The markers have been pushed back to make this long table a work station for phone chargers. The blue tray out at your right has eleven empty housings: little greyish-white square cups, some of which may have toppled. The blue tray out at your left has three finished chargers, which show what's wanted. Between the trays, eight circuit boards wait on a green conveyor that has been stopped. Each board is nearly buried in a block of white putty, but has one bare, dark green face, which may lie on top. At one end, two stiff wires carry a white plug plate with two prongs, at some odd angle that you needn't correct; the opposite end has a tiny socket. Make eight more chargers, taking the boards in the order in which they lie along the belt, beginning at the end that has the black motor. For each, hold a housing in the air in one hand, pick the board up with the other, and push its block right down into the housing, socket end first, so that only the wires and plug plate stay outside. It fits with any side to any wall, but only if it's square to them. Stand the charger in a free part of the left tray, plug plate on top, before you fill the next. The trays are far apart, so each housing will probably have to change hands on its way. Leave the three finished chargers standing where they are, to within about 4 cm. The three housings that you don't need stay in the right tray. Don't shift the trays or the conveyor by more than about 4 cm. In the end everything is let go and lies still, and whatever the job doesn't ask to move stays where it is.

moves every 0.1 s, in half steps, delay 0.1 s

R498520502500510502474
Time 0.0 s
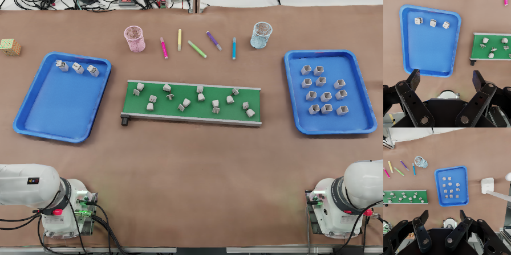C569 R649637396492599489599507492085e638591289 L374639410503600495600496495085e372592296

R495538503500518502474
R492574507499536506475
R488602508498550508492
R482634506497564512500
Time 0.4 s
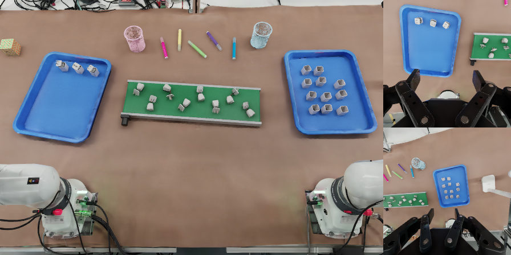C569 R648644398491599489598507483059e638591289 L374639410503600495600496495085e372592296

R481654502497574516500
R480664498494582517500
R480666496492586517500
R480664496490586516500
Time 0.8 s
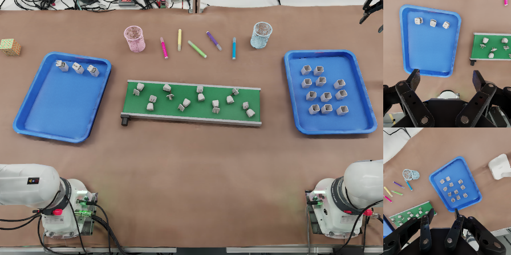C569 R646667401483598491585510449059e638591289 L374639410503600495600496495085e372592296

R482662500488586518500
R482662506485584519500
R483664511484584519500
R487664513482580518500
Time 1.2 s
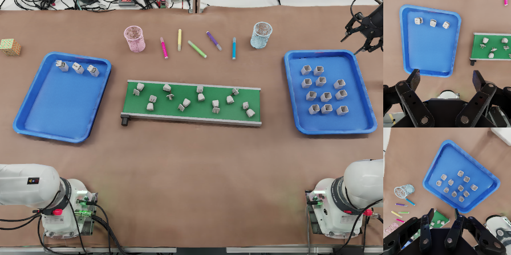C569 R643693400472596494556511418059e639592292 L374639410503600495600496495085e372592296

R489662514480576516500
R491656514480568516500
R493652515480562514500
R495634513485548511500
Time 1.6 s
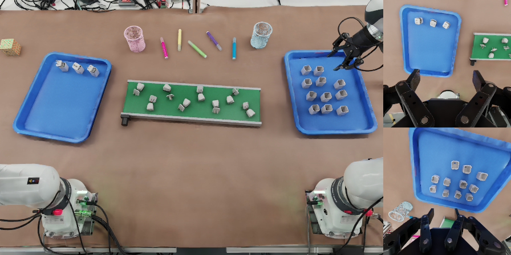C569 R640718401463593496523505403059e640595303 L374639410503600495600496495085e372592296

R497618514490538510500
R499586512494526507500
R497558512497516505500
R497526512499510504500
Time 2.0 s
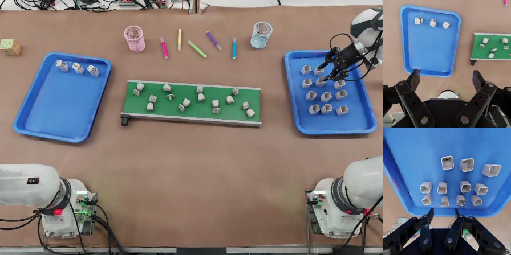C569 R640737402459591497506499400059e642601314 L374639410503600495600496495085e372592296

R495504513502506502500
R497492516503506503500
R497490516503506503500
R497490514503506503500
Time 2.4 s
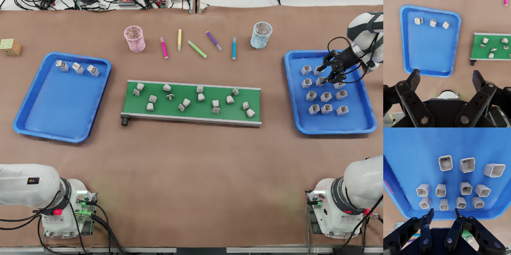C569 R640741401459591496505498400059e642602317 L374639410503600495600496495085e372592296

R497490514503506503500
R498492510
R499494506
R502496502
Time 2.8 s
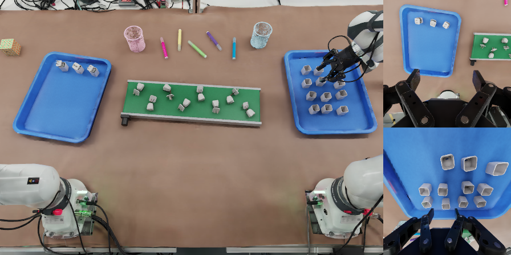C569 R640740403458591498503500400059e642602317 L374639410503600495600496495085e372592296

hold
hold
hold
hold
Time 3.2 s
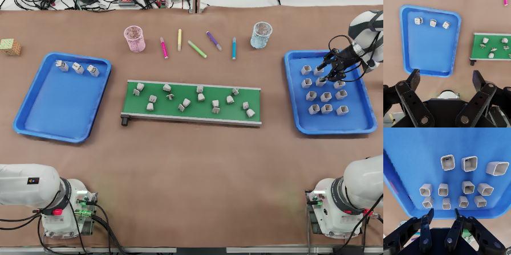C569 R640740403458591499502500400059e642602317 L374639410503600495600496495085e372592296

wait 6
R490512500500494500500
R483528502500490500500
R475544503500488500500
R472562504500486500500
R477572503500488500500
R479574503500490500500
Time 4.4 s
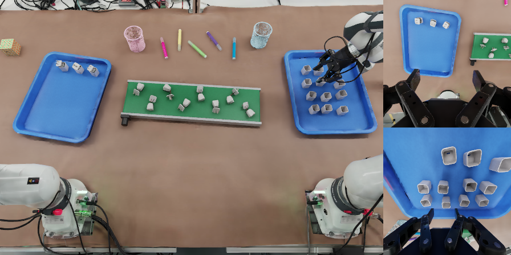C569 R636742403458591498505500400059e642603318 L374639410503600495600496495085e372592296

R484566500500492500500
R486558497502494500500
R492542500502494500500
R496530501502494498500
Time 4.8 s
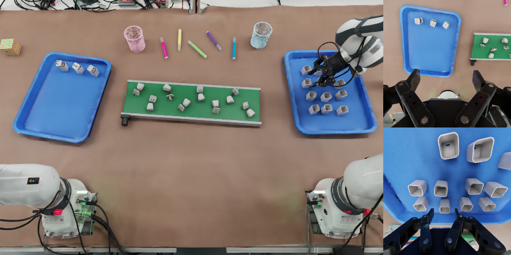C569 R633750402457590497506499400059e642606322 L374639410503600495600496495085e372592296

R498522502502494498500
R498518502502494498500
R498518500502494500500
R498518500502494500500
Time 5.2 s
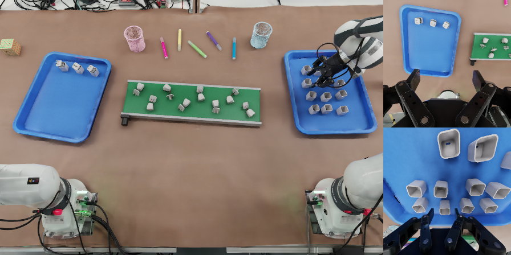C569 R633751402458590497506499400059e642606323 L374639410503600495600496495085e372592296

R500518500
R502514500
R502510500
R503502503
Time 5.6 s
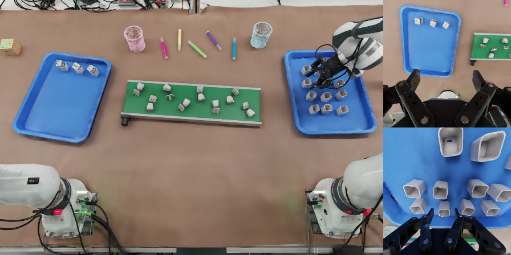C569 R633753402457590496508500400059e642607324 L374639410503600495600496495085e372592296

R503498505
R503496505
R500496502
hold
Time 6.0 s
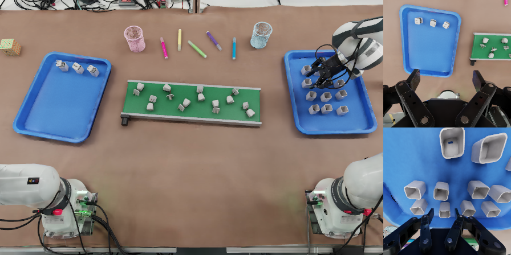C569 R633753402458591497508500400059e642607324 L374639410503600495600496495085e372592296

hold
hold
R498498498498500500460 L500500500500500500469
R498498498498500500460 L500500500500500500469
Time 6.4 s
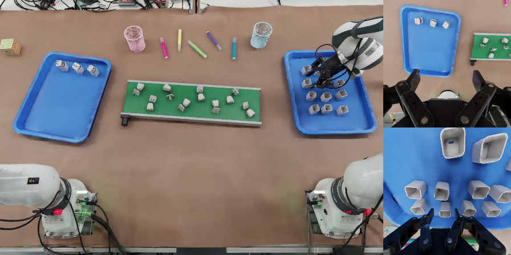C569 R633753403458591497508500400059e641607324 L374639410503600495600496495085e372592296

R498498498498500500460 L500500500500500500469
R500498498498500500460 L500500500500500500485
R500500498498500500469
R502500498498500500469
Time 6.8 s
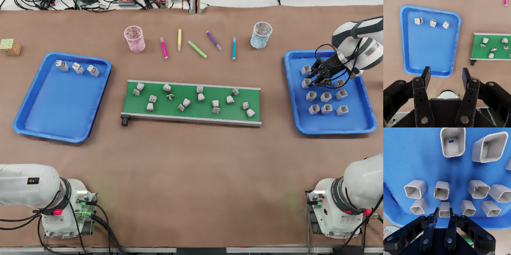C569 R633753402458590496509500400031e641607324 L374639410503600495600496495054e372592296

R502500500500500500469
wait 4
R502480500 L515508497501504496500
R502462500 L528516494502510490500
R500424498 L554528489506518483500
R499390494 L571536485507524477500
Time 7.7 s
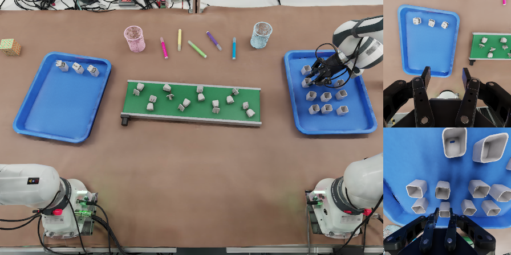C569 R633752403457590496509500400031e641607323 L376640410505600495600494493054e372592296

R482360490 L587546476512530474500
R463346483499500496490 L598550466515536471500
R423358477500498492490 L610554459518540467500
R390380469500498490490 L617558452520542464500
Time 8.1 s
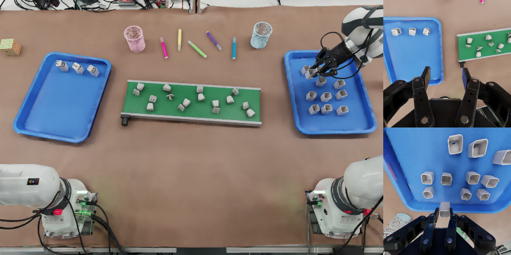C569 R630734405456590496509500400031e640601315 L389647410518598498596482479054e372591292

R361416463500498490490 L619560453525542462500
R344442457500496490490 L619564453527540463500
R341460458501496488490 L619564453529540463500
R344466463503498488490 L619564453531538464500
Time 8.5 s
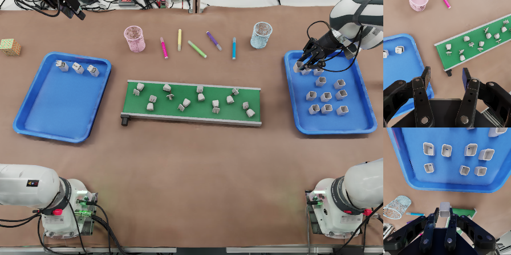C569 R608720403458591495511499401031e634596305 L408657406537593502584467457054e373590285

R347466468505498489490 L619562453532538466500
R349464470505498489490 L619560455534536467500
R352462475505498487490 L616558456536534467500
R349458481505498489490 L616558458538532467500
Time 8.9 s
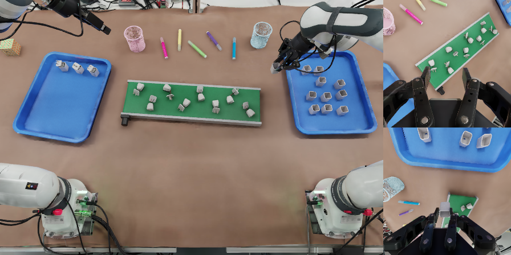C569 R582716399462592494513498401031e629595302 L427667402555583505566460436054e373589281

R345456486507498489490 L613558460540532468500
R344456490506498491490 L613556462542530468500
R344462494504498491490 L613558464544528469500
R341468497504498491490 L613560470544526469500
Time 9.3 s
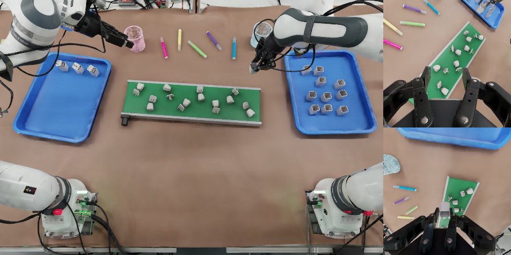C569 R557709395466594494514499401031e624595301 L446676397571570510547464419054e374589281

R336474500502498490490 L614564474545524471500
R332476501502498492490 L615568479545524473500
R332476501500496492490 L616568483545522473500
R335476504500496492490 L616566485544520475500
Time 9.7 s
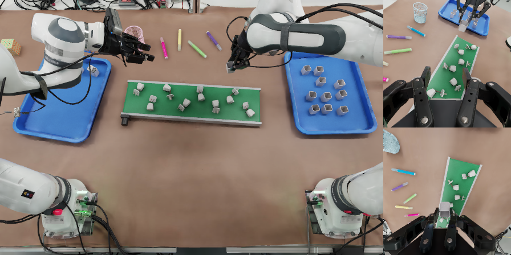C569 R533704392470595495516500401031e617598304 L465685392583553514530477408054e377590286

R353478506499498494490 L613562490542516477500
R369480510501498494490 L614556495538514478500
R403488511 L605542505529510482500
R428490511 L598532518521506486500
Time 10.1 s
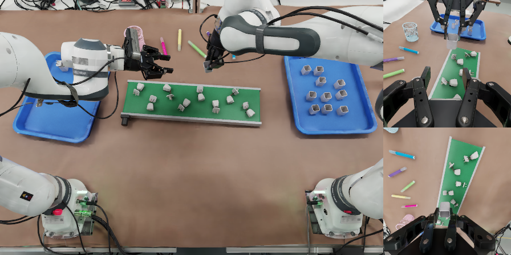C569 R511700391473596495518500402031e609603310 L481696387590540516520492402054e383593296

R459496511 L591524524514504491500
R479496512 L586518527512502492500
R492498508 L578516528509500496500
R495498505 L572518526507498497500
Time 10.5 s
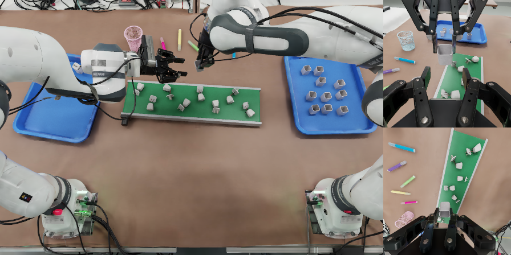C569 R505699391473596494518499402031e606606313 L493701388592535515517498401054e389597305

R497498503 L560516524
R497498503 L552514522
R495498503 L534508520
R494500501 L521502517
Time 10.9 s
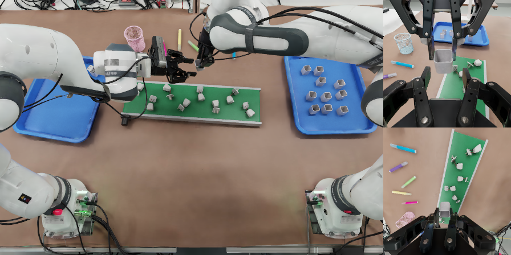C569 R505699392474596495518500402031e605607313 L501703390593535515517498401054e393600309

R496500501 L511498515
R498502500 L508496512
L506496510
L506496510
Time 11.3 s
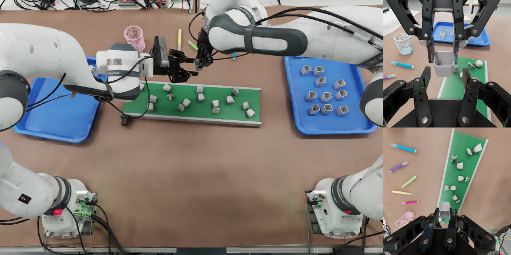C569 R504699392474597495518500402031e605607314 L503704391593534515517498401054e394601311

L507498508
L505498505
L503500503
hold
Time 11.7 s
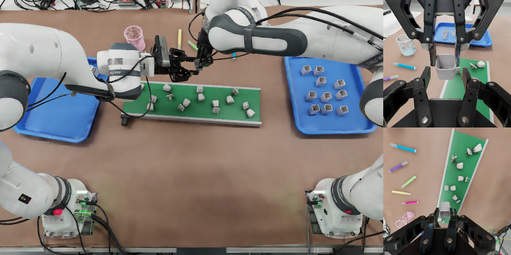C569 R504699392474597495518500402031e605607314 L503703392592534517518500402054e394601311

hold
hold
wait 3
L500500500500500500460
L500500500500500500460
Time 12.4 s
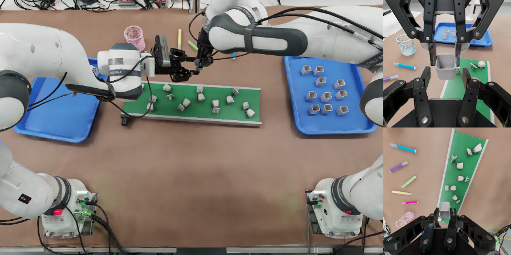C569 R504699392474597495518500402031e605607314 L504704392592534517518500402054e394601311

L500500500500500500460
L500500500500500500462
L500500500500502500469
L500500500500502500469
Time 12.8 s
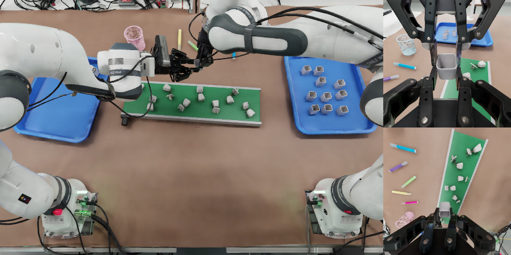C569 R504699392474597495518500402031e605607314 L503704392592534517518500402031e394601311

L500500500500502500469
hold
hold
hold
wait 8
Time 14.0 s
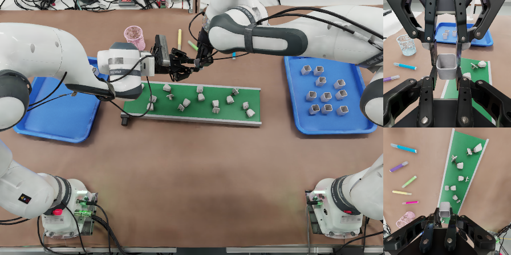C569 R504699392474596495518500402031e605607314 L503703392592534517518501402031e394601311

L501500496
L501500496
R500500498498500500514 L501500496
R500500498498500500507
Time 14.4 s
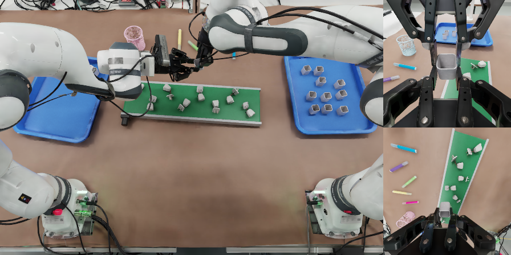C569 R504699392474596495518500402031e605607314 L503703392592534517518501402031e394601311

R500500498498500500507
hold
hold
hold
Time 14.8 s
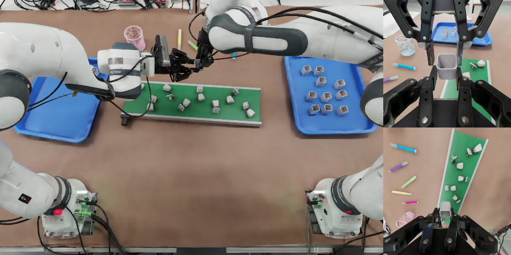C569 R504699392474597495518500402038e605607314 L504704392592535516517501401031e394601311

hold
hold
hold
hold
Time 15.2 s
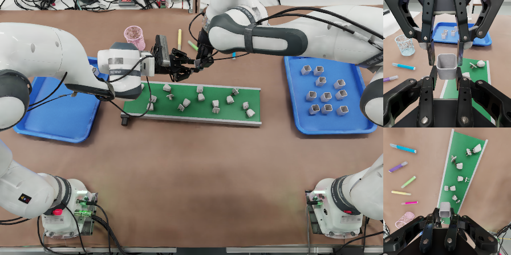C569 R504699392475597495518499402038e605607314 L504704392592535516517500401031e394601311

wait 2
R516490503
R533484507
R565470512
R591458514
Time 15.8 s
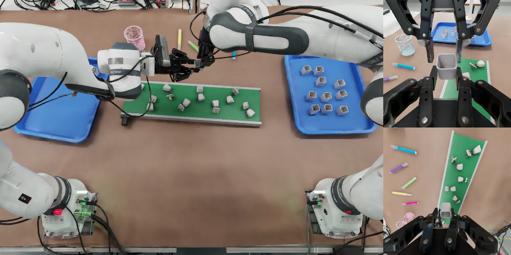C569 R506698393475597495517499401038e606606314 L504704392593534516517500401031e394601311

R581462512509488504500 L492496519
R562474508517476506500 L483494537
R484510488525462508500 L468486579
R415544475531454509500 L456480613
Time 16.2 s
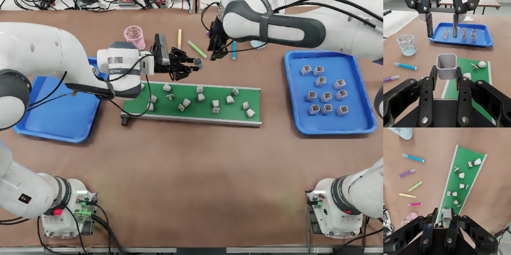C569 R515693397474597497523503403038e610603311 L503703394592534517518500402031e394601312

R365570470535448508500 L447476646
R344586473538446504500 L443478665
R334592483540444503500 L448486659
R331590493540444503500 L458492644
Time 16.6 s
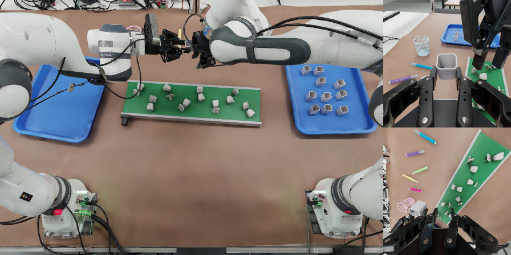C569 R499700391470595506545520413038e605606311 L494697413592534518519500402031e392604317

R329586503540444503500 L474500609
R328582507543444501500 L487502579
R326582508543446499500 L498506545
R324582508546446498500 L503506523
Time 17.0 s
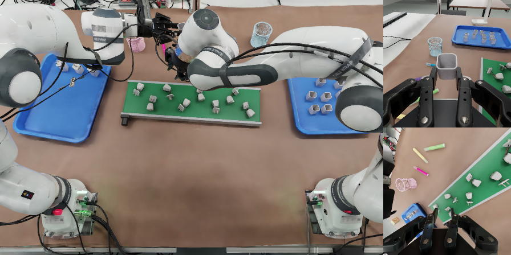C569 R475712388467593515566535434038e593617316 L488695430592534519520500402031e392609324

R328586507544448497500 L504506509
R333590506544450497500 L501506504
R363596508537460498500 L502508502
R387598512531468499500 L502508502
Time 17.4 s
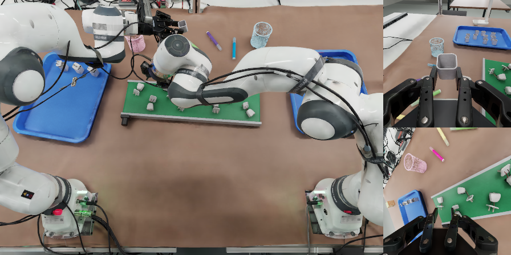C569 R454723386464590524580543459038e579633317 L488695431592534519520500402031e392610326

R423584514522478501500 L502506502
R449566515518484502500 L499506504
R468536515514490501500 L499504504
R479516512512492501500
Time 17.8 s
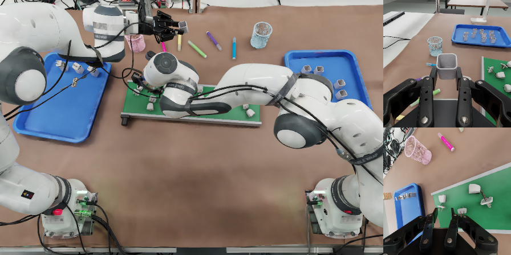C569 R444736386462589527584545469038e571648318 L489696432592534517518500402031e392611326

R480502506510492500500
R484500500508492500500
R484504497508492500500
R487508495508494500500
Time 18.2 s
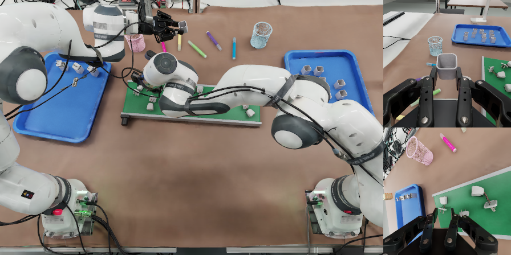C569 R443736388462588528584546471038e570650318 L488696432592534516517500402031e393611327

R489510495506494499500
R490508498
R494504501
R497500505
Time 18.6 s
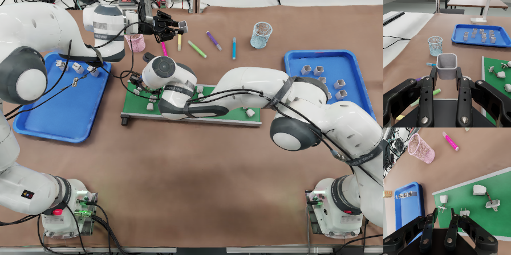C569 R442737387462588529585546474038e570651317 L488696432592534516517500402031e393611327

R499498504
R502496502
hold
hold
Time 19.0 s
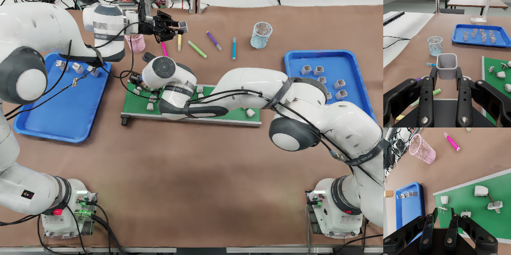C569 R441737388461587530585547475038e569652317 L488696432592534516517500402031e393611327

hold
hold
R498498500504490499540
R494496501507478495540
R494496501516456491540
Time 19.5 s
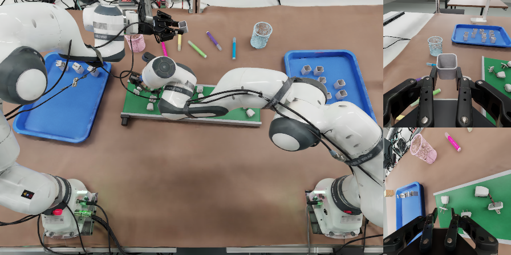C569 R441737388461587530586547478046e570652317 L488696432592534516517500402031e393611327

R496498501523440491531
R499502504529424488518
R505506505536412487505
R507510504540404486500
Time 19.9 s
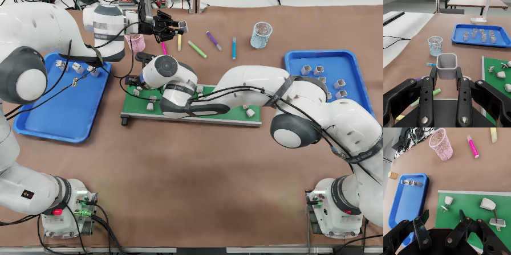C569 R440736389457585529590542512083e571652320 L488696432592534516517500402031e393611327

R506508499542402487500
R505506495546402488500
R504504493548402488500
R502506492547406490500
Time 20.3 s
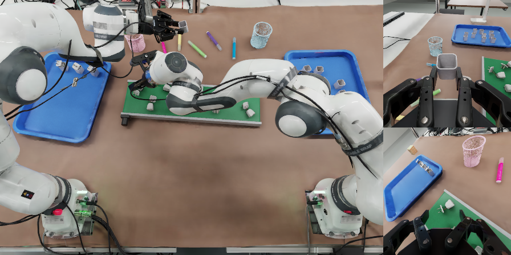C569 R441737391449582526573525564083e575653325 L489696432593534516517500402031e392611327

R500508490545412492500
R489528495534434495500
R480548500521454497500
R471556502510476500500
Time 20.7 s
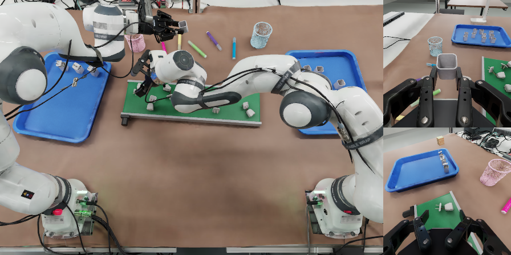C569 R441738392444580522540503591083e578657330 L489696432593534516517500402031e392611327

R462556504503488503500
R462548506
R462540506
R465532502
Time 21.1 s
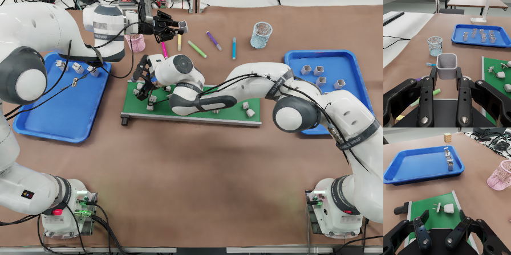C569 R438746393442579520533499594083e576667329 L489696432592534516517500402031e392611327

R466528498
R473518494
R479510491
R486504491494500501500
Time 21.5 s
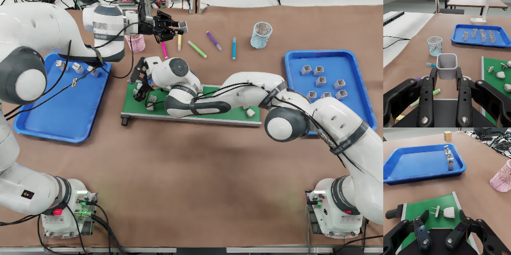C569 R434750394443579522533498594083e573676326 L488696432592534516517500402031e392611327

R490500490494500501500
R492498488494500501500
R491500486492500500500
R493502486494500501500
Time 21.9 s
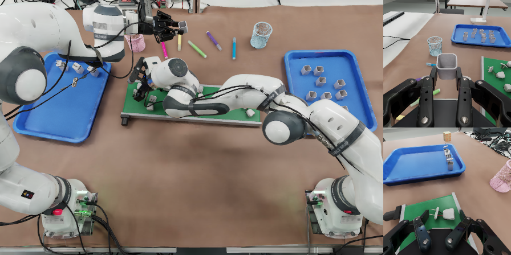C569 R434750394443579522533498594083e572679324 L488696432592534516517500402031e392611327

R494502489
R497502495
hold
hold
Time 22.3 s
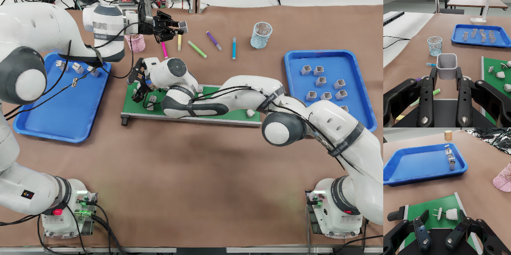C569 R433751392442579520533500594083e571679323 L488696432592534516517500402031e392611327

hold
hold
hold
R500498500500500500460
R500498500500500500460
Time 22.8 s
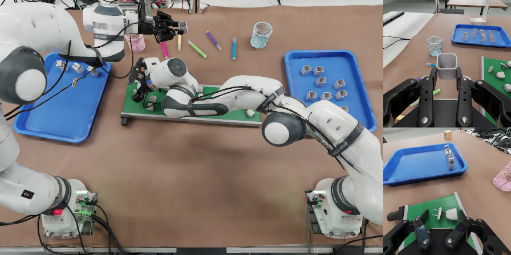C569 R433751393442579520533500594083e571679323 L488696432592534516517500402031e392611327

R500498500500500500460
R500500500500498500460
R500500500500498500460
R500500500500500500460
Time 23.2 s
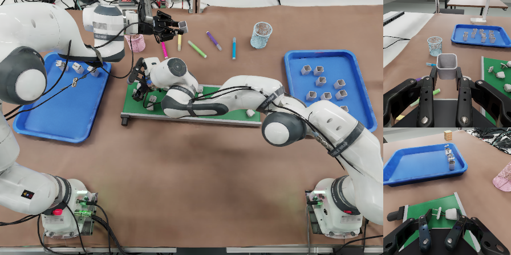C569 R433751393442579520533500594068e571679323 L488696432592534516517500402031e392611327

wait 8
R500478500
R500456500
R506418491
R512386484
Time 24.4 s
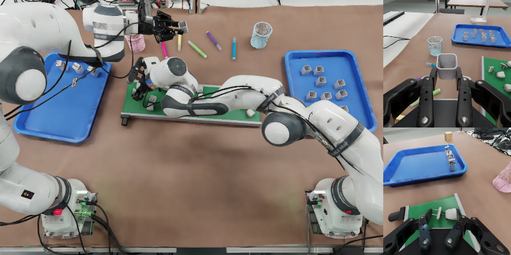C569 R432748393442579520533500594068e572677324 L488696432592534516517500402031e392611327

R537400445
R553434438499498494490
R586468400500498492490
R617498372500500490490
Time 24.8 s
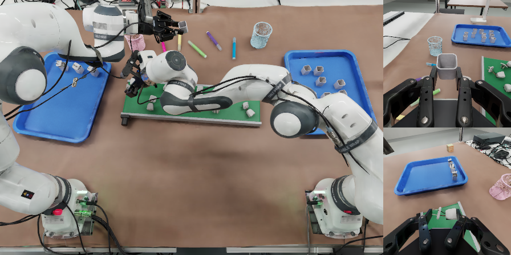C569 R430733387438576520533502594068e574663326 L488696432592534516517500402031e392611327

R637512346501500488490
R654514333499502485490
R665508332501502486490
R666500336501504488490
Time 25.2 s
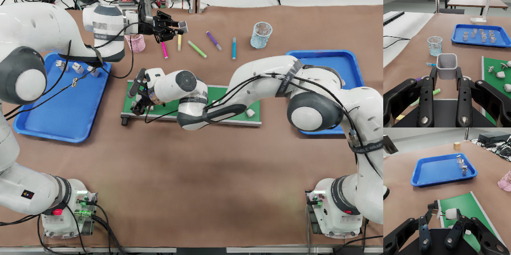C569 R439734365438576518531503595068e578642323 L488696432592534516517500402031e392611327

R663494340502506490490
R649508357502506490490
R635522374502506492490
R600546418499506496490
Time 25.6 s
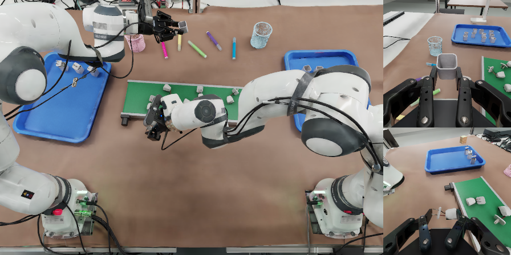C569 R455737340440578518530501595068e577624305 L488696432592534516517500402031e392611327

R570570460498506498490
R545582500496508499490
R525592524498508500490
R515580532498506502490
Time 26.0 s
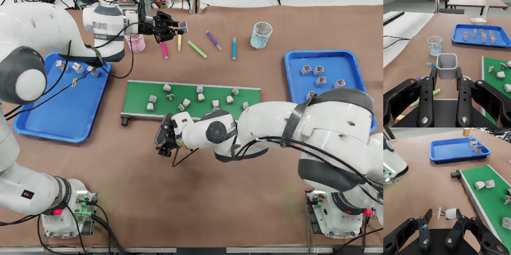C569 R464747329442580519531500595068e571623289 L488696432592534516517500402031e392611327

R507564532
R502542529
R501526525
R501508523
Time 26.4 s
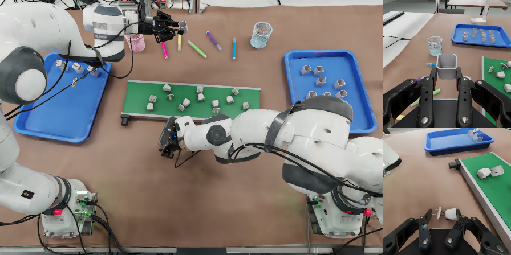C569 R465758330443580518532502595068e566631289 L488696432592534516517500402031e392611327

R503498521
R503494521
R505494522
R507496522
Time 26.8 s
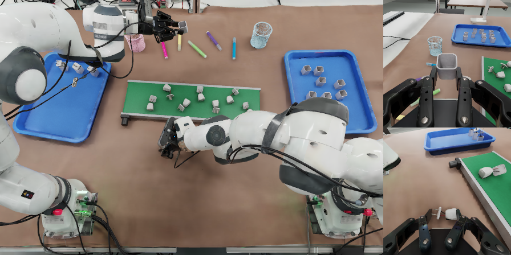C569 R465759331442580518532502595068e565632289 L488696432592534516517500402031e392611327

R507496522
R506496518
R506498510
R503498503
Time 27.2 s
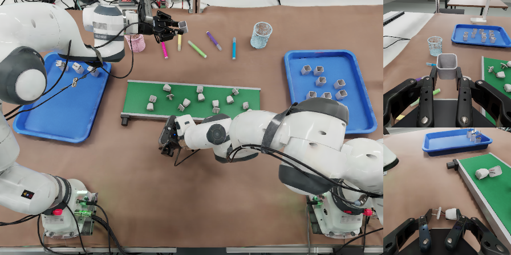C569 R465759333442579519533501594068e565633289 L488696432592534516517500402031e392611327

R504500499
R503500497
R505500497
R504500499
R504500499
R504500499
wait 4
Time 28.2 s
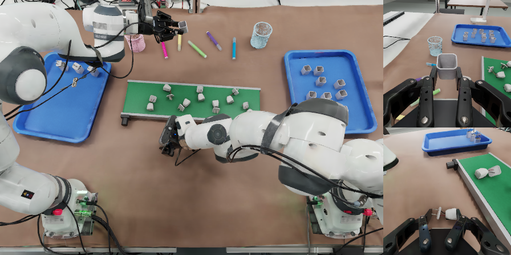C569 R466759333442579519533501594068e565633289 L488696432592534516517500402031e392611327

hold
R500496500500500500514
R500498500500500500513
R500498500500500500513
R500498500500500500507
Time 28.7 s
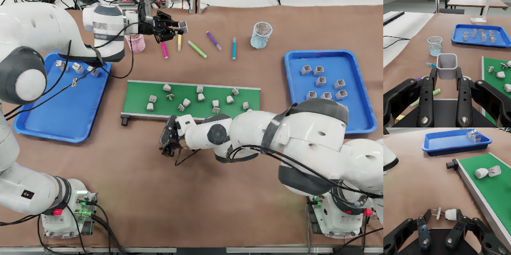C569 R466759333442579519533501594077e565633289 L488696432592534516517500402031e392611327

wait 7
R509480498
R517460496
R526442492493510496500
R536428487483520494500
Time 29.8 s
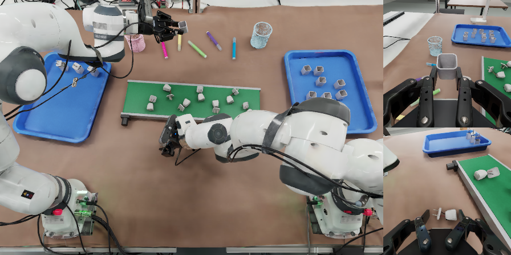C569 R466757333442579520533501594080e566631289 L488696432592534516517500402031e392611327

R530442486470538487500
R521458486456552484500
R512470492453560483500
R506476501452564485500
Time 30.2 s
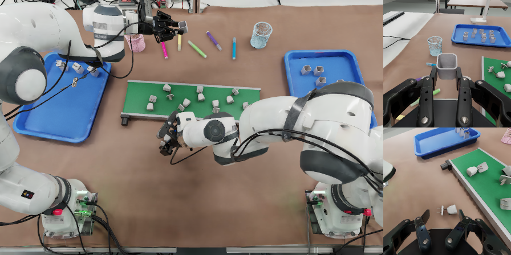C569 R469750331450585518550511586080e574621294 L488696432592534516517500402031e392611327

R498484508454570484500
R490492506457574482500
R483494502459578481500
R479492502461580481500
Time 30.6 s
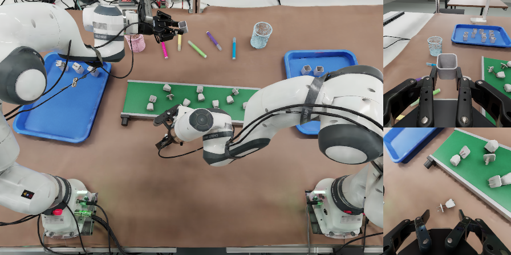C569 R471747331465593513577521561080e581617302 L488696432592534516517500402031e392611327

R476492505466580480500
R475492509469582481500
R474496508474582478500
R470502508477584476500
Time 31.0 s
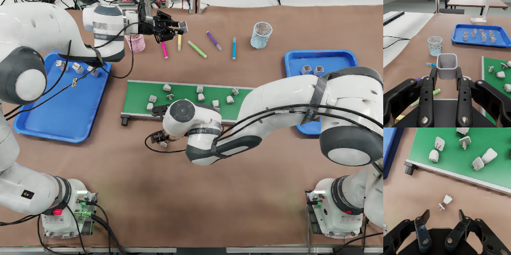C569 R472745330480598507596517523080e580618301 L488696432592534516517500402031e392611327

R467506511480580477500
R464510515485578476500
R466512517490564481500
R467514517493552484500
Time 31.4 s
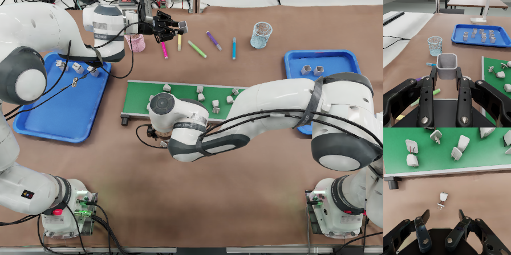C569 R471743328495600501599505486080e577621299 L488696432592534516517500402031e392611327

R471516518498534491500
R475514519499524496500
R480512518500516498500
R484510517500512498500
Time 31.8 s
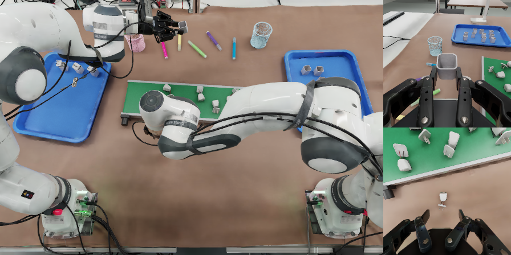C569 R469743329500600499596500472080e573625299 L488696432592534516517500402031e392611327

R486508517502512498500
R484508517502512500500
R484508515502508500500
R487506511
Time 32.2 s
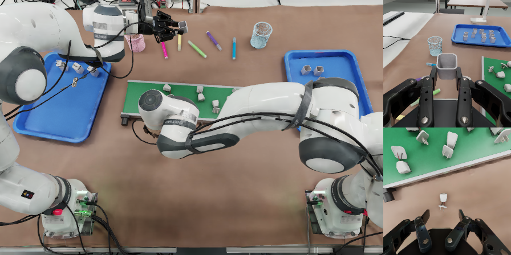C569 R469744330500600499595500469080e573626299 L488696432592534516517500402031e392611327

R492504507
R495500503
hold
R502496500
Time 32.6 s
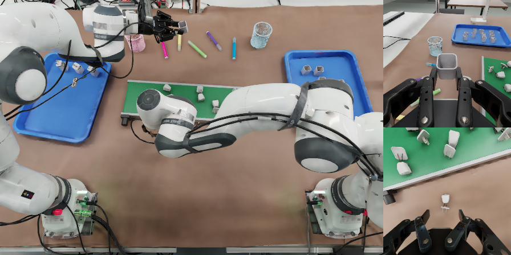C569 R467745331500600499594500467080e571628300 L488696432592534516517500402031e392611327

R504496501
R505496503
R505498503
R506498501
R506496501
R504496501
R504496501
R506512510500500500473
R506526518500502500473
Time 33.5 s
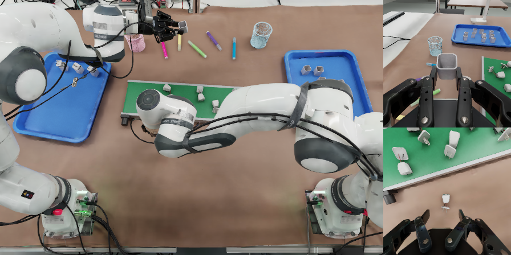C569 R467745331500600500594500467079e571628300 L488696432592534516517500402031e392611327

R507544522500502500475
R505560522500502500491
R497566516
R489566512
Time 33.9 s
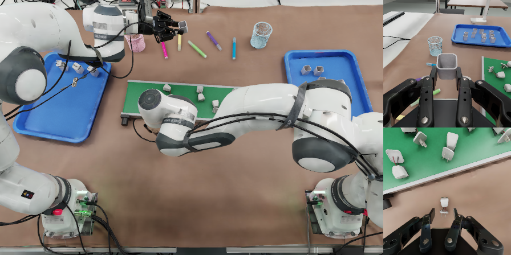C569 R469749333502600500594498466053e571630300 L488696432592534516517500402031e392611327

R490558506
R493548505
R490532506
R490520506
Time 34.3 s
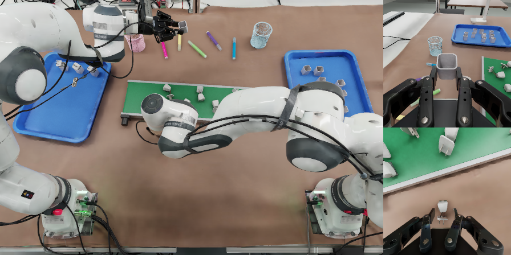C569 R470756333502600500594498466053e569633301 L488696432592534516517500402031e392611327

R490514506
R490510506
R490510506
R490510506
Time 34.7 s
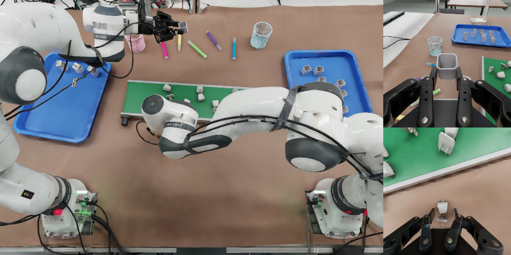C569 R470757333502600500594498466053e569633301 L488696432592534516517500402031e392611327

R493510505
R495510505
R497506503
R498502502
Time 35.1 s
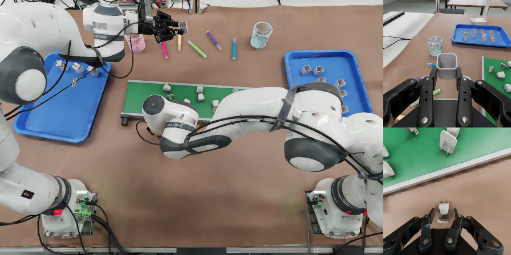C569 R469758334501600500594500466053e569634302 L488696432592534516517500402031e392611327

R496498499
R497496497
R497498497
hold
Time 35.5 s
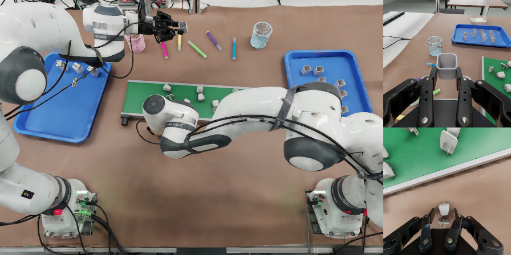C569 R469759334500600500594500466053e568634302 L488696432592534516517500402031e392611327

hold
hold
hold
R500500500498500500460
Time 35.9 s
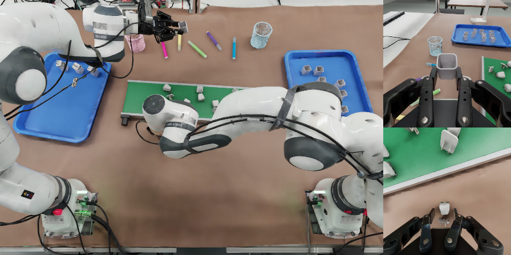C569 R468758334500600500594500466053e569634302 L488696432592534516517500402031e392611327

R500500498500500500460
R500500498500500500460
R500500498500500498465
R500500498500500498475
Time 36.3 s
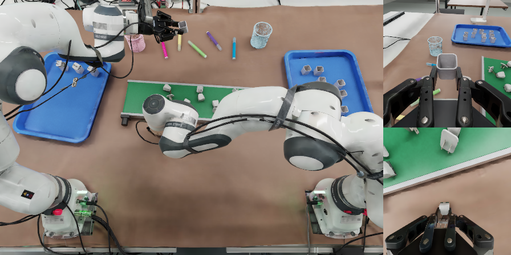C569 R468759334500600500594500466025e569634302 L488696432592534516517500402031e392611327

R500498500500500500475
R500498500500500500475
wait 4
R502480500
R502460498
R506422501
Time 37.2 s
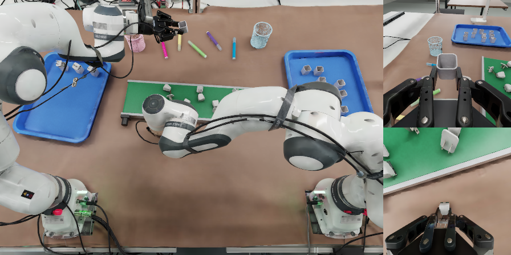C569 R468758334500600500594500466025e569634302 L488696432592534516517500402031e392611327

R512390503500502500490
R534364522497510505490 L507504479
R557354537496516509490 L515508460
R589362559492526517490 L528516420
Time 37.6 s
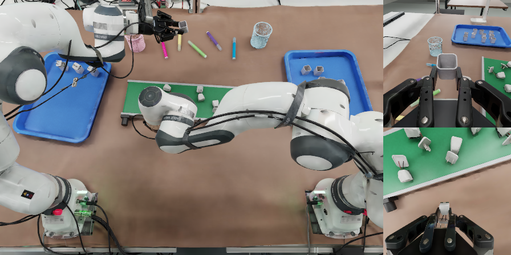C569 R467745337498600501593502465025e572629302 L489696431593534517518500402031e393611326

R616372569489532520490 L536524383
R629380574487536524490 L543526344
R631384572486536526490 L545524317
R628386569486534526490 L536518320
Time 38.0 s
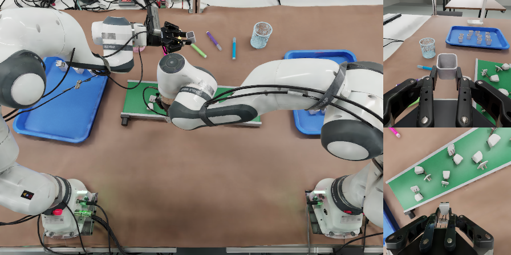C569 R479726352490599499586509450025e585615303 L498701419593532517518500402031e394609324

R624386567486534528490 L525512331
R619386565485534531490 L508506371
R616386569484534535490 L497502405
R615386573481534541490 L484496441
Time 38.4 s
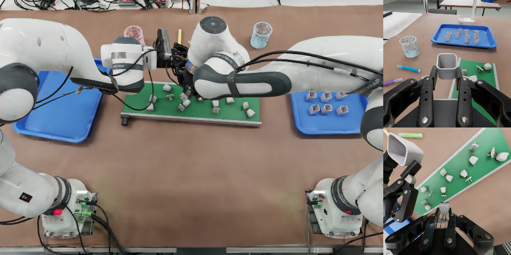C569 R495709366477597495574515434025e600603302 L506704398593533516517500401031e396604316

R615386575479534549490 L479494467
R611388574474532560490 L478492479
R611390572472530570490 L481492484
R599402563470524577490 L481490484
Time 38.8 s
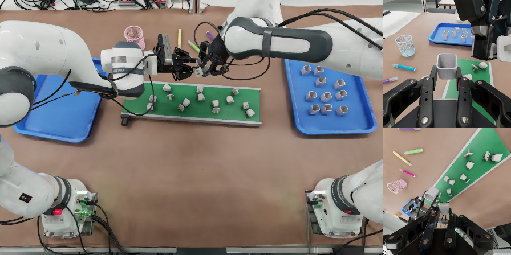C569 R509692380452587490557523421025e613597300 L506705394593534516517500401031e395603314

R586414554469522583490 L481490484
R567430540470516588490 L483490484
R550444532474514588490 L487492487
R541452530474512588490 L493494492
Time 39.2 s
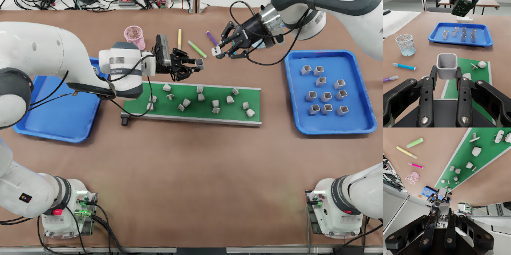C569 R521679389419556483539528412025e621596301 L504704393593534516517500402031e394602312

R533460534474510588490 L499498496
R511480535475510587490 L504502499
R492496537475510583490 L506504501
R459526528482510562490 L505504503
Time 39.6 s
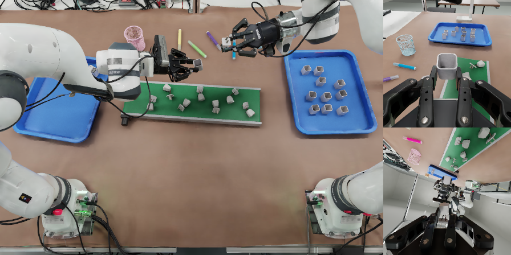C569 R525672391403512479524529407025e623599309 L503703391592535517518500402031e394601310

R432546520488508543490 L503504505
R417550514495508523490 L503504505
R414544510499506512490 L503504505
R418540510501508506490 L503504505
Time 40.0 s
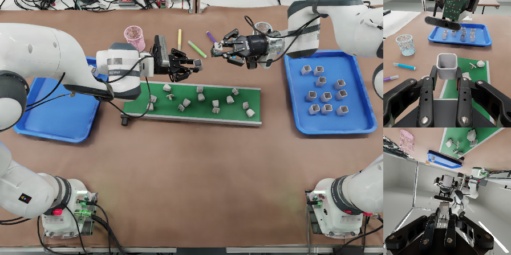C569 R516679390403490479518526405025e618607321 L503703391592535517518501402031e394601310

R422542511502510502490 L503504505
R435540514502510500490 L503504505
R447536515500510500490 L505504505
R469526520500510500490 L505502505
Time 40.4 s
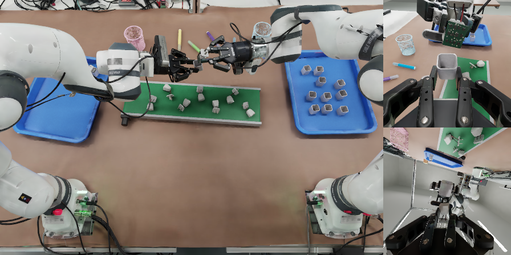C569 R504684388403488478518527405025e614612325 L503703391592535517518500402031e394601310

R485518523500512500490 L505500505
R494510525500512500490 L505498505
R499508524502512500490 L503498503
R499506522502512500490
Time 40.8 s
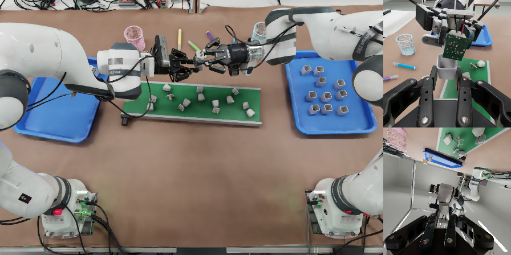C569 R502686388403488478518527405025e612613326 L503704392592535517518500402031e394601311

R499508522500512500490
R498508516500508500490
R501508506
R500506500
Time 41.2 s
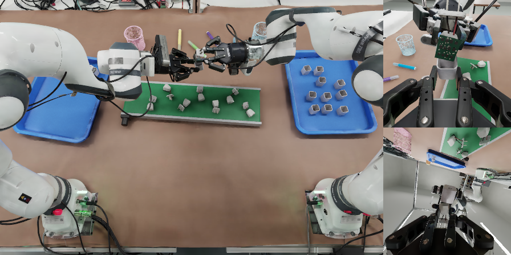C569 R502687391402488482514527405025e612613326 L503703392592534517518500402031e394601311

hold
hold
hold
hold
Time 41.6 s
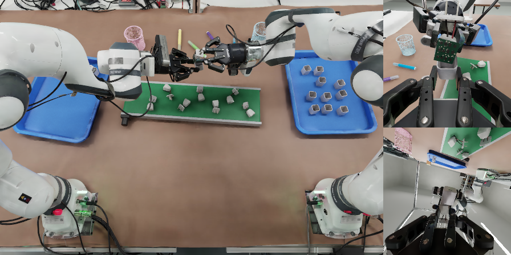C569 R501687391402488483514527405025e612614327 L504703392592534517518500402031e394601311

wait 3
R502498498
R502496498
R500496498
R505494497
R507492497
R507496497
R509502498498502500490
R507506495
R507510497
R507512497496500499490
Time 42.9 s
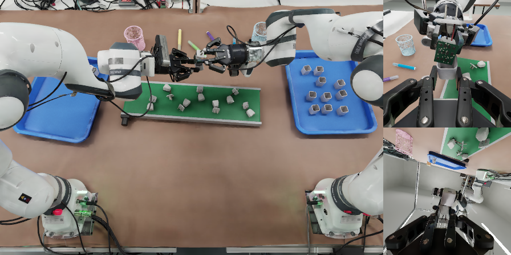C569 R502689391402488483513526404025e612614327 L504703392592534517518500402031e394601311

R506512501
R504508501
R503506503
R502504500
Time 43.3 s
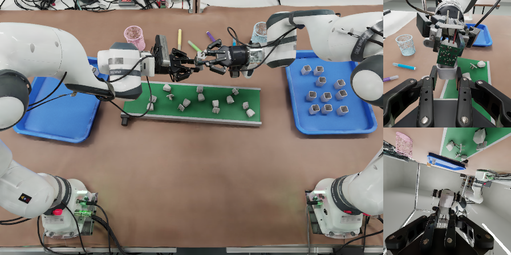C569 R503690391402489484513526404025e612614327 L504703392592534517518500402031e394601311

R502504498
R503504495
R506504493496500499490
R508502493
R509498496
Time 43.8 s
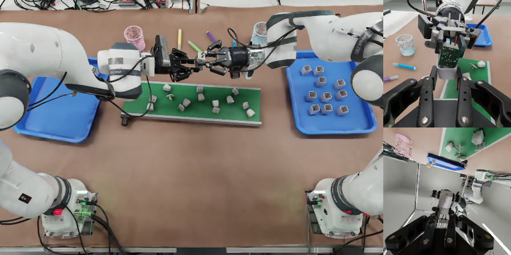C569 R503691390402489484513525404025e612614327 L504703392592534517517500402031e394601311

R511496498
R512494501
R510494500502500502490
R511494498
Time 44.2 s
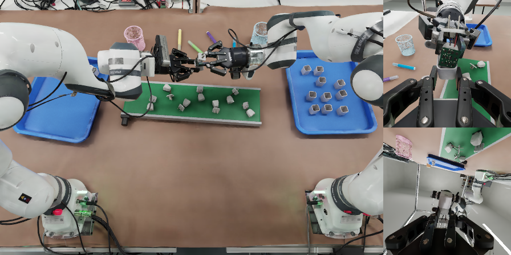C569 R504691390402489484513524404025e612614327 L504703392592534516517500402031e394601311

R506496501491498502490
R503498505478496499490
R502500511462494498490
R499504514448492495490
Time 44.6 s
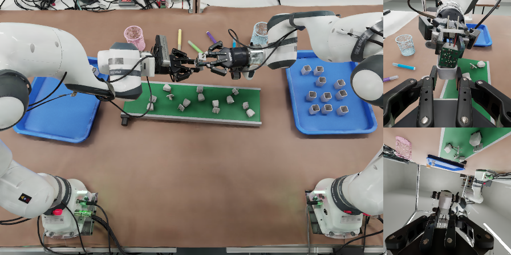C569 R504692390402489484513521403025e612614327 L504703392592534516517500402031e394601311

R497504514458494497490
R497504512472494498490 L495500503
R497502512484496500490 L495500503
R498502510489496502490 L495500503
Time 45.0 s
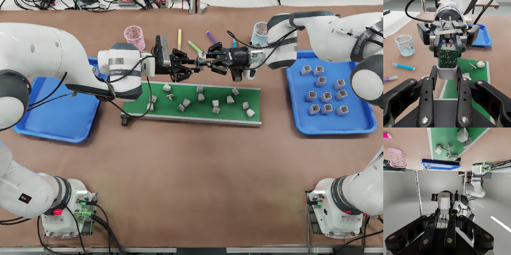C569 R504692391402489485515504401025e612614327 L504703391593534516517500401031e394601311

R498502510491496502490 L495500503
R498502510493496503490 L495500503
R498502508493498503490
R501502506
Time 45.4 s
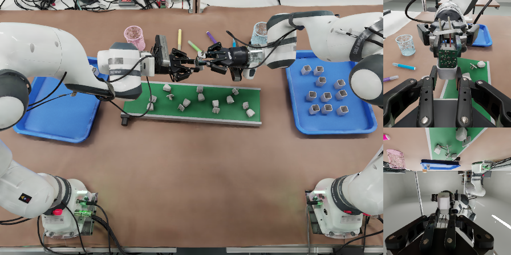C569 R503692392402489485515501401025e612615328 L503703392592534517518500402031e394601311

R503502503
R504502501 L503500497
R504502499 L503500495
R504502499 L503500495
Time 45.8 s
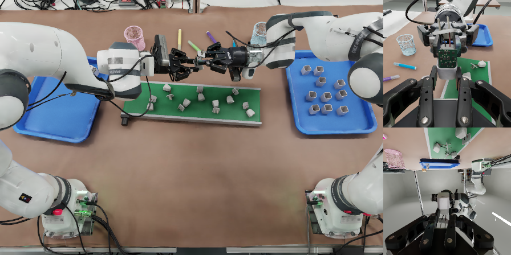C569 R503692392402486485516499401025e612616329 L503703392592534517518500402031e394601311

R504502499 L503500495
R504502499 L503500495
R504502501 L503500495
L503500497
L503500497
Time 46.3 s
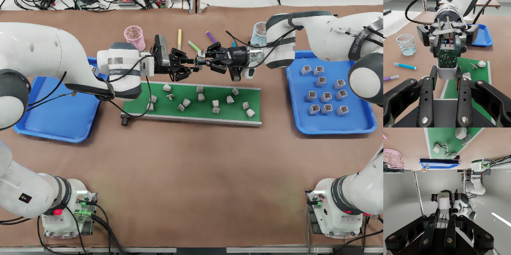C569 R503692392402487484516500401025e612616329 L503703392592534517518500402031e394601311

L503500497
R500504502501500494490
R496506501502500490490
R494508501503500484490
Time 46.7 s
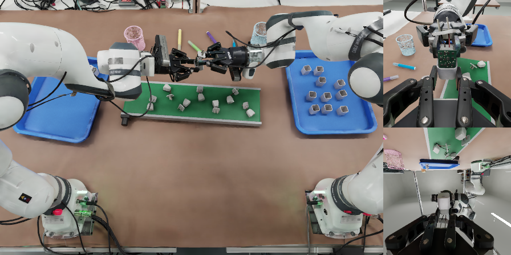C569 R503692392402488483517500401025e612616329 L504704392592534517518500402031e394601311

R492506500504500480490
R492504500505502477490
R492506498506504473490
R492504498506504473490
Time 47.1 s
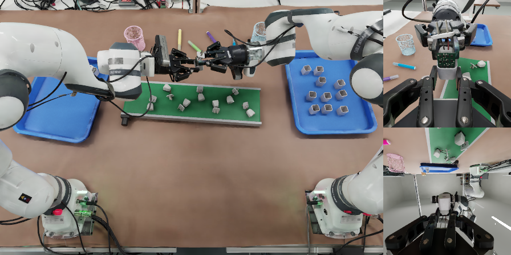C569 R503693392402495482518500402025e612615328 L503704392592535517518500402031e394601311

R495504495506504473490
R495502493506502473490 L503498497
R497502493506504475490 L505498495
R497498493505504477490 L505498495
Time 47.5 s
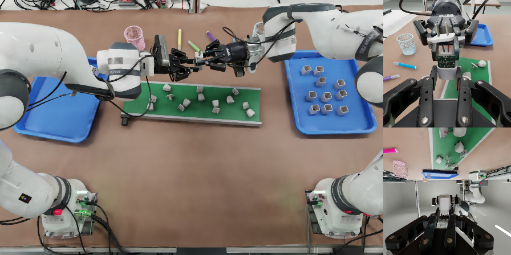C569 R502694392402507482518500402025e612612324 L503704392592535517518500402031e394601311

R497496493504504480490 L503498495
R497496493503504486490 L503498495
R497496495502504492490 L503498497
R497496495501502494490 L503498497
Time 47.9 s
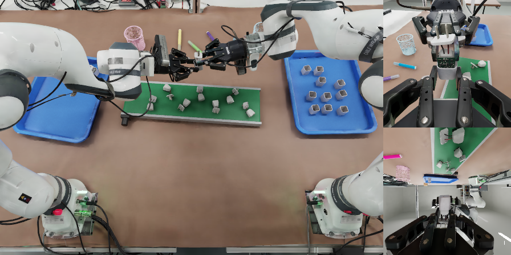C569 R502694392403515483518500402025e612609321 L503704392592535517518500402031e394601311

R497496495 L503498497
R497496495 L503498497
R497496495
R497496495
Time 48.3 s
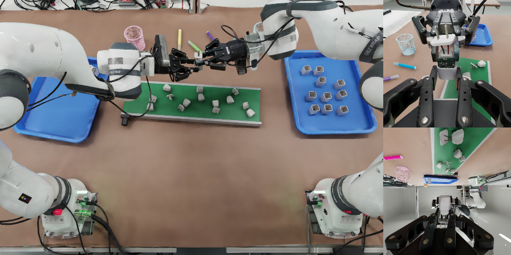C569 R502694392403517483517500402025e612609321 L503704392592535517518500402031e394601311

R497496497
R497496497
R497496497
R496496499
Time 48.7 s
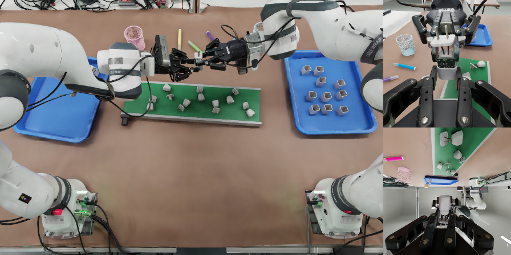C569 R502694392403519484517500401025e612608319 L503703392592535517517500402031e394601311

R496498499
R496498499
R496498499
R496498499
R496498499500500502533
R496498499500500502533
R496498499500500502533
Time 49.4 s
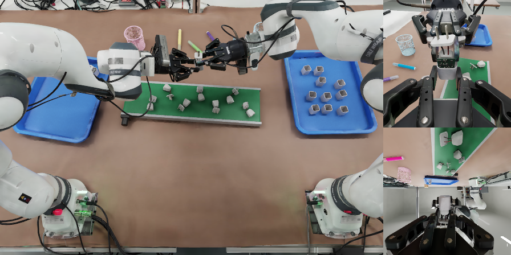C569 R502694392403519484517500401030e612608319 L504703391593534516517500401031e394601311

R496498499500500502523 L495504505
R496498499500500502510 L489504514
L486502517
L488502516
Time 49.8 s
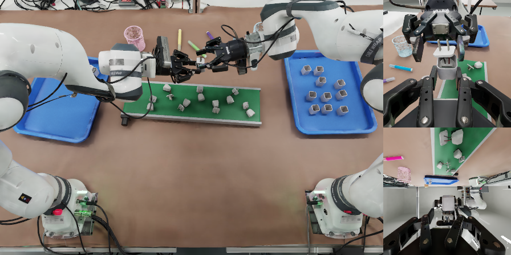C569 R502694392403518484516500401058e612608319 L505703390593534515516500401031e394601311

L491502514
L494502509
L497500505
hold
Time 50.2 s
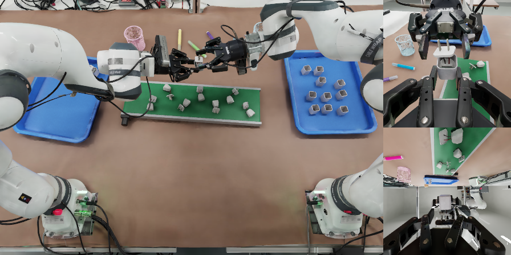C569 R502694392403518484516500401058e612608319 L503703391593534516517500401031e394601311

hold
R498482500
R494464499
R489444502
R487428505
R484440525
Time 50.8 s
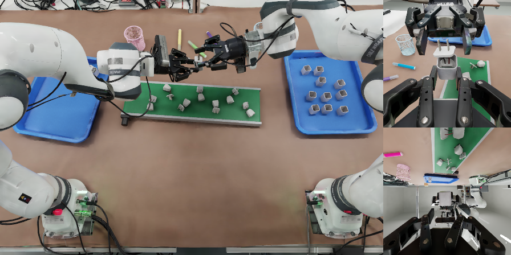C569 R500690392403517484517501401058e612607319 L503704392592535516517500402031e394601311

R482462543500500498500
R487496542
R492524535
R497536524
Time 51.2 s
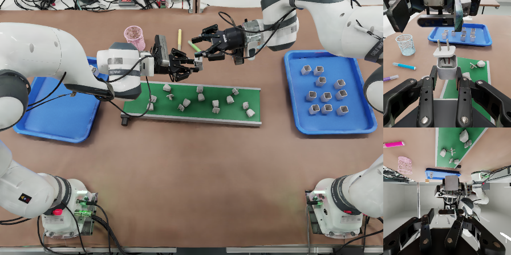C569 R498681396402515485516502401058e612607318 L503703392592534516517500402031e394601311

R500536516
R503526513
R504516509
R504512509
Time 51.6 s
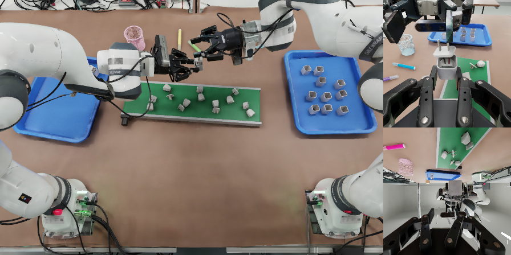C569 R497684398402515485516500401058e611609320 L503703392592535516517500402031e394601311

R505512507
R505514505
R503512505
R502508502
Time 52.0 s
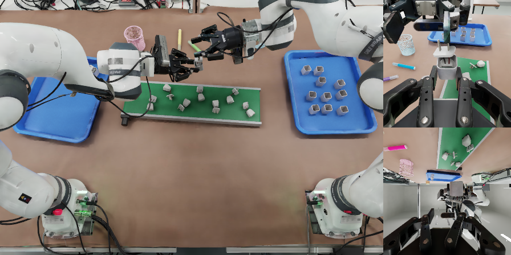C569 R497685399403516484516501401058e611609321 L503703392592535516517500402031e394601311

R500504502
hold
hold
hold
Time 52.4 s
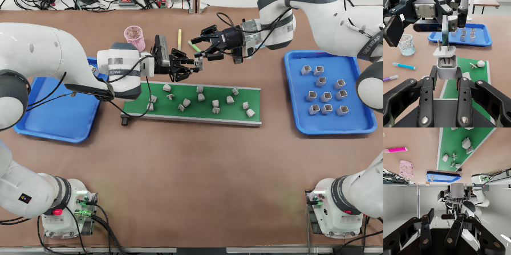C569 R497686399403517484517501401058e611610321 L503703392592535516517500402031e394601311

hold
R512488501
R526476502
R566472507
R605466507
R647480494501500494500
R674496475503500486500
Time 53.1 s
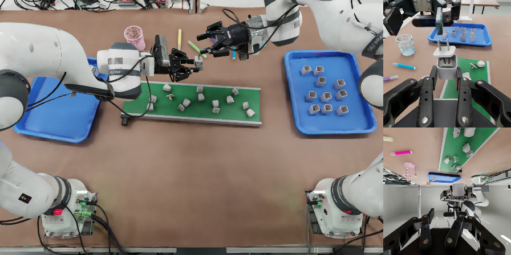C569 R505685403403519484517501401058e614609321 L503703392592534516517500402031e394601311

R683516451503502476500 L481504502500498500490
R679526431504502472500 L462508504498496502490
R674532420505502468500 L425514506497494503490
R670536417505500468500 L391520502497494503490
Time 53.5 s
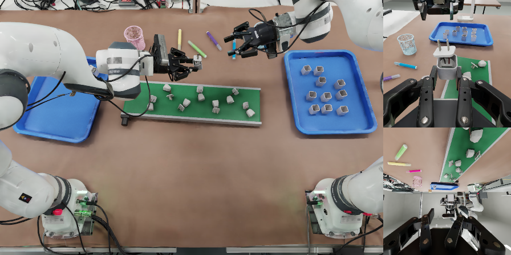C569 R532690402407532484517501401058e622603316 L501704393592535518519500402031e393601311

R669540421505502468500 L355524498497494505490
R670542425505502468500 L332522491499496506490
R668542427507504467500 L319522486499496506490
R668542429507504467500 L315520483499498506490
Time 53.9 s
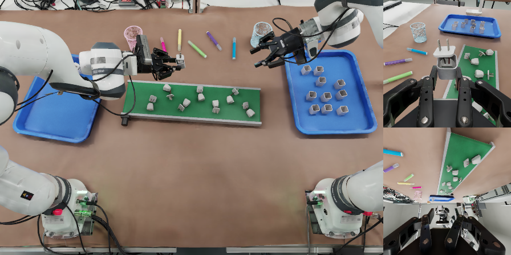C569 R558699394414549484518499402058e628597307 L482708398589538523525499403031e388599310

R664540428507502469500 L318520480499498506490
R662540425507502469500 L322520481497498503490
R662540427507502469500 L326520482497496503490
R660542427509502469500 L330520483497496503490
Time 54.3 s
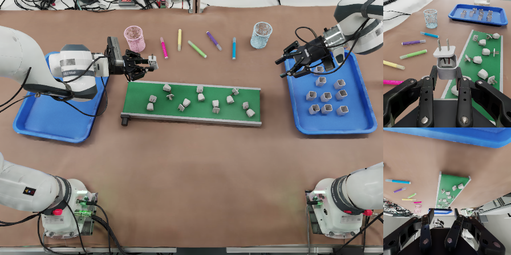C569 R585708388426566486517498401058e633594300 L454713400586542527530499405031e381596306

R657542428509502469500 L332520483497496503490
R655542428508502471500 L334518483497496503490
R653546430508500471500 L333518485497496503490
R651548429510500472500 L333518485498496502490
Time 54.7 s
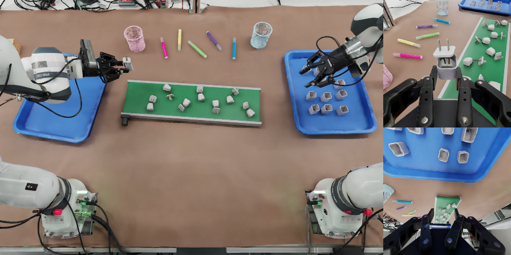C569 R611717381440579489515497401058e637592294 L427717402583546531536499407031e374595306

R640558433510498474500 L335518486500496502490
R629564435510498475500 L337522488498496502490
R599574442508496481500 L343534490498496502490
R575582449507496487500 L346544492498498502490
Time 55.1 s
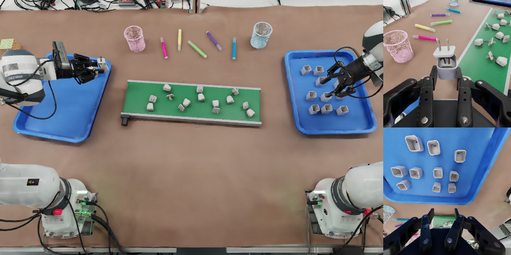C569 R635727375454588492513498401058e640592292 L400720402580548536542499409031e368596306

R540576460504494493500 L373572498500500502490
R519570469502494498500 L397596502500502502490
R503548478 L441616499502506502490
R495528485 L474628498500510500490
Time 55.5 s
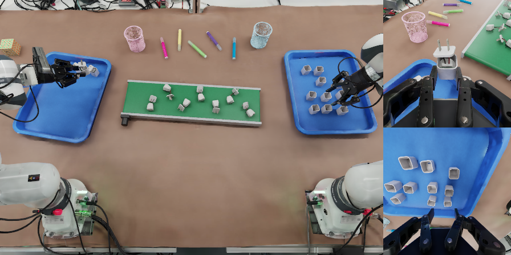C569 R643737371460591493513498401058e640592295 L380727402577550540547498412031e363599312

R490512490503498505500 L496624499502510500490
R487502493505498507500 L505618503504508499490
R487500493503498505500 L507594506505506497490
R490500492 L507574506507504497490
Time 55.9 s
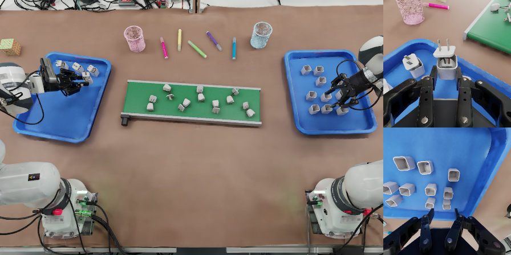C569 R643739371459591493515499401058e640593297 L378744401577552537545497411031e360607325

R493500492 L501544504507504497490
R495498495 L499520504507504497490
R497498497 L498506502507502497490
R496496499 L500500502509502498490
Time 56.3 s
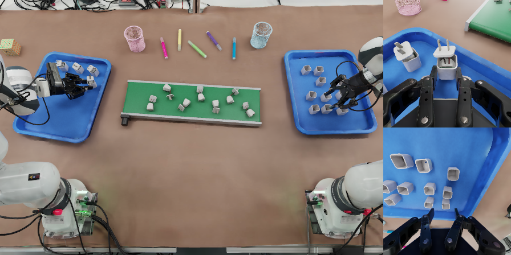C569 R643740370458591493515499401058e640593297 L378752402577552536545496411031e360612331

R498496500 L500500498507502497490
R498496500 L500500498507502497490
R498496500 L501502496507502497490
R498496500 L499504496
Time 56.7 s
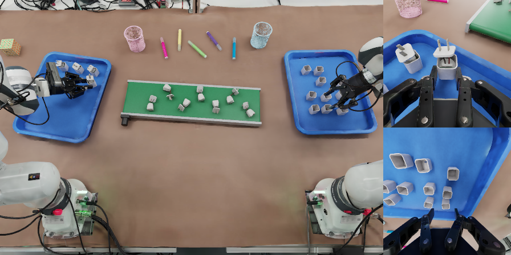C569 R642740370458591493515499401058e640593297 L378751403578550537544498410031e360613331

R498496500 L499506496
R498496500 L498506498
R498496500 L500502500
hold
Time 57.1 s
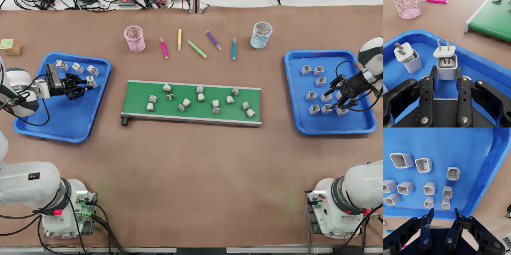C569 R642739370458591493515499401058e640593297 L378752402579549538544499410031e359613332

hold
hold
hold
hold
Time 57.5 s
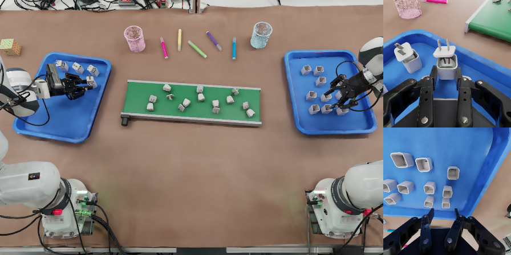C569 R642739370458591493515500401058e640593297 L378752402579549538544499410031e359614332

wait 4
R494516501 L502506498
R485532501 L502514500
R478550499 L500522502
R474564496 L499530504
R479570495 L500534502
R484572497 L502534498
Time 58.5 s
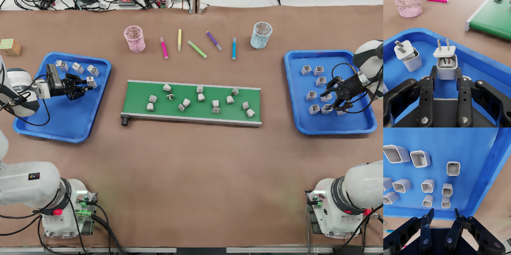C569 R638743369458591495513501401058e639593298 L378753402578549538544499410031e359614333

R488566497 L502528498
R492558500 L504518499
R498544502 L503510503
R501532504 L503506503
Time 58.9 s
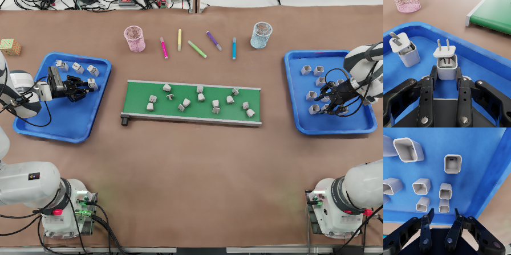C569 R635749368458591494514500401058e638595304 L378757402578549538544499410031e359617335

R503522507 L503504503
R502518509 L504506501
R502518509 L504506501
R504518509 L502506500
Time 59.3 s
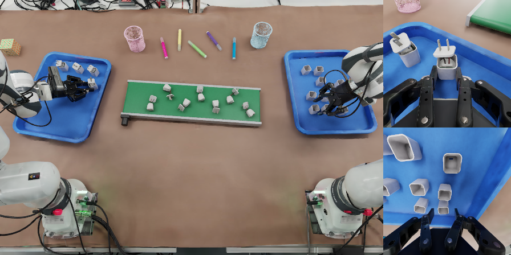C569 R635751367458591494514500401058e638596305 L378757402578549538544499410031e359617335

R504516509 L502504500
R503510507 L502504500
R501504504
hold
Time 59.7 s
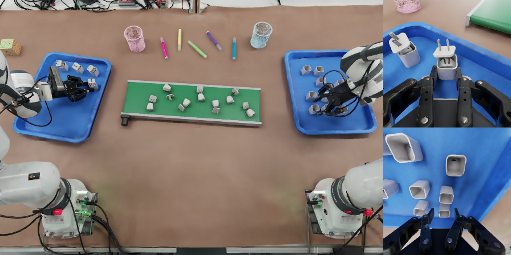C569 R636753368459591493515499401058e638597308 L378757402578549538544499410031e359617335

R498496500
R498494498
R498494498
R498494498
R498494498
R498494498 L498504500
R498494498 L498504500
R498494498 L498504500
R498494498502502502460 L498504498498500502523
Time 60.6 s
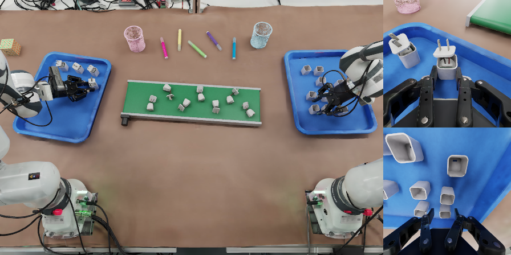C569 R636754369459591493515499401058e638598309 L379757402579549538544499410031e358617335

R498494498502502502460 L498504498498500502523
R499494496502500500460 L498504498498500502523
R501494496500500500460 L498502500500500502517
R501496494500500500469 L496496501500500502505
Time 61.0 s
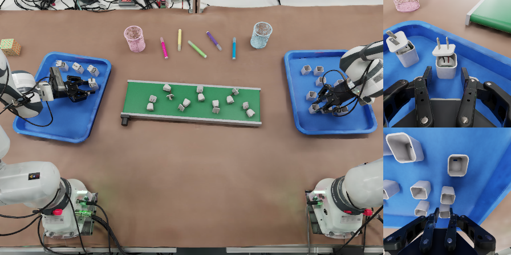C569 R636753369458591493515500401031e638597309 L379758402579549537544499410051e358618335

R501498494500500500469 L496494499
R501498494500500500469 L496494499
R503500497 L496494499
L496494499
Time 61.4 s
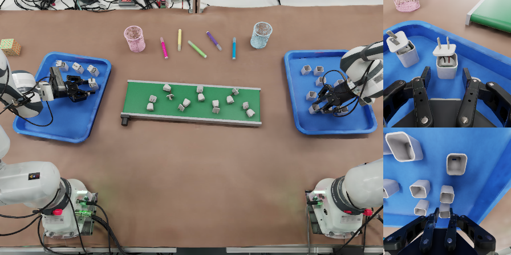C569 R635753368458591494515500401031e638597308 L379758402579549537544499410054e358618336

L496494499
L496494499
L497494497
R502482500 L484490490
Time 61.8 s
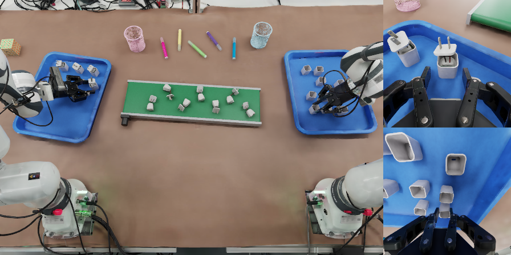C569 R635753368458591494515500401031e638597307 L378758402578550538544499410054e358617335

R502462500 L471484483
R500422500 L457470472
R497390497 L449458464
R476364499 L459420464499502494500
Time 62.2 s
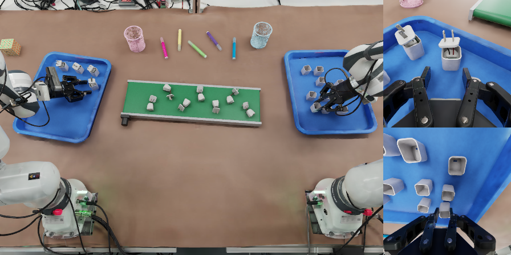C569 R636748369458591494516501401031e638595303 L373758402576552538544500410054e358616334

R455352498 L472386467500502492500
R416368502499502496490 L508354471500502490500
R382392506497502493490 L539336474500502490500
R350426512496500489490 L587344470498506489500
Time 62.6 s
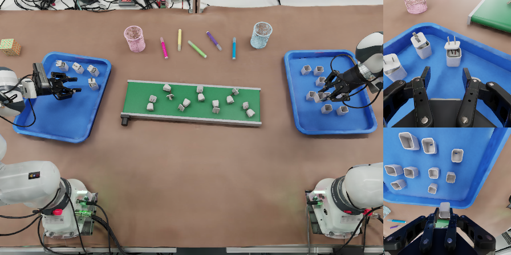C569 R629728371457590495515502401031e639591286 L367746400576552538544501410054e357610327

R333452516495498487490 L620362465498508489500
R330470519495498487490 L652396462498512491500
R333474531497500487490 L667422459497512493500
R334474539498502489490 L672438463498512491500
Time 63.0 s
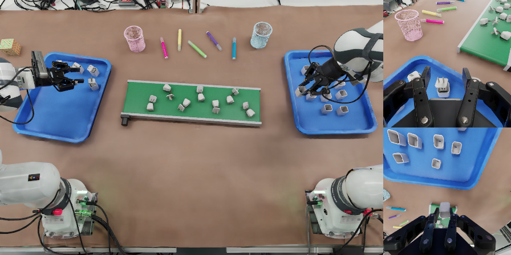C569 R604718373460592494517501401031e636590278 L382727399580549535540501408054e362599312

R332472545498502489490 L671442470498510491500
R327474550498502489490 L668444474498508489500
R322480553496502489490 L665444477498508489500
R320486554496502489490 L663442477500506490500
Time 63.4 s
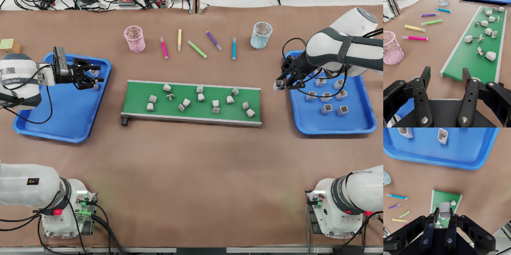C569 R580711376463593496517502402031e632590279 L407720396583547529533500406054e368595305

R317492558496502489490 L663442477500506490500
R315494557496502491490 L661440476500506490500
R313494559496502491490 L661440476498508489500
R311492558496500491490 L661440478498508489500
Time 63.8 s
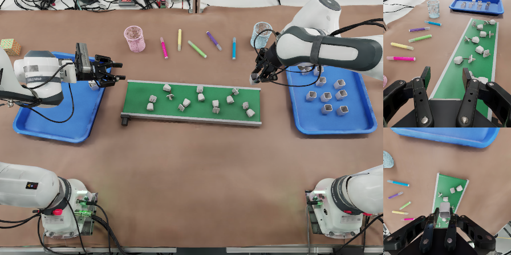C569 R555705380467594497517502402031e626591287 L431713393586544526528500404054e374593300

R307492555496500491490 L660440482500508490500
R308492553494500490490 L662440489501508488500
R308492552494502490490 L664440491501508488500
R328496548494502490490 L663444495499506487500
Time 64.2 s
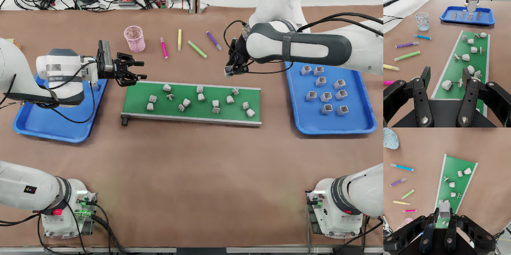C569 R530700385470595497519503402031e618595298 L455706390589540521523501403054e378593297

R344502545493502492490 L662450497498506489500
R381510539493504492490 L657466504498506489500
R409516533495504493490 L652482509498506491500
R439520525495504493490 L635504520496502491500
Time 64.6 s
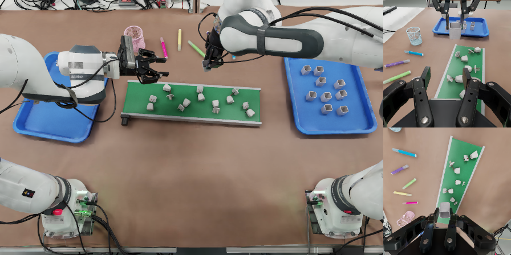C569 R510696389472596496519502402031e610602308 L477698387591537518519503402054e383593297

R461522518497504495490 L623520525495500493500
R475524513497504495490 L608530530495500493500
R482524508497504495490 L600534530497500493500
R482524506497504493490 L584530529
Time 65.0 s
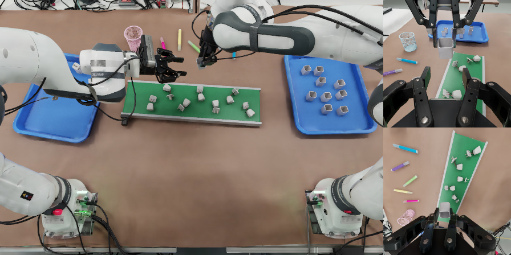C569 R506696391472596496520501402031e607605311 L493700388592536517518500402054e388596304

R482524506497504493490 L572526526
R482522506 L551516520
R482518506 L535508516
R491510504 L524502512
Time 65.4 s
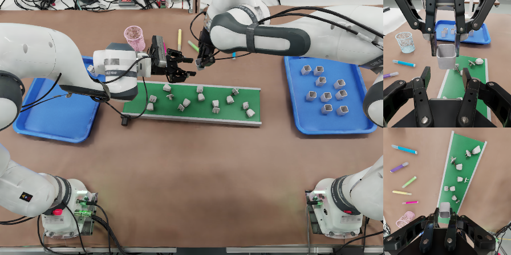C569 R505698392475597495518500402031e606606313 L501703390592536516517500402054e392600310

R497502503 L521498509
R502496500 L519498508
R505492497 L519498506
R505494497 L517500506
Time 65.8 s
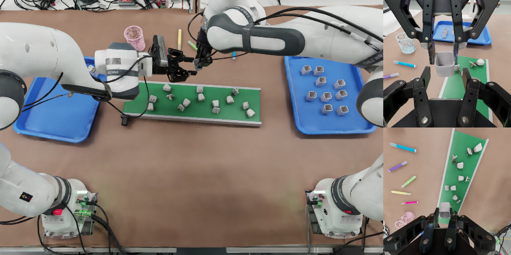C569 R503700393475597495518499402031e604608314 L502703391592535517518500402054e393600310

R507496495 L511504505
R507498495 L507504504
R507498495
R507498495
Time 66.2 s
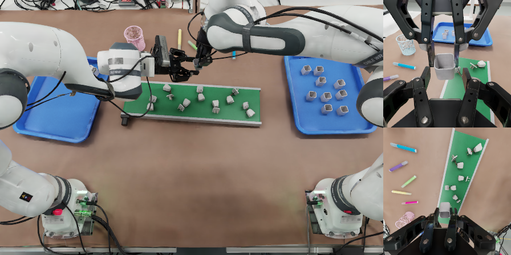C569 R503699393475597495518499402031e604608314 L503704392592534517518500402054e394601312

R507498495 L498496498
R507498495 L498494498
R505498495 L498494498
R505500495 L498494498
R503500497 L497496497
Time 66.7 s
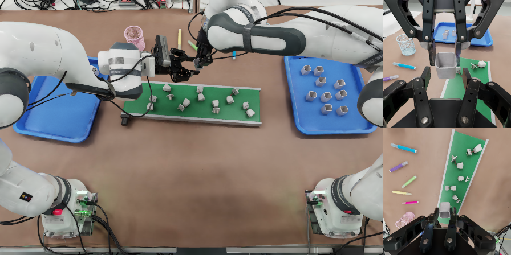C569 R504699392475597495518499402031e604607314 L504704392592534517518500402054e394602312

L497496497
L497496497
L497496497
L497498497
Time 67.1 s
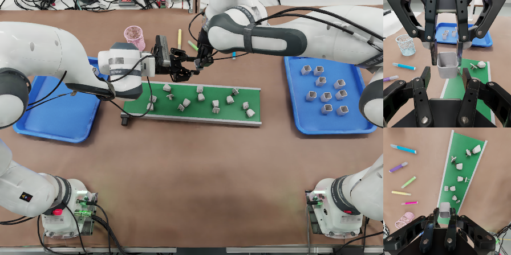C569 R504699392475597495518499402031e605607313 L504704392593534517518500402054e394602312

L497498497
L497498497500500500460
L497498497500500500460
L497498497500500500460
L497498497500500502461
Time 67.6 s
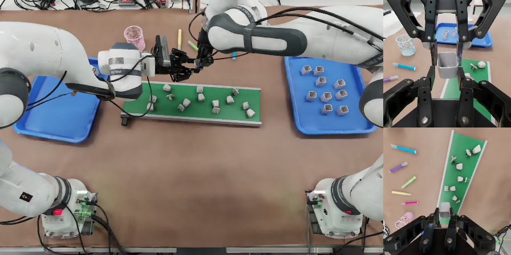C569 R504699392475597495518500402031e605607313 L504704392593534517518500402035e394601312

L496498499500500502469
L496498499500500502469
L496498499500500502469
L496498499
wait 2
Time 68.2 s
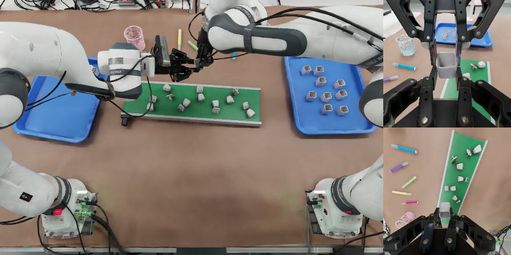C569 R504699392475597495518500402031e605607313 L504704392593534517518500402031e394601312

hold
hold
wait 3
R502502500498500502514
R502502500498500502514
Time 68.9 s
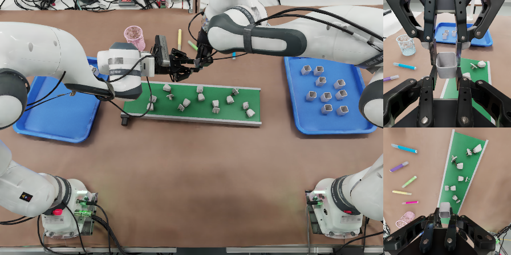C569 R504699392475597496518500402031e605607313 L503703392592534517518500402031e394601312

R502502500498500502514
R502502500498500502508
L500506498
R497498497 L500510498
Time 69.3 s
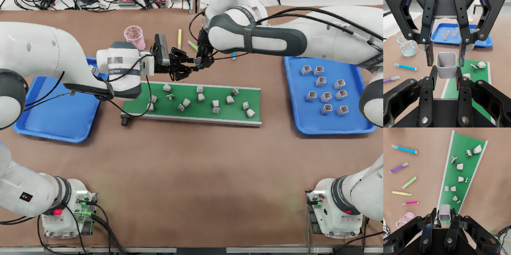C569 R505699393475597495517500402045e605607313 L503702392592534517518501402031e393601311

R495498497 L500512498
R495498497 L500510498
R497498497 L502508498
R496500499 L502506500
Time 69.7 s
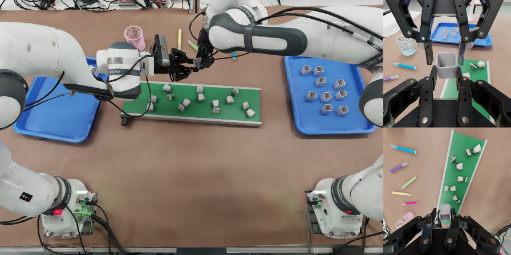C569 R505699392475597495517499401045e605607314 L503703392592535517518500402031e393601311

L504506501
R516488503 L503504503
R533478507 L503504503
R565458512504494501500 L503502503
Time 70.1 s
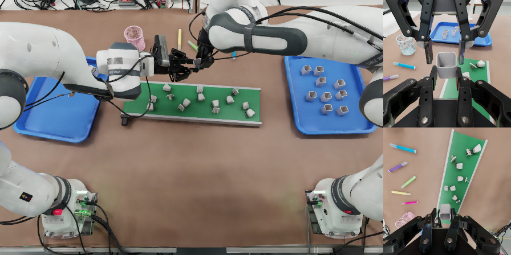C569 R505699392474596494518499402045e605607313 L503703391592535517518500402031e393601311

R592440512506490499500 L503502503
R562454497519456498500 L486496509
R525476481529426498500 L468494515
R481506467538402496500 L434488528
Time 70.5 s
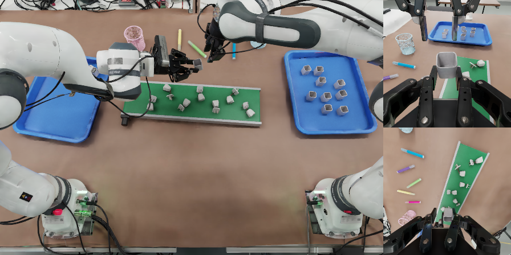C569 R513694396474596495530503405045e609604312 L502704392592535517518500402031e393601311

R456526466542390495500 L404482536
R448536474547386492500 L372474541
R447538482547384490500 L352466539
R443538489548382488500 L360460530
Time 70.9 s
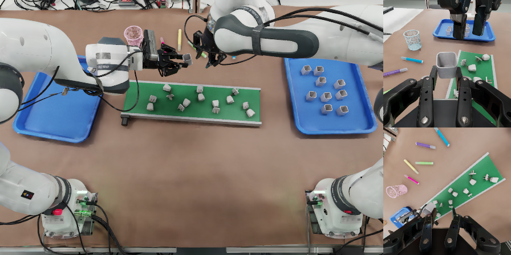C569 R506696389476597499576518438045e608604310 L490704399592536516517500402031e389600312

R438538492546382488500 L374460521
R436538494546382486500 L410464507
R431536495544382485500 L437470498
R427532496542382485500 L467476491
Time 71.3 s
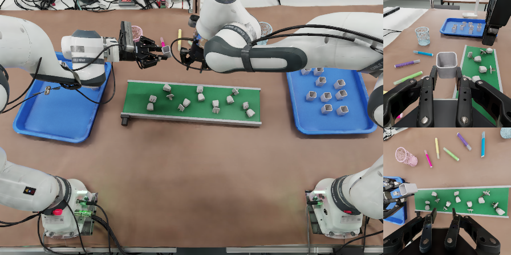C569 R499701385480598505598520499045e605606312 L471701406592535517518500402031e384599311

R425532498541380482500 L485478486
R423530497541380480500 L493480484
R420532499541380480500 L493480484
R419532496540382478500 L493480484
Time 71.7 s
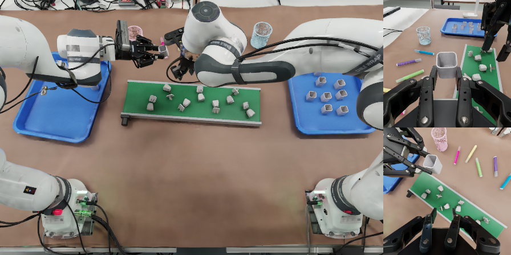C569 R490706382483598511580507560045e600610314 L469701406592535517518500402031e383598310

R419532496538382478500 L493480484
R419532494536382475500 L493482486
R419534494537380471500 L494486490
R422534493536382469500 L495492495
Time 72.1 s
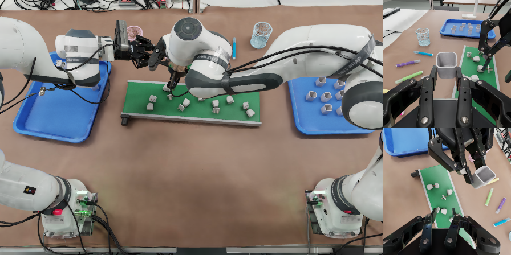C569 R480711379484597518529487595045e595616317 L469699404592535517518500402031e382597309

R420534490536382467500
R420532490535382465500
R420532490535382465500 L503506503
R420532492533384462500 L503506503
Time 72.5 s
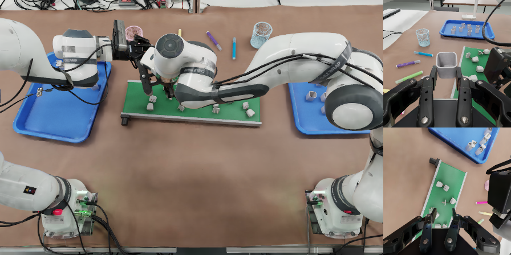C569 R471716376487596524466473590045e588623319 L468698404592535517518500402031e382596307

R418532492533384460500 L503506505
R418538490531386460500 L503504505
R416542490530388457500 L503504505
R426558492527404463500 L503504505
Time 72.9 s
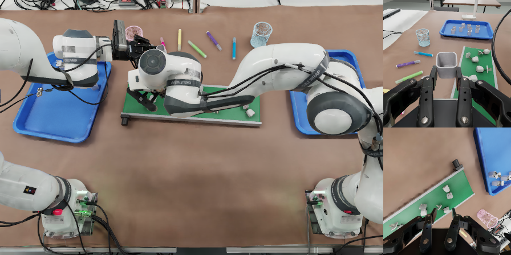C569 R462721373490595530416476549045e581631319 L468698404592535517518500402031e382596307

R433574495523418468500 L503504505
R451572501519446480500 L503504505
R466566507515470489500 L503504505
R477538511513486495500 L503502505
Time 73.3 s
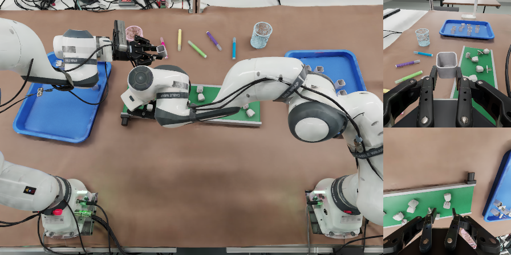C569 R455731370492594532401487512045e574641318 L468698403592535517518500402031e382597307

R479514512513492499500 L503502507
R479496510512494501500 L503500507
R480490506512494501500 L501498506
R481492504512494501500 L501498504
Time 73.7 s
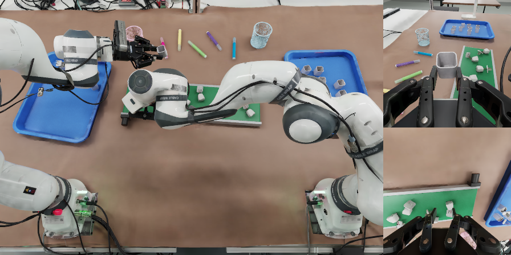C569 R454735371492594532401489509045e572645318 L468699404592535516518500402031e382597308

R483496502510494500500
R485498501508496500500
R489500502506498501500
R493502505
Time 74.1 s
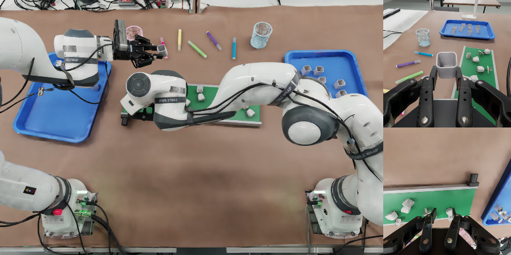C569 R453734371492593536401489506045e572645317 L468698404592535517518500402031e382597308

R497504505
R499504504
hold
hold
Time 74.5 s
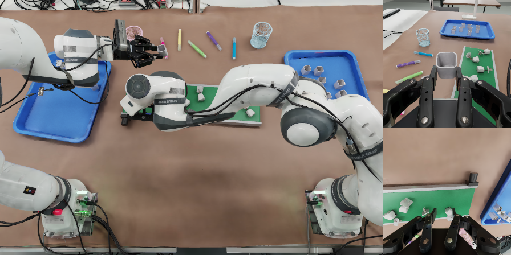C569 R452734372491593537401489505045e571646317 L468698404592535517518500402031e382597308

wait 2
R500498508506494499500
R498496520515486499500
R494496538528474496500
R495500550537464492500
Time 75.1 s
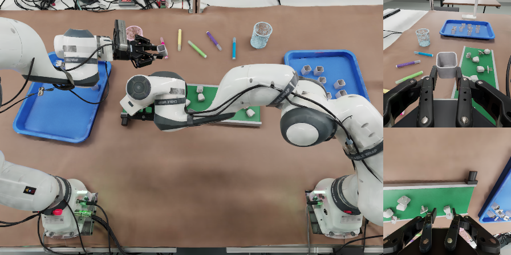C569 R451733374489591541401487502045e571646317 L468698404592535517518500402031e382597308

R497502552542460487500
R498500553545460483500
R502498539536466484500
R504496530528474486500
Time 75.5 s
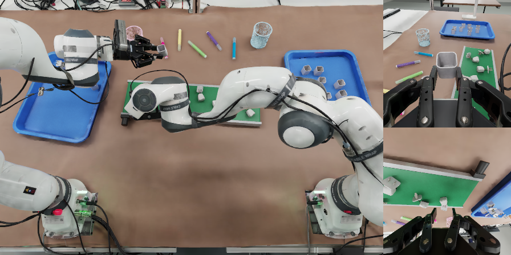C569 R449734383484580557402493482045e570647316 L468698404592535517518500402031e382597308

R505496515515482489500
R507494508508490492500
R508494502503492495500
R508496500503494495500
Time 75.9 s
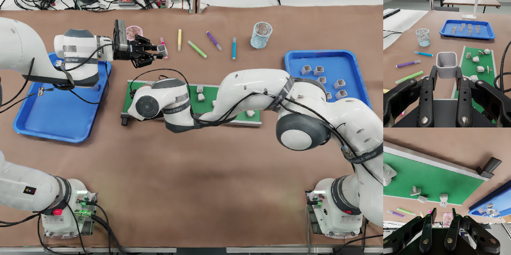C569 R448734386482576562403498475045e570647316 L468698404592535517518500402031e382597308

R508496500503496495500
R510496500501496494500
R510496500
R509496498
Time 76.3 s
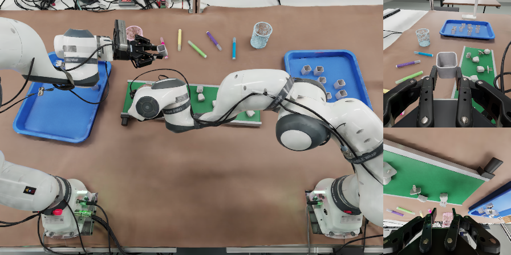C569 R448734386482576563404499473045e570647315 L468698404592535517518500402031e382597308

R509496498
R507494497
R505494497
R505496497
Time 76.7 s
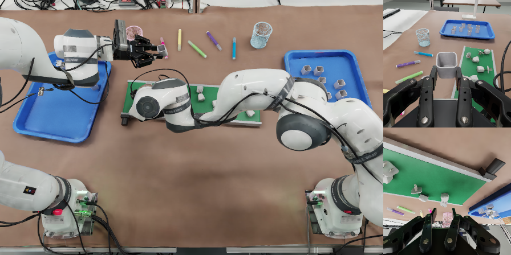C569 R449734386482575563404500473045e570647315 L468698404592535517518500402031e382597308

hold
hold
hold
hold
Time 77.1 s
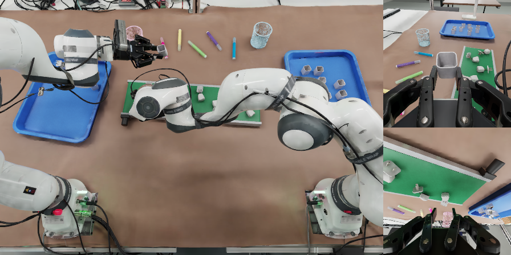C569 R449733386482575563404501472045e570646315 L468698404592535517518500402031e382597308

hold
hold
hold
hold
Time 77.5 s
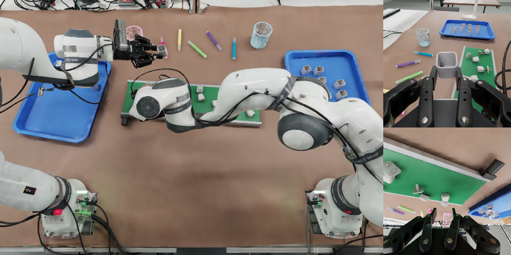C569 R449733386482576563404501473045e570646315 L468698404592535517518500402031e382597308

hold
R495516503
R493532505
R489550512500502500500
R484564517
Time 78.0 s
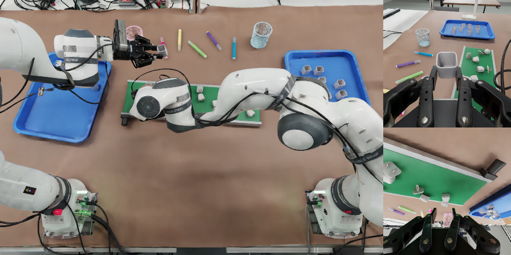C569 R450734386483576563404501473045e570646315 L468698404592535517518500402031e382597308

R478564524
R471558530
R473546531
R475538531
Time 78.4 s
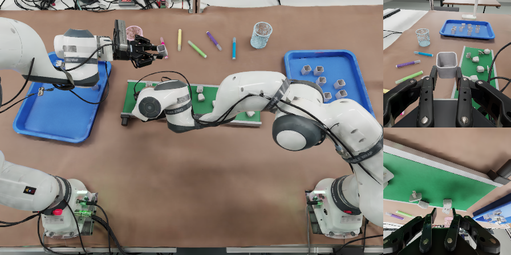C569 R451742389484577562403501474045e569652317 L468698404592535517518500402031e382597308

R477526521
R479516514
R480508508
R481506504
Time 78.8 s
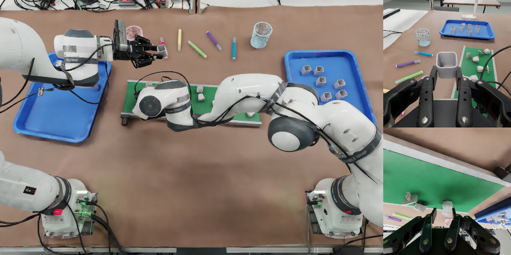C569 R450745392484577562403500475045e568657317 L468698404592535517518500402031e382597308

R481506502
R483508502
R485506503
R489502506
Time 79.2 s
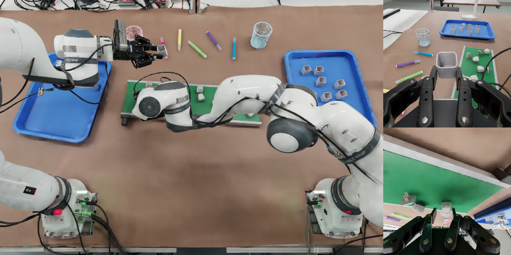C569 R449746391483577562404501474045e568658317 L468698404592535517518500402031e382597308

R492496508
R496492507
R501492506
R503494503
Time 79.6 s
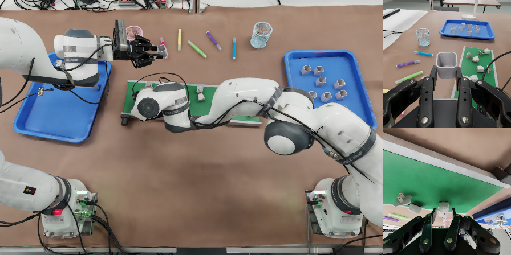C569 R447747392483576563404500473045e567661316 L468698404592535517518500402031e382597308

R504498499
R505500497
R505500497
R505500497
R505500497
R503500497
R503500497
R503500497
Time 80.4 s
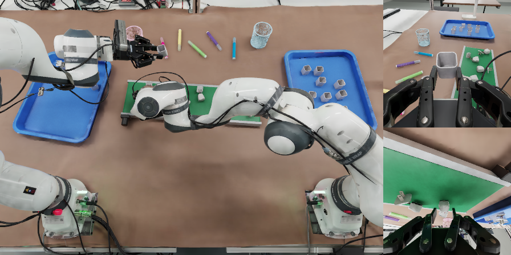C569 R447746392483576563404500474045e567661316 L468698404592535517518500402031e382597308

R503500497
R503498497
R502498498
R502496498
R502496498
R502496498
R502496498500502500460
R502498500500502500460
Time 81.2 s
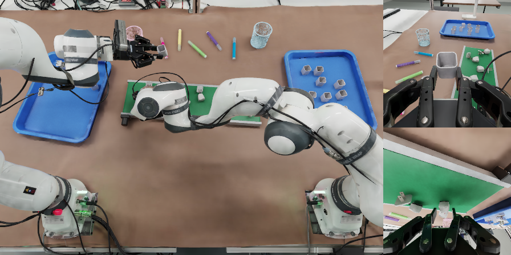C569 R447746392483576563404501474044e567661316 L468698404592535517518500402031e382597308

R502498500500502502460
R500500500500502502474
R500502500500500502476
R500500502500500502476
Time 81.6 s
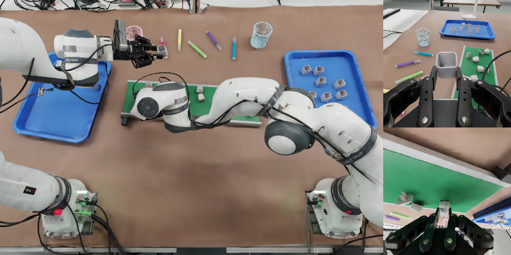C569 R448746392484576563403501474025e567660316 L468698404592535517518500402031e382597308

R500500502500500502476
hold
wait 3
R498476502
R498452500
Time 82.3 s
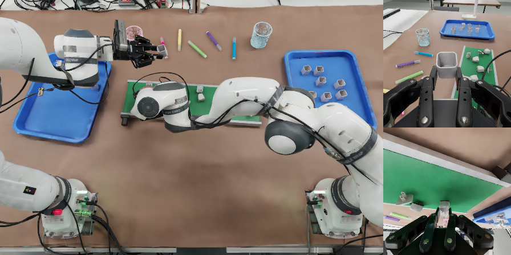C569 R448746392483576563403500474025e567659316 L468698404592535517518500402031e382597308

R510408500498508508490
R523376499495514513490
R569368501485542538490
R612374502476564560490
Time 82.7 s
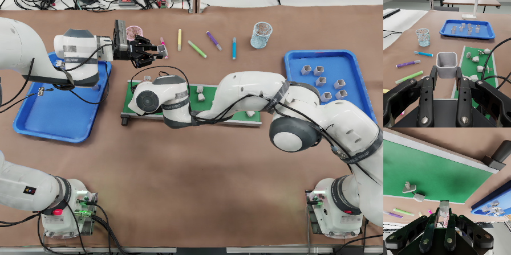C569 R448734393481575563402493479025e570651317 L468698404592535517518500402031e382597308

R651392501469582577490
R677408498463590582490
R690416495461594584490
R500500500500500500490 L500500500500500500490
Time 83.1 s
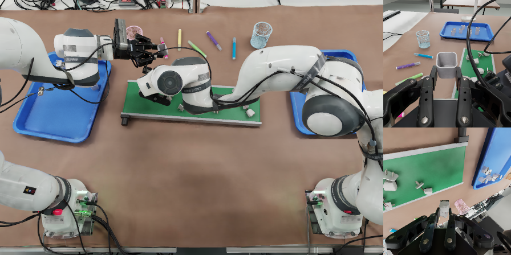C569 R463719396477576560409460515025e582630319 L469697404593533517518500402031e382597308

R500500500500500500490 L500500500
R496504501501496496490
R495502503501496496490
R493496505
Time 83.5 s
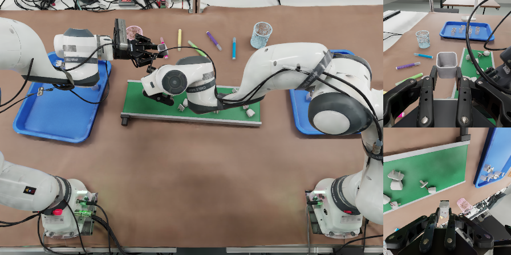C569 R465719395477577560410460518025e584627319 L469697404593534517518500402031e382596307

R490494506
R490492506
R490492506
R490492506
R490494506
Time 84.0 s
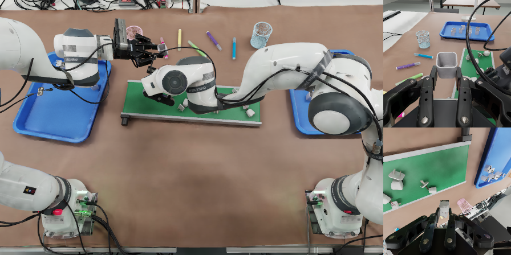C569 R465719395477577560410460517025e584627319 L469696404593534517518500402031e382596307

R493496505
R493498503
R496502501
R496504501
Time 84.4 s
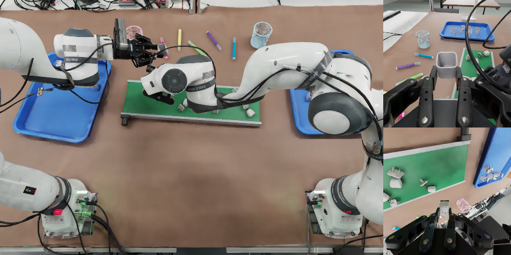C569 R465718396477577560409460516025e584627319 L469696404593534517518500402031e382596307

R496506499
R496506499
R496506499
R494506499
R494504499
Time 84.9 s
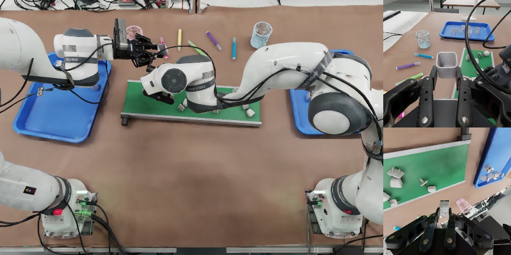C569 R465718396477577560409461516025e584627319 L469696404593534517518500402031e382596307

R496502499
hold
hold
hold
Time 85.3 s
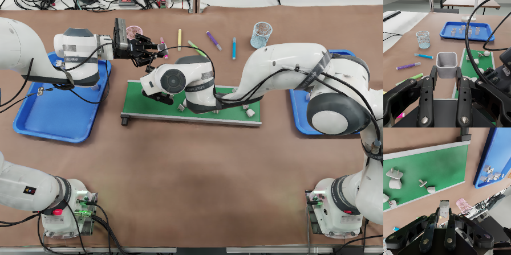C569 R464719396477577560409461516025e583628319 L469696404593534517518500402031e382596307

hold
R523500499
R546500496
R586500492
R623496489
R657476486497516516490
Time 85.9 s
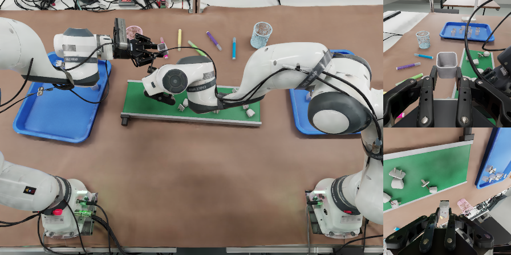C569 R467720396478578559409462516025e585626319 L469696404593533517518500402031e382596307

R680458483494530527490
R668436482485554550490
R648422482475574564490
R625414483469586575490
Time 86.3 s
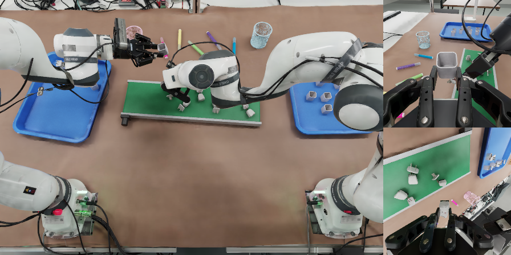C569 R485716397475577558421449534025e595614316 L469696404593533517518500402031e382596307

R609414481464592580490
R600420481459594581490
R598422485457596583490
R597422487455596582490
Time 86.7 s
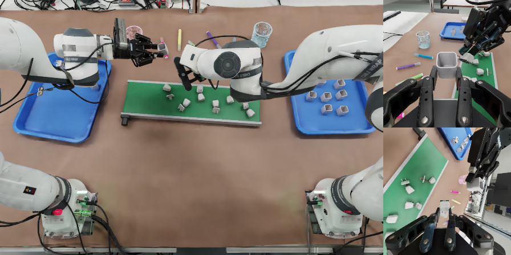C569 R496704397471577557470436571025e605604309 L469696404593533517518500402031e382596307

R597422487453598582490
R597422487452598579490
R597422487452598579490
R595420486452598579490 L518494494
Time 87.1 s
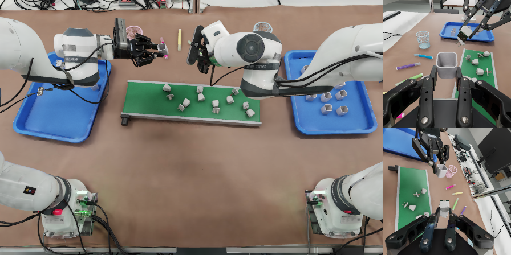C569 R506693398466578553533457584025e613598302 L469696404593533517518500402031e382596307

R595420486450598577490 L535486489
R595420486448600577490 L566470478
R593420486449600575490 L593456469
R591420486447600574490 L619442461
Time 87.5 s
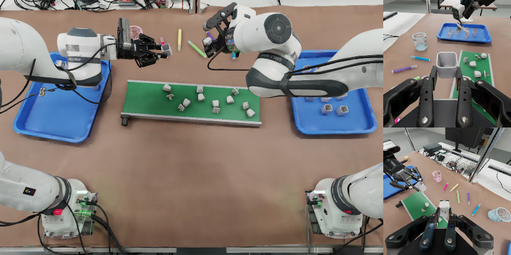C569 R515681399461578549579501561025e619594293 L475695402593533514515499401031e383596307

R593422488445598574490 L635430456502492500490
R594424490438594576490 L625430456502492500490
R594424492434592577490 L609436461502492500490
R588428491427582580490 L575452476500492500490
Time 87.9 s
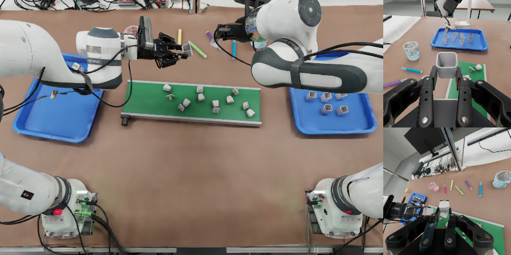C569 R524670400453576546588547512025e624591284 L495686395593534513514500401031e387596303

R580430489420574583490 L548464488500492500490
R571436487415558586490 L521480498500490500490
R561440491413546587490 L505488505500490500490
R550446495417528586490 L499494506498492498490
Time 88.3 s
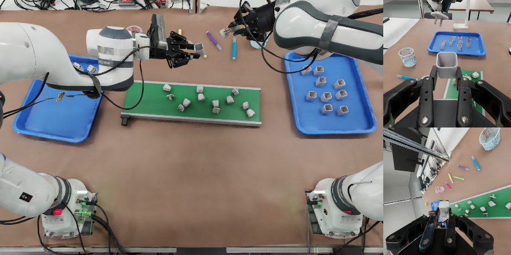C569 R532661399435569533556572459025e630590279 L504682392593535514514501401031e389595301

R543454501422514585490 L497494503498492498490
R534466503428500584490 L497494503498492498490
R527478508434492584490 L497494503498492498490
R521494517443486582490 L498496502
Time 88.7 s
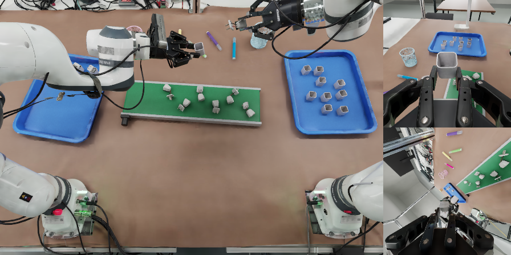C569 R536653396410541512520565427025e634590282 L504681392593534515516500401031e389595301

R518508522447482580490 L498496500
R515516526452478579490 L496496499
R514520528454476580490 L496496499
R508524526454476578490 L494498499
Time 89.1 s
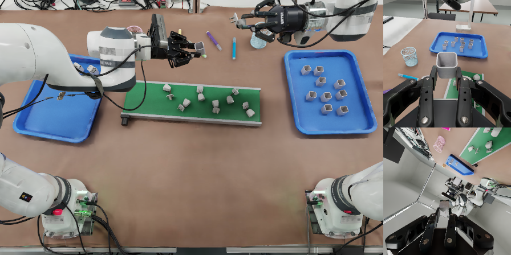C569 R537649395400497494504549413025e629594297 L504681392593534517518499402031e389595301

R505526524456474578490 L494500499
R472536514462476569490 L497502497
R439542505466476562490 L497504495
R415546497474482541490 L497504495
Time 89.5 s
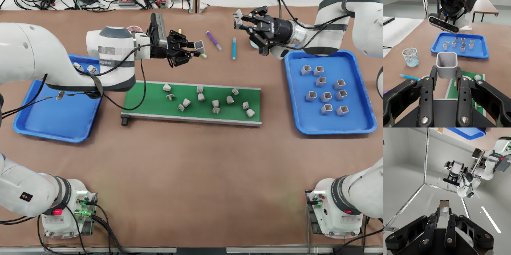C569 R535651396412454486498531405025e619605318 L504680393593534517519499402031e389595300

R403544493482486525490 L499502496
R408538492490492510490
R413530493494496501490
R415530493495498497490
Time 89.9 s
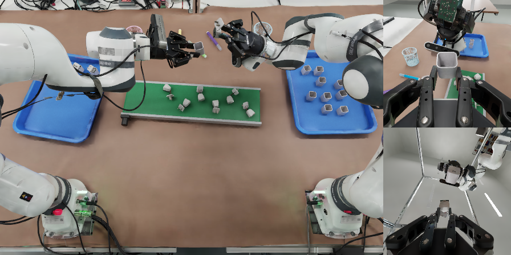C569 R519657393423438485500524403025e610616328 L504681392592534517518500402031e389595300

R413536493495498493490
R425536496495498493490
R439536499495498493490
R464532504493500492490
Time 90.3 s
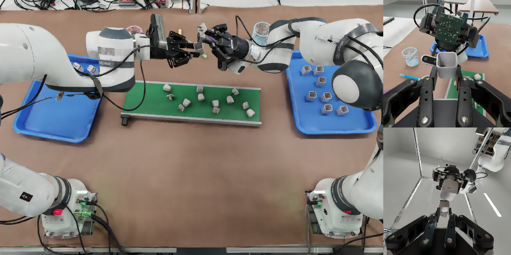C569 R507659391423438484500525403025e605620329 L504681392592534517518500402031e389595300

R484526509493500492490
R498520510493500492490
R502518511495500493490
R502516509495500493490
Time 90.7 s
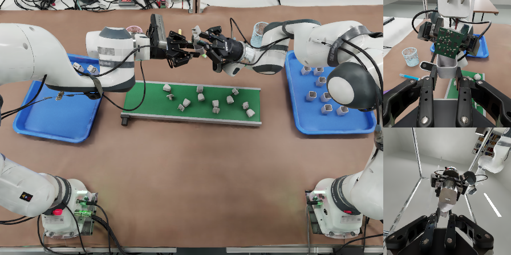C569 R503661390423438484501525403025e603622330 L504681392592534517518500402031e389595300

R502516509493500492490
R503514507495500495490
R505510505495500495490
R506506501
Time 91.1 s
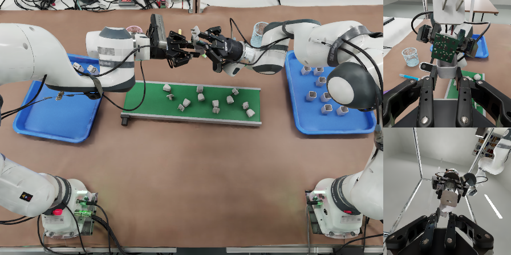C569 R503663391422439485500524403025e603622330 L504681392593534517518500402031e389595300

R506502501
R505500497
R503498497
R503498495
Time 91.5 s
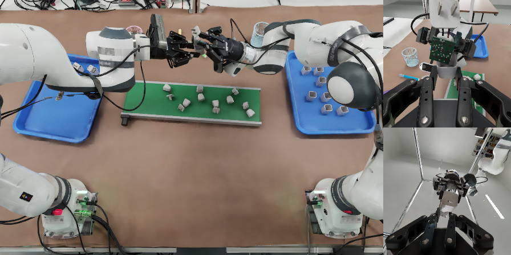C569 R503663392421440486500522403025e604622330 L504681392593534517518500402031e389595300

R501496494
R501496496
R501494496
R501494496
R501494496
R501494496
R501496496
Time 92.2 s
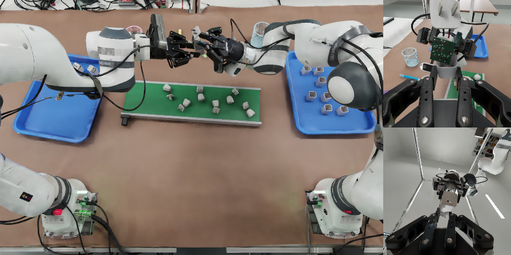C569 R503663392421440486501522402025e604622330 L504681392593534517518500402031e389595300

hold
hold
hold
hold
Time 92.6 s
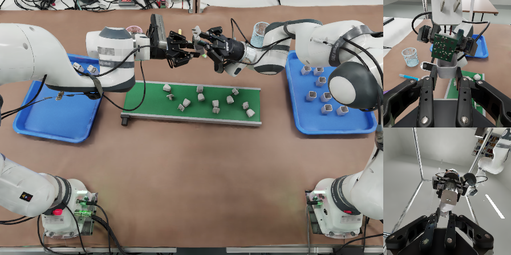C569 R504663392421440486501522402025e604621330 L504681392593534517518500402031e389595300

hold
R502500500
R504498501
R506502501
R506508501498500500490
R506514499
R504518499497500497490
R504518501
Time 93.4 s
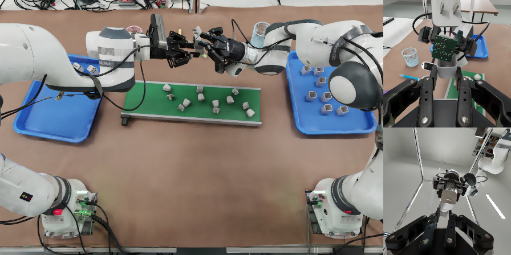C569 R504664392421440487500521402025e604621330 L504681392593534517518500402031e388595300

R504516501
R502512500
R502508500
R502508498
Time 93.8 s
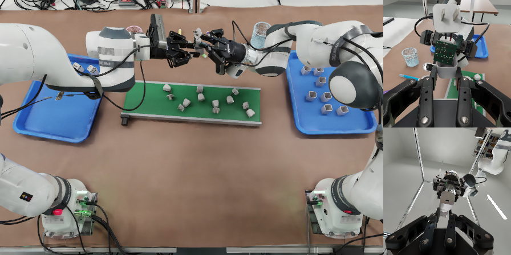C569 R505665392420441488500520402025e604621330 L504681392593534517518500402031e388595300

R503508497498498500490
R504508493
R504506491
R506502493
R509498496500500500490
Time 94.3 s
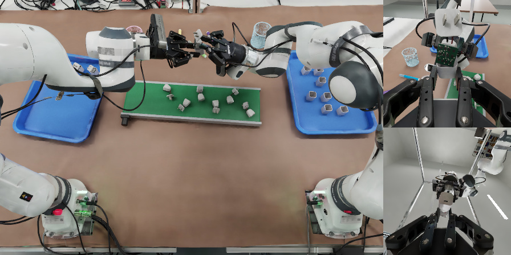C569 R505666391420441488500519402025e604621330 L504681392593534517518500402031e388595300

R511496498
R513494499
R511496498503496503490
R507498497505492505490
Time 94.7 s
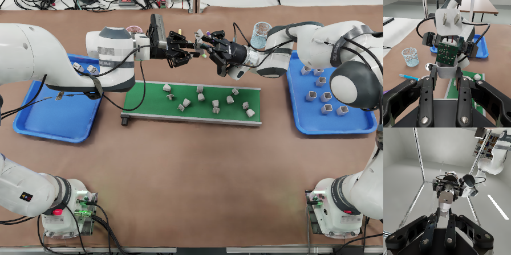C569 R506666391420441489500519402025e605621330 L504681392593534517518500402031e388595300

R502500500495486505490
R499502506485480503490
R495506511471472500490
R491510514464466498490
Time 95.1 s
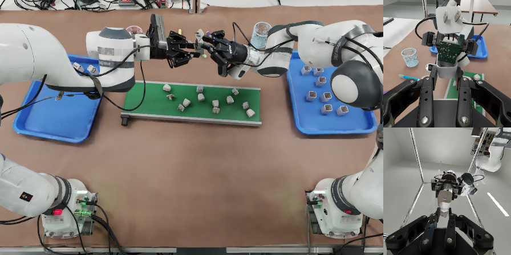C569 R506666391420441488505513401025e605621330 L504680392593533517518500402031e388595300

R491512512473472500490
R492512510487482501490 L497502503
R492512507497490503490 L497502503
R492510507499494504490
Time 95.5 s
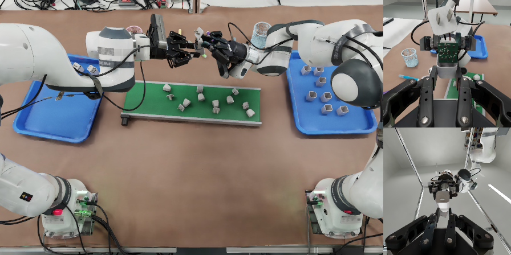C569 R506666392420441487516500401025e606621331 L504680392593533517518500402031e388595300

R493510505501494504490
R495510505501494504490
R495510505501496504490
R497508503
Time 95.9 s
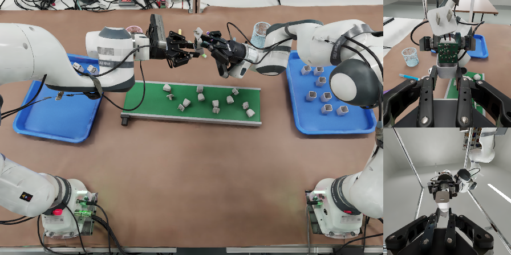C569 R505666392421441486518499402025e606623332 L503681392593534517518500402031e388595300

R500506502
L504498499
R504496501 L504498499
R504496501 L504498499
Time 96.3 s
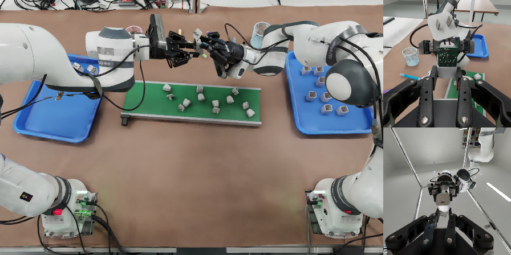C569 R505668393422439485519500402025e605625333 L503681392592534517518500402031e388595300

R502496500 L504498499
R500496498 L504498499
R501496496 L504498499
R501496496 L504498499
R501496496 L504498499
R501496496 L504498499
R495498497501500494490
R490500498502500490490
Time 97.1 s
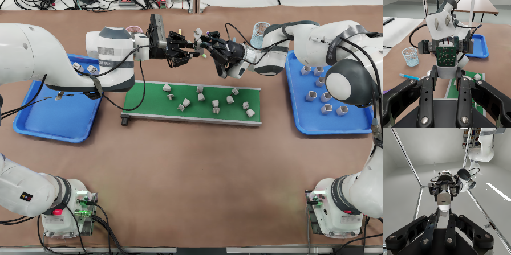C569 R505667393422439485519500402025e605625333 L503681392593534517518500402031e388595300

R490504498503500484490
R490506500502502480490
R492506500503502476490
R494506499502502472490
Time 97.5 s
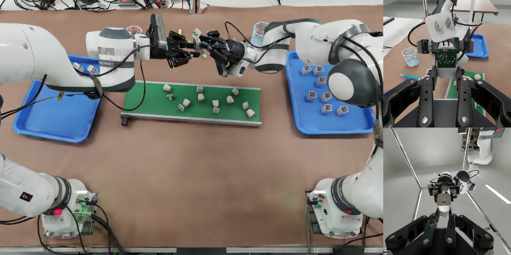C569 R504667393420443483519501402025e606623332 L503681392592534517518500402031e389595300

R494508499503502470490
R495508497503502470490
R497508497502504472490
R497508497502504472490
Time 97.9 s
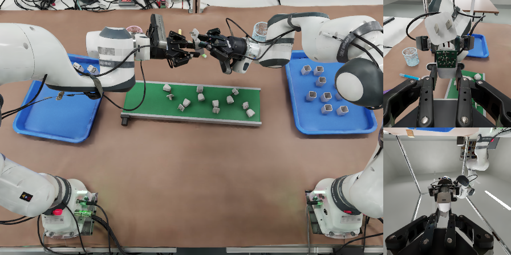C569 R504667392414453482520502402025e607619329 L504681392592534517518500402031e389595300

R497508497499504475490
R497506497499502477490
R498508498498502483490
R498508498499502487490
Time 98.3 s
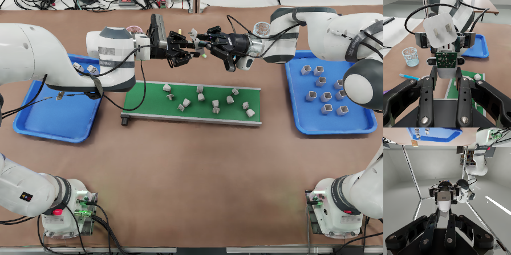C569 R503666392409462481519502402025e609614326 L504681392592534517518500402031e389595300

R498510500498502491490
R498510500497502493490
R498510500497502495490
R498510500497502495490
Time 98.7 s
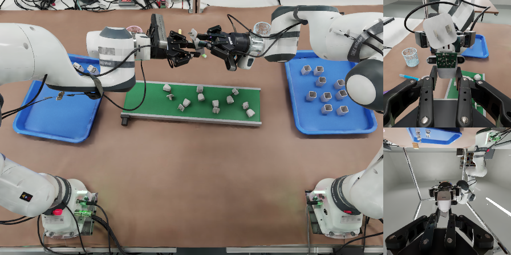C569 R503666392409464481519502402025e609613325 L504681392592534517518500402031e389595300

R498510500497502495490
R498506500
R498504500 L498494500
L496494499
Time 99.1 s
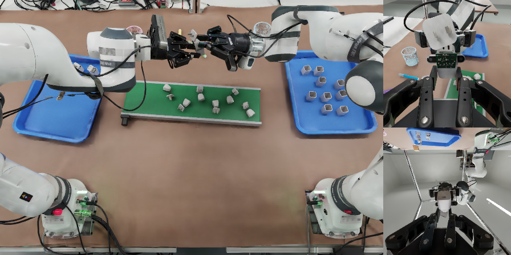C569 R503667392408466482519501402025e608613324 L504682392592534517518499402031e389595301

L496494501
L496494501
R498504502 L496494501
L496494501
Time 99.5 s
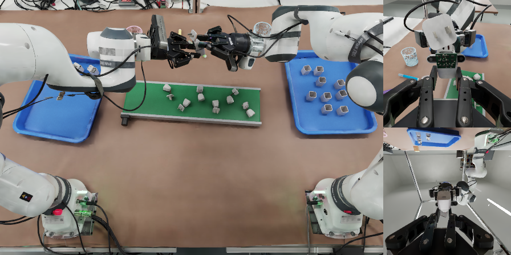C569 R503667392408466482519500402025e609613323 L504681392593534517518499402031e389595301

L496494501
L496494501
L496494501
L496494501
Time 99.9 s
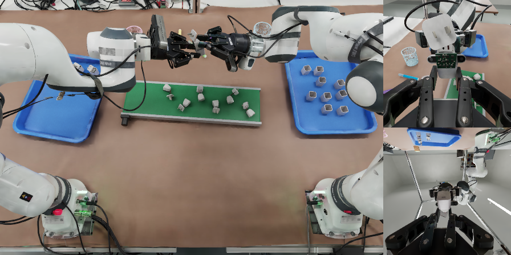C569 R503667392408465483518500402025e608613323 L504681392593534517518499402031e389595301

R502502500 L496494501
R504502499 L498494500
R507502497 L498494500
R509502498 L498494500
R509504498 L498494500
R509506498 L498494500
R509508498 L498496500
R509512498 L498496500
R508514500 L498496500
R508516500
R508516500
R508516500
R508516500
R508516500
R508516500
R508516500
R508518500
R508518500
R508518500
R508518500
R508518500
R508518500
R508518500
R504512501
R500506500
R498502500
R498498500
R500500498
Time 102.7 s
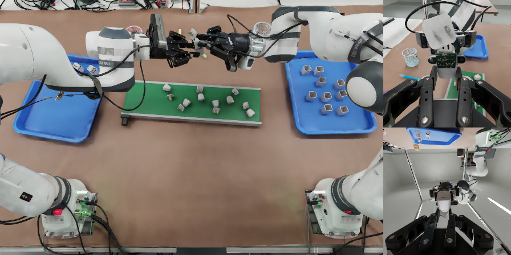C569 R503666392408464483518500402025e608612323 L504680392593534517518500402031e388595300

R502502498 L500506500
R504504499 L500508500
R506504499 L500508500
R506504499 L500508500
R506504499 L500508500
R506504499 L500508500
R506504499 L500508500
R506504499 L500508500
R506504499 L502508500
R508504500 L502508500
R508502500 L502506500
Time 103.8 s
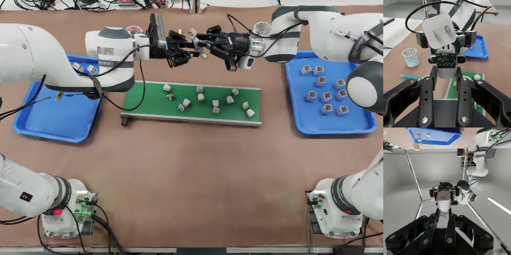C569 R503666392408465483518500402025e608612323 L503680392593534517518500402031e388595300

R508500500 L502504500
R508500500
R508498500
R508498500
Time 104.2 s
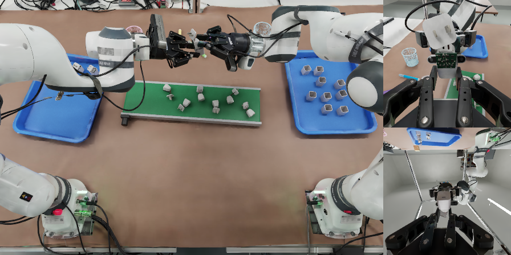C569 R503666392408465483518500402025e608612323 L504681392593534517518499402031e388595300

R508498502
R502500500500500500533
R498502502500500500534
R496502501500500500533
R496494501502500502524
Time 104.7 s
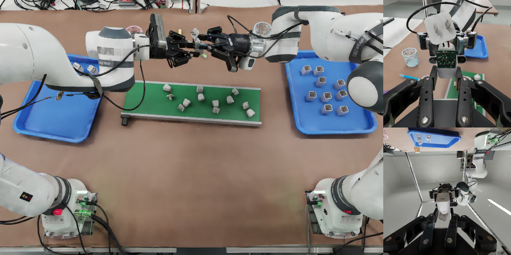C569 R503668392407467483518499402041e609612323 L503680393593533517518500402031e388595300

R491482502503498507511 L504508491
R489476502503498507500 L507510487
R487474501503498507500 L507510487
R487474501503498507500 L505510489
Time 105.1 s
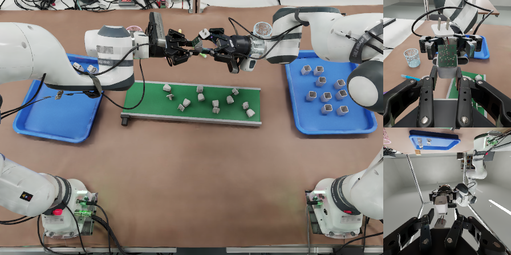C569 R504670392407468484518498402058e609612323 L503679393593533518519500402031e388595300

R489474502503498507500 L502510492
R491478504503500507500 L499510494
R495486505 L498508498
R497492505 L498506500
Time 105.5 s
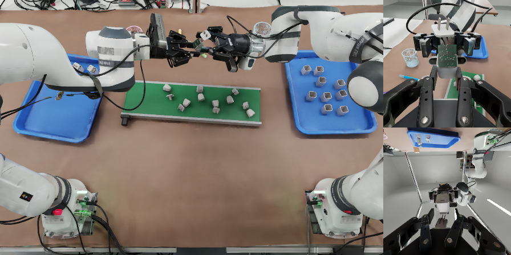C569 R502667391407467482519500402058e609612323 L504680392593533517518500402031e388595300

R499498506
R501500506
R501502506
R499502504
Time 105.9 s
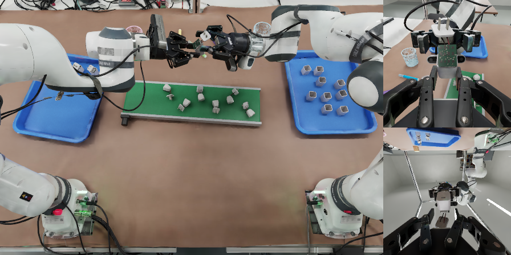C569 R502666392408466482519500402058e609612323 L504681392593534517518499402031e388595300

R500504502
R500504500
R500506500
R500506500
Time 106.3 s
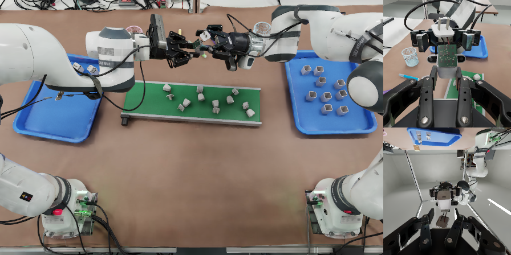C569 R502666392408466483518500402058e609612323 L503681392593534517518499402031e388595300

R500504500
hold
hold
hold
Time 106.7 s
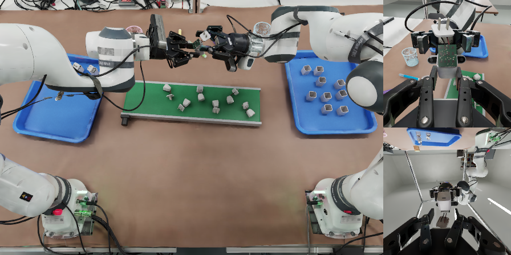C569 R502667392408465483518499402058e609612323 L503681392593534517518499402031e388595300

hold
R500504498502500492500
R500508498503500484500
R498508498503500484500
R499504494503498486500
R500500490503496488500
R501500488503496488500
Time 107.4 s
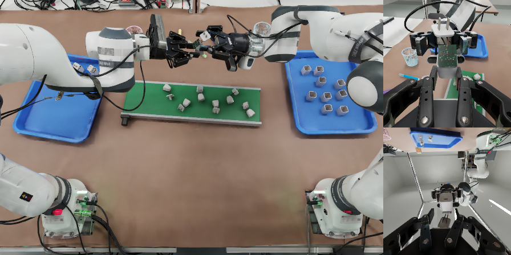C569 R502668393407467484517499401058e609612323 L503681392593534517518499402031e388595300

R501500488503496488500
R501500488503496488500
R500498490502496490500
R502496492501498494500
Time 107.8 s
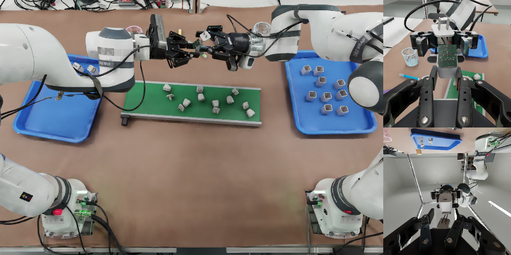C569 R502668393406470483518500402058e609612323 L503681392593534517518499402031e388595300

R501500494
R501504494
R501506496
R500506498
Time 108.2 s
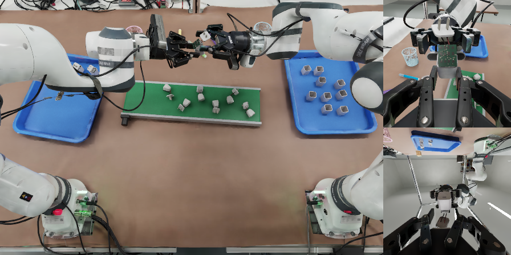C569 R502667392406472482518501402058e609610321 L503681392593534517518500402031e388595300

hold
hold
hold
hold
R502496502500500500460
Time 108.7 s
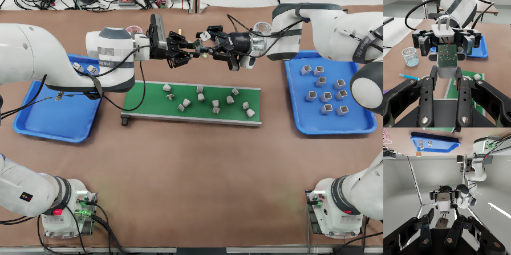C569 R502668392406472482518500402058e609610321 L503681392593534517518500402031e388595300

R502494502500500500460
R502494502500500500460
R500494500500500500460
R500494500500500500475
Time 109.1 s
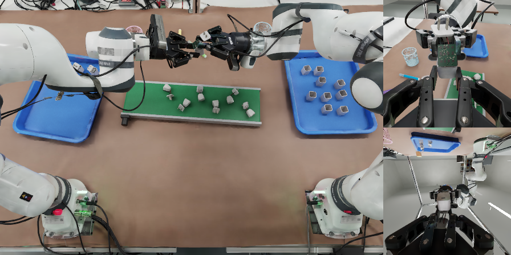C569 R502668392405472483518500402025e609610321 L503681392593534517518500402031e388595300

R500496500500500500475
R500496500500500500475
hold
hold
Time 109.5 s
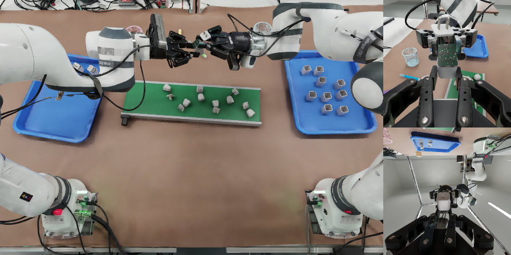C569 R502667392406472482518500402025e609610321 L503681392593534517518500402031e388595300

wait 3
R498488500
R498474500
R496460499
R494450499
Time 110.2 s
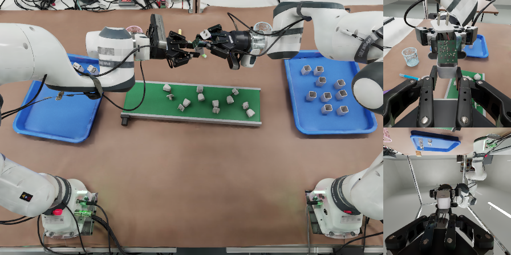C569 R502665392406472482518500402025e610609320 L503681392593534517518500402031e389595300

R493458496504502493490
R491470494510502484490
R492484492513502476490
R492492490516504473490
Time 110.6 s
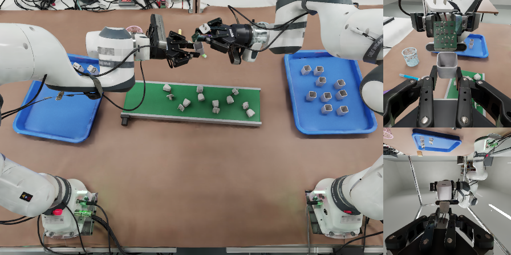C569 R502660392404477483517502402025e611606317 L503681392593534517518500402031e389595300

R494496490516504473490
R496500491519504471490
R496504489519502471490
R496504491519502471490
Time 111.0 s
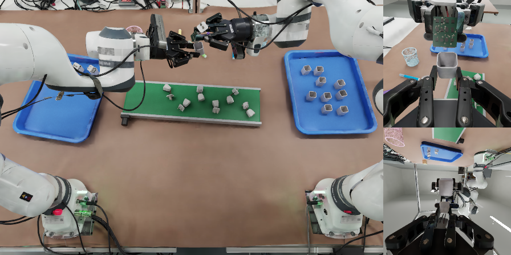C569 R500659392402493483516508402025e614602311 L503681392593534517518500402031e389595300

R496504491516502473490
R496504491516500473490
R494504490517500471490
R493502492519500471490
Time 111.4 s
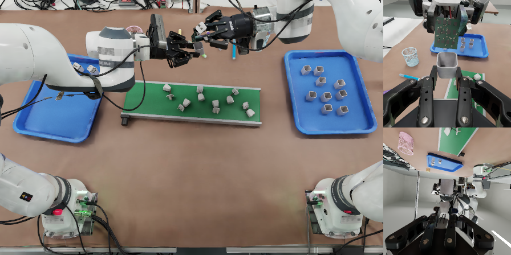C569 R500659391402509485516515402025e615599306 L503681392593534517518500402031e389595300

R491500494519500471490
R489498495519498471490
R488500497519498471490
R488500499516498473490
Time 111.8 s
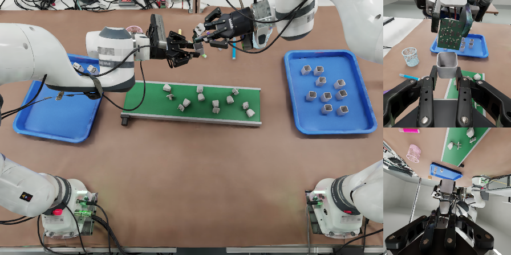C569 R500659390404526488518522404025e617597301 L503681392593534517518500402031e389595300

R488506499516498475490
R488512497516496475490
R490520498510496484490
R492526500504496491490
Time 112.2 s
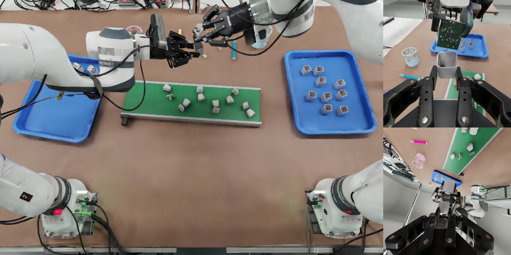C569 R500660390409540490522527406025e617596298 L503681392593534517518500402031e389595300

R492524500
R494522501
R493520503
R491520502
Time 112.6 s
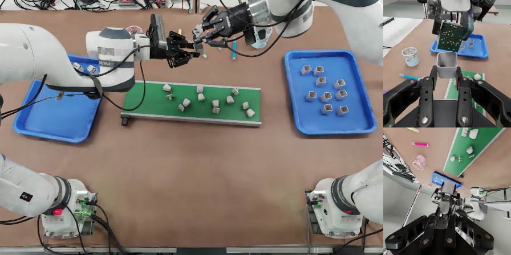C569 R500661390410542491522528407025e617596298 L503681392593534517518500402031e389595300

R491518502
R491518502
R491516502
R491512502
R491506502
R491498502
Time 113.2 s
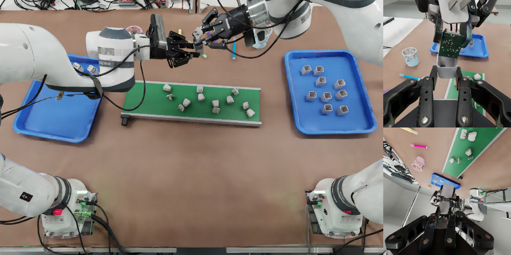C569 R500663390410543490523527407025e616596299 L503681392593534517518500402031e389595300

R494494501
R496494499
hold
hold
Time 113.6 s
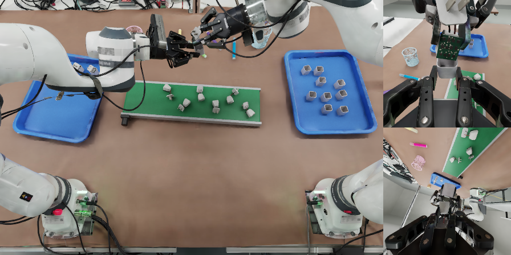C569 R498663390410543490524527407025e616596300 L503681392593534517518500402031e389595300

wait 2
R502508500
R504516501500500498490
R504522501
R506524501498500498490
R506522501
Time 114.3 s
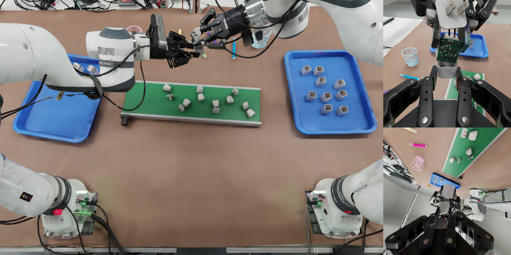C569 R498664390411543489524527407025e615597300 L504681392593534517518500402031e389595300

R506520501
R506514501
R508508500500502500490
R509504498
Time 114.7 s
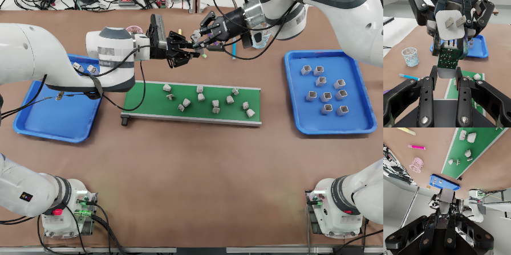C569 R498667390411544489525526407025e615597301 L504681392593534517518500402031e389595300

R509502496
R510502492
R512502490498502500490
R514502491
R516502491
R520502492
R522502493
R520504492502502498490
R520504492507500495490
R517506496497506495490
R516506502485512495490
R512508509469520493490
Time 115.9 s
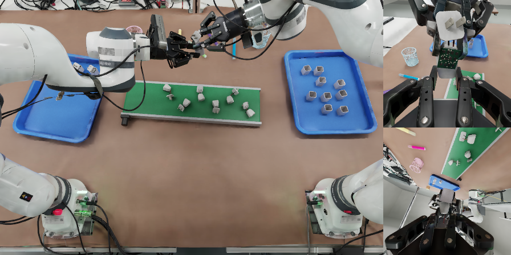C569 R499668390411545488525525406025e615597301 L504681392593534517518500402031e389595300

R511512513457526492490
R510512512467522493490
R508510510479516495490
R506510510489510495490
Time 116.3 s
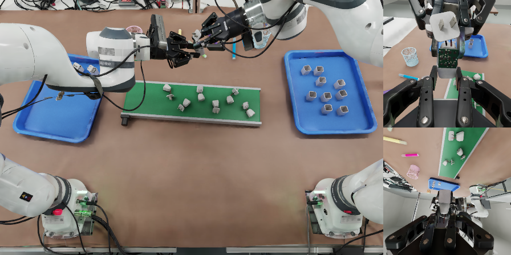C569 R499668391411545489517509402025e615597301 L504681392593534517518500402031e389595300

R507510508495506497490
R507508508497506497490
R507508508497506497490
R507508508
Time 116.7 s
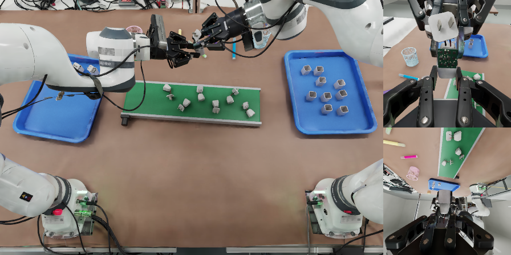C569 R499668391411545489515506401025e615597301 L504681392593534517518500402031e389595300

R507508506
R505508505
R505508503
R505508503
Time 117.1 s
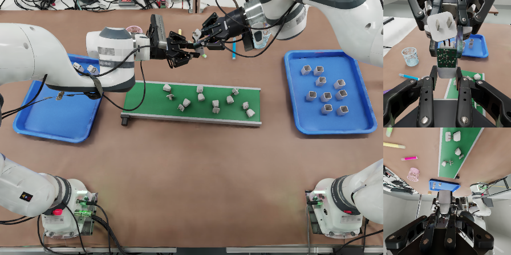C569 R499668391411545490514505401025e615597301 L504681392593534517518500402031e389595300

R506508501
R506508501
R506506501
R506506501
R506506501 L502496498
R504506499 L502496498
R504506499 L502496498
R504506499 L502496498
R504506499 L502496498
R504506499 L502496498
R504504499 L502496498
R504504499 L502496498
R504504499 L502496498
R504504499 L502496498
R504504499 L502496498
R500508498501498496490 L502496498
R497512497502500492490 L500496498
R497514497503500486490 L500496498
R495516497504500480490 L502496498
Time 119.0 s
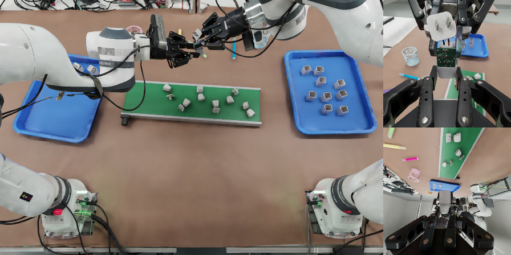C569 R500669392412547491513505401025e614597301 L503681392592534517518500402031e389595301

R495518497505500477490 L502494498
R495518497505500477490 L502494498
R497520497506500475490 L502494498
R497520497506500475490 L502494498
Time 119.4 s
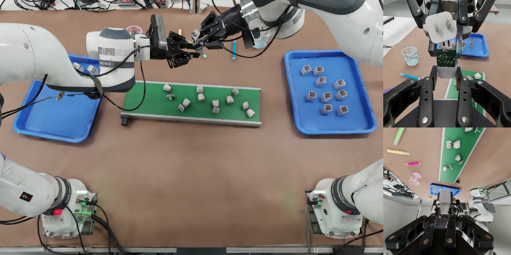C569 R499669392417555492514506401025e614597300 L503681392592534517518500402031e389595301

R497520497506500475490 L502494498
R498520498505498477490 L500494500
R498520498503498478490 L500494500
R498518498502498480490 L500494500
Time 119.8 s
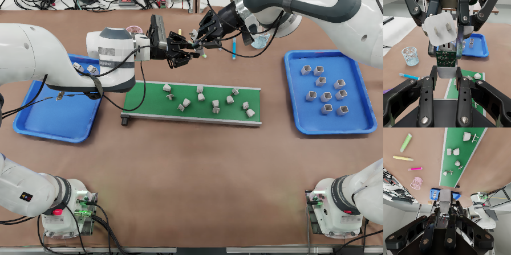C569 R499669391424564493514507401025e613597300 L504681392592534517518500402031e389595301

R498518500501498486490 L500494500
R498520500502498490490 L498496502
R498520500499498494490
R498522500
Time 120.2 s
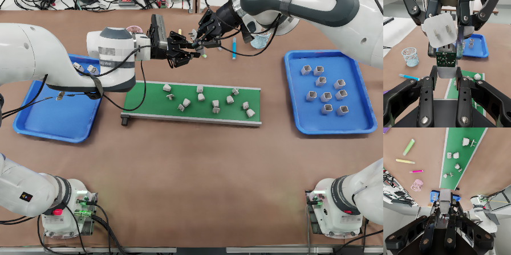C569 R499668391427568494515507401025e613597300 L504681392592534517518500402031e389595300

R498522500
R498522500
R498522500
R498522500
R498522500
R498522500
R498522500
R498522500
R498522500
R498524498499498494490
R498512498499500494490
R498498500501500494490
R500494498500500500490
R502492498498498508490 L498504498
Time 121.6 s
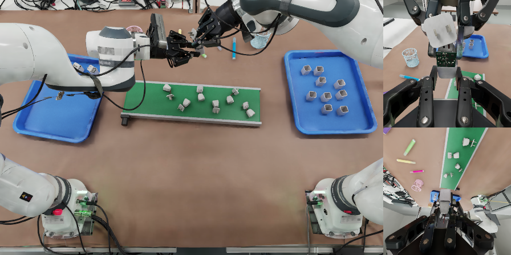C569 R498668392427568495514507401025e613597299 L504680393593533517518500402031e389595300

R507494497497498516490 L501508496
R511496496495498523490 L501510496
R515498495494496525490 L501510494
R518500494497496524490 L504512493
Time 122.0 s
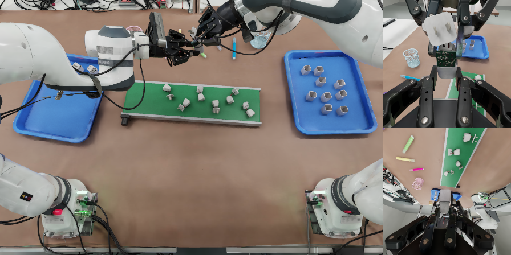C569 R498667392423564494513506401025e613597300 L503679393593533518519500402031e388595300

R518502494498496518490 L504510493
R515506495499496512490 L503510495
R515506495501498506490 L503508497
R515508499501498506490 L502506498
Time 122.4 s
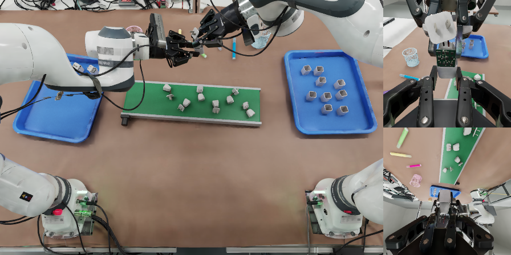C569 R499667392419558492514505401025e614597300 L503680392593534517518499402031e388595300

R515510499503498503490 L502504500
R512512501
R510516500506498493490
R508518502505500485490
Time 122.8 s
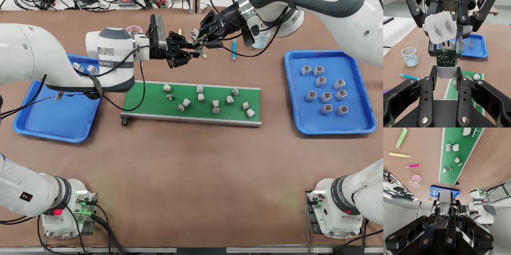C569 R499668392419558492514505401025e614597300 L503681392593534517518499402031e388595300

R508520502507500479490
R500512502506502481490
R494500501506500483490
R491496502503500484490 L499502504
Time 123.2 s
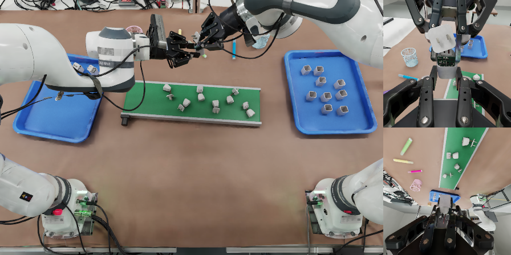C569 R501672391425566493515506401025e614597300 L504680392593533517518499402031e388595300

R491496502502500490490
R491494502 L499502504
R491494502 L497502505
R491494502 L497502505
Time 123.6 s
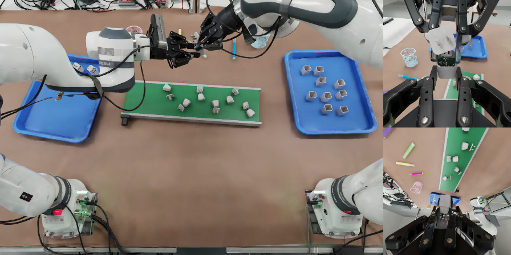C569 R501672391428569494515507401025e613597300 L504680392593533516518499402031e388595300

R491494502 L497502505
R491494502 L497502505
R491496502 L497502503
R491496502 L497504503
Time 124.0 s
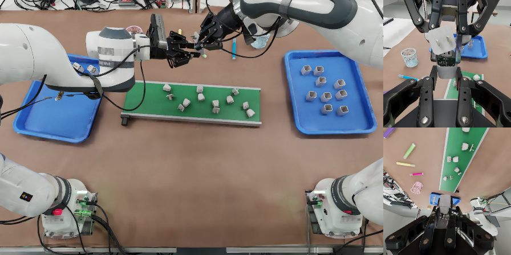C569 R500671391429570494515507401025e613597299 L504680392593533517518499402031e388595300

R492496500 L498504502
R494496501 L500504502
R494496499
R497496497 L502504498
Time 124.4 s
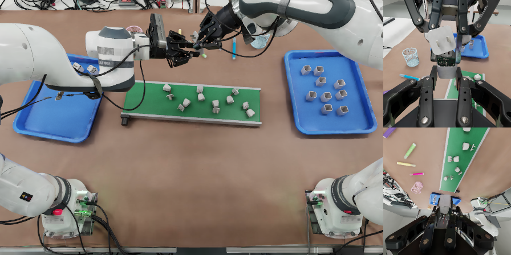C569 R500672392429570494515507401025e613597300 L503680392593534517518500402031e388595300

R497496497 L502504498
R497496495 L503504497
R497496495 L503504497
R497496495 L503502497
R497496495 L503504497
R497496495 L503504497
R498496498 L502502498
R498496498 L502502498
R500496498
R500496498
R500496498500500500533
R500496498500500500533
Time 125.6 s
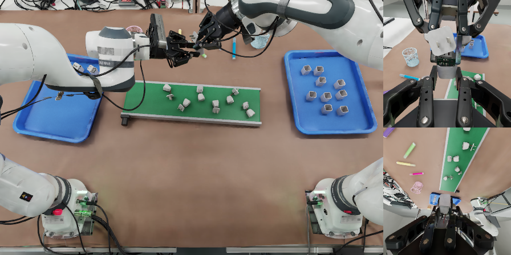C569 R500672392429570494515507401025e612597300 L503680392593534517518500402031e388595300

R500496500500500500533
R500498498500500500523
R501502496500500500510 L495504505
R503504497 L494504507
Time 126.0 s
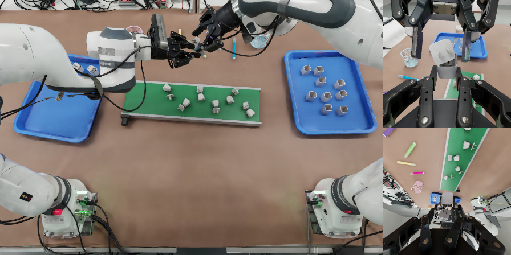C569 R499670392429570494515507401058e612597300 L504680391593534516518500402031e389595300

R503504497 L494504507
R503504497 L494504507
R503504497 L494504507
R503504497 L495504505
R503504497 L498502502
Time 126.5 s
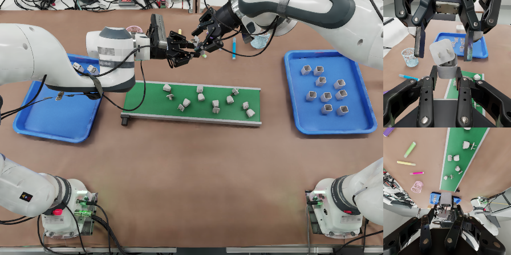C569 R499671392429570494515507401058e612597300 L504680392593534517518500402031e389595300

R502502498
R500482498
R496464499
R493442496499500504500
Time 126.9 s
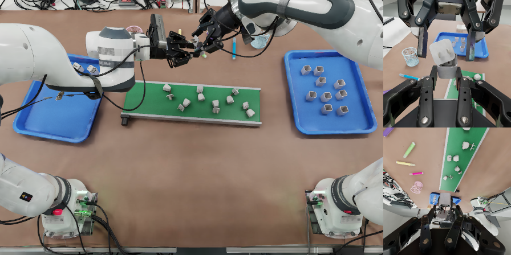C569 R499671392429570494515507401058e612597300 L504681392593534517518500402031e389595300

R492426492498498508500
R497438487496496520500
R504456482492496529500
R508474481490496537500
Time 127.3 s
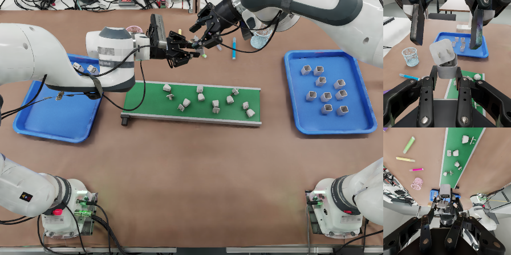C569 R497664391425566493515506401058e613597299 L504681392593534517518500402031e389595300

R515486481491494541500
R515490477491494541500
R516486475492494543500
R514482474492494543500
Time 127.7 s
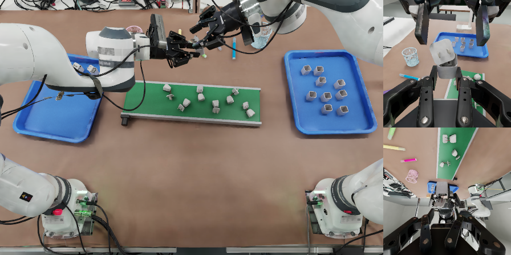C569 R497663389415551487516502401058e615597300 L504681392593534517518500402031e389595300

R514480474494496544500
R513478476494496544500
R513480478494498544500
R512490484497498534500
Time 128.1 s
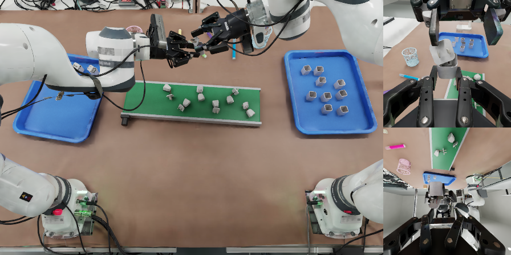C569 R498662386407531483518499402058e616597301 L504681392593534517518500402031e389595300

R512502492499500524500
R506502499502500517500
R501498504503502513500
R498496508504502509500
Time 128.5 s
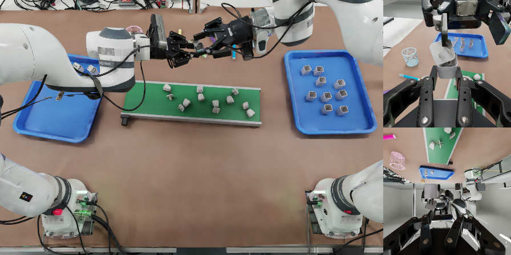C569 R500663383404521481519499402058e617597301 L504681392593534517518500402031e389595300

R498496508505502507500
R500496508503502507500
R500496508503502507500
R500498508503502507500
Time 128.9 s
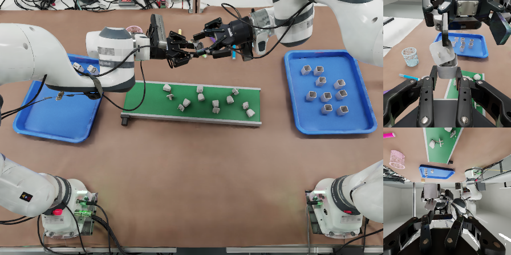C569 R500663383404520481519499402058e617597302 L504681392593534517518500402031e389595300

R501498506
hold
hold
hold
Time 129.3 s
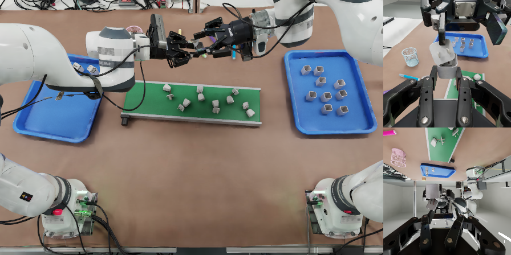C569 R500663384403518482518501402058e617597302 L504681392593534517518500402031e388595300

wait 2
R512486503
R523476505
R563470512500500498500
R600468520501500496500
R638490535505498479500
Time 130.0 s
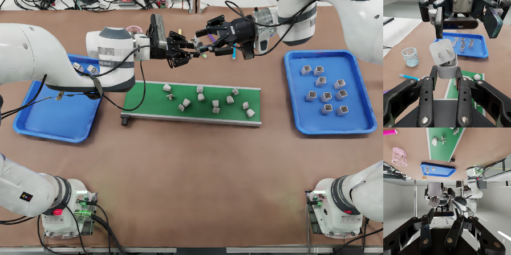C569 R503661386403516483518501402058e618597302 L504681392593534517518500402031e388595300

R662514546506498462500
R664540557506498446500 L482506498500502502490
R653554567508498438500 L464512496
R641564574509498432500 L426524492501504504490
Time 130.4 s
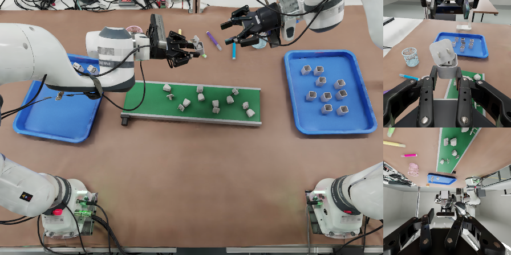C569 R526664395407533483519503402058e623596302 L503681392593534517518500402031e388595300

R635570583509498430500 L395536485501506506490
R636578590509500432500 L359544479500508508490
R639584594510502435500 L338548472500510508490
R644592591509502441500 L327548468500510510490
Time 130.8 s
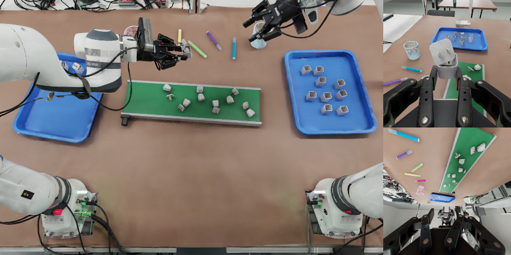C569 R547674405422561484522503403058e625596304 L490687393592536515516500401031e385594299

R649594584508502444500 L324548463500510510490
R654592573507502452500 L326548461500510508490
R659590566506502456500 L330548462500510508490
R662588555506502464500 L332548465498510508490
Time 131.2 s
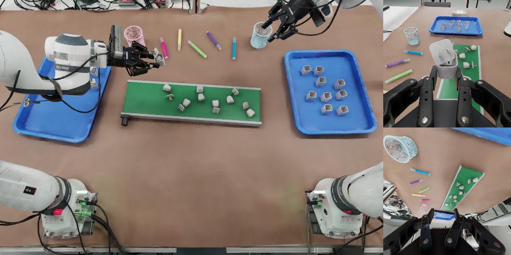C569 R569687415439578487523501403058e625599310 L463695390591539511511501401031e379592296

R666586547507500469500 L333550467498510508490
R668588535506498473500 L335548469498512508490
R668588527505498477500 L335550469500512508490
R668590519504498480500 L336552472498510508490
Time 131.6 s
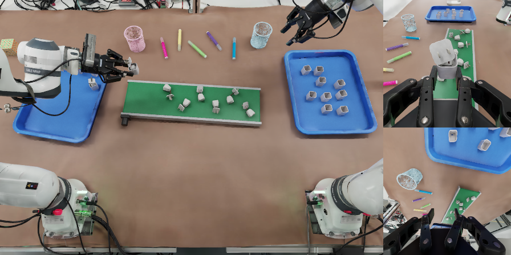C569 R592700420449585488522500403058e627602315 L438703386590543506506501400031e373592296

R669590513504498482500 L337558476498510508490
R666592508503498484500 L337562478498512508490
R664592508503498484500 L338566480498512508490
R654598506503498484500 L335566488496512507490
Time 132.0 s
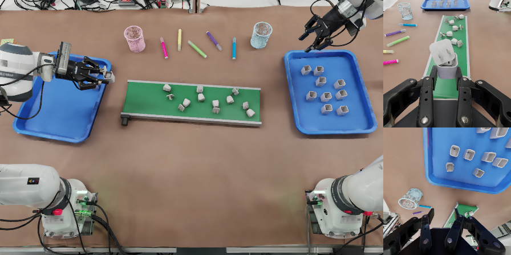C569 R616714422452587489522500402058e630605321 L413709382589546502502501400031e368593299

R644602507503498484500 L334566492496514507490
R615604507503498486500 L337574495496514507490
R588604509503498488500 L341580495496514507490
R555584512502498490500 L371600498497512505490
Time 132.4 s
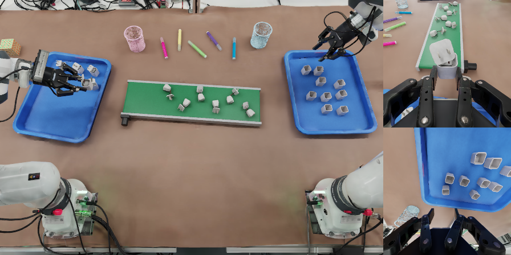C569 R636729421455589490522500403058e634610328 L388717379588548499498501400031e362596307

R527564518502498492500 L398616500495512505490
R512532521503498495500 L438626503495512503490
R505510524505498495500 L465628502495510503490
R507496524505500495500 L483624502495510503490e465572584
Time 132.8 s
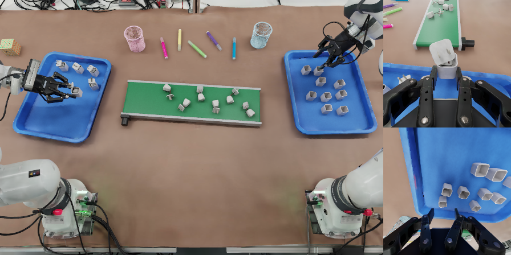C569 R640740420457590488523498403058e635615332 L375732378587549496495501400031e356604319

R509492523505500495500 L492616507497506503490e464570572
R510492521505500495500 L493596511
R508494518505500495500 L491576512
R507496514 L489550512
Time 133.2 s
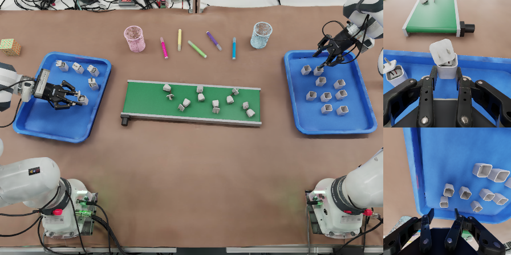C569 R640740421458590489524499403058e635615333 L375747377587549493492499400031e352612328

R507498508 L489530514
R503500503 L491520514
L491514512
L491514512
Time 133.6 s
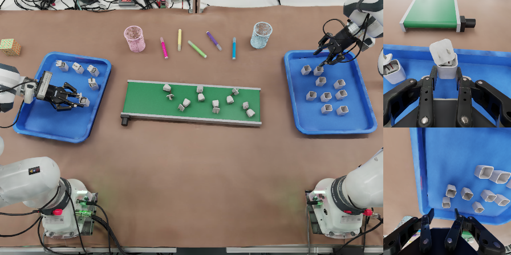C569 R641739423458590491523501403058e635615333 L374750377587549492491499400031e351615331

L494514509
L496512507
L499508504
L500506502
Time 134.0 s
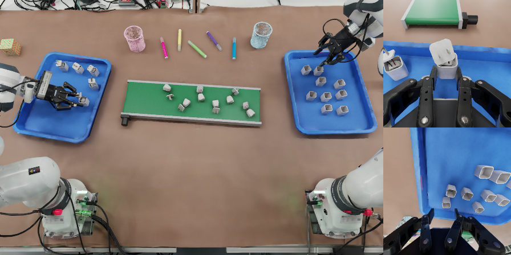C569 R641739423458590491523501403058e635615333 L373751378586550493492500400031e351615331

hold
R503502497
R503502497
R503502497
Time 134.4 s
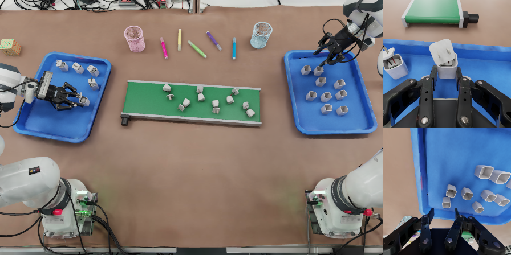C569 R641740423459591490524500403058e634615333 L373752379586550493492499400031e351616332

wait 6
R492514500 L502504500
R485530501 L502512500
R478546499 L502520502
R472558498 L502528502e478518507
R470556497 L500532498e472520506
R469550499 L499532494
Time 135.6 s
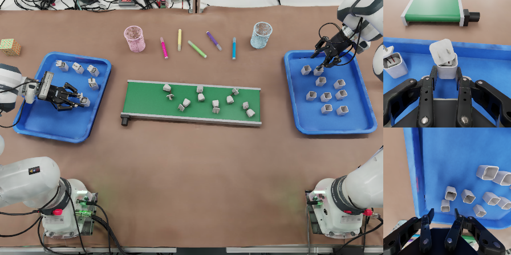C569 R640746422461591489525499403058e633617335 L374754379586551493493499400031e350617332

R472540498501504506500 L495522493
R474532498503504507500 L492514492
R480518500505504507500 L493508494e474508496
R483508502505504507500 L495506495e477506495
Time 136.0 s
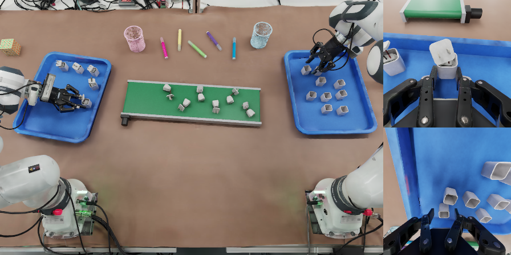C569 R638752421462592487525497403058e632620337 L374756379586550494494500400031e347618333

R483500504504504509500 L495504493
R484496507504504509500 L492504490
R484496507504504509500 L493504492
R485496505505504507500 L497504495
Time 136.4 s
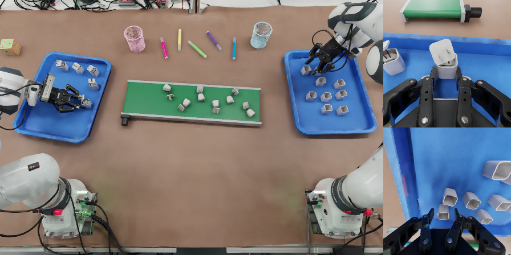C569 R637753420462592488525497403058e632620337 L374757379586550494493501400031e345619332

R487498503503502507500
R492498500
R496498499
hold
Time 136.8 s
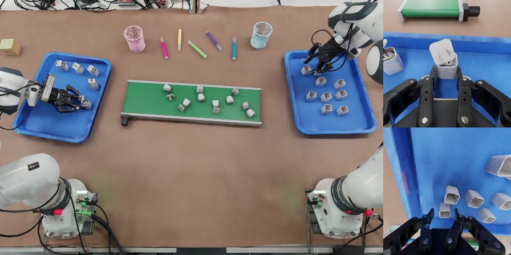C569 R635753421459591489524499403058e632620337 L374757378586550493492500400031e345619332

hold
hold
hold
hold
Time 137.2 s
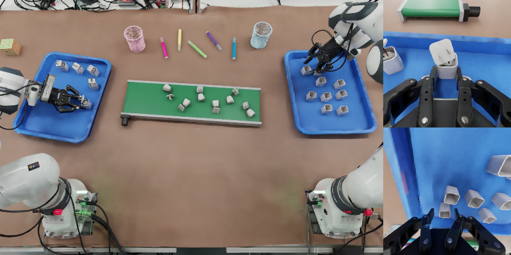C569 R636753421459591490524500403058e632620337 L374757378586550493492499400031e345619332

hold
R498496500
R498496500
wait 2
R500496500500500500460 L500498500500500500523
R500496500500500500460 L500498500500500500523
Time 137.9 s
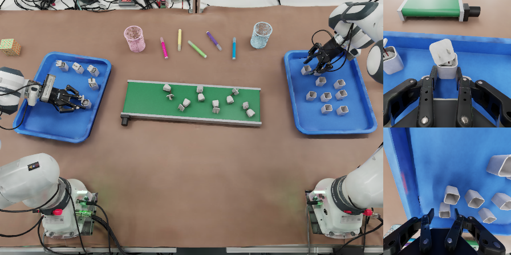C569 R635753421459590490524500403057e632620337 L374757378586550493492499400031e345619332

R500498500500500500460 L500498500500500500523
R500498500500500500460 L500498500500500500517
R500500498500500500469 L500498500500500500505
R500500498500500500469
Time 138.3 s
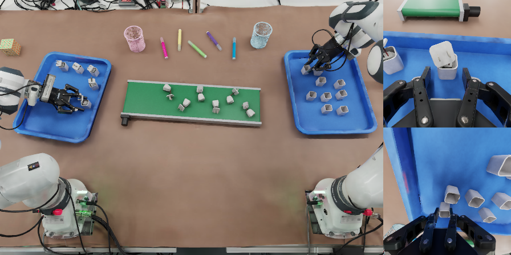C569 R635753421459590490524500403031e632620337 L374757378586550493492499400054e345619332

R500500498500500500469
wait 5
R500480500 L484492500
R500460500 L467488501
R498422500 L446472502
R499392494 L434458504e467490472
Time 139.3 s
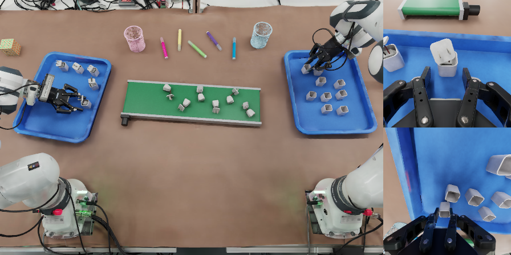C569 R635750422458590491524501403031e633618336 L371757378586551493492499400054e344619331

R483368486 L444422504e476468454
R464358476495502493490 L460390505
R421378466494504490490 L503364505
R387400456494504489490 L538352502500498498500
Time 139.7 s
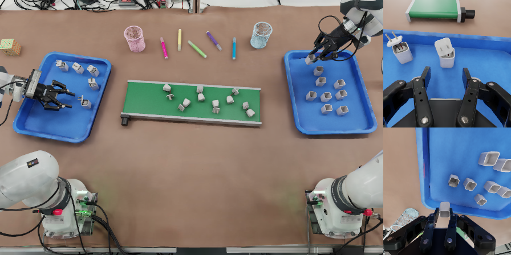C569 R632732423456590493524504403031e633611328 L362748379586550493492499400054e341615326

R356434447493502486490 L590366500500496498500
R344458447495502485490 L628386494501494496500
R341472450497504485490 L659414494501490494500
R343476453497506485490 L677434498504486493500
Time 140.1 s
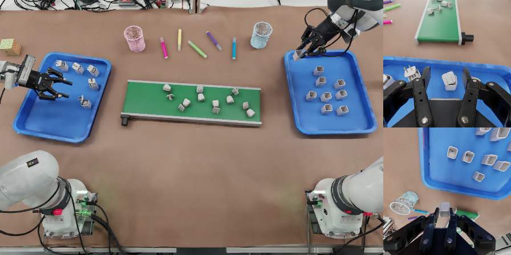C569 R609719417459591492524502403031e628602317 L371728382587549493493498400054e348605317

R346474455497506485490 L680450501503484495500
R349472458499506485490 L678456503503484495500
R349470462501506486490 L671456503503484497500
R348468464501506486490 L667454504503482497500
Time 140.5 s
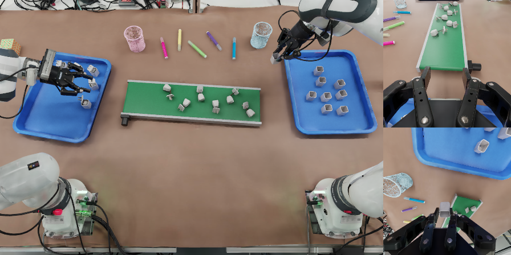C569 R583715410462592492523500403031e623599309 L398720383589546497497499400054e359598310

R348468466501506486490 L665452506503482495500
R347470468501506486490 L663450505501482494500
R344468473501506486490 L663452505501484494500
R341468477503506486490 L660452507501484494500
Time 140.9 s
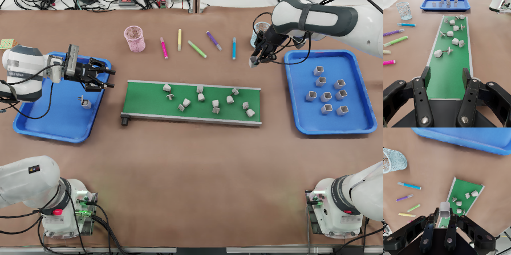C569 R558710402465593492522500402031e619598305 L423713385590543502503500400054e367595304

R338468482503506486490 L660452507501484494500
R335472486503506486490 L660452509501484494500
R334478492503506486490 L658452509501484494500
R333486496501506486490 L659452511502484492500
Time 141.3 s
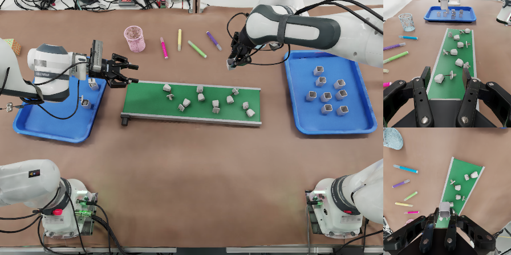C569 R533702394468595494521501402031e613598303 L448707386591540507508500400054e374593301

R351494499499506485490 L658450517502484492500
R366500505499506487490 L659452521500484492500
R399506512501506488490 L652464526500486492500
R426508518501506488490 L647478529498488491500
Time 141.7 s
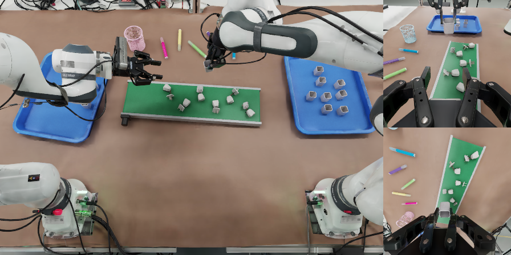C569 R511698390470595494520500402031e606602305 L472700386592538513513501401054e380593299

R456512521500504490490 L632502533497490493500
R475514521500504490490 L619520537497492493500
R487514522500504490490 L604534540497494493500
R492516519500504490490 L596542540499494494500
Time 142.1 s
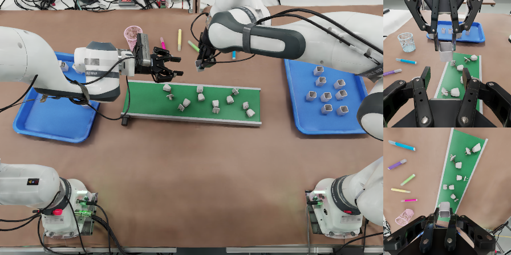C569 R505697390471596494520500402031e602604307 L490697387592536514515500401054e383595304

R492516519500504492490 L580542536501494496500
R492516519502506492490 L569538530503494497500
R490514518502504492490 L548528523502494498500
R491508514 L531518517
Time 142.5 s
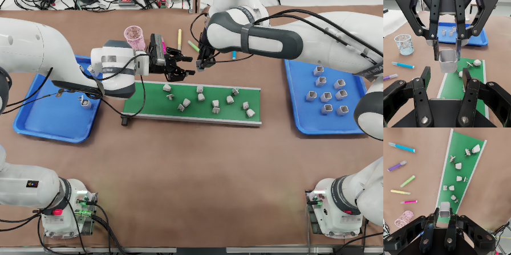C569 R505699391473596494519499402031e601605307 L500701390593535514516499401054e386600313

R490500508 L518512512
R495494505 L512510511
R500492500 L511510507
R504494499 L511512507
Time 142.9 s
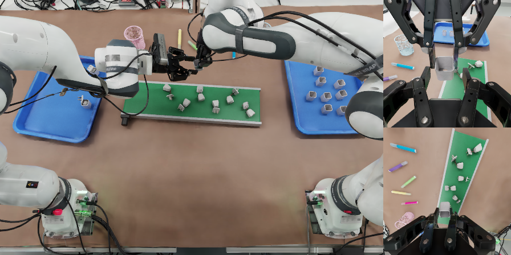C569 R503700392475597495518500402031e599608309 L502702391593535515516499401054e387601315

R505496497 L511510505
R505498495 L509510504
R505498495 L505506505
R503498495 L501502504
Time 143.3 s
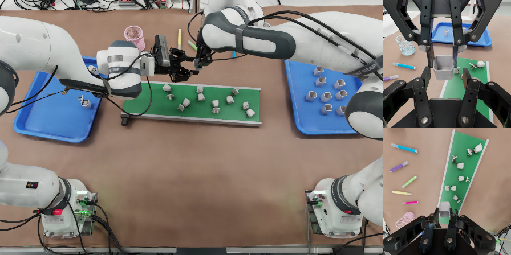C569 R503699393475597495518500402031e599608309 L503703391592535517518500402054e387602316

R503498495
R503498495
R505498495
R505498495
R505498495
R505498495
R503500497
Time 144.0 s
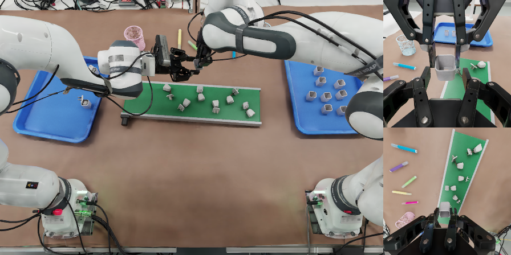C569 R504699392475597495518500402031e599607309 L504704392592534517518500402054e388603317

R503500497
hold
hold
hold
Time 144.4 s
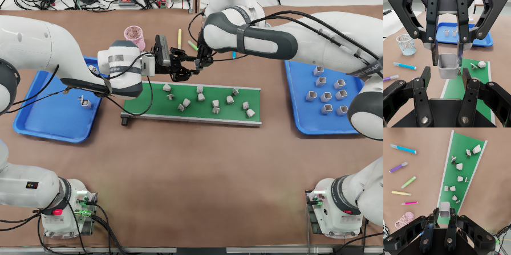C569 R504699392475597495518499402031e599607308 L504704392592534517518500402054e388603317

R497500503
R497500503
R497500503
R497500503
R497500503
R497500503
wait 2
L498502498
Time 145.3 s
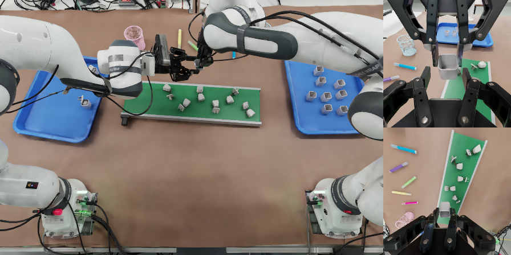C569 R504699392475597495518500402031e599607308 L504703392592534517518500402054e388602317

L498502498
L498502498498500500460
L498502498500500500460
L498500498500500500460
L500500498500500500462
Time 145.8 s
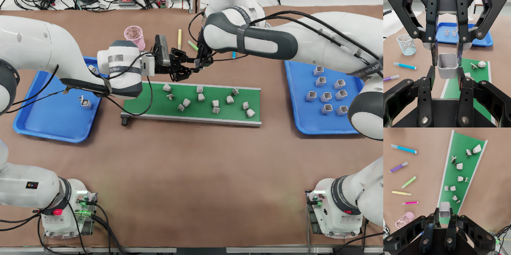C569 R504699392475597495518500402031e599607308 L503703392592535517518500402035e387602317

L500500500500500500469
L500500500500500500469
L500500500500500500469
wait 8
R498502500500500502523
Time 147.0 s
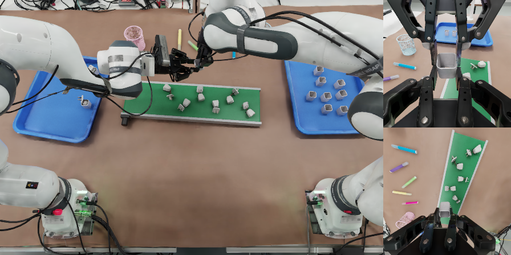C569 R504699392475597496518500402031e599607308 L503703392592535517518500402031e387602317

R498502500500500502523
R498502500500500502523
R498502500500500502515
hold
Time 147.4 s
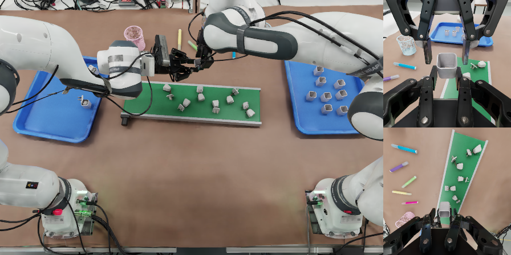C569 R504699392475597495518500402053e599607308 L503703392592535517518500402031e387602317

hold
hold
hold
hold
hold
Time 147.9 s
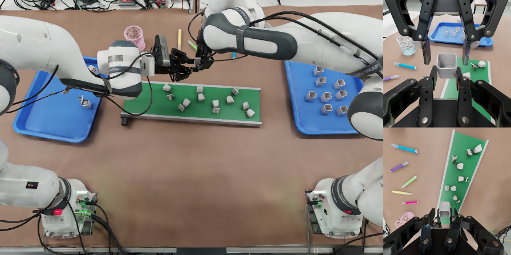C569 R504699392475597496518500402054e599607308 L503703392592535517518500402031e387602317

hold
hold
R518488502
R538476504
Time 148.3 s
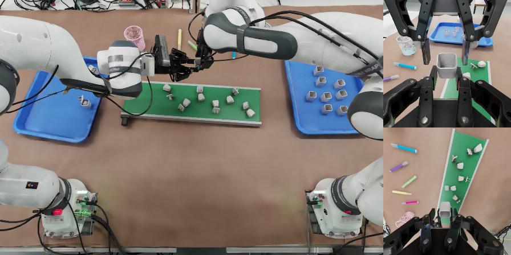C569 R504699392475597495518500402054e600607308 L503703392592535517518500402031e387602317

R568458509500494500500
R592442508502488500500
R560464499508454502500 L482496500
R519492488514422503500 L465494500
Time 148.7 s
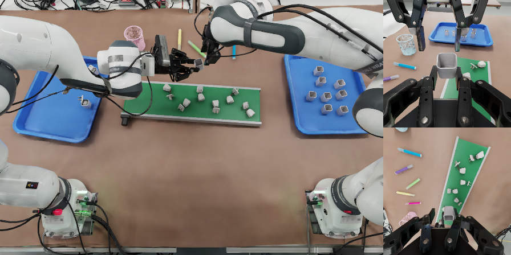C569 R511696397474596496523502403054e602606309 L503703392592535517518500402031e387602316

R474526480517398506500 L431490499
R445550480521386507500 L400486496
R431562489523382507500 L366482495
R425564504525382510500 L343480490
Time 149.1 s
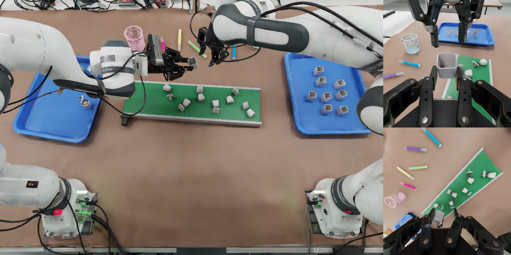C569 R509699393474596492568513427054e603606310 L495702393592534519520501402031e385600313

R423562514526382512500 L329478485496504501490
R424558518526382512500 L326476480496504501490
R426558520528382512500 L331478477495506503490
R426558520530382513500 L339478476495506503490
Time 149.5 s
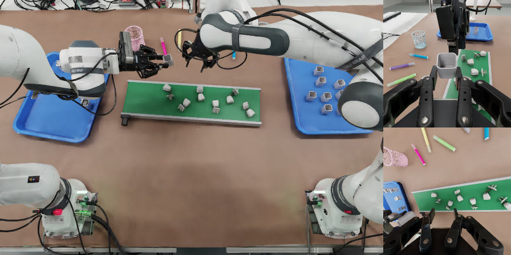C569 R498708392472595487595526483054e598613317 L471699394593532519520502402031e379595304

R428558521530380513500 L361482479493504503490
R428558519529380515500 L381486482493504503490
R431564517529382515500 L414492481493504503490
R433568518529384517500 L438496482495506505490
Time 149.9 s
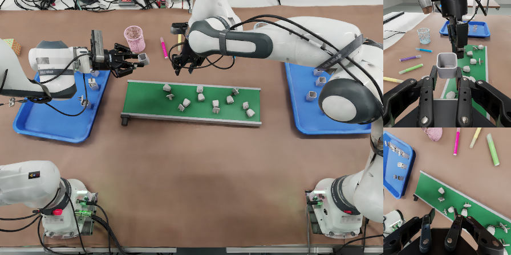C569 R487717392471594483583533545054e592624324 L449696394593532520520502402031e376592296

R443582518526402514500 L467498484495506505490
R451594516522416511500 L482500488495506505490
R468586515515446505500 L492502488493504503490
R483572513510470500500 L492504488493504503490
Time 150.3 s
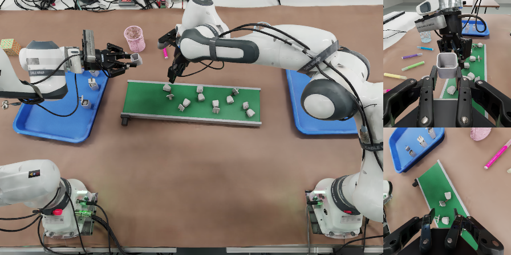C569 R479729393471593480547532582054e588636330 L444695393593532519520502402031e375591294

R491542512507486497500 L492504488493504503490
R495518511507492495500 L492502490495504503490
R498502508507494495500 L493500492495504503490
R499498506506496493500 L495500497
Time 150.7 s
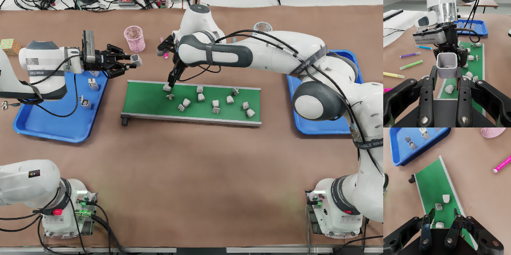C569 R477736394470593479539532586054e586643332 L444696392593533518519501402031e375591294

R501500504506496493500
R503504503506496493500
R502506498503498495500
R500506498
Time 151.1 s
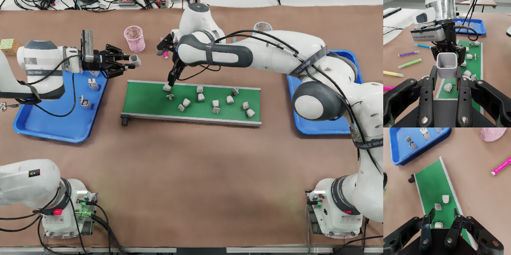C569 R477735394472594480538530588054e586643332 L443696391592534517518499402031e375591293

R498506498
hold
hold
hold
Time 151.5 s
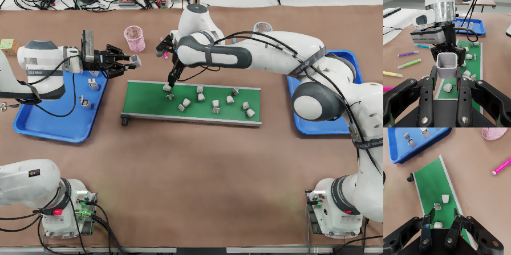C569 R477736394473594480538529588054e585644332 L443696391592534517518499402031e375591293

hold
hold
hold
hold
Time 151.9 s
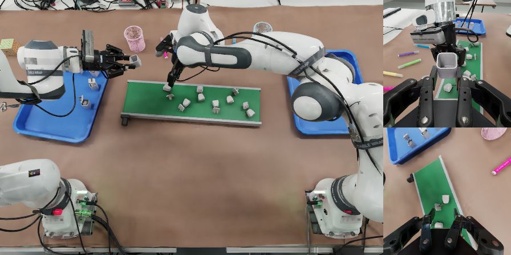C569 R477736394473594481538529588054e585645332 L443696391592534517518500402031e375591293

R491512502
R481522504
R472538504500500502500
R466552505
R470556504
R474554505
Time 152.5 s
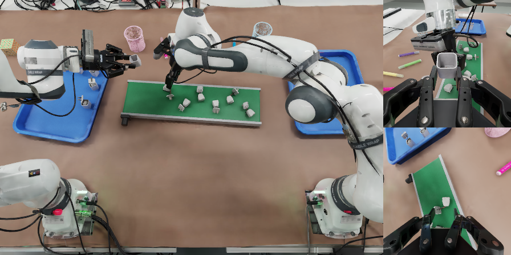C569 R474741393473594480538530587054e583650332 L443695392592534517518500402031e375591293

R479544502
R482534500
R487518501
R491506504
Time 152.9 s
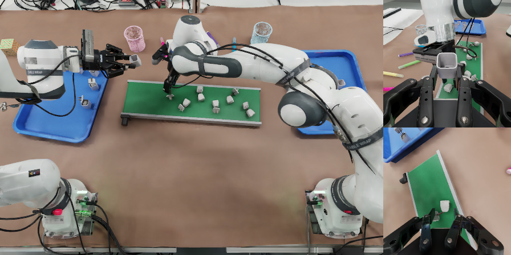C569 R472748392473594479538531587054e581656332 L443695391592534517518500402031e375591293

R492500507
R494498509
R496500507
R497502505
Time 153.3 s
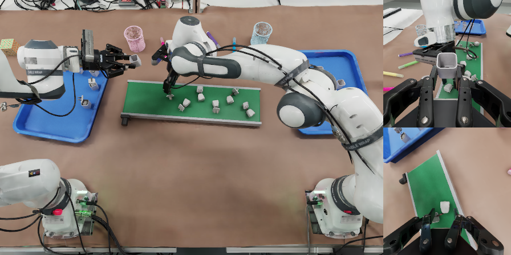C569 R471748393473594479538530587054e580657332 L443695391592534517518500402031e375591293

R495502503
R498502502
hold
hold
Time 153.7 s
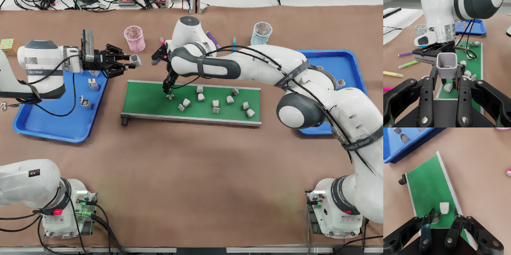C569 R471748393472594480538530588054e580657332 L443696392592534517518499402031e375591294

hold
hold
R500500500500500500460
R500500498500500500460
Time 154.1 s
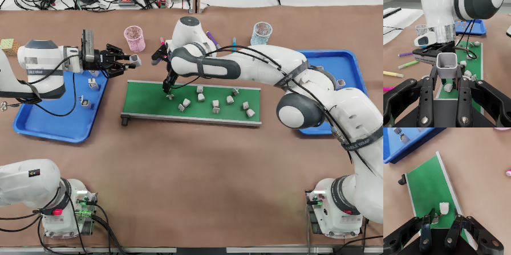C569 R471748393472594481538529588053e580657332 L443696392592534517518499402031e375591294

R500500498500500500460
R500500498500500500465
R500500498500500500474
R500500498500500500474
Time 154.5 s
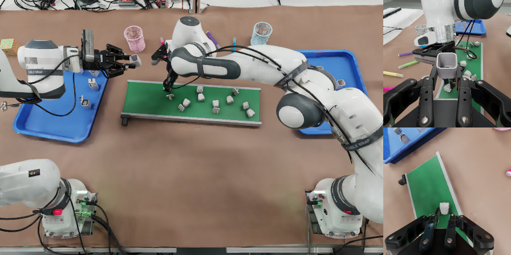C569 R470748393472594481538529588026e580657332 L443696392592534517518499402031e375591294

R500500498500500500474
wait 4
R502480498
R502460498
R507422497498502500490
R511388496498504500490
R538360494490522498490 L518502500
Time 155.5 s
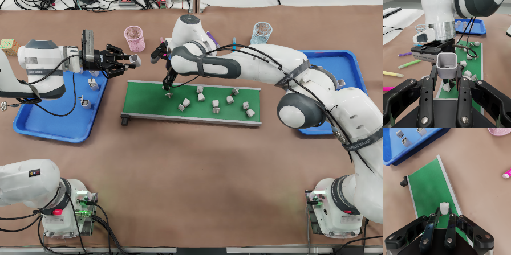C569 R470744394471594482539529587026e581655331 L443696392592534517518499402031e375591294

R568346489481540494490 L535504500
R608346485471560493490 L569508501
R637350481463574492490 L598510503
R655356477459584491490 L631512509
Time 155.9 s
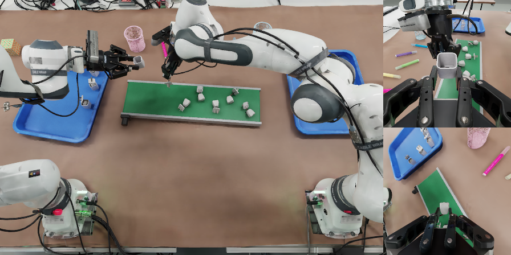C569 R474724397468593483557533575026e586640330 L448697391592536515516500401031e376592294

R661362474457588490490 L652516509
R656364471457590492490 L663520512501496494490
R653366468454590494490 L665522514503496495490
R645366467449592499490 L660524517503496495490
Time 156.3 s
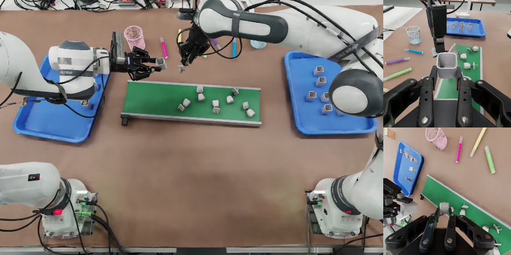C569 R495704398463591481584542534026e600619325 L471698389592536515516499401031e379593299

R638368467444592504490 L655526520503496495490
R623380470437588515490 L636524522501496496490
R608390473435584524490 L620524525501496496490
R584412474431574536490 L587520523501494496490
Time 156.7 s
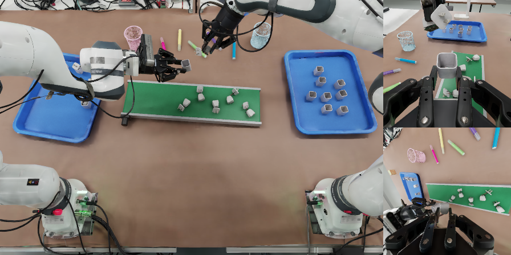C569 R513685398451584478587545479026e613605315 L493701389592536514515499401031e384598309

R565428476431566544490 L563516522503494497490
R538450476431552554490 L535512518503494497490
R521464480433544561490 L517508514503494497490
R508472483432534565490 L508504510503494497490e512504503
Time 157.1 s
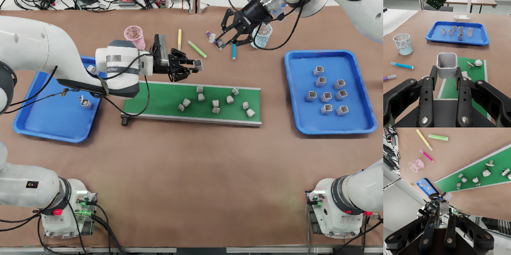C569 R523676396426561473561546436026e621600311 L503703391592535514515499401031e387602316

R503474488435528570490 L503504507502494498490e511500496
R477488491442520567490 L503502505
R454504496449516564490 L503500505
R429520496467508548490 L501498504
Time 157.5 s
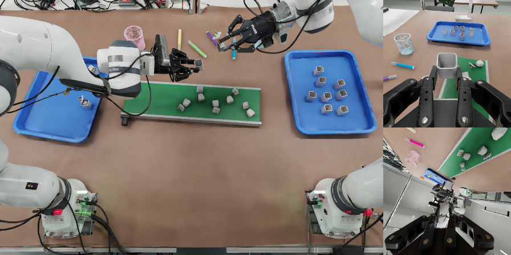C569 R523676393408526471537534413026e624602314 L504703391592535515517499401031e388602316

R415528497480504534490 L497498503
R410526498493502523490 L497498503
R411518505500502516490
R422508511505504513490
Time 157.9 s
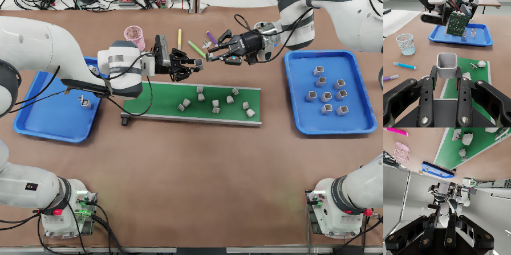C569 R513685389405510470531525408026e622608323 L504704392592535517518500402031e388602316

R435502514506504511490
R457490519506504511490 L501498496
R474484523506504511490
R484478525506506511490
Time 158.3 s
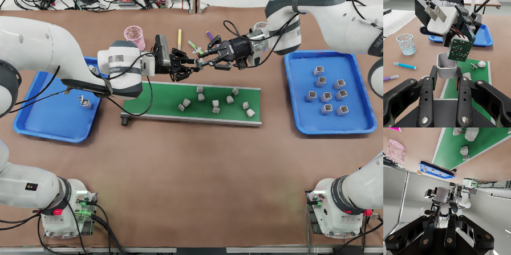C569 R505689388405510470532525409026e618611325 L504704392592535517518500402031e388602316

R486476526506506511490
R487476524506506511490
R487476522506504511490
R490480518504504509490
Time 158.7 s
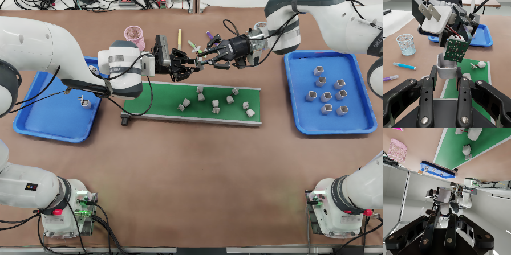C569 R504688389405508471530526408026e618611326 L504703392592535517518500402031e389602316

R493488511503502507490
R497494505
hold
hold
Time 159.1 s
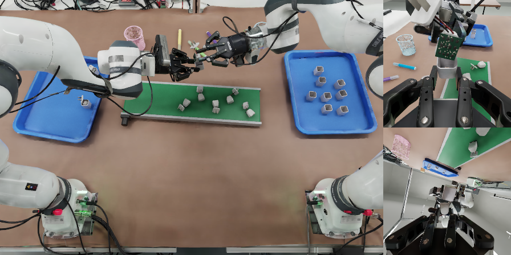C569 R503686391404506472528529408026e618612326 L504703392592534517518500402031e388602316

R502498498
R504496499
R502496498
R502498498
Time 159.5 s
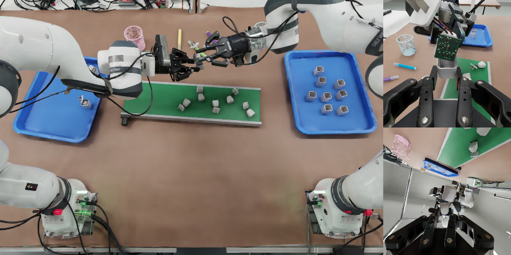C569 R503686391404506473528529408026e618612327 L504703392592534517518500402031e388602316

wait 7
R504502499
R508504500
R508508500
R508514500498500500490
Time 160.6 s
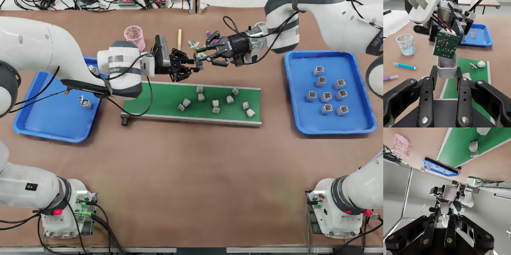C569 R503686391404505472528529408026e618612327 L504703392592535517518500402031e388602316

R509520498496500499490
R507524497
R507524497497500497490
R507522497
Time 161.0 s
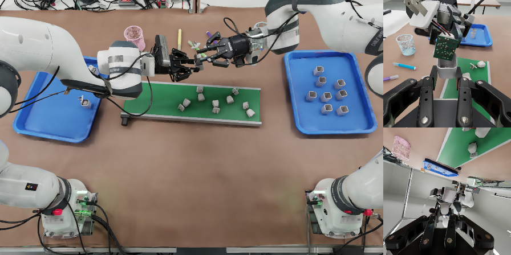C569 R504688392404505473528527408026e618613328 L504703392592535517518500402031e388602316

R507516497
R507512497
R508508493
R506508491
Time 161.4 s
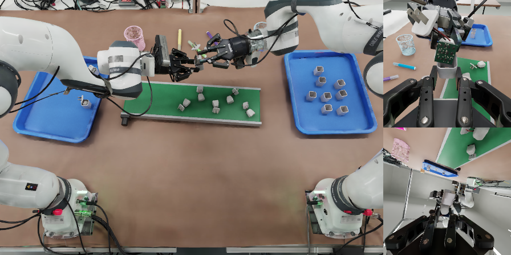C569 R504690392404505473528526408026e618613328 L504703392592535517518500402031e388602316

R508508490498500498490
R509506488
R511504488
R512500490
R514500493
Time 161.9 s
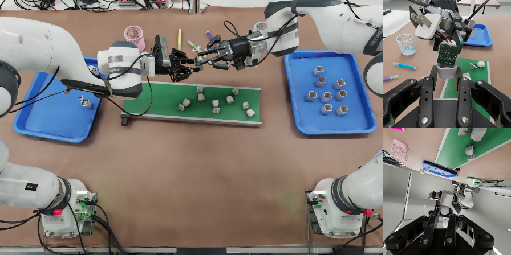C569 R504691391404505473528526407026e619613328 L504703392592535517518500402031e388602316

R515498495
R513500495502498498490
R513500495506496499490
R509504498495496497490
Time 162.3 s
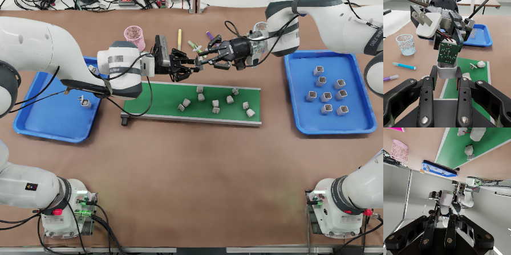C569 R505690391404504473528526407026e619613329 L504703392592534517518500402031e388602316

R505508503481496492490
R503512507464498486490
R499516512451498483490
R500516510462498485490
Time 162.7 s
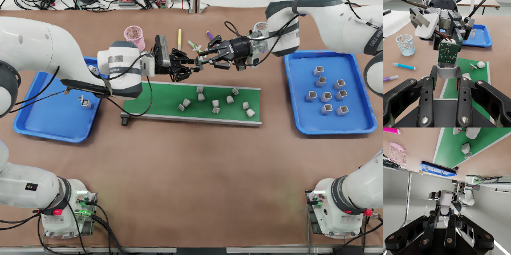C569 R505690391404504472528516405026e619614329 L504703392592534517518500402031e388602316

R500514508476498488490
R503514507490496492490
R503514505493496492490
R503514503495496493490
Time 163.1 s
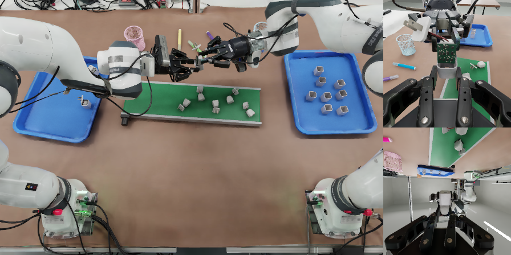C569 R505690392404503472528505404026e619614330 L503703392592534517518500402031e388602316

R503514503495496493490
R503514503497496493490
R503514503499498494490
R503514503
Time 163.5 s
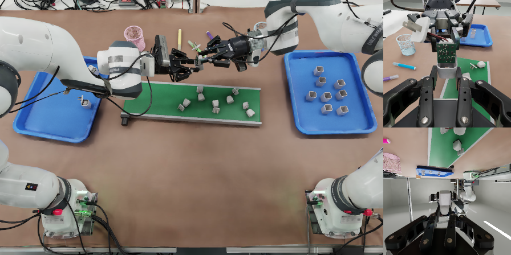C569 R505690392404503471529502404026e619615330 L503703392592534517518500402031e388602316

R504514501
R504512501
R506512501
R506510501 L502496500
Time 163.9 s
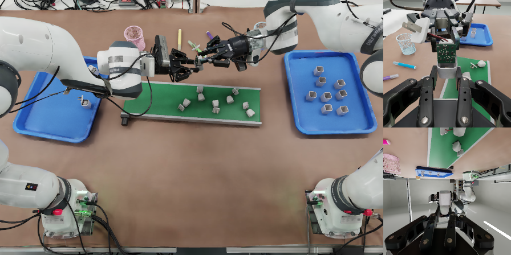C569 R504691392405504470530502405026e618615330 L503704392592535517518500402031e388602316

R506510501 L502494500
R506510501 L502494500
R506508501 L502494500
R506508501 L502494500
R506508501 L502494500
R506510501 L502494500
R504510501 L502494500
R504508501 L502494500
R503508503 L502496502
hold
L496504499
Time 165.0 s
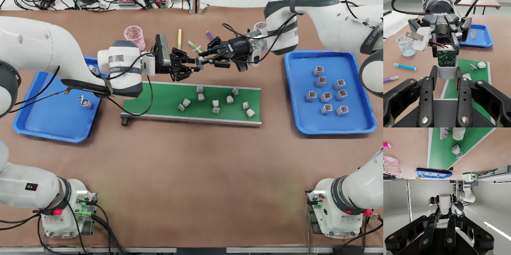C569 R505693392405505470530501405026e618615330 L504703392592534517518500402031e388602316

R498496500 L494506499
R498496500 L494506499
R498496500 L494506499
R498496500 L494506499
R498496500 L497506497
R498494500 L497504497
R500494500 L497504497
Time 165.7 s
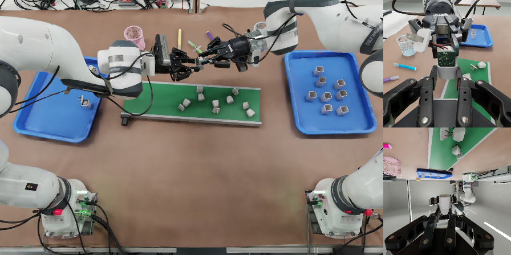C569 R505693392405506470530501405026e618615330 L504703392592534517518500402031e388602316

R500494500 L497504497
R500494500 L498504498
R498496500500500498490 L498504498
R496498499501500494490 L498502498
R495500497503500488490 L498502498
R495500497503500484490
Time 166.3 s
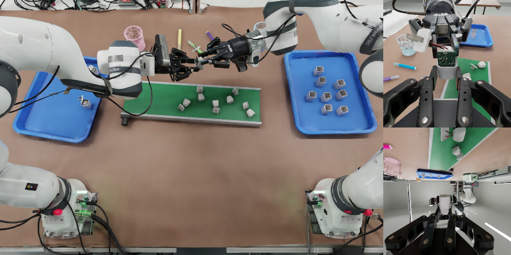C569 R505693393405507471529502404026e618615330 L503703392592534517518500402031e388602316

R497500495503500478490 L503500497
R499498494502498474490 L505500495
R500498492502498472490 L506498493
R502496492502498472490 L506498493
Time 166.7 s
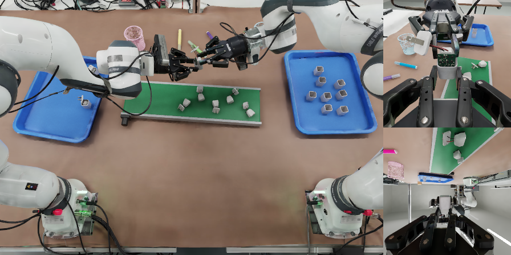C569 R504694393405516472529502404026e617613328 L503704393592535518519500402031e388602316

R502496492502500474490 L506498493
R502496492502500474490 L505498495
R501494494501500478490 L505500495
R501494494500500480490 L505500495
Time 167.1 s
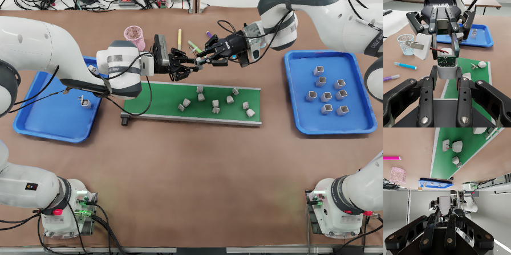C569 R503694393408527472529501404026e616611325 L503703393592534517519500402031e388602316

R501494494499500485490 L503500495
R501494494498500489490 L503502495
R501496496497500493490 L503502497
R501496496497500495490 L503504497
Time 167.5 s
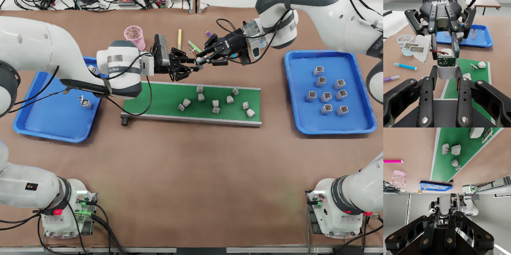C569 R503694392409532472529500404026e616609323 L503703392592534517518500402031e388602316

R500496498 L500504498
R500496498
R498496498
R498496500
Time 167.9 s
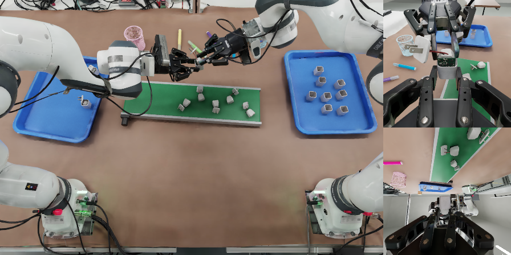C569 R504694392410534472529498404026e615609322 L504703392593534517518500402031e388602316

R498496500
R498496500
R498496500
R498496500
R498496500
R498496500500500500533
R498496500500500500533
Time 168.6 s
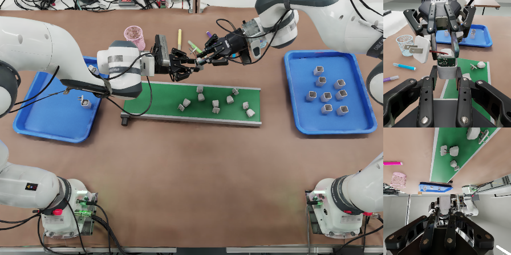C569 R504694392410534472529498404026e615609322 L504703392592534517518500402031e388602316

R498496500500500500533
R498496498500498500523 L499500504
R499500496500498500510 L498496510
R499506496 L499494512
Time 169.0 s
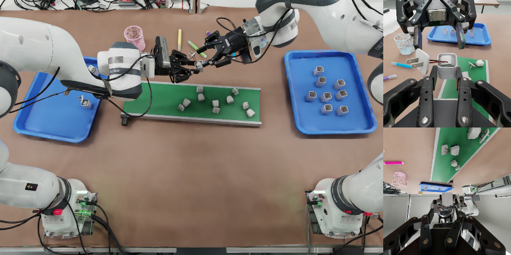C569 R504693392410534473529499404059e615608321 L504704390592535516517500401031e388602316

R499508496 L499494512
R499508496 L499494512
R499508496 L499492512
R499508496 L499492512
R500508498 L500494510
R500506498 L498496508
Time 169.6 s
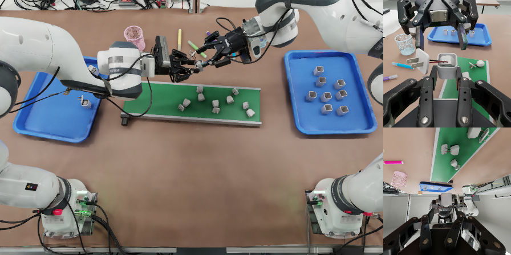C569 R503693392410534473529499404058e615608321 L504704391592535516517500402031e388602316

R511498507 L499498504
R521488515
R516470528
R505450542
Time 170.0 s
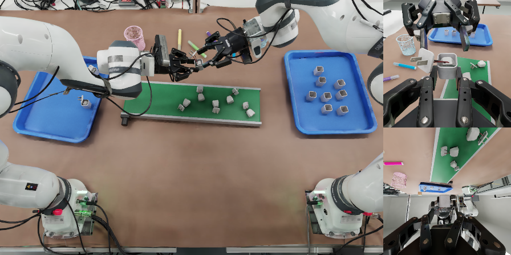C569 R505693392411535472529499404058e615608321 L503703392592535517518500402031e388602316

R488444543500504508500
R475448539498508516500
R466468523499512522500
R460482516497516530500
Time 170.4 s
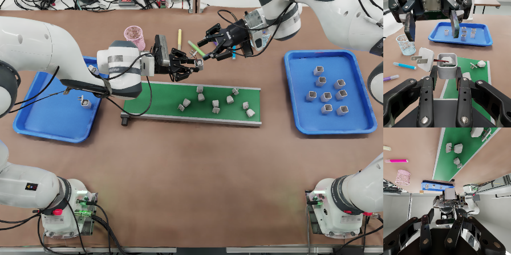C569 R504687397410534474528499404058e616608322 L503703392592535517518500402031e388602316

R462498512499516531500
R473514510500516529500
R487520513502514521500
R497522516503510515500
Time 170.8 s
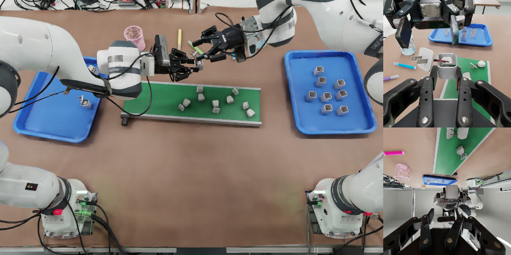C569 R499688396405523477523500403058e615610323 L503703392592535517518500402031e388602316

R502518519504508511500
R504516519504508509500
R502514517504508509500
R502514517504508509500
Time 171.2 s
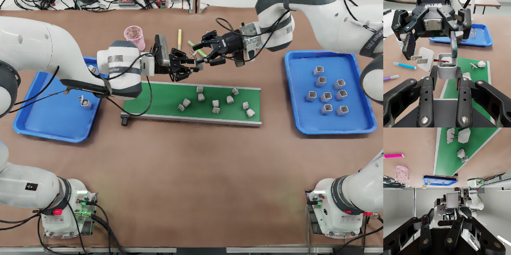C569 R499693397405521478522500402058e614612326 L503703392592535517518500402031e388602316

R500506516504508509500
R498500516504508509500
R499494514504506509500
R499492514505506507500
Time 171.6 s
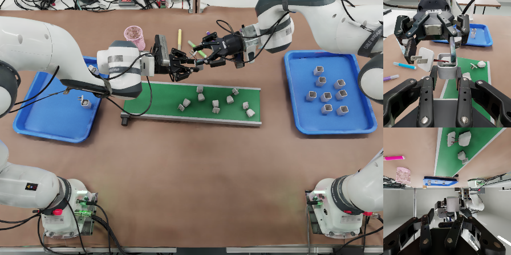C569 R500695397405521479522500402058e614613327 L503703392592535517518500402031e388602316

R499492514505506507500
R499492514505506507500
R499494512503506507500
R498498508501504504500
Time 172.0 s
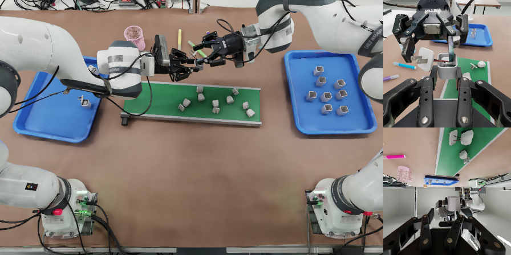C569 R500694398404519480521501402058e615613327 L503703392592535517518500402031e388602316

hold
hold
hold
hold
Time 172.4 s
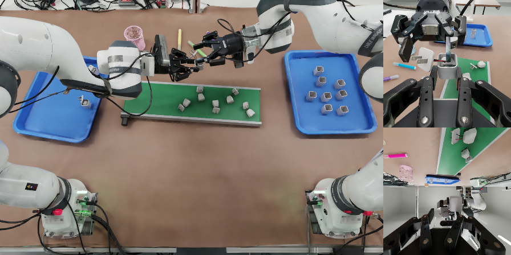C569 R499694399403518482519502402058e615613327 L503703392592534517518500402031e388602316

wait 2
R498482498
R495464497
R500448498
R508432500
R552436507
R592446512
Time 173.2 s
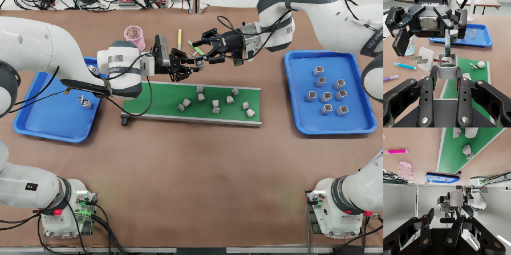C569 R499689399403517482519504402058e616612326 L503703392592534517518500402031e388602316

R640472505494500489500 L482504500
R674498492494500480500 L461508502500502502490
R689524472493502468500 L422512501500504502490
R688536456492502461500 L387514501501508504490
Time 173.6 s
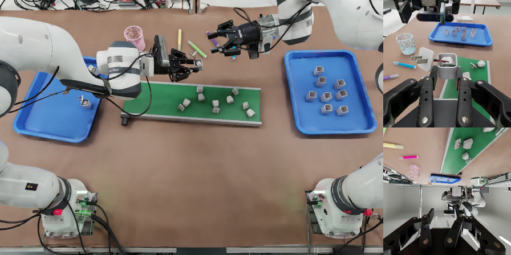C569 R516687404403520485516504401058e622607322 L502704392592535517518499402031e388602316

R682542444491504457500 L347516497501510506490
R677542441490504455500 L321516493500512508490
R677544443492506455500 L311516485498512510490
R679546450492510455500 L308514480495512511490
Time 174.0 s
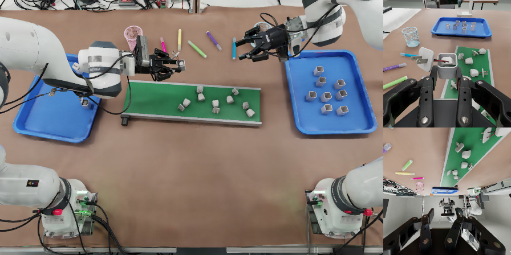C569 R543695401408537487513499401058e628601314 L482708395592536515515501401031e382600314

R681548452494512456500 L313514477493512511490
R681548452494512456500 L316514478493512511490
R678546454494512456500 L318516478493512511490
R678544454495514456500 L320518480493512511490
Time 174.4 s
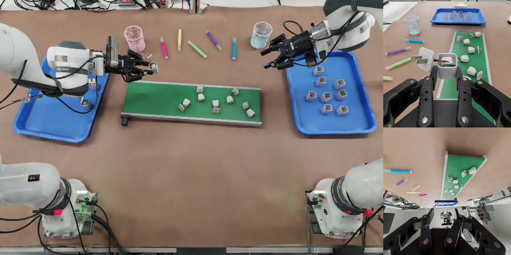C569 R569704397417555492507496400058e632596306 L454712395592539510510502401031e375598311

R678544456495516458500 L320520482493512511490
R678542456495516458500 L321520483493512511490
R678542456497516458500 L321520485494512509490
R677540458497518458500 L322522489494512509490
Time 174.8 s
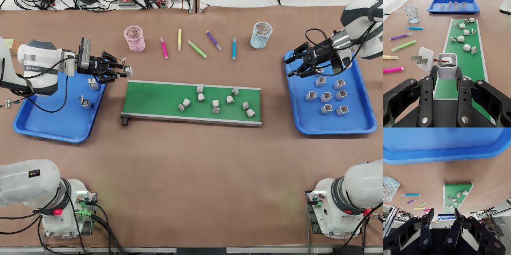C569 R595713393429571497499495400058e635594299 L427715394590543505505501400031e368597311

R673542459498518461500 L323524495494514509490
R669544460498518461500 L321530501494514509490
R660552462500518463500 L321534505494516507490
R651560464500518465500 L321540505494516507490
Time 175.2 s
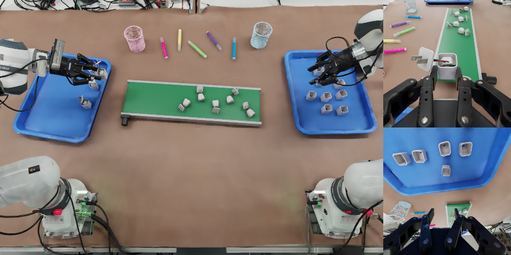C569 R621723389444583504490497401058e638593296 L401717392589546501501500400031e361599312

R622568468500514473500 L321546505494516507490
R596576472498510479500 L323552506496516507490
R561570483497502485500 L350576503497516505490
R537564492498500491500 L374598503497516505490
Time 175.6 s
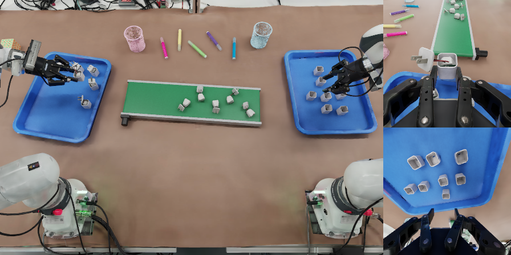C569 R638733385456589509481500402058e640593296 L375721393587548497497499400031e352605318

R520542500497498495500 L418616500497514503490
R511522505 L451626497495512503490
R508506510 L477624495496512501490
R505496513 L485622495497510503490
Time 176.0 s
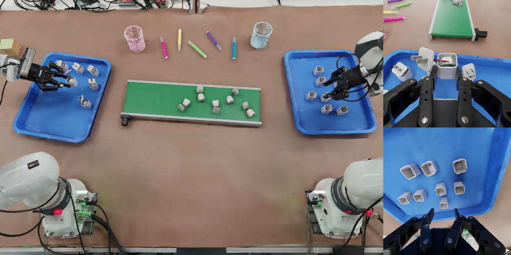C569 R641740383458591507481499402058e640594301 L365735393587548495495498400031e344614327

R505494513 L486600497499508506490
R506494511 L488580499501508506490
R504496509 L489550502501506506490e479530514
R505498505 L487530503501506506490e483518504
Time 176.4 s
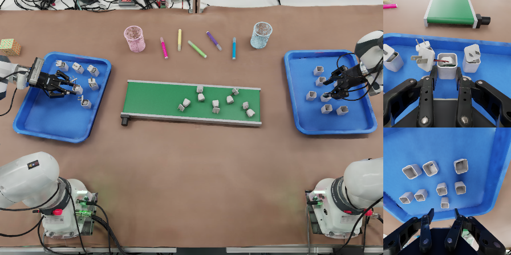C569 R641739384458591508481500402058e640594301 L365749393588548493494497400031e341622333

L485516501501506506490
L482512496499506506490
L479512493499506506490
R496502499 L481514492499506506490
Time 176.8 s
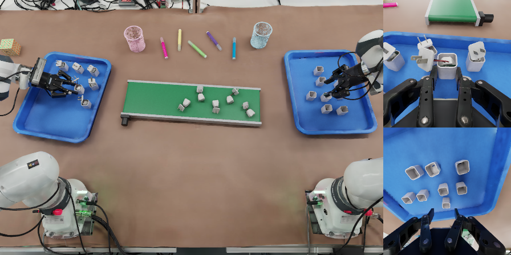C569 R642739385459591508481500402058e641595301 L365750394587548493493498400031e340623333

R496502499 L485512495
L491510496
L496508499
L500504500
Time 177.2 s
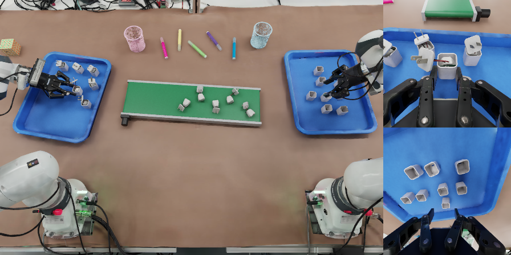C569 R642739385458591508481500402058e641595302 L363751393586550491491498400031e339624333

hold
hold
hold
hold
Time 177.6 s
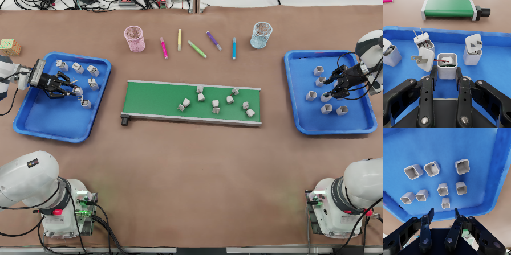C569 R642739385458591507481500402058e641595302 L363752393586550491491498400031e339624333

hold
R493514505 L502506500
R486530509 L502514502
R479548512 L501522504
R474560515 L503528505
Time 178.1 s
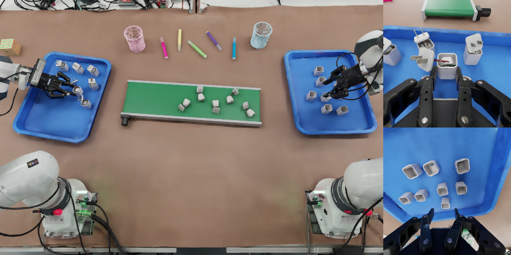C569 R641741384458590507482499402058e640595303 L363752393586550491491497400031e339625334

R476562515 L502530502e479520503
R479560514 L502528498e475520501
R482550508 L500518498
R483540504 L498508498
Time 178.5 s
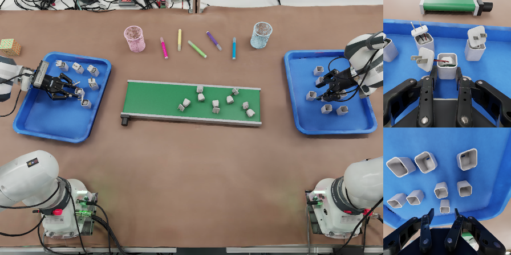C569 R637749385458590506482498402058e640598310 L363756393586551490490497401031e337627334

R489526504 L496506499
R493514505 L498506500
R497504505 L498506500
R499500506 L498506500
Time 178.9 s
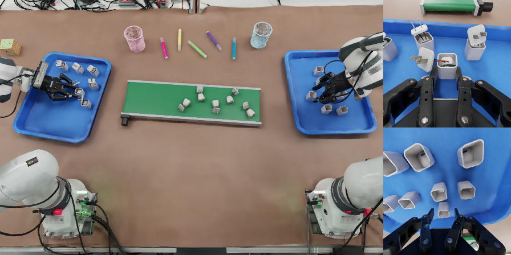C569 R635753385458590505483498402058e640600313 L363756393586550491491497400031e336627334

R499500506 L498504500
L498504500
L498504500
L500504500
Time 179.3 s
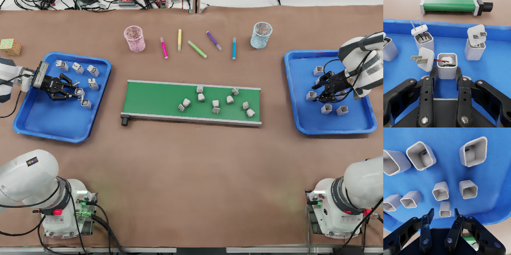C569 R635753386458591507482499402058e640600314 L363756393586550491491497400031e336627334

R501502494 L500504500
R503502495 L500504500
R503502495 L500504500
R503500497 L500504500
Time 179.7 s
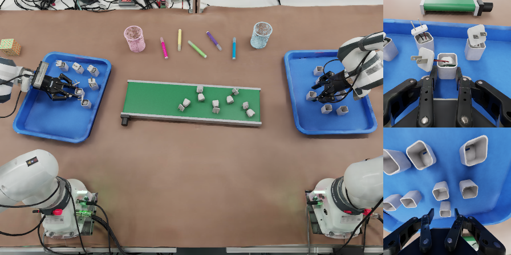C569 R635753386458591508482500402058e639600314 L363756393586550491491498400031e335627334

L500504500
L500504500
L500504500
L500504500
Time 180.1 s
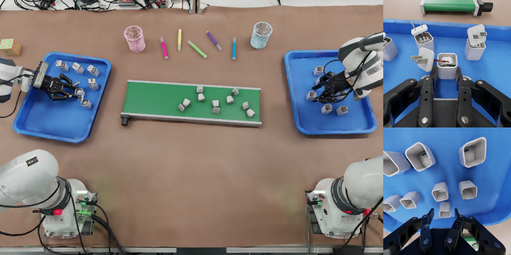C569 R635753386458591508481500402058e640600314 L363756393586550491491498400031e335627334

L500504500
R498498500500500500460 L500504500500500500523
R500498500500500500460 L500504500500500500523
R500498500500500500460 L500504500500500500523
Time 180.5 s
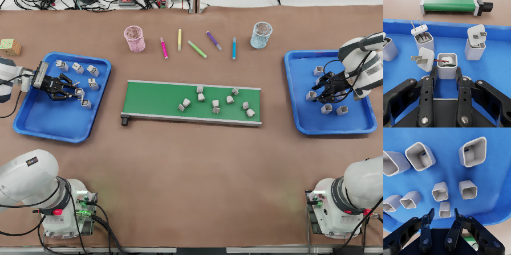C569 R635753386458591508481500402049e640600313 L363757393586550491491498400034e335627334

R500498500500500500460 L502500498500500500517
R500500498500500500469 L502494498500500498505
R500498498500500500469 L502492498
R500498498500500500469 L502492498
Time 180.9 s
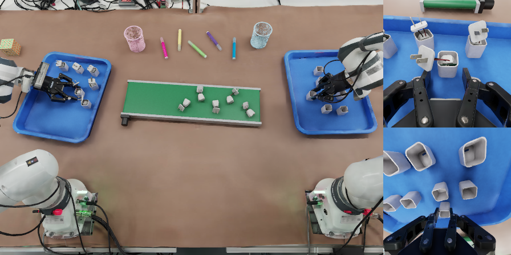C569 R635753386458591508481500402031e640600313 L363758393586551491491497400054e335628334

R500498498 L502492498
R500498498 L502492498
R500498498 L502492498
R500498498 L502492498
R500498498 L502492498
R500480498 L484488500
R500460498 L467482501
R498422498 L444466504
R497386497 L427452506
R477358495498500500490 L436414504e478470462
R457344490498500498490 L450382503e491448449
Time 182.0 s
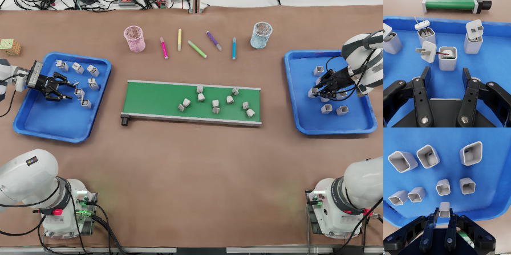C569 R635745387458591508482500402031e639597307 L356755394586550492491498400054e334627333

R416358490499496496490 L498352500
R382380488499494494490 L540334497498498500500
R349416489498490491490 L597356489498496502500
R332442491496488491490 L642384478498492500500
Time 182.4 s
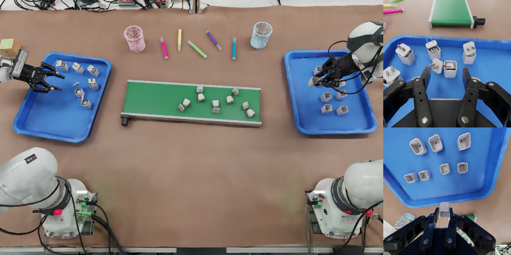C569 R624725388459591508485502401031e636592292 L354736396587548492491499400054e334620326

R329458495496488489490 L674414475498488498500
R332466501498488489490 L682440475498484498500
R336464511498488489490 L682452475498482500500
R334460516500490490490 L677454476498482500500
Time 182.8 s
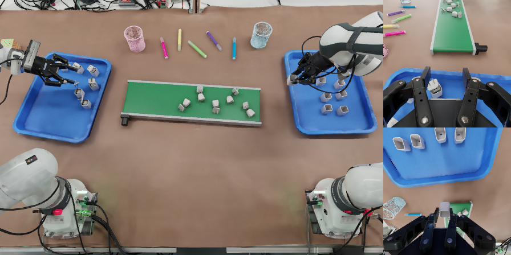C569 R598719386461592504493501400031e632591286 L378723395589546494493500400054e345608319

R333458522500490490490 L673450479498482500500
R328462525500490490490 L668448480498482500500
R326468529498490491490 L664446481498482500500
R321474532496488491490 L664448481500482500500
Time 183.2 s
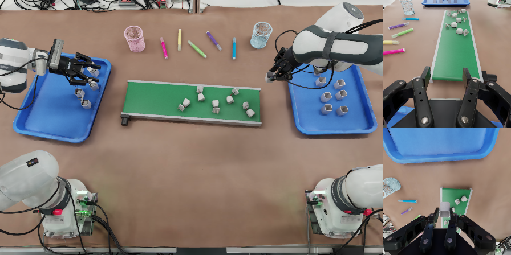C569 R573711386465594503500503400031e628591286 L406717393591542499499500400054e356601314

R318478533496488491490 L662448481500482500500
R316478533493488492490 L662450481500484500500
R316478533493490492490 L660450482498484500500
R316478533493490492490 L659448484498484498500
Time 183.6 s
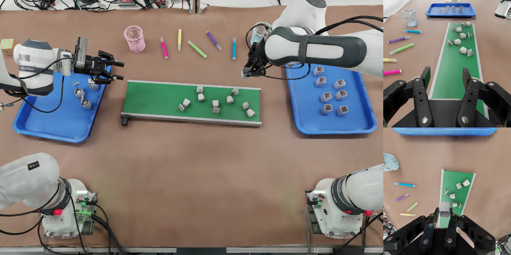C569 R547706387469595501507504400031e623593293 L433711392592540504505501400054e366596308

R317478531493490492490 L659448486498484498500
R317480531495490493490 L658448488498484498500
R335484531495492493490 L656448490499484496500
R354488531495494493490 L657446492499484496500
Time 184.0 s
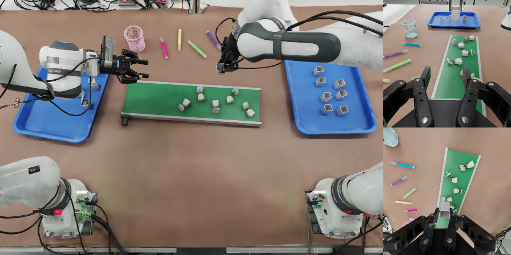C569 R522701388471596498515502401031e616598304 L459705389592537509510500400054e375595304

R389496529495496493490 L653454501499486496500
R416500528497498493490 L649462511501486496500
R448506523497500493490 L633482519499490496500
R469508520499502494490 L619502528499492494500
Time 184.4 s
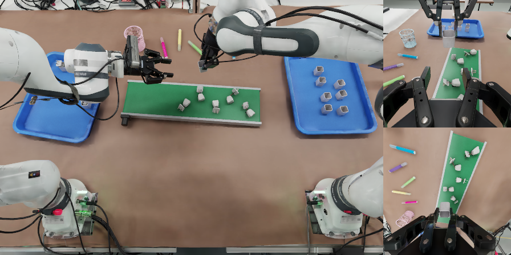C569 R507698390472596495519501402031e609604312 L482699386592536514515501401054e380595303

R482510515499504494490 L602520537499494494500
R489510512499504494490 L593532543499494494500
R490510510499504494490 L577532542499494496500
R490510510499504494490 L567526538501494496500e524540565
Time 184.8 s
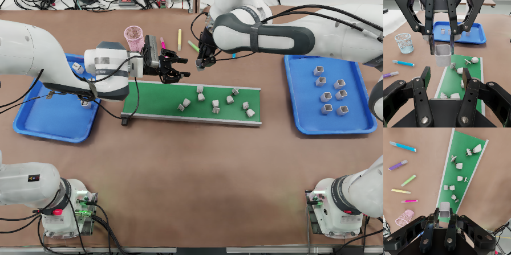C569 R505698391472596495520500402031e608606314 L496701388592535514515500401054e383598311

R488510510501504494490 L545514528500494498500e522526540
R490508508 L528506523502494498500
R493506505 L513498517502494500500
L505496515502494500500
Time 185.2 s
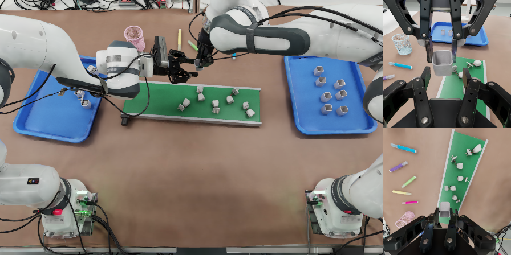C569 R504699392475597495518500402031e606607315 L503704390593534514515499401054e385603318

R504498501 L503496515502494500500
R506496499 L503496515502494500500
R505496497 L504496511
R505496497 L505498507
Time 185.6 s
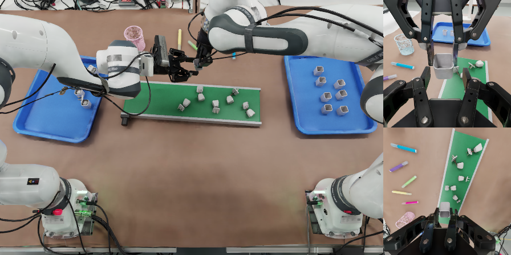C569 R503700393475597495518500402031e606608315 L503703391593534516517499401054e385603318

R505498497
R505498497
R505498497
R505498497
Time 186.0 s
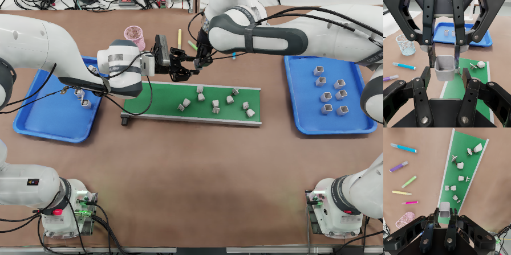C569 R504700393475597495518500402031e606608315 L504703392592535517518500402054e385603318

R505498497
R505498497
R505498497
R505498497 L500500498500500498460
R505498495 L500500498500500498460
R505500495 L500500498500500500460
R503500497 L500500498500502500461
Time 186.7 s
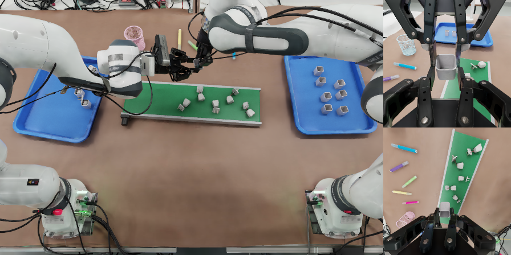C569 R504699392475597496518500402031e606608315 L503703392592534517518500402035e385603318

L498500498500502500469
L498500498500502500469
L498500498500502500469
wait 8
R500502500500500502523
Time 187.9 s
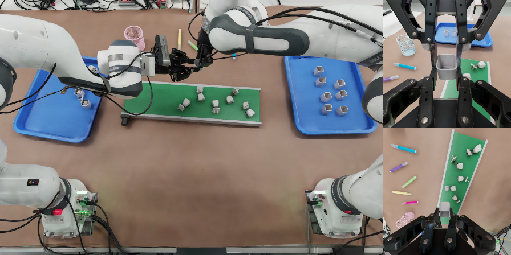C569 R504699392475597496518500402031e606607315 L504703392592534517518500402031e385603318

R500502500498500500523
R502502500498500500523
R500500500498500500515
hold
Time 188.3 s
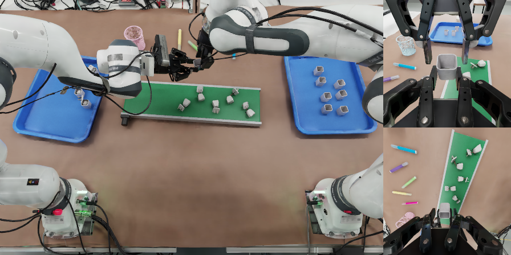C569 R504700392475597496517500402053e606607315 L503703392592535516517501401031e385603318

R496498499 L503498497
R494498499
R494496499
R494496501
R496496501
R496498501
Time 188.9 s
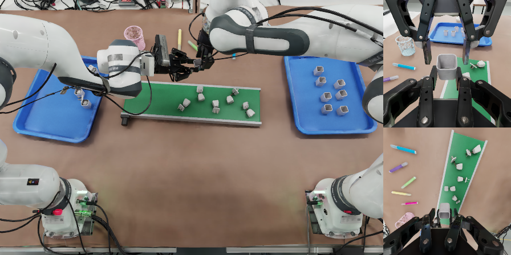C569 R504699392475597495518500402054e606607315 L503703392593534516517500401031e385603318

R498498502
R513492505
R531486507
R561472512
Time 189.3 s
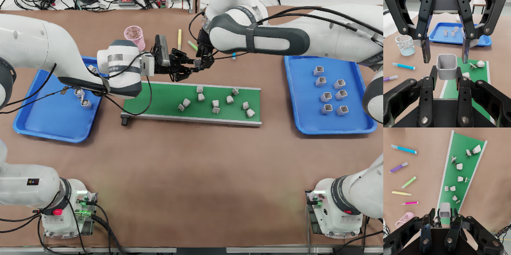C569 R505699392475597495518500402054e607607315 L503703392593534516517500401031e385603318

R587462515
R590470500502490500500 L482496508
R587482485505480497500 L464494515
R525528452510462492500 L429488525
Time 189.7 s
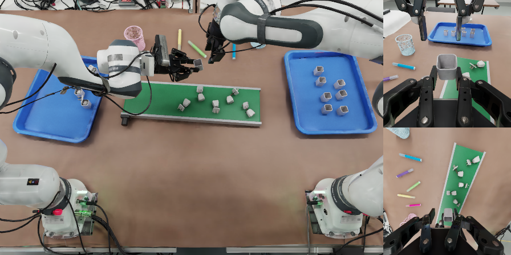C569 R515694396476597496521501402054e610604313 L503703392592534516518500402031e385603318

R465566429513450489500 L401484531
R418598418514442485500 L369478538
R393614421516436483500 L350472540
R382624431514434483500 L357472534e475466445
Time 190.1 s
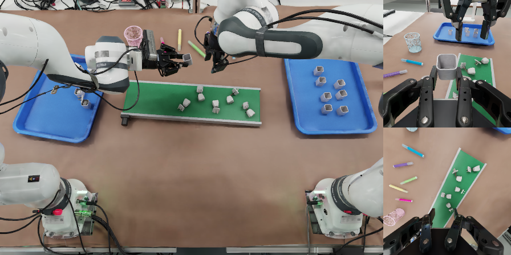C569 R513700385484599495544503410054e609604310 L490703399593533517518499402031e381602317

R380626442514434485500 L372472525
R384626458511440486500 L408478510
R391624465509444488500 L436480502
R410618480506456491500 L466486495
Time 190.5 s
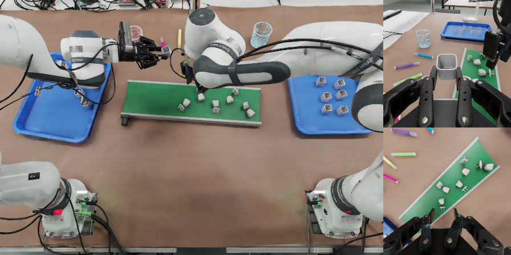C569 R498717373495600497571502430054e598611314 L472700405593533518519499402031e377599313

R428614490504466493500 L481488492
R454592504503478495500 L490492490
R473574512505488497500 L492492490
R482546516504494499500 L492492490
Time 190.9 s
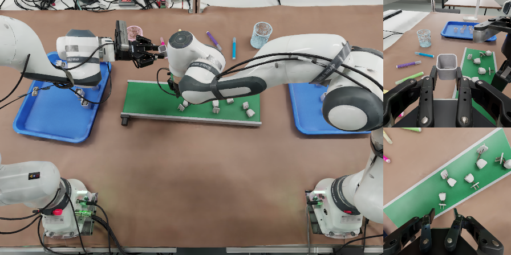C569 R489731368499600497582499442054e589621318 L470699405593533518519499402031e376598312

R486526515506496501500 L492492492
R487516513506496501500 L491492494
R487512511506496501500 L493492494
R488514510506496501500 L497496497
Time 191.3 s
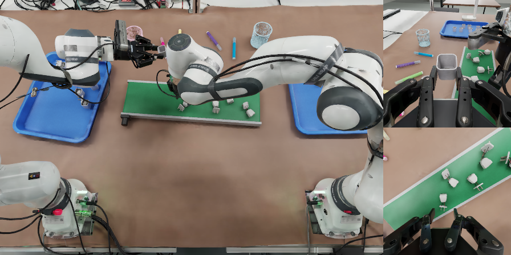C569 R488734369499600496582498443054e588624320 L469699405593534517518500402031e376598311

R488514508506496501500
R490516506
R493514505 L502504500
R495510503 L502502500
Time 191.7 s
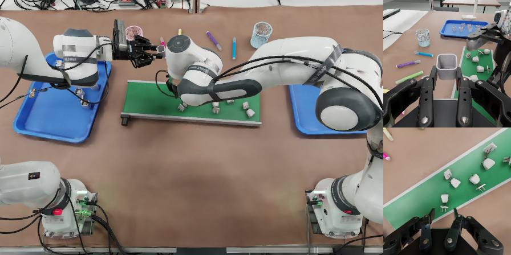C569 R487735370499600499583500444054e587624319 L468698404592534517518500402031e377597310

R497504503
hold
R500496502
hold
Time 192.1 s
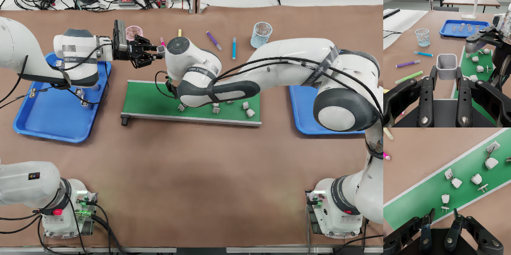C569 R487736370499600499583501444054e587625320 L468698404592535516517500402031e377597310

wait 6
R507514506
R510528512501500496500
R511546517
R510560519
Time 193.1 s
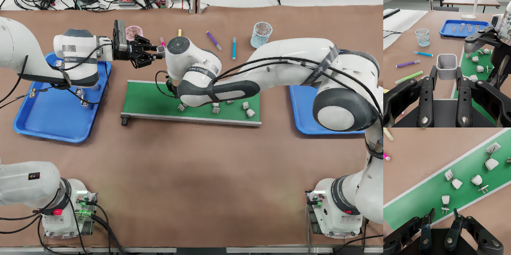C569 R488738371500600499583500444054e586626320 L468698404592535516517500402031e377597310

R501560515
R495556511
R494546507
R495538503
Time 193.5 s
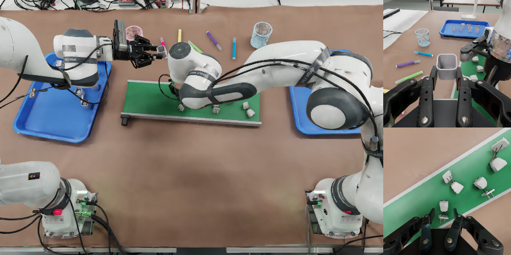C569 R490746373501600499583499444054e585629322 L468698404592535516517500402031e377597310

R496524501
R495512503
R495504503
R495500503
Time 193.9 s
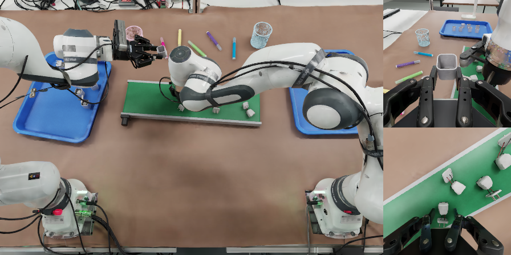C569 R490750372501600499583499445054e584631323 L468698404592535516517500402031e377597310

R495500503
R497500503
R497500503
hold
hold
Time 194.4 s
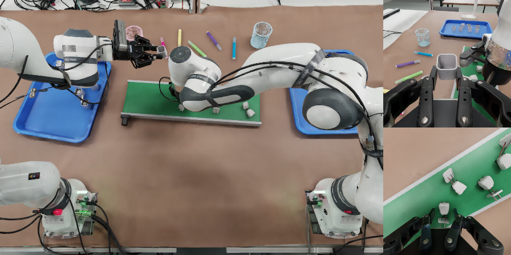C569 R489750373500600499583499445054e584631323 L468698404592535516517500402031e377597310

hold
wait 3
R500500500502502500460
R500500500502502500460
R500500498500502500460
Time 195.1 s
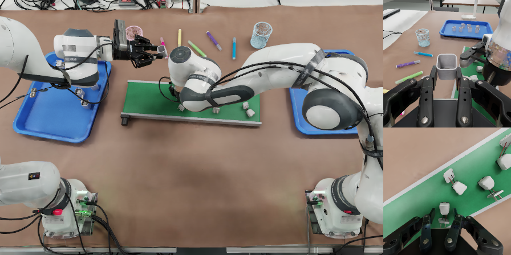C569 R489750373500600500583500445044e584631322 L468698404592534516517500402031e377597310

R503500497500502498465
R502500498500502498475
R502500498500502498475
R502500498500500500475
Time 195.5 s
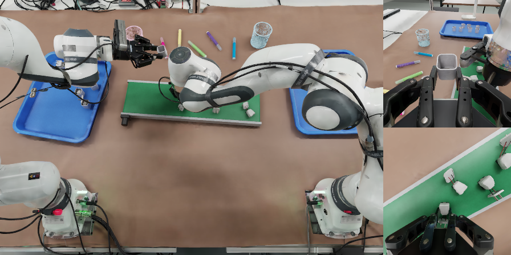C569 R489750373500600500583500444025e584631322 L468698404592534516517500402031e377597310

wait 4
R502478498
R502458498
R506418501
R512382501498502500490
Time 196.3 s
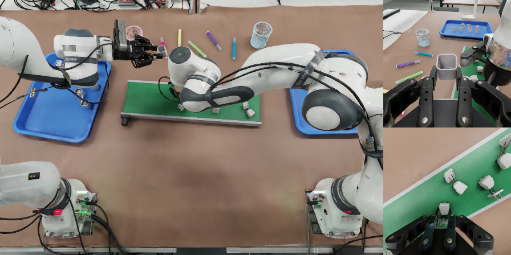C569 R488749373500600501583501444025e584630322 L468698404592534516517500402031e377597310

R535352510497508503490 L518504494
R554336516494512509490 L536506487
R581334524491518514490 L571510477
R605340527488520518490 L599516471
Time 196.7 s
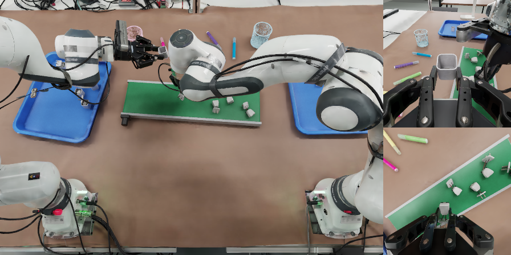C569 R491729378498600503580503440025e590621319 L471698403593534515516499401031e377597310

R617346526486520517490 L627520465
R620350525486520517490 L642524460
R614352521487520524490 L633526464
R606352520486520528490 L617526471504496501490
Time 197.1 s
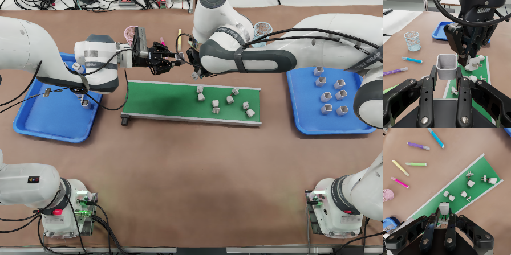C569 R507706387491600501571507430025e603608314 L489700395593534514516498401031e382599312

R604352521482520543490 L583522486504494501490
R602352523479522557490 L558518497504494501490
R588372520476520572490 L530514505504494501490
R575392515473518582490 L512510509504496501490
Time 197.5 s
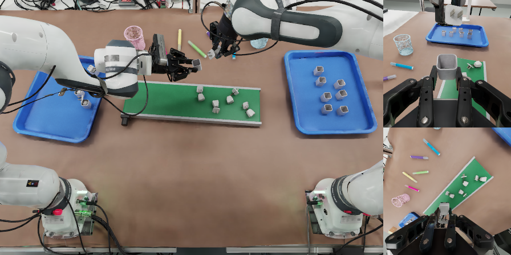C569 R521684394468595494559515420025e616599306 L502702391593534514516498401031e386602316

R550424505474514588490 L504508511506496501490
R531448499475512593490 L500506508506496501490e511500496
R511468494477508595490 L500506508505496503490e511498494
R502476492477508595490 L501504506504496501490
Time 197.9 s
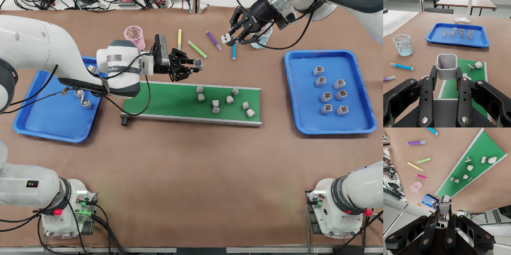C569 R529673396430570486542524413025e624595301 L503703391593534515516498401031e387602317

R497478495479506596490
R493476503478506598490
R475488509479506596490
R460500514479506594490 L496500501
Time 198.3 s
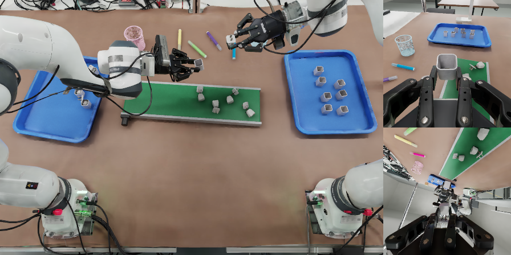C569 R529672393406528480527527408025e627597306 L504703392593534516517499402031e388603317

R433522514486506573490
R415534514492506554490
R405534514498506534490
R402524515503506523490
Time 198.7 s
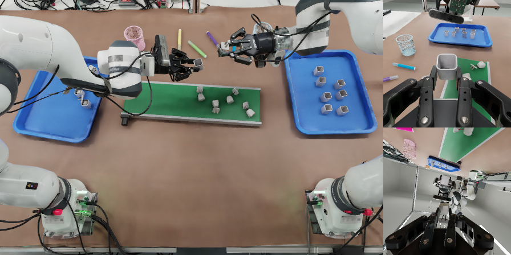C569 R522679390402495480518524405025e627605320 L504704392593534516518499402031e388603317

R404520518505506515490
R407524520506508511490 Le509494488
R421520523504508509490 Le509494488
R435516524504510509490 L499496496
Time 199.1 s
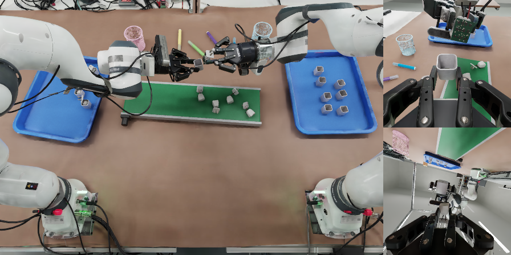C569 R509686387403491478519525405025e623611327 L503704392592534517518500402031e388603317

R457506529504510509490 L501492494
R474496533504510509490 L501494496
R484488535504510509490 L497498497
R488484534506510510490 L497500497
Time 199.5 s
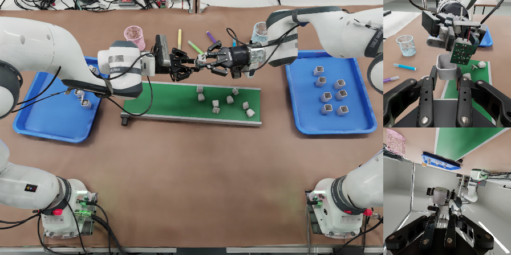C569 R503689387403491478519524405025e621614329 L504703392593534517518501402031e389602316

R489484532505510507490 L497502497
R489486530505510507490 L497502495
R490490525505508507490 L497502495
R493494515503506505490 L499502496
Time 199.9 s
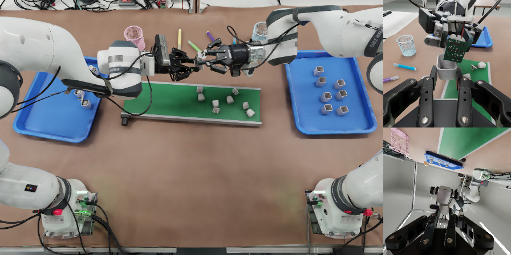C569 R503687389403489480516526405025e620614330 L504703392593534517518500402031e389602316

R496500507
hold
hold
hold
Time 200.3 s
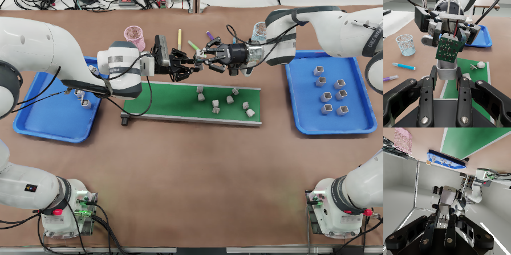C569 R502687391402488482514527405025e620615331 L504703392593534517518499402031e389602316

R502496500
R502496498
R502498498
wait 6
R503502497
R504504499
R504510499498500500490
R504516499
R505518497496500499490
R504520499
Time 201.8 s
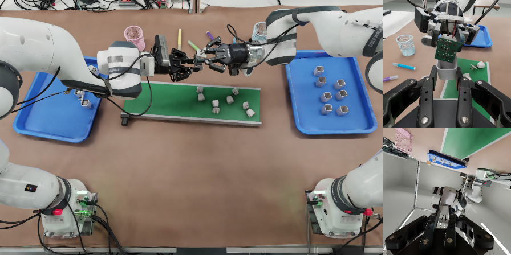C569 R502688391402488483513527405025e620615331 L503703392593534517518499402031e389602315

R504518499
R504514501
R502512498496500499490
R503510497
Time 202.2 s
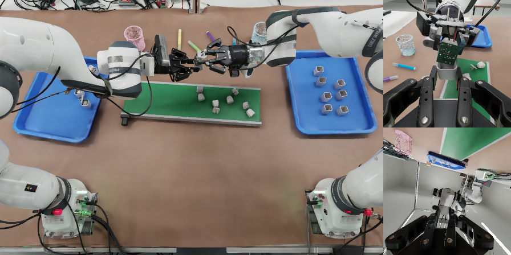C569 R503689391402488483513526404025e621615331 L503703392593534517518499402031e389602315

R504508493
R504506491
R508504493
R509502496
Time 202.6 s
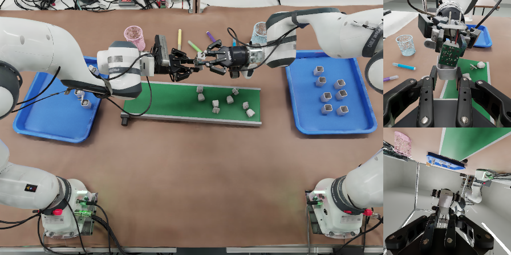C569 R503690390402488483514525404025e621615331 L503703392593534517518499402031e389602315

R511500498
R511498498
R509498498
R507498497498498500490
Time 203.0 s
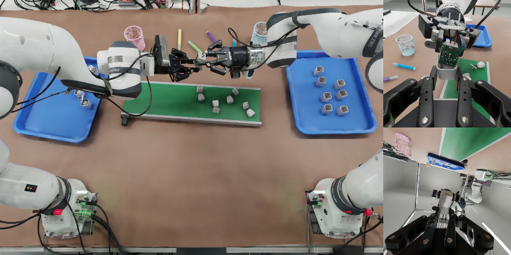C569 R503691390402488484513525404025e621615331 L503703392593534516518499402031e389602315

R506500501486496497490
R503502505474496496490
R500506510459494493490
R499510514449492491490
R497510514461494493490
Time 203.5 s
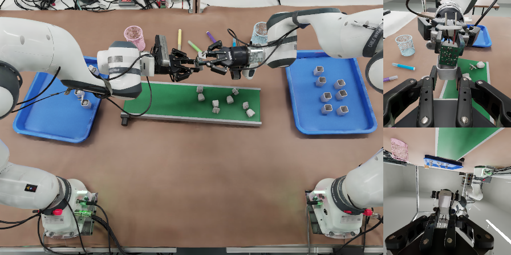C569 R504691391402488484515512402025e621615331 L504703392593534516517499402031e389602315

R497510512476494497490
R498510510488496499490
R498508508492496498490
R498508508494496499490
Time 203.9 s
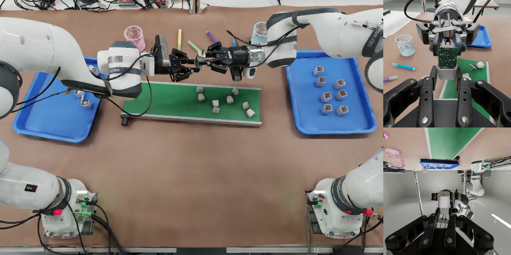C569 R503691391402488484516501401025e621616332 L504703392593534516517499402031e389602315

R498506508494496499490
R499506506
R499506504
R502506502
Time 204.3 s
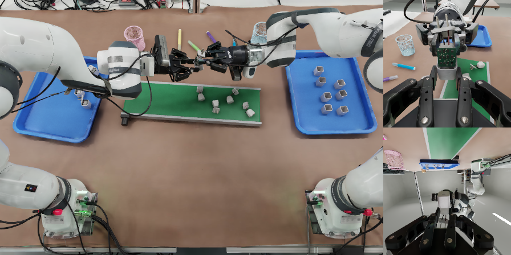C569 R503691392402488484516498401025e621616332 L503703392593534516518499402031e389602315

R502506498
R502504498
R502504498
R502504498
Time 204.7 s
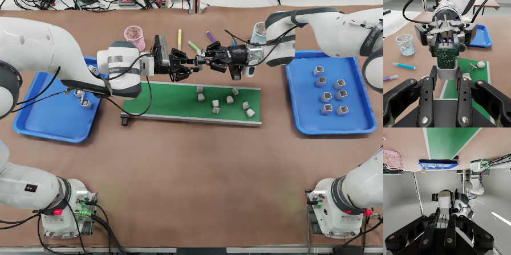C569 R503691392402488483517498402025e621617333 L503703392593534517518499402031e389602315

R502504498
R502504498
R502504498
R502504498
R502504498
R502504498
R498506498501500496490
R497508497502500492490
R495510497503500486490
R492510498504500480490
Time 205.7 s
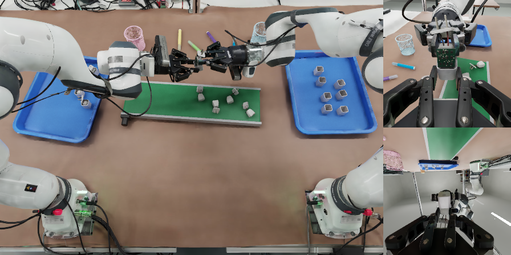C569 R503692392402489482518498402025e620617333 L503704392593534516518499402031e389602316

R492506498505502477490 L500496502
R492498498506502475490 L500496502
R495496497507502471490 L502494500
R495496495507502471490 L502494498
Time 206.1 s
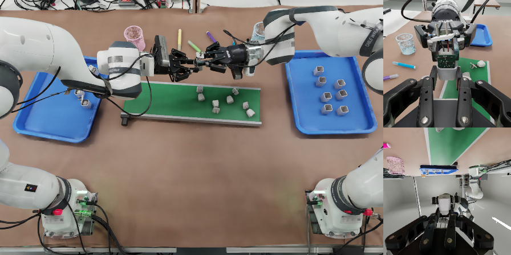C569 R502694392402497481519498402025e620616331 L503704392592534517518499402031e389602316

R495494493507502471490 L504494499
R495492493506504473490 L504494499
R495492493503504476490 L505494497
R497490493504504480490 L505496497
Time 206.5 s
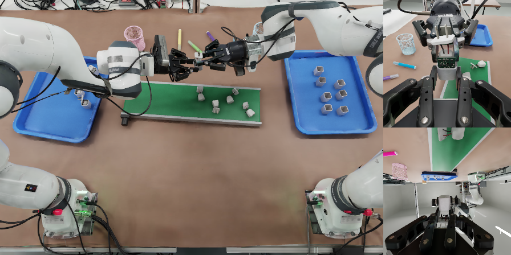C569 R502695392402510481519498402025e618612327 L503704392592534517518499402031e389602316

R498490491503504486490 L505496495
R498492489502504490490 L503498495
R498492489502504492490 L503500495
R496494489501502494490 L503500495
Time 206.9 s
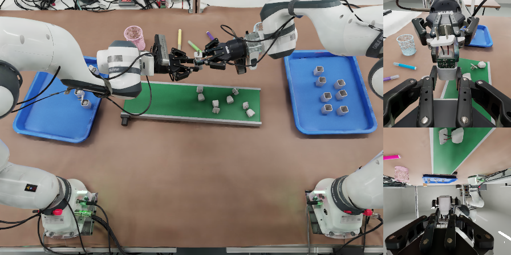C569 R502694393403515481519498402025e618611325 L503703393593534517518499402031e389602316

R496494491501502494490 L501500494
R496494491 L501500494
R498494491 L501500494
R498494491 L501502496
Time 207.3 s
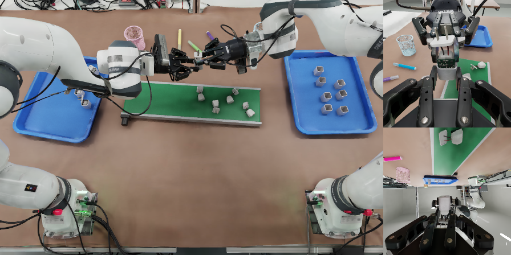C569 R502694392403518482518498402025e618610324 L503703392593534517518499402031e389602316

R497496493 L499502496
R497496497 L496504499
R498498500 L493504503
L493504503
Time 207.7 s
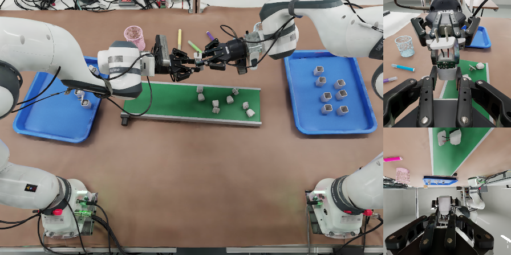C569 R502694391403519482518498402025e618609323 L504703391593533516517499401031e389602315

L493504503
L493504503
L493504503
L493504503
L495504503
L495504505
L495504505
R500498502500500502533 L495504505
R500498502500500502533 L495504503
R499498504500500502533 L497504503
R499498504500502502523
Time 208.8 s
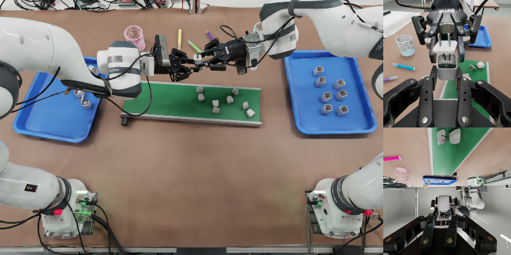C569 R501694391403519482518498402041e618609323 L503703392593534516518499402031e389602315

R499498504500502502510
R501500504
hold
hold
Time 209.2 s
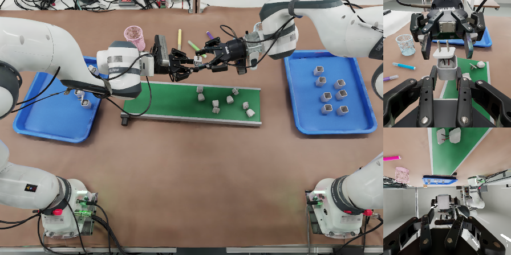C569 R501693391403518482518498402058e618609323 L503703392593534516518499402031e389602315

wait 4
R496482499
R492462498
R487442501
R485424503
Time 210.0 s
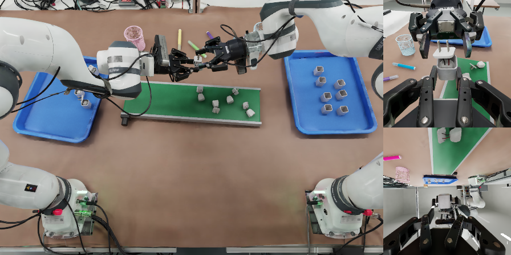C569 R501692392403517483517498402058e618609323 L503703392593534516518499402031e389602315

R481434522
R479452538503502497500
R483482537
R488510528
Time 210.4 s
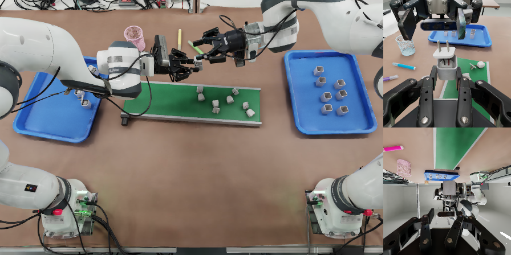C569 R499683396403515484516500401058e618608322 L503703392593534516518499402031e389602315

R490522516499500494500
R492524510499498494500
R492518507499498494500
R492510507501498494500
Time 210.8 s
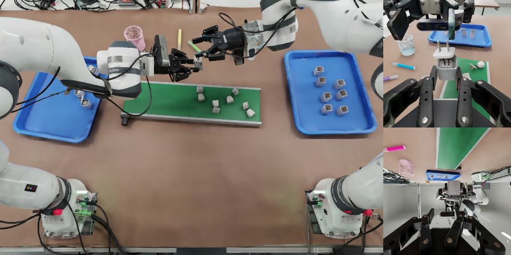C569 R498684398402515485515500401058e618609323 L503703392593534516518499402031e389602315

R493506505501498494500
R493506503501498494500
R494508501501498494500
R496508499499498494500
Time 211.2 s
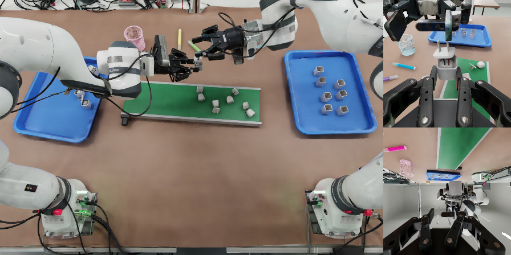C569 R498685399402515485515500401058e617610324 L503703392593534516518499402031e389602315

R496506499
R498504500
hold
hold
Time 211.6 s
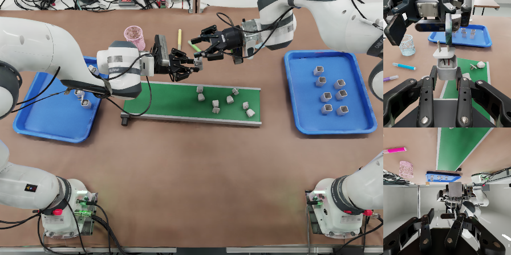C569 R497685398403518484516500401058e617610324 L503703392593534516518499402031e389602315

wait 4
R512488501
R526476502
R566470508
R605466509
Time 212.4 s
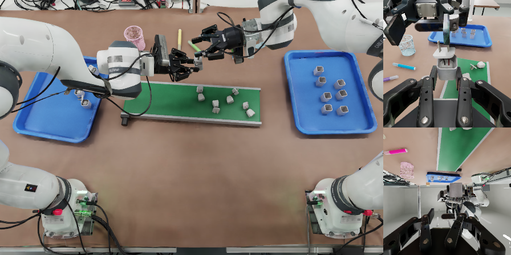C569 R498686400403518484516499401058e617610324 L503703392593534516518499402031e389602315

R649476502502500492500
R679492489501500486500
R691512471503502478500 L481504502500498502490
R690524456502502472500 L460506503499496504490
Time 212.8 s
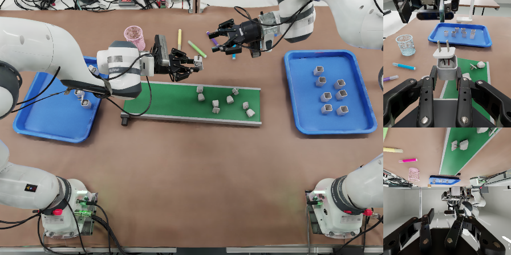C569 R517685404404523484516500401058e623607322 L503703392593534517518499402031e389602315

R684532447503502470500 L421512507499492506490
R679534442503502470500 L384516505497490505490
R677536441503504470500 L344516502496488507490
R679536443503504470500 L316510498496488507490
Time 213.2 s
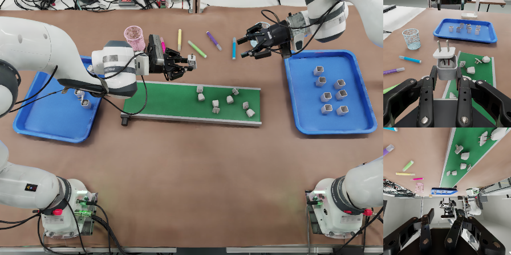C569 R545693402409539485516499401058e629601314 L495707396591537520522499402031e387601315

R678536445503504470500 L303504493496486507490
R676536447503504470500 L300500486495486505490
R673536448503504470500 L305500483493486505490
R671536450505504470500 L310500480493484505490
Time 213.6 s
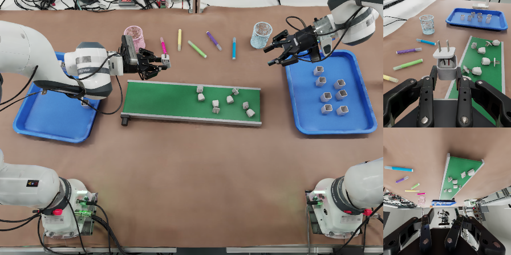C569 R572701398417555487514497401058e633597308 L467711400587541527529501404031e381598310

R669538451505504470500 L311502483491484502490
R668538453507504471500 L315502483491482502490
R666540453507504471500 L317502486491482502490
R666540453508504471500 L319502486492482500490
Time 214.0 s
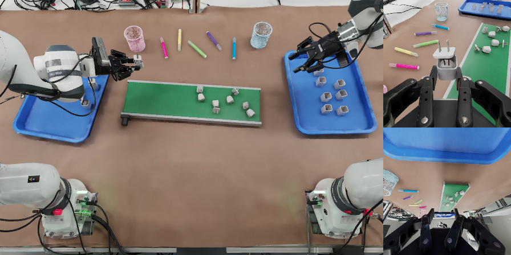C569 R599709395428568488512495401058e637595304 L438715403583545533537501407031e375595305

R666542453510502472500 L323502487494482501490
R664542453510502472500 L325502488494482499490
R660544454510500474500 L326502490494482499490
R656544455510500474500 L328502490495482497490
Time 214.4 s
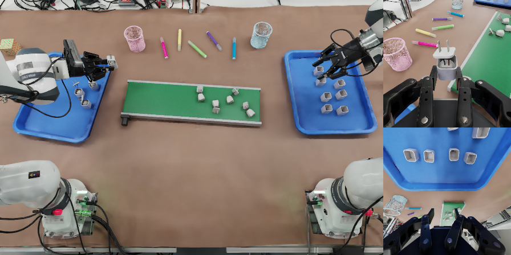C569 R626718391441580492508496400058e640595302 L410718405578548540545501411031e369595304

R647554455510500475500 L329504493495482497490
R639564457510500475500 L331510497495482497490
R609578463506498481500 L331514503495482495490
R583590467505496487500 L331516512495482495490
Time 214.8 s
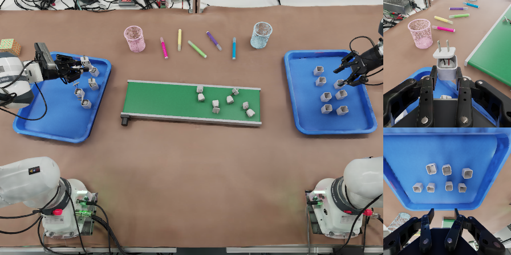C569 R650726388454589497505498400058e643595302 L382720405572550547554502416031e362595304

R546584476503494495500 L333522516497484493490
R523574480500494498500 L333526516497484493490
R506548483 L359552516497486493490
R499524487 L382574513497488493490e443556573
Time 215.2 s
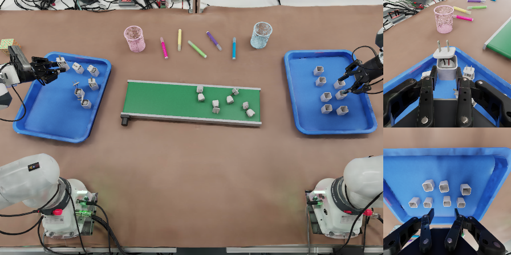C569 R659737386459591496505498400058e646597307 L356724407567551554562502421031e355599309

R495506493505496505500 L430596509499494494490e449562581
R493498494505496505500 L466610505
R493496494505496505500 L494610507
R493496494505498505500 L508602512503498495490
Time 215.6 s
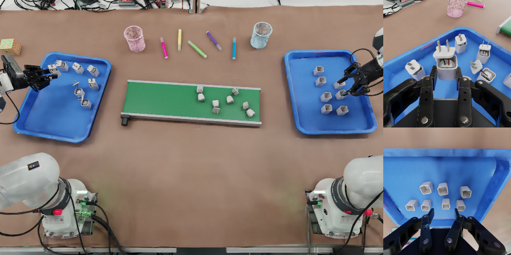C569 R659739385460591496506498400058e646598308 L343738407566552555564500423031e347607319

R493496494 L510578512503496495490
R493498494 L509556514505496495490
R493498492 L507524514505496495490
R493498494 L505502513505496495490
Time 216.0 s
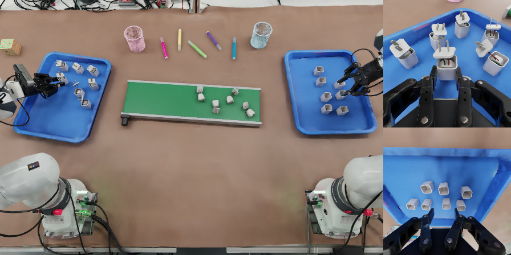C569 R659739385458591497507500400058e646598308 L344752407566552554564499423031e344615327

R495496495 L504488511505496495490
R497494497 L504482509507494495490
R498494498 L507482508505494495490
R498494500 L507484506505494495490
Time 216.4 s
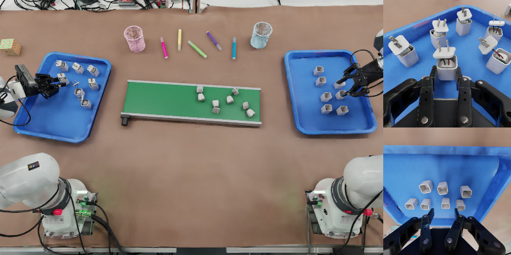C569 R659740384458591497507500400058e647598308 L344754408566552554564499423031e343617329

R498496500 L505486503505496495490
L504488499
L503492495
L502494492
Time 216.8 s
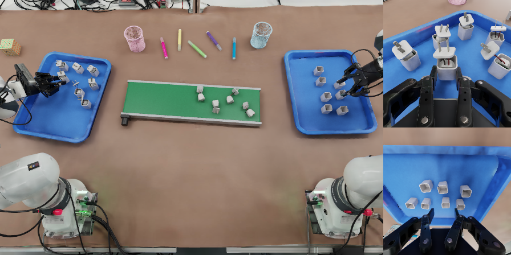C569 R658739384458591497507500400058e646598307 L344752410566550556565499424031e343617329

L500496492
L499494496
L500494498
L500494500
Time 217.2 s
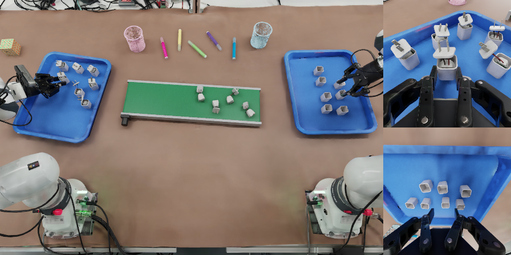C569 R658739384458591497507500400058e646598307 L344753409566549557565499424031e343616328

L502494500
hold
hold
hold
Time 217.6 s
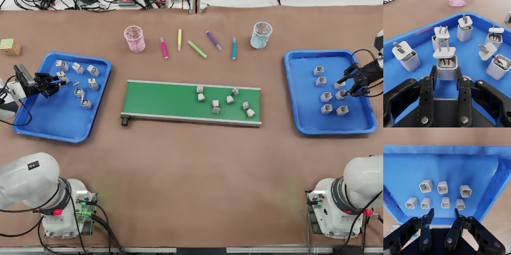C569 R658739384458591497507500400058e646598307 L344752409566549557565500424031e343616328

hold
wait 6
R493516503 L498512500
R487532505 L498518502
R481550504498502500500 L497526503
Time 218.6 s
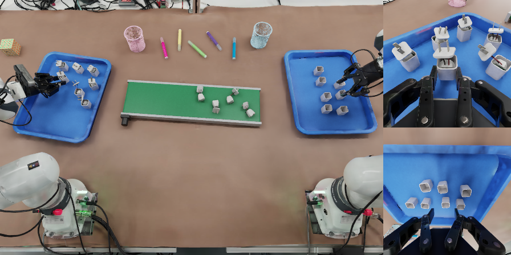C569 R658739384457590498506500400058e646598308 L344751409566549557565500424031e343616328

R477566501 L495534503
R480570500 L497540503
R484568500 L497542503
R488558499 L497536505
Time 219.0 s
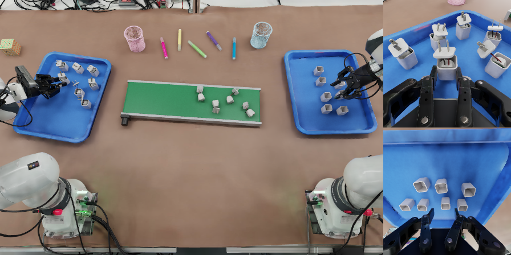C569 R654746384457590498504499400058e646599311 L345753408566549556565499424031e342617328

R490550498 L494528509
R496534499 L493520513
R500524500 L491516514
R504514501 L491514514
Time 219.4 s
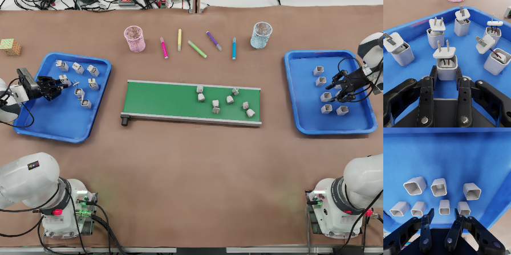C569 R652751384457590497504499400058e646602315 L345756407566549556565498424031e342618329

R504512501 L491514514
R504512501 L493514513
R504512501 L496514509
R504510501 L497510505
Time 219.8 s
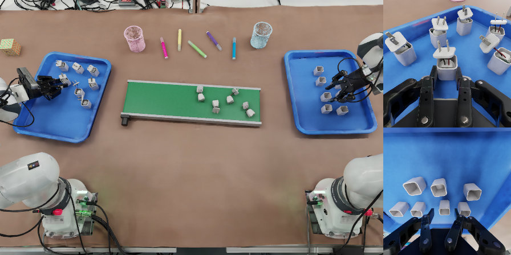C569 R652752384457590497505499400058e646602315 L345756408566549557565499424031e342619330

R504510501 L498506502
R502506500 L498506502
L498506502
L498506502
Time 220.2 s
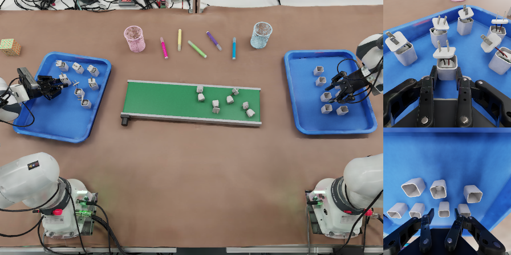C569 R652753383458591497506499400058e647602316 L345757409566549557565499424031e341619330

R501498504 L498506502
R501498504 L498506502
R501498504 L498506500
R502498502 L498506500
L498506500
L498506500
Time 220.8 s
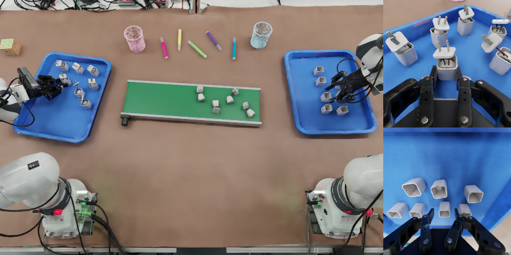C569 R652753384458591497506500400058e646602316 L345757409566549557565500424031e341619330

L498506500
L498506500
L498506500
R500500500500500500460 L498506498498500502523
R500500500500500500460 L498506498498500502523
R500500500500500500460 L498506498498500502523
R500500500500500500460 L500504498500500500517
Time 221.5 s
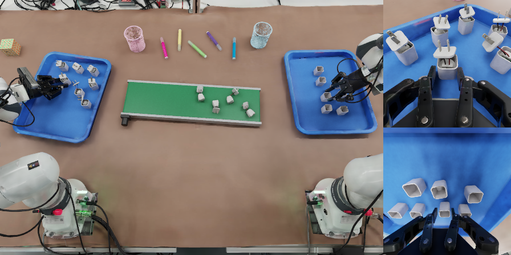C569 R652753384458591497506500400036e646602316 L344757409566549557565500424043e341620331

R498500498500500500469 L505498495500502500505
R498500498500500500469 L506496493
R498500498500500500469 L506496493
L506498493
L506496493
L506496493
L506496493
L506496493
R500480498 L492492482
R500458498 L480486471
R498418500 L461470454
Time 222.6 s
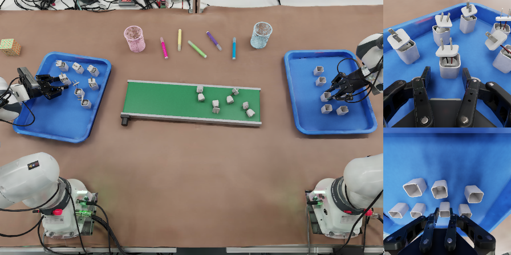C569 R652753384458591497506500400031e646602315 L344758409566550557565500424054e341620331

R496378499 L445454443
R476348507 L448410449
R459334511 L461366465
R419354525499498494490 L509332479501500496500
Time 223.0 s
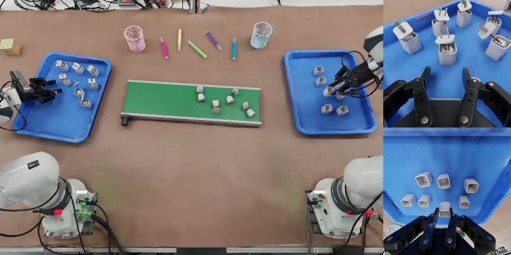C569 R650740386456590498506501400031e644598309 L337755403566551556564501423054e340617327

R390382535498498489490 L551314485499502496500
R363420545497496487490 L606338483497508495500
R349446552495496487490 L647368475495512495500
R346462556497496487490 L672406473495514497500
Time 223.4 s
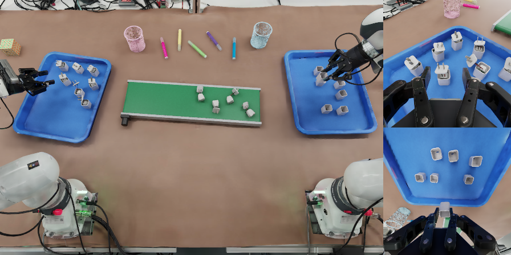C569 R632723393457590499507502400031e639593298 L343733402568548555562502421054e347605316

R352468559499498485490 L679432470492516498500
R353470553499498485490 L674442473495514497500
R352472549499498485490 L668442480497512497500
R348474540499498485490 L665440486497508495500
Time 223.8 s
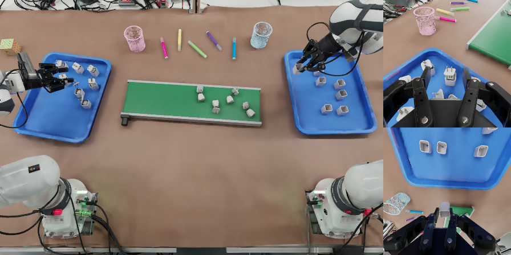C569 R605717399459591497510501400031e633594299 L371725398575548545551500414054e358597307

R345474535499498485490 L665438487497508495500
R341474526499498485490 L664436489499508496500
R340472520501498488490 L662434489499508494500
R340472511501498488490 L662434489499508494500
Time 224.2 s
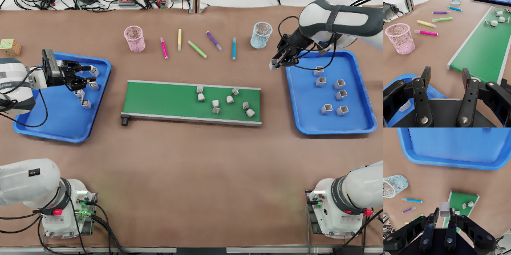C569 R579712401463593496512500401031e628595301 L398719396580547537543499410054e366594301

R339472507503498488490 L662436489499508494500
R338472501503498486490 L664436491499508494500
R336472498503500486490 L664436491500508492500
R335470494503500488490 L665434494500508492500
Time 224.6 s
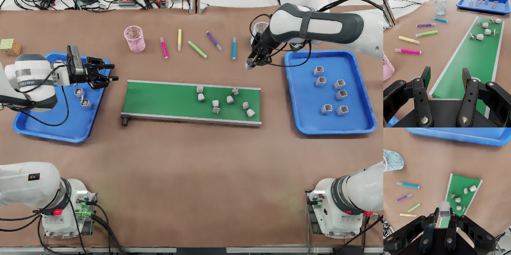C569 R553708398467594495515500401031e622596304 L424714393584545531534500406054e372592297

R333470494503500488490 L664434498500508490500
R336470492503498488490 L667432504500508490500
R336470492503498488490 L669432507500510490500
R353474496502500490490 L672434510501510488500
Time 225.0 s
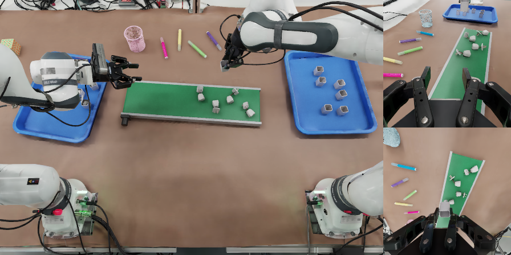C569 R527703393470595495517500402031e615600307 L450708388588541524526501403054e377592295

R370476502502502490490 L675438512499508487500
R408482510502502492490 L670454519497506487500
R435486516502502492490 L667466525496506489500
R466490523502504492490 L648486535496502491500
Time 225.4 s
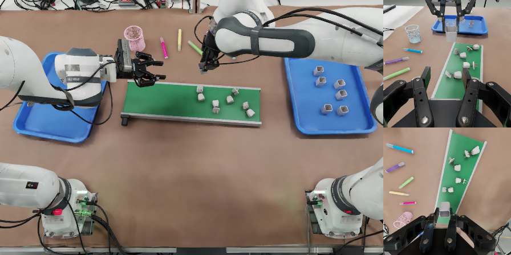C569 R507700389472596494519499402031e608604311 L475700385591538517518503402054e381593297

R488492524502504492490 L634500544496498491500
R499494522503504495490 L616512548495496493500
R503494521503504495490 L606518550497494493500
R504494517503504495490 L586516548497494493500
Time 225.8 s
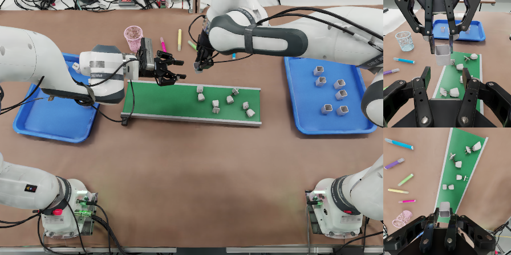C569 R503700390472596493520498402031e605606313 L493701386592536514515501401054e386597306

R504492517503504495490 L572510545499494496500
R503494515503504495490 L549500540499494496500
R502496511 L531490534499494496500
R501500506 L520484529499492496500
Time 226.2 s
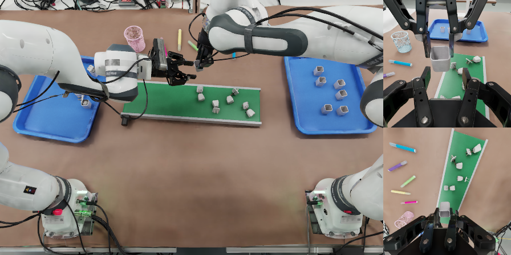C569 R504699392474597495518500402031e605607313 L501706388592536514515500401054e390601313

L515482526501492496500
L513482523501494496500
L514482521501494496500
L512484519499496496500
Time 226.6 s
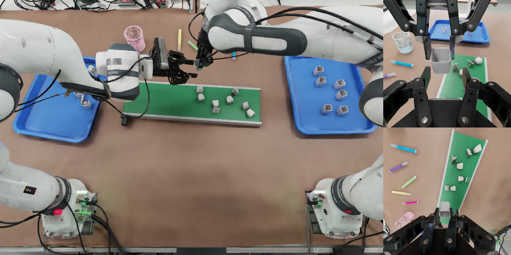C569 R504699392475597495518500402031e605607314 L502705390592536515516500401054e390601314

L510492512
L507498508
L503502503
hold
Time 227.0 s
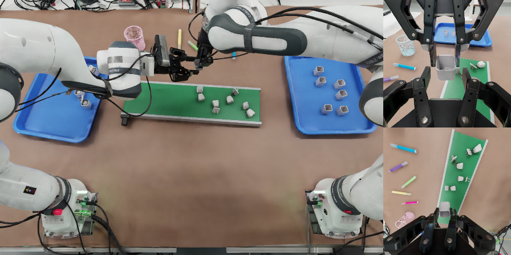C569 R504699392475597495518500402031e605607314 L503703392593534517518500402054e390602314

hold
hold
hold
hold
L498498500500500500460
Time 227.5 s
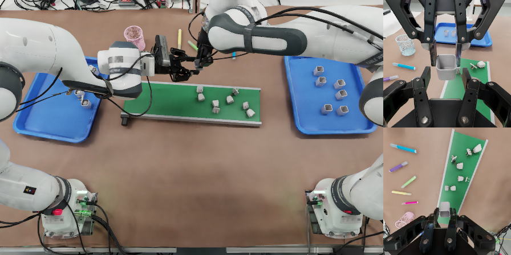C569 R504699392475597495518500402031e605607314 L504704392593534516518500402054e390602315

L498498500500500500460
L498498500500500500460
L498498500500500500462
L498498498500500500469
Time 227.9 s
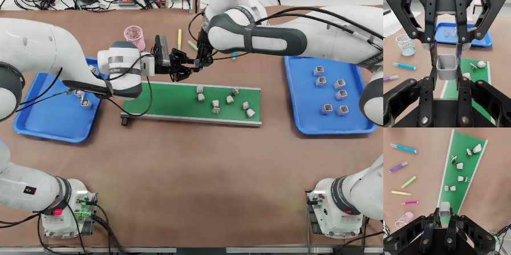C569 R504699392475597495518499402031e605607314 L504704392593534517518500402031e390602315

L498498498500500500469
L498498498500500500469
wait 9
R500498498500500500514
R500498498500500500514
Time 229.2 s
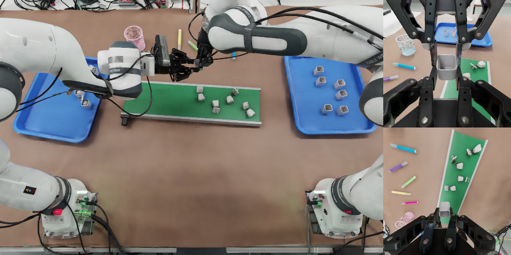C569 R504699392475597495518499402031e605607314 L504704392593534517518500402031e390602315

R500500498500500500514
R500500498500500500509
hold
hold
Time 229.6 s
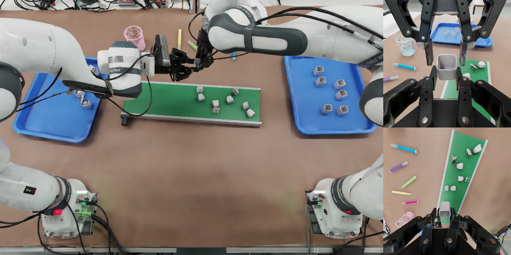C569 R504699392475597495518500402045e605607314 L504703392593534517518500402031e390602315

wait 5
R518488502
R536478506
R569460511502496500500
R595444513502490500500
R577462505512454503500 L485500503
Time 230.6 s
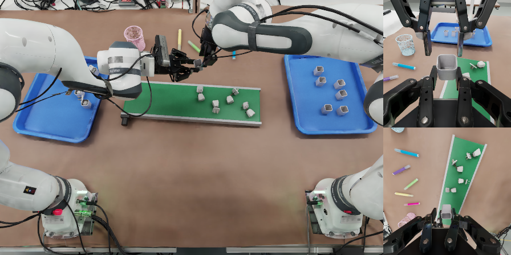C569 R509697394476597497518501402045e607605312 L503703392592534517518500402031e390602314

R546484494520420502500 L468500505
R512510482524396501500 L439500509
R488528479526386502500 L416498510
R480534487531380501500 L404496509
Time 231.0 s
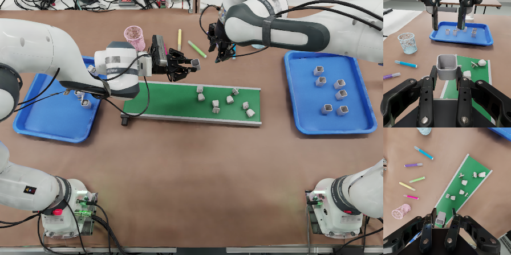C569 R518693394478597498553510416045e612602309 L499704393592534518519500402031e389601313

R482536496533378499500 L403498505
R484534500533378497500 L422498499
R483534502531378497500 L444498494500506502490
R481536504531378497500 L470498489500506502490
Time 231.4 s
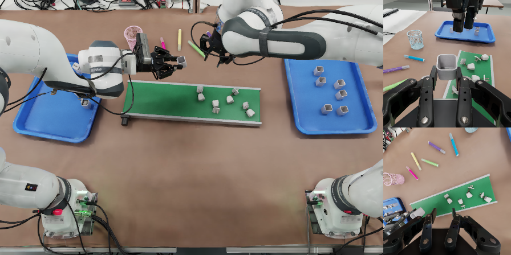C569 R516697391481598500592518465045e611601308 L486704396592534519521500402031e385599311

R478538507530376496500 L486498489500508502490
R476540507528376494500 L494498489500508500490
R475540509528376494500 L495500493500508500490
R474540508526376494500 L495502493500506500490
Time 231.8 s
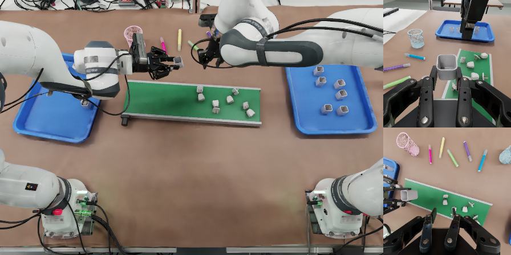C569 R515702389484599504594514530045e611602309 L484703395592534519521499402031e384598309

R474538508524376493500 L495502495502506500490
R474538506525376491500 L495502497
R474536508523376491500 L496500499
R474538506523376491500
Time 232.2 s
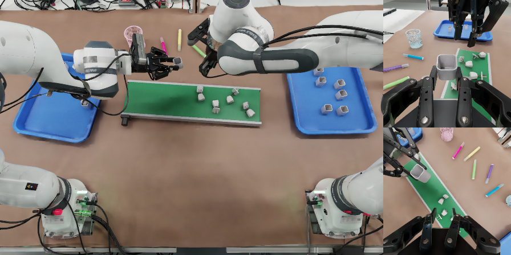C569 R514707388487599507557502582045e611603311 L484703394592534517519500402031e384598309

R472538506521376488500
R472538506519376488500
R472538506519376488500
R472536506517376487500
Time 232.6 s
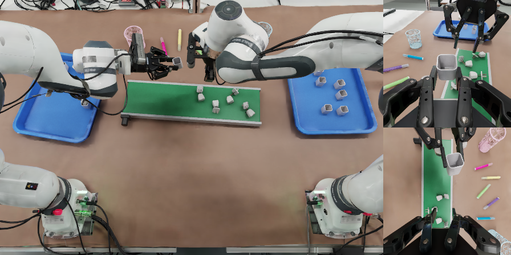C569 R512711387490599511496489599045e610605314 L483703394593534517518500402031e384598309

R472536506516376485500
R472536504514376485500
R470536504514376485500
R470536504512376482500
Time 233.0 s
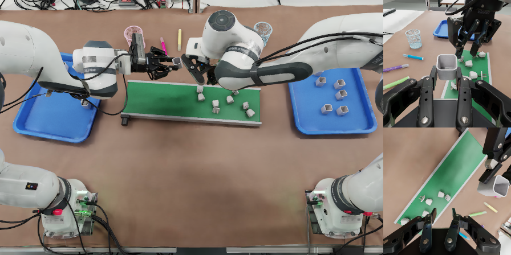C569 R511716386493599515436484575045e610607317 L483703394593534517518500402031e384598309

R470536506512378482500
R470540504511380480500
R472544506509382479500
R472560506506396483500
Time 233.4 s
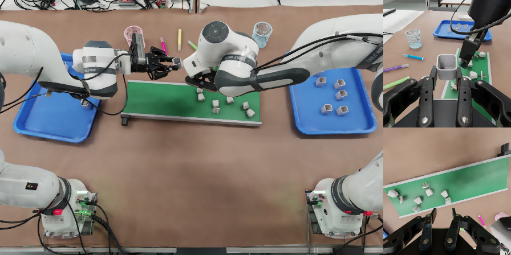C569 R509721385495598519403491521045e609610320 L483703394593534517518500402031e384598309

R474576506503412484500
R475574509500442492500
R475570511496466499500
R473546512495484503500
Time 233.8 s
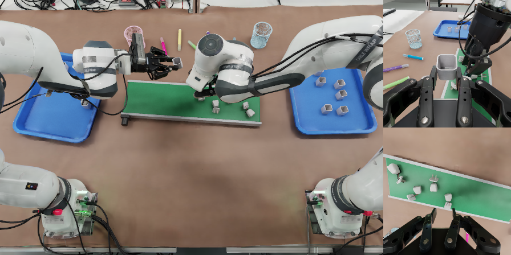C569 R509730384498598520402502479045e608613324 L483703394593534517518500402031e384598309

R474524517497492505500
R475510519499494506500
R477504520499496506500
R478504518
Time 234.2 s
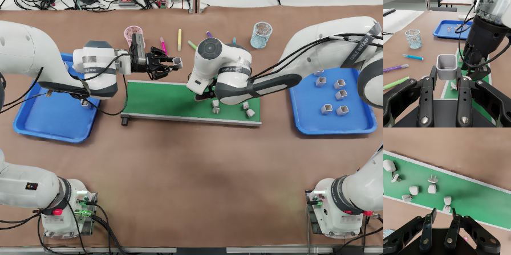C569 R509734384497598519403502475045e608616327 L483703394593534517518500402031e384598309

R480504516
R480506514
R486508509
R491508504
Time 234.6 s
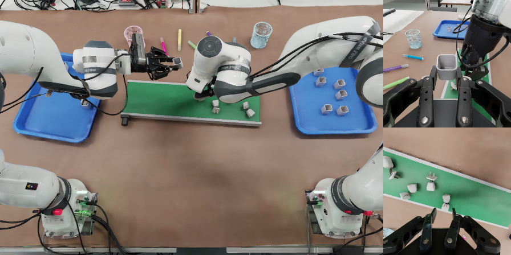C569 R507734386495598519403500474045e607617328 L483703394593534517518500402031e384598309

R494504499
R499498496
R501494496
R503494497
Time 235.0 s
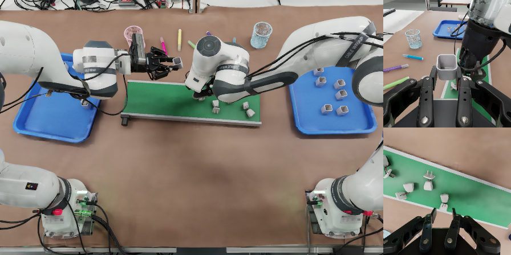C569 R505735386494598518403499474045e607619329 L483703394593534517518500402031e384598309

R506496499
R508496500
R508498500
R506498499
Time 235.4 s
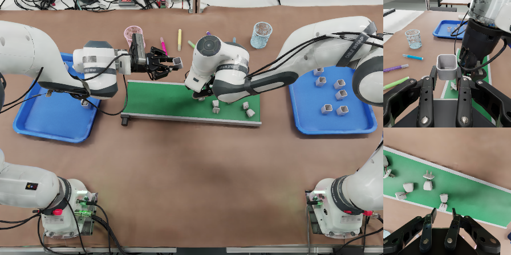C569 R505735386494598518403499474045e607619329 L483703394593534517518500402031e384598309

R507498497
R505498497
R505498497
R504514491
R503528484
R504546482
R501560486498502500500
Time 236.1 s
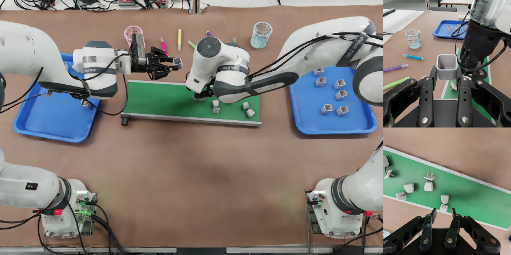C569 R506736385495598518404500473045e607619329 L483703394593534517518500402031e384598309

R495564495
R489564504499506504500
R486558507499506504500
R488552510499506504500
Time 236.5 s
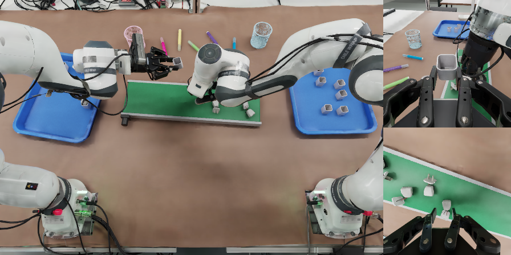C569 R508743384496598517404501472045e607621331 L483703394593534517518500402031e384598309

R486538509500506502500
R483524511502506502500
R479516510502506502500
R478512507503506505500
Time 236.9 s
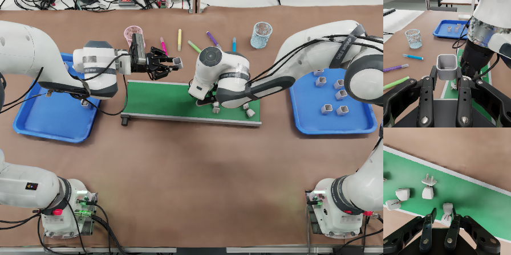C569 R509747384496599516404501472045e606623332 L483703394592534517518500402031e384598309

R480512508501506504500
R482512506502506502500
R484512507
R487510505
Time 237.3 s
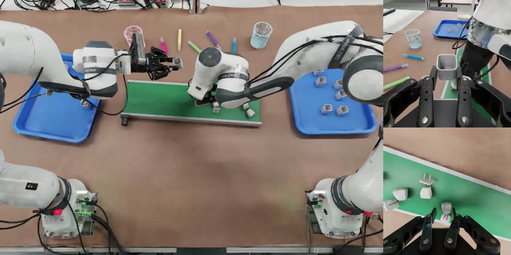C569 R508748384495598517404500474045e605623332 L483703394592534517518500402031e384598309

R491506504
R498502502
hold
R504496501
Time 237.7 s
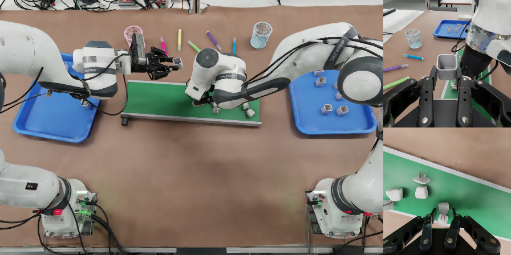C569 R506749385495598517403500475045e604625333 L483703394592534517518500402031e384598309

R502496498
R502496498
R504496499
R504496499
R504496499
R504496499
R504496499
R504496499500500500460
R504496499500500500460
R504496499500500500460
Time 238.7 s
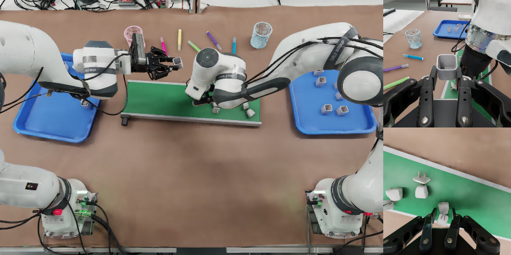C569 R506749385495598517403500475036e604625333 L483703394592534517518500402031e384598309

R502496498500500500473
R503498497500498500475
R503498497500498500475
R503498497500498500475
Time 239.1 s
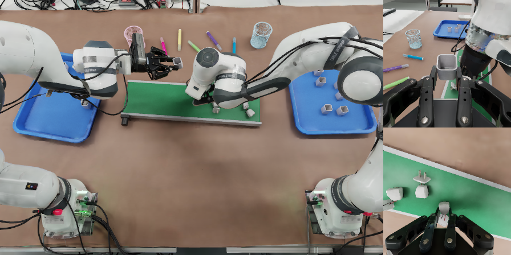C569 R506749385495598517403500475025e604625333 L483703394592534517518500402031e384598309

R503498497
R503498497
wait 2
R502478500
R500458502
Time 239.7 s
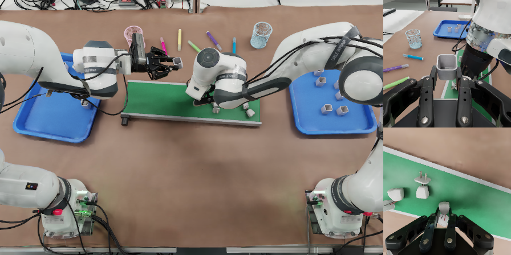C569 R506748385495598517403500475025e604624332 L483703394592534517518500402031e384598309

R502420502500506502490
R506390499498512502490
R521376498492544508490
R531372499488574516490
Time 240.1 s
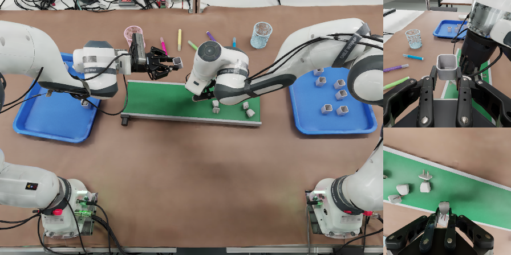C569 R505738386493598519403497478025e607620330 L483703394592534517518500402031e384598309

R539388500487602522490
R545404502484616525490
R543414499482622527490 L515502499
R538418502479624528490 L531502497
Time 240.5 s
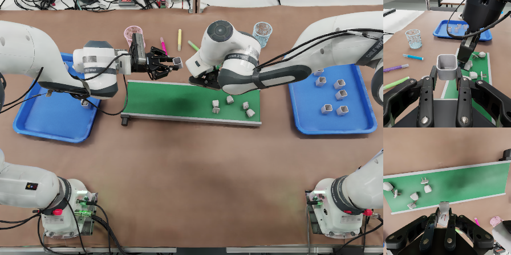C569 R510721388491598518404486525025e612610322 L483703394592534517518500402031e384598309

R533416507479624530490 L559502493
R532414511479626532490 L582502490
R530412511477626532490 L592502490
R530410511477626532490 L592502492
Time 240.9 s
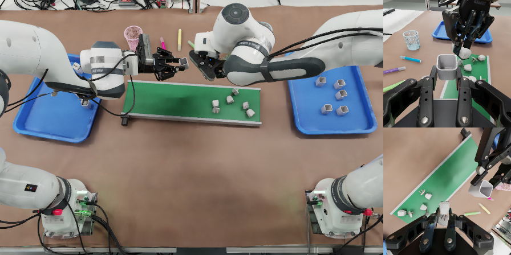C569 R516709390487598515441480578025e616603314 L491703393592534517519499402031e386599311

R528410510475624529490 L573504496
R528408510473624529490 L553504502
R527408508471622530490 L527504506
R527408508468622532490 L513502507
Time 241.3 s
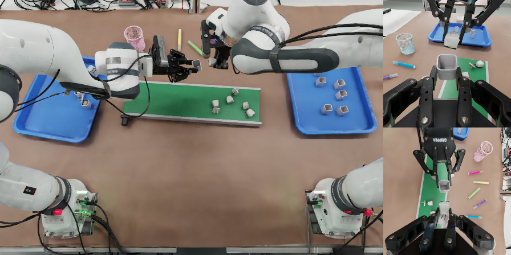C569 R521697392482597514502486599025e618598306 L502703391592534517518498402031e390601313

R523412505464620535490 L503500507
R521414505459618538490 L501498504
R518418504454614541490
R516422503449612544490
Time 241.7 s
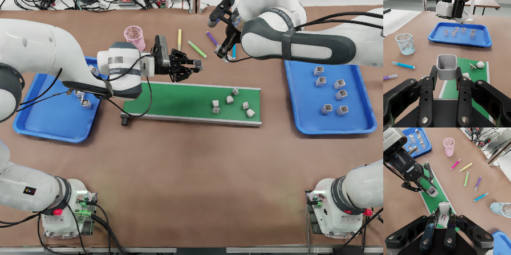C569 R526686394474596512560506580025e621595299 L503704392592534517518498402031e391602314

R512428503444604549490
R508434500439600554490
R504440499434592557490 Le507500495
R500444498430584558490 Le507500495
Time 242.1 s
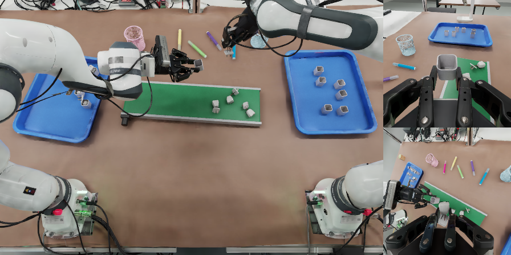C569 R530678396456590505586540532025e623593294 L504703392592534517518500402031e391602314

R495450497425574561490
R490452498420566564490
R486456499417556570490 L503496497
R482458500416548572490 L503496497
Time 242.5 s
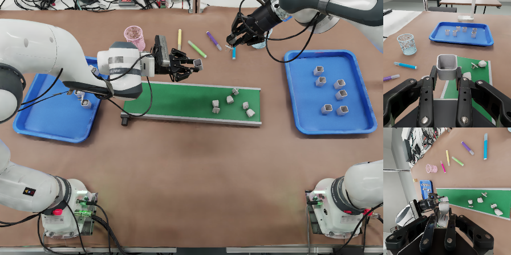C569 R532674395432573496572566479025e625593293 L503704392592535518519500402031e391602314

R479462503414538573490 L500496498
R475466509412532575490
R472468516408522574490
R472470523405518575490
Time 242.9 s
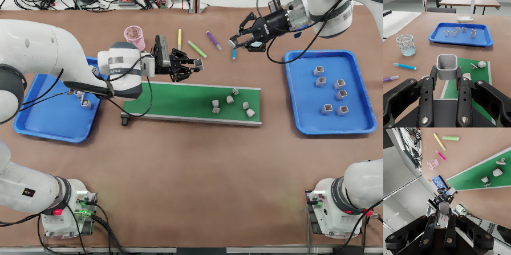C569 R532672392411543488540567437025e628594297 L504704392592534517518500402031e391602314

R459478526408510574490
R447490527411504570490
R421508523432500557490
R401522523451500544490
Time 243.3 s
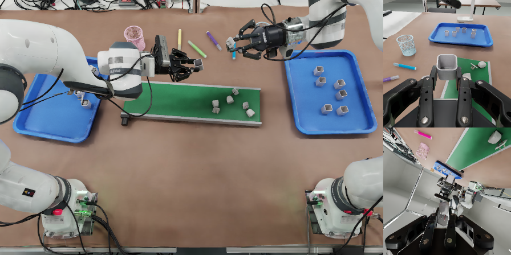C569 R529673390402507482519540410025e630599311 L504704392593534517518500402031e391602314

R388524522473500531490
R385522521485500521490
R388522524495502515490
R392524527499504512490
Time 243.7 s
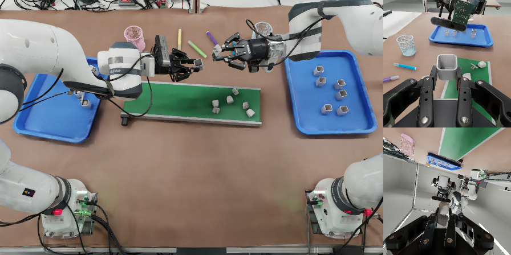C569 R517681387402493480517526405025e629607323 L504704392593534517518501402031e391602314

R408520529502506511490
R422518530502506511490
R443506534502506511490
R459496538499506512490 L498502498e508498493
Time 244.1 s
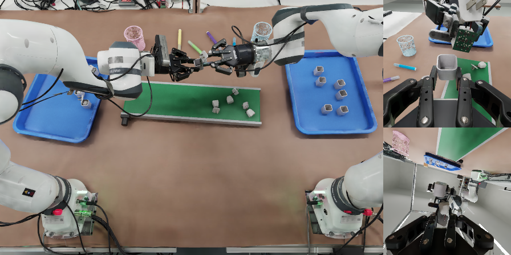C569 R506686386402493479518526405025e626611327 L504703392593534517518500402031e392602313

R469490538499508512490 L498502498e508498493
R473488537502508511490 L499502496
R474488535502508511490 L499500496
R474488533502506511490
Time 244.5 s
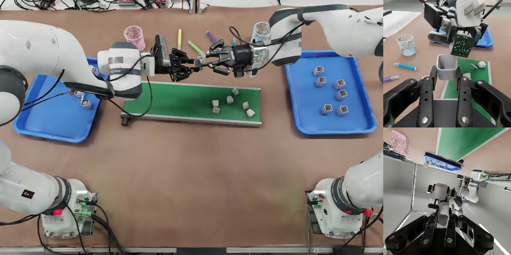C569 R505687387402492480517526405025e625612329 L504703392592534517518500402031e392601313

R477492528500506508490
R483496521501504506490 L496502499
R491500512 L498502498
R497500505
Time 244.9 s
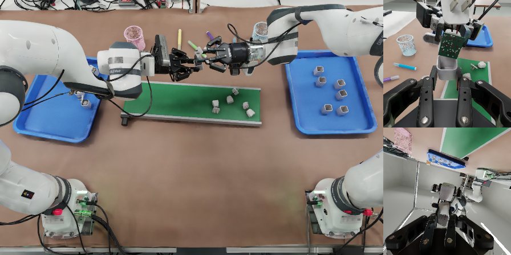C569 R502685390402488483514527405025e624614331 L503703392592534517518500402031e392601313

hold
R504498499
R505498497
R503498495
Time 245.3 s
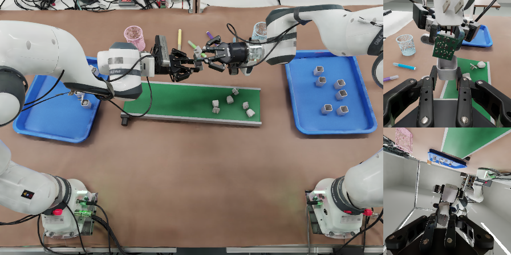C569 R502686391402487483513527405025e624615332 L504703392593534517518500402031e392601313

R503498495
R503496495
R503496495
R503496495
R503496495
R503502495498498498490
R504510493
R504516493496498499490
R505520495494500499490
R505522495494500499490
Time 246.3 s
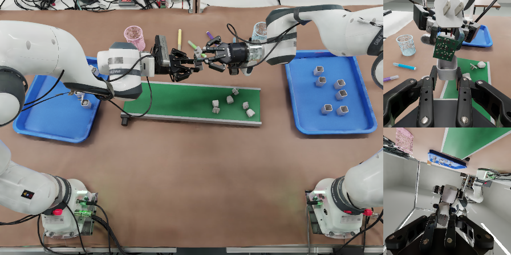C569 R502687391402488483513527405025e623615331 L504703392592534517518500402031e392601313

R505522497494500499490
R502518498494500501490
R500514498
R500512498
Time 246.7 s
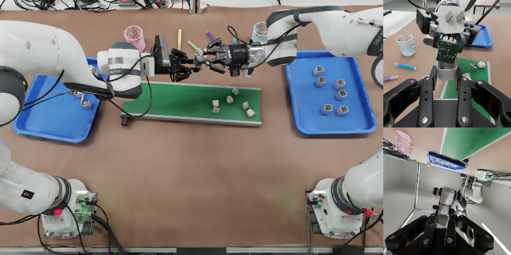C569 R503688391402489483513526404025e623615331 L504703392592534517518500402031e392601313

R501510496
R501510494496498501490
R502508492
R506508493
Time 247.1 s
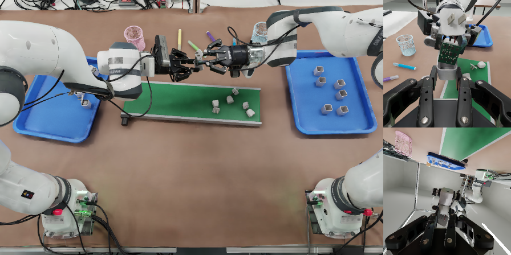C569 R503689390402489483513526404025e623615331 L504703392592534517518500402031e392601313

R507506495496500499490
R509504496
R511502498
R509502498500500502490
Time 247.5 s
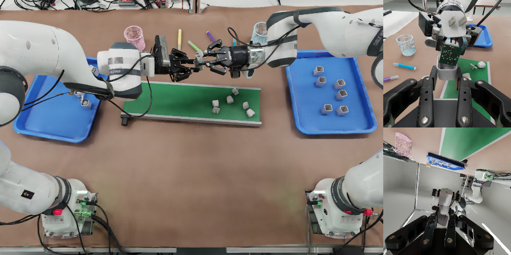C569 R503690390402489484513525404025e623615332 L504703392592534517518500402031e392601313

R509502498
R506504501489498502490
R505506505478496499490
R502510511460494495490
R499514514446494494490
R499514514458494495490
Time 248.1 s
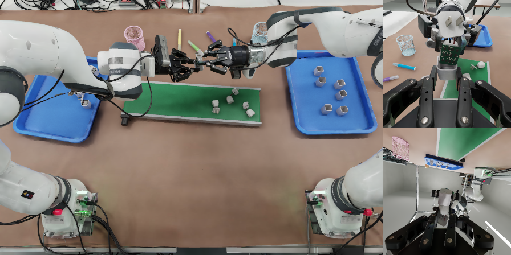C569 R503690390402489484515515402025e624615332 L504703392593534517518500402031e392601313

R497514512472496498490 L497502503
R497514512484496500490 L495502505
R498514510489498502490 L495502505
R498514510492498500490 L495502505
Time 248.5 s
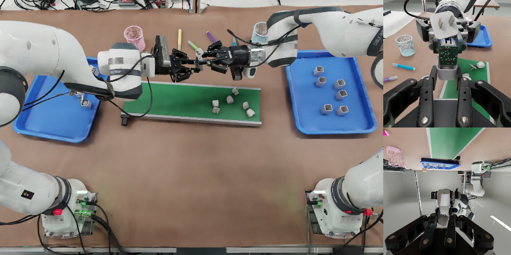C569 R503690391402489484516503401025e624615332 L504703391593534517518500402031e392601313

R498514510492498500490 L495502503
R498512508494498501490 L497500503
R501512506
R501510504
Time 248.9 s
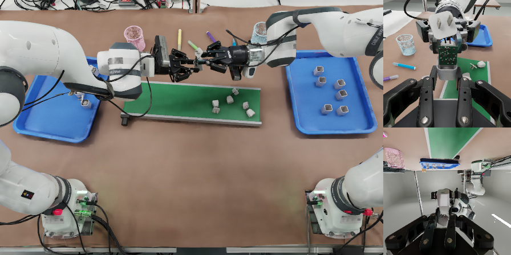C569 R503690391402488484516500401025e623616333 L503704392592534517518500402031e392601313

R503508503
R504506501 L504496499
R504502499 L504496499
R504500499 L504496499
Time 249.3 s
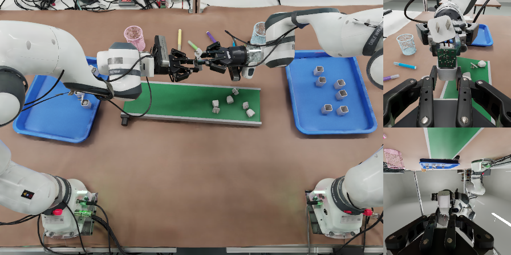C569 R502692392402487484516500401025e623618334 L503704392592534517518500402031e392601313

R504498499 L504496499
R504498499 L504496499
R504498501 L502496498
L502498500
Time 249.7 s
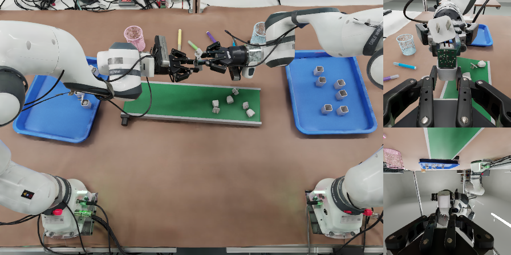C569 R503691392402488483517500401025e624618334 L503704392592534517518500402031e392601313

hold
hold
hold
R498504500501500494490
R496506499502500492490
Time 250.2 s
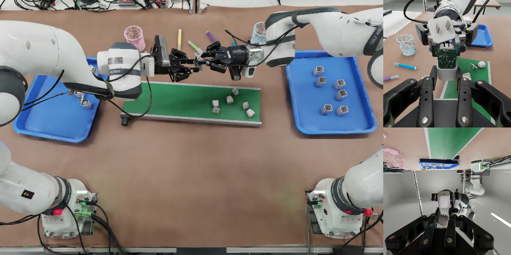C569 R503691392402488483517500401025e624618334 L503704392592534517518500402031e392601313

R495506497503500486490
R493506496504500482490
R493506494503500476490
R493506494504500474490
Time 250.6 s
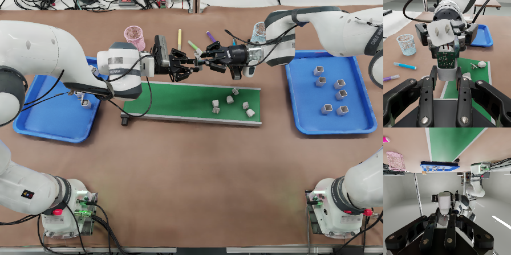C569 R502692392402493483517500401025e624617333 L503704392592534517518500402031e392601313

R493506492506500473490 L503498497
R496506491506500473490 L503498497
R496506491506500475490 L505498495
R496504489506500475490 L505498495
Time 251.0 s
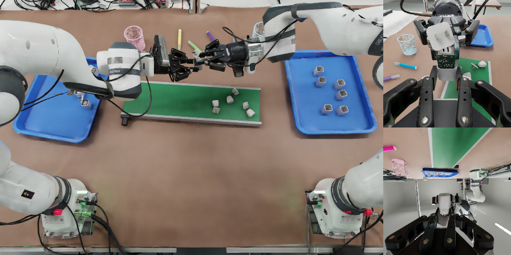C569 R502693392402505483517500401025e622613330 L503704392592534518519500402031e392601313

R496502491505500479490 L505500495
R496500491504500480490 L503500497
R498498491503500486490 L503500497
R498498491502500492490 L503500497
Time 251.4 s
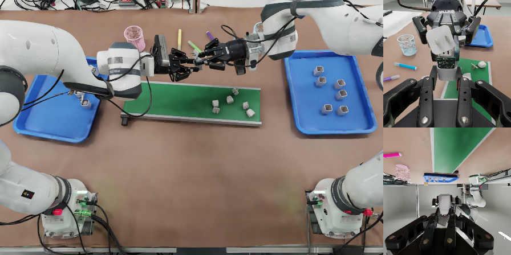C569 R501693392402515483517500401025e621611326 L503703392592534517519500402031e392601313

R498498491 L501502496
R495500493 L501502496
R495500493
R495500493
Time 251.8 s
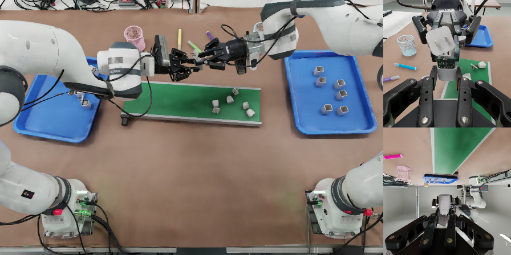C569 R502693392403517483517500401025e621610325 L503703392593534517518500402031e392601313

R495498493
R495496493
R495494495
R495494495
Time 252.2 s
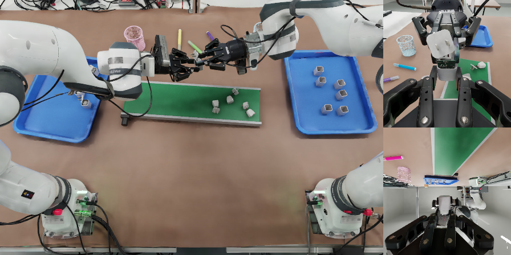C569 R502694392403518483517500401025e620609324 L504703392593534517518500402031e392601313

R495492497 L498504500
R495492497 L498504502
R495492497 L496504501
R495492497500500502533 L496504501
R496492499500500502533 L496504501
R496492499500500502533 L495502503
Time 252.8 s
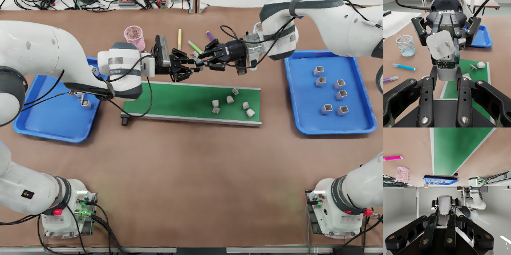C569 R501694391403518483517500401030e620609324 L504703391593534517518500402031e392601313

R498494500500500502523 L495502503
R498496500500500502510 L494500507
L494500507
L497500505
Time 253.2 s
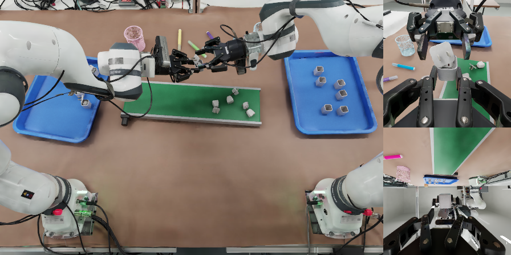C569 R501693391403518483517500401058e620609324 L504704391593534517518500402031e392601313

L497500503
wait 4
R498486502
R496468501
R493448496
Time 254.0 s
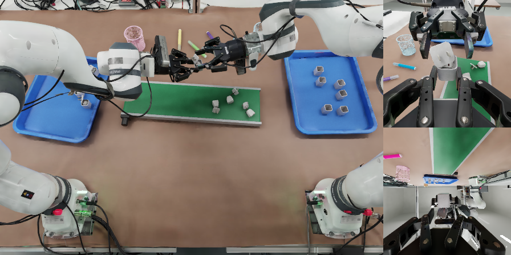C569 R501693391403517483517500401058e620609323 L503704392592534517518500402031e392601313

R492430492
R494442470
R501462451
R507494450
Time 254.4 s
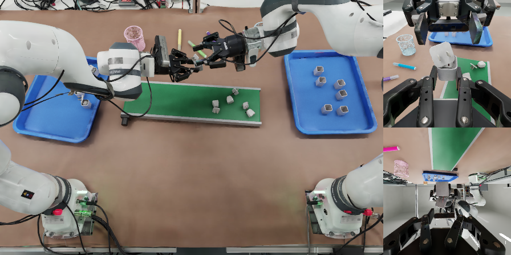C569 R499685389403516483517500402058e620606320 L503704392592534517518500402031e392601313

R513518460
R515520479
R512514492
R509506498
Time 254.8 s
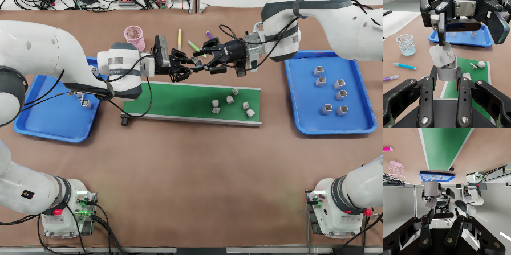C569 R499685384403517482518498402058e620604317 L503704392592534517518500402031e392601313

R508500502506502499500
R506500501506502499500
R506500501
R506500499
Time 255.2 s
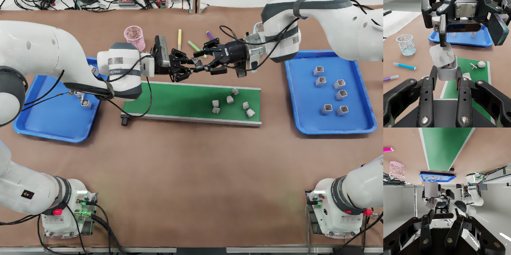C569 R500686384403517483517499402058e620604317 L503704392592534517518500402031e392601313

R504500499
hold
hold
hold
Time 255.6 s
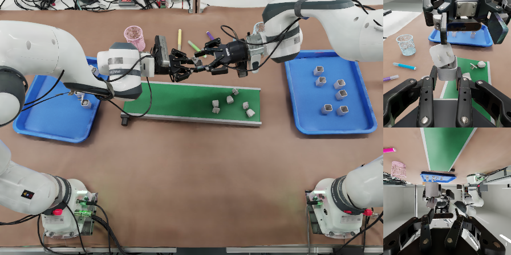C569 R500686384403518484517500401058e621603316 L503704392592534517518500402031e392601313

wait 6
R509490504
R521478507
R561474512
R595470513
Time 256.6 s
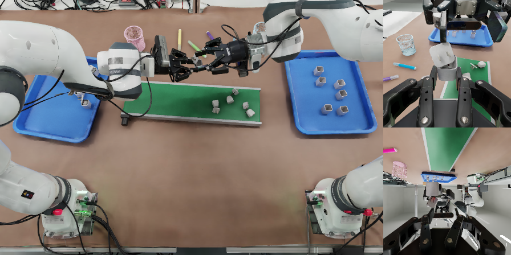C569 R501685384403518484516501401058e621602315 L503704392592534517518500402031e392601313

R641486503498498491500
R670506493498496483500
R682526475498496473500 L482502496500502502490
R682538463497498467500 L463506492499504504490
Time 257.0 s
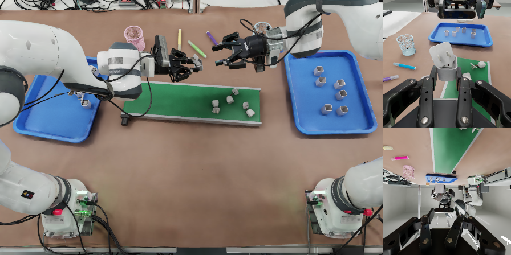C569 R520684388403520487514502401058e626599310 L503704392592534517518500402031e392601313

R678546456496498462500 L424512483499508506490
R674548453496498462500 L392516472497510505490
R672546452496500462500 L357518460495512505490
R674546455496500462500 L335518449494514507490
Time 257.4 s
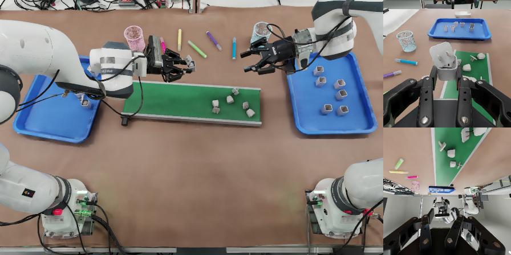C569 R546692385408536488513501401058e630594301 L494706392592537514514503401031e389600311

R674546457496502462500 L324516442494514507490
R673546459494502462500 L323514440492516507490
R673546461496502462500 L325514439492516507490
R674548463496504462500 L327514441492516507490
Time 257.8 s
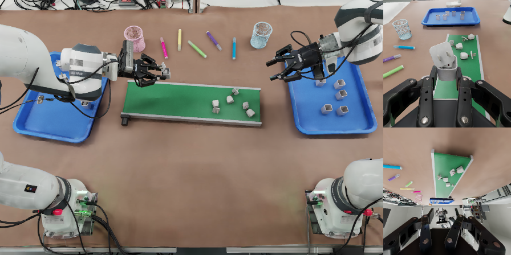C569 R572700381415552490511500401058e633592293 L468710387591542506505505400031e381596307

R674548465496504462500 L330514444493514505490
R676550465498506463500 L334514445493514505490
R673548467498506463500 L336514447495516503490
R673548467498506463500 L337514449497516503490
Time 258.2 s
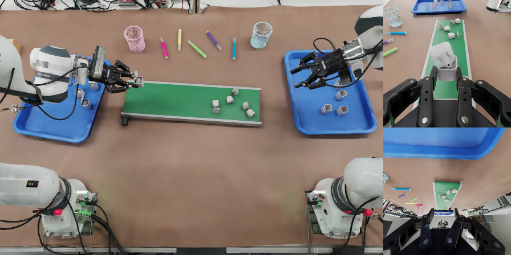C569 R598709377425566493508498400058e635591288 L440714380589546497495502400031e374594303

R673548467500504461500 L336514453498516502490
R675548467500504461500 L336516453500518502490
R673550467502504464500 L338518456500518502490
R671552468502504466500 L339522460500518500490
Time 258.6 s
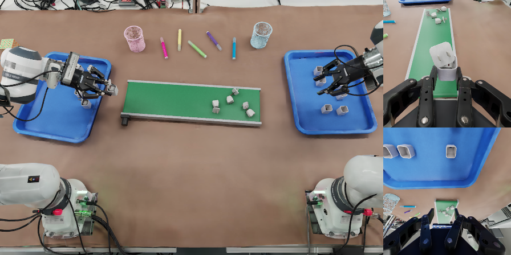C569 R623717374438578497503498400058e637590286 L414717372587549489487501401031e368594303

R663562469501502467500 L337524468498520500490
R654570471501502469500 L336528474498520500490
R624584476499500475500 L337538476497520497490
R598594483498498479500 L339544478497520497490
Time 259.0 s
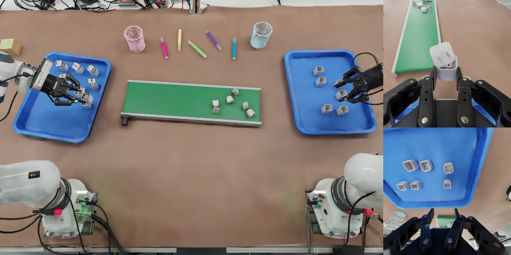C569 R646725370451587502497501400058e639591286 L389720365584551481478501402031e362596305

R564590488495494487500 L365570482497518497490
R539578492493492492500 L390592488497516497490
R525554497493492496500 L433610495497514495490
R520532502495494497500 L466620498495512495490e427576580
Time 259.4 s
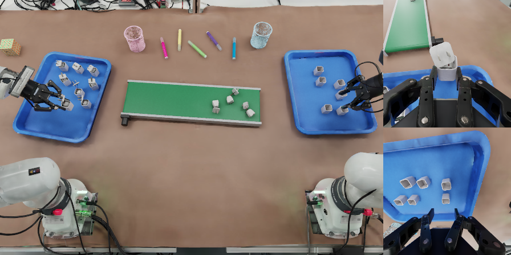C569 R654736368457590503497501400058e643592291 L368728361582551476471500404031e354602314

R517514508497494497500 L489620506497508495490
R516506510 L498614510499504496490
R514504509 L500592508
R515506507 L500572508
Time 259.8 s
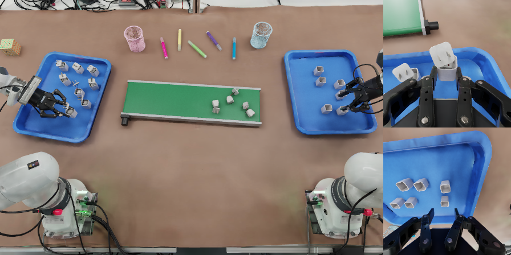C569 R655738368457590502497501400058e644592294 L366744361582550472469499405031e345610323

R513506505 L499546506
R510508502 L499526506e474522508
R504506499 L497514503
R500504498 L497510503
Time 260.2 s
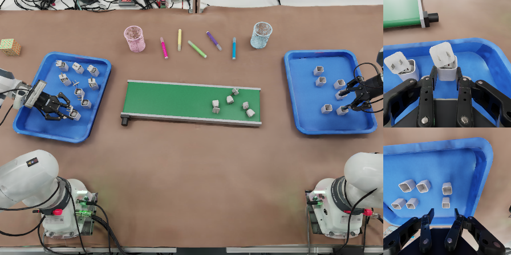C569 R657739369458591501499500400058e644593295 L366751361582550472468499405031e341615326

L498510502
R496496499 L498510502
R496496499 L500510502
R496496499 L502510502
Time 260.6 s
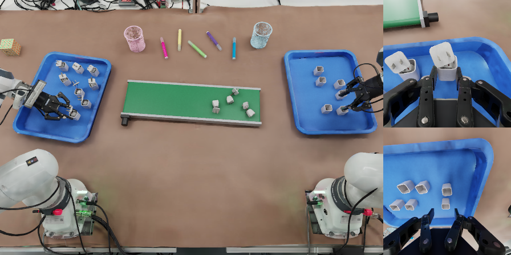C569 R657740369458591499500499400058e645593296 L366751362582550472468500405031e339615325

R496496499 L500508502
R498496498 L500504500
R498496498
R500496498
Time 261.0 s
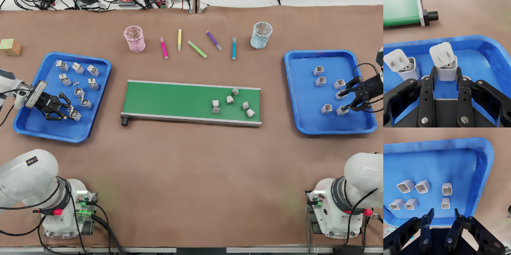C569 R657740369458591499500499400058e645593296 L366752362582549472468500405031e339616326

R498496498
R498496498
R498496498
R498496498
R498496498
R498496498
R498496498
R492512500502504500500 L500504500
R483528502 L502512502
R475546501 L502518500
R470560506 L500526500e468518497
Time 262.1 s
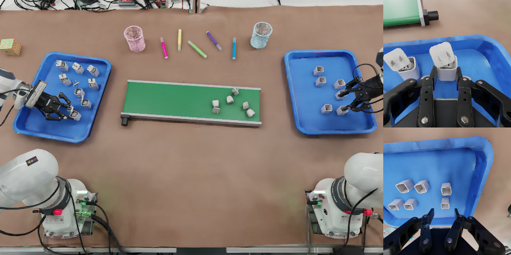C569 R656740368458591499500499400058e645593297 L366752362582549472468500405031e338617326

R470568508 L500532498e458524495
R473572510 L500536500
R479568510 L500528500
R484564509 L500522500
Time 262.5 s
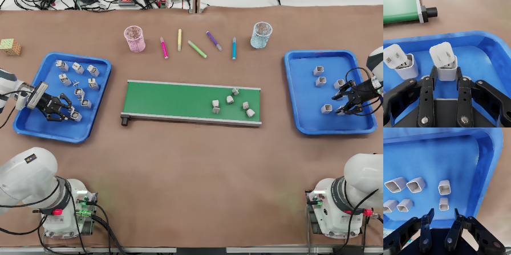C569 R652746367458591500498499400058e645594299 L366755362582550471467500406031e335618325

R490550508 L503516503e473516494
R496538509 L503512505e477512495
R497528512 L503510505
R499522514 L502510502
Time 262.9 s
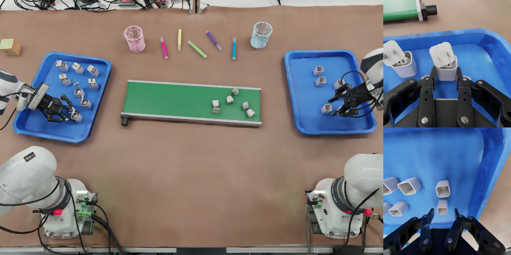C569 R650750367458591499498498400058e646596303 L366756362582550471467500406031e332619324

R499522514 L500508500
R499522514 L500506500
R498520510 L500506500
R500516508 L500506500
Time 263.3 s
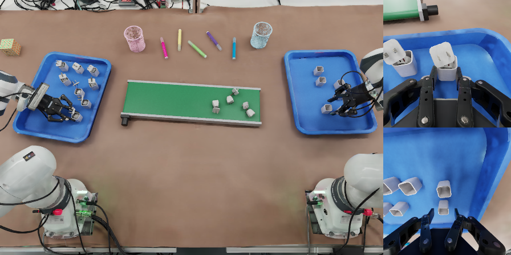C569 R650751367458591501498500400058e646596304 L366756362582549472468500405031e331620324

R501510506 L500506500
R503504507 L500506500
R501498504 L500506500
R502496502 L500506500
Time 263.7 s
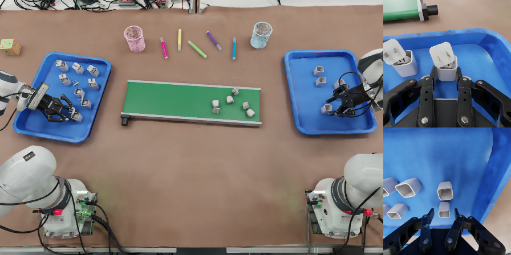C569 R650753368458591501498500400058e647597307 L366756362582549472468499405031e331620324

R500496498 L500506500
R500496498 L500506500
R501496496 L500506500
R501496496 L500506500
R501496496 L500506500
R501496496 L502506500
R501496496 L502506500
R499496496 L502506500
R498496498 L502506500
R497496497 L502506500
R497496497 L502506500
R497496497500502500460 L502506500500500500523
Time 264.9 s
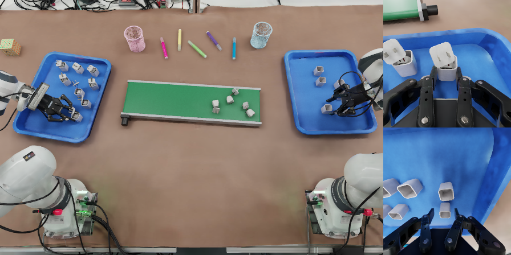C569 R650753369458591501498500400058e647597307 L366756362582549472468499405031e331620324

R498496498500502500460 L502506500500500500523
R498496498500502500460 L502506500500500500523
R498496498500502500460 L502504500500500500517
R498496498500500500469 L500496500500500500505
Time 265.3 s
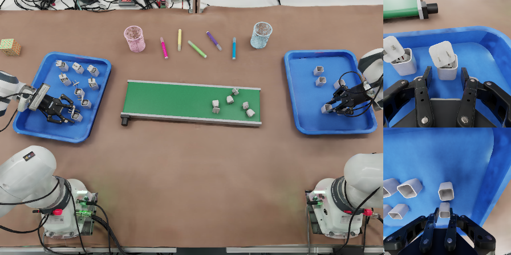C569 R650753369458591501498500400031e647597307 L366758362582549472468499405051e330621324

R498498498500500500469 L498494500
R500498500500500500469 L498494500
L498494500
L498494500
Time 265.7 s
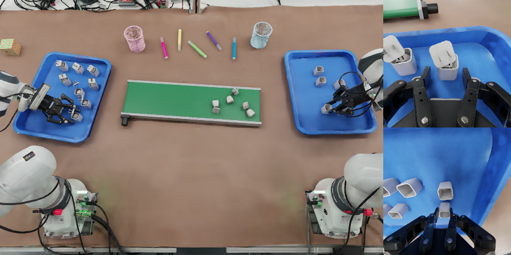C569 R650753368458591501498500400031e647597306 L366758362582549471468499405054e330621325

L498494500
L498494500
L498494500
R500480500 L483490504
R500458500 L470484508
R500420500 L450470513
R500388498 L437456515e470498469
R485366505 L444424512e477478454
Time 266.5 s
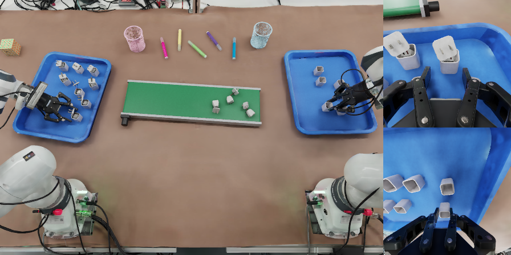C569 R649747370456590502498501400031e645595301 L362757364582550472467500405054e330621324

R467356511497500493490 L459396509
R428378529498498491490 L496370507
R396404544498496489490 L528354504498498500500
R365440562496492489490 L576366507498494500500e571410438
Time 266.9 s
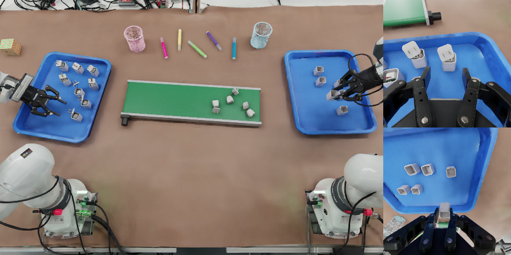C569 R643727374456590503497502400031e638591287 L355744367583549473468501405054e328616317

R352464574494492489490 L619380510500488500500e585410439
R348476583494492489490 L652408507498480498500
R350482592496492489490 L665430506498478498500
R347486589498492489490 L667450506498476498500
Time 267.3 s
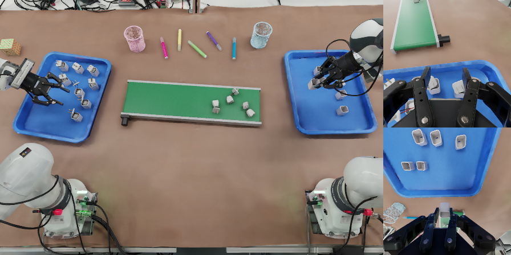C569 R619718382459591501501502400031e633590283 L370726371584549475471501404054e338606311

R344492586498492489490 L666456510500474498500
R338494575498494491490 L665460512500474498500
R333494567498494491490 L662460516500476500500
R327492558498494491490 L661458515498476500500
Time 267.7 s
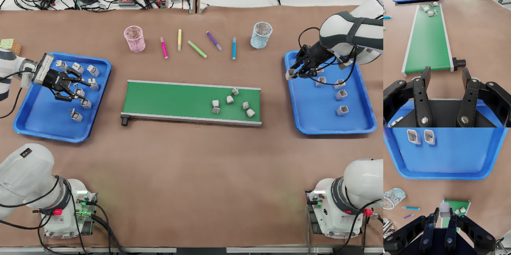C569 R595713390463593500505502400031e630591287 L395720374587546484481502402054e350599307

R322490553498494491490 L660456517498476500500
R320488544498492491490 L658456519498476500500
R317488539500492492490 L655456520500476500500
R315490531500494492490 L653456522498476498500
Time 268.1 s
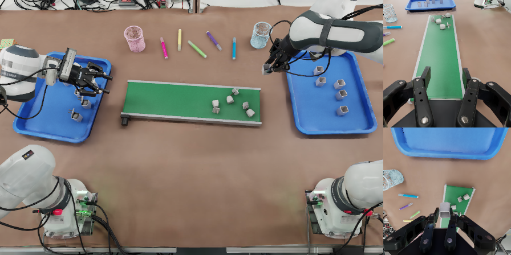C569 R569708392467594498509501400031e627592293 L420714378590543492491502400054e362595303

R312490526499494494490 L653456522498476498500
R311490521497494493490 L652456524499478496500
R310490517497494493490 L652454526499478496500
R312492516497494493490 L652452526499478494500
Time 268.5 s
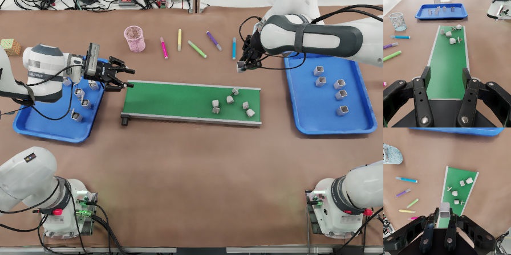C569 R543703392470595498513502401031e623595299 L444708381591542501500502400054e371593300

R312494516497494493490 L655448532498478491500
R330498517497494493490 L656448537498478489500
R346502519497496495490 L657448541498478489500
R382510523497498495490 L651460542497482487500
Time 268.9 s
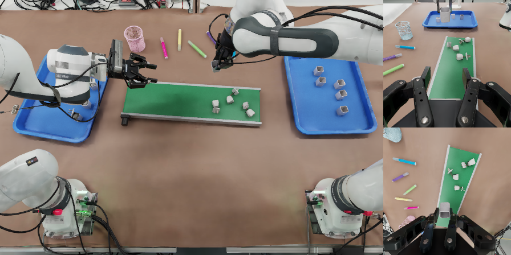C569 R518697389473596497517501401031e616600307 L467703384591540510509503400054e377593299

R410516525 L647472541495484485500
R444524529 L630492543495488485500e491544607
R467526528 L617508545495490487500e495552616
R480528526 L601524543496492489500
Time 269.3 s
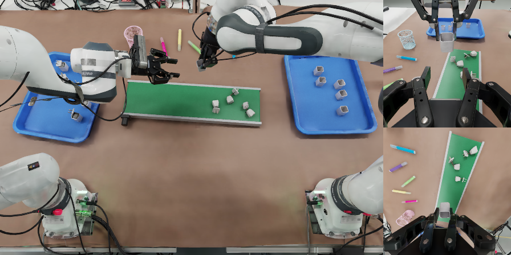C569 R506696389472596495519500402031e611604313 L487698386591538514515502401054e378595306

R487528524501502494490 L591532541498494491500
R485528519501502494490 L576530537499494494500
R485528519 L562526534499494494500
R484526515 L543518528499494494500
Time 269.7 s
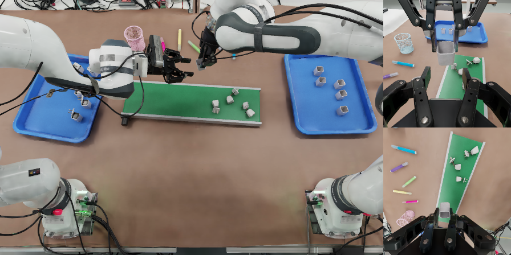C569 R506696390473596495518500402031e610605314 L499702389592536515515501401054e378601318

R487520511 L526510522499494496500e517518524
R492512508 L515506518499494496500e516510512
R497502503 L511502515500494498500
R502496500 L512498509
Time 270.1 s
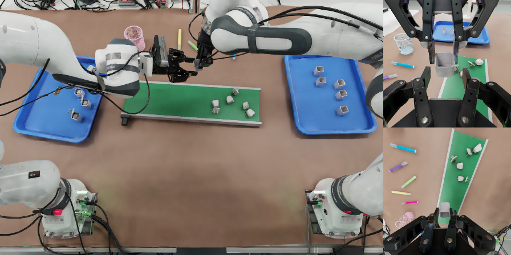C569 R504700392475597495518500402031e608608317 L502704391592536515516500401054e379604322

R505492497 L510496508
R505494495 L507498506
R505496495 L503500505
R505496495
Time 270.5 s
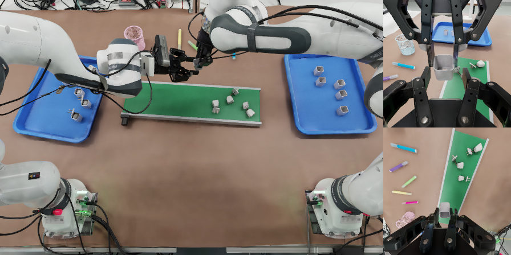C569 R504700393474597495518500402031e608608317 L503703392592535517518500402054e381605322

R505496495
R505496495
R505496495
R505498495
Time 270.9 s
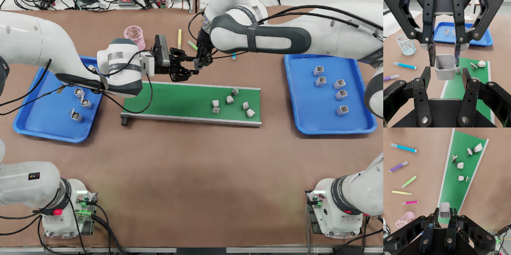C569 R504699393475597495518500402031e608608317 L503703392592535517518500402054e381605322

R505500495
R505502495
R503502497
hold
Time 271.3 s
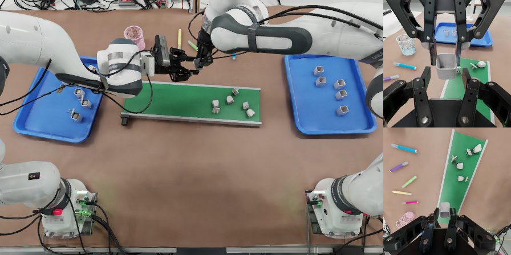C569 R504699392475597495518500402031e608608317 L503703392592534517518500402054e381605322

hold
hold
hold
L500500500500500500460
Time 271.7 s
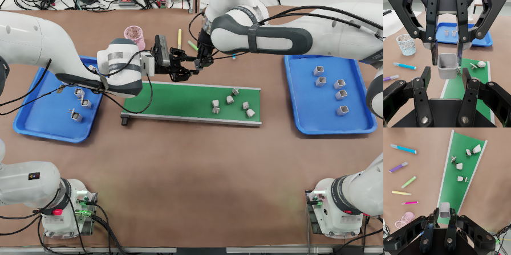C569 R504699392475597495518500402031e608608317 L503703392592534517518500402054e381605322

L500500500500500500460
L500500500500500500460
L500500500500500500462
L500502500500500500469
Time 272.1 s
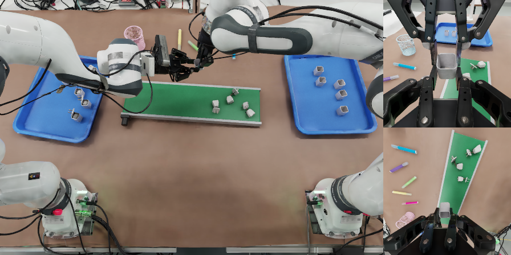C569 R504699392475597496518500402031e608608317 L503703392592534517518500402031e381605322

L500502500500500500469
L500502500500500500469
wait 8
R500500500500500502523
R500500500500500502523
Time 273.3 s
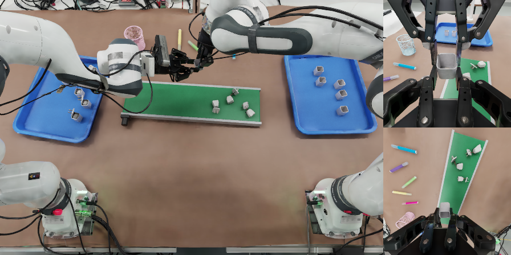C569 R504699392475597496518500402031e608608317 L503703392592534517518500402031e381605322

R500500500500500502523
R500500498498500500515
R501500494
R499500494 L500496502
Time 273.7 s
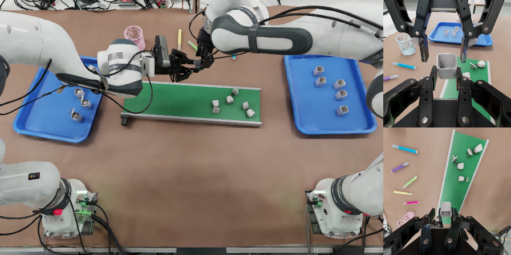C569 R504699393474597496517501401054e608608317 L503704392592534517518500402031e381605323

R499500494 L500496502
R501502494 L500496502
R501500496 L500496502
L500496500
hold
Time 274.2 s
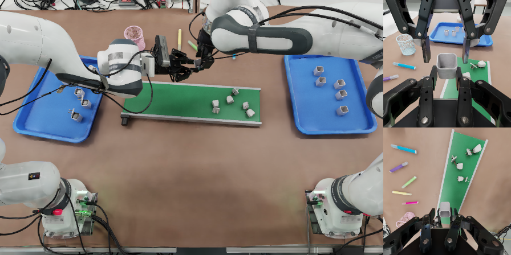C569 R504699392475597495517500402054e608607317 L504704392592534517518500402031e381605323

hold
R517488506
R535476508
R569460511502492500500
R598450510504486499500
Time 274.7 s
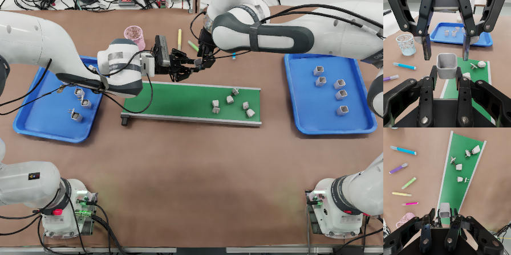C569 R506698393475597495517499401054e609607316 L504704392592534517518500402031e381605323

R593490480513450495500 L496498518
R573536449523418489500 L492498537e509504504
R546578422528394486500 L486500564e509514516
R532602413530382484500 L484504582
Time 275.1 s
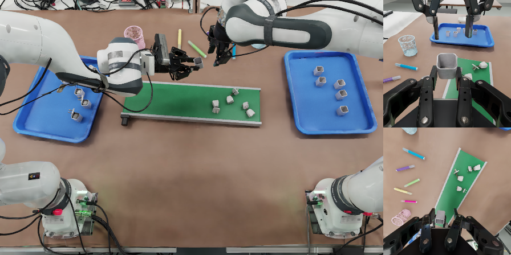C569 R517696391478597493541503409054e614603312 L503703395592534518519501402031e381605323

R530610421530376484500 L490506574
R533608427528374484500 L499510561494504499490
R533606434526374483500 L507516534494504499490
R532606438524376483500 L509518514494504501490
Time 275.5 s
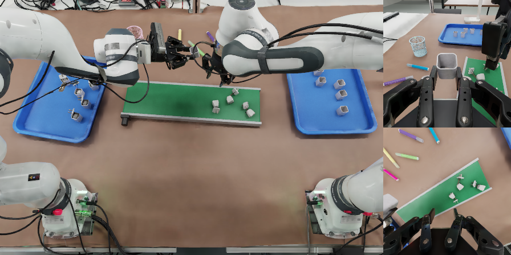C569 R520712377489599493586507450054e613601310 L500701406592534520520502402031e381607325

R523610450518394485500 L510518502494506501490
R515616460513410489500 L509516498495506503490
R504600480510440494500 L509514498495504503490
R495586497507462497500 L506514499495504503490
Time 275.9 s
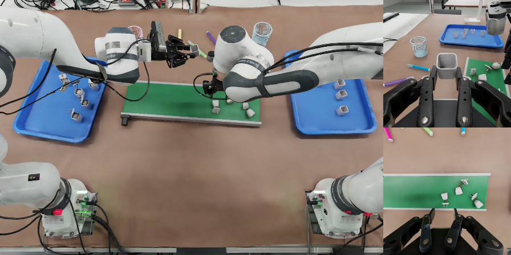C569 R525727367499600497600501498054e612602310 L500702407592533519519502402031e381608327

R492556508506478501500 L506514499
R491534514506486501500 L504512501
R492518517506490501500 L502508502
R493510515508490500500
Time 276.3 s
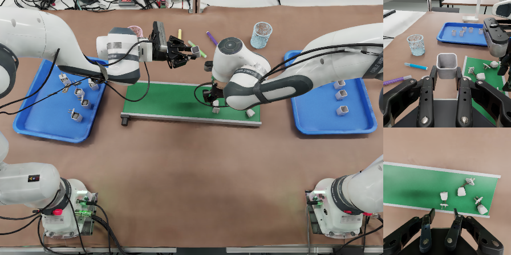C569 R525735365500600496600501507054e611605313 L501703407592535517518500402031e382609328

R491508514508490500500
R491508514508490502500
R492508510506494501500
R494508507
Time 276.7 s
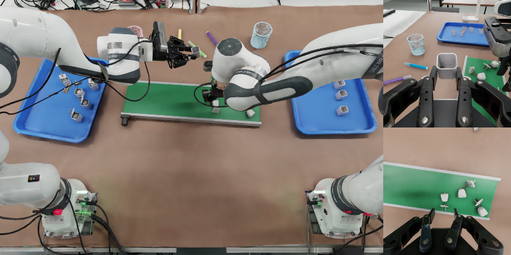C569 R525735367499600499600501509054e610605314 L501704407592534517518500402031e382610328

R497508503
R500506502
hold
hold
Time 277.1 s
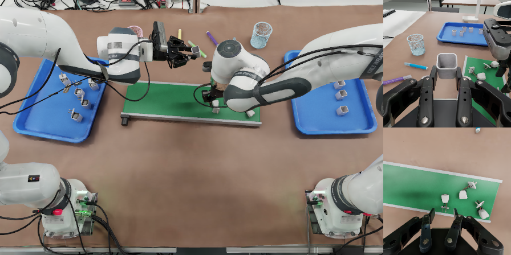C569 R524736367499600500599501511054e610605314 L501704407592534517518500402031e382610328

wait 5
R502512511498500500500
R504526519496500499500
R499544522
R493558523494500499500
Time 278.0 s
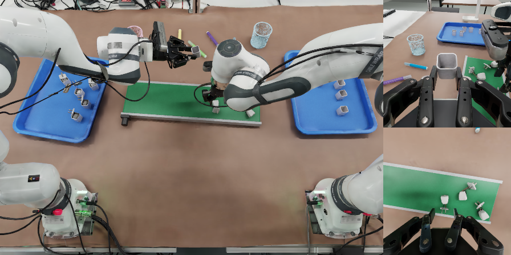C569 R525737368500600500599500510054e609606315 L501704407592534517518500402031e382610328

R486562515
R482560506
R487550501
R494540501
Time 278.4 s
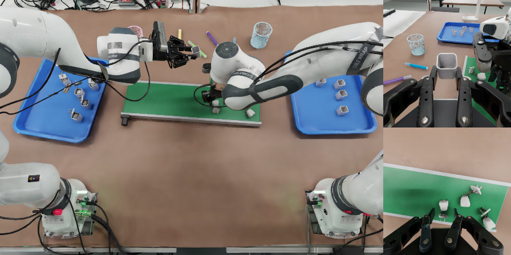C569 R524746371500600497599500511054e607611320 L501704407592535517518500402031e382609328

R498524500
R500510502
hold
hold
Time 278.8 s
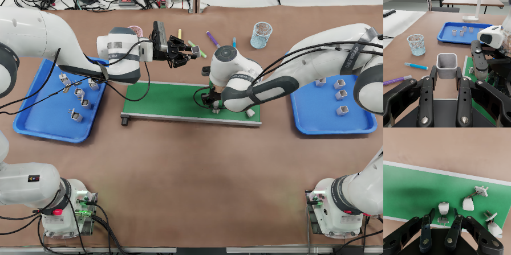C569 R524750371500600497599501512054e606613323 L501703407592535517518500402031e382609328

hold
hold
hold
hold
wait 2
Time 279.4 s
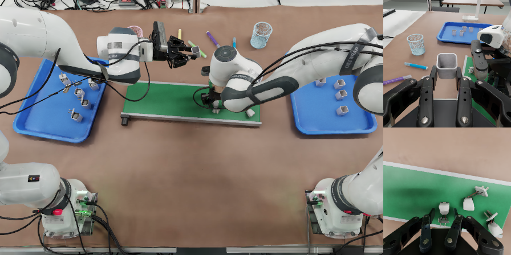C569 R524750371500600497599500511054e606613323 L501704407592535517518500402031e382609328

hold
hold
R500500500500500500460
R500500500500500500460
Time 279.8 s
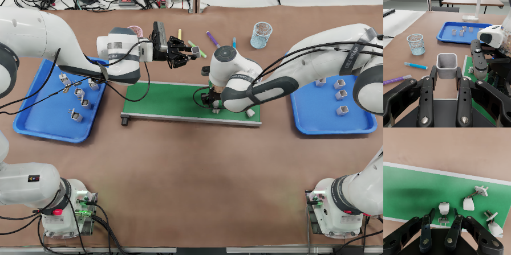C569 R524750371500600497599500510053e606613322 L501704407592535517518500402031e382609328

R500500500500500500460
R500500500500500500465
R500500498500500500475
R500500498500500500475
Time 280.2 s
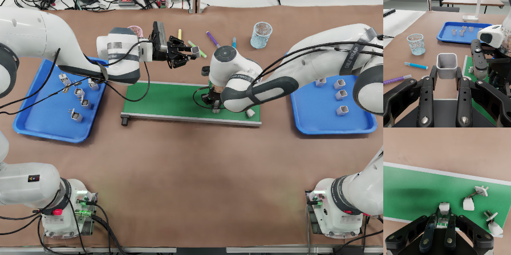C569 R524750371500600497599500510025e606613322 L501704407592535517518500402031e382609328

R500500498500500500475
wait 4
R500480500
R500460500
R502422500500502500490
R504388501500504500490
R507352508496524507490 L504498480
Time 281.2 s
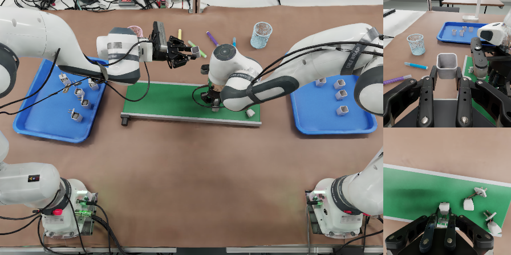C569 R523746372500600499599500510025e606612321 L501704407592535517518500402031e382609328

R511332515492542517490 L506498462
R515320532486566526490 L510498437
R519320543481582531490 L512496419
R520326548473590537490 L509496424
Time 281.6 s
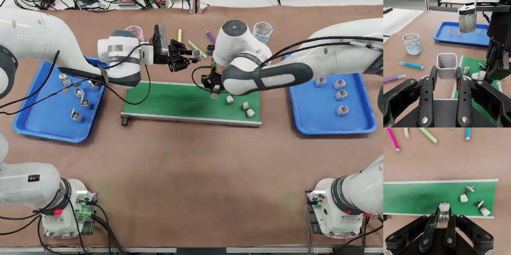C569 R522724377490599497599509487025e612604313 L502704401592535515517498402031e382608326

R514332548468592542490 L504494437
R507346543460584551490 L500494465506498499490e517476463
R502358537456574558490 L496494489507498497490e514484472
R500380529454560568490 L498494502507498497490
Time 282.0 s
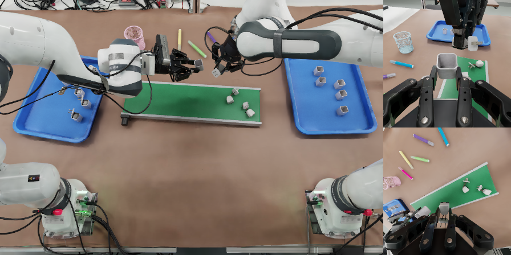C569 R523700386466594492578524442025e619598305 L503704391592536515517497402031e383604321

R499394524455548574490 L501494506507498497490
R498414516459532581490 L505492507507498497490
R502430511463524584490 L507492506507498497490
R501442506466516587490 L505494503506500499490
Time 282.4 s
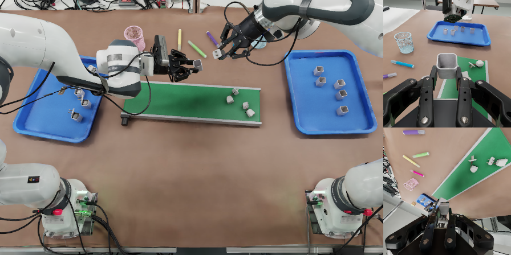C569 R523685392431571486548530418025e624596304 L503704391592535516518498402031e384603320

R501448506470512590490 L505496503
R495450511471510592490 L503496503
R496454520473508594490 L501498504
R475470521474508590490 L501500504e510498494
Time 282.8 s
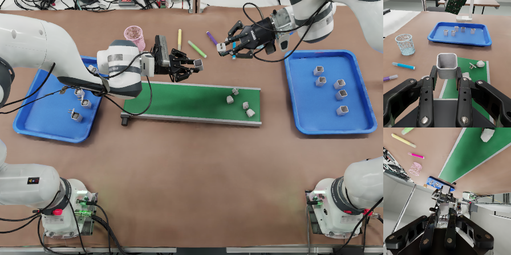C569 R523678391408533481529530409025e628598309 L503703391592535516518500402031e385603319

R454486523477508585490 Le511498494
R433508518486506562490
R417520514492506543490
R411520515500506529490
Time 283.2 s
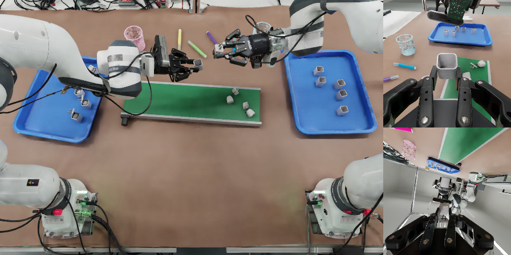C569 R518681390402498480519525405025e631606322 L503704392592534517517501402031e386603318

R411518515502508519490
R424512518505510513490
R438508521506510510490
R462496524506510510490
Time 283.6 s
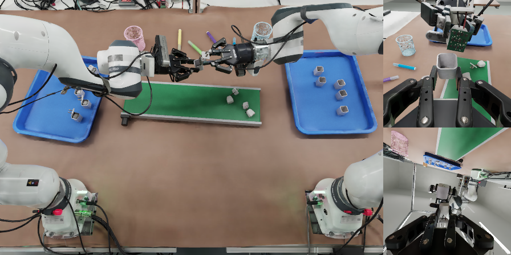C569 R506687387403491479519524405025e628613331 L503703392592534517517501402031e386603318

R479488528504510509490
R489482530504512509490
R493482529504512509490
R494482527504510509490
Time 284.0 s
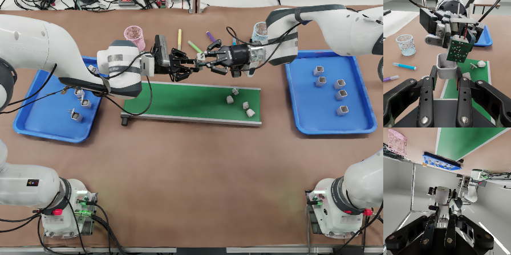C569 R503688387403491478519525405025e627615332 L503703392592534517518500402031e386603318

R494482525504510509490
R496486520505508507490
R497492514503506505490
R499496506
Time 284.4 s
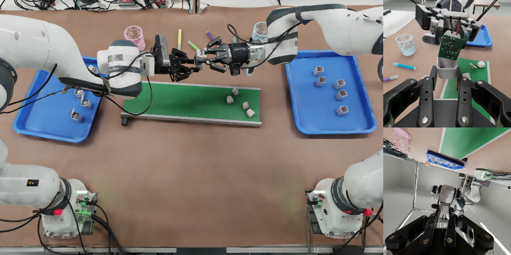C569 R502686390402489482515527405025e627615332 L503703392592534517518500402031e386603318

R502498502
hold
hold
hold
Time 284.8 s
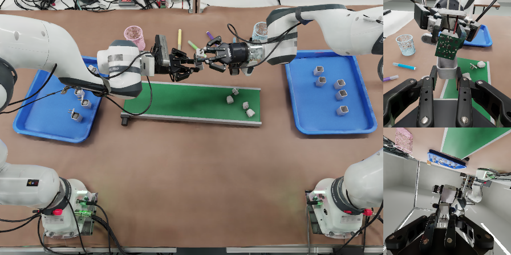C569 R502686391402488483513527405025e627616333 L503703392592534517518500402031e386603318

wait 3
R500506498
R502512498496500499490
R502518498
R504522499
R504522499496500499490
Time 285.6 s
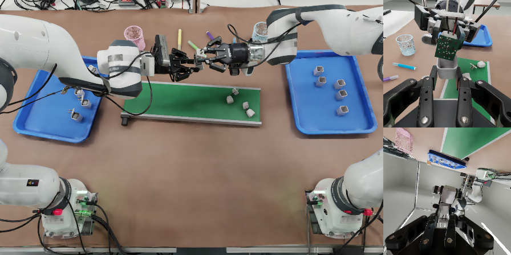C569 R502687391402488483513526404025e627616333 L503703392592534517518500402031e386603318

R506520501
R506514501496500499490
R506510501
R505506497
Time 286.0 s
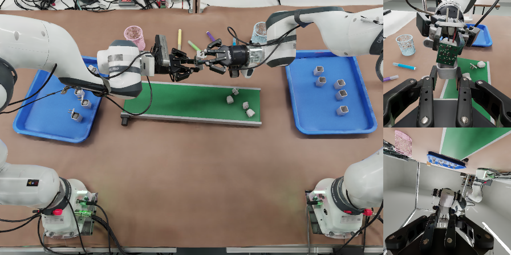C569 R503689391402487484513525404025e627618334 L503703392592534517518500402031e386603318

R505504495
R506504491
R507502489
R510502490498498498490
R512502490501500496490
R514500493
R516500493
R514502491502500498490
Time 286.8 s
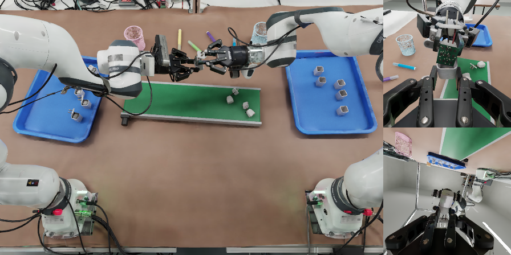C569 R503690391402487484512524404025e628618335 L503703392592534517518500402031e386603318

R513502489504498499490
R508504492492496498490
R507506495479494495490
R504510501461492493490
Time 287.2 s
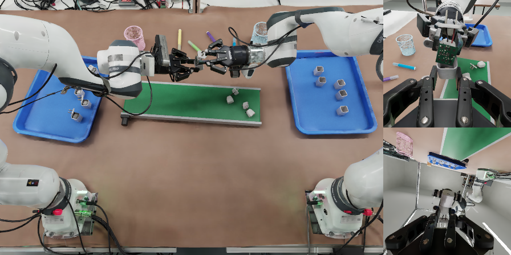C569 R503690391402487484512524404025e628618335 L503703392592534517518500402031e386603318

R503514505449490491490
R501514504459492493490
R501512504475494494490
R502512502487496495490
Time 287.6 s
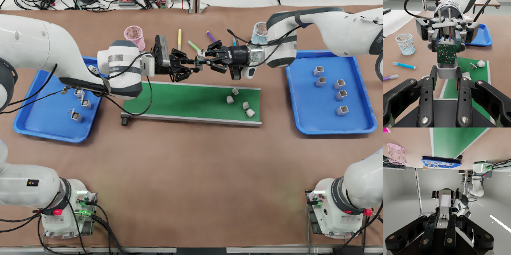C569 R503690392402487485515505401025e628618335 L503704392592535517518500402031e386603318

R502512500493496496490 L500496500
R502510500493496496490 L500496500
R502510500495496497490 L500496500
R502510500495496497490 L500496500
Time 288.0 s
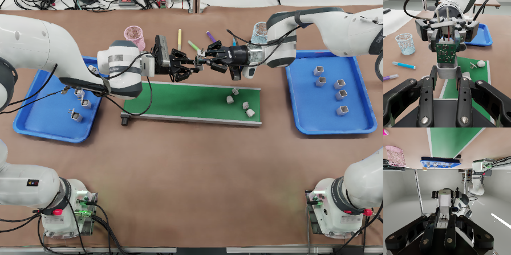C569 R503690392402486485515502401025e628619335 L503704392592535517518500402031e386603318

R502512498 L500496500
R501508496
R501504496
hold
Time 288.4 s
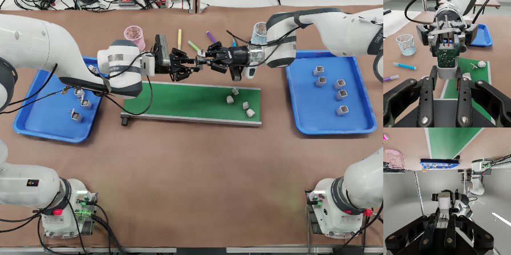C569 R504692392402487484516499401025e628619336 L504703392592535517518500402031e386603318

R500496498
R500496498
R500496498
R500496498
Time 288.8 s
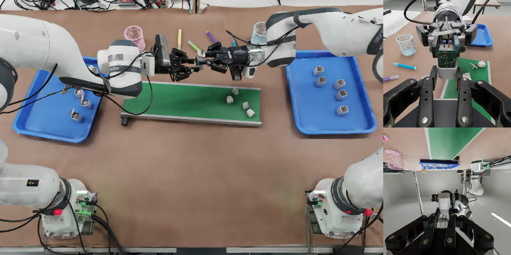C569 R504692392402488483517500401025e627619336 L504703392592534517518500402031e386603318

R500496498
R500496498
R500496498
R500496498
R497498497503500497490
R494502499502500492490
R494504499503500486490
R494506499504500480490
R495506497506502475490
R497504497506502473490
R497502495507502471490
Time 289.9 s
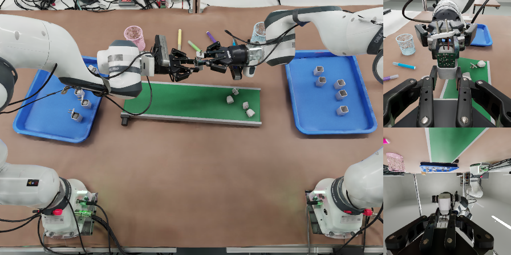C569 R503693392402494482518500402025e626618335 L503704392592535517518500402031e386603318

R499502494507502469490 L503496497
R501500494507502471490 L503498497
R503500495506502473490 L503498497
R503498495506504475490 L503498497
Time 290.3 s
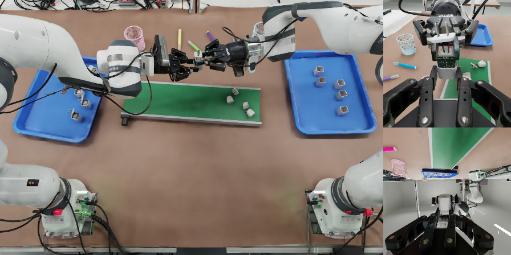C569 R502693392402506482518500402025e624614331 L503704392592534517518500402031e386603318

R505498495505504479490 L503498497
R505498495503504484490 L503500495
R507500495503504488490 L503500495
R507500495502504492490 L503502497
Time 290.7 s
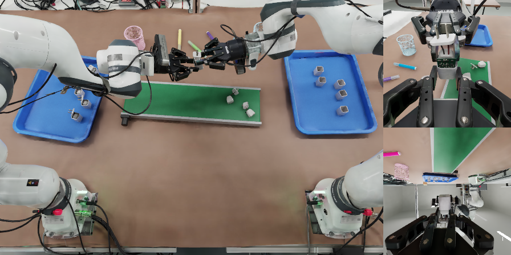C569 R501693392403514482518500402025e623612328 L503703392592534517518500402031e386603318

R507502495501504494490 L503502497
R507502497501504494490
R507500497501504494490
R506500499
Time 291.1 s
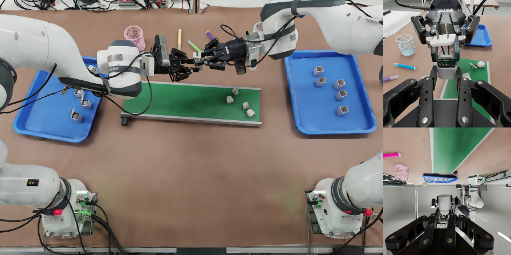C569 R501693392403516482518500402025e623611327 L503703392593534516517500402031e386603318

R506500501
R503500503
R503500505 L497502505
R501498504 L497502505
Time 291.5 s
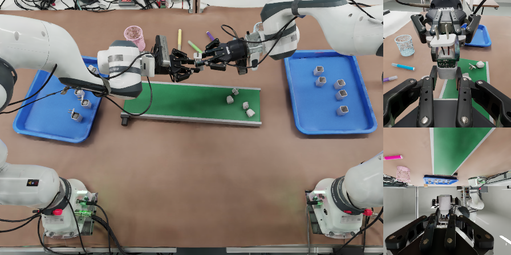C569 R502693391403518483517501402025e623609325 L504703391593534516517500401031e386603318

R499498504 L497502505
R499498504 L497502505
R499498504 L497502505
R497498503 L497502505
R498498502 L497502503
R496498501
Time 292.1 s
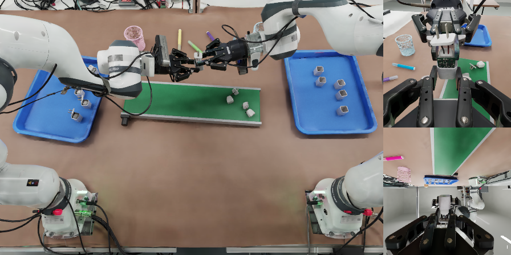C569 R503693392403518484517500401025e623609325 L504703391593534516517500402031e386603318

hold
R496498501500500502533
R498498502500498502533
R498498500502498502533
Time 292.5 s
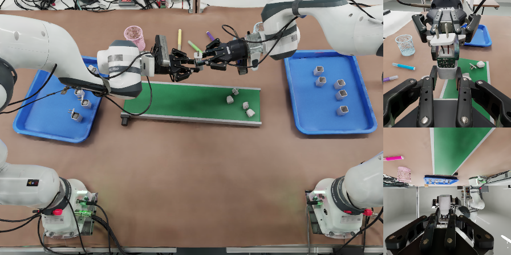C569 R503693392403518484516500401030e623609325 L504703392592534516517500402031e386603318

R496498499502498502523
R495500497502498502510
R495500497
R497502497
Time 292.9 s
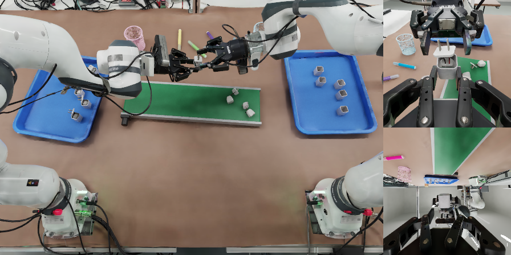C569 R503693392403517484516500401058e623609325 L503704392592535517518500402031e386603318

R496502499 L502498498
R496504499
R496504499
R496504499
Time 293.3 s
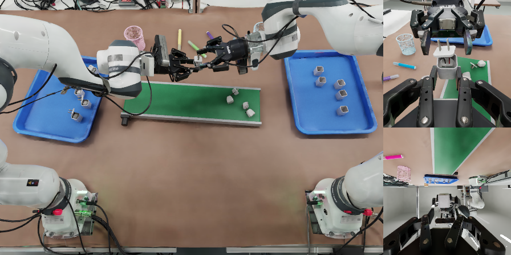C569 R503693392403517484517500401058e623609325 L503704392592535517518500402031e386603318

hold
R496484501
R494464501
R489444504
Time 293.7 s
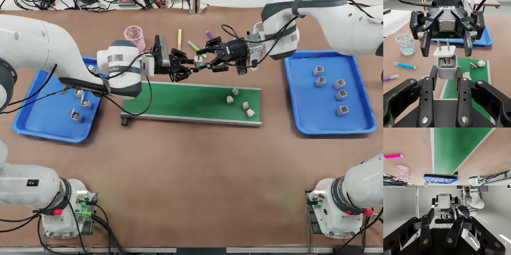C569 R502693392403517483517501401058e623610325 L503704392592535517518500402031e386603318

R489432506
R487444522
R485460538497500493500
R490488535497500493500
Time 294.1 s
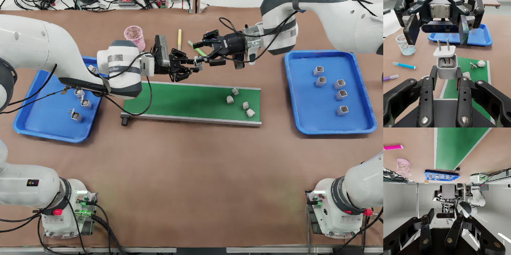C569 R499685394402514484517503401058e622609325 L503704392592535517518500402031e386603318

R496514528498500491500
R500526516496498491500
R502528509496498491500
R503520505496498491500
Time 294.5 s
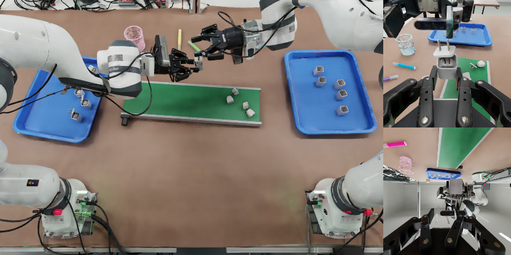C569 R497684398402514485516503401058e622610326 L503703392592535516518500402031e386603318

R504514501498498491500
R504510499498498491500
R504508499498498489500
R504506501498498491500
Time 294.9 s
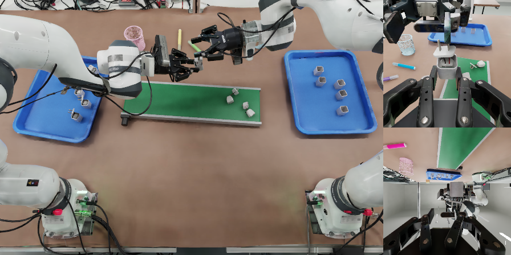C569 R497685398402514484516502401058e622611327 L503703392592535516517500402031e386603318

R504504501499498494500
hold
hold
hold
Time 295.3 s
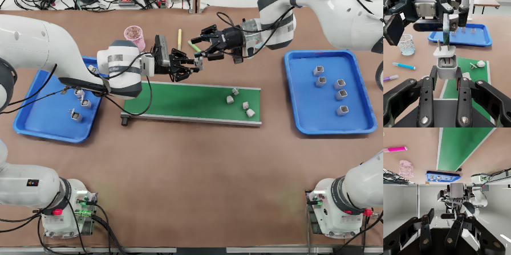C569 R498686399403517483517501402058e621611327 L503703392592535516517500402031e386603318

hold
R501498496
R501498496
R501498496
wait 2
R515488499
R526476502
R566472507
R602470510
R646486508499500494500
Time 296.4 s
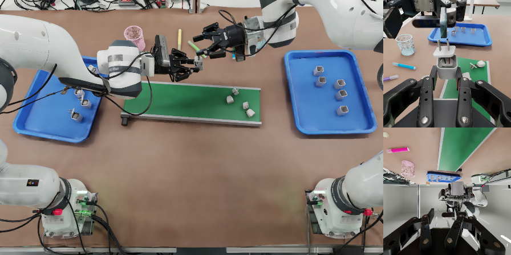C569 R501684400403518483517501401058e622610326 L503703392592535516517500402031e386603318

R673504504497502485500
R683524496497504477500 L480502500
R682536485498504473500 L460506497
R677542480498504471500 L418512492500504502490
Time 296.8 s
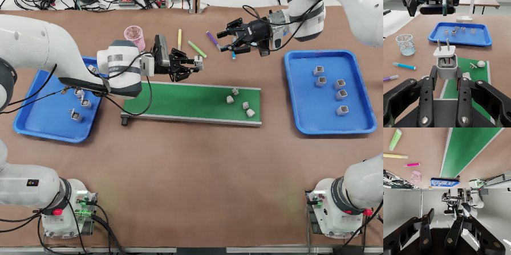C569 R525686404405527485516500401058e629605321 L503703392592534517518500402031e386602318

R673544477499504469500 L383518482499506506490e476468450
R671546479499506469500 L344522475500508508490e472460434
R670546481499506469500 L321522468500510510490
R668546480498506471500 L310520462500510510490
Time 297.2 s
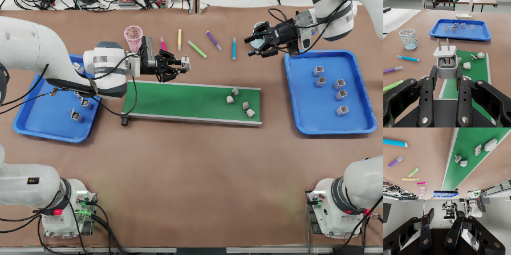C569 R552694405411543488512497401058e633600314 L488707393592535515516500401031e382600315

R668546482498506471500 L309518457500510510490
R668546482498506471500 L311518458498510510490
R666546484498508471500 L315518459498510510490
R665546486498508471500 L316518461498510510490
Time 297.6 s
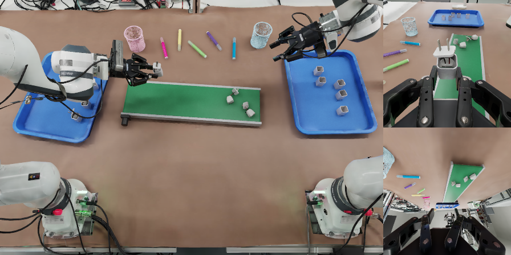C569 R579702404419558491508495400058e637598309 L459711389592539510511500401031e376596308

R665548487501508469500 L318518463498510508490
R662550489503510470500 L319520466498510508490
R662550491503510470500 L321520466498510508490
R662552489503510470500 L323520469501510506490
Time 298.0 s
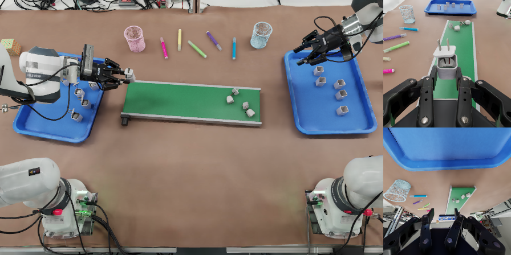C569 R605710404430572495502495400058e640597308 L431714385590543506507499400031e370595304

R662552489503508470500 L324520471501512506490
R658554488503508470500 L326522473503512507490
R656558490502508472500 L324524481505514505490
R645570491502508474500 L323528487505514505490
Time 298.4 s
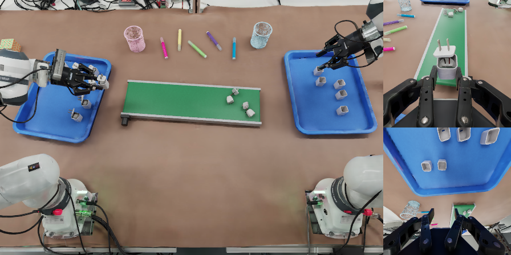C569 R631718404444583500496497400058e643597307 L404717380589546501503497400031e363595304

R639582494501508476500 L322534489503514503490
R610596496500506482500 L322542491503516503490
R585608496501502486500 L322548491504516501490
R548600496499498494500 L346572494504516501490
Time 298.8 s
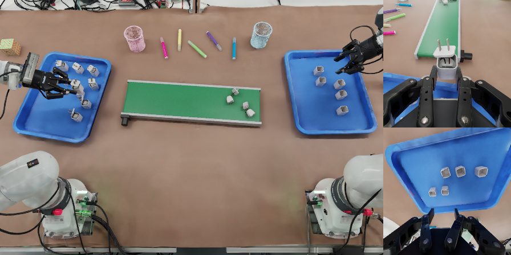C569 R652727404456590505489500401058e646598309 L377720377587549498499497400031e354598307

R523586497498494498500 L369594498504514501490
R507558495500494500500 L418616500502514498490
R502534500502494502500 L454628502502512498490
R498518502502494502500 L481630504502512498490
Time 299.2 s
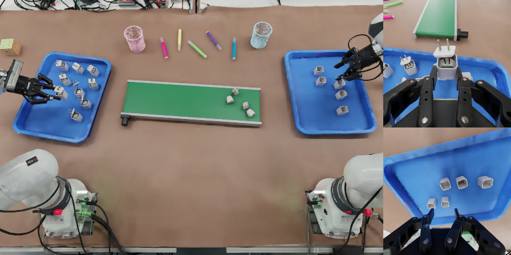C569 R657737403459591504487499401058e648601314 L359730376587550496497497400031e344605315

R496512501501492504500 L491630504504510501490e441578561
R496512501501492504500 L495608505504510501490e447566544
R496512501501492504500 L495586505506508501490
R496512501501494504500 L489554504506506501490
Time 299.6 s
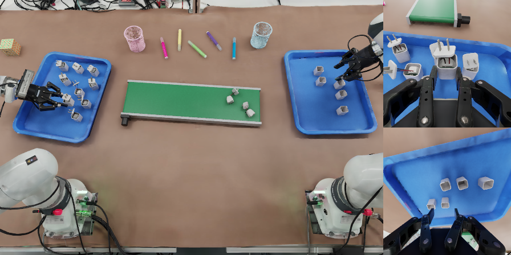C569 R657738403460591504488499401058e648602315 L359746376587549494495496400031e338614323

R497510503 L485534501508506502490
R499506504 L486520499507508504490
L488516499507508504490
L490516498505508503490
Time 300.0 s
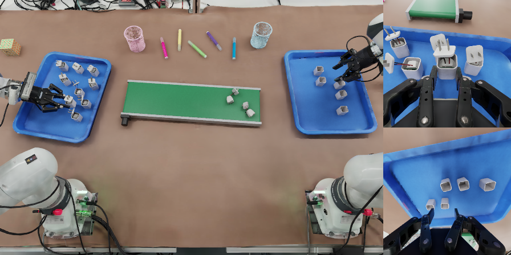C569 R657739403459591503491499400058e649603316 L359750376587548494495496400031e335617324

R498496502 L491516496505506503490
R496496501 L493516496503506503490
R494498499 L494512499
R496498499 L498510500
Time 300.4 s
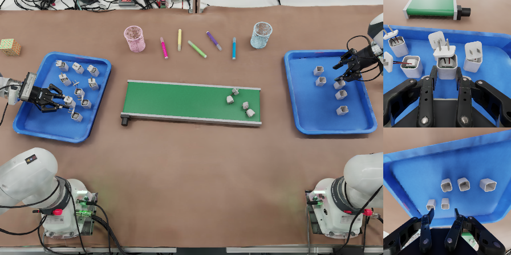C569 R657739404458591503491499400058e649603316 L358751376586550493493498400031e335618325

L500506502
hold
hold
hold
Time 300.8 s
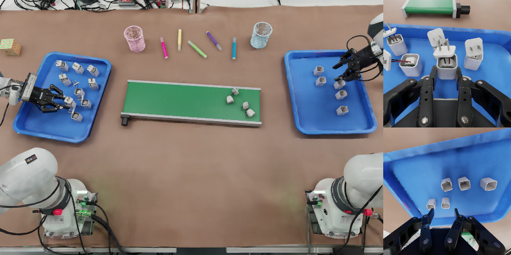C569 R657739404458591504491499400058e649603316 L358752376586550492492498400031e334619325

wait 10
R493512503 L500504500
R486528507500502498500 L502512502
R478546507 L501520504
R473560510 L501526506e473520500
R471566512 L500534502e466524497
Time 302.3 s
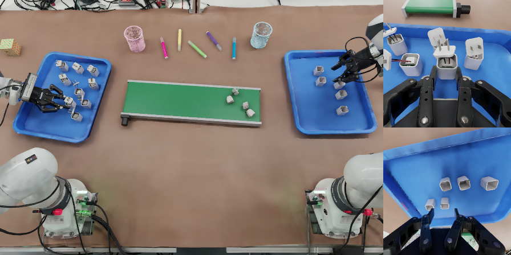C569 R655741403458590504490500401058e649603317 L358753376586550492491498400031e334619325

R475568513 L500534498
R479560512 L498528498
R481552510 L498520500
R488538510 L500514502e480514496
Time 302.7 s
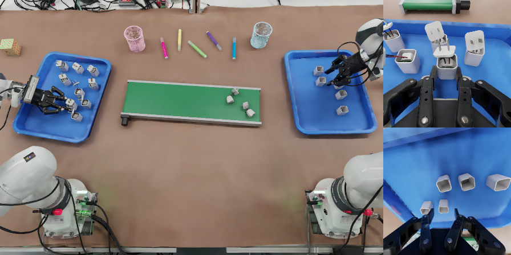C569 R651749403458591504490499401058e649606320 L358756375586550492491499400031e330621324

R492526510 L501510504e482510496
R495518511 L501510506
R497514512 L501510504
R495514511 L502510502
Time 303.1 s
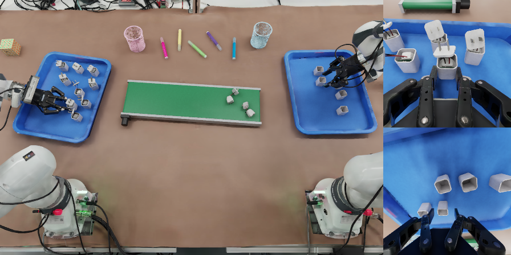C569 R651751403458591504490499401058e649607322 L358756376586550492491500400031e329621324

R495514511 L502508502
R496512509 L502504502
R500508508 L500502502
R502502509
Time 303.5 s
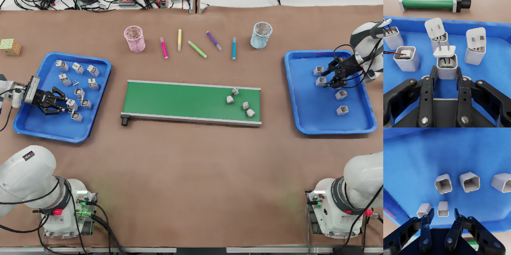C569 R650753404458591504490499401058e649608323 L358757376586550492492498400031e328622324

R503498507
R502498502
R502498500
R500498498
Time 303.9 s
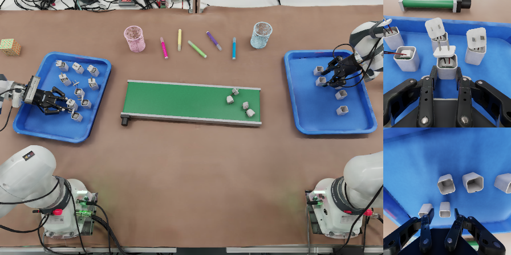C569 R650753405459591504490500401058e649608324 L358757376586550492492498400031e328622324

hold
R501498496
R501498496
R501498496
R501498496
R501498496
R501498496
R501498496500502502460 L500502502500498500523
R500498498500502502460 L500502502500498500523
R500498498500502500460 L500502502500498500523
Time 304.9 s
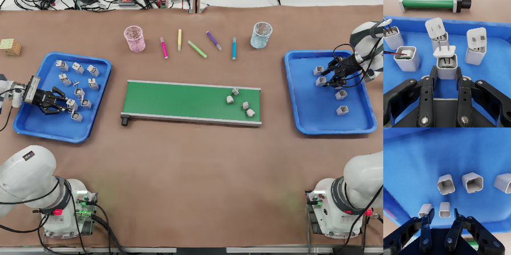C569 R650753405458591504489500401048e649608324 L358757376586550492492498400034e328622324

R500498498500500500460 L500500500500500498517
R500498498500500500469 L502496498500500498505
R500498498500500500469 L503494497
R498498498500500500469 L503494497
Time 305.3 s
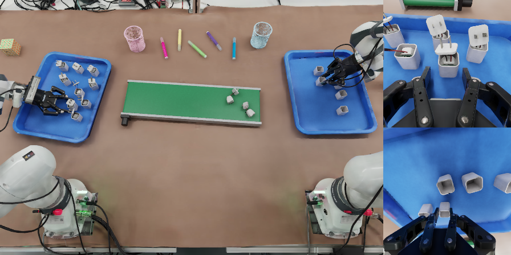C569 R650753405458591504489500401031e649608323 L358758376586550492492498400054e328623324

L503494497
L502494498
L502494498
L502494498
L503494497
R498478500 L486488499
R498458500 L467484501
R498418500 L446470504
R498384500 L429458505e476492468
R481360502 L436424502e489470457
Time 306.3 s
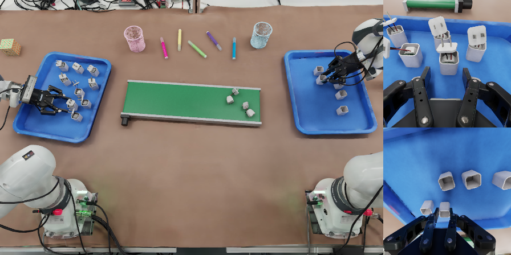C569 R649748406457590505490500401031e649606321 L354756377587549493493499400054e326622323

R463350502499498494490 L451394501
R422372511498496491490 L494368501
R385400519497494487490 L531354499499500506500
R354436529497492487490 L584370498497498505500
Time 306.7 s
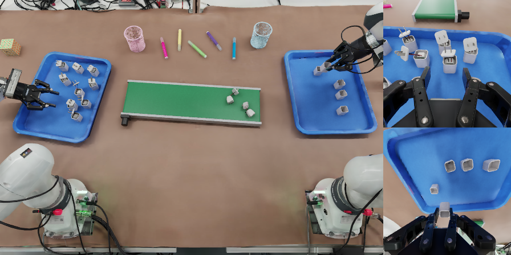C569 R643727409456589506490501400031e644599311 L347742378588547494494500400054e326618317

R338462536497490485490 L626388497497494503500
R338476538497490485490 L657416496498490502500
R341478542499492485490 L669438497498490502500
R342476537501492486490 L672456499499488504500
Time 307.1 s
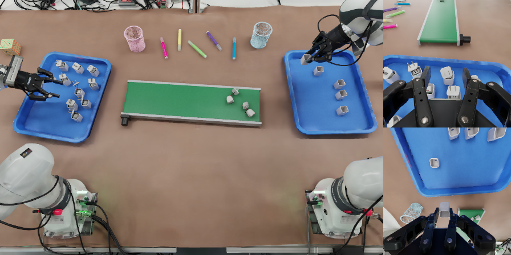C569 R616719412458591502496500400031e637597308 L364725380589545495494500400054e337607311

R341476532501492486490 L672462501499486504500
R339476522501492486490 L668464501499486504500
R337478515501492486490 L664462500499486504500
R335480504503492488490 L660462501499486506500
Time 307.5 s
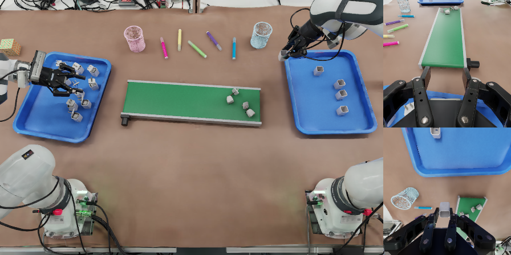C569 R591713413462592499501500400031e631597308 L391719382591542499499501400054e349600308

R334482500503492488490 L659460503499486506500
R334484492503492488490 L657460504499486506500
R333484487503492488490 L657460504499486504500
R332484483503494488490 L657462504499486504500
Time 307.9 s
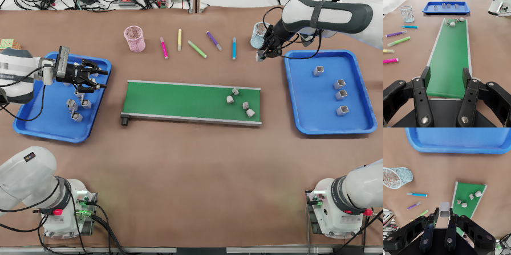C569 R565708408465594497507500400031e625597307 L416713384592539503504500400054e361595304

R331482479502494490490 L655462504499488504500
R330482474502494490490 L654462506499488504500
R330482472502492490490 L656460508500488502500
R332482471502492490490 L656458510500486500500
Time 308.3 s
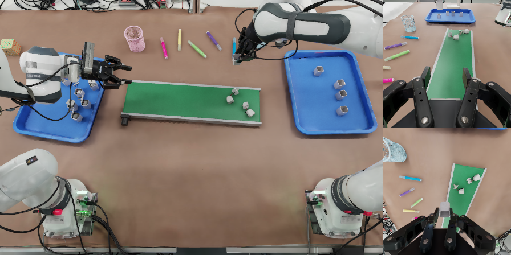C569 R539704401469595497511500401031e619599307 L442707385592537507508500400054e370594301

R332484471500492490490 L657456514500486500500
R349488479500494490490 L657454521500488500500
R364490486502494492490 L658454525500488498500
R396498499502498492490 L654462528501490496500
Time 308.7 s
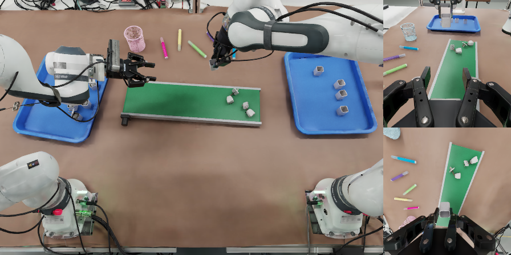C569 R516699392472596495517499401031e612602309 L466702385592536512513500401054e376593300

R423502507501498494490 L649476529499490496500
R451506516 L632496532497492495500
R471508520 L619512537497494493500
R483510521503504495490 L604526538499494494500
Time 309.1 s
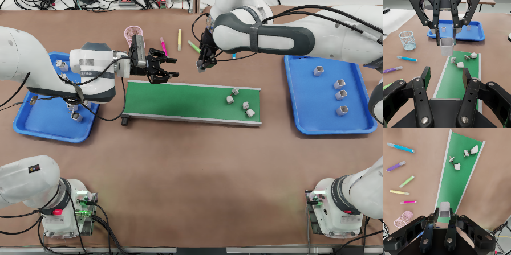C569 R506698390473596493519498402031e608605312 L487698386592536515516500401054e379595305

R488510518503504495490 L594536539501496496500e514556602
R488510516503504495490 L579536534e523550583
R487508511 L565532531
R488508508 L544520524
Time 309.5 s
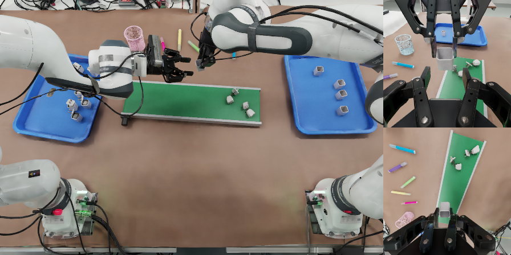C569 R505698391474596494518499402031e607606313 L499701389593534514516499401054e379601317

R493504505 L527512518
L513506515503496503500
L508504512503496503500
R506498499 L506504510503496503500
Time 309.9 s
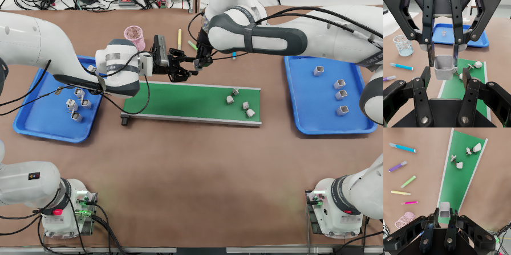C569 R503699392475597495517499402031e605608315 L503703391593533514516498401054e381604321

R504498499 L507506508
R505498497 L507504506
R505498497 L505504503
R503498497 L503502503
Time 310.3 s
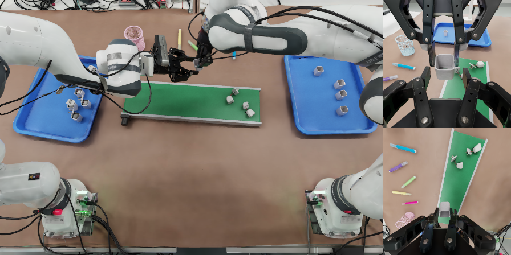C569 R504699392475597495517499401031e605608315 L503703391593534516517500402054e381604321

R503498497
R503498497
R505498497
R505498497
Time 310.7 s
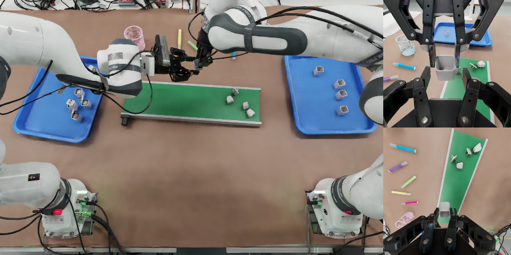C569 R504699392475597495517499402031e605608315 L504703392592535517518500402054e382604321

R505498497
R505498497
R503498497
R503498497
R503500497
R503500497
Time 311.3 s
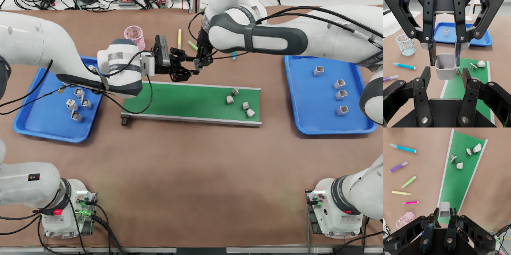C569 R504699392475597495517499401031e605607315 L504704392592535517518500402054e382604322

hold
hold
L500498500500500500460
L500498500500500500460
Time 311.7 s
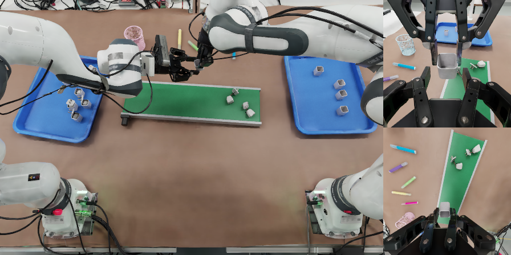C569 R504699392475597495517499402031e606607314 L504704392592535517518500402054e382604322

L500498500500500500460
L498500500500500500462
L498500500500500500469
L498500500500500500469
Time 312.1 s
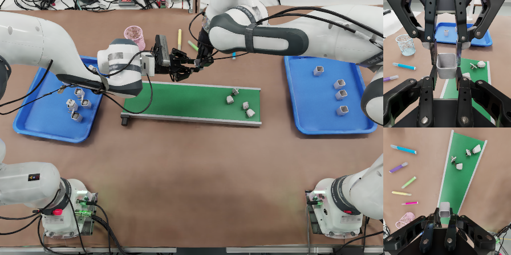C569 R504699392475597495517499401031e606607314 L504703392592534517518500402031e382604322

L498500500500500500469
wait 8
R498500500500498500514
R498500500500498500514
R498500500500498500514
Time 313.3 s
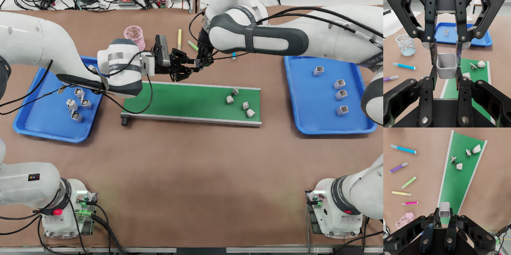C569 R504699392475597495517499401034e606607314 L504703392592534517518500402031e382604322

R498500500500500500509
L501500496
L504500493
L504500493
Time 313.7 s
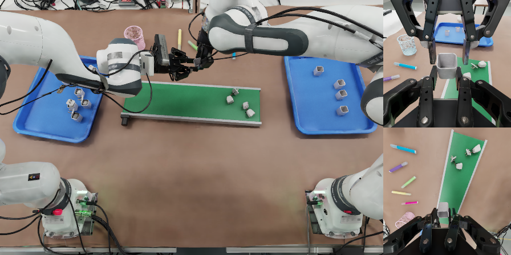C569 R504699392475597495517499402045e605607314 L503703393592534517518500402031e381604322

L501502494
hold
hold
hold
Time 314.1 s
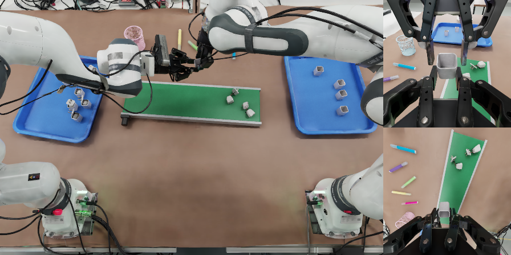C569 R504699392475597495517499402045e606607314 L503703392592534517518500402031e382604322

R519490506
R537480508
R571460514502494500500
R599444514502490500500
R594460502509456496500 L498500520
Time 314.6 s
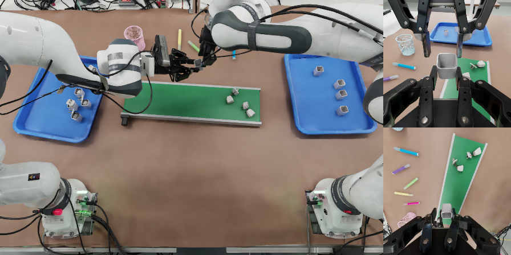C569 R508697394475597496518500402045e607606313 L503703392592534517518500402031e382604322

R574482490518424492500 L494500538e510506508
R546510479523398491500 L489498567e510516521
R528528475525386487500 L491496588
R523536480526382485500 L496496581
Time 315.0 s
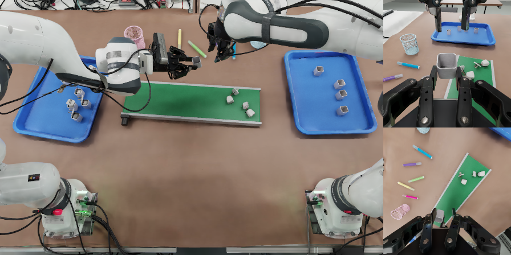C569 R518693394479598495553508416045e611602310 L501704397592535518519502402031e382605322

R523536487524380483500 L503500570
R525534491522378484500 L510506545495502497490
R524534495518376484500 L515508526494502499490
R523536499514376483500 L516506512494504499490
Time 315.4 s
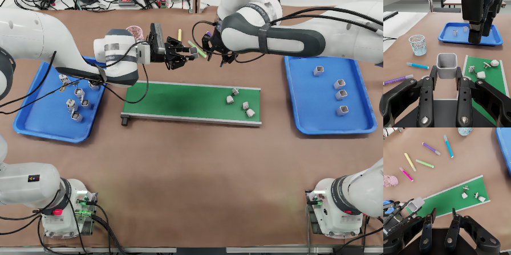C569 R520698391488599497593510464045e611602310 L499703406592534519519502402031e382607325

R520538500512376482500 L515504507494504501490
R516540502510376482500 L513504507494504501490
R514540501508376483500 L510504508494502501490
R514538501504376482500 L508504510
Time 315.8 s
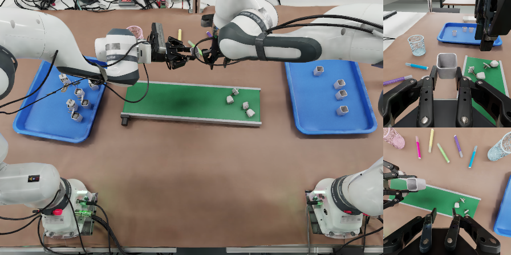C569 R523702389497600499596503528045e610603311 L500703406592534518518501402031e382608326

R516538502500376482500 L505504507
R516538502498376481500 L503504505
R514536503496376481500
R513536505492378480500
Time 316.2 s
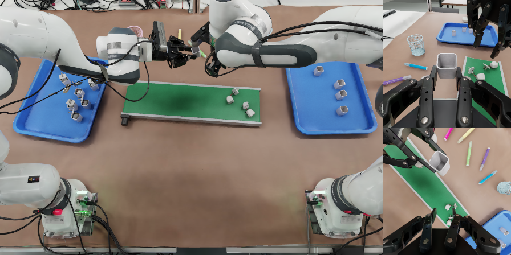C569 R525707387507600500560496580045e610605313 L501703407593534517518499402031e382609327

R511536505490378479500
R509534506486378480500
R509534506484378480500
R507534508480378481500 Le508494492
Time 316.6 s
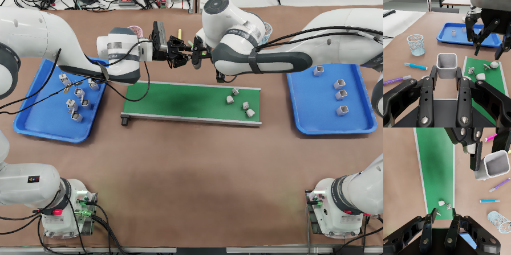C569 R528712385517599502500498600045e609607316 L501704407593534517518499402031e382609328

R507534508478378481500 Le508494490
R507534508474380480500
R507534508472380479500 L498494498
R505534507468382479500 L497490497
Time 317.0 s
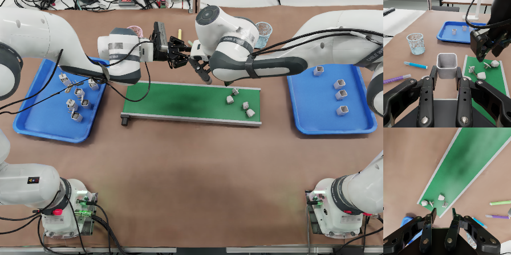C569 R531717384525597503441513580045e607609319 L501705407592535517518499402031e383609327

R505534507466382478500 L497490497
R505538507464386478500 L497492497
R504544509464388478500 L497496495
R502562509465404482500 L497500493
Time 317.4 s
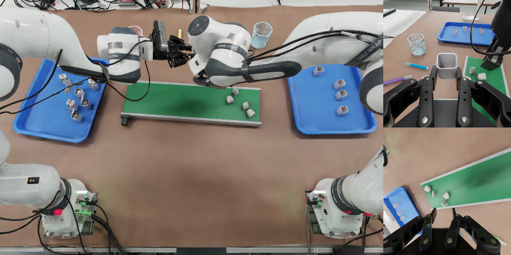C569 R533721383534594505409532528045e606613322 L501703408592535517518500402031e383609327

R500576508469418485500 L497504493
R497576512480446489500 L497504493
R495570513487468493500 L497502495
R489544514495484497500
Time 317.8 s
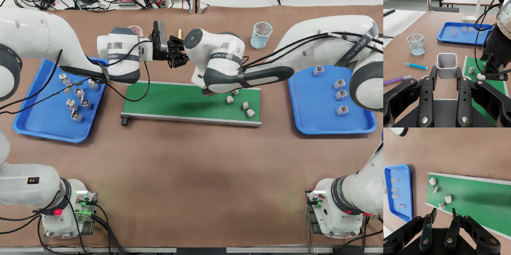C569 R535731382540592505409540487045e604618327 L501704407592535516518499402031e383609327

R485524513498490500500
R484508515502494502500
R485502513502494502500
R487502513504494501500
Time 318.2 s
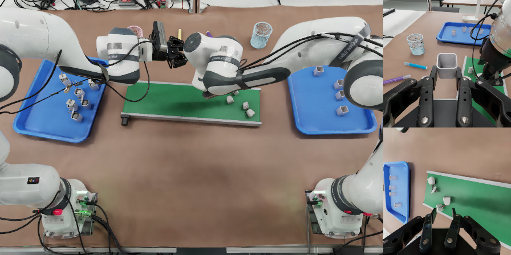C569 R535735382541591504410541483045e603621329 L501703407592535517518499402031e383608326

R489504514
R490506510
R492508507
R495508505
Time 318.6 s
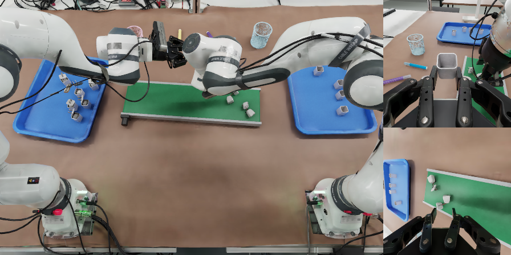C569 R534734383540591507411541482045e603621329 L501703407592535517518499402031e383608326

R497504503
R498502502
hold
hold
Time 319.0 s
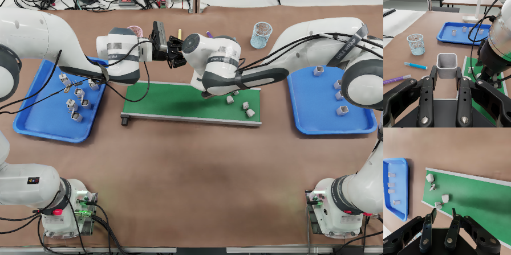C569 R533735384540591507410541482045e602622330 L501703407592535517518499402031e383608326

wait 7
R508510492
R516524483
R523540479
R531552478504500501500
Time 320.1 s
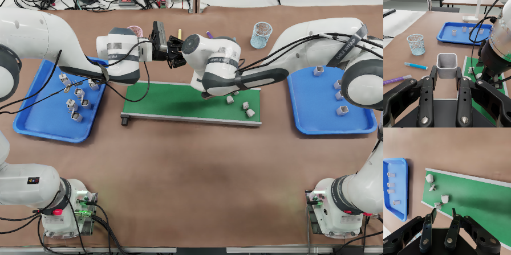C569 R533736383540591507411541481045e603622330 L501703407592535517518500402031e383608326

R534554487
R534552493
R533542497502506500500
R529536500502506500500
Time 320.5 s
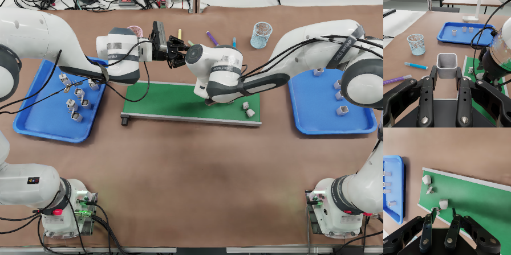C569 R536744381540591508411541479045e603622330 L501703407592535517518500402031e383608326

R520526500502506500500
R513518499502506502500
R509512496503506503500
R509508498503506503500
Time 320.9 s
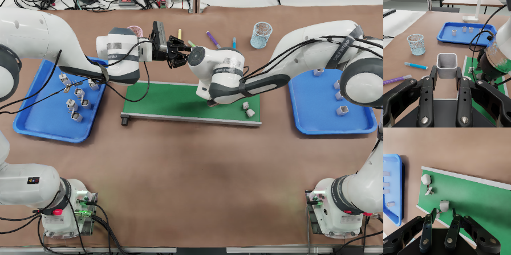C569 R538747381541591508411541479045e603623331 L501703407592535517518500402031e383608326

R511508496504506501500
R511506496502506500500
R509504498
R506502499
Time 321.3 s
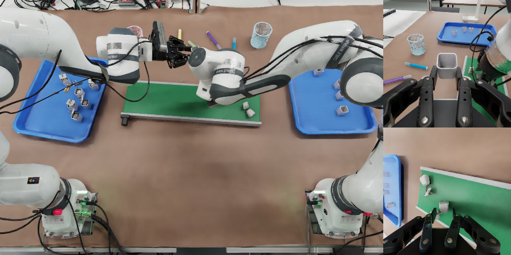C569 R539747381540591508411541481045e604623331 L501703407592535517518500402031e383608326

hold
hold
R500496498
R498496498
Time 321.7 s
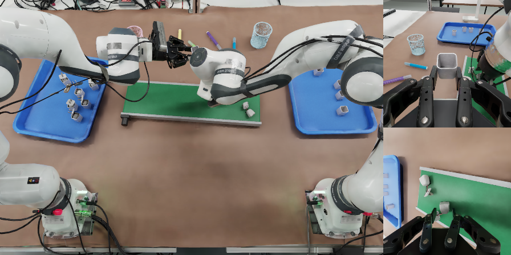C569 R539748381540591507411541482045e604623331 L501703407592535517518500402031e383608326

R500496498
hold
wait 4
R502496500500500500460
R502496500500500500460
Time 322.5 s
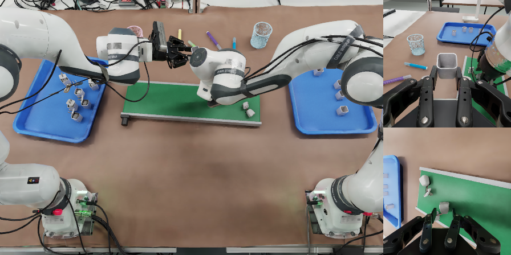C569 R539748381540591507411541482044e604623331 L501703407592535517518499402031e383608326

R502498500500500500460
R500498498500500500473
R500500498500500500475
R500500500500500500476
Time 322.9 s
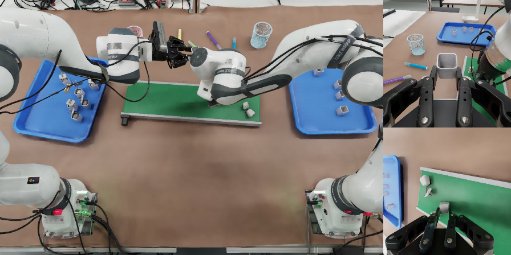C569 R539748381540591508411541482025e604623331 L501703407592535517518499402031e383608326

R500500500500500500476
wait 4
R498478500
R498458500
R498418500502506502490
R500386498503510505490
R497384495507540522490 L504500482
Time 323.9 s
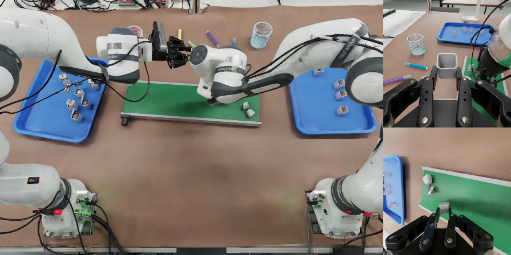C569 R538742382539591510410540483025e606620329 L501703407592535517518499402031e383608326

R493394494513566536490 L506500462
R493420494512588546490 L510502435
R495442497511598552490 L509504412
R492456498505602552490 L503500415
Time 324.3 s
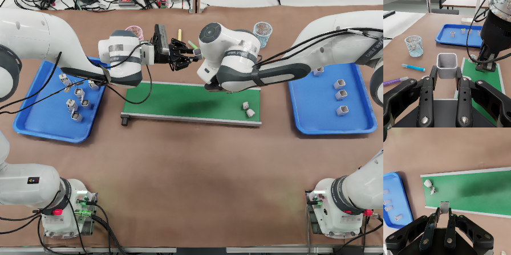C569 R536726383525597506404524516025e612610322 L504704403593533517518499402031e384608326

R488460499500606553490 L494496425
R484458498493606550490 L485492449
R480452500489608549490 L480490469e513468452
R479448502481608547490 L482492482e512474457
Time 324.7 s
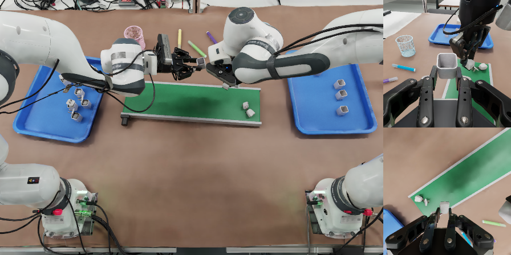C569 R535721384500600500424500565025e619603316 L506704394593533516518499402031e384606323

R476446505477606548490 L485492486
R478444507469606546490 L487492487
R477444509463604545490 L489490487
R477444511456602543490 L488490489
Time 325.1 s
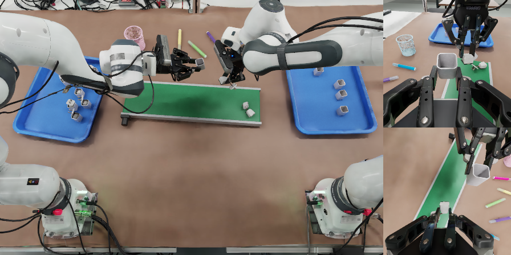C569 R532715385474596494470497595025e623600311 L505705393593534517518500402031e385604321

R475442513452600542490 L492492490
R472440514444596541490 L495494493
R470438514440592540490 L499498496
R468436515432588540490
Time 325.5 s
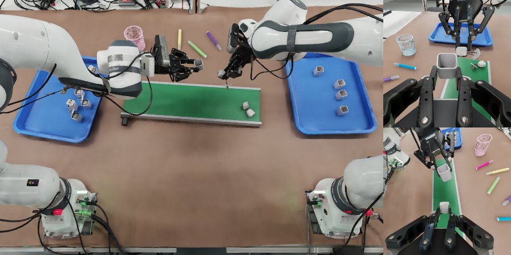C569 R530709386451586490519522596025e626598308 L503703392592535517518501402031e386603318

R466434513428584539490 L502504502
R466430513420578539490 L503504505e510502500
R466428515415574541490 L503504503e511502498
R464426516409568541490 L503504503
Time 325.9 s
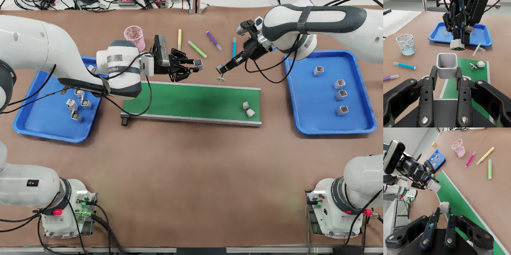C569 R528703387432572487549558564025e628597308 L503703392592535517518499402031e386602317

R461426518407564541490 L504500501
R460426522403558542490 L503496503
R457428525398554543490 L503494507
R459428528394546544490 L501496506
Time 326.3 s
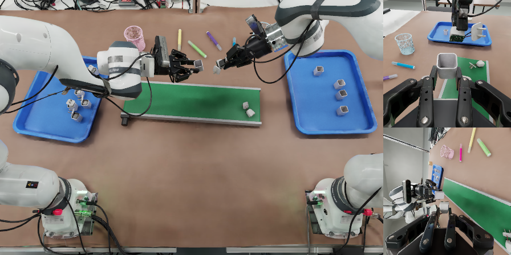C569 R525696387417553485552585511025e631598309 L503704391592535516518499402031e387602317

R460428534392542546490 L501498504
R461426538390534545490
R461422545387530547490
R463420547387522547490
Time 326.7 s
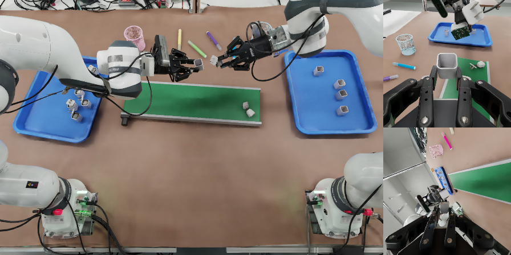C569 R522690386407531481536581454025e634601314 L503703392592534517518499402031e387602317

R464418551385518546490
R450436548394512544490
R437454545403506542490 Le510498494
R422486538433504534490 Le511498494
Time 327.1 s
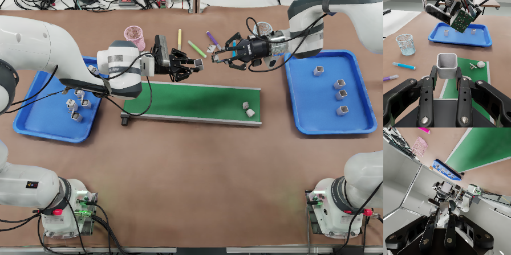C569 R519683387402506480520546414025e638606323 L503703392592534517518499402031e387602316

R407510532459504526490
R411514531479504520490 L502496498
R423514534488506516490 L500496498
R448502540495506513490 L498496500
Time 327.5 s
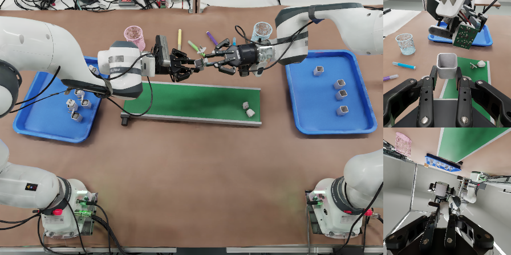C569 R509687386402494479518528406025e638614332 L504704392592535517518500402031e389602316

R468492544497508512490
R480488545500508510490
R485486542500508510490
R483486539500508508490
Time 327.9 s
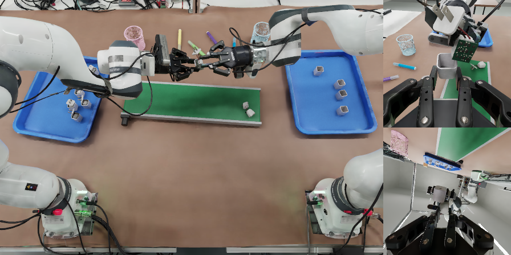C569 R505688386403492479518526405025e637618335 L504703392592534517518500402031e389602316

R483486537500508508490 L498502498
R485490531500506508490 L498502498
R487496522501504506490 L498502498
R492500510 L498502498
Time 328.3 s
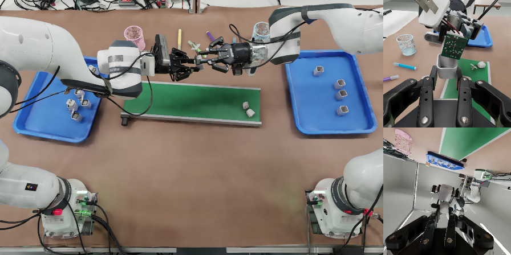C569 R504686390402490482515526405025e636618336 L504703392592534517518500402031e389602316

R497502503 L498502498
L498502498
R502498498
R503496497
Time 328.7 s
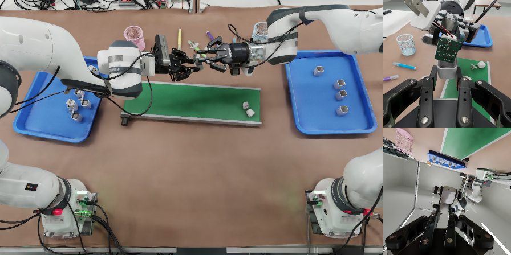C569 R503687391402488483514527405025e636620337 L504703392592534517518499402031e389602316

R503496497
R503496497
R503496495
R503496495
R503496495
R503496495
R505502497
R509506498498500500490
R509512498
R511518498496500499490
R511520498
R509522496494500499490
R507518495
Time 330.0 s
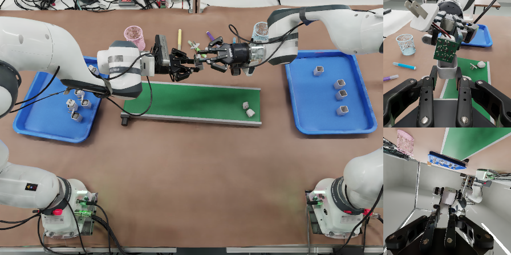C569 R504688392402488483513526404025e636621337 L503703392592534517518499402031e389602316

R505516495
R503512495
R504512493
R506510491
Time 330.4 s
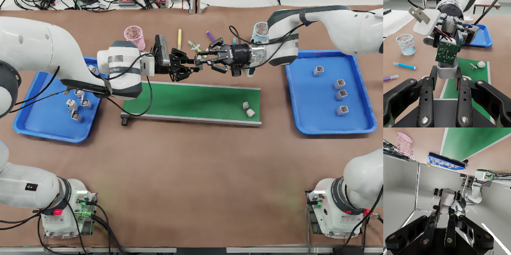C569 R504689391402489483513526404025e636621338 L503703392592534517518499402031e389602316

R507510489
R508508490496500499490
R512506492
R513504497
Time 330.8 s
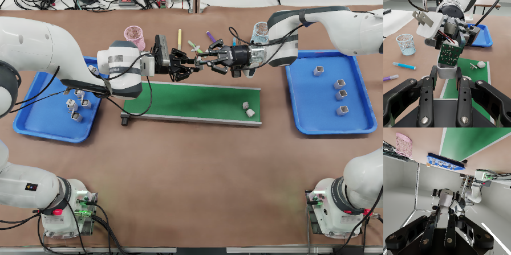C569 R504690390402489483514525404025e636621338 L503703392592534517518499402031e389602316

R516502500
R515504499500500500490
R513504497502498502490
R509506498490496500490
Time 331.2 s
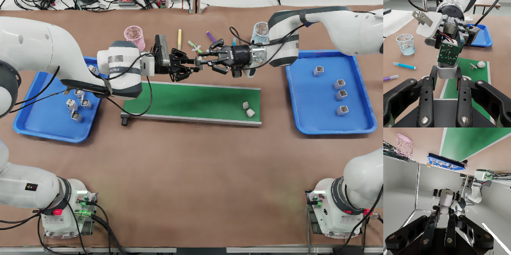C569 R505690391402489484513525404025e636621338 L503703392592534517518499402031e389602316

R506510501478494497490
R503514507461492493490
R498518510448492493490
R498518510459492493490
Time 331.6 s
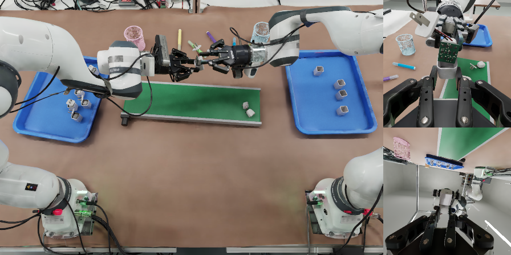C569 R505690391402488484515515402025e637621338 L504703392592534517518499402031e389602316

R496518507472494496490
R497518505484496498490
R497518505490496498490
R497518505492496498490
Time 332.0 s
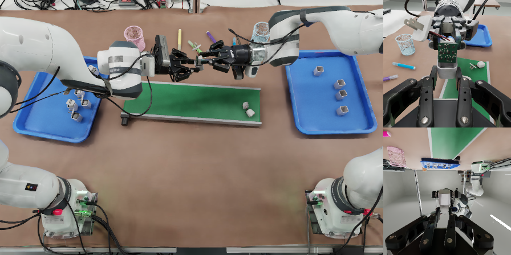C569 R505690392402488484516503401025e636621338 L504703392592535517518499402031e389602316

R497516505492496498490
R499516504494496499490
R500514502
R502510500
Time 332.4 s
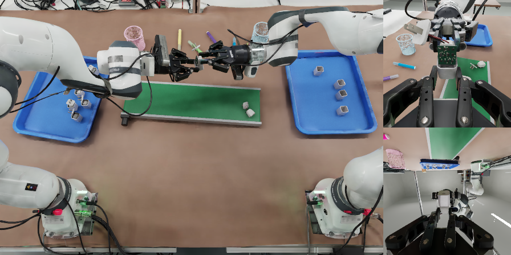C569 R505691392402488483517500401025e636622339 L503703392592535517518499402031e389602316

R502504500
hold
hold
hold
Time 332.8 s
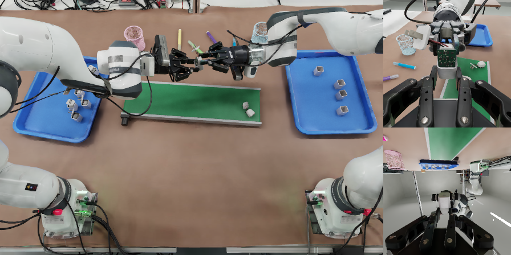C569 R505692392402488482518499402025e636624340 L503703392592535517518499402031e389602316

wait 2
R498500500501500496490
R494502499502500492490
R494504499503500486490
R492506498504502480490
R493504496505502477490
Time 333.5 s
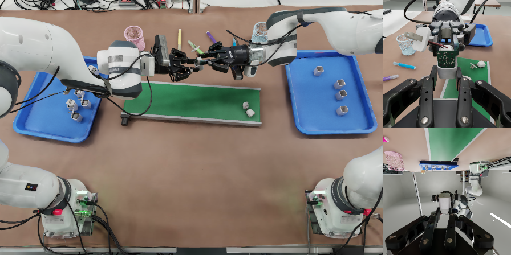C569 R505693393402490482518499402025e636623339 L503703392592535517518500402031e389602316

R493502494506502473490
R495502493507502469490 L505500497
R498502491507502469490 L505500495
R498502489507502469490 L508500493
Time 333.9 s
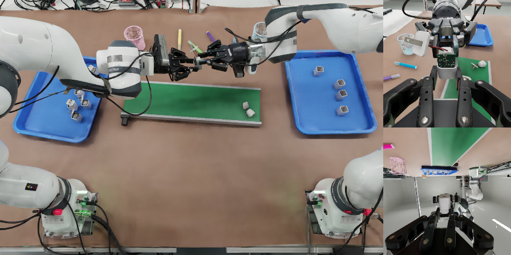C569 R504693393402500482518499402025e634620337 L503703393592535517519500402031e388602316

R500500490507502471490 L508500493
R500498490506502475490 L508500493
R500496492505502479490 L505500495
R500496492503502484490 L505500495
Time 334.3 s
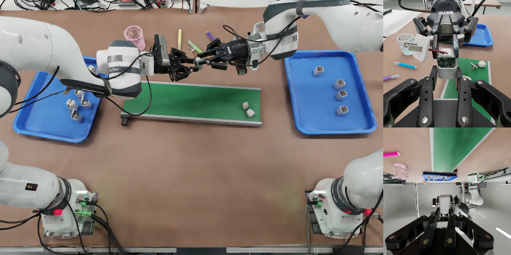C569 R503694393402512481519499402025e631615333 L503703392592535517518500402031e388602316

R499498494505502489490 L503502497
R499498494504502493490 L503502497
R499498496503502495490
R499498496501504494490
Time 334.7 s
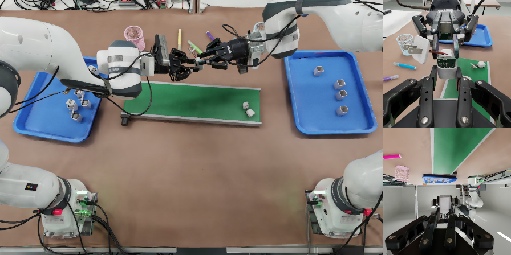C569 R503693392403515481519500402025e630613331 L503703392592534517518500402031e388602316

R499498496
R499498496
R500496498
hold
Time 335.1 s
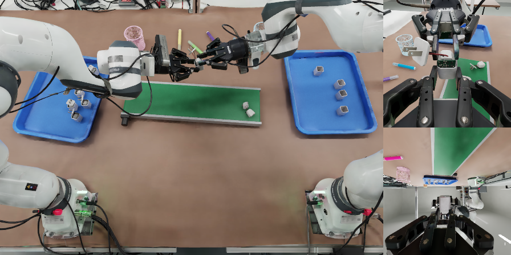C569 R503694392403519482518500402025e630612329 L504703392592534517518500402031e388602316

R500496502 L497504503
R499496504 L497504505
R499496504 L495504505
R499496504 L495504505
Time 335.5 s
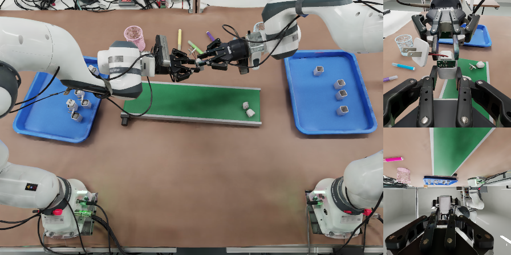C569 R503694391403519483518499402025e629611329 L504703391592534516518500402031e389602315

R499496504 L497504505
R500496502 L497504505
R500496502502498502533 L497504505
R500496502502498502533 L497502505
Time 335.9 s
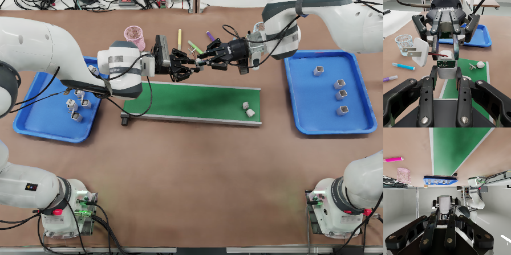C569 R503694391403519483517499401025e629611329 L504703391592534516518500402031e389602315

R500498502502498502533 L497502503
R500498500502498502524 L497502505
R499502496502498502511 L497500505
R499504494 L499500506
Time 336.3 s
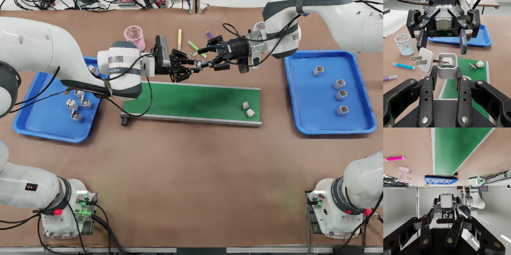C569 R503693392403518483517500401058e629611329 L504703391592535516518499402031e389602316

R499506496 L499500506
R499506496 L499498504
R501506496
R501506496
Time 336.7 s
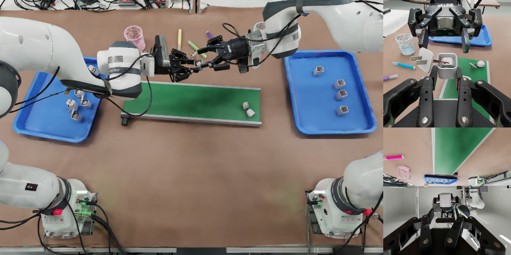C569 R503692392403518483517500402058e629611329 L503704392592535517518499402031e389602316

R500506498
R500506498
R513496505
R526486512
R519468527
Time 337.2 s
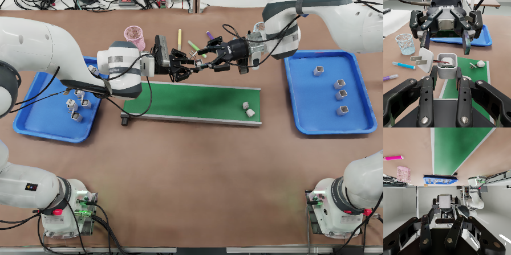C569 R504693392403517483518500402058e630612329 L503704392592535517518499402031e389602316

R510452537
R488448536
R467452529
R458478513499498494500
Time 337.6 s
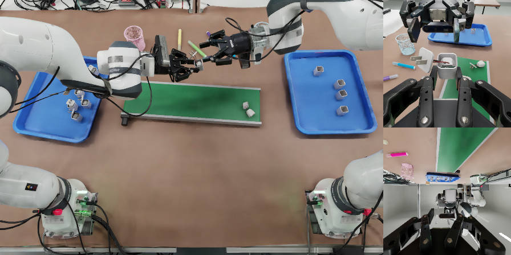C569 R505688397402515484516501401058e630612329 L503704392592535517518499402031e389602316

R454502502499498494500
R469524501497500493500
R482534506497500493500
R493536513
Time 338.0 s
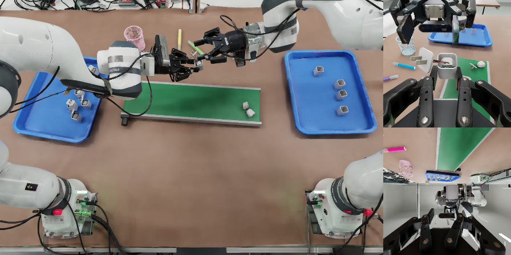C569 R500687396403515484517502401058e628612329 L503703392592535517518500402031e389602316

R498536516
R498534516
R497532514
R493522511
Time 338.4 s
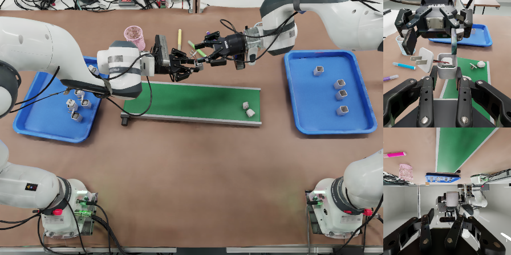C569 R501692397402515484516500401058e628614332 L503703392592535517518500402031e389602316

R492514508
R492508508
R492504508503498495500
R492504508503498495500
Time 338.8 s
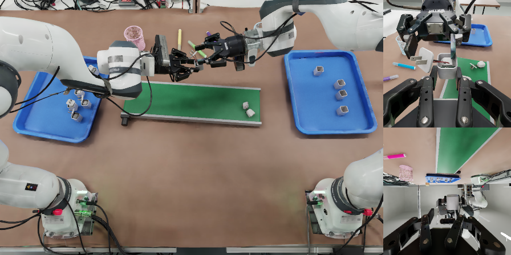C569 R501693397402515484516500401058e628615333 L503703392592535517518500402031e389602316

R492504508503498495500
R494506507
R495506503
R498504502
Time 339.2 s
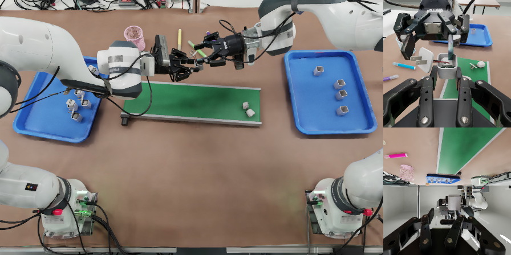C569 R500694398403517484517502401058e628616333 L503703392592535517518500402031e389602316

hold
hold
hold
hold
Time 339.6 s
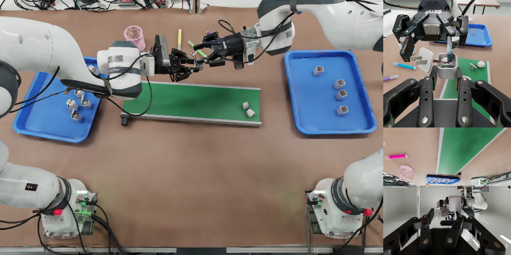C569 R500694398403517483517501401058e627616333 L503703392592535517518500402031e389602316

hold
hold
R498482498
R497464497
R502448498
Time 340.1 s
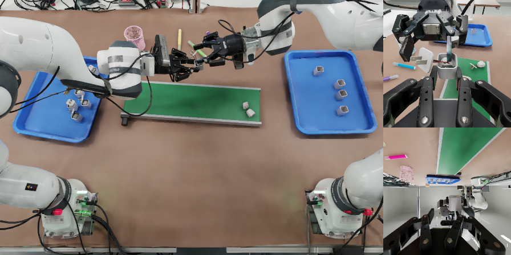C569 R499694399403517484517500401058e627616333 L503703392592535517518500402031e389602316

R509436496
R552440497
R594448500
R644472505502500492500 L480504500
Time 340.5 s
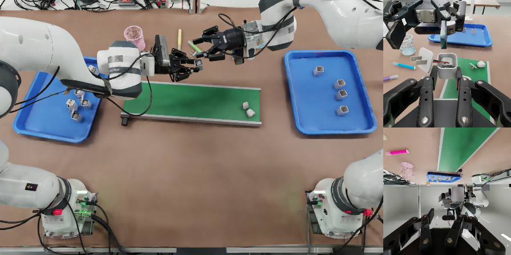C569 R500687401403516484516501401058e628614331 L503703392592535517518500402031e388602316

R681496506500502484500 L459506499
R695520500499502475500 L421512497
R694532494499504469500 L388516489500502502490
R685538490500504465500 L349516479501504504490
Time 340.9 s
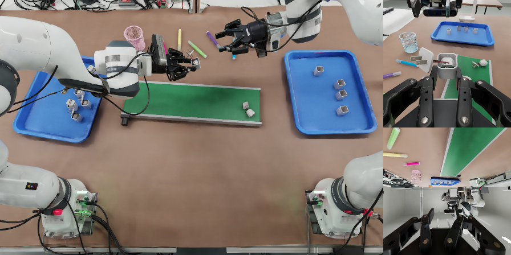C569 R524688406404523485516500401058e635609326 L499705394592534518520498402031e387602315

R679540489500504463500 L323514469503506507490
R677540488500506463500 L310512462502506509490
R676538490500506465500 L307512457500506508490
R676538490500506465500 L310510453498506508490
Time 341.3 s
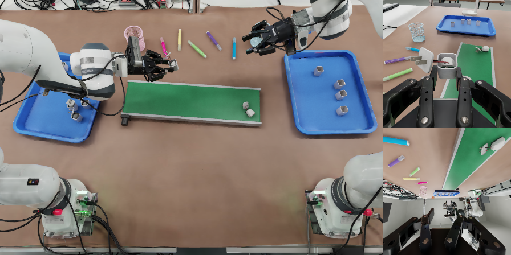C569 R551696409410541487513497401058e639604320 L474709395591536519521500402031e381598311

R676536492499506467500 L314510452498506508490
R676536492499508467500 L317512455496506507490
R674536494501508467500 L319512456496506507490
R672536493501508467500 L323512458497506505490
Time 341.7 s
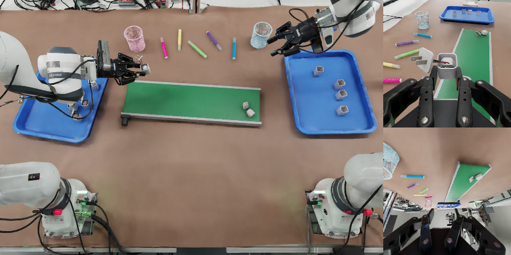C569 R578704412419557490509495400058e642602317 L446713394590540519521500402031e374595306

R669536495501508467500 L325510459497506505490
R669536497501508467500 L327512459497506505490
R668536501503510468500 L328512462497506505490
R667534504503510470500 L330512462497506505490
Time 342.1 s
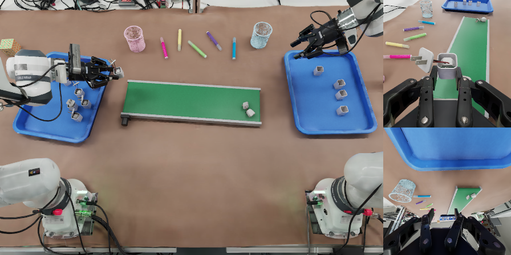C569 R604713414430571493504495400058e645602316 L418716392588543519521499402031e367595305

R666534508505510470500 L332514465497506503490
R664538510505510470500 L330516470499508504490
R661544513505510470500 L331520477499508504490
R650556515504510474500 L330526483499508504490
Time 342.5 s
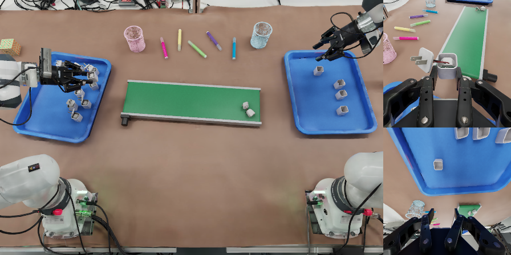C569 R631719416444583499498497400058e648602316 L391718389587546519522499403031e361595304

R642568517501508476500 L330530483499510504490
R613582515502506482500 L332536483500510502490
R590590512501504486500 L332540483500512502490
R552580507499502494500 L358566483500512502490
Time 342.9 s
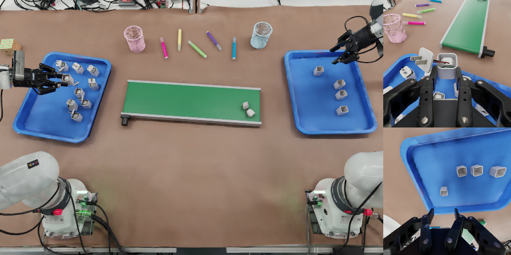C569 R652729418456590503493499400058e652605319 L364721388585549520524498403031e352599308

R526566504 L383590484500512502490
R510538502 L430610484500512500490
R506516499 L467620484500514498490
R504502499 L491618484500514498490
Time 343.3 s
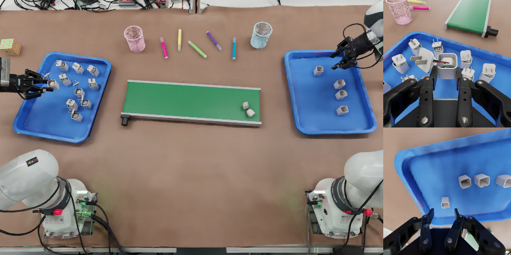C569 R656739419458591502490498400058e654610324 L347732387584550520524498403031e342607316

R503496497504496501500 L501614488502512498490
R503496495 L502592490502510500490
R501496494 L503572495504508501490
R502496492 L502542498504506501490
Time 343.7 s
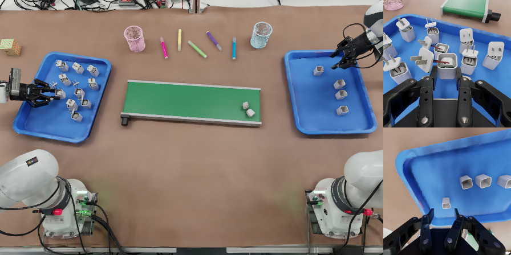C569 R657739420458591503491499400058e654610324 L347748385585550516521497402031e337616324

R502496492 L502520500506504501490e485514503
R502496492 L500506500506504501490e491504496
R500496492 L501500496506504499490
R497496493 L500500492
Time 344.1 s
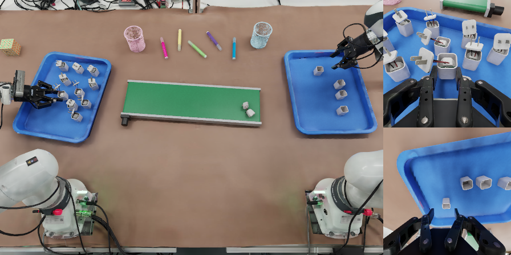C569 R657739420458591503492500400058e655610324 L347752387585550516520497402031e335619326

R495496493 L500502490
R495496495 L500502490
R495494497 L502502490
R496494499 L505502489
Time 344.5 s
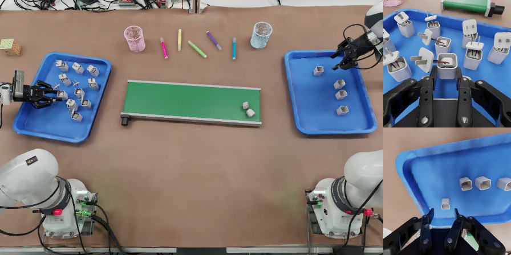C569 R657740419458591503492499400058e655610324 L346752387585550517520499402031e334619326

R496494501 L505502489
R496496501 L504500491
R496498501 L502498492
L501498496
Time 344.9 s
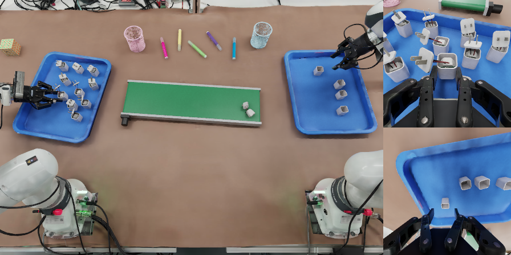C569 R657739419458591503492500400058e654609323 L347752386585550516519499402031e334619326

hold
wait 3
R494516507 L500506502
R487532513 L499514504
R480550514 L499522506
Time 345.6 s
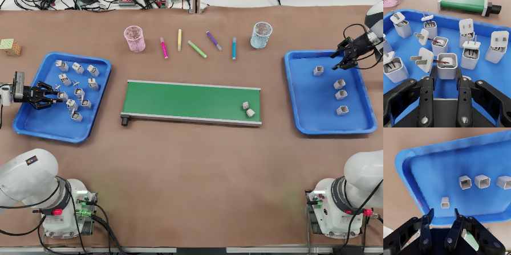C569 R656739419458591503492500400058e654609324 L347752385586549515518499402031e334619326

R476566515 L498528510
R476572515 L496532507e475520501
R479572514 L495532505e472518496
R481562510 L493526505
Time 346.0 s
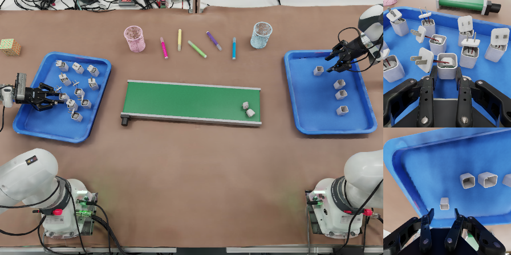C569 R653745419457590503492500400058e655611326 L348755385586549515518498402031e333621326

R484554507 L490518506
R489540506 L490512508
R494528507 L493510511
R498520510 L496508509
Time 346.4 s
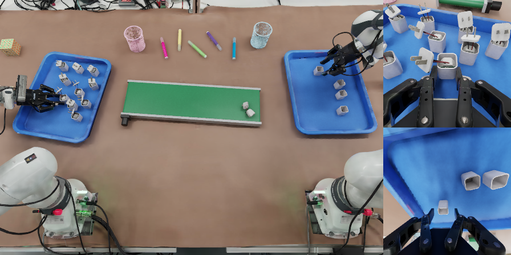C569 R651750418457590503492499400058e655614328 L347756384586548515518499402031e330622326

R499516512 L499508506
R499516512 L500506502
R497516512 L500504500
R498516510
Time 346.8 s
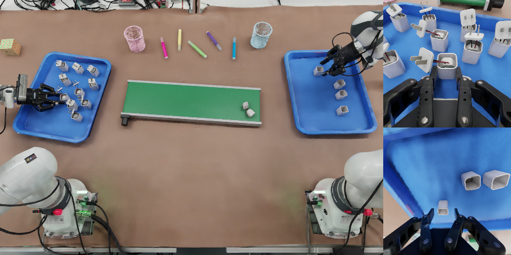C569 R651751418457590503492500400058e655614328 L347757385586549515518499402031e330622326

R500514508
R503510507
R505504507
R505498507
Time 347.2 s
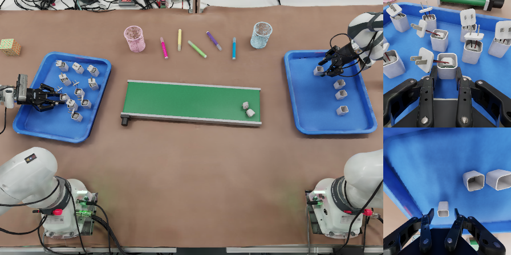C569 R650753419458591503492500400058e655615329 L347757385586549515518499402031e330622326

R503496505
hold
hold
R497498495
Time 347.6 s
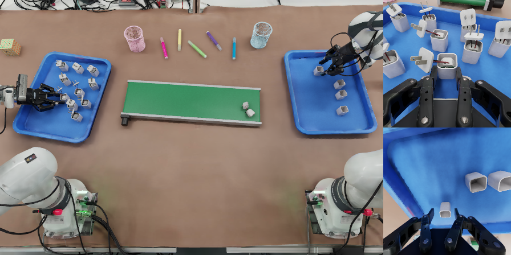C569 R651753420458591504492500400058e655615330 L347757385586549515518499402031e330622326

R497498495
R497498495
hold
hold
hold
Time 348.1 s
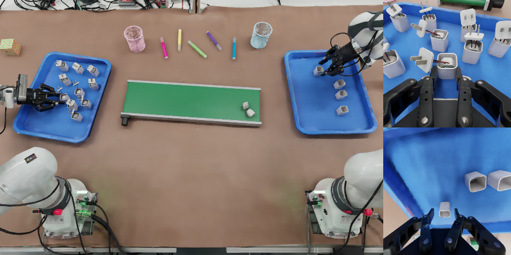C569 R650753420458591503492500400058e655615330 L347757385586549515518499402031e330622326

hold
R500498498500498500460 L500504500498498502523
R500498498500498500460 L500504500498498502523
R502498500500498500460 L500504500498498502523
R502498500500498500460 L500500500500500500517
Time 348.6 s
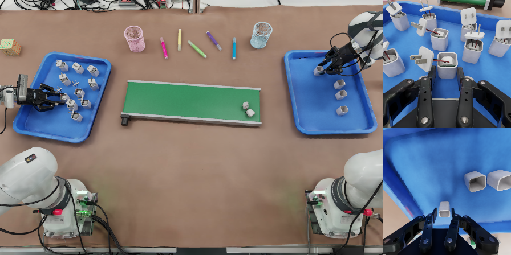C569 R650753420458591503492500400036e655615330 L347758386585550515519499402043e330623326

R502500498500498500469 L500496498500500500505
R502500498500500500469 L498494498
R502500498500500500469 L498494498
L498494498
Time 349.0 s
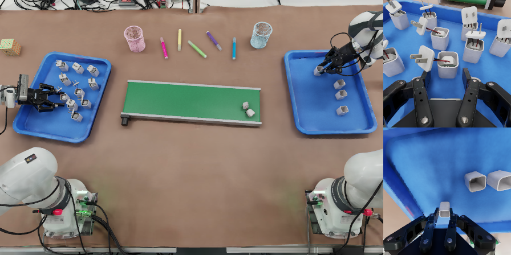C569 R650753419458590503493500400031e655615330 L347758386585550515519498402054e330623326

L498494498
L498494498
L498494498
L498494498
R500480500 L482490496
R500458500 L467484493
R498418500 L447468490
R498382500 L433452487
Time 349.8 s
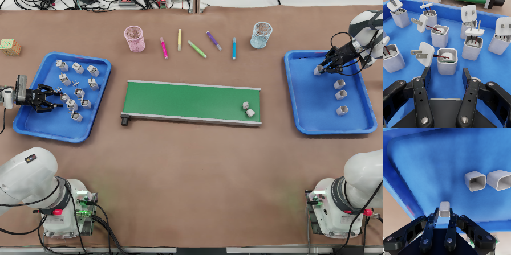C569 R650751420457590503493500400031e654614329 L344758385585551515519498402054e330623326

R475358501501500496490 L444408492e487460446
R455348500 L460370495e503436431
R411370505498500491490 L508340502
R375398507496498489490 L549324503501500496500
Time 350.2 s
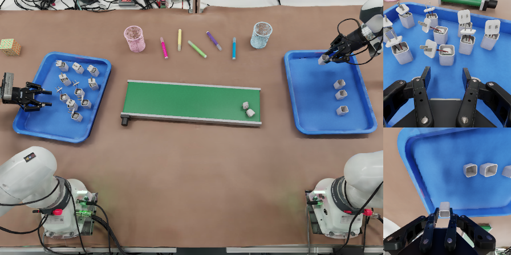C569 R646732422455589504495502400031e651608323 L336749384585550515519498402054e329619321

R346436511495496487490 L611352498501500496500
R333462514495494487490 L656384492501502496500
R329474511497494487490 L685416490501500494500
R335474514499496485490 L694440494501496494500
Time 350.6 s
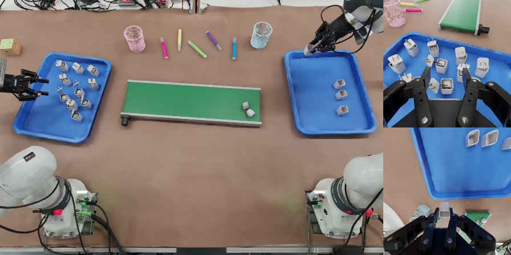C569 R622720425457591501499500400031e642603318 L348728385587548514516499401054e338607313

R339472507501496486490 L691452497501494496500
R340468499501496486490 L687454499501494496500
R339466487503496486490 L681450497501494496500
R341464477503496486490 L677448498501494496500
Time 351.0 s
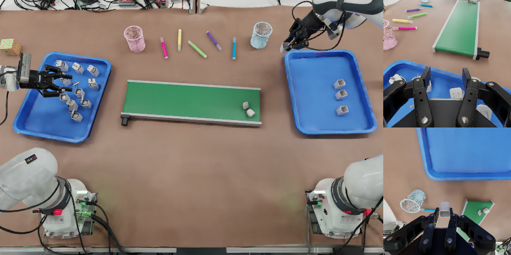C569 R595716425461592498504500400031e634603319 L376722386589545513515499401054e350600309

R342464465503496486490 L675446498500492498500
R343464459503498486490 L675448498500492498500
R345464451505498487490 L673448497500494498500
R346464447505498489490 L673448497
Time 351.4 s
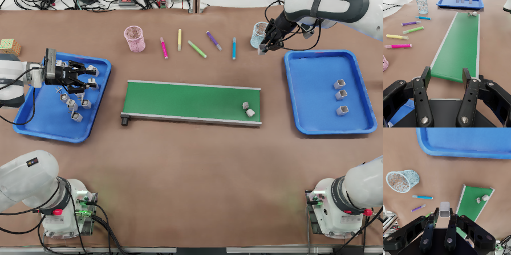C569 R569712419465593496509499400031e627603317 L404716387590541514516499401054e361595304

R347464443505496489490 L670450499500494498500
R347464441505496489490 L668450499501494496500
R348466439505498489490 L668450499501494496500
R346466437504498491490 L666452500501494496500
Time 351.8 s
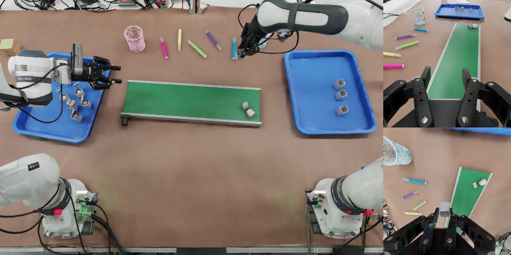C569 R544707409468595495513499401031e620602314 L431710387591539514516499401054e370593300

R346468439504498491490 L666450502501494496500
R347470441502496490490 L669448507501496496500
R361478453502498490490 L671444514501496496500
R373484463502498492490 L672444518501496494500
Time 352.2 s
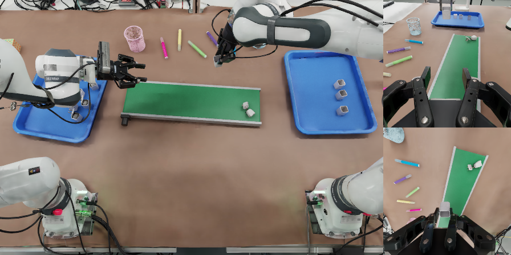C569 R520701396471596495517500401031e613603312 L456705386591538515516500401054e377593298

R403494483501500494490 L669454521500496492500
R428500494 L665468524498496491500
R457504507 L647492531496494491500
R477504513501504496490 L631508537495494493500
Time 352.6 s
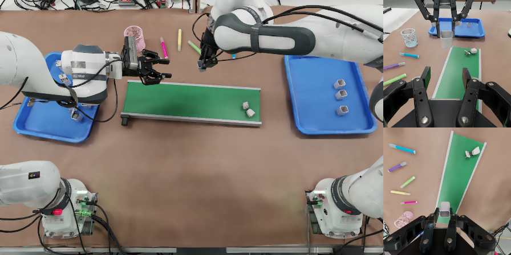C569 R506699390473596494520499402031e608605313 L480699386592537515516502401054e381594300

R489504514501504496490 L614522540497496493500
R491504512503504497490 L603526541499496494500
R492504510503504497490 L588524538502496492500
R492504510503504497490 L574518535501496494500
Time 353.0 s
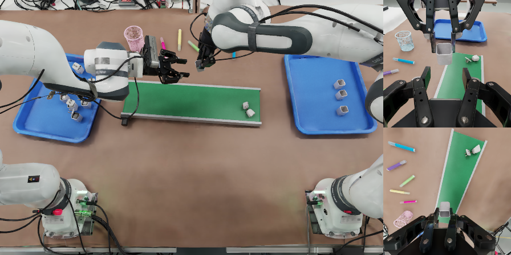C569 R505699391473596493520499402031e607606314 L496702388592537515516499401054e383598311

R490504508 L551506528501496494500e518526541
R491502504 L532496523501494494500e514514520
R494502501 L518490518503494497500
R498500500 L513486513503496497500
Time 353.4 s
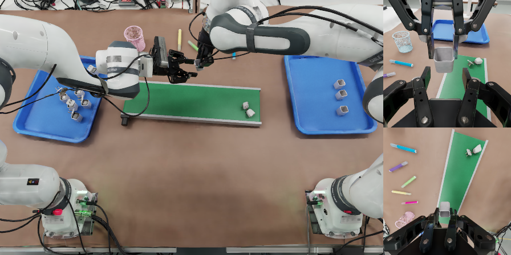C569 R504699392474597495518500402031e606607315 L502705390592536514516498401054e385603318

L512484511503496497500
L510484510503496497500
L508488508
L505492503
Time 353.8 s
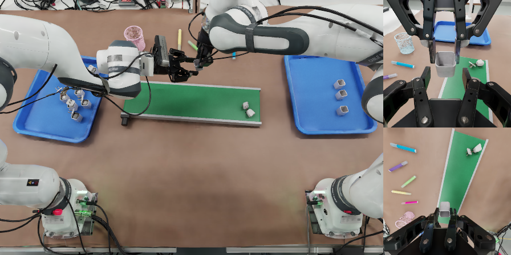C569 R504699392474597495518499402031e606608315 L503704392592535516517499401054e386603318

L504498501
hold
hold
hold
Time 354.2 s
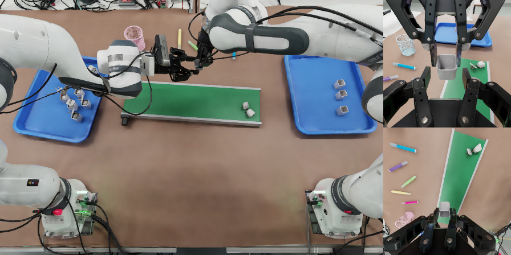C569 R504699392475597495518499402031e606608315 L503703392592534517518500402054e386603318

hold
hold
hold
hold
L498500502500500498460
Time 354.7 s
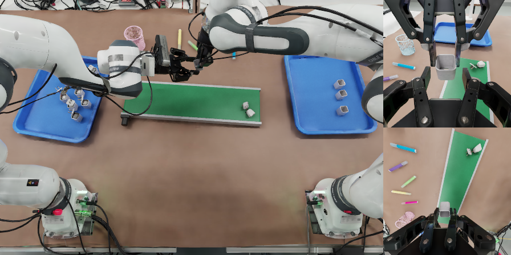C569 R504699392475597495518499402031e606608315 L504703392592535516518500402054e386603318

L500500502500500498460
L498500502500500500460
L498500500500500500462
L500500500500500500469
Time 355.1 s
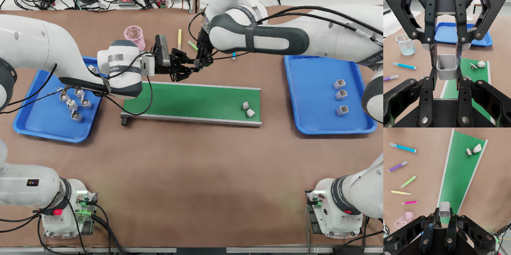C569 R504699392475597495518499402031e606607315 L504703392592535517518500402031e386603318

L500500500500500500469
L500500500500500500469
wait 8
R502500500500500500514
R502500500500500500514
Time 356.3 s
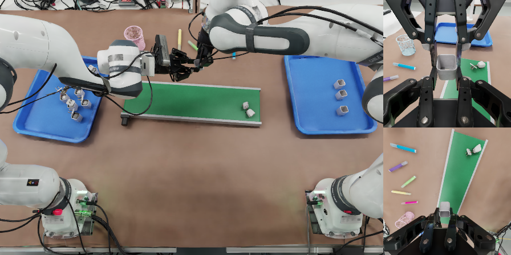C569 R504699392475597495518499402031e606607315 L504703392592534517518500402031e386603318

R502500500500500500514
R502500500500500500509
hold
hold
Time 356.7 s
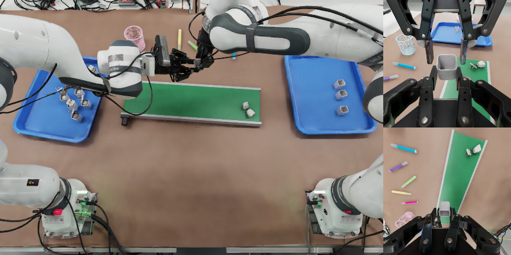C569 R504699392475597495518500402045e607607315 L504704392592535517518500402031e386603318

R500504502
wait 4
R517494506
R537486508
R571474514
R599460514
R621452510500500502500
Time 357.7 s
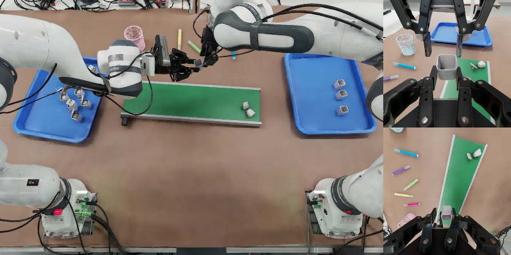C569 R510698395475597496517500402045e609606314 L504703392592535517518500402031e386603318

R629448502
R634472477496520499500
R636500452495538497500
R619548416493566494500
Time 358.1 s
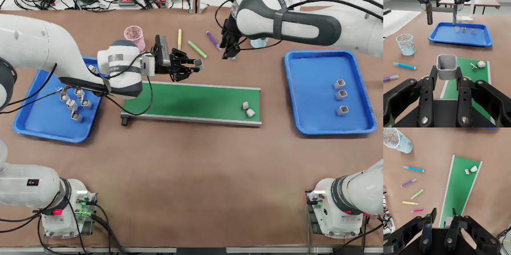C569 R529693398476597497512500401045e616599307 L504703392592535517518500402031e386603318

R602584392495590495500
R590608372497604495500
R585618365499610496500
R582616373502606498500
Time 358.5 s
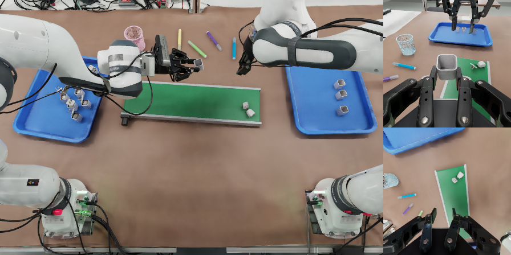C569 R545705386481598503469497405045e621594294 L504703392592535517518500402031e386603318

R579614382502598502500
R554572422506568499500
R545570446506556499500e430506419
R544582461504556501500e402518425
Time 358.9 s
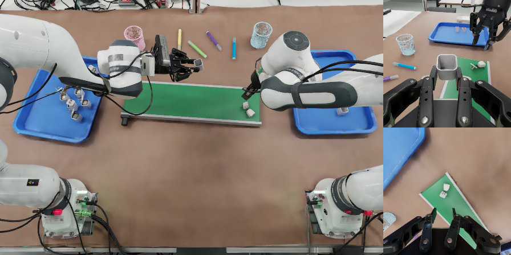C569 R553721370484598511435497424045e622591285 L504703392592535517518500402031e386603318

R539588470504548499500e399522449
R536598475503542497500e402524472
R535590479503532497500e414522481
R530572486503526495500e429520488
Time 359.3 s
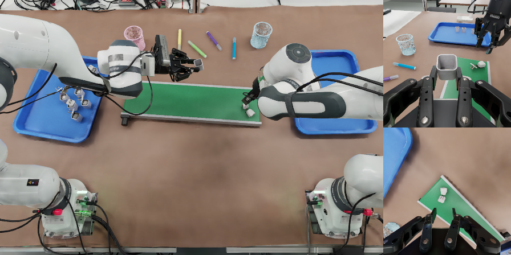C569 R555726366484598513425496434045e617592280 L504703392592535517518500402031e386603318

R523550497503518495500e445516490
R511524507505512497500
R497498516506506499500
R484484519506504501500
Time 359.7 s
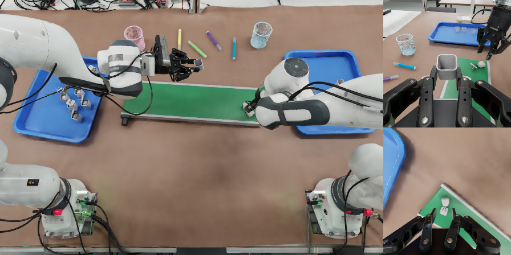C569 R561736363488598513420498440045e611594280 L504703392592535517518500402031e386603318

R479482520505504503500
R477482520505504503500
R480482518505502503500
R485486513
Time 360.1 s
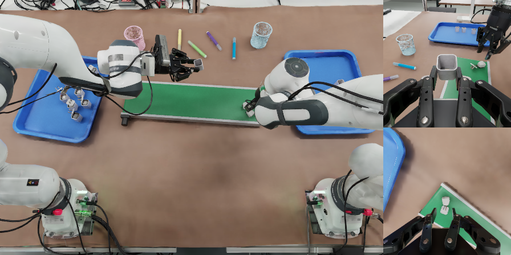C569 R560735364487598515419498441045e610594279 L504703392592535517518500402031e386603318

R492492508
R496498501
hold
hold
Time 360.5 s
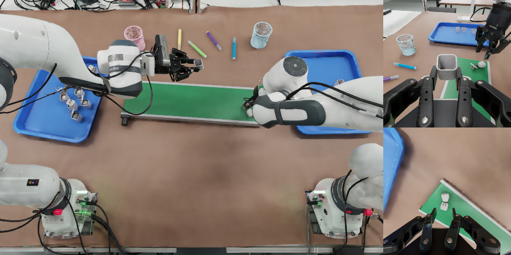C569 R559734366487598517419499442045e609594278 L504703392592535517518500402031e386603318

hold
hold
R508516493498500500500
R512532490497502497500
R515548489495502497500e457518509
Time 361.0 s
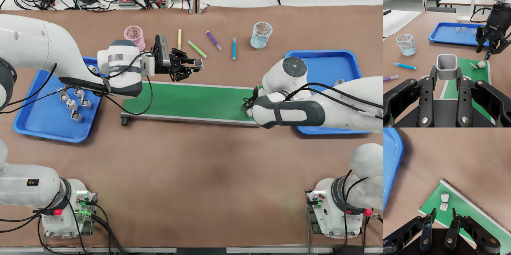C569 R558735365487598516419499442045e608595278 L504703392592535517518500402031e386603318

R516560493e438526505
R514558503
R509552514503502495500
R498542520503502495500
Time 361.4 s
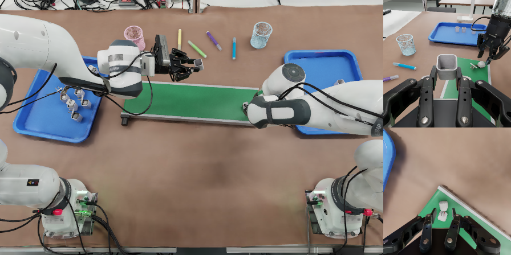C569 R560743362487598512418497443045e602597280 L504703392592535517518500402031e386603318

R489532522e439534497
R485514523e458524495
R485502521
R486494517
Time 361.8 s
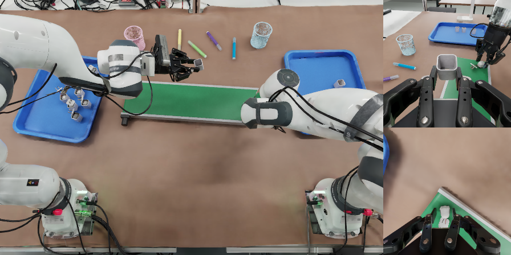C569 R561749362490599513417499444045e594601280 L504703392592535517518500402031e386603318

R485490513
R485488511
R486488509
R490492506
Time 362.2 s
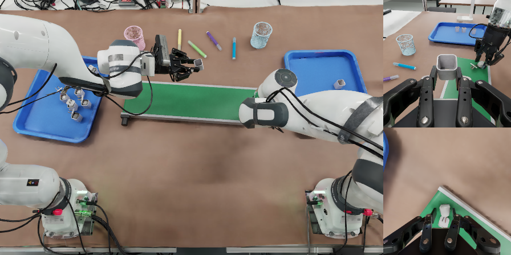C569 R560749363490599514418500443045e592602279 L504703392592535517518500402031e386603318

R495494503
hold
hold
hold
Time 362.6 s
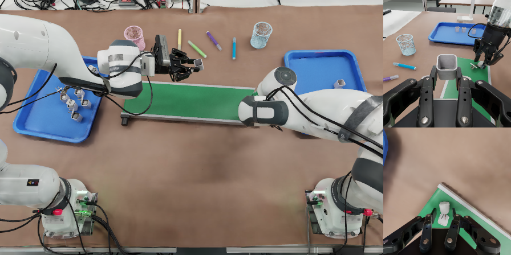C569 R559749365490598514418500443045e592602279 L504703392592535517518500402031e386603318

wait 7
R501498496500500502460
R501498496500498502460
R501500496500498500460
R503500497500500500473
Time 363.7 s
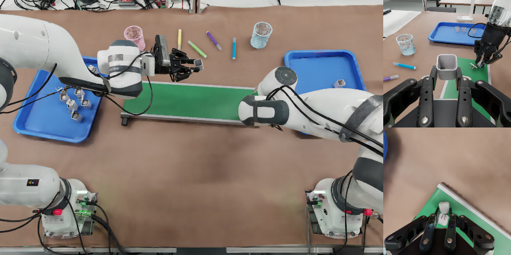C569 R559748364489598514418499443026e593602280 L504703392592535517518500402031e386603318

R502500498500500500475
R502500498500500500475
R502500500502500500475
hold
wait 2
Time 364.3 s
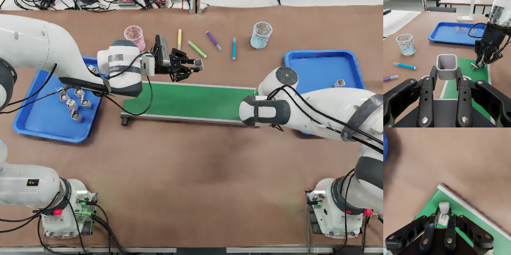C569 R559748364489598513418499443025e593602280 L504703392592535517518500402031e386603318

hold
R498480502
R498460502
R494422501500498502490
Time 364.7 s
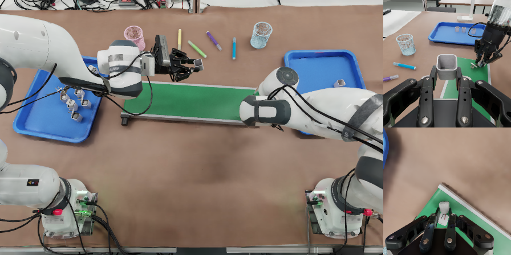C569 R560747365489598515418499443025e594601279 L504703392592535517518500402031e386603318

R491394494497496505490e569462440
R468380497493478523490e605452472
R449374507491458539490e615454501
R433380524496440554490e615462536
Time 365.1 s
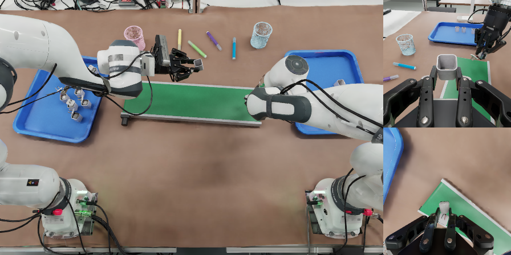C569 R558733367483597515421496438025e604596275 L504703392592535517518500402031e386603318

R418388535497430567490e606472567
R406392545505426577490e590482584
R398388553512428583490
R392384560522432585490
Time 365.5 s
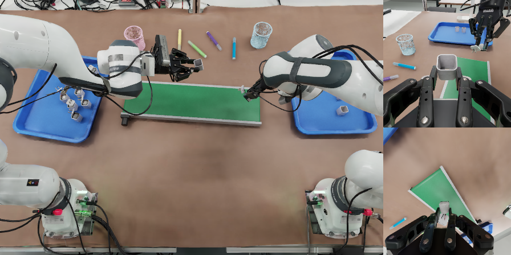C569 R551719370453588504449476417025e617592280 L504703392592535517518500402031e386603318

R392378562528436586490
R394378562534444585490
R398378563536450586490
R402378564542458587490
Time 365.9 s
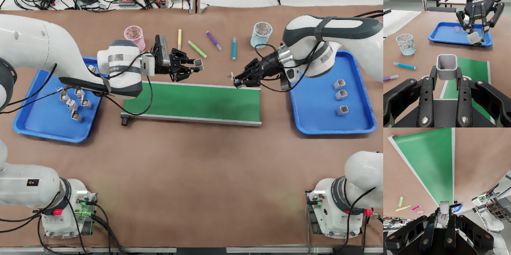C569 R538705377421561493490476403025e627593295 L504703392592535517518500402031e386603318

R407376567544464590490
R411374568547472592490
R415372569549478593490
R404396563544486586490
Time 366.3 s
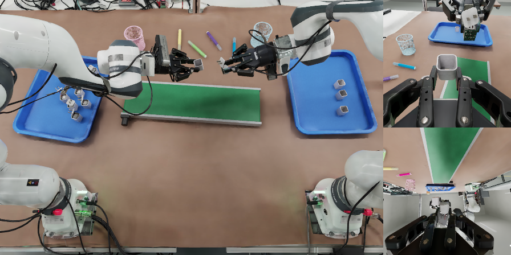C569 R526691384404525487514500401025e637600313 L504703392592535517518500402031e386603318

R396418553540490579490
R390460533527494555490
R388490514515496534490e474586588
R408502506506496518490e463558555
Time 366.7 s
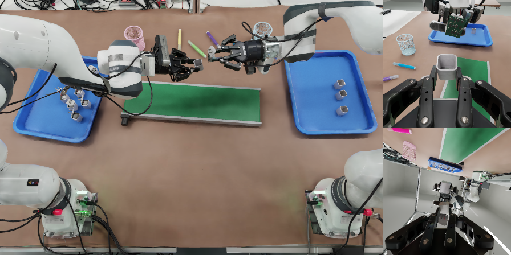C569 R513685390401493484514524404025e643614331 L504703392592535517518500402031e386603318

R427502504505498507490
R454486506
R473474510
R486470509 L504494499
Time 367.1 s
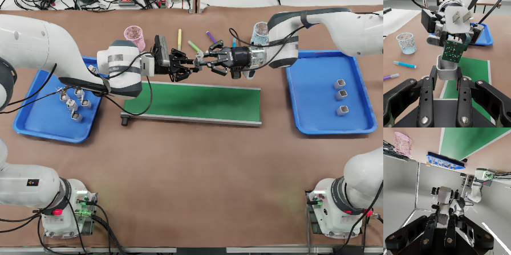C569 R504689389402488484513525404025e640623339 L503704392592535517518500402031e386603318

R488470508 L505494497
R488472508 L505496497
R489472506 L505496497
R489474504
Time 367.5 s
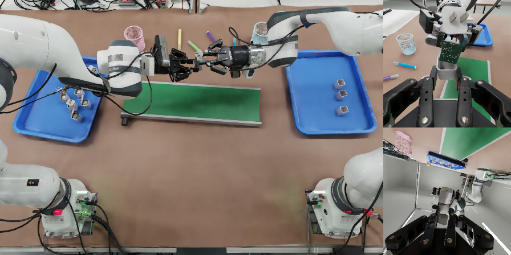C569 R503689390402488484512526404025e640623339 L503703392592535517518500402031e386603318

R492480498
R497486495
R501492494
R503496495
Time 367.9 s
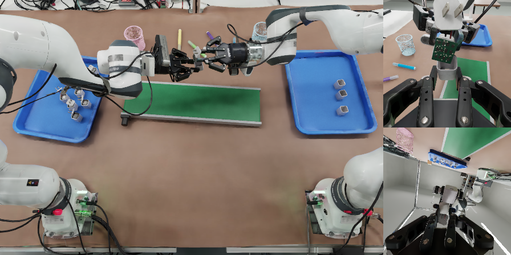C569 R502686391402487484512528405025e639622339 L504703392592535517518500402031e386603318

R505500495
R505502495
R503504495
R505506495
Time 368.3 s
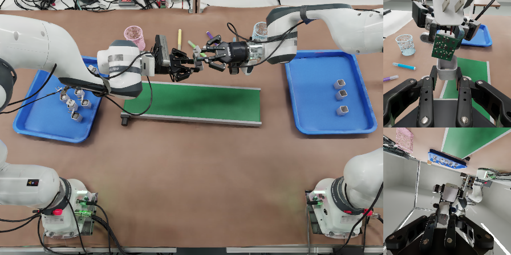C569 R502685391402488483513527405025e638621338 L504703392592535517518500402031e386603318

R505504497
R504502501
hold
hold
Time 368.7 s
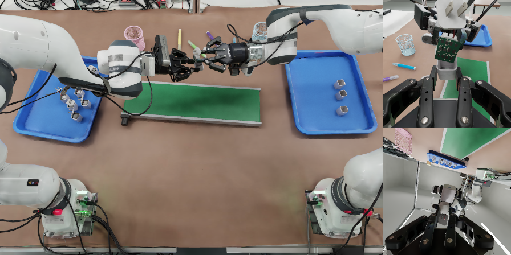C569 R502686390402489483513527405025e638621338 L504703392592535517518500402031e386603318

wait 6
R502504498
R503508497
R503514497496500501490
R504518499
R504520501
R502518502496500501490
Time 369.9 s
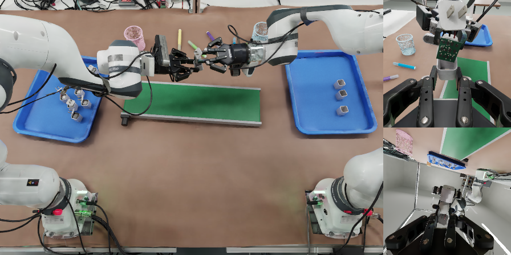C569 R503687390402489484513526404025e639621338 L503703392592535517518500402031e386603318

R500514502
R498510500
R497508497
R497508495
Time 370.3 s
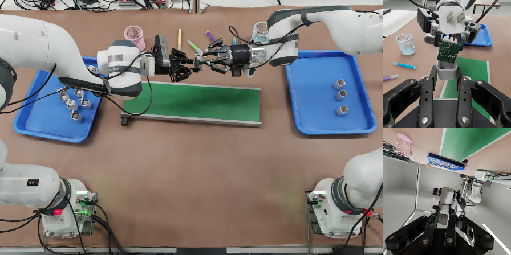C569 R504689390402490484513525404025e639621338 L503704392592535517518500402031e386603318

R497506493
R500506492
R501504494
R505502497500500502490
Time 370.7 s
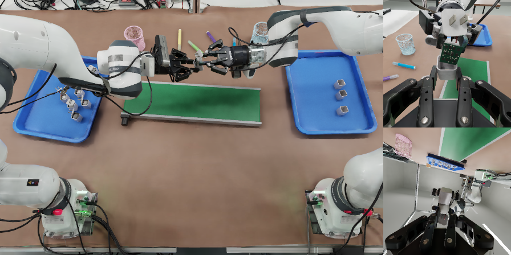C569 R504689390402490484513524404025e639621338 L503704392592535517518500402031e386603318

R506500499
R506500499
R506500499503500503490
R506500499503500505490 L499498504
R503504505491498504490 L499498504
R502506509481498502490 L499498504
R499510514464496498490 L499500504
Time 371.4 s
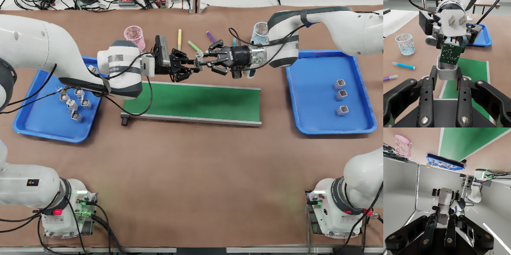C569 R504689390402490484514522403025e639621338 L504703391592535517518500402031e386603318

R496514518451494497490 L499500506
R495514515464496498490 L497500505
R495514513477496501490 L496500507
R493516511489498502490 L494502507
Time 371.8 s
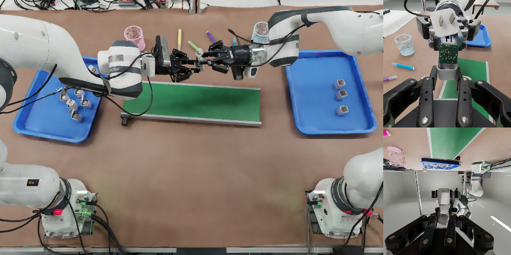C569 R504689390402489484515503401025e639621338 L504703391592534516517499402031e386603318

R494518509495498503490 L494502507
R494518509 L495502505
R494518507
R491514504 L505500497
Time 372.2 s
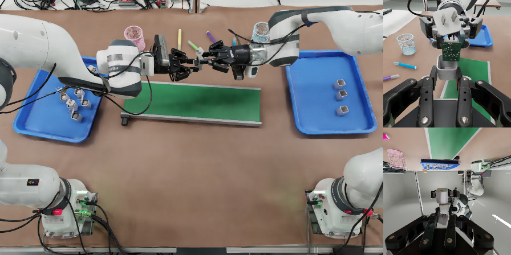C569 R505689391402489485515500401025e639622338 L503704393592535517519499402031e385603318

R491512502 L508498493
R492510500 L510496492
R494508499 L512494490
R495506497 L513492489
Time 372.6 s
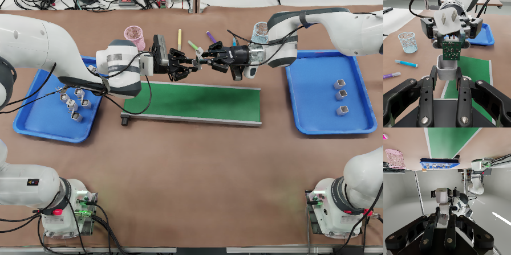C569 R504691392402487485516499401025e639624340 L502705393592535518519499402031e385603318

R495504497 L515490489
R497504497 L515490489
R497504497 L515490489
R496504499 L512490492
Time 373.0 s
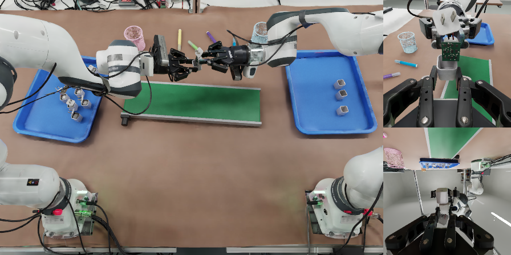C569 R504691392402487484517500401025e639625341 L502705393592536518519500402031e386603318

R498504500 L510490494
R498504500 L510490494
R498504500 L509490496
R498504500 L509490496
R498504500 L509490496
R498504500 L509490496
R500504502 L507490497
R500504502 L504490501
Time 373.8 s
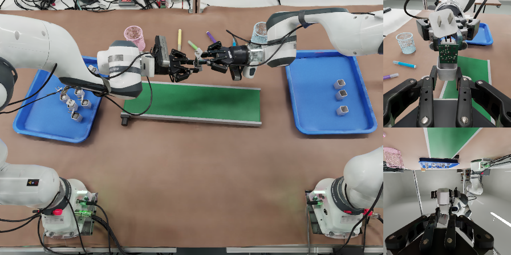C569 R504691391402487483517500401025e639625341 L504704392592535517518500402031e386603318

L493500505
L493500505
L493500505
L493500505
L493500505
L493500503
L493502503
L493502503
L493502503
L493502503
R500502500501500496490 L493502503
R500504500502500492490 L493502503
R498506498501500486490 L494502501
R499508496502500482490 L496500501
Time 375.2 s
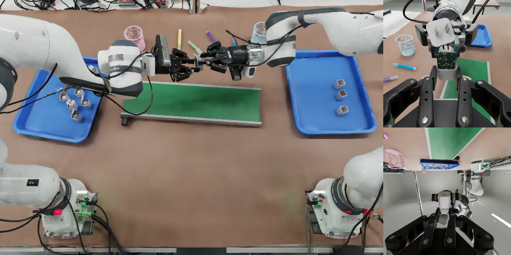C569 R503691392402489484516500401025e639624340 L504703392592534517518500402031e386603318

R499508494503500476490
R502508492502498472490
R504510491503498470490 L501498494
R507510487503498468490 L504498493
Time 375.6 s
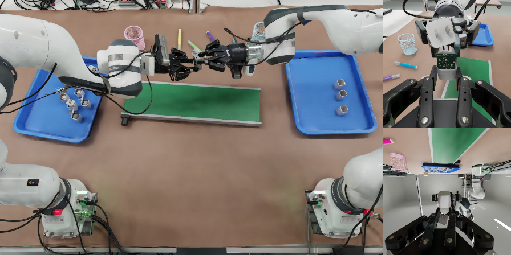C569 R501692393401496485515501401025e637622338 L503704393592535518519500402031e386603318

R509512486503498470490 L506498491
R509512486503498470490 L506498491
R511512486502498474490 L506498491
R511512486501496476490 L504498491
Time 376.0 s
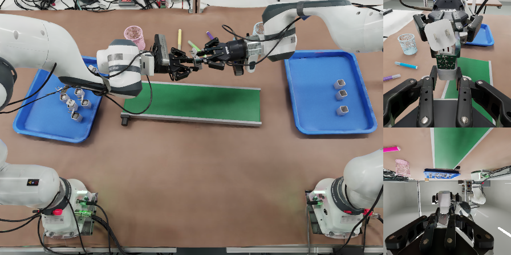C569 R501691393401508485515501401025e634617334 L503704393592535518519500402031e386603318

R513512489500496482490 L504500491
R513514489501498488490 L504500493
R512514490500498492490 L504500493
R512514490499498494490 L503502495
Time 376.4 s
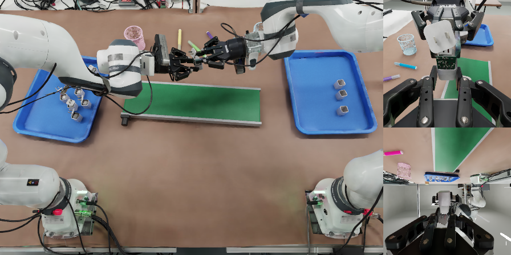C569 R500691392402514485515501401025e633614331 L503703393592535517518500402031e386603318

R512514492499498494490 L503500497
R513512495499498494490
R513510497499498494490
R513510497499498494490
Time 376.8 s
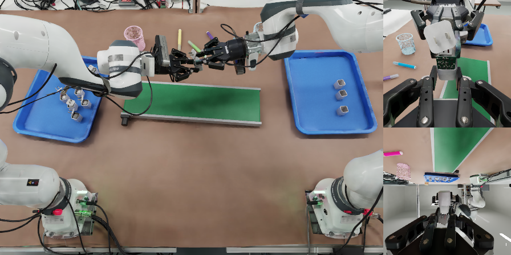C569 R501691392402515485516501401025e633614331 L503704392592535517518500402031e386603318

R513510497
R513512497
R511512498
R511512498
R511512498
R511512498
R511512498
R506504499
R500494500
R500490500496498499490
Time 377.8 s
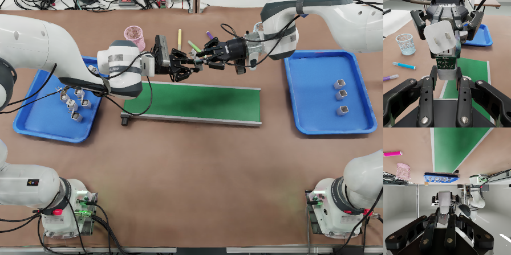C569 R501691391402515484516501401025e632613331 L503704392592535517518500402031e386603318

R500486500497498503490
R504488501495498513490
R508488502493498521490 L500504500
R512490503492498527490 L498504502
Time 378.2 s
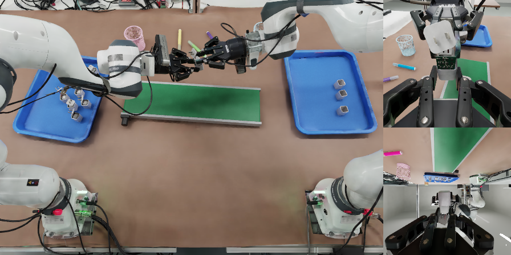C569 R501690391402515484517501401025e633613331 L504703392593534517518500402031e386603318

R513494505493500533490 L495506503
R511498507493502529490 L495508505
R508500508494502525490 L492508507
R507504508496504518490 L492506507
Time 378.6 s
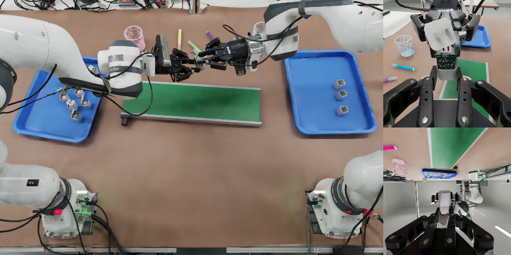C569 R502690391402506482518500402025e634615333 L504703391593534516517499402031e386603318

R506506510497504514490 L492506508
R506508510498504508490 L494504509
R506510510499504506490 L494502509
R504514509500504498490 L494502507
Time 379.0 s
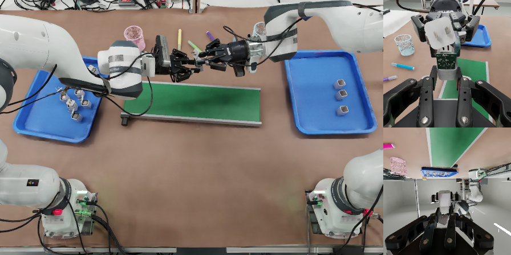C569 R502690391402504482518500402025e635617334 L504703391592535516517499402031e386603318

R502518509500504490490 L494502507
R500520508502504484490 L494502507
R503522505502502480490 L497500505
R506518501501500478490
R509516498501500478490 L504496499
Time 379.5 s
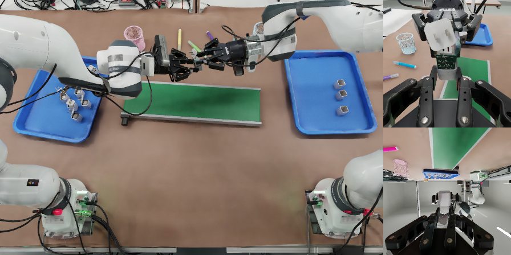C569 R501692392402509484516501401025e634616334 L503704392592535517518500402031e386603318

R505500495499498487490 L505502495
R506494493500498492490 L504504493
R506494491 L504504493
R506494491 L504504491
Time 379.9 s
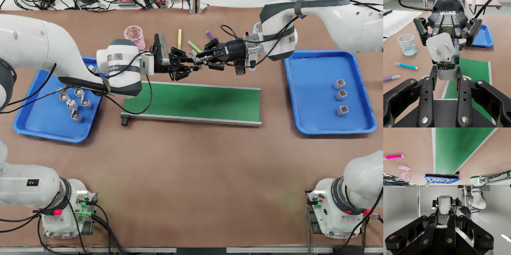C569 R501694393402516485515501401025e632615332 L503703393592534517519500402031e386603318

R506494491 L504504493
R506494493 L504506493
R504494493 L501506494
R503496495 L499506496
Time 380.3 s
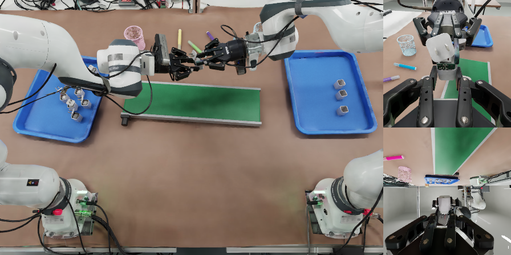C569 R501694392403518485516500401025e632614331 L504703392592534517518500402031e386603318

R501496496 L498506498
L496508499
L496508499
L496508501
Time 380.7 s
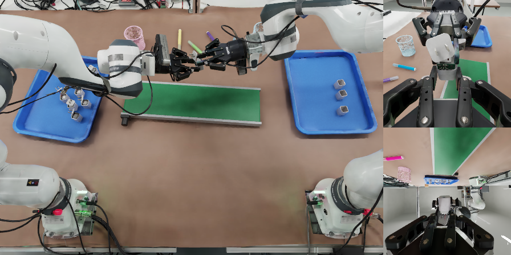C569 R502694392403518484516500401025e632613331 L504702392592534517518500402031e386603318

R498496500 L496508501
R500496502 L496506501
R500496502 L496506501
R500496502 L495506503
R500496502 L495506503
R499496504 L497504503
R499496504 L499502504
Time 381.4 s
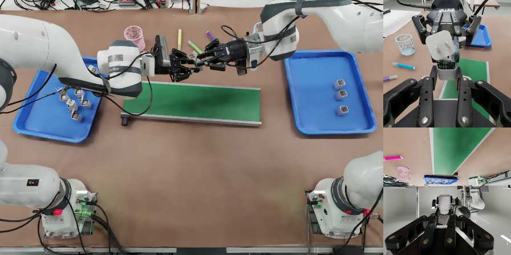C569 R502694391403518484516500401025e632613331 L504703391592535516518499402031e386603318

R499496504 L499500504
L499498504
L499498504
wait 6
R500500500500500500533
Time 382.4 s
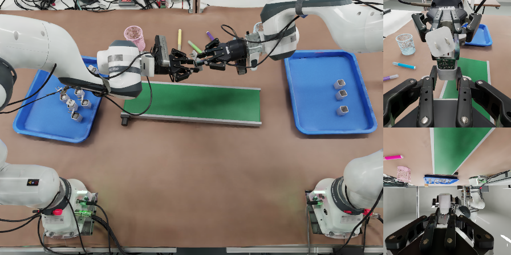C569 R502693392403517484516500401025e632613331 L503704392592535517518500402031e386603318

R500500500500500500533
R500500500500500500533
R500500500500500500523
R500502500500500500510
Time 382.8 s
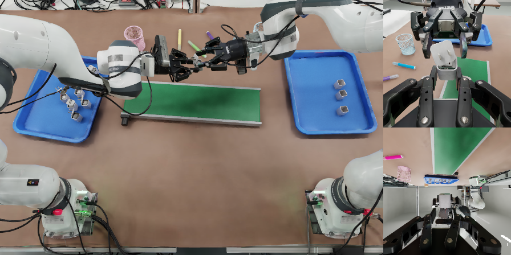C569 R502693392403517484516500401053e632613331 L503704392592535517518500402031e386603318

hold
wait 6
R497484497
R495468497
R492448492
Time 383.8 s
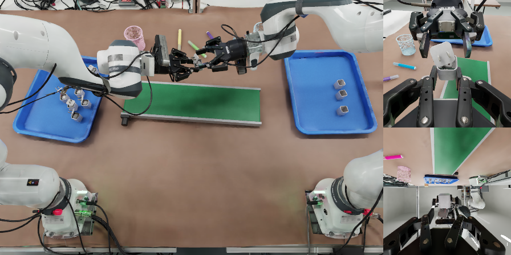C569 R501693392403517484516500401058e632613331 L503703392592535517518500402031e386603318

R491434486
R494446464
R499464442502498498500
R504492444
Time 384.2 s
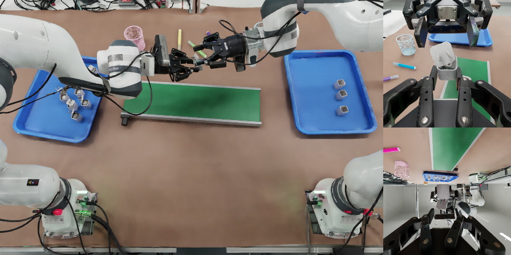C569 R499686390403516483518500402058e632611329 L503703392592535517518500402031e386603318

R510512455
R514512474
R513504489
R511498494504506501500
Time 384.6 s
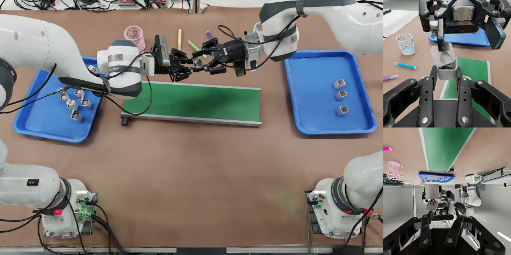C569 R499687384403517481520499402058e632609326 L503704392592535517518500402031e386603318

R510498494504504501500
R508498492506504501500
R508498492
R508498493
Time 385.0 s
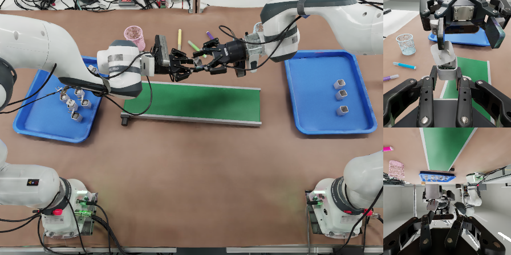C569 R499687384403516482518500402058e632609326 L503704392592535517518500402031e386603318

R505500495
hold
hold
R497500503
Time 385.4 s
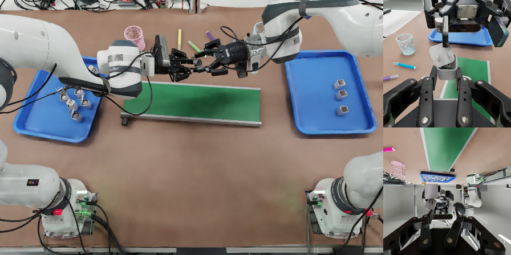C569 R500686383403517483518501402058e631607324 L503704392592535517518500402031e386603318

R497498505
R497498505
R497498505
R497498505
R497498505
R497498505
R509488506
R523476509
R552472514
R577470515
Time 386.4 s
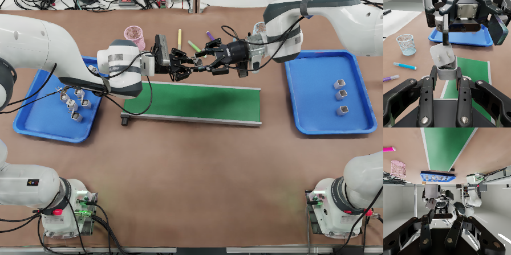C569 R502685384403516483517501402058e632606323 L503703392592535517518500402031e386603318

R596476511
R604484503499498494500
R592492494498498489500 L479504493
R574498488499496487500 L459508491500502500490
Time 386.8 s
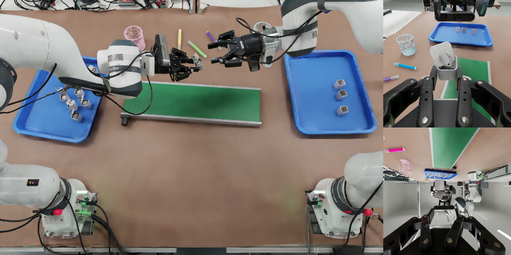C569 R514680389402512485515502401058e636604320 L503703392592534517518500402031e386603318

R545504481499494487500 L418512484500504502490
R523506479499494487500 L380516475499506504490e476464443
R511508478498494489500 L341518467500508508490e467454425
R507508479496494489500 L317516457498508510490
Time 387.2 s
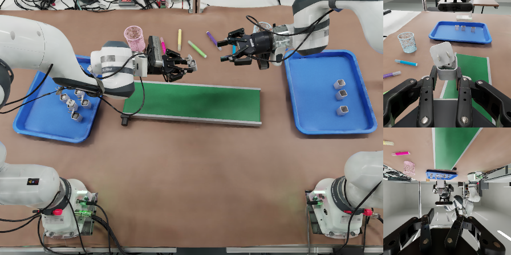C569 R520679390402513486515503401058e637601316 L495706392593534515516501401031e383601316

R508508481496494491500 L307514449498508510490
R508506481496494491500 L303514444496506509490
R507504485498496491500 L306516442496506509490
R506502491499498494500 L310518443496508509490
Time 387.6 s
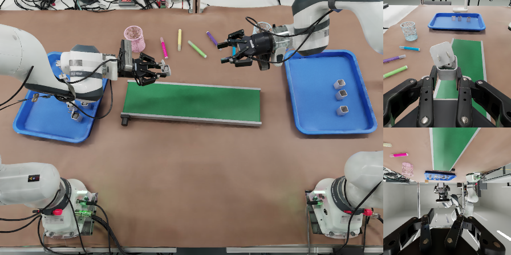C569 R521680388402515484516501401058e637601315 L468709389592538512512502401031e378596308

R505500495 L314516444496508507490
R502500498 L315516449496508507490
R502502500 L316516451496508507490
L318516453496508507490
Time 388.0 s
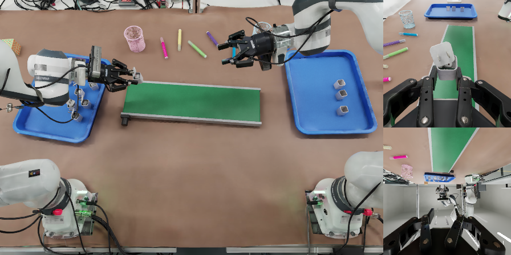C569 R521680387403517483517501401058e636600313 L439713383591541507508501400031e372594302

L322516454499508506490
L324518455499508506490
L326518455501508506490
L325520459501508504490
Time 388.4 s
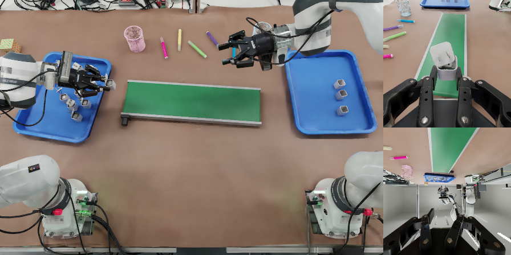C569 R522680387403518483517501401058e636600313 L412716378590544503504499400031e366594301

L325520465503510505490
L324524471503512503490
L323528475502512502490
L323532477502512500490
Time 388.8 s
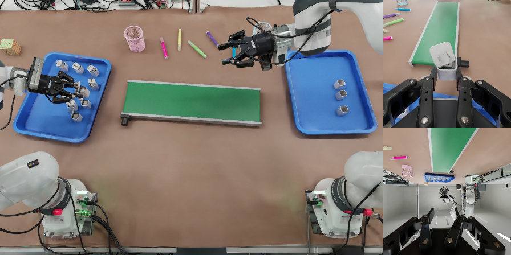C569 R522680387403518483517501401058e636600313 L385718371588548500501499400031e359595301

L323538477502512500490
L325542477502514500490
L349566481500514500490
L374588486500512498490
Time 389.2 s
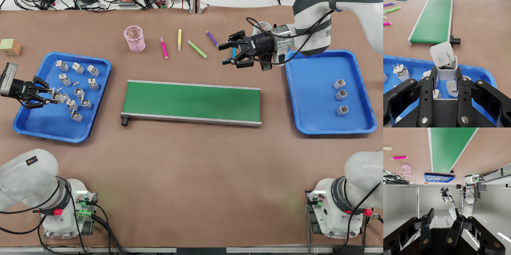C569 R522680387403518483517501401058e636600313 L358722367586551497498498400031e349599306

L420610492501510496490
L456622494501510496490
R498498502 L482624498501510496490
R498496502 L494622499502508498490e431574544
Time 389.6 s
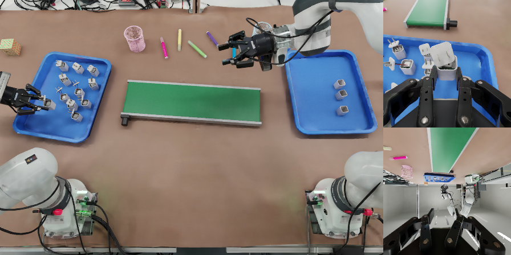C569 R522681387403517483517500401058e636600314 L346735366586550495496497400031e339608315

R498496502 L498600502504506499490e437560527
L499578504504506499490
L494554501506504499490
L490540500506504499490
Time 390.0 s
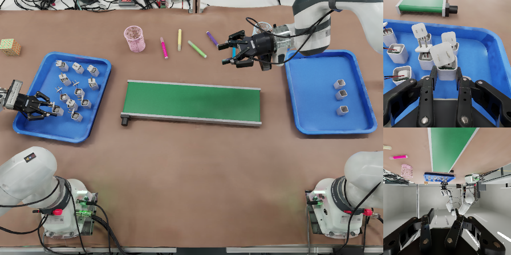C569 R521680387403517483517501401058e636600314 L347749366587550493494496400031e332616320

L492534498506504499490e457524488
L494534499506504499490e454524484
L494534499
L494534499
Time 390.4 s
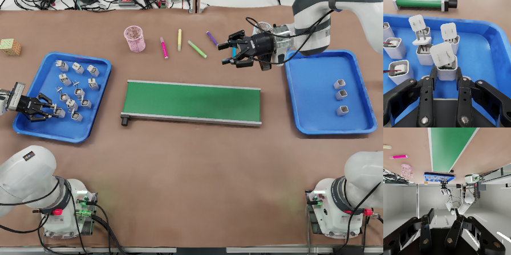C569 R521680387403517483517501401058e636600314 L347753366586550493493498400031e328619320

L494528499
L496522501e471518492
L498516502e475514490
L498512502
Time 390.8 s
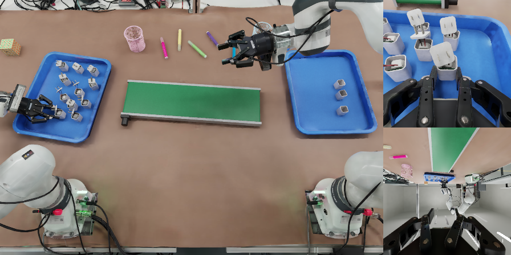C569 R521680387403517483517501401058e636600314 L346756365587550493493498400031e325620319

L496510499
L496510499
L498508500
L500506502
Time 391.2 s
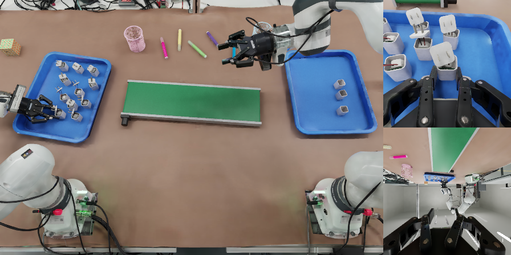C569 R521680387403517483517501401058e636600314 L346756365586550493493499400031e324621318

L500504502
L500504502
L500504502
L500504500
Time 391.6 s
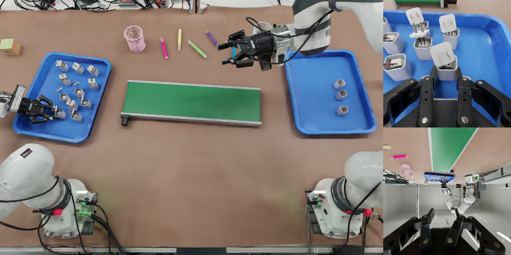C569 R521680387403517483517501401058e636600314 L346756365587549493492499400031e323621318

L500504500
L500504500
L500504500
L500504500
L500504500
L500504500
L500504500500500502523
L500504500500500502523
L500504500500500502523
L502502500498500500517
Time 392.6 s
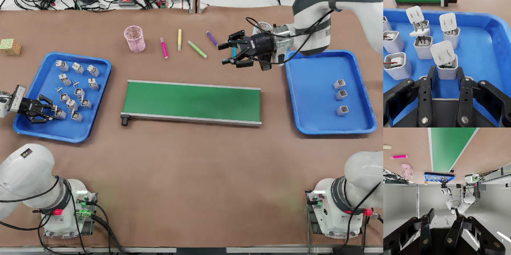C569 R521680387403517483517501401058e636600314 L346757366586550493493499400043e323622318

L502494498498502500505
L502494498
L502494498
L502494498
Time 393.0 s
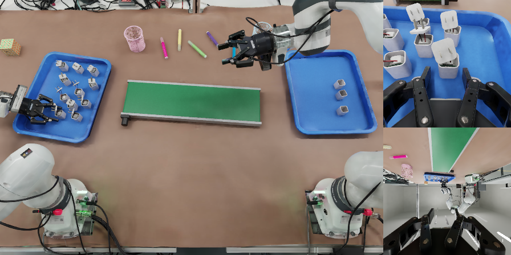C569 R521680387403517483517501401058e636600314 L346758366586550493493499400054e323622318

L501494496
L499494496
L497494495
L497494495
L482488498
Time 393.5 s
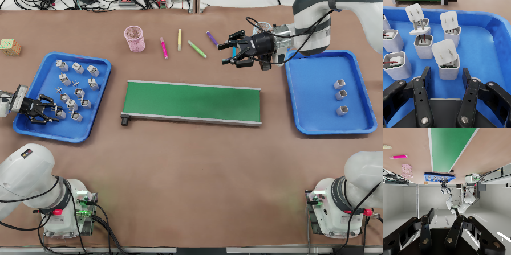C569 R521680387403517483517501401058e636600314 L346758366586550492492498400054e323622319

L467484501
L450472505
L437462506e472500467
L445432508e480482452
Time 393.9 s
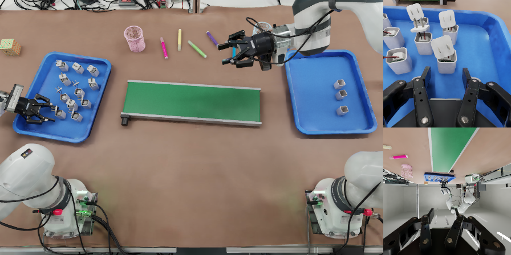C569 R521680387403517483517501401058e636600314 L341756366586551491491498400054e322622318

L455404508
L474366506503496497500
L489340502
L502328500
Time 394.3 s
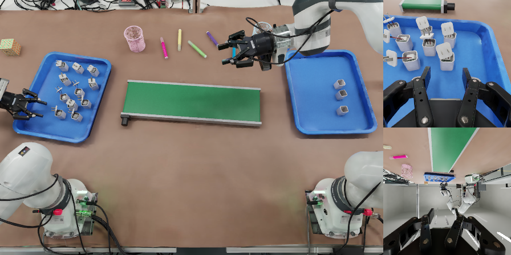C569 R521680387403517483517501401058e636600314 L334744367587549492492498400054e322619312

L508328500
L513350499
L517372498504496501500
L519408496504494499500e541454452
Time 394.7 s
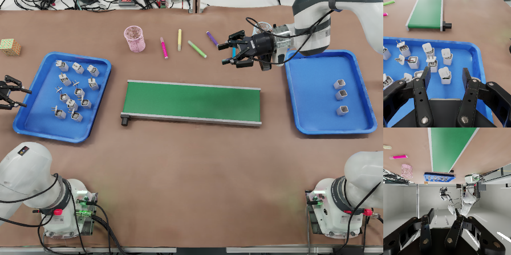C569 R521680387403517483517501401058e636600314 L332720367586550489489497401054e330608306

L519436498505492497500e528468459
L518464500505492497500
L516482500505492497500
L516490502505494497500
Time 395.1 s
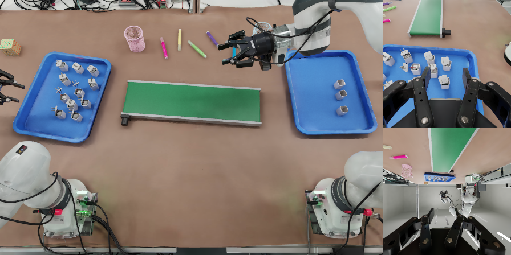C569 R521680387403517483517501401058e636600314 L332710366585551490490497401054e334604302

L518492504505494497500
L517490506505494497500
L515490505505494497500
L513490505505494497500
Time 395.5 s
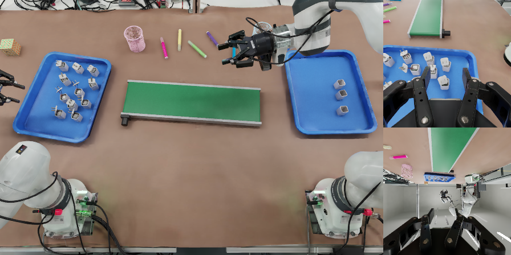C569 R521680387403517483517501401058e636600314 L333710366586550490490497401054e334603301

L509492504504494499500
L503496503
hold
L499502504
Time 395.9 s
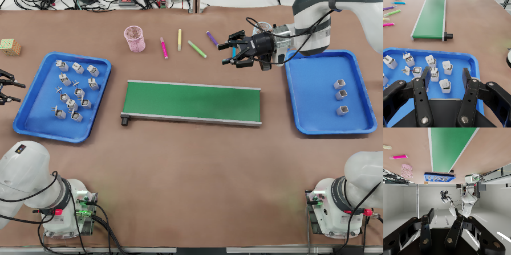C569 R521680387403517483517501401058e636600314 L335709366587549493493498400054e335602300

L499504504
L499504504
L500504502
hold
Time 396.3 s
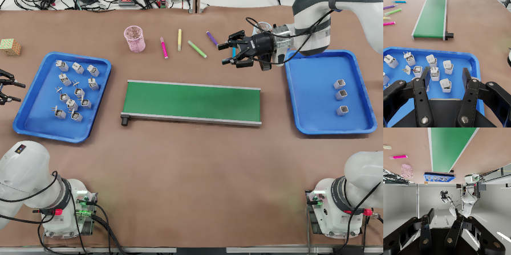C569 R521680387403517483517501401058e636600314 L335709367586550493493499400054e335602300

hold
hold
hold
hold
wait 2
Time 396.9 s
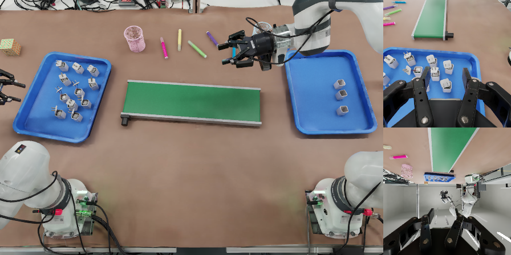C569 R521680387403517483517501401058e636600314 L335709367586550493493499400054e335602300

hold
hold
hold
hold
hold
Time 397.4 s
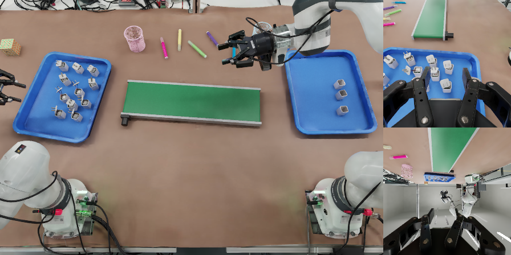C569 R521680387403517483517501401058e636600314 L335709366587550493493499400054e335602300

done
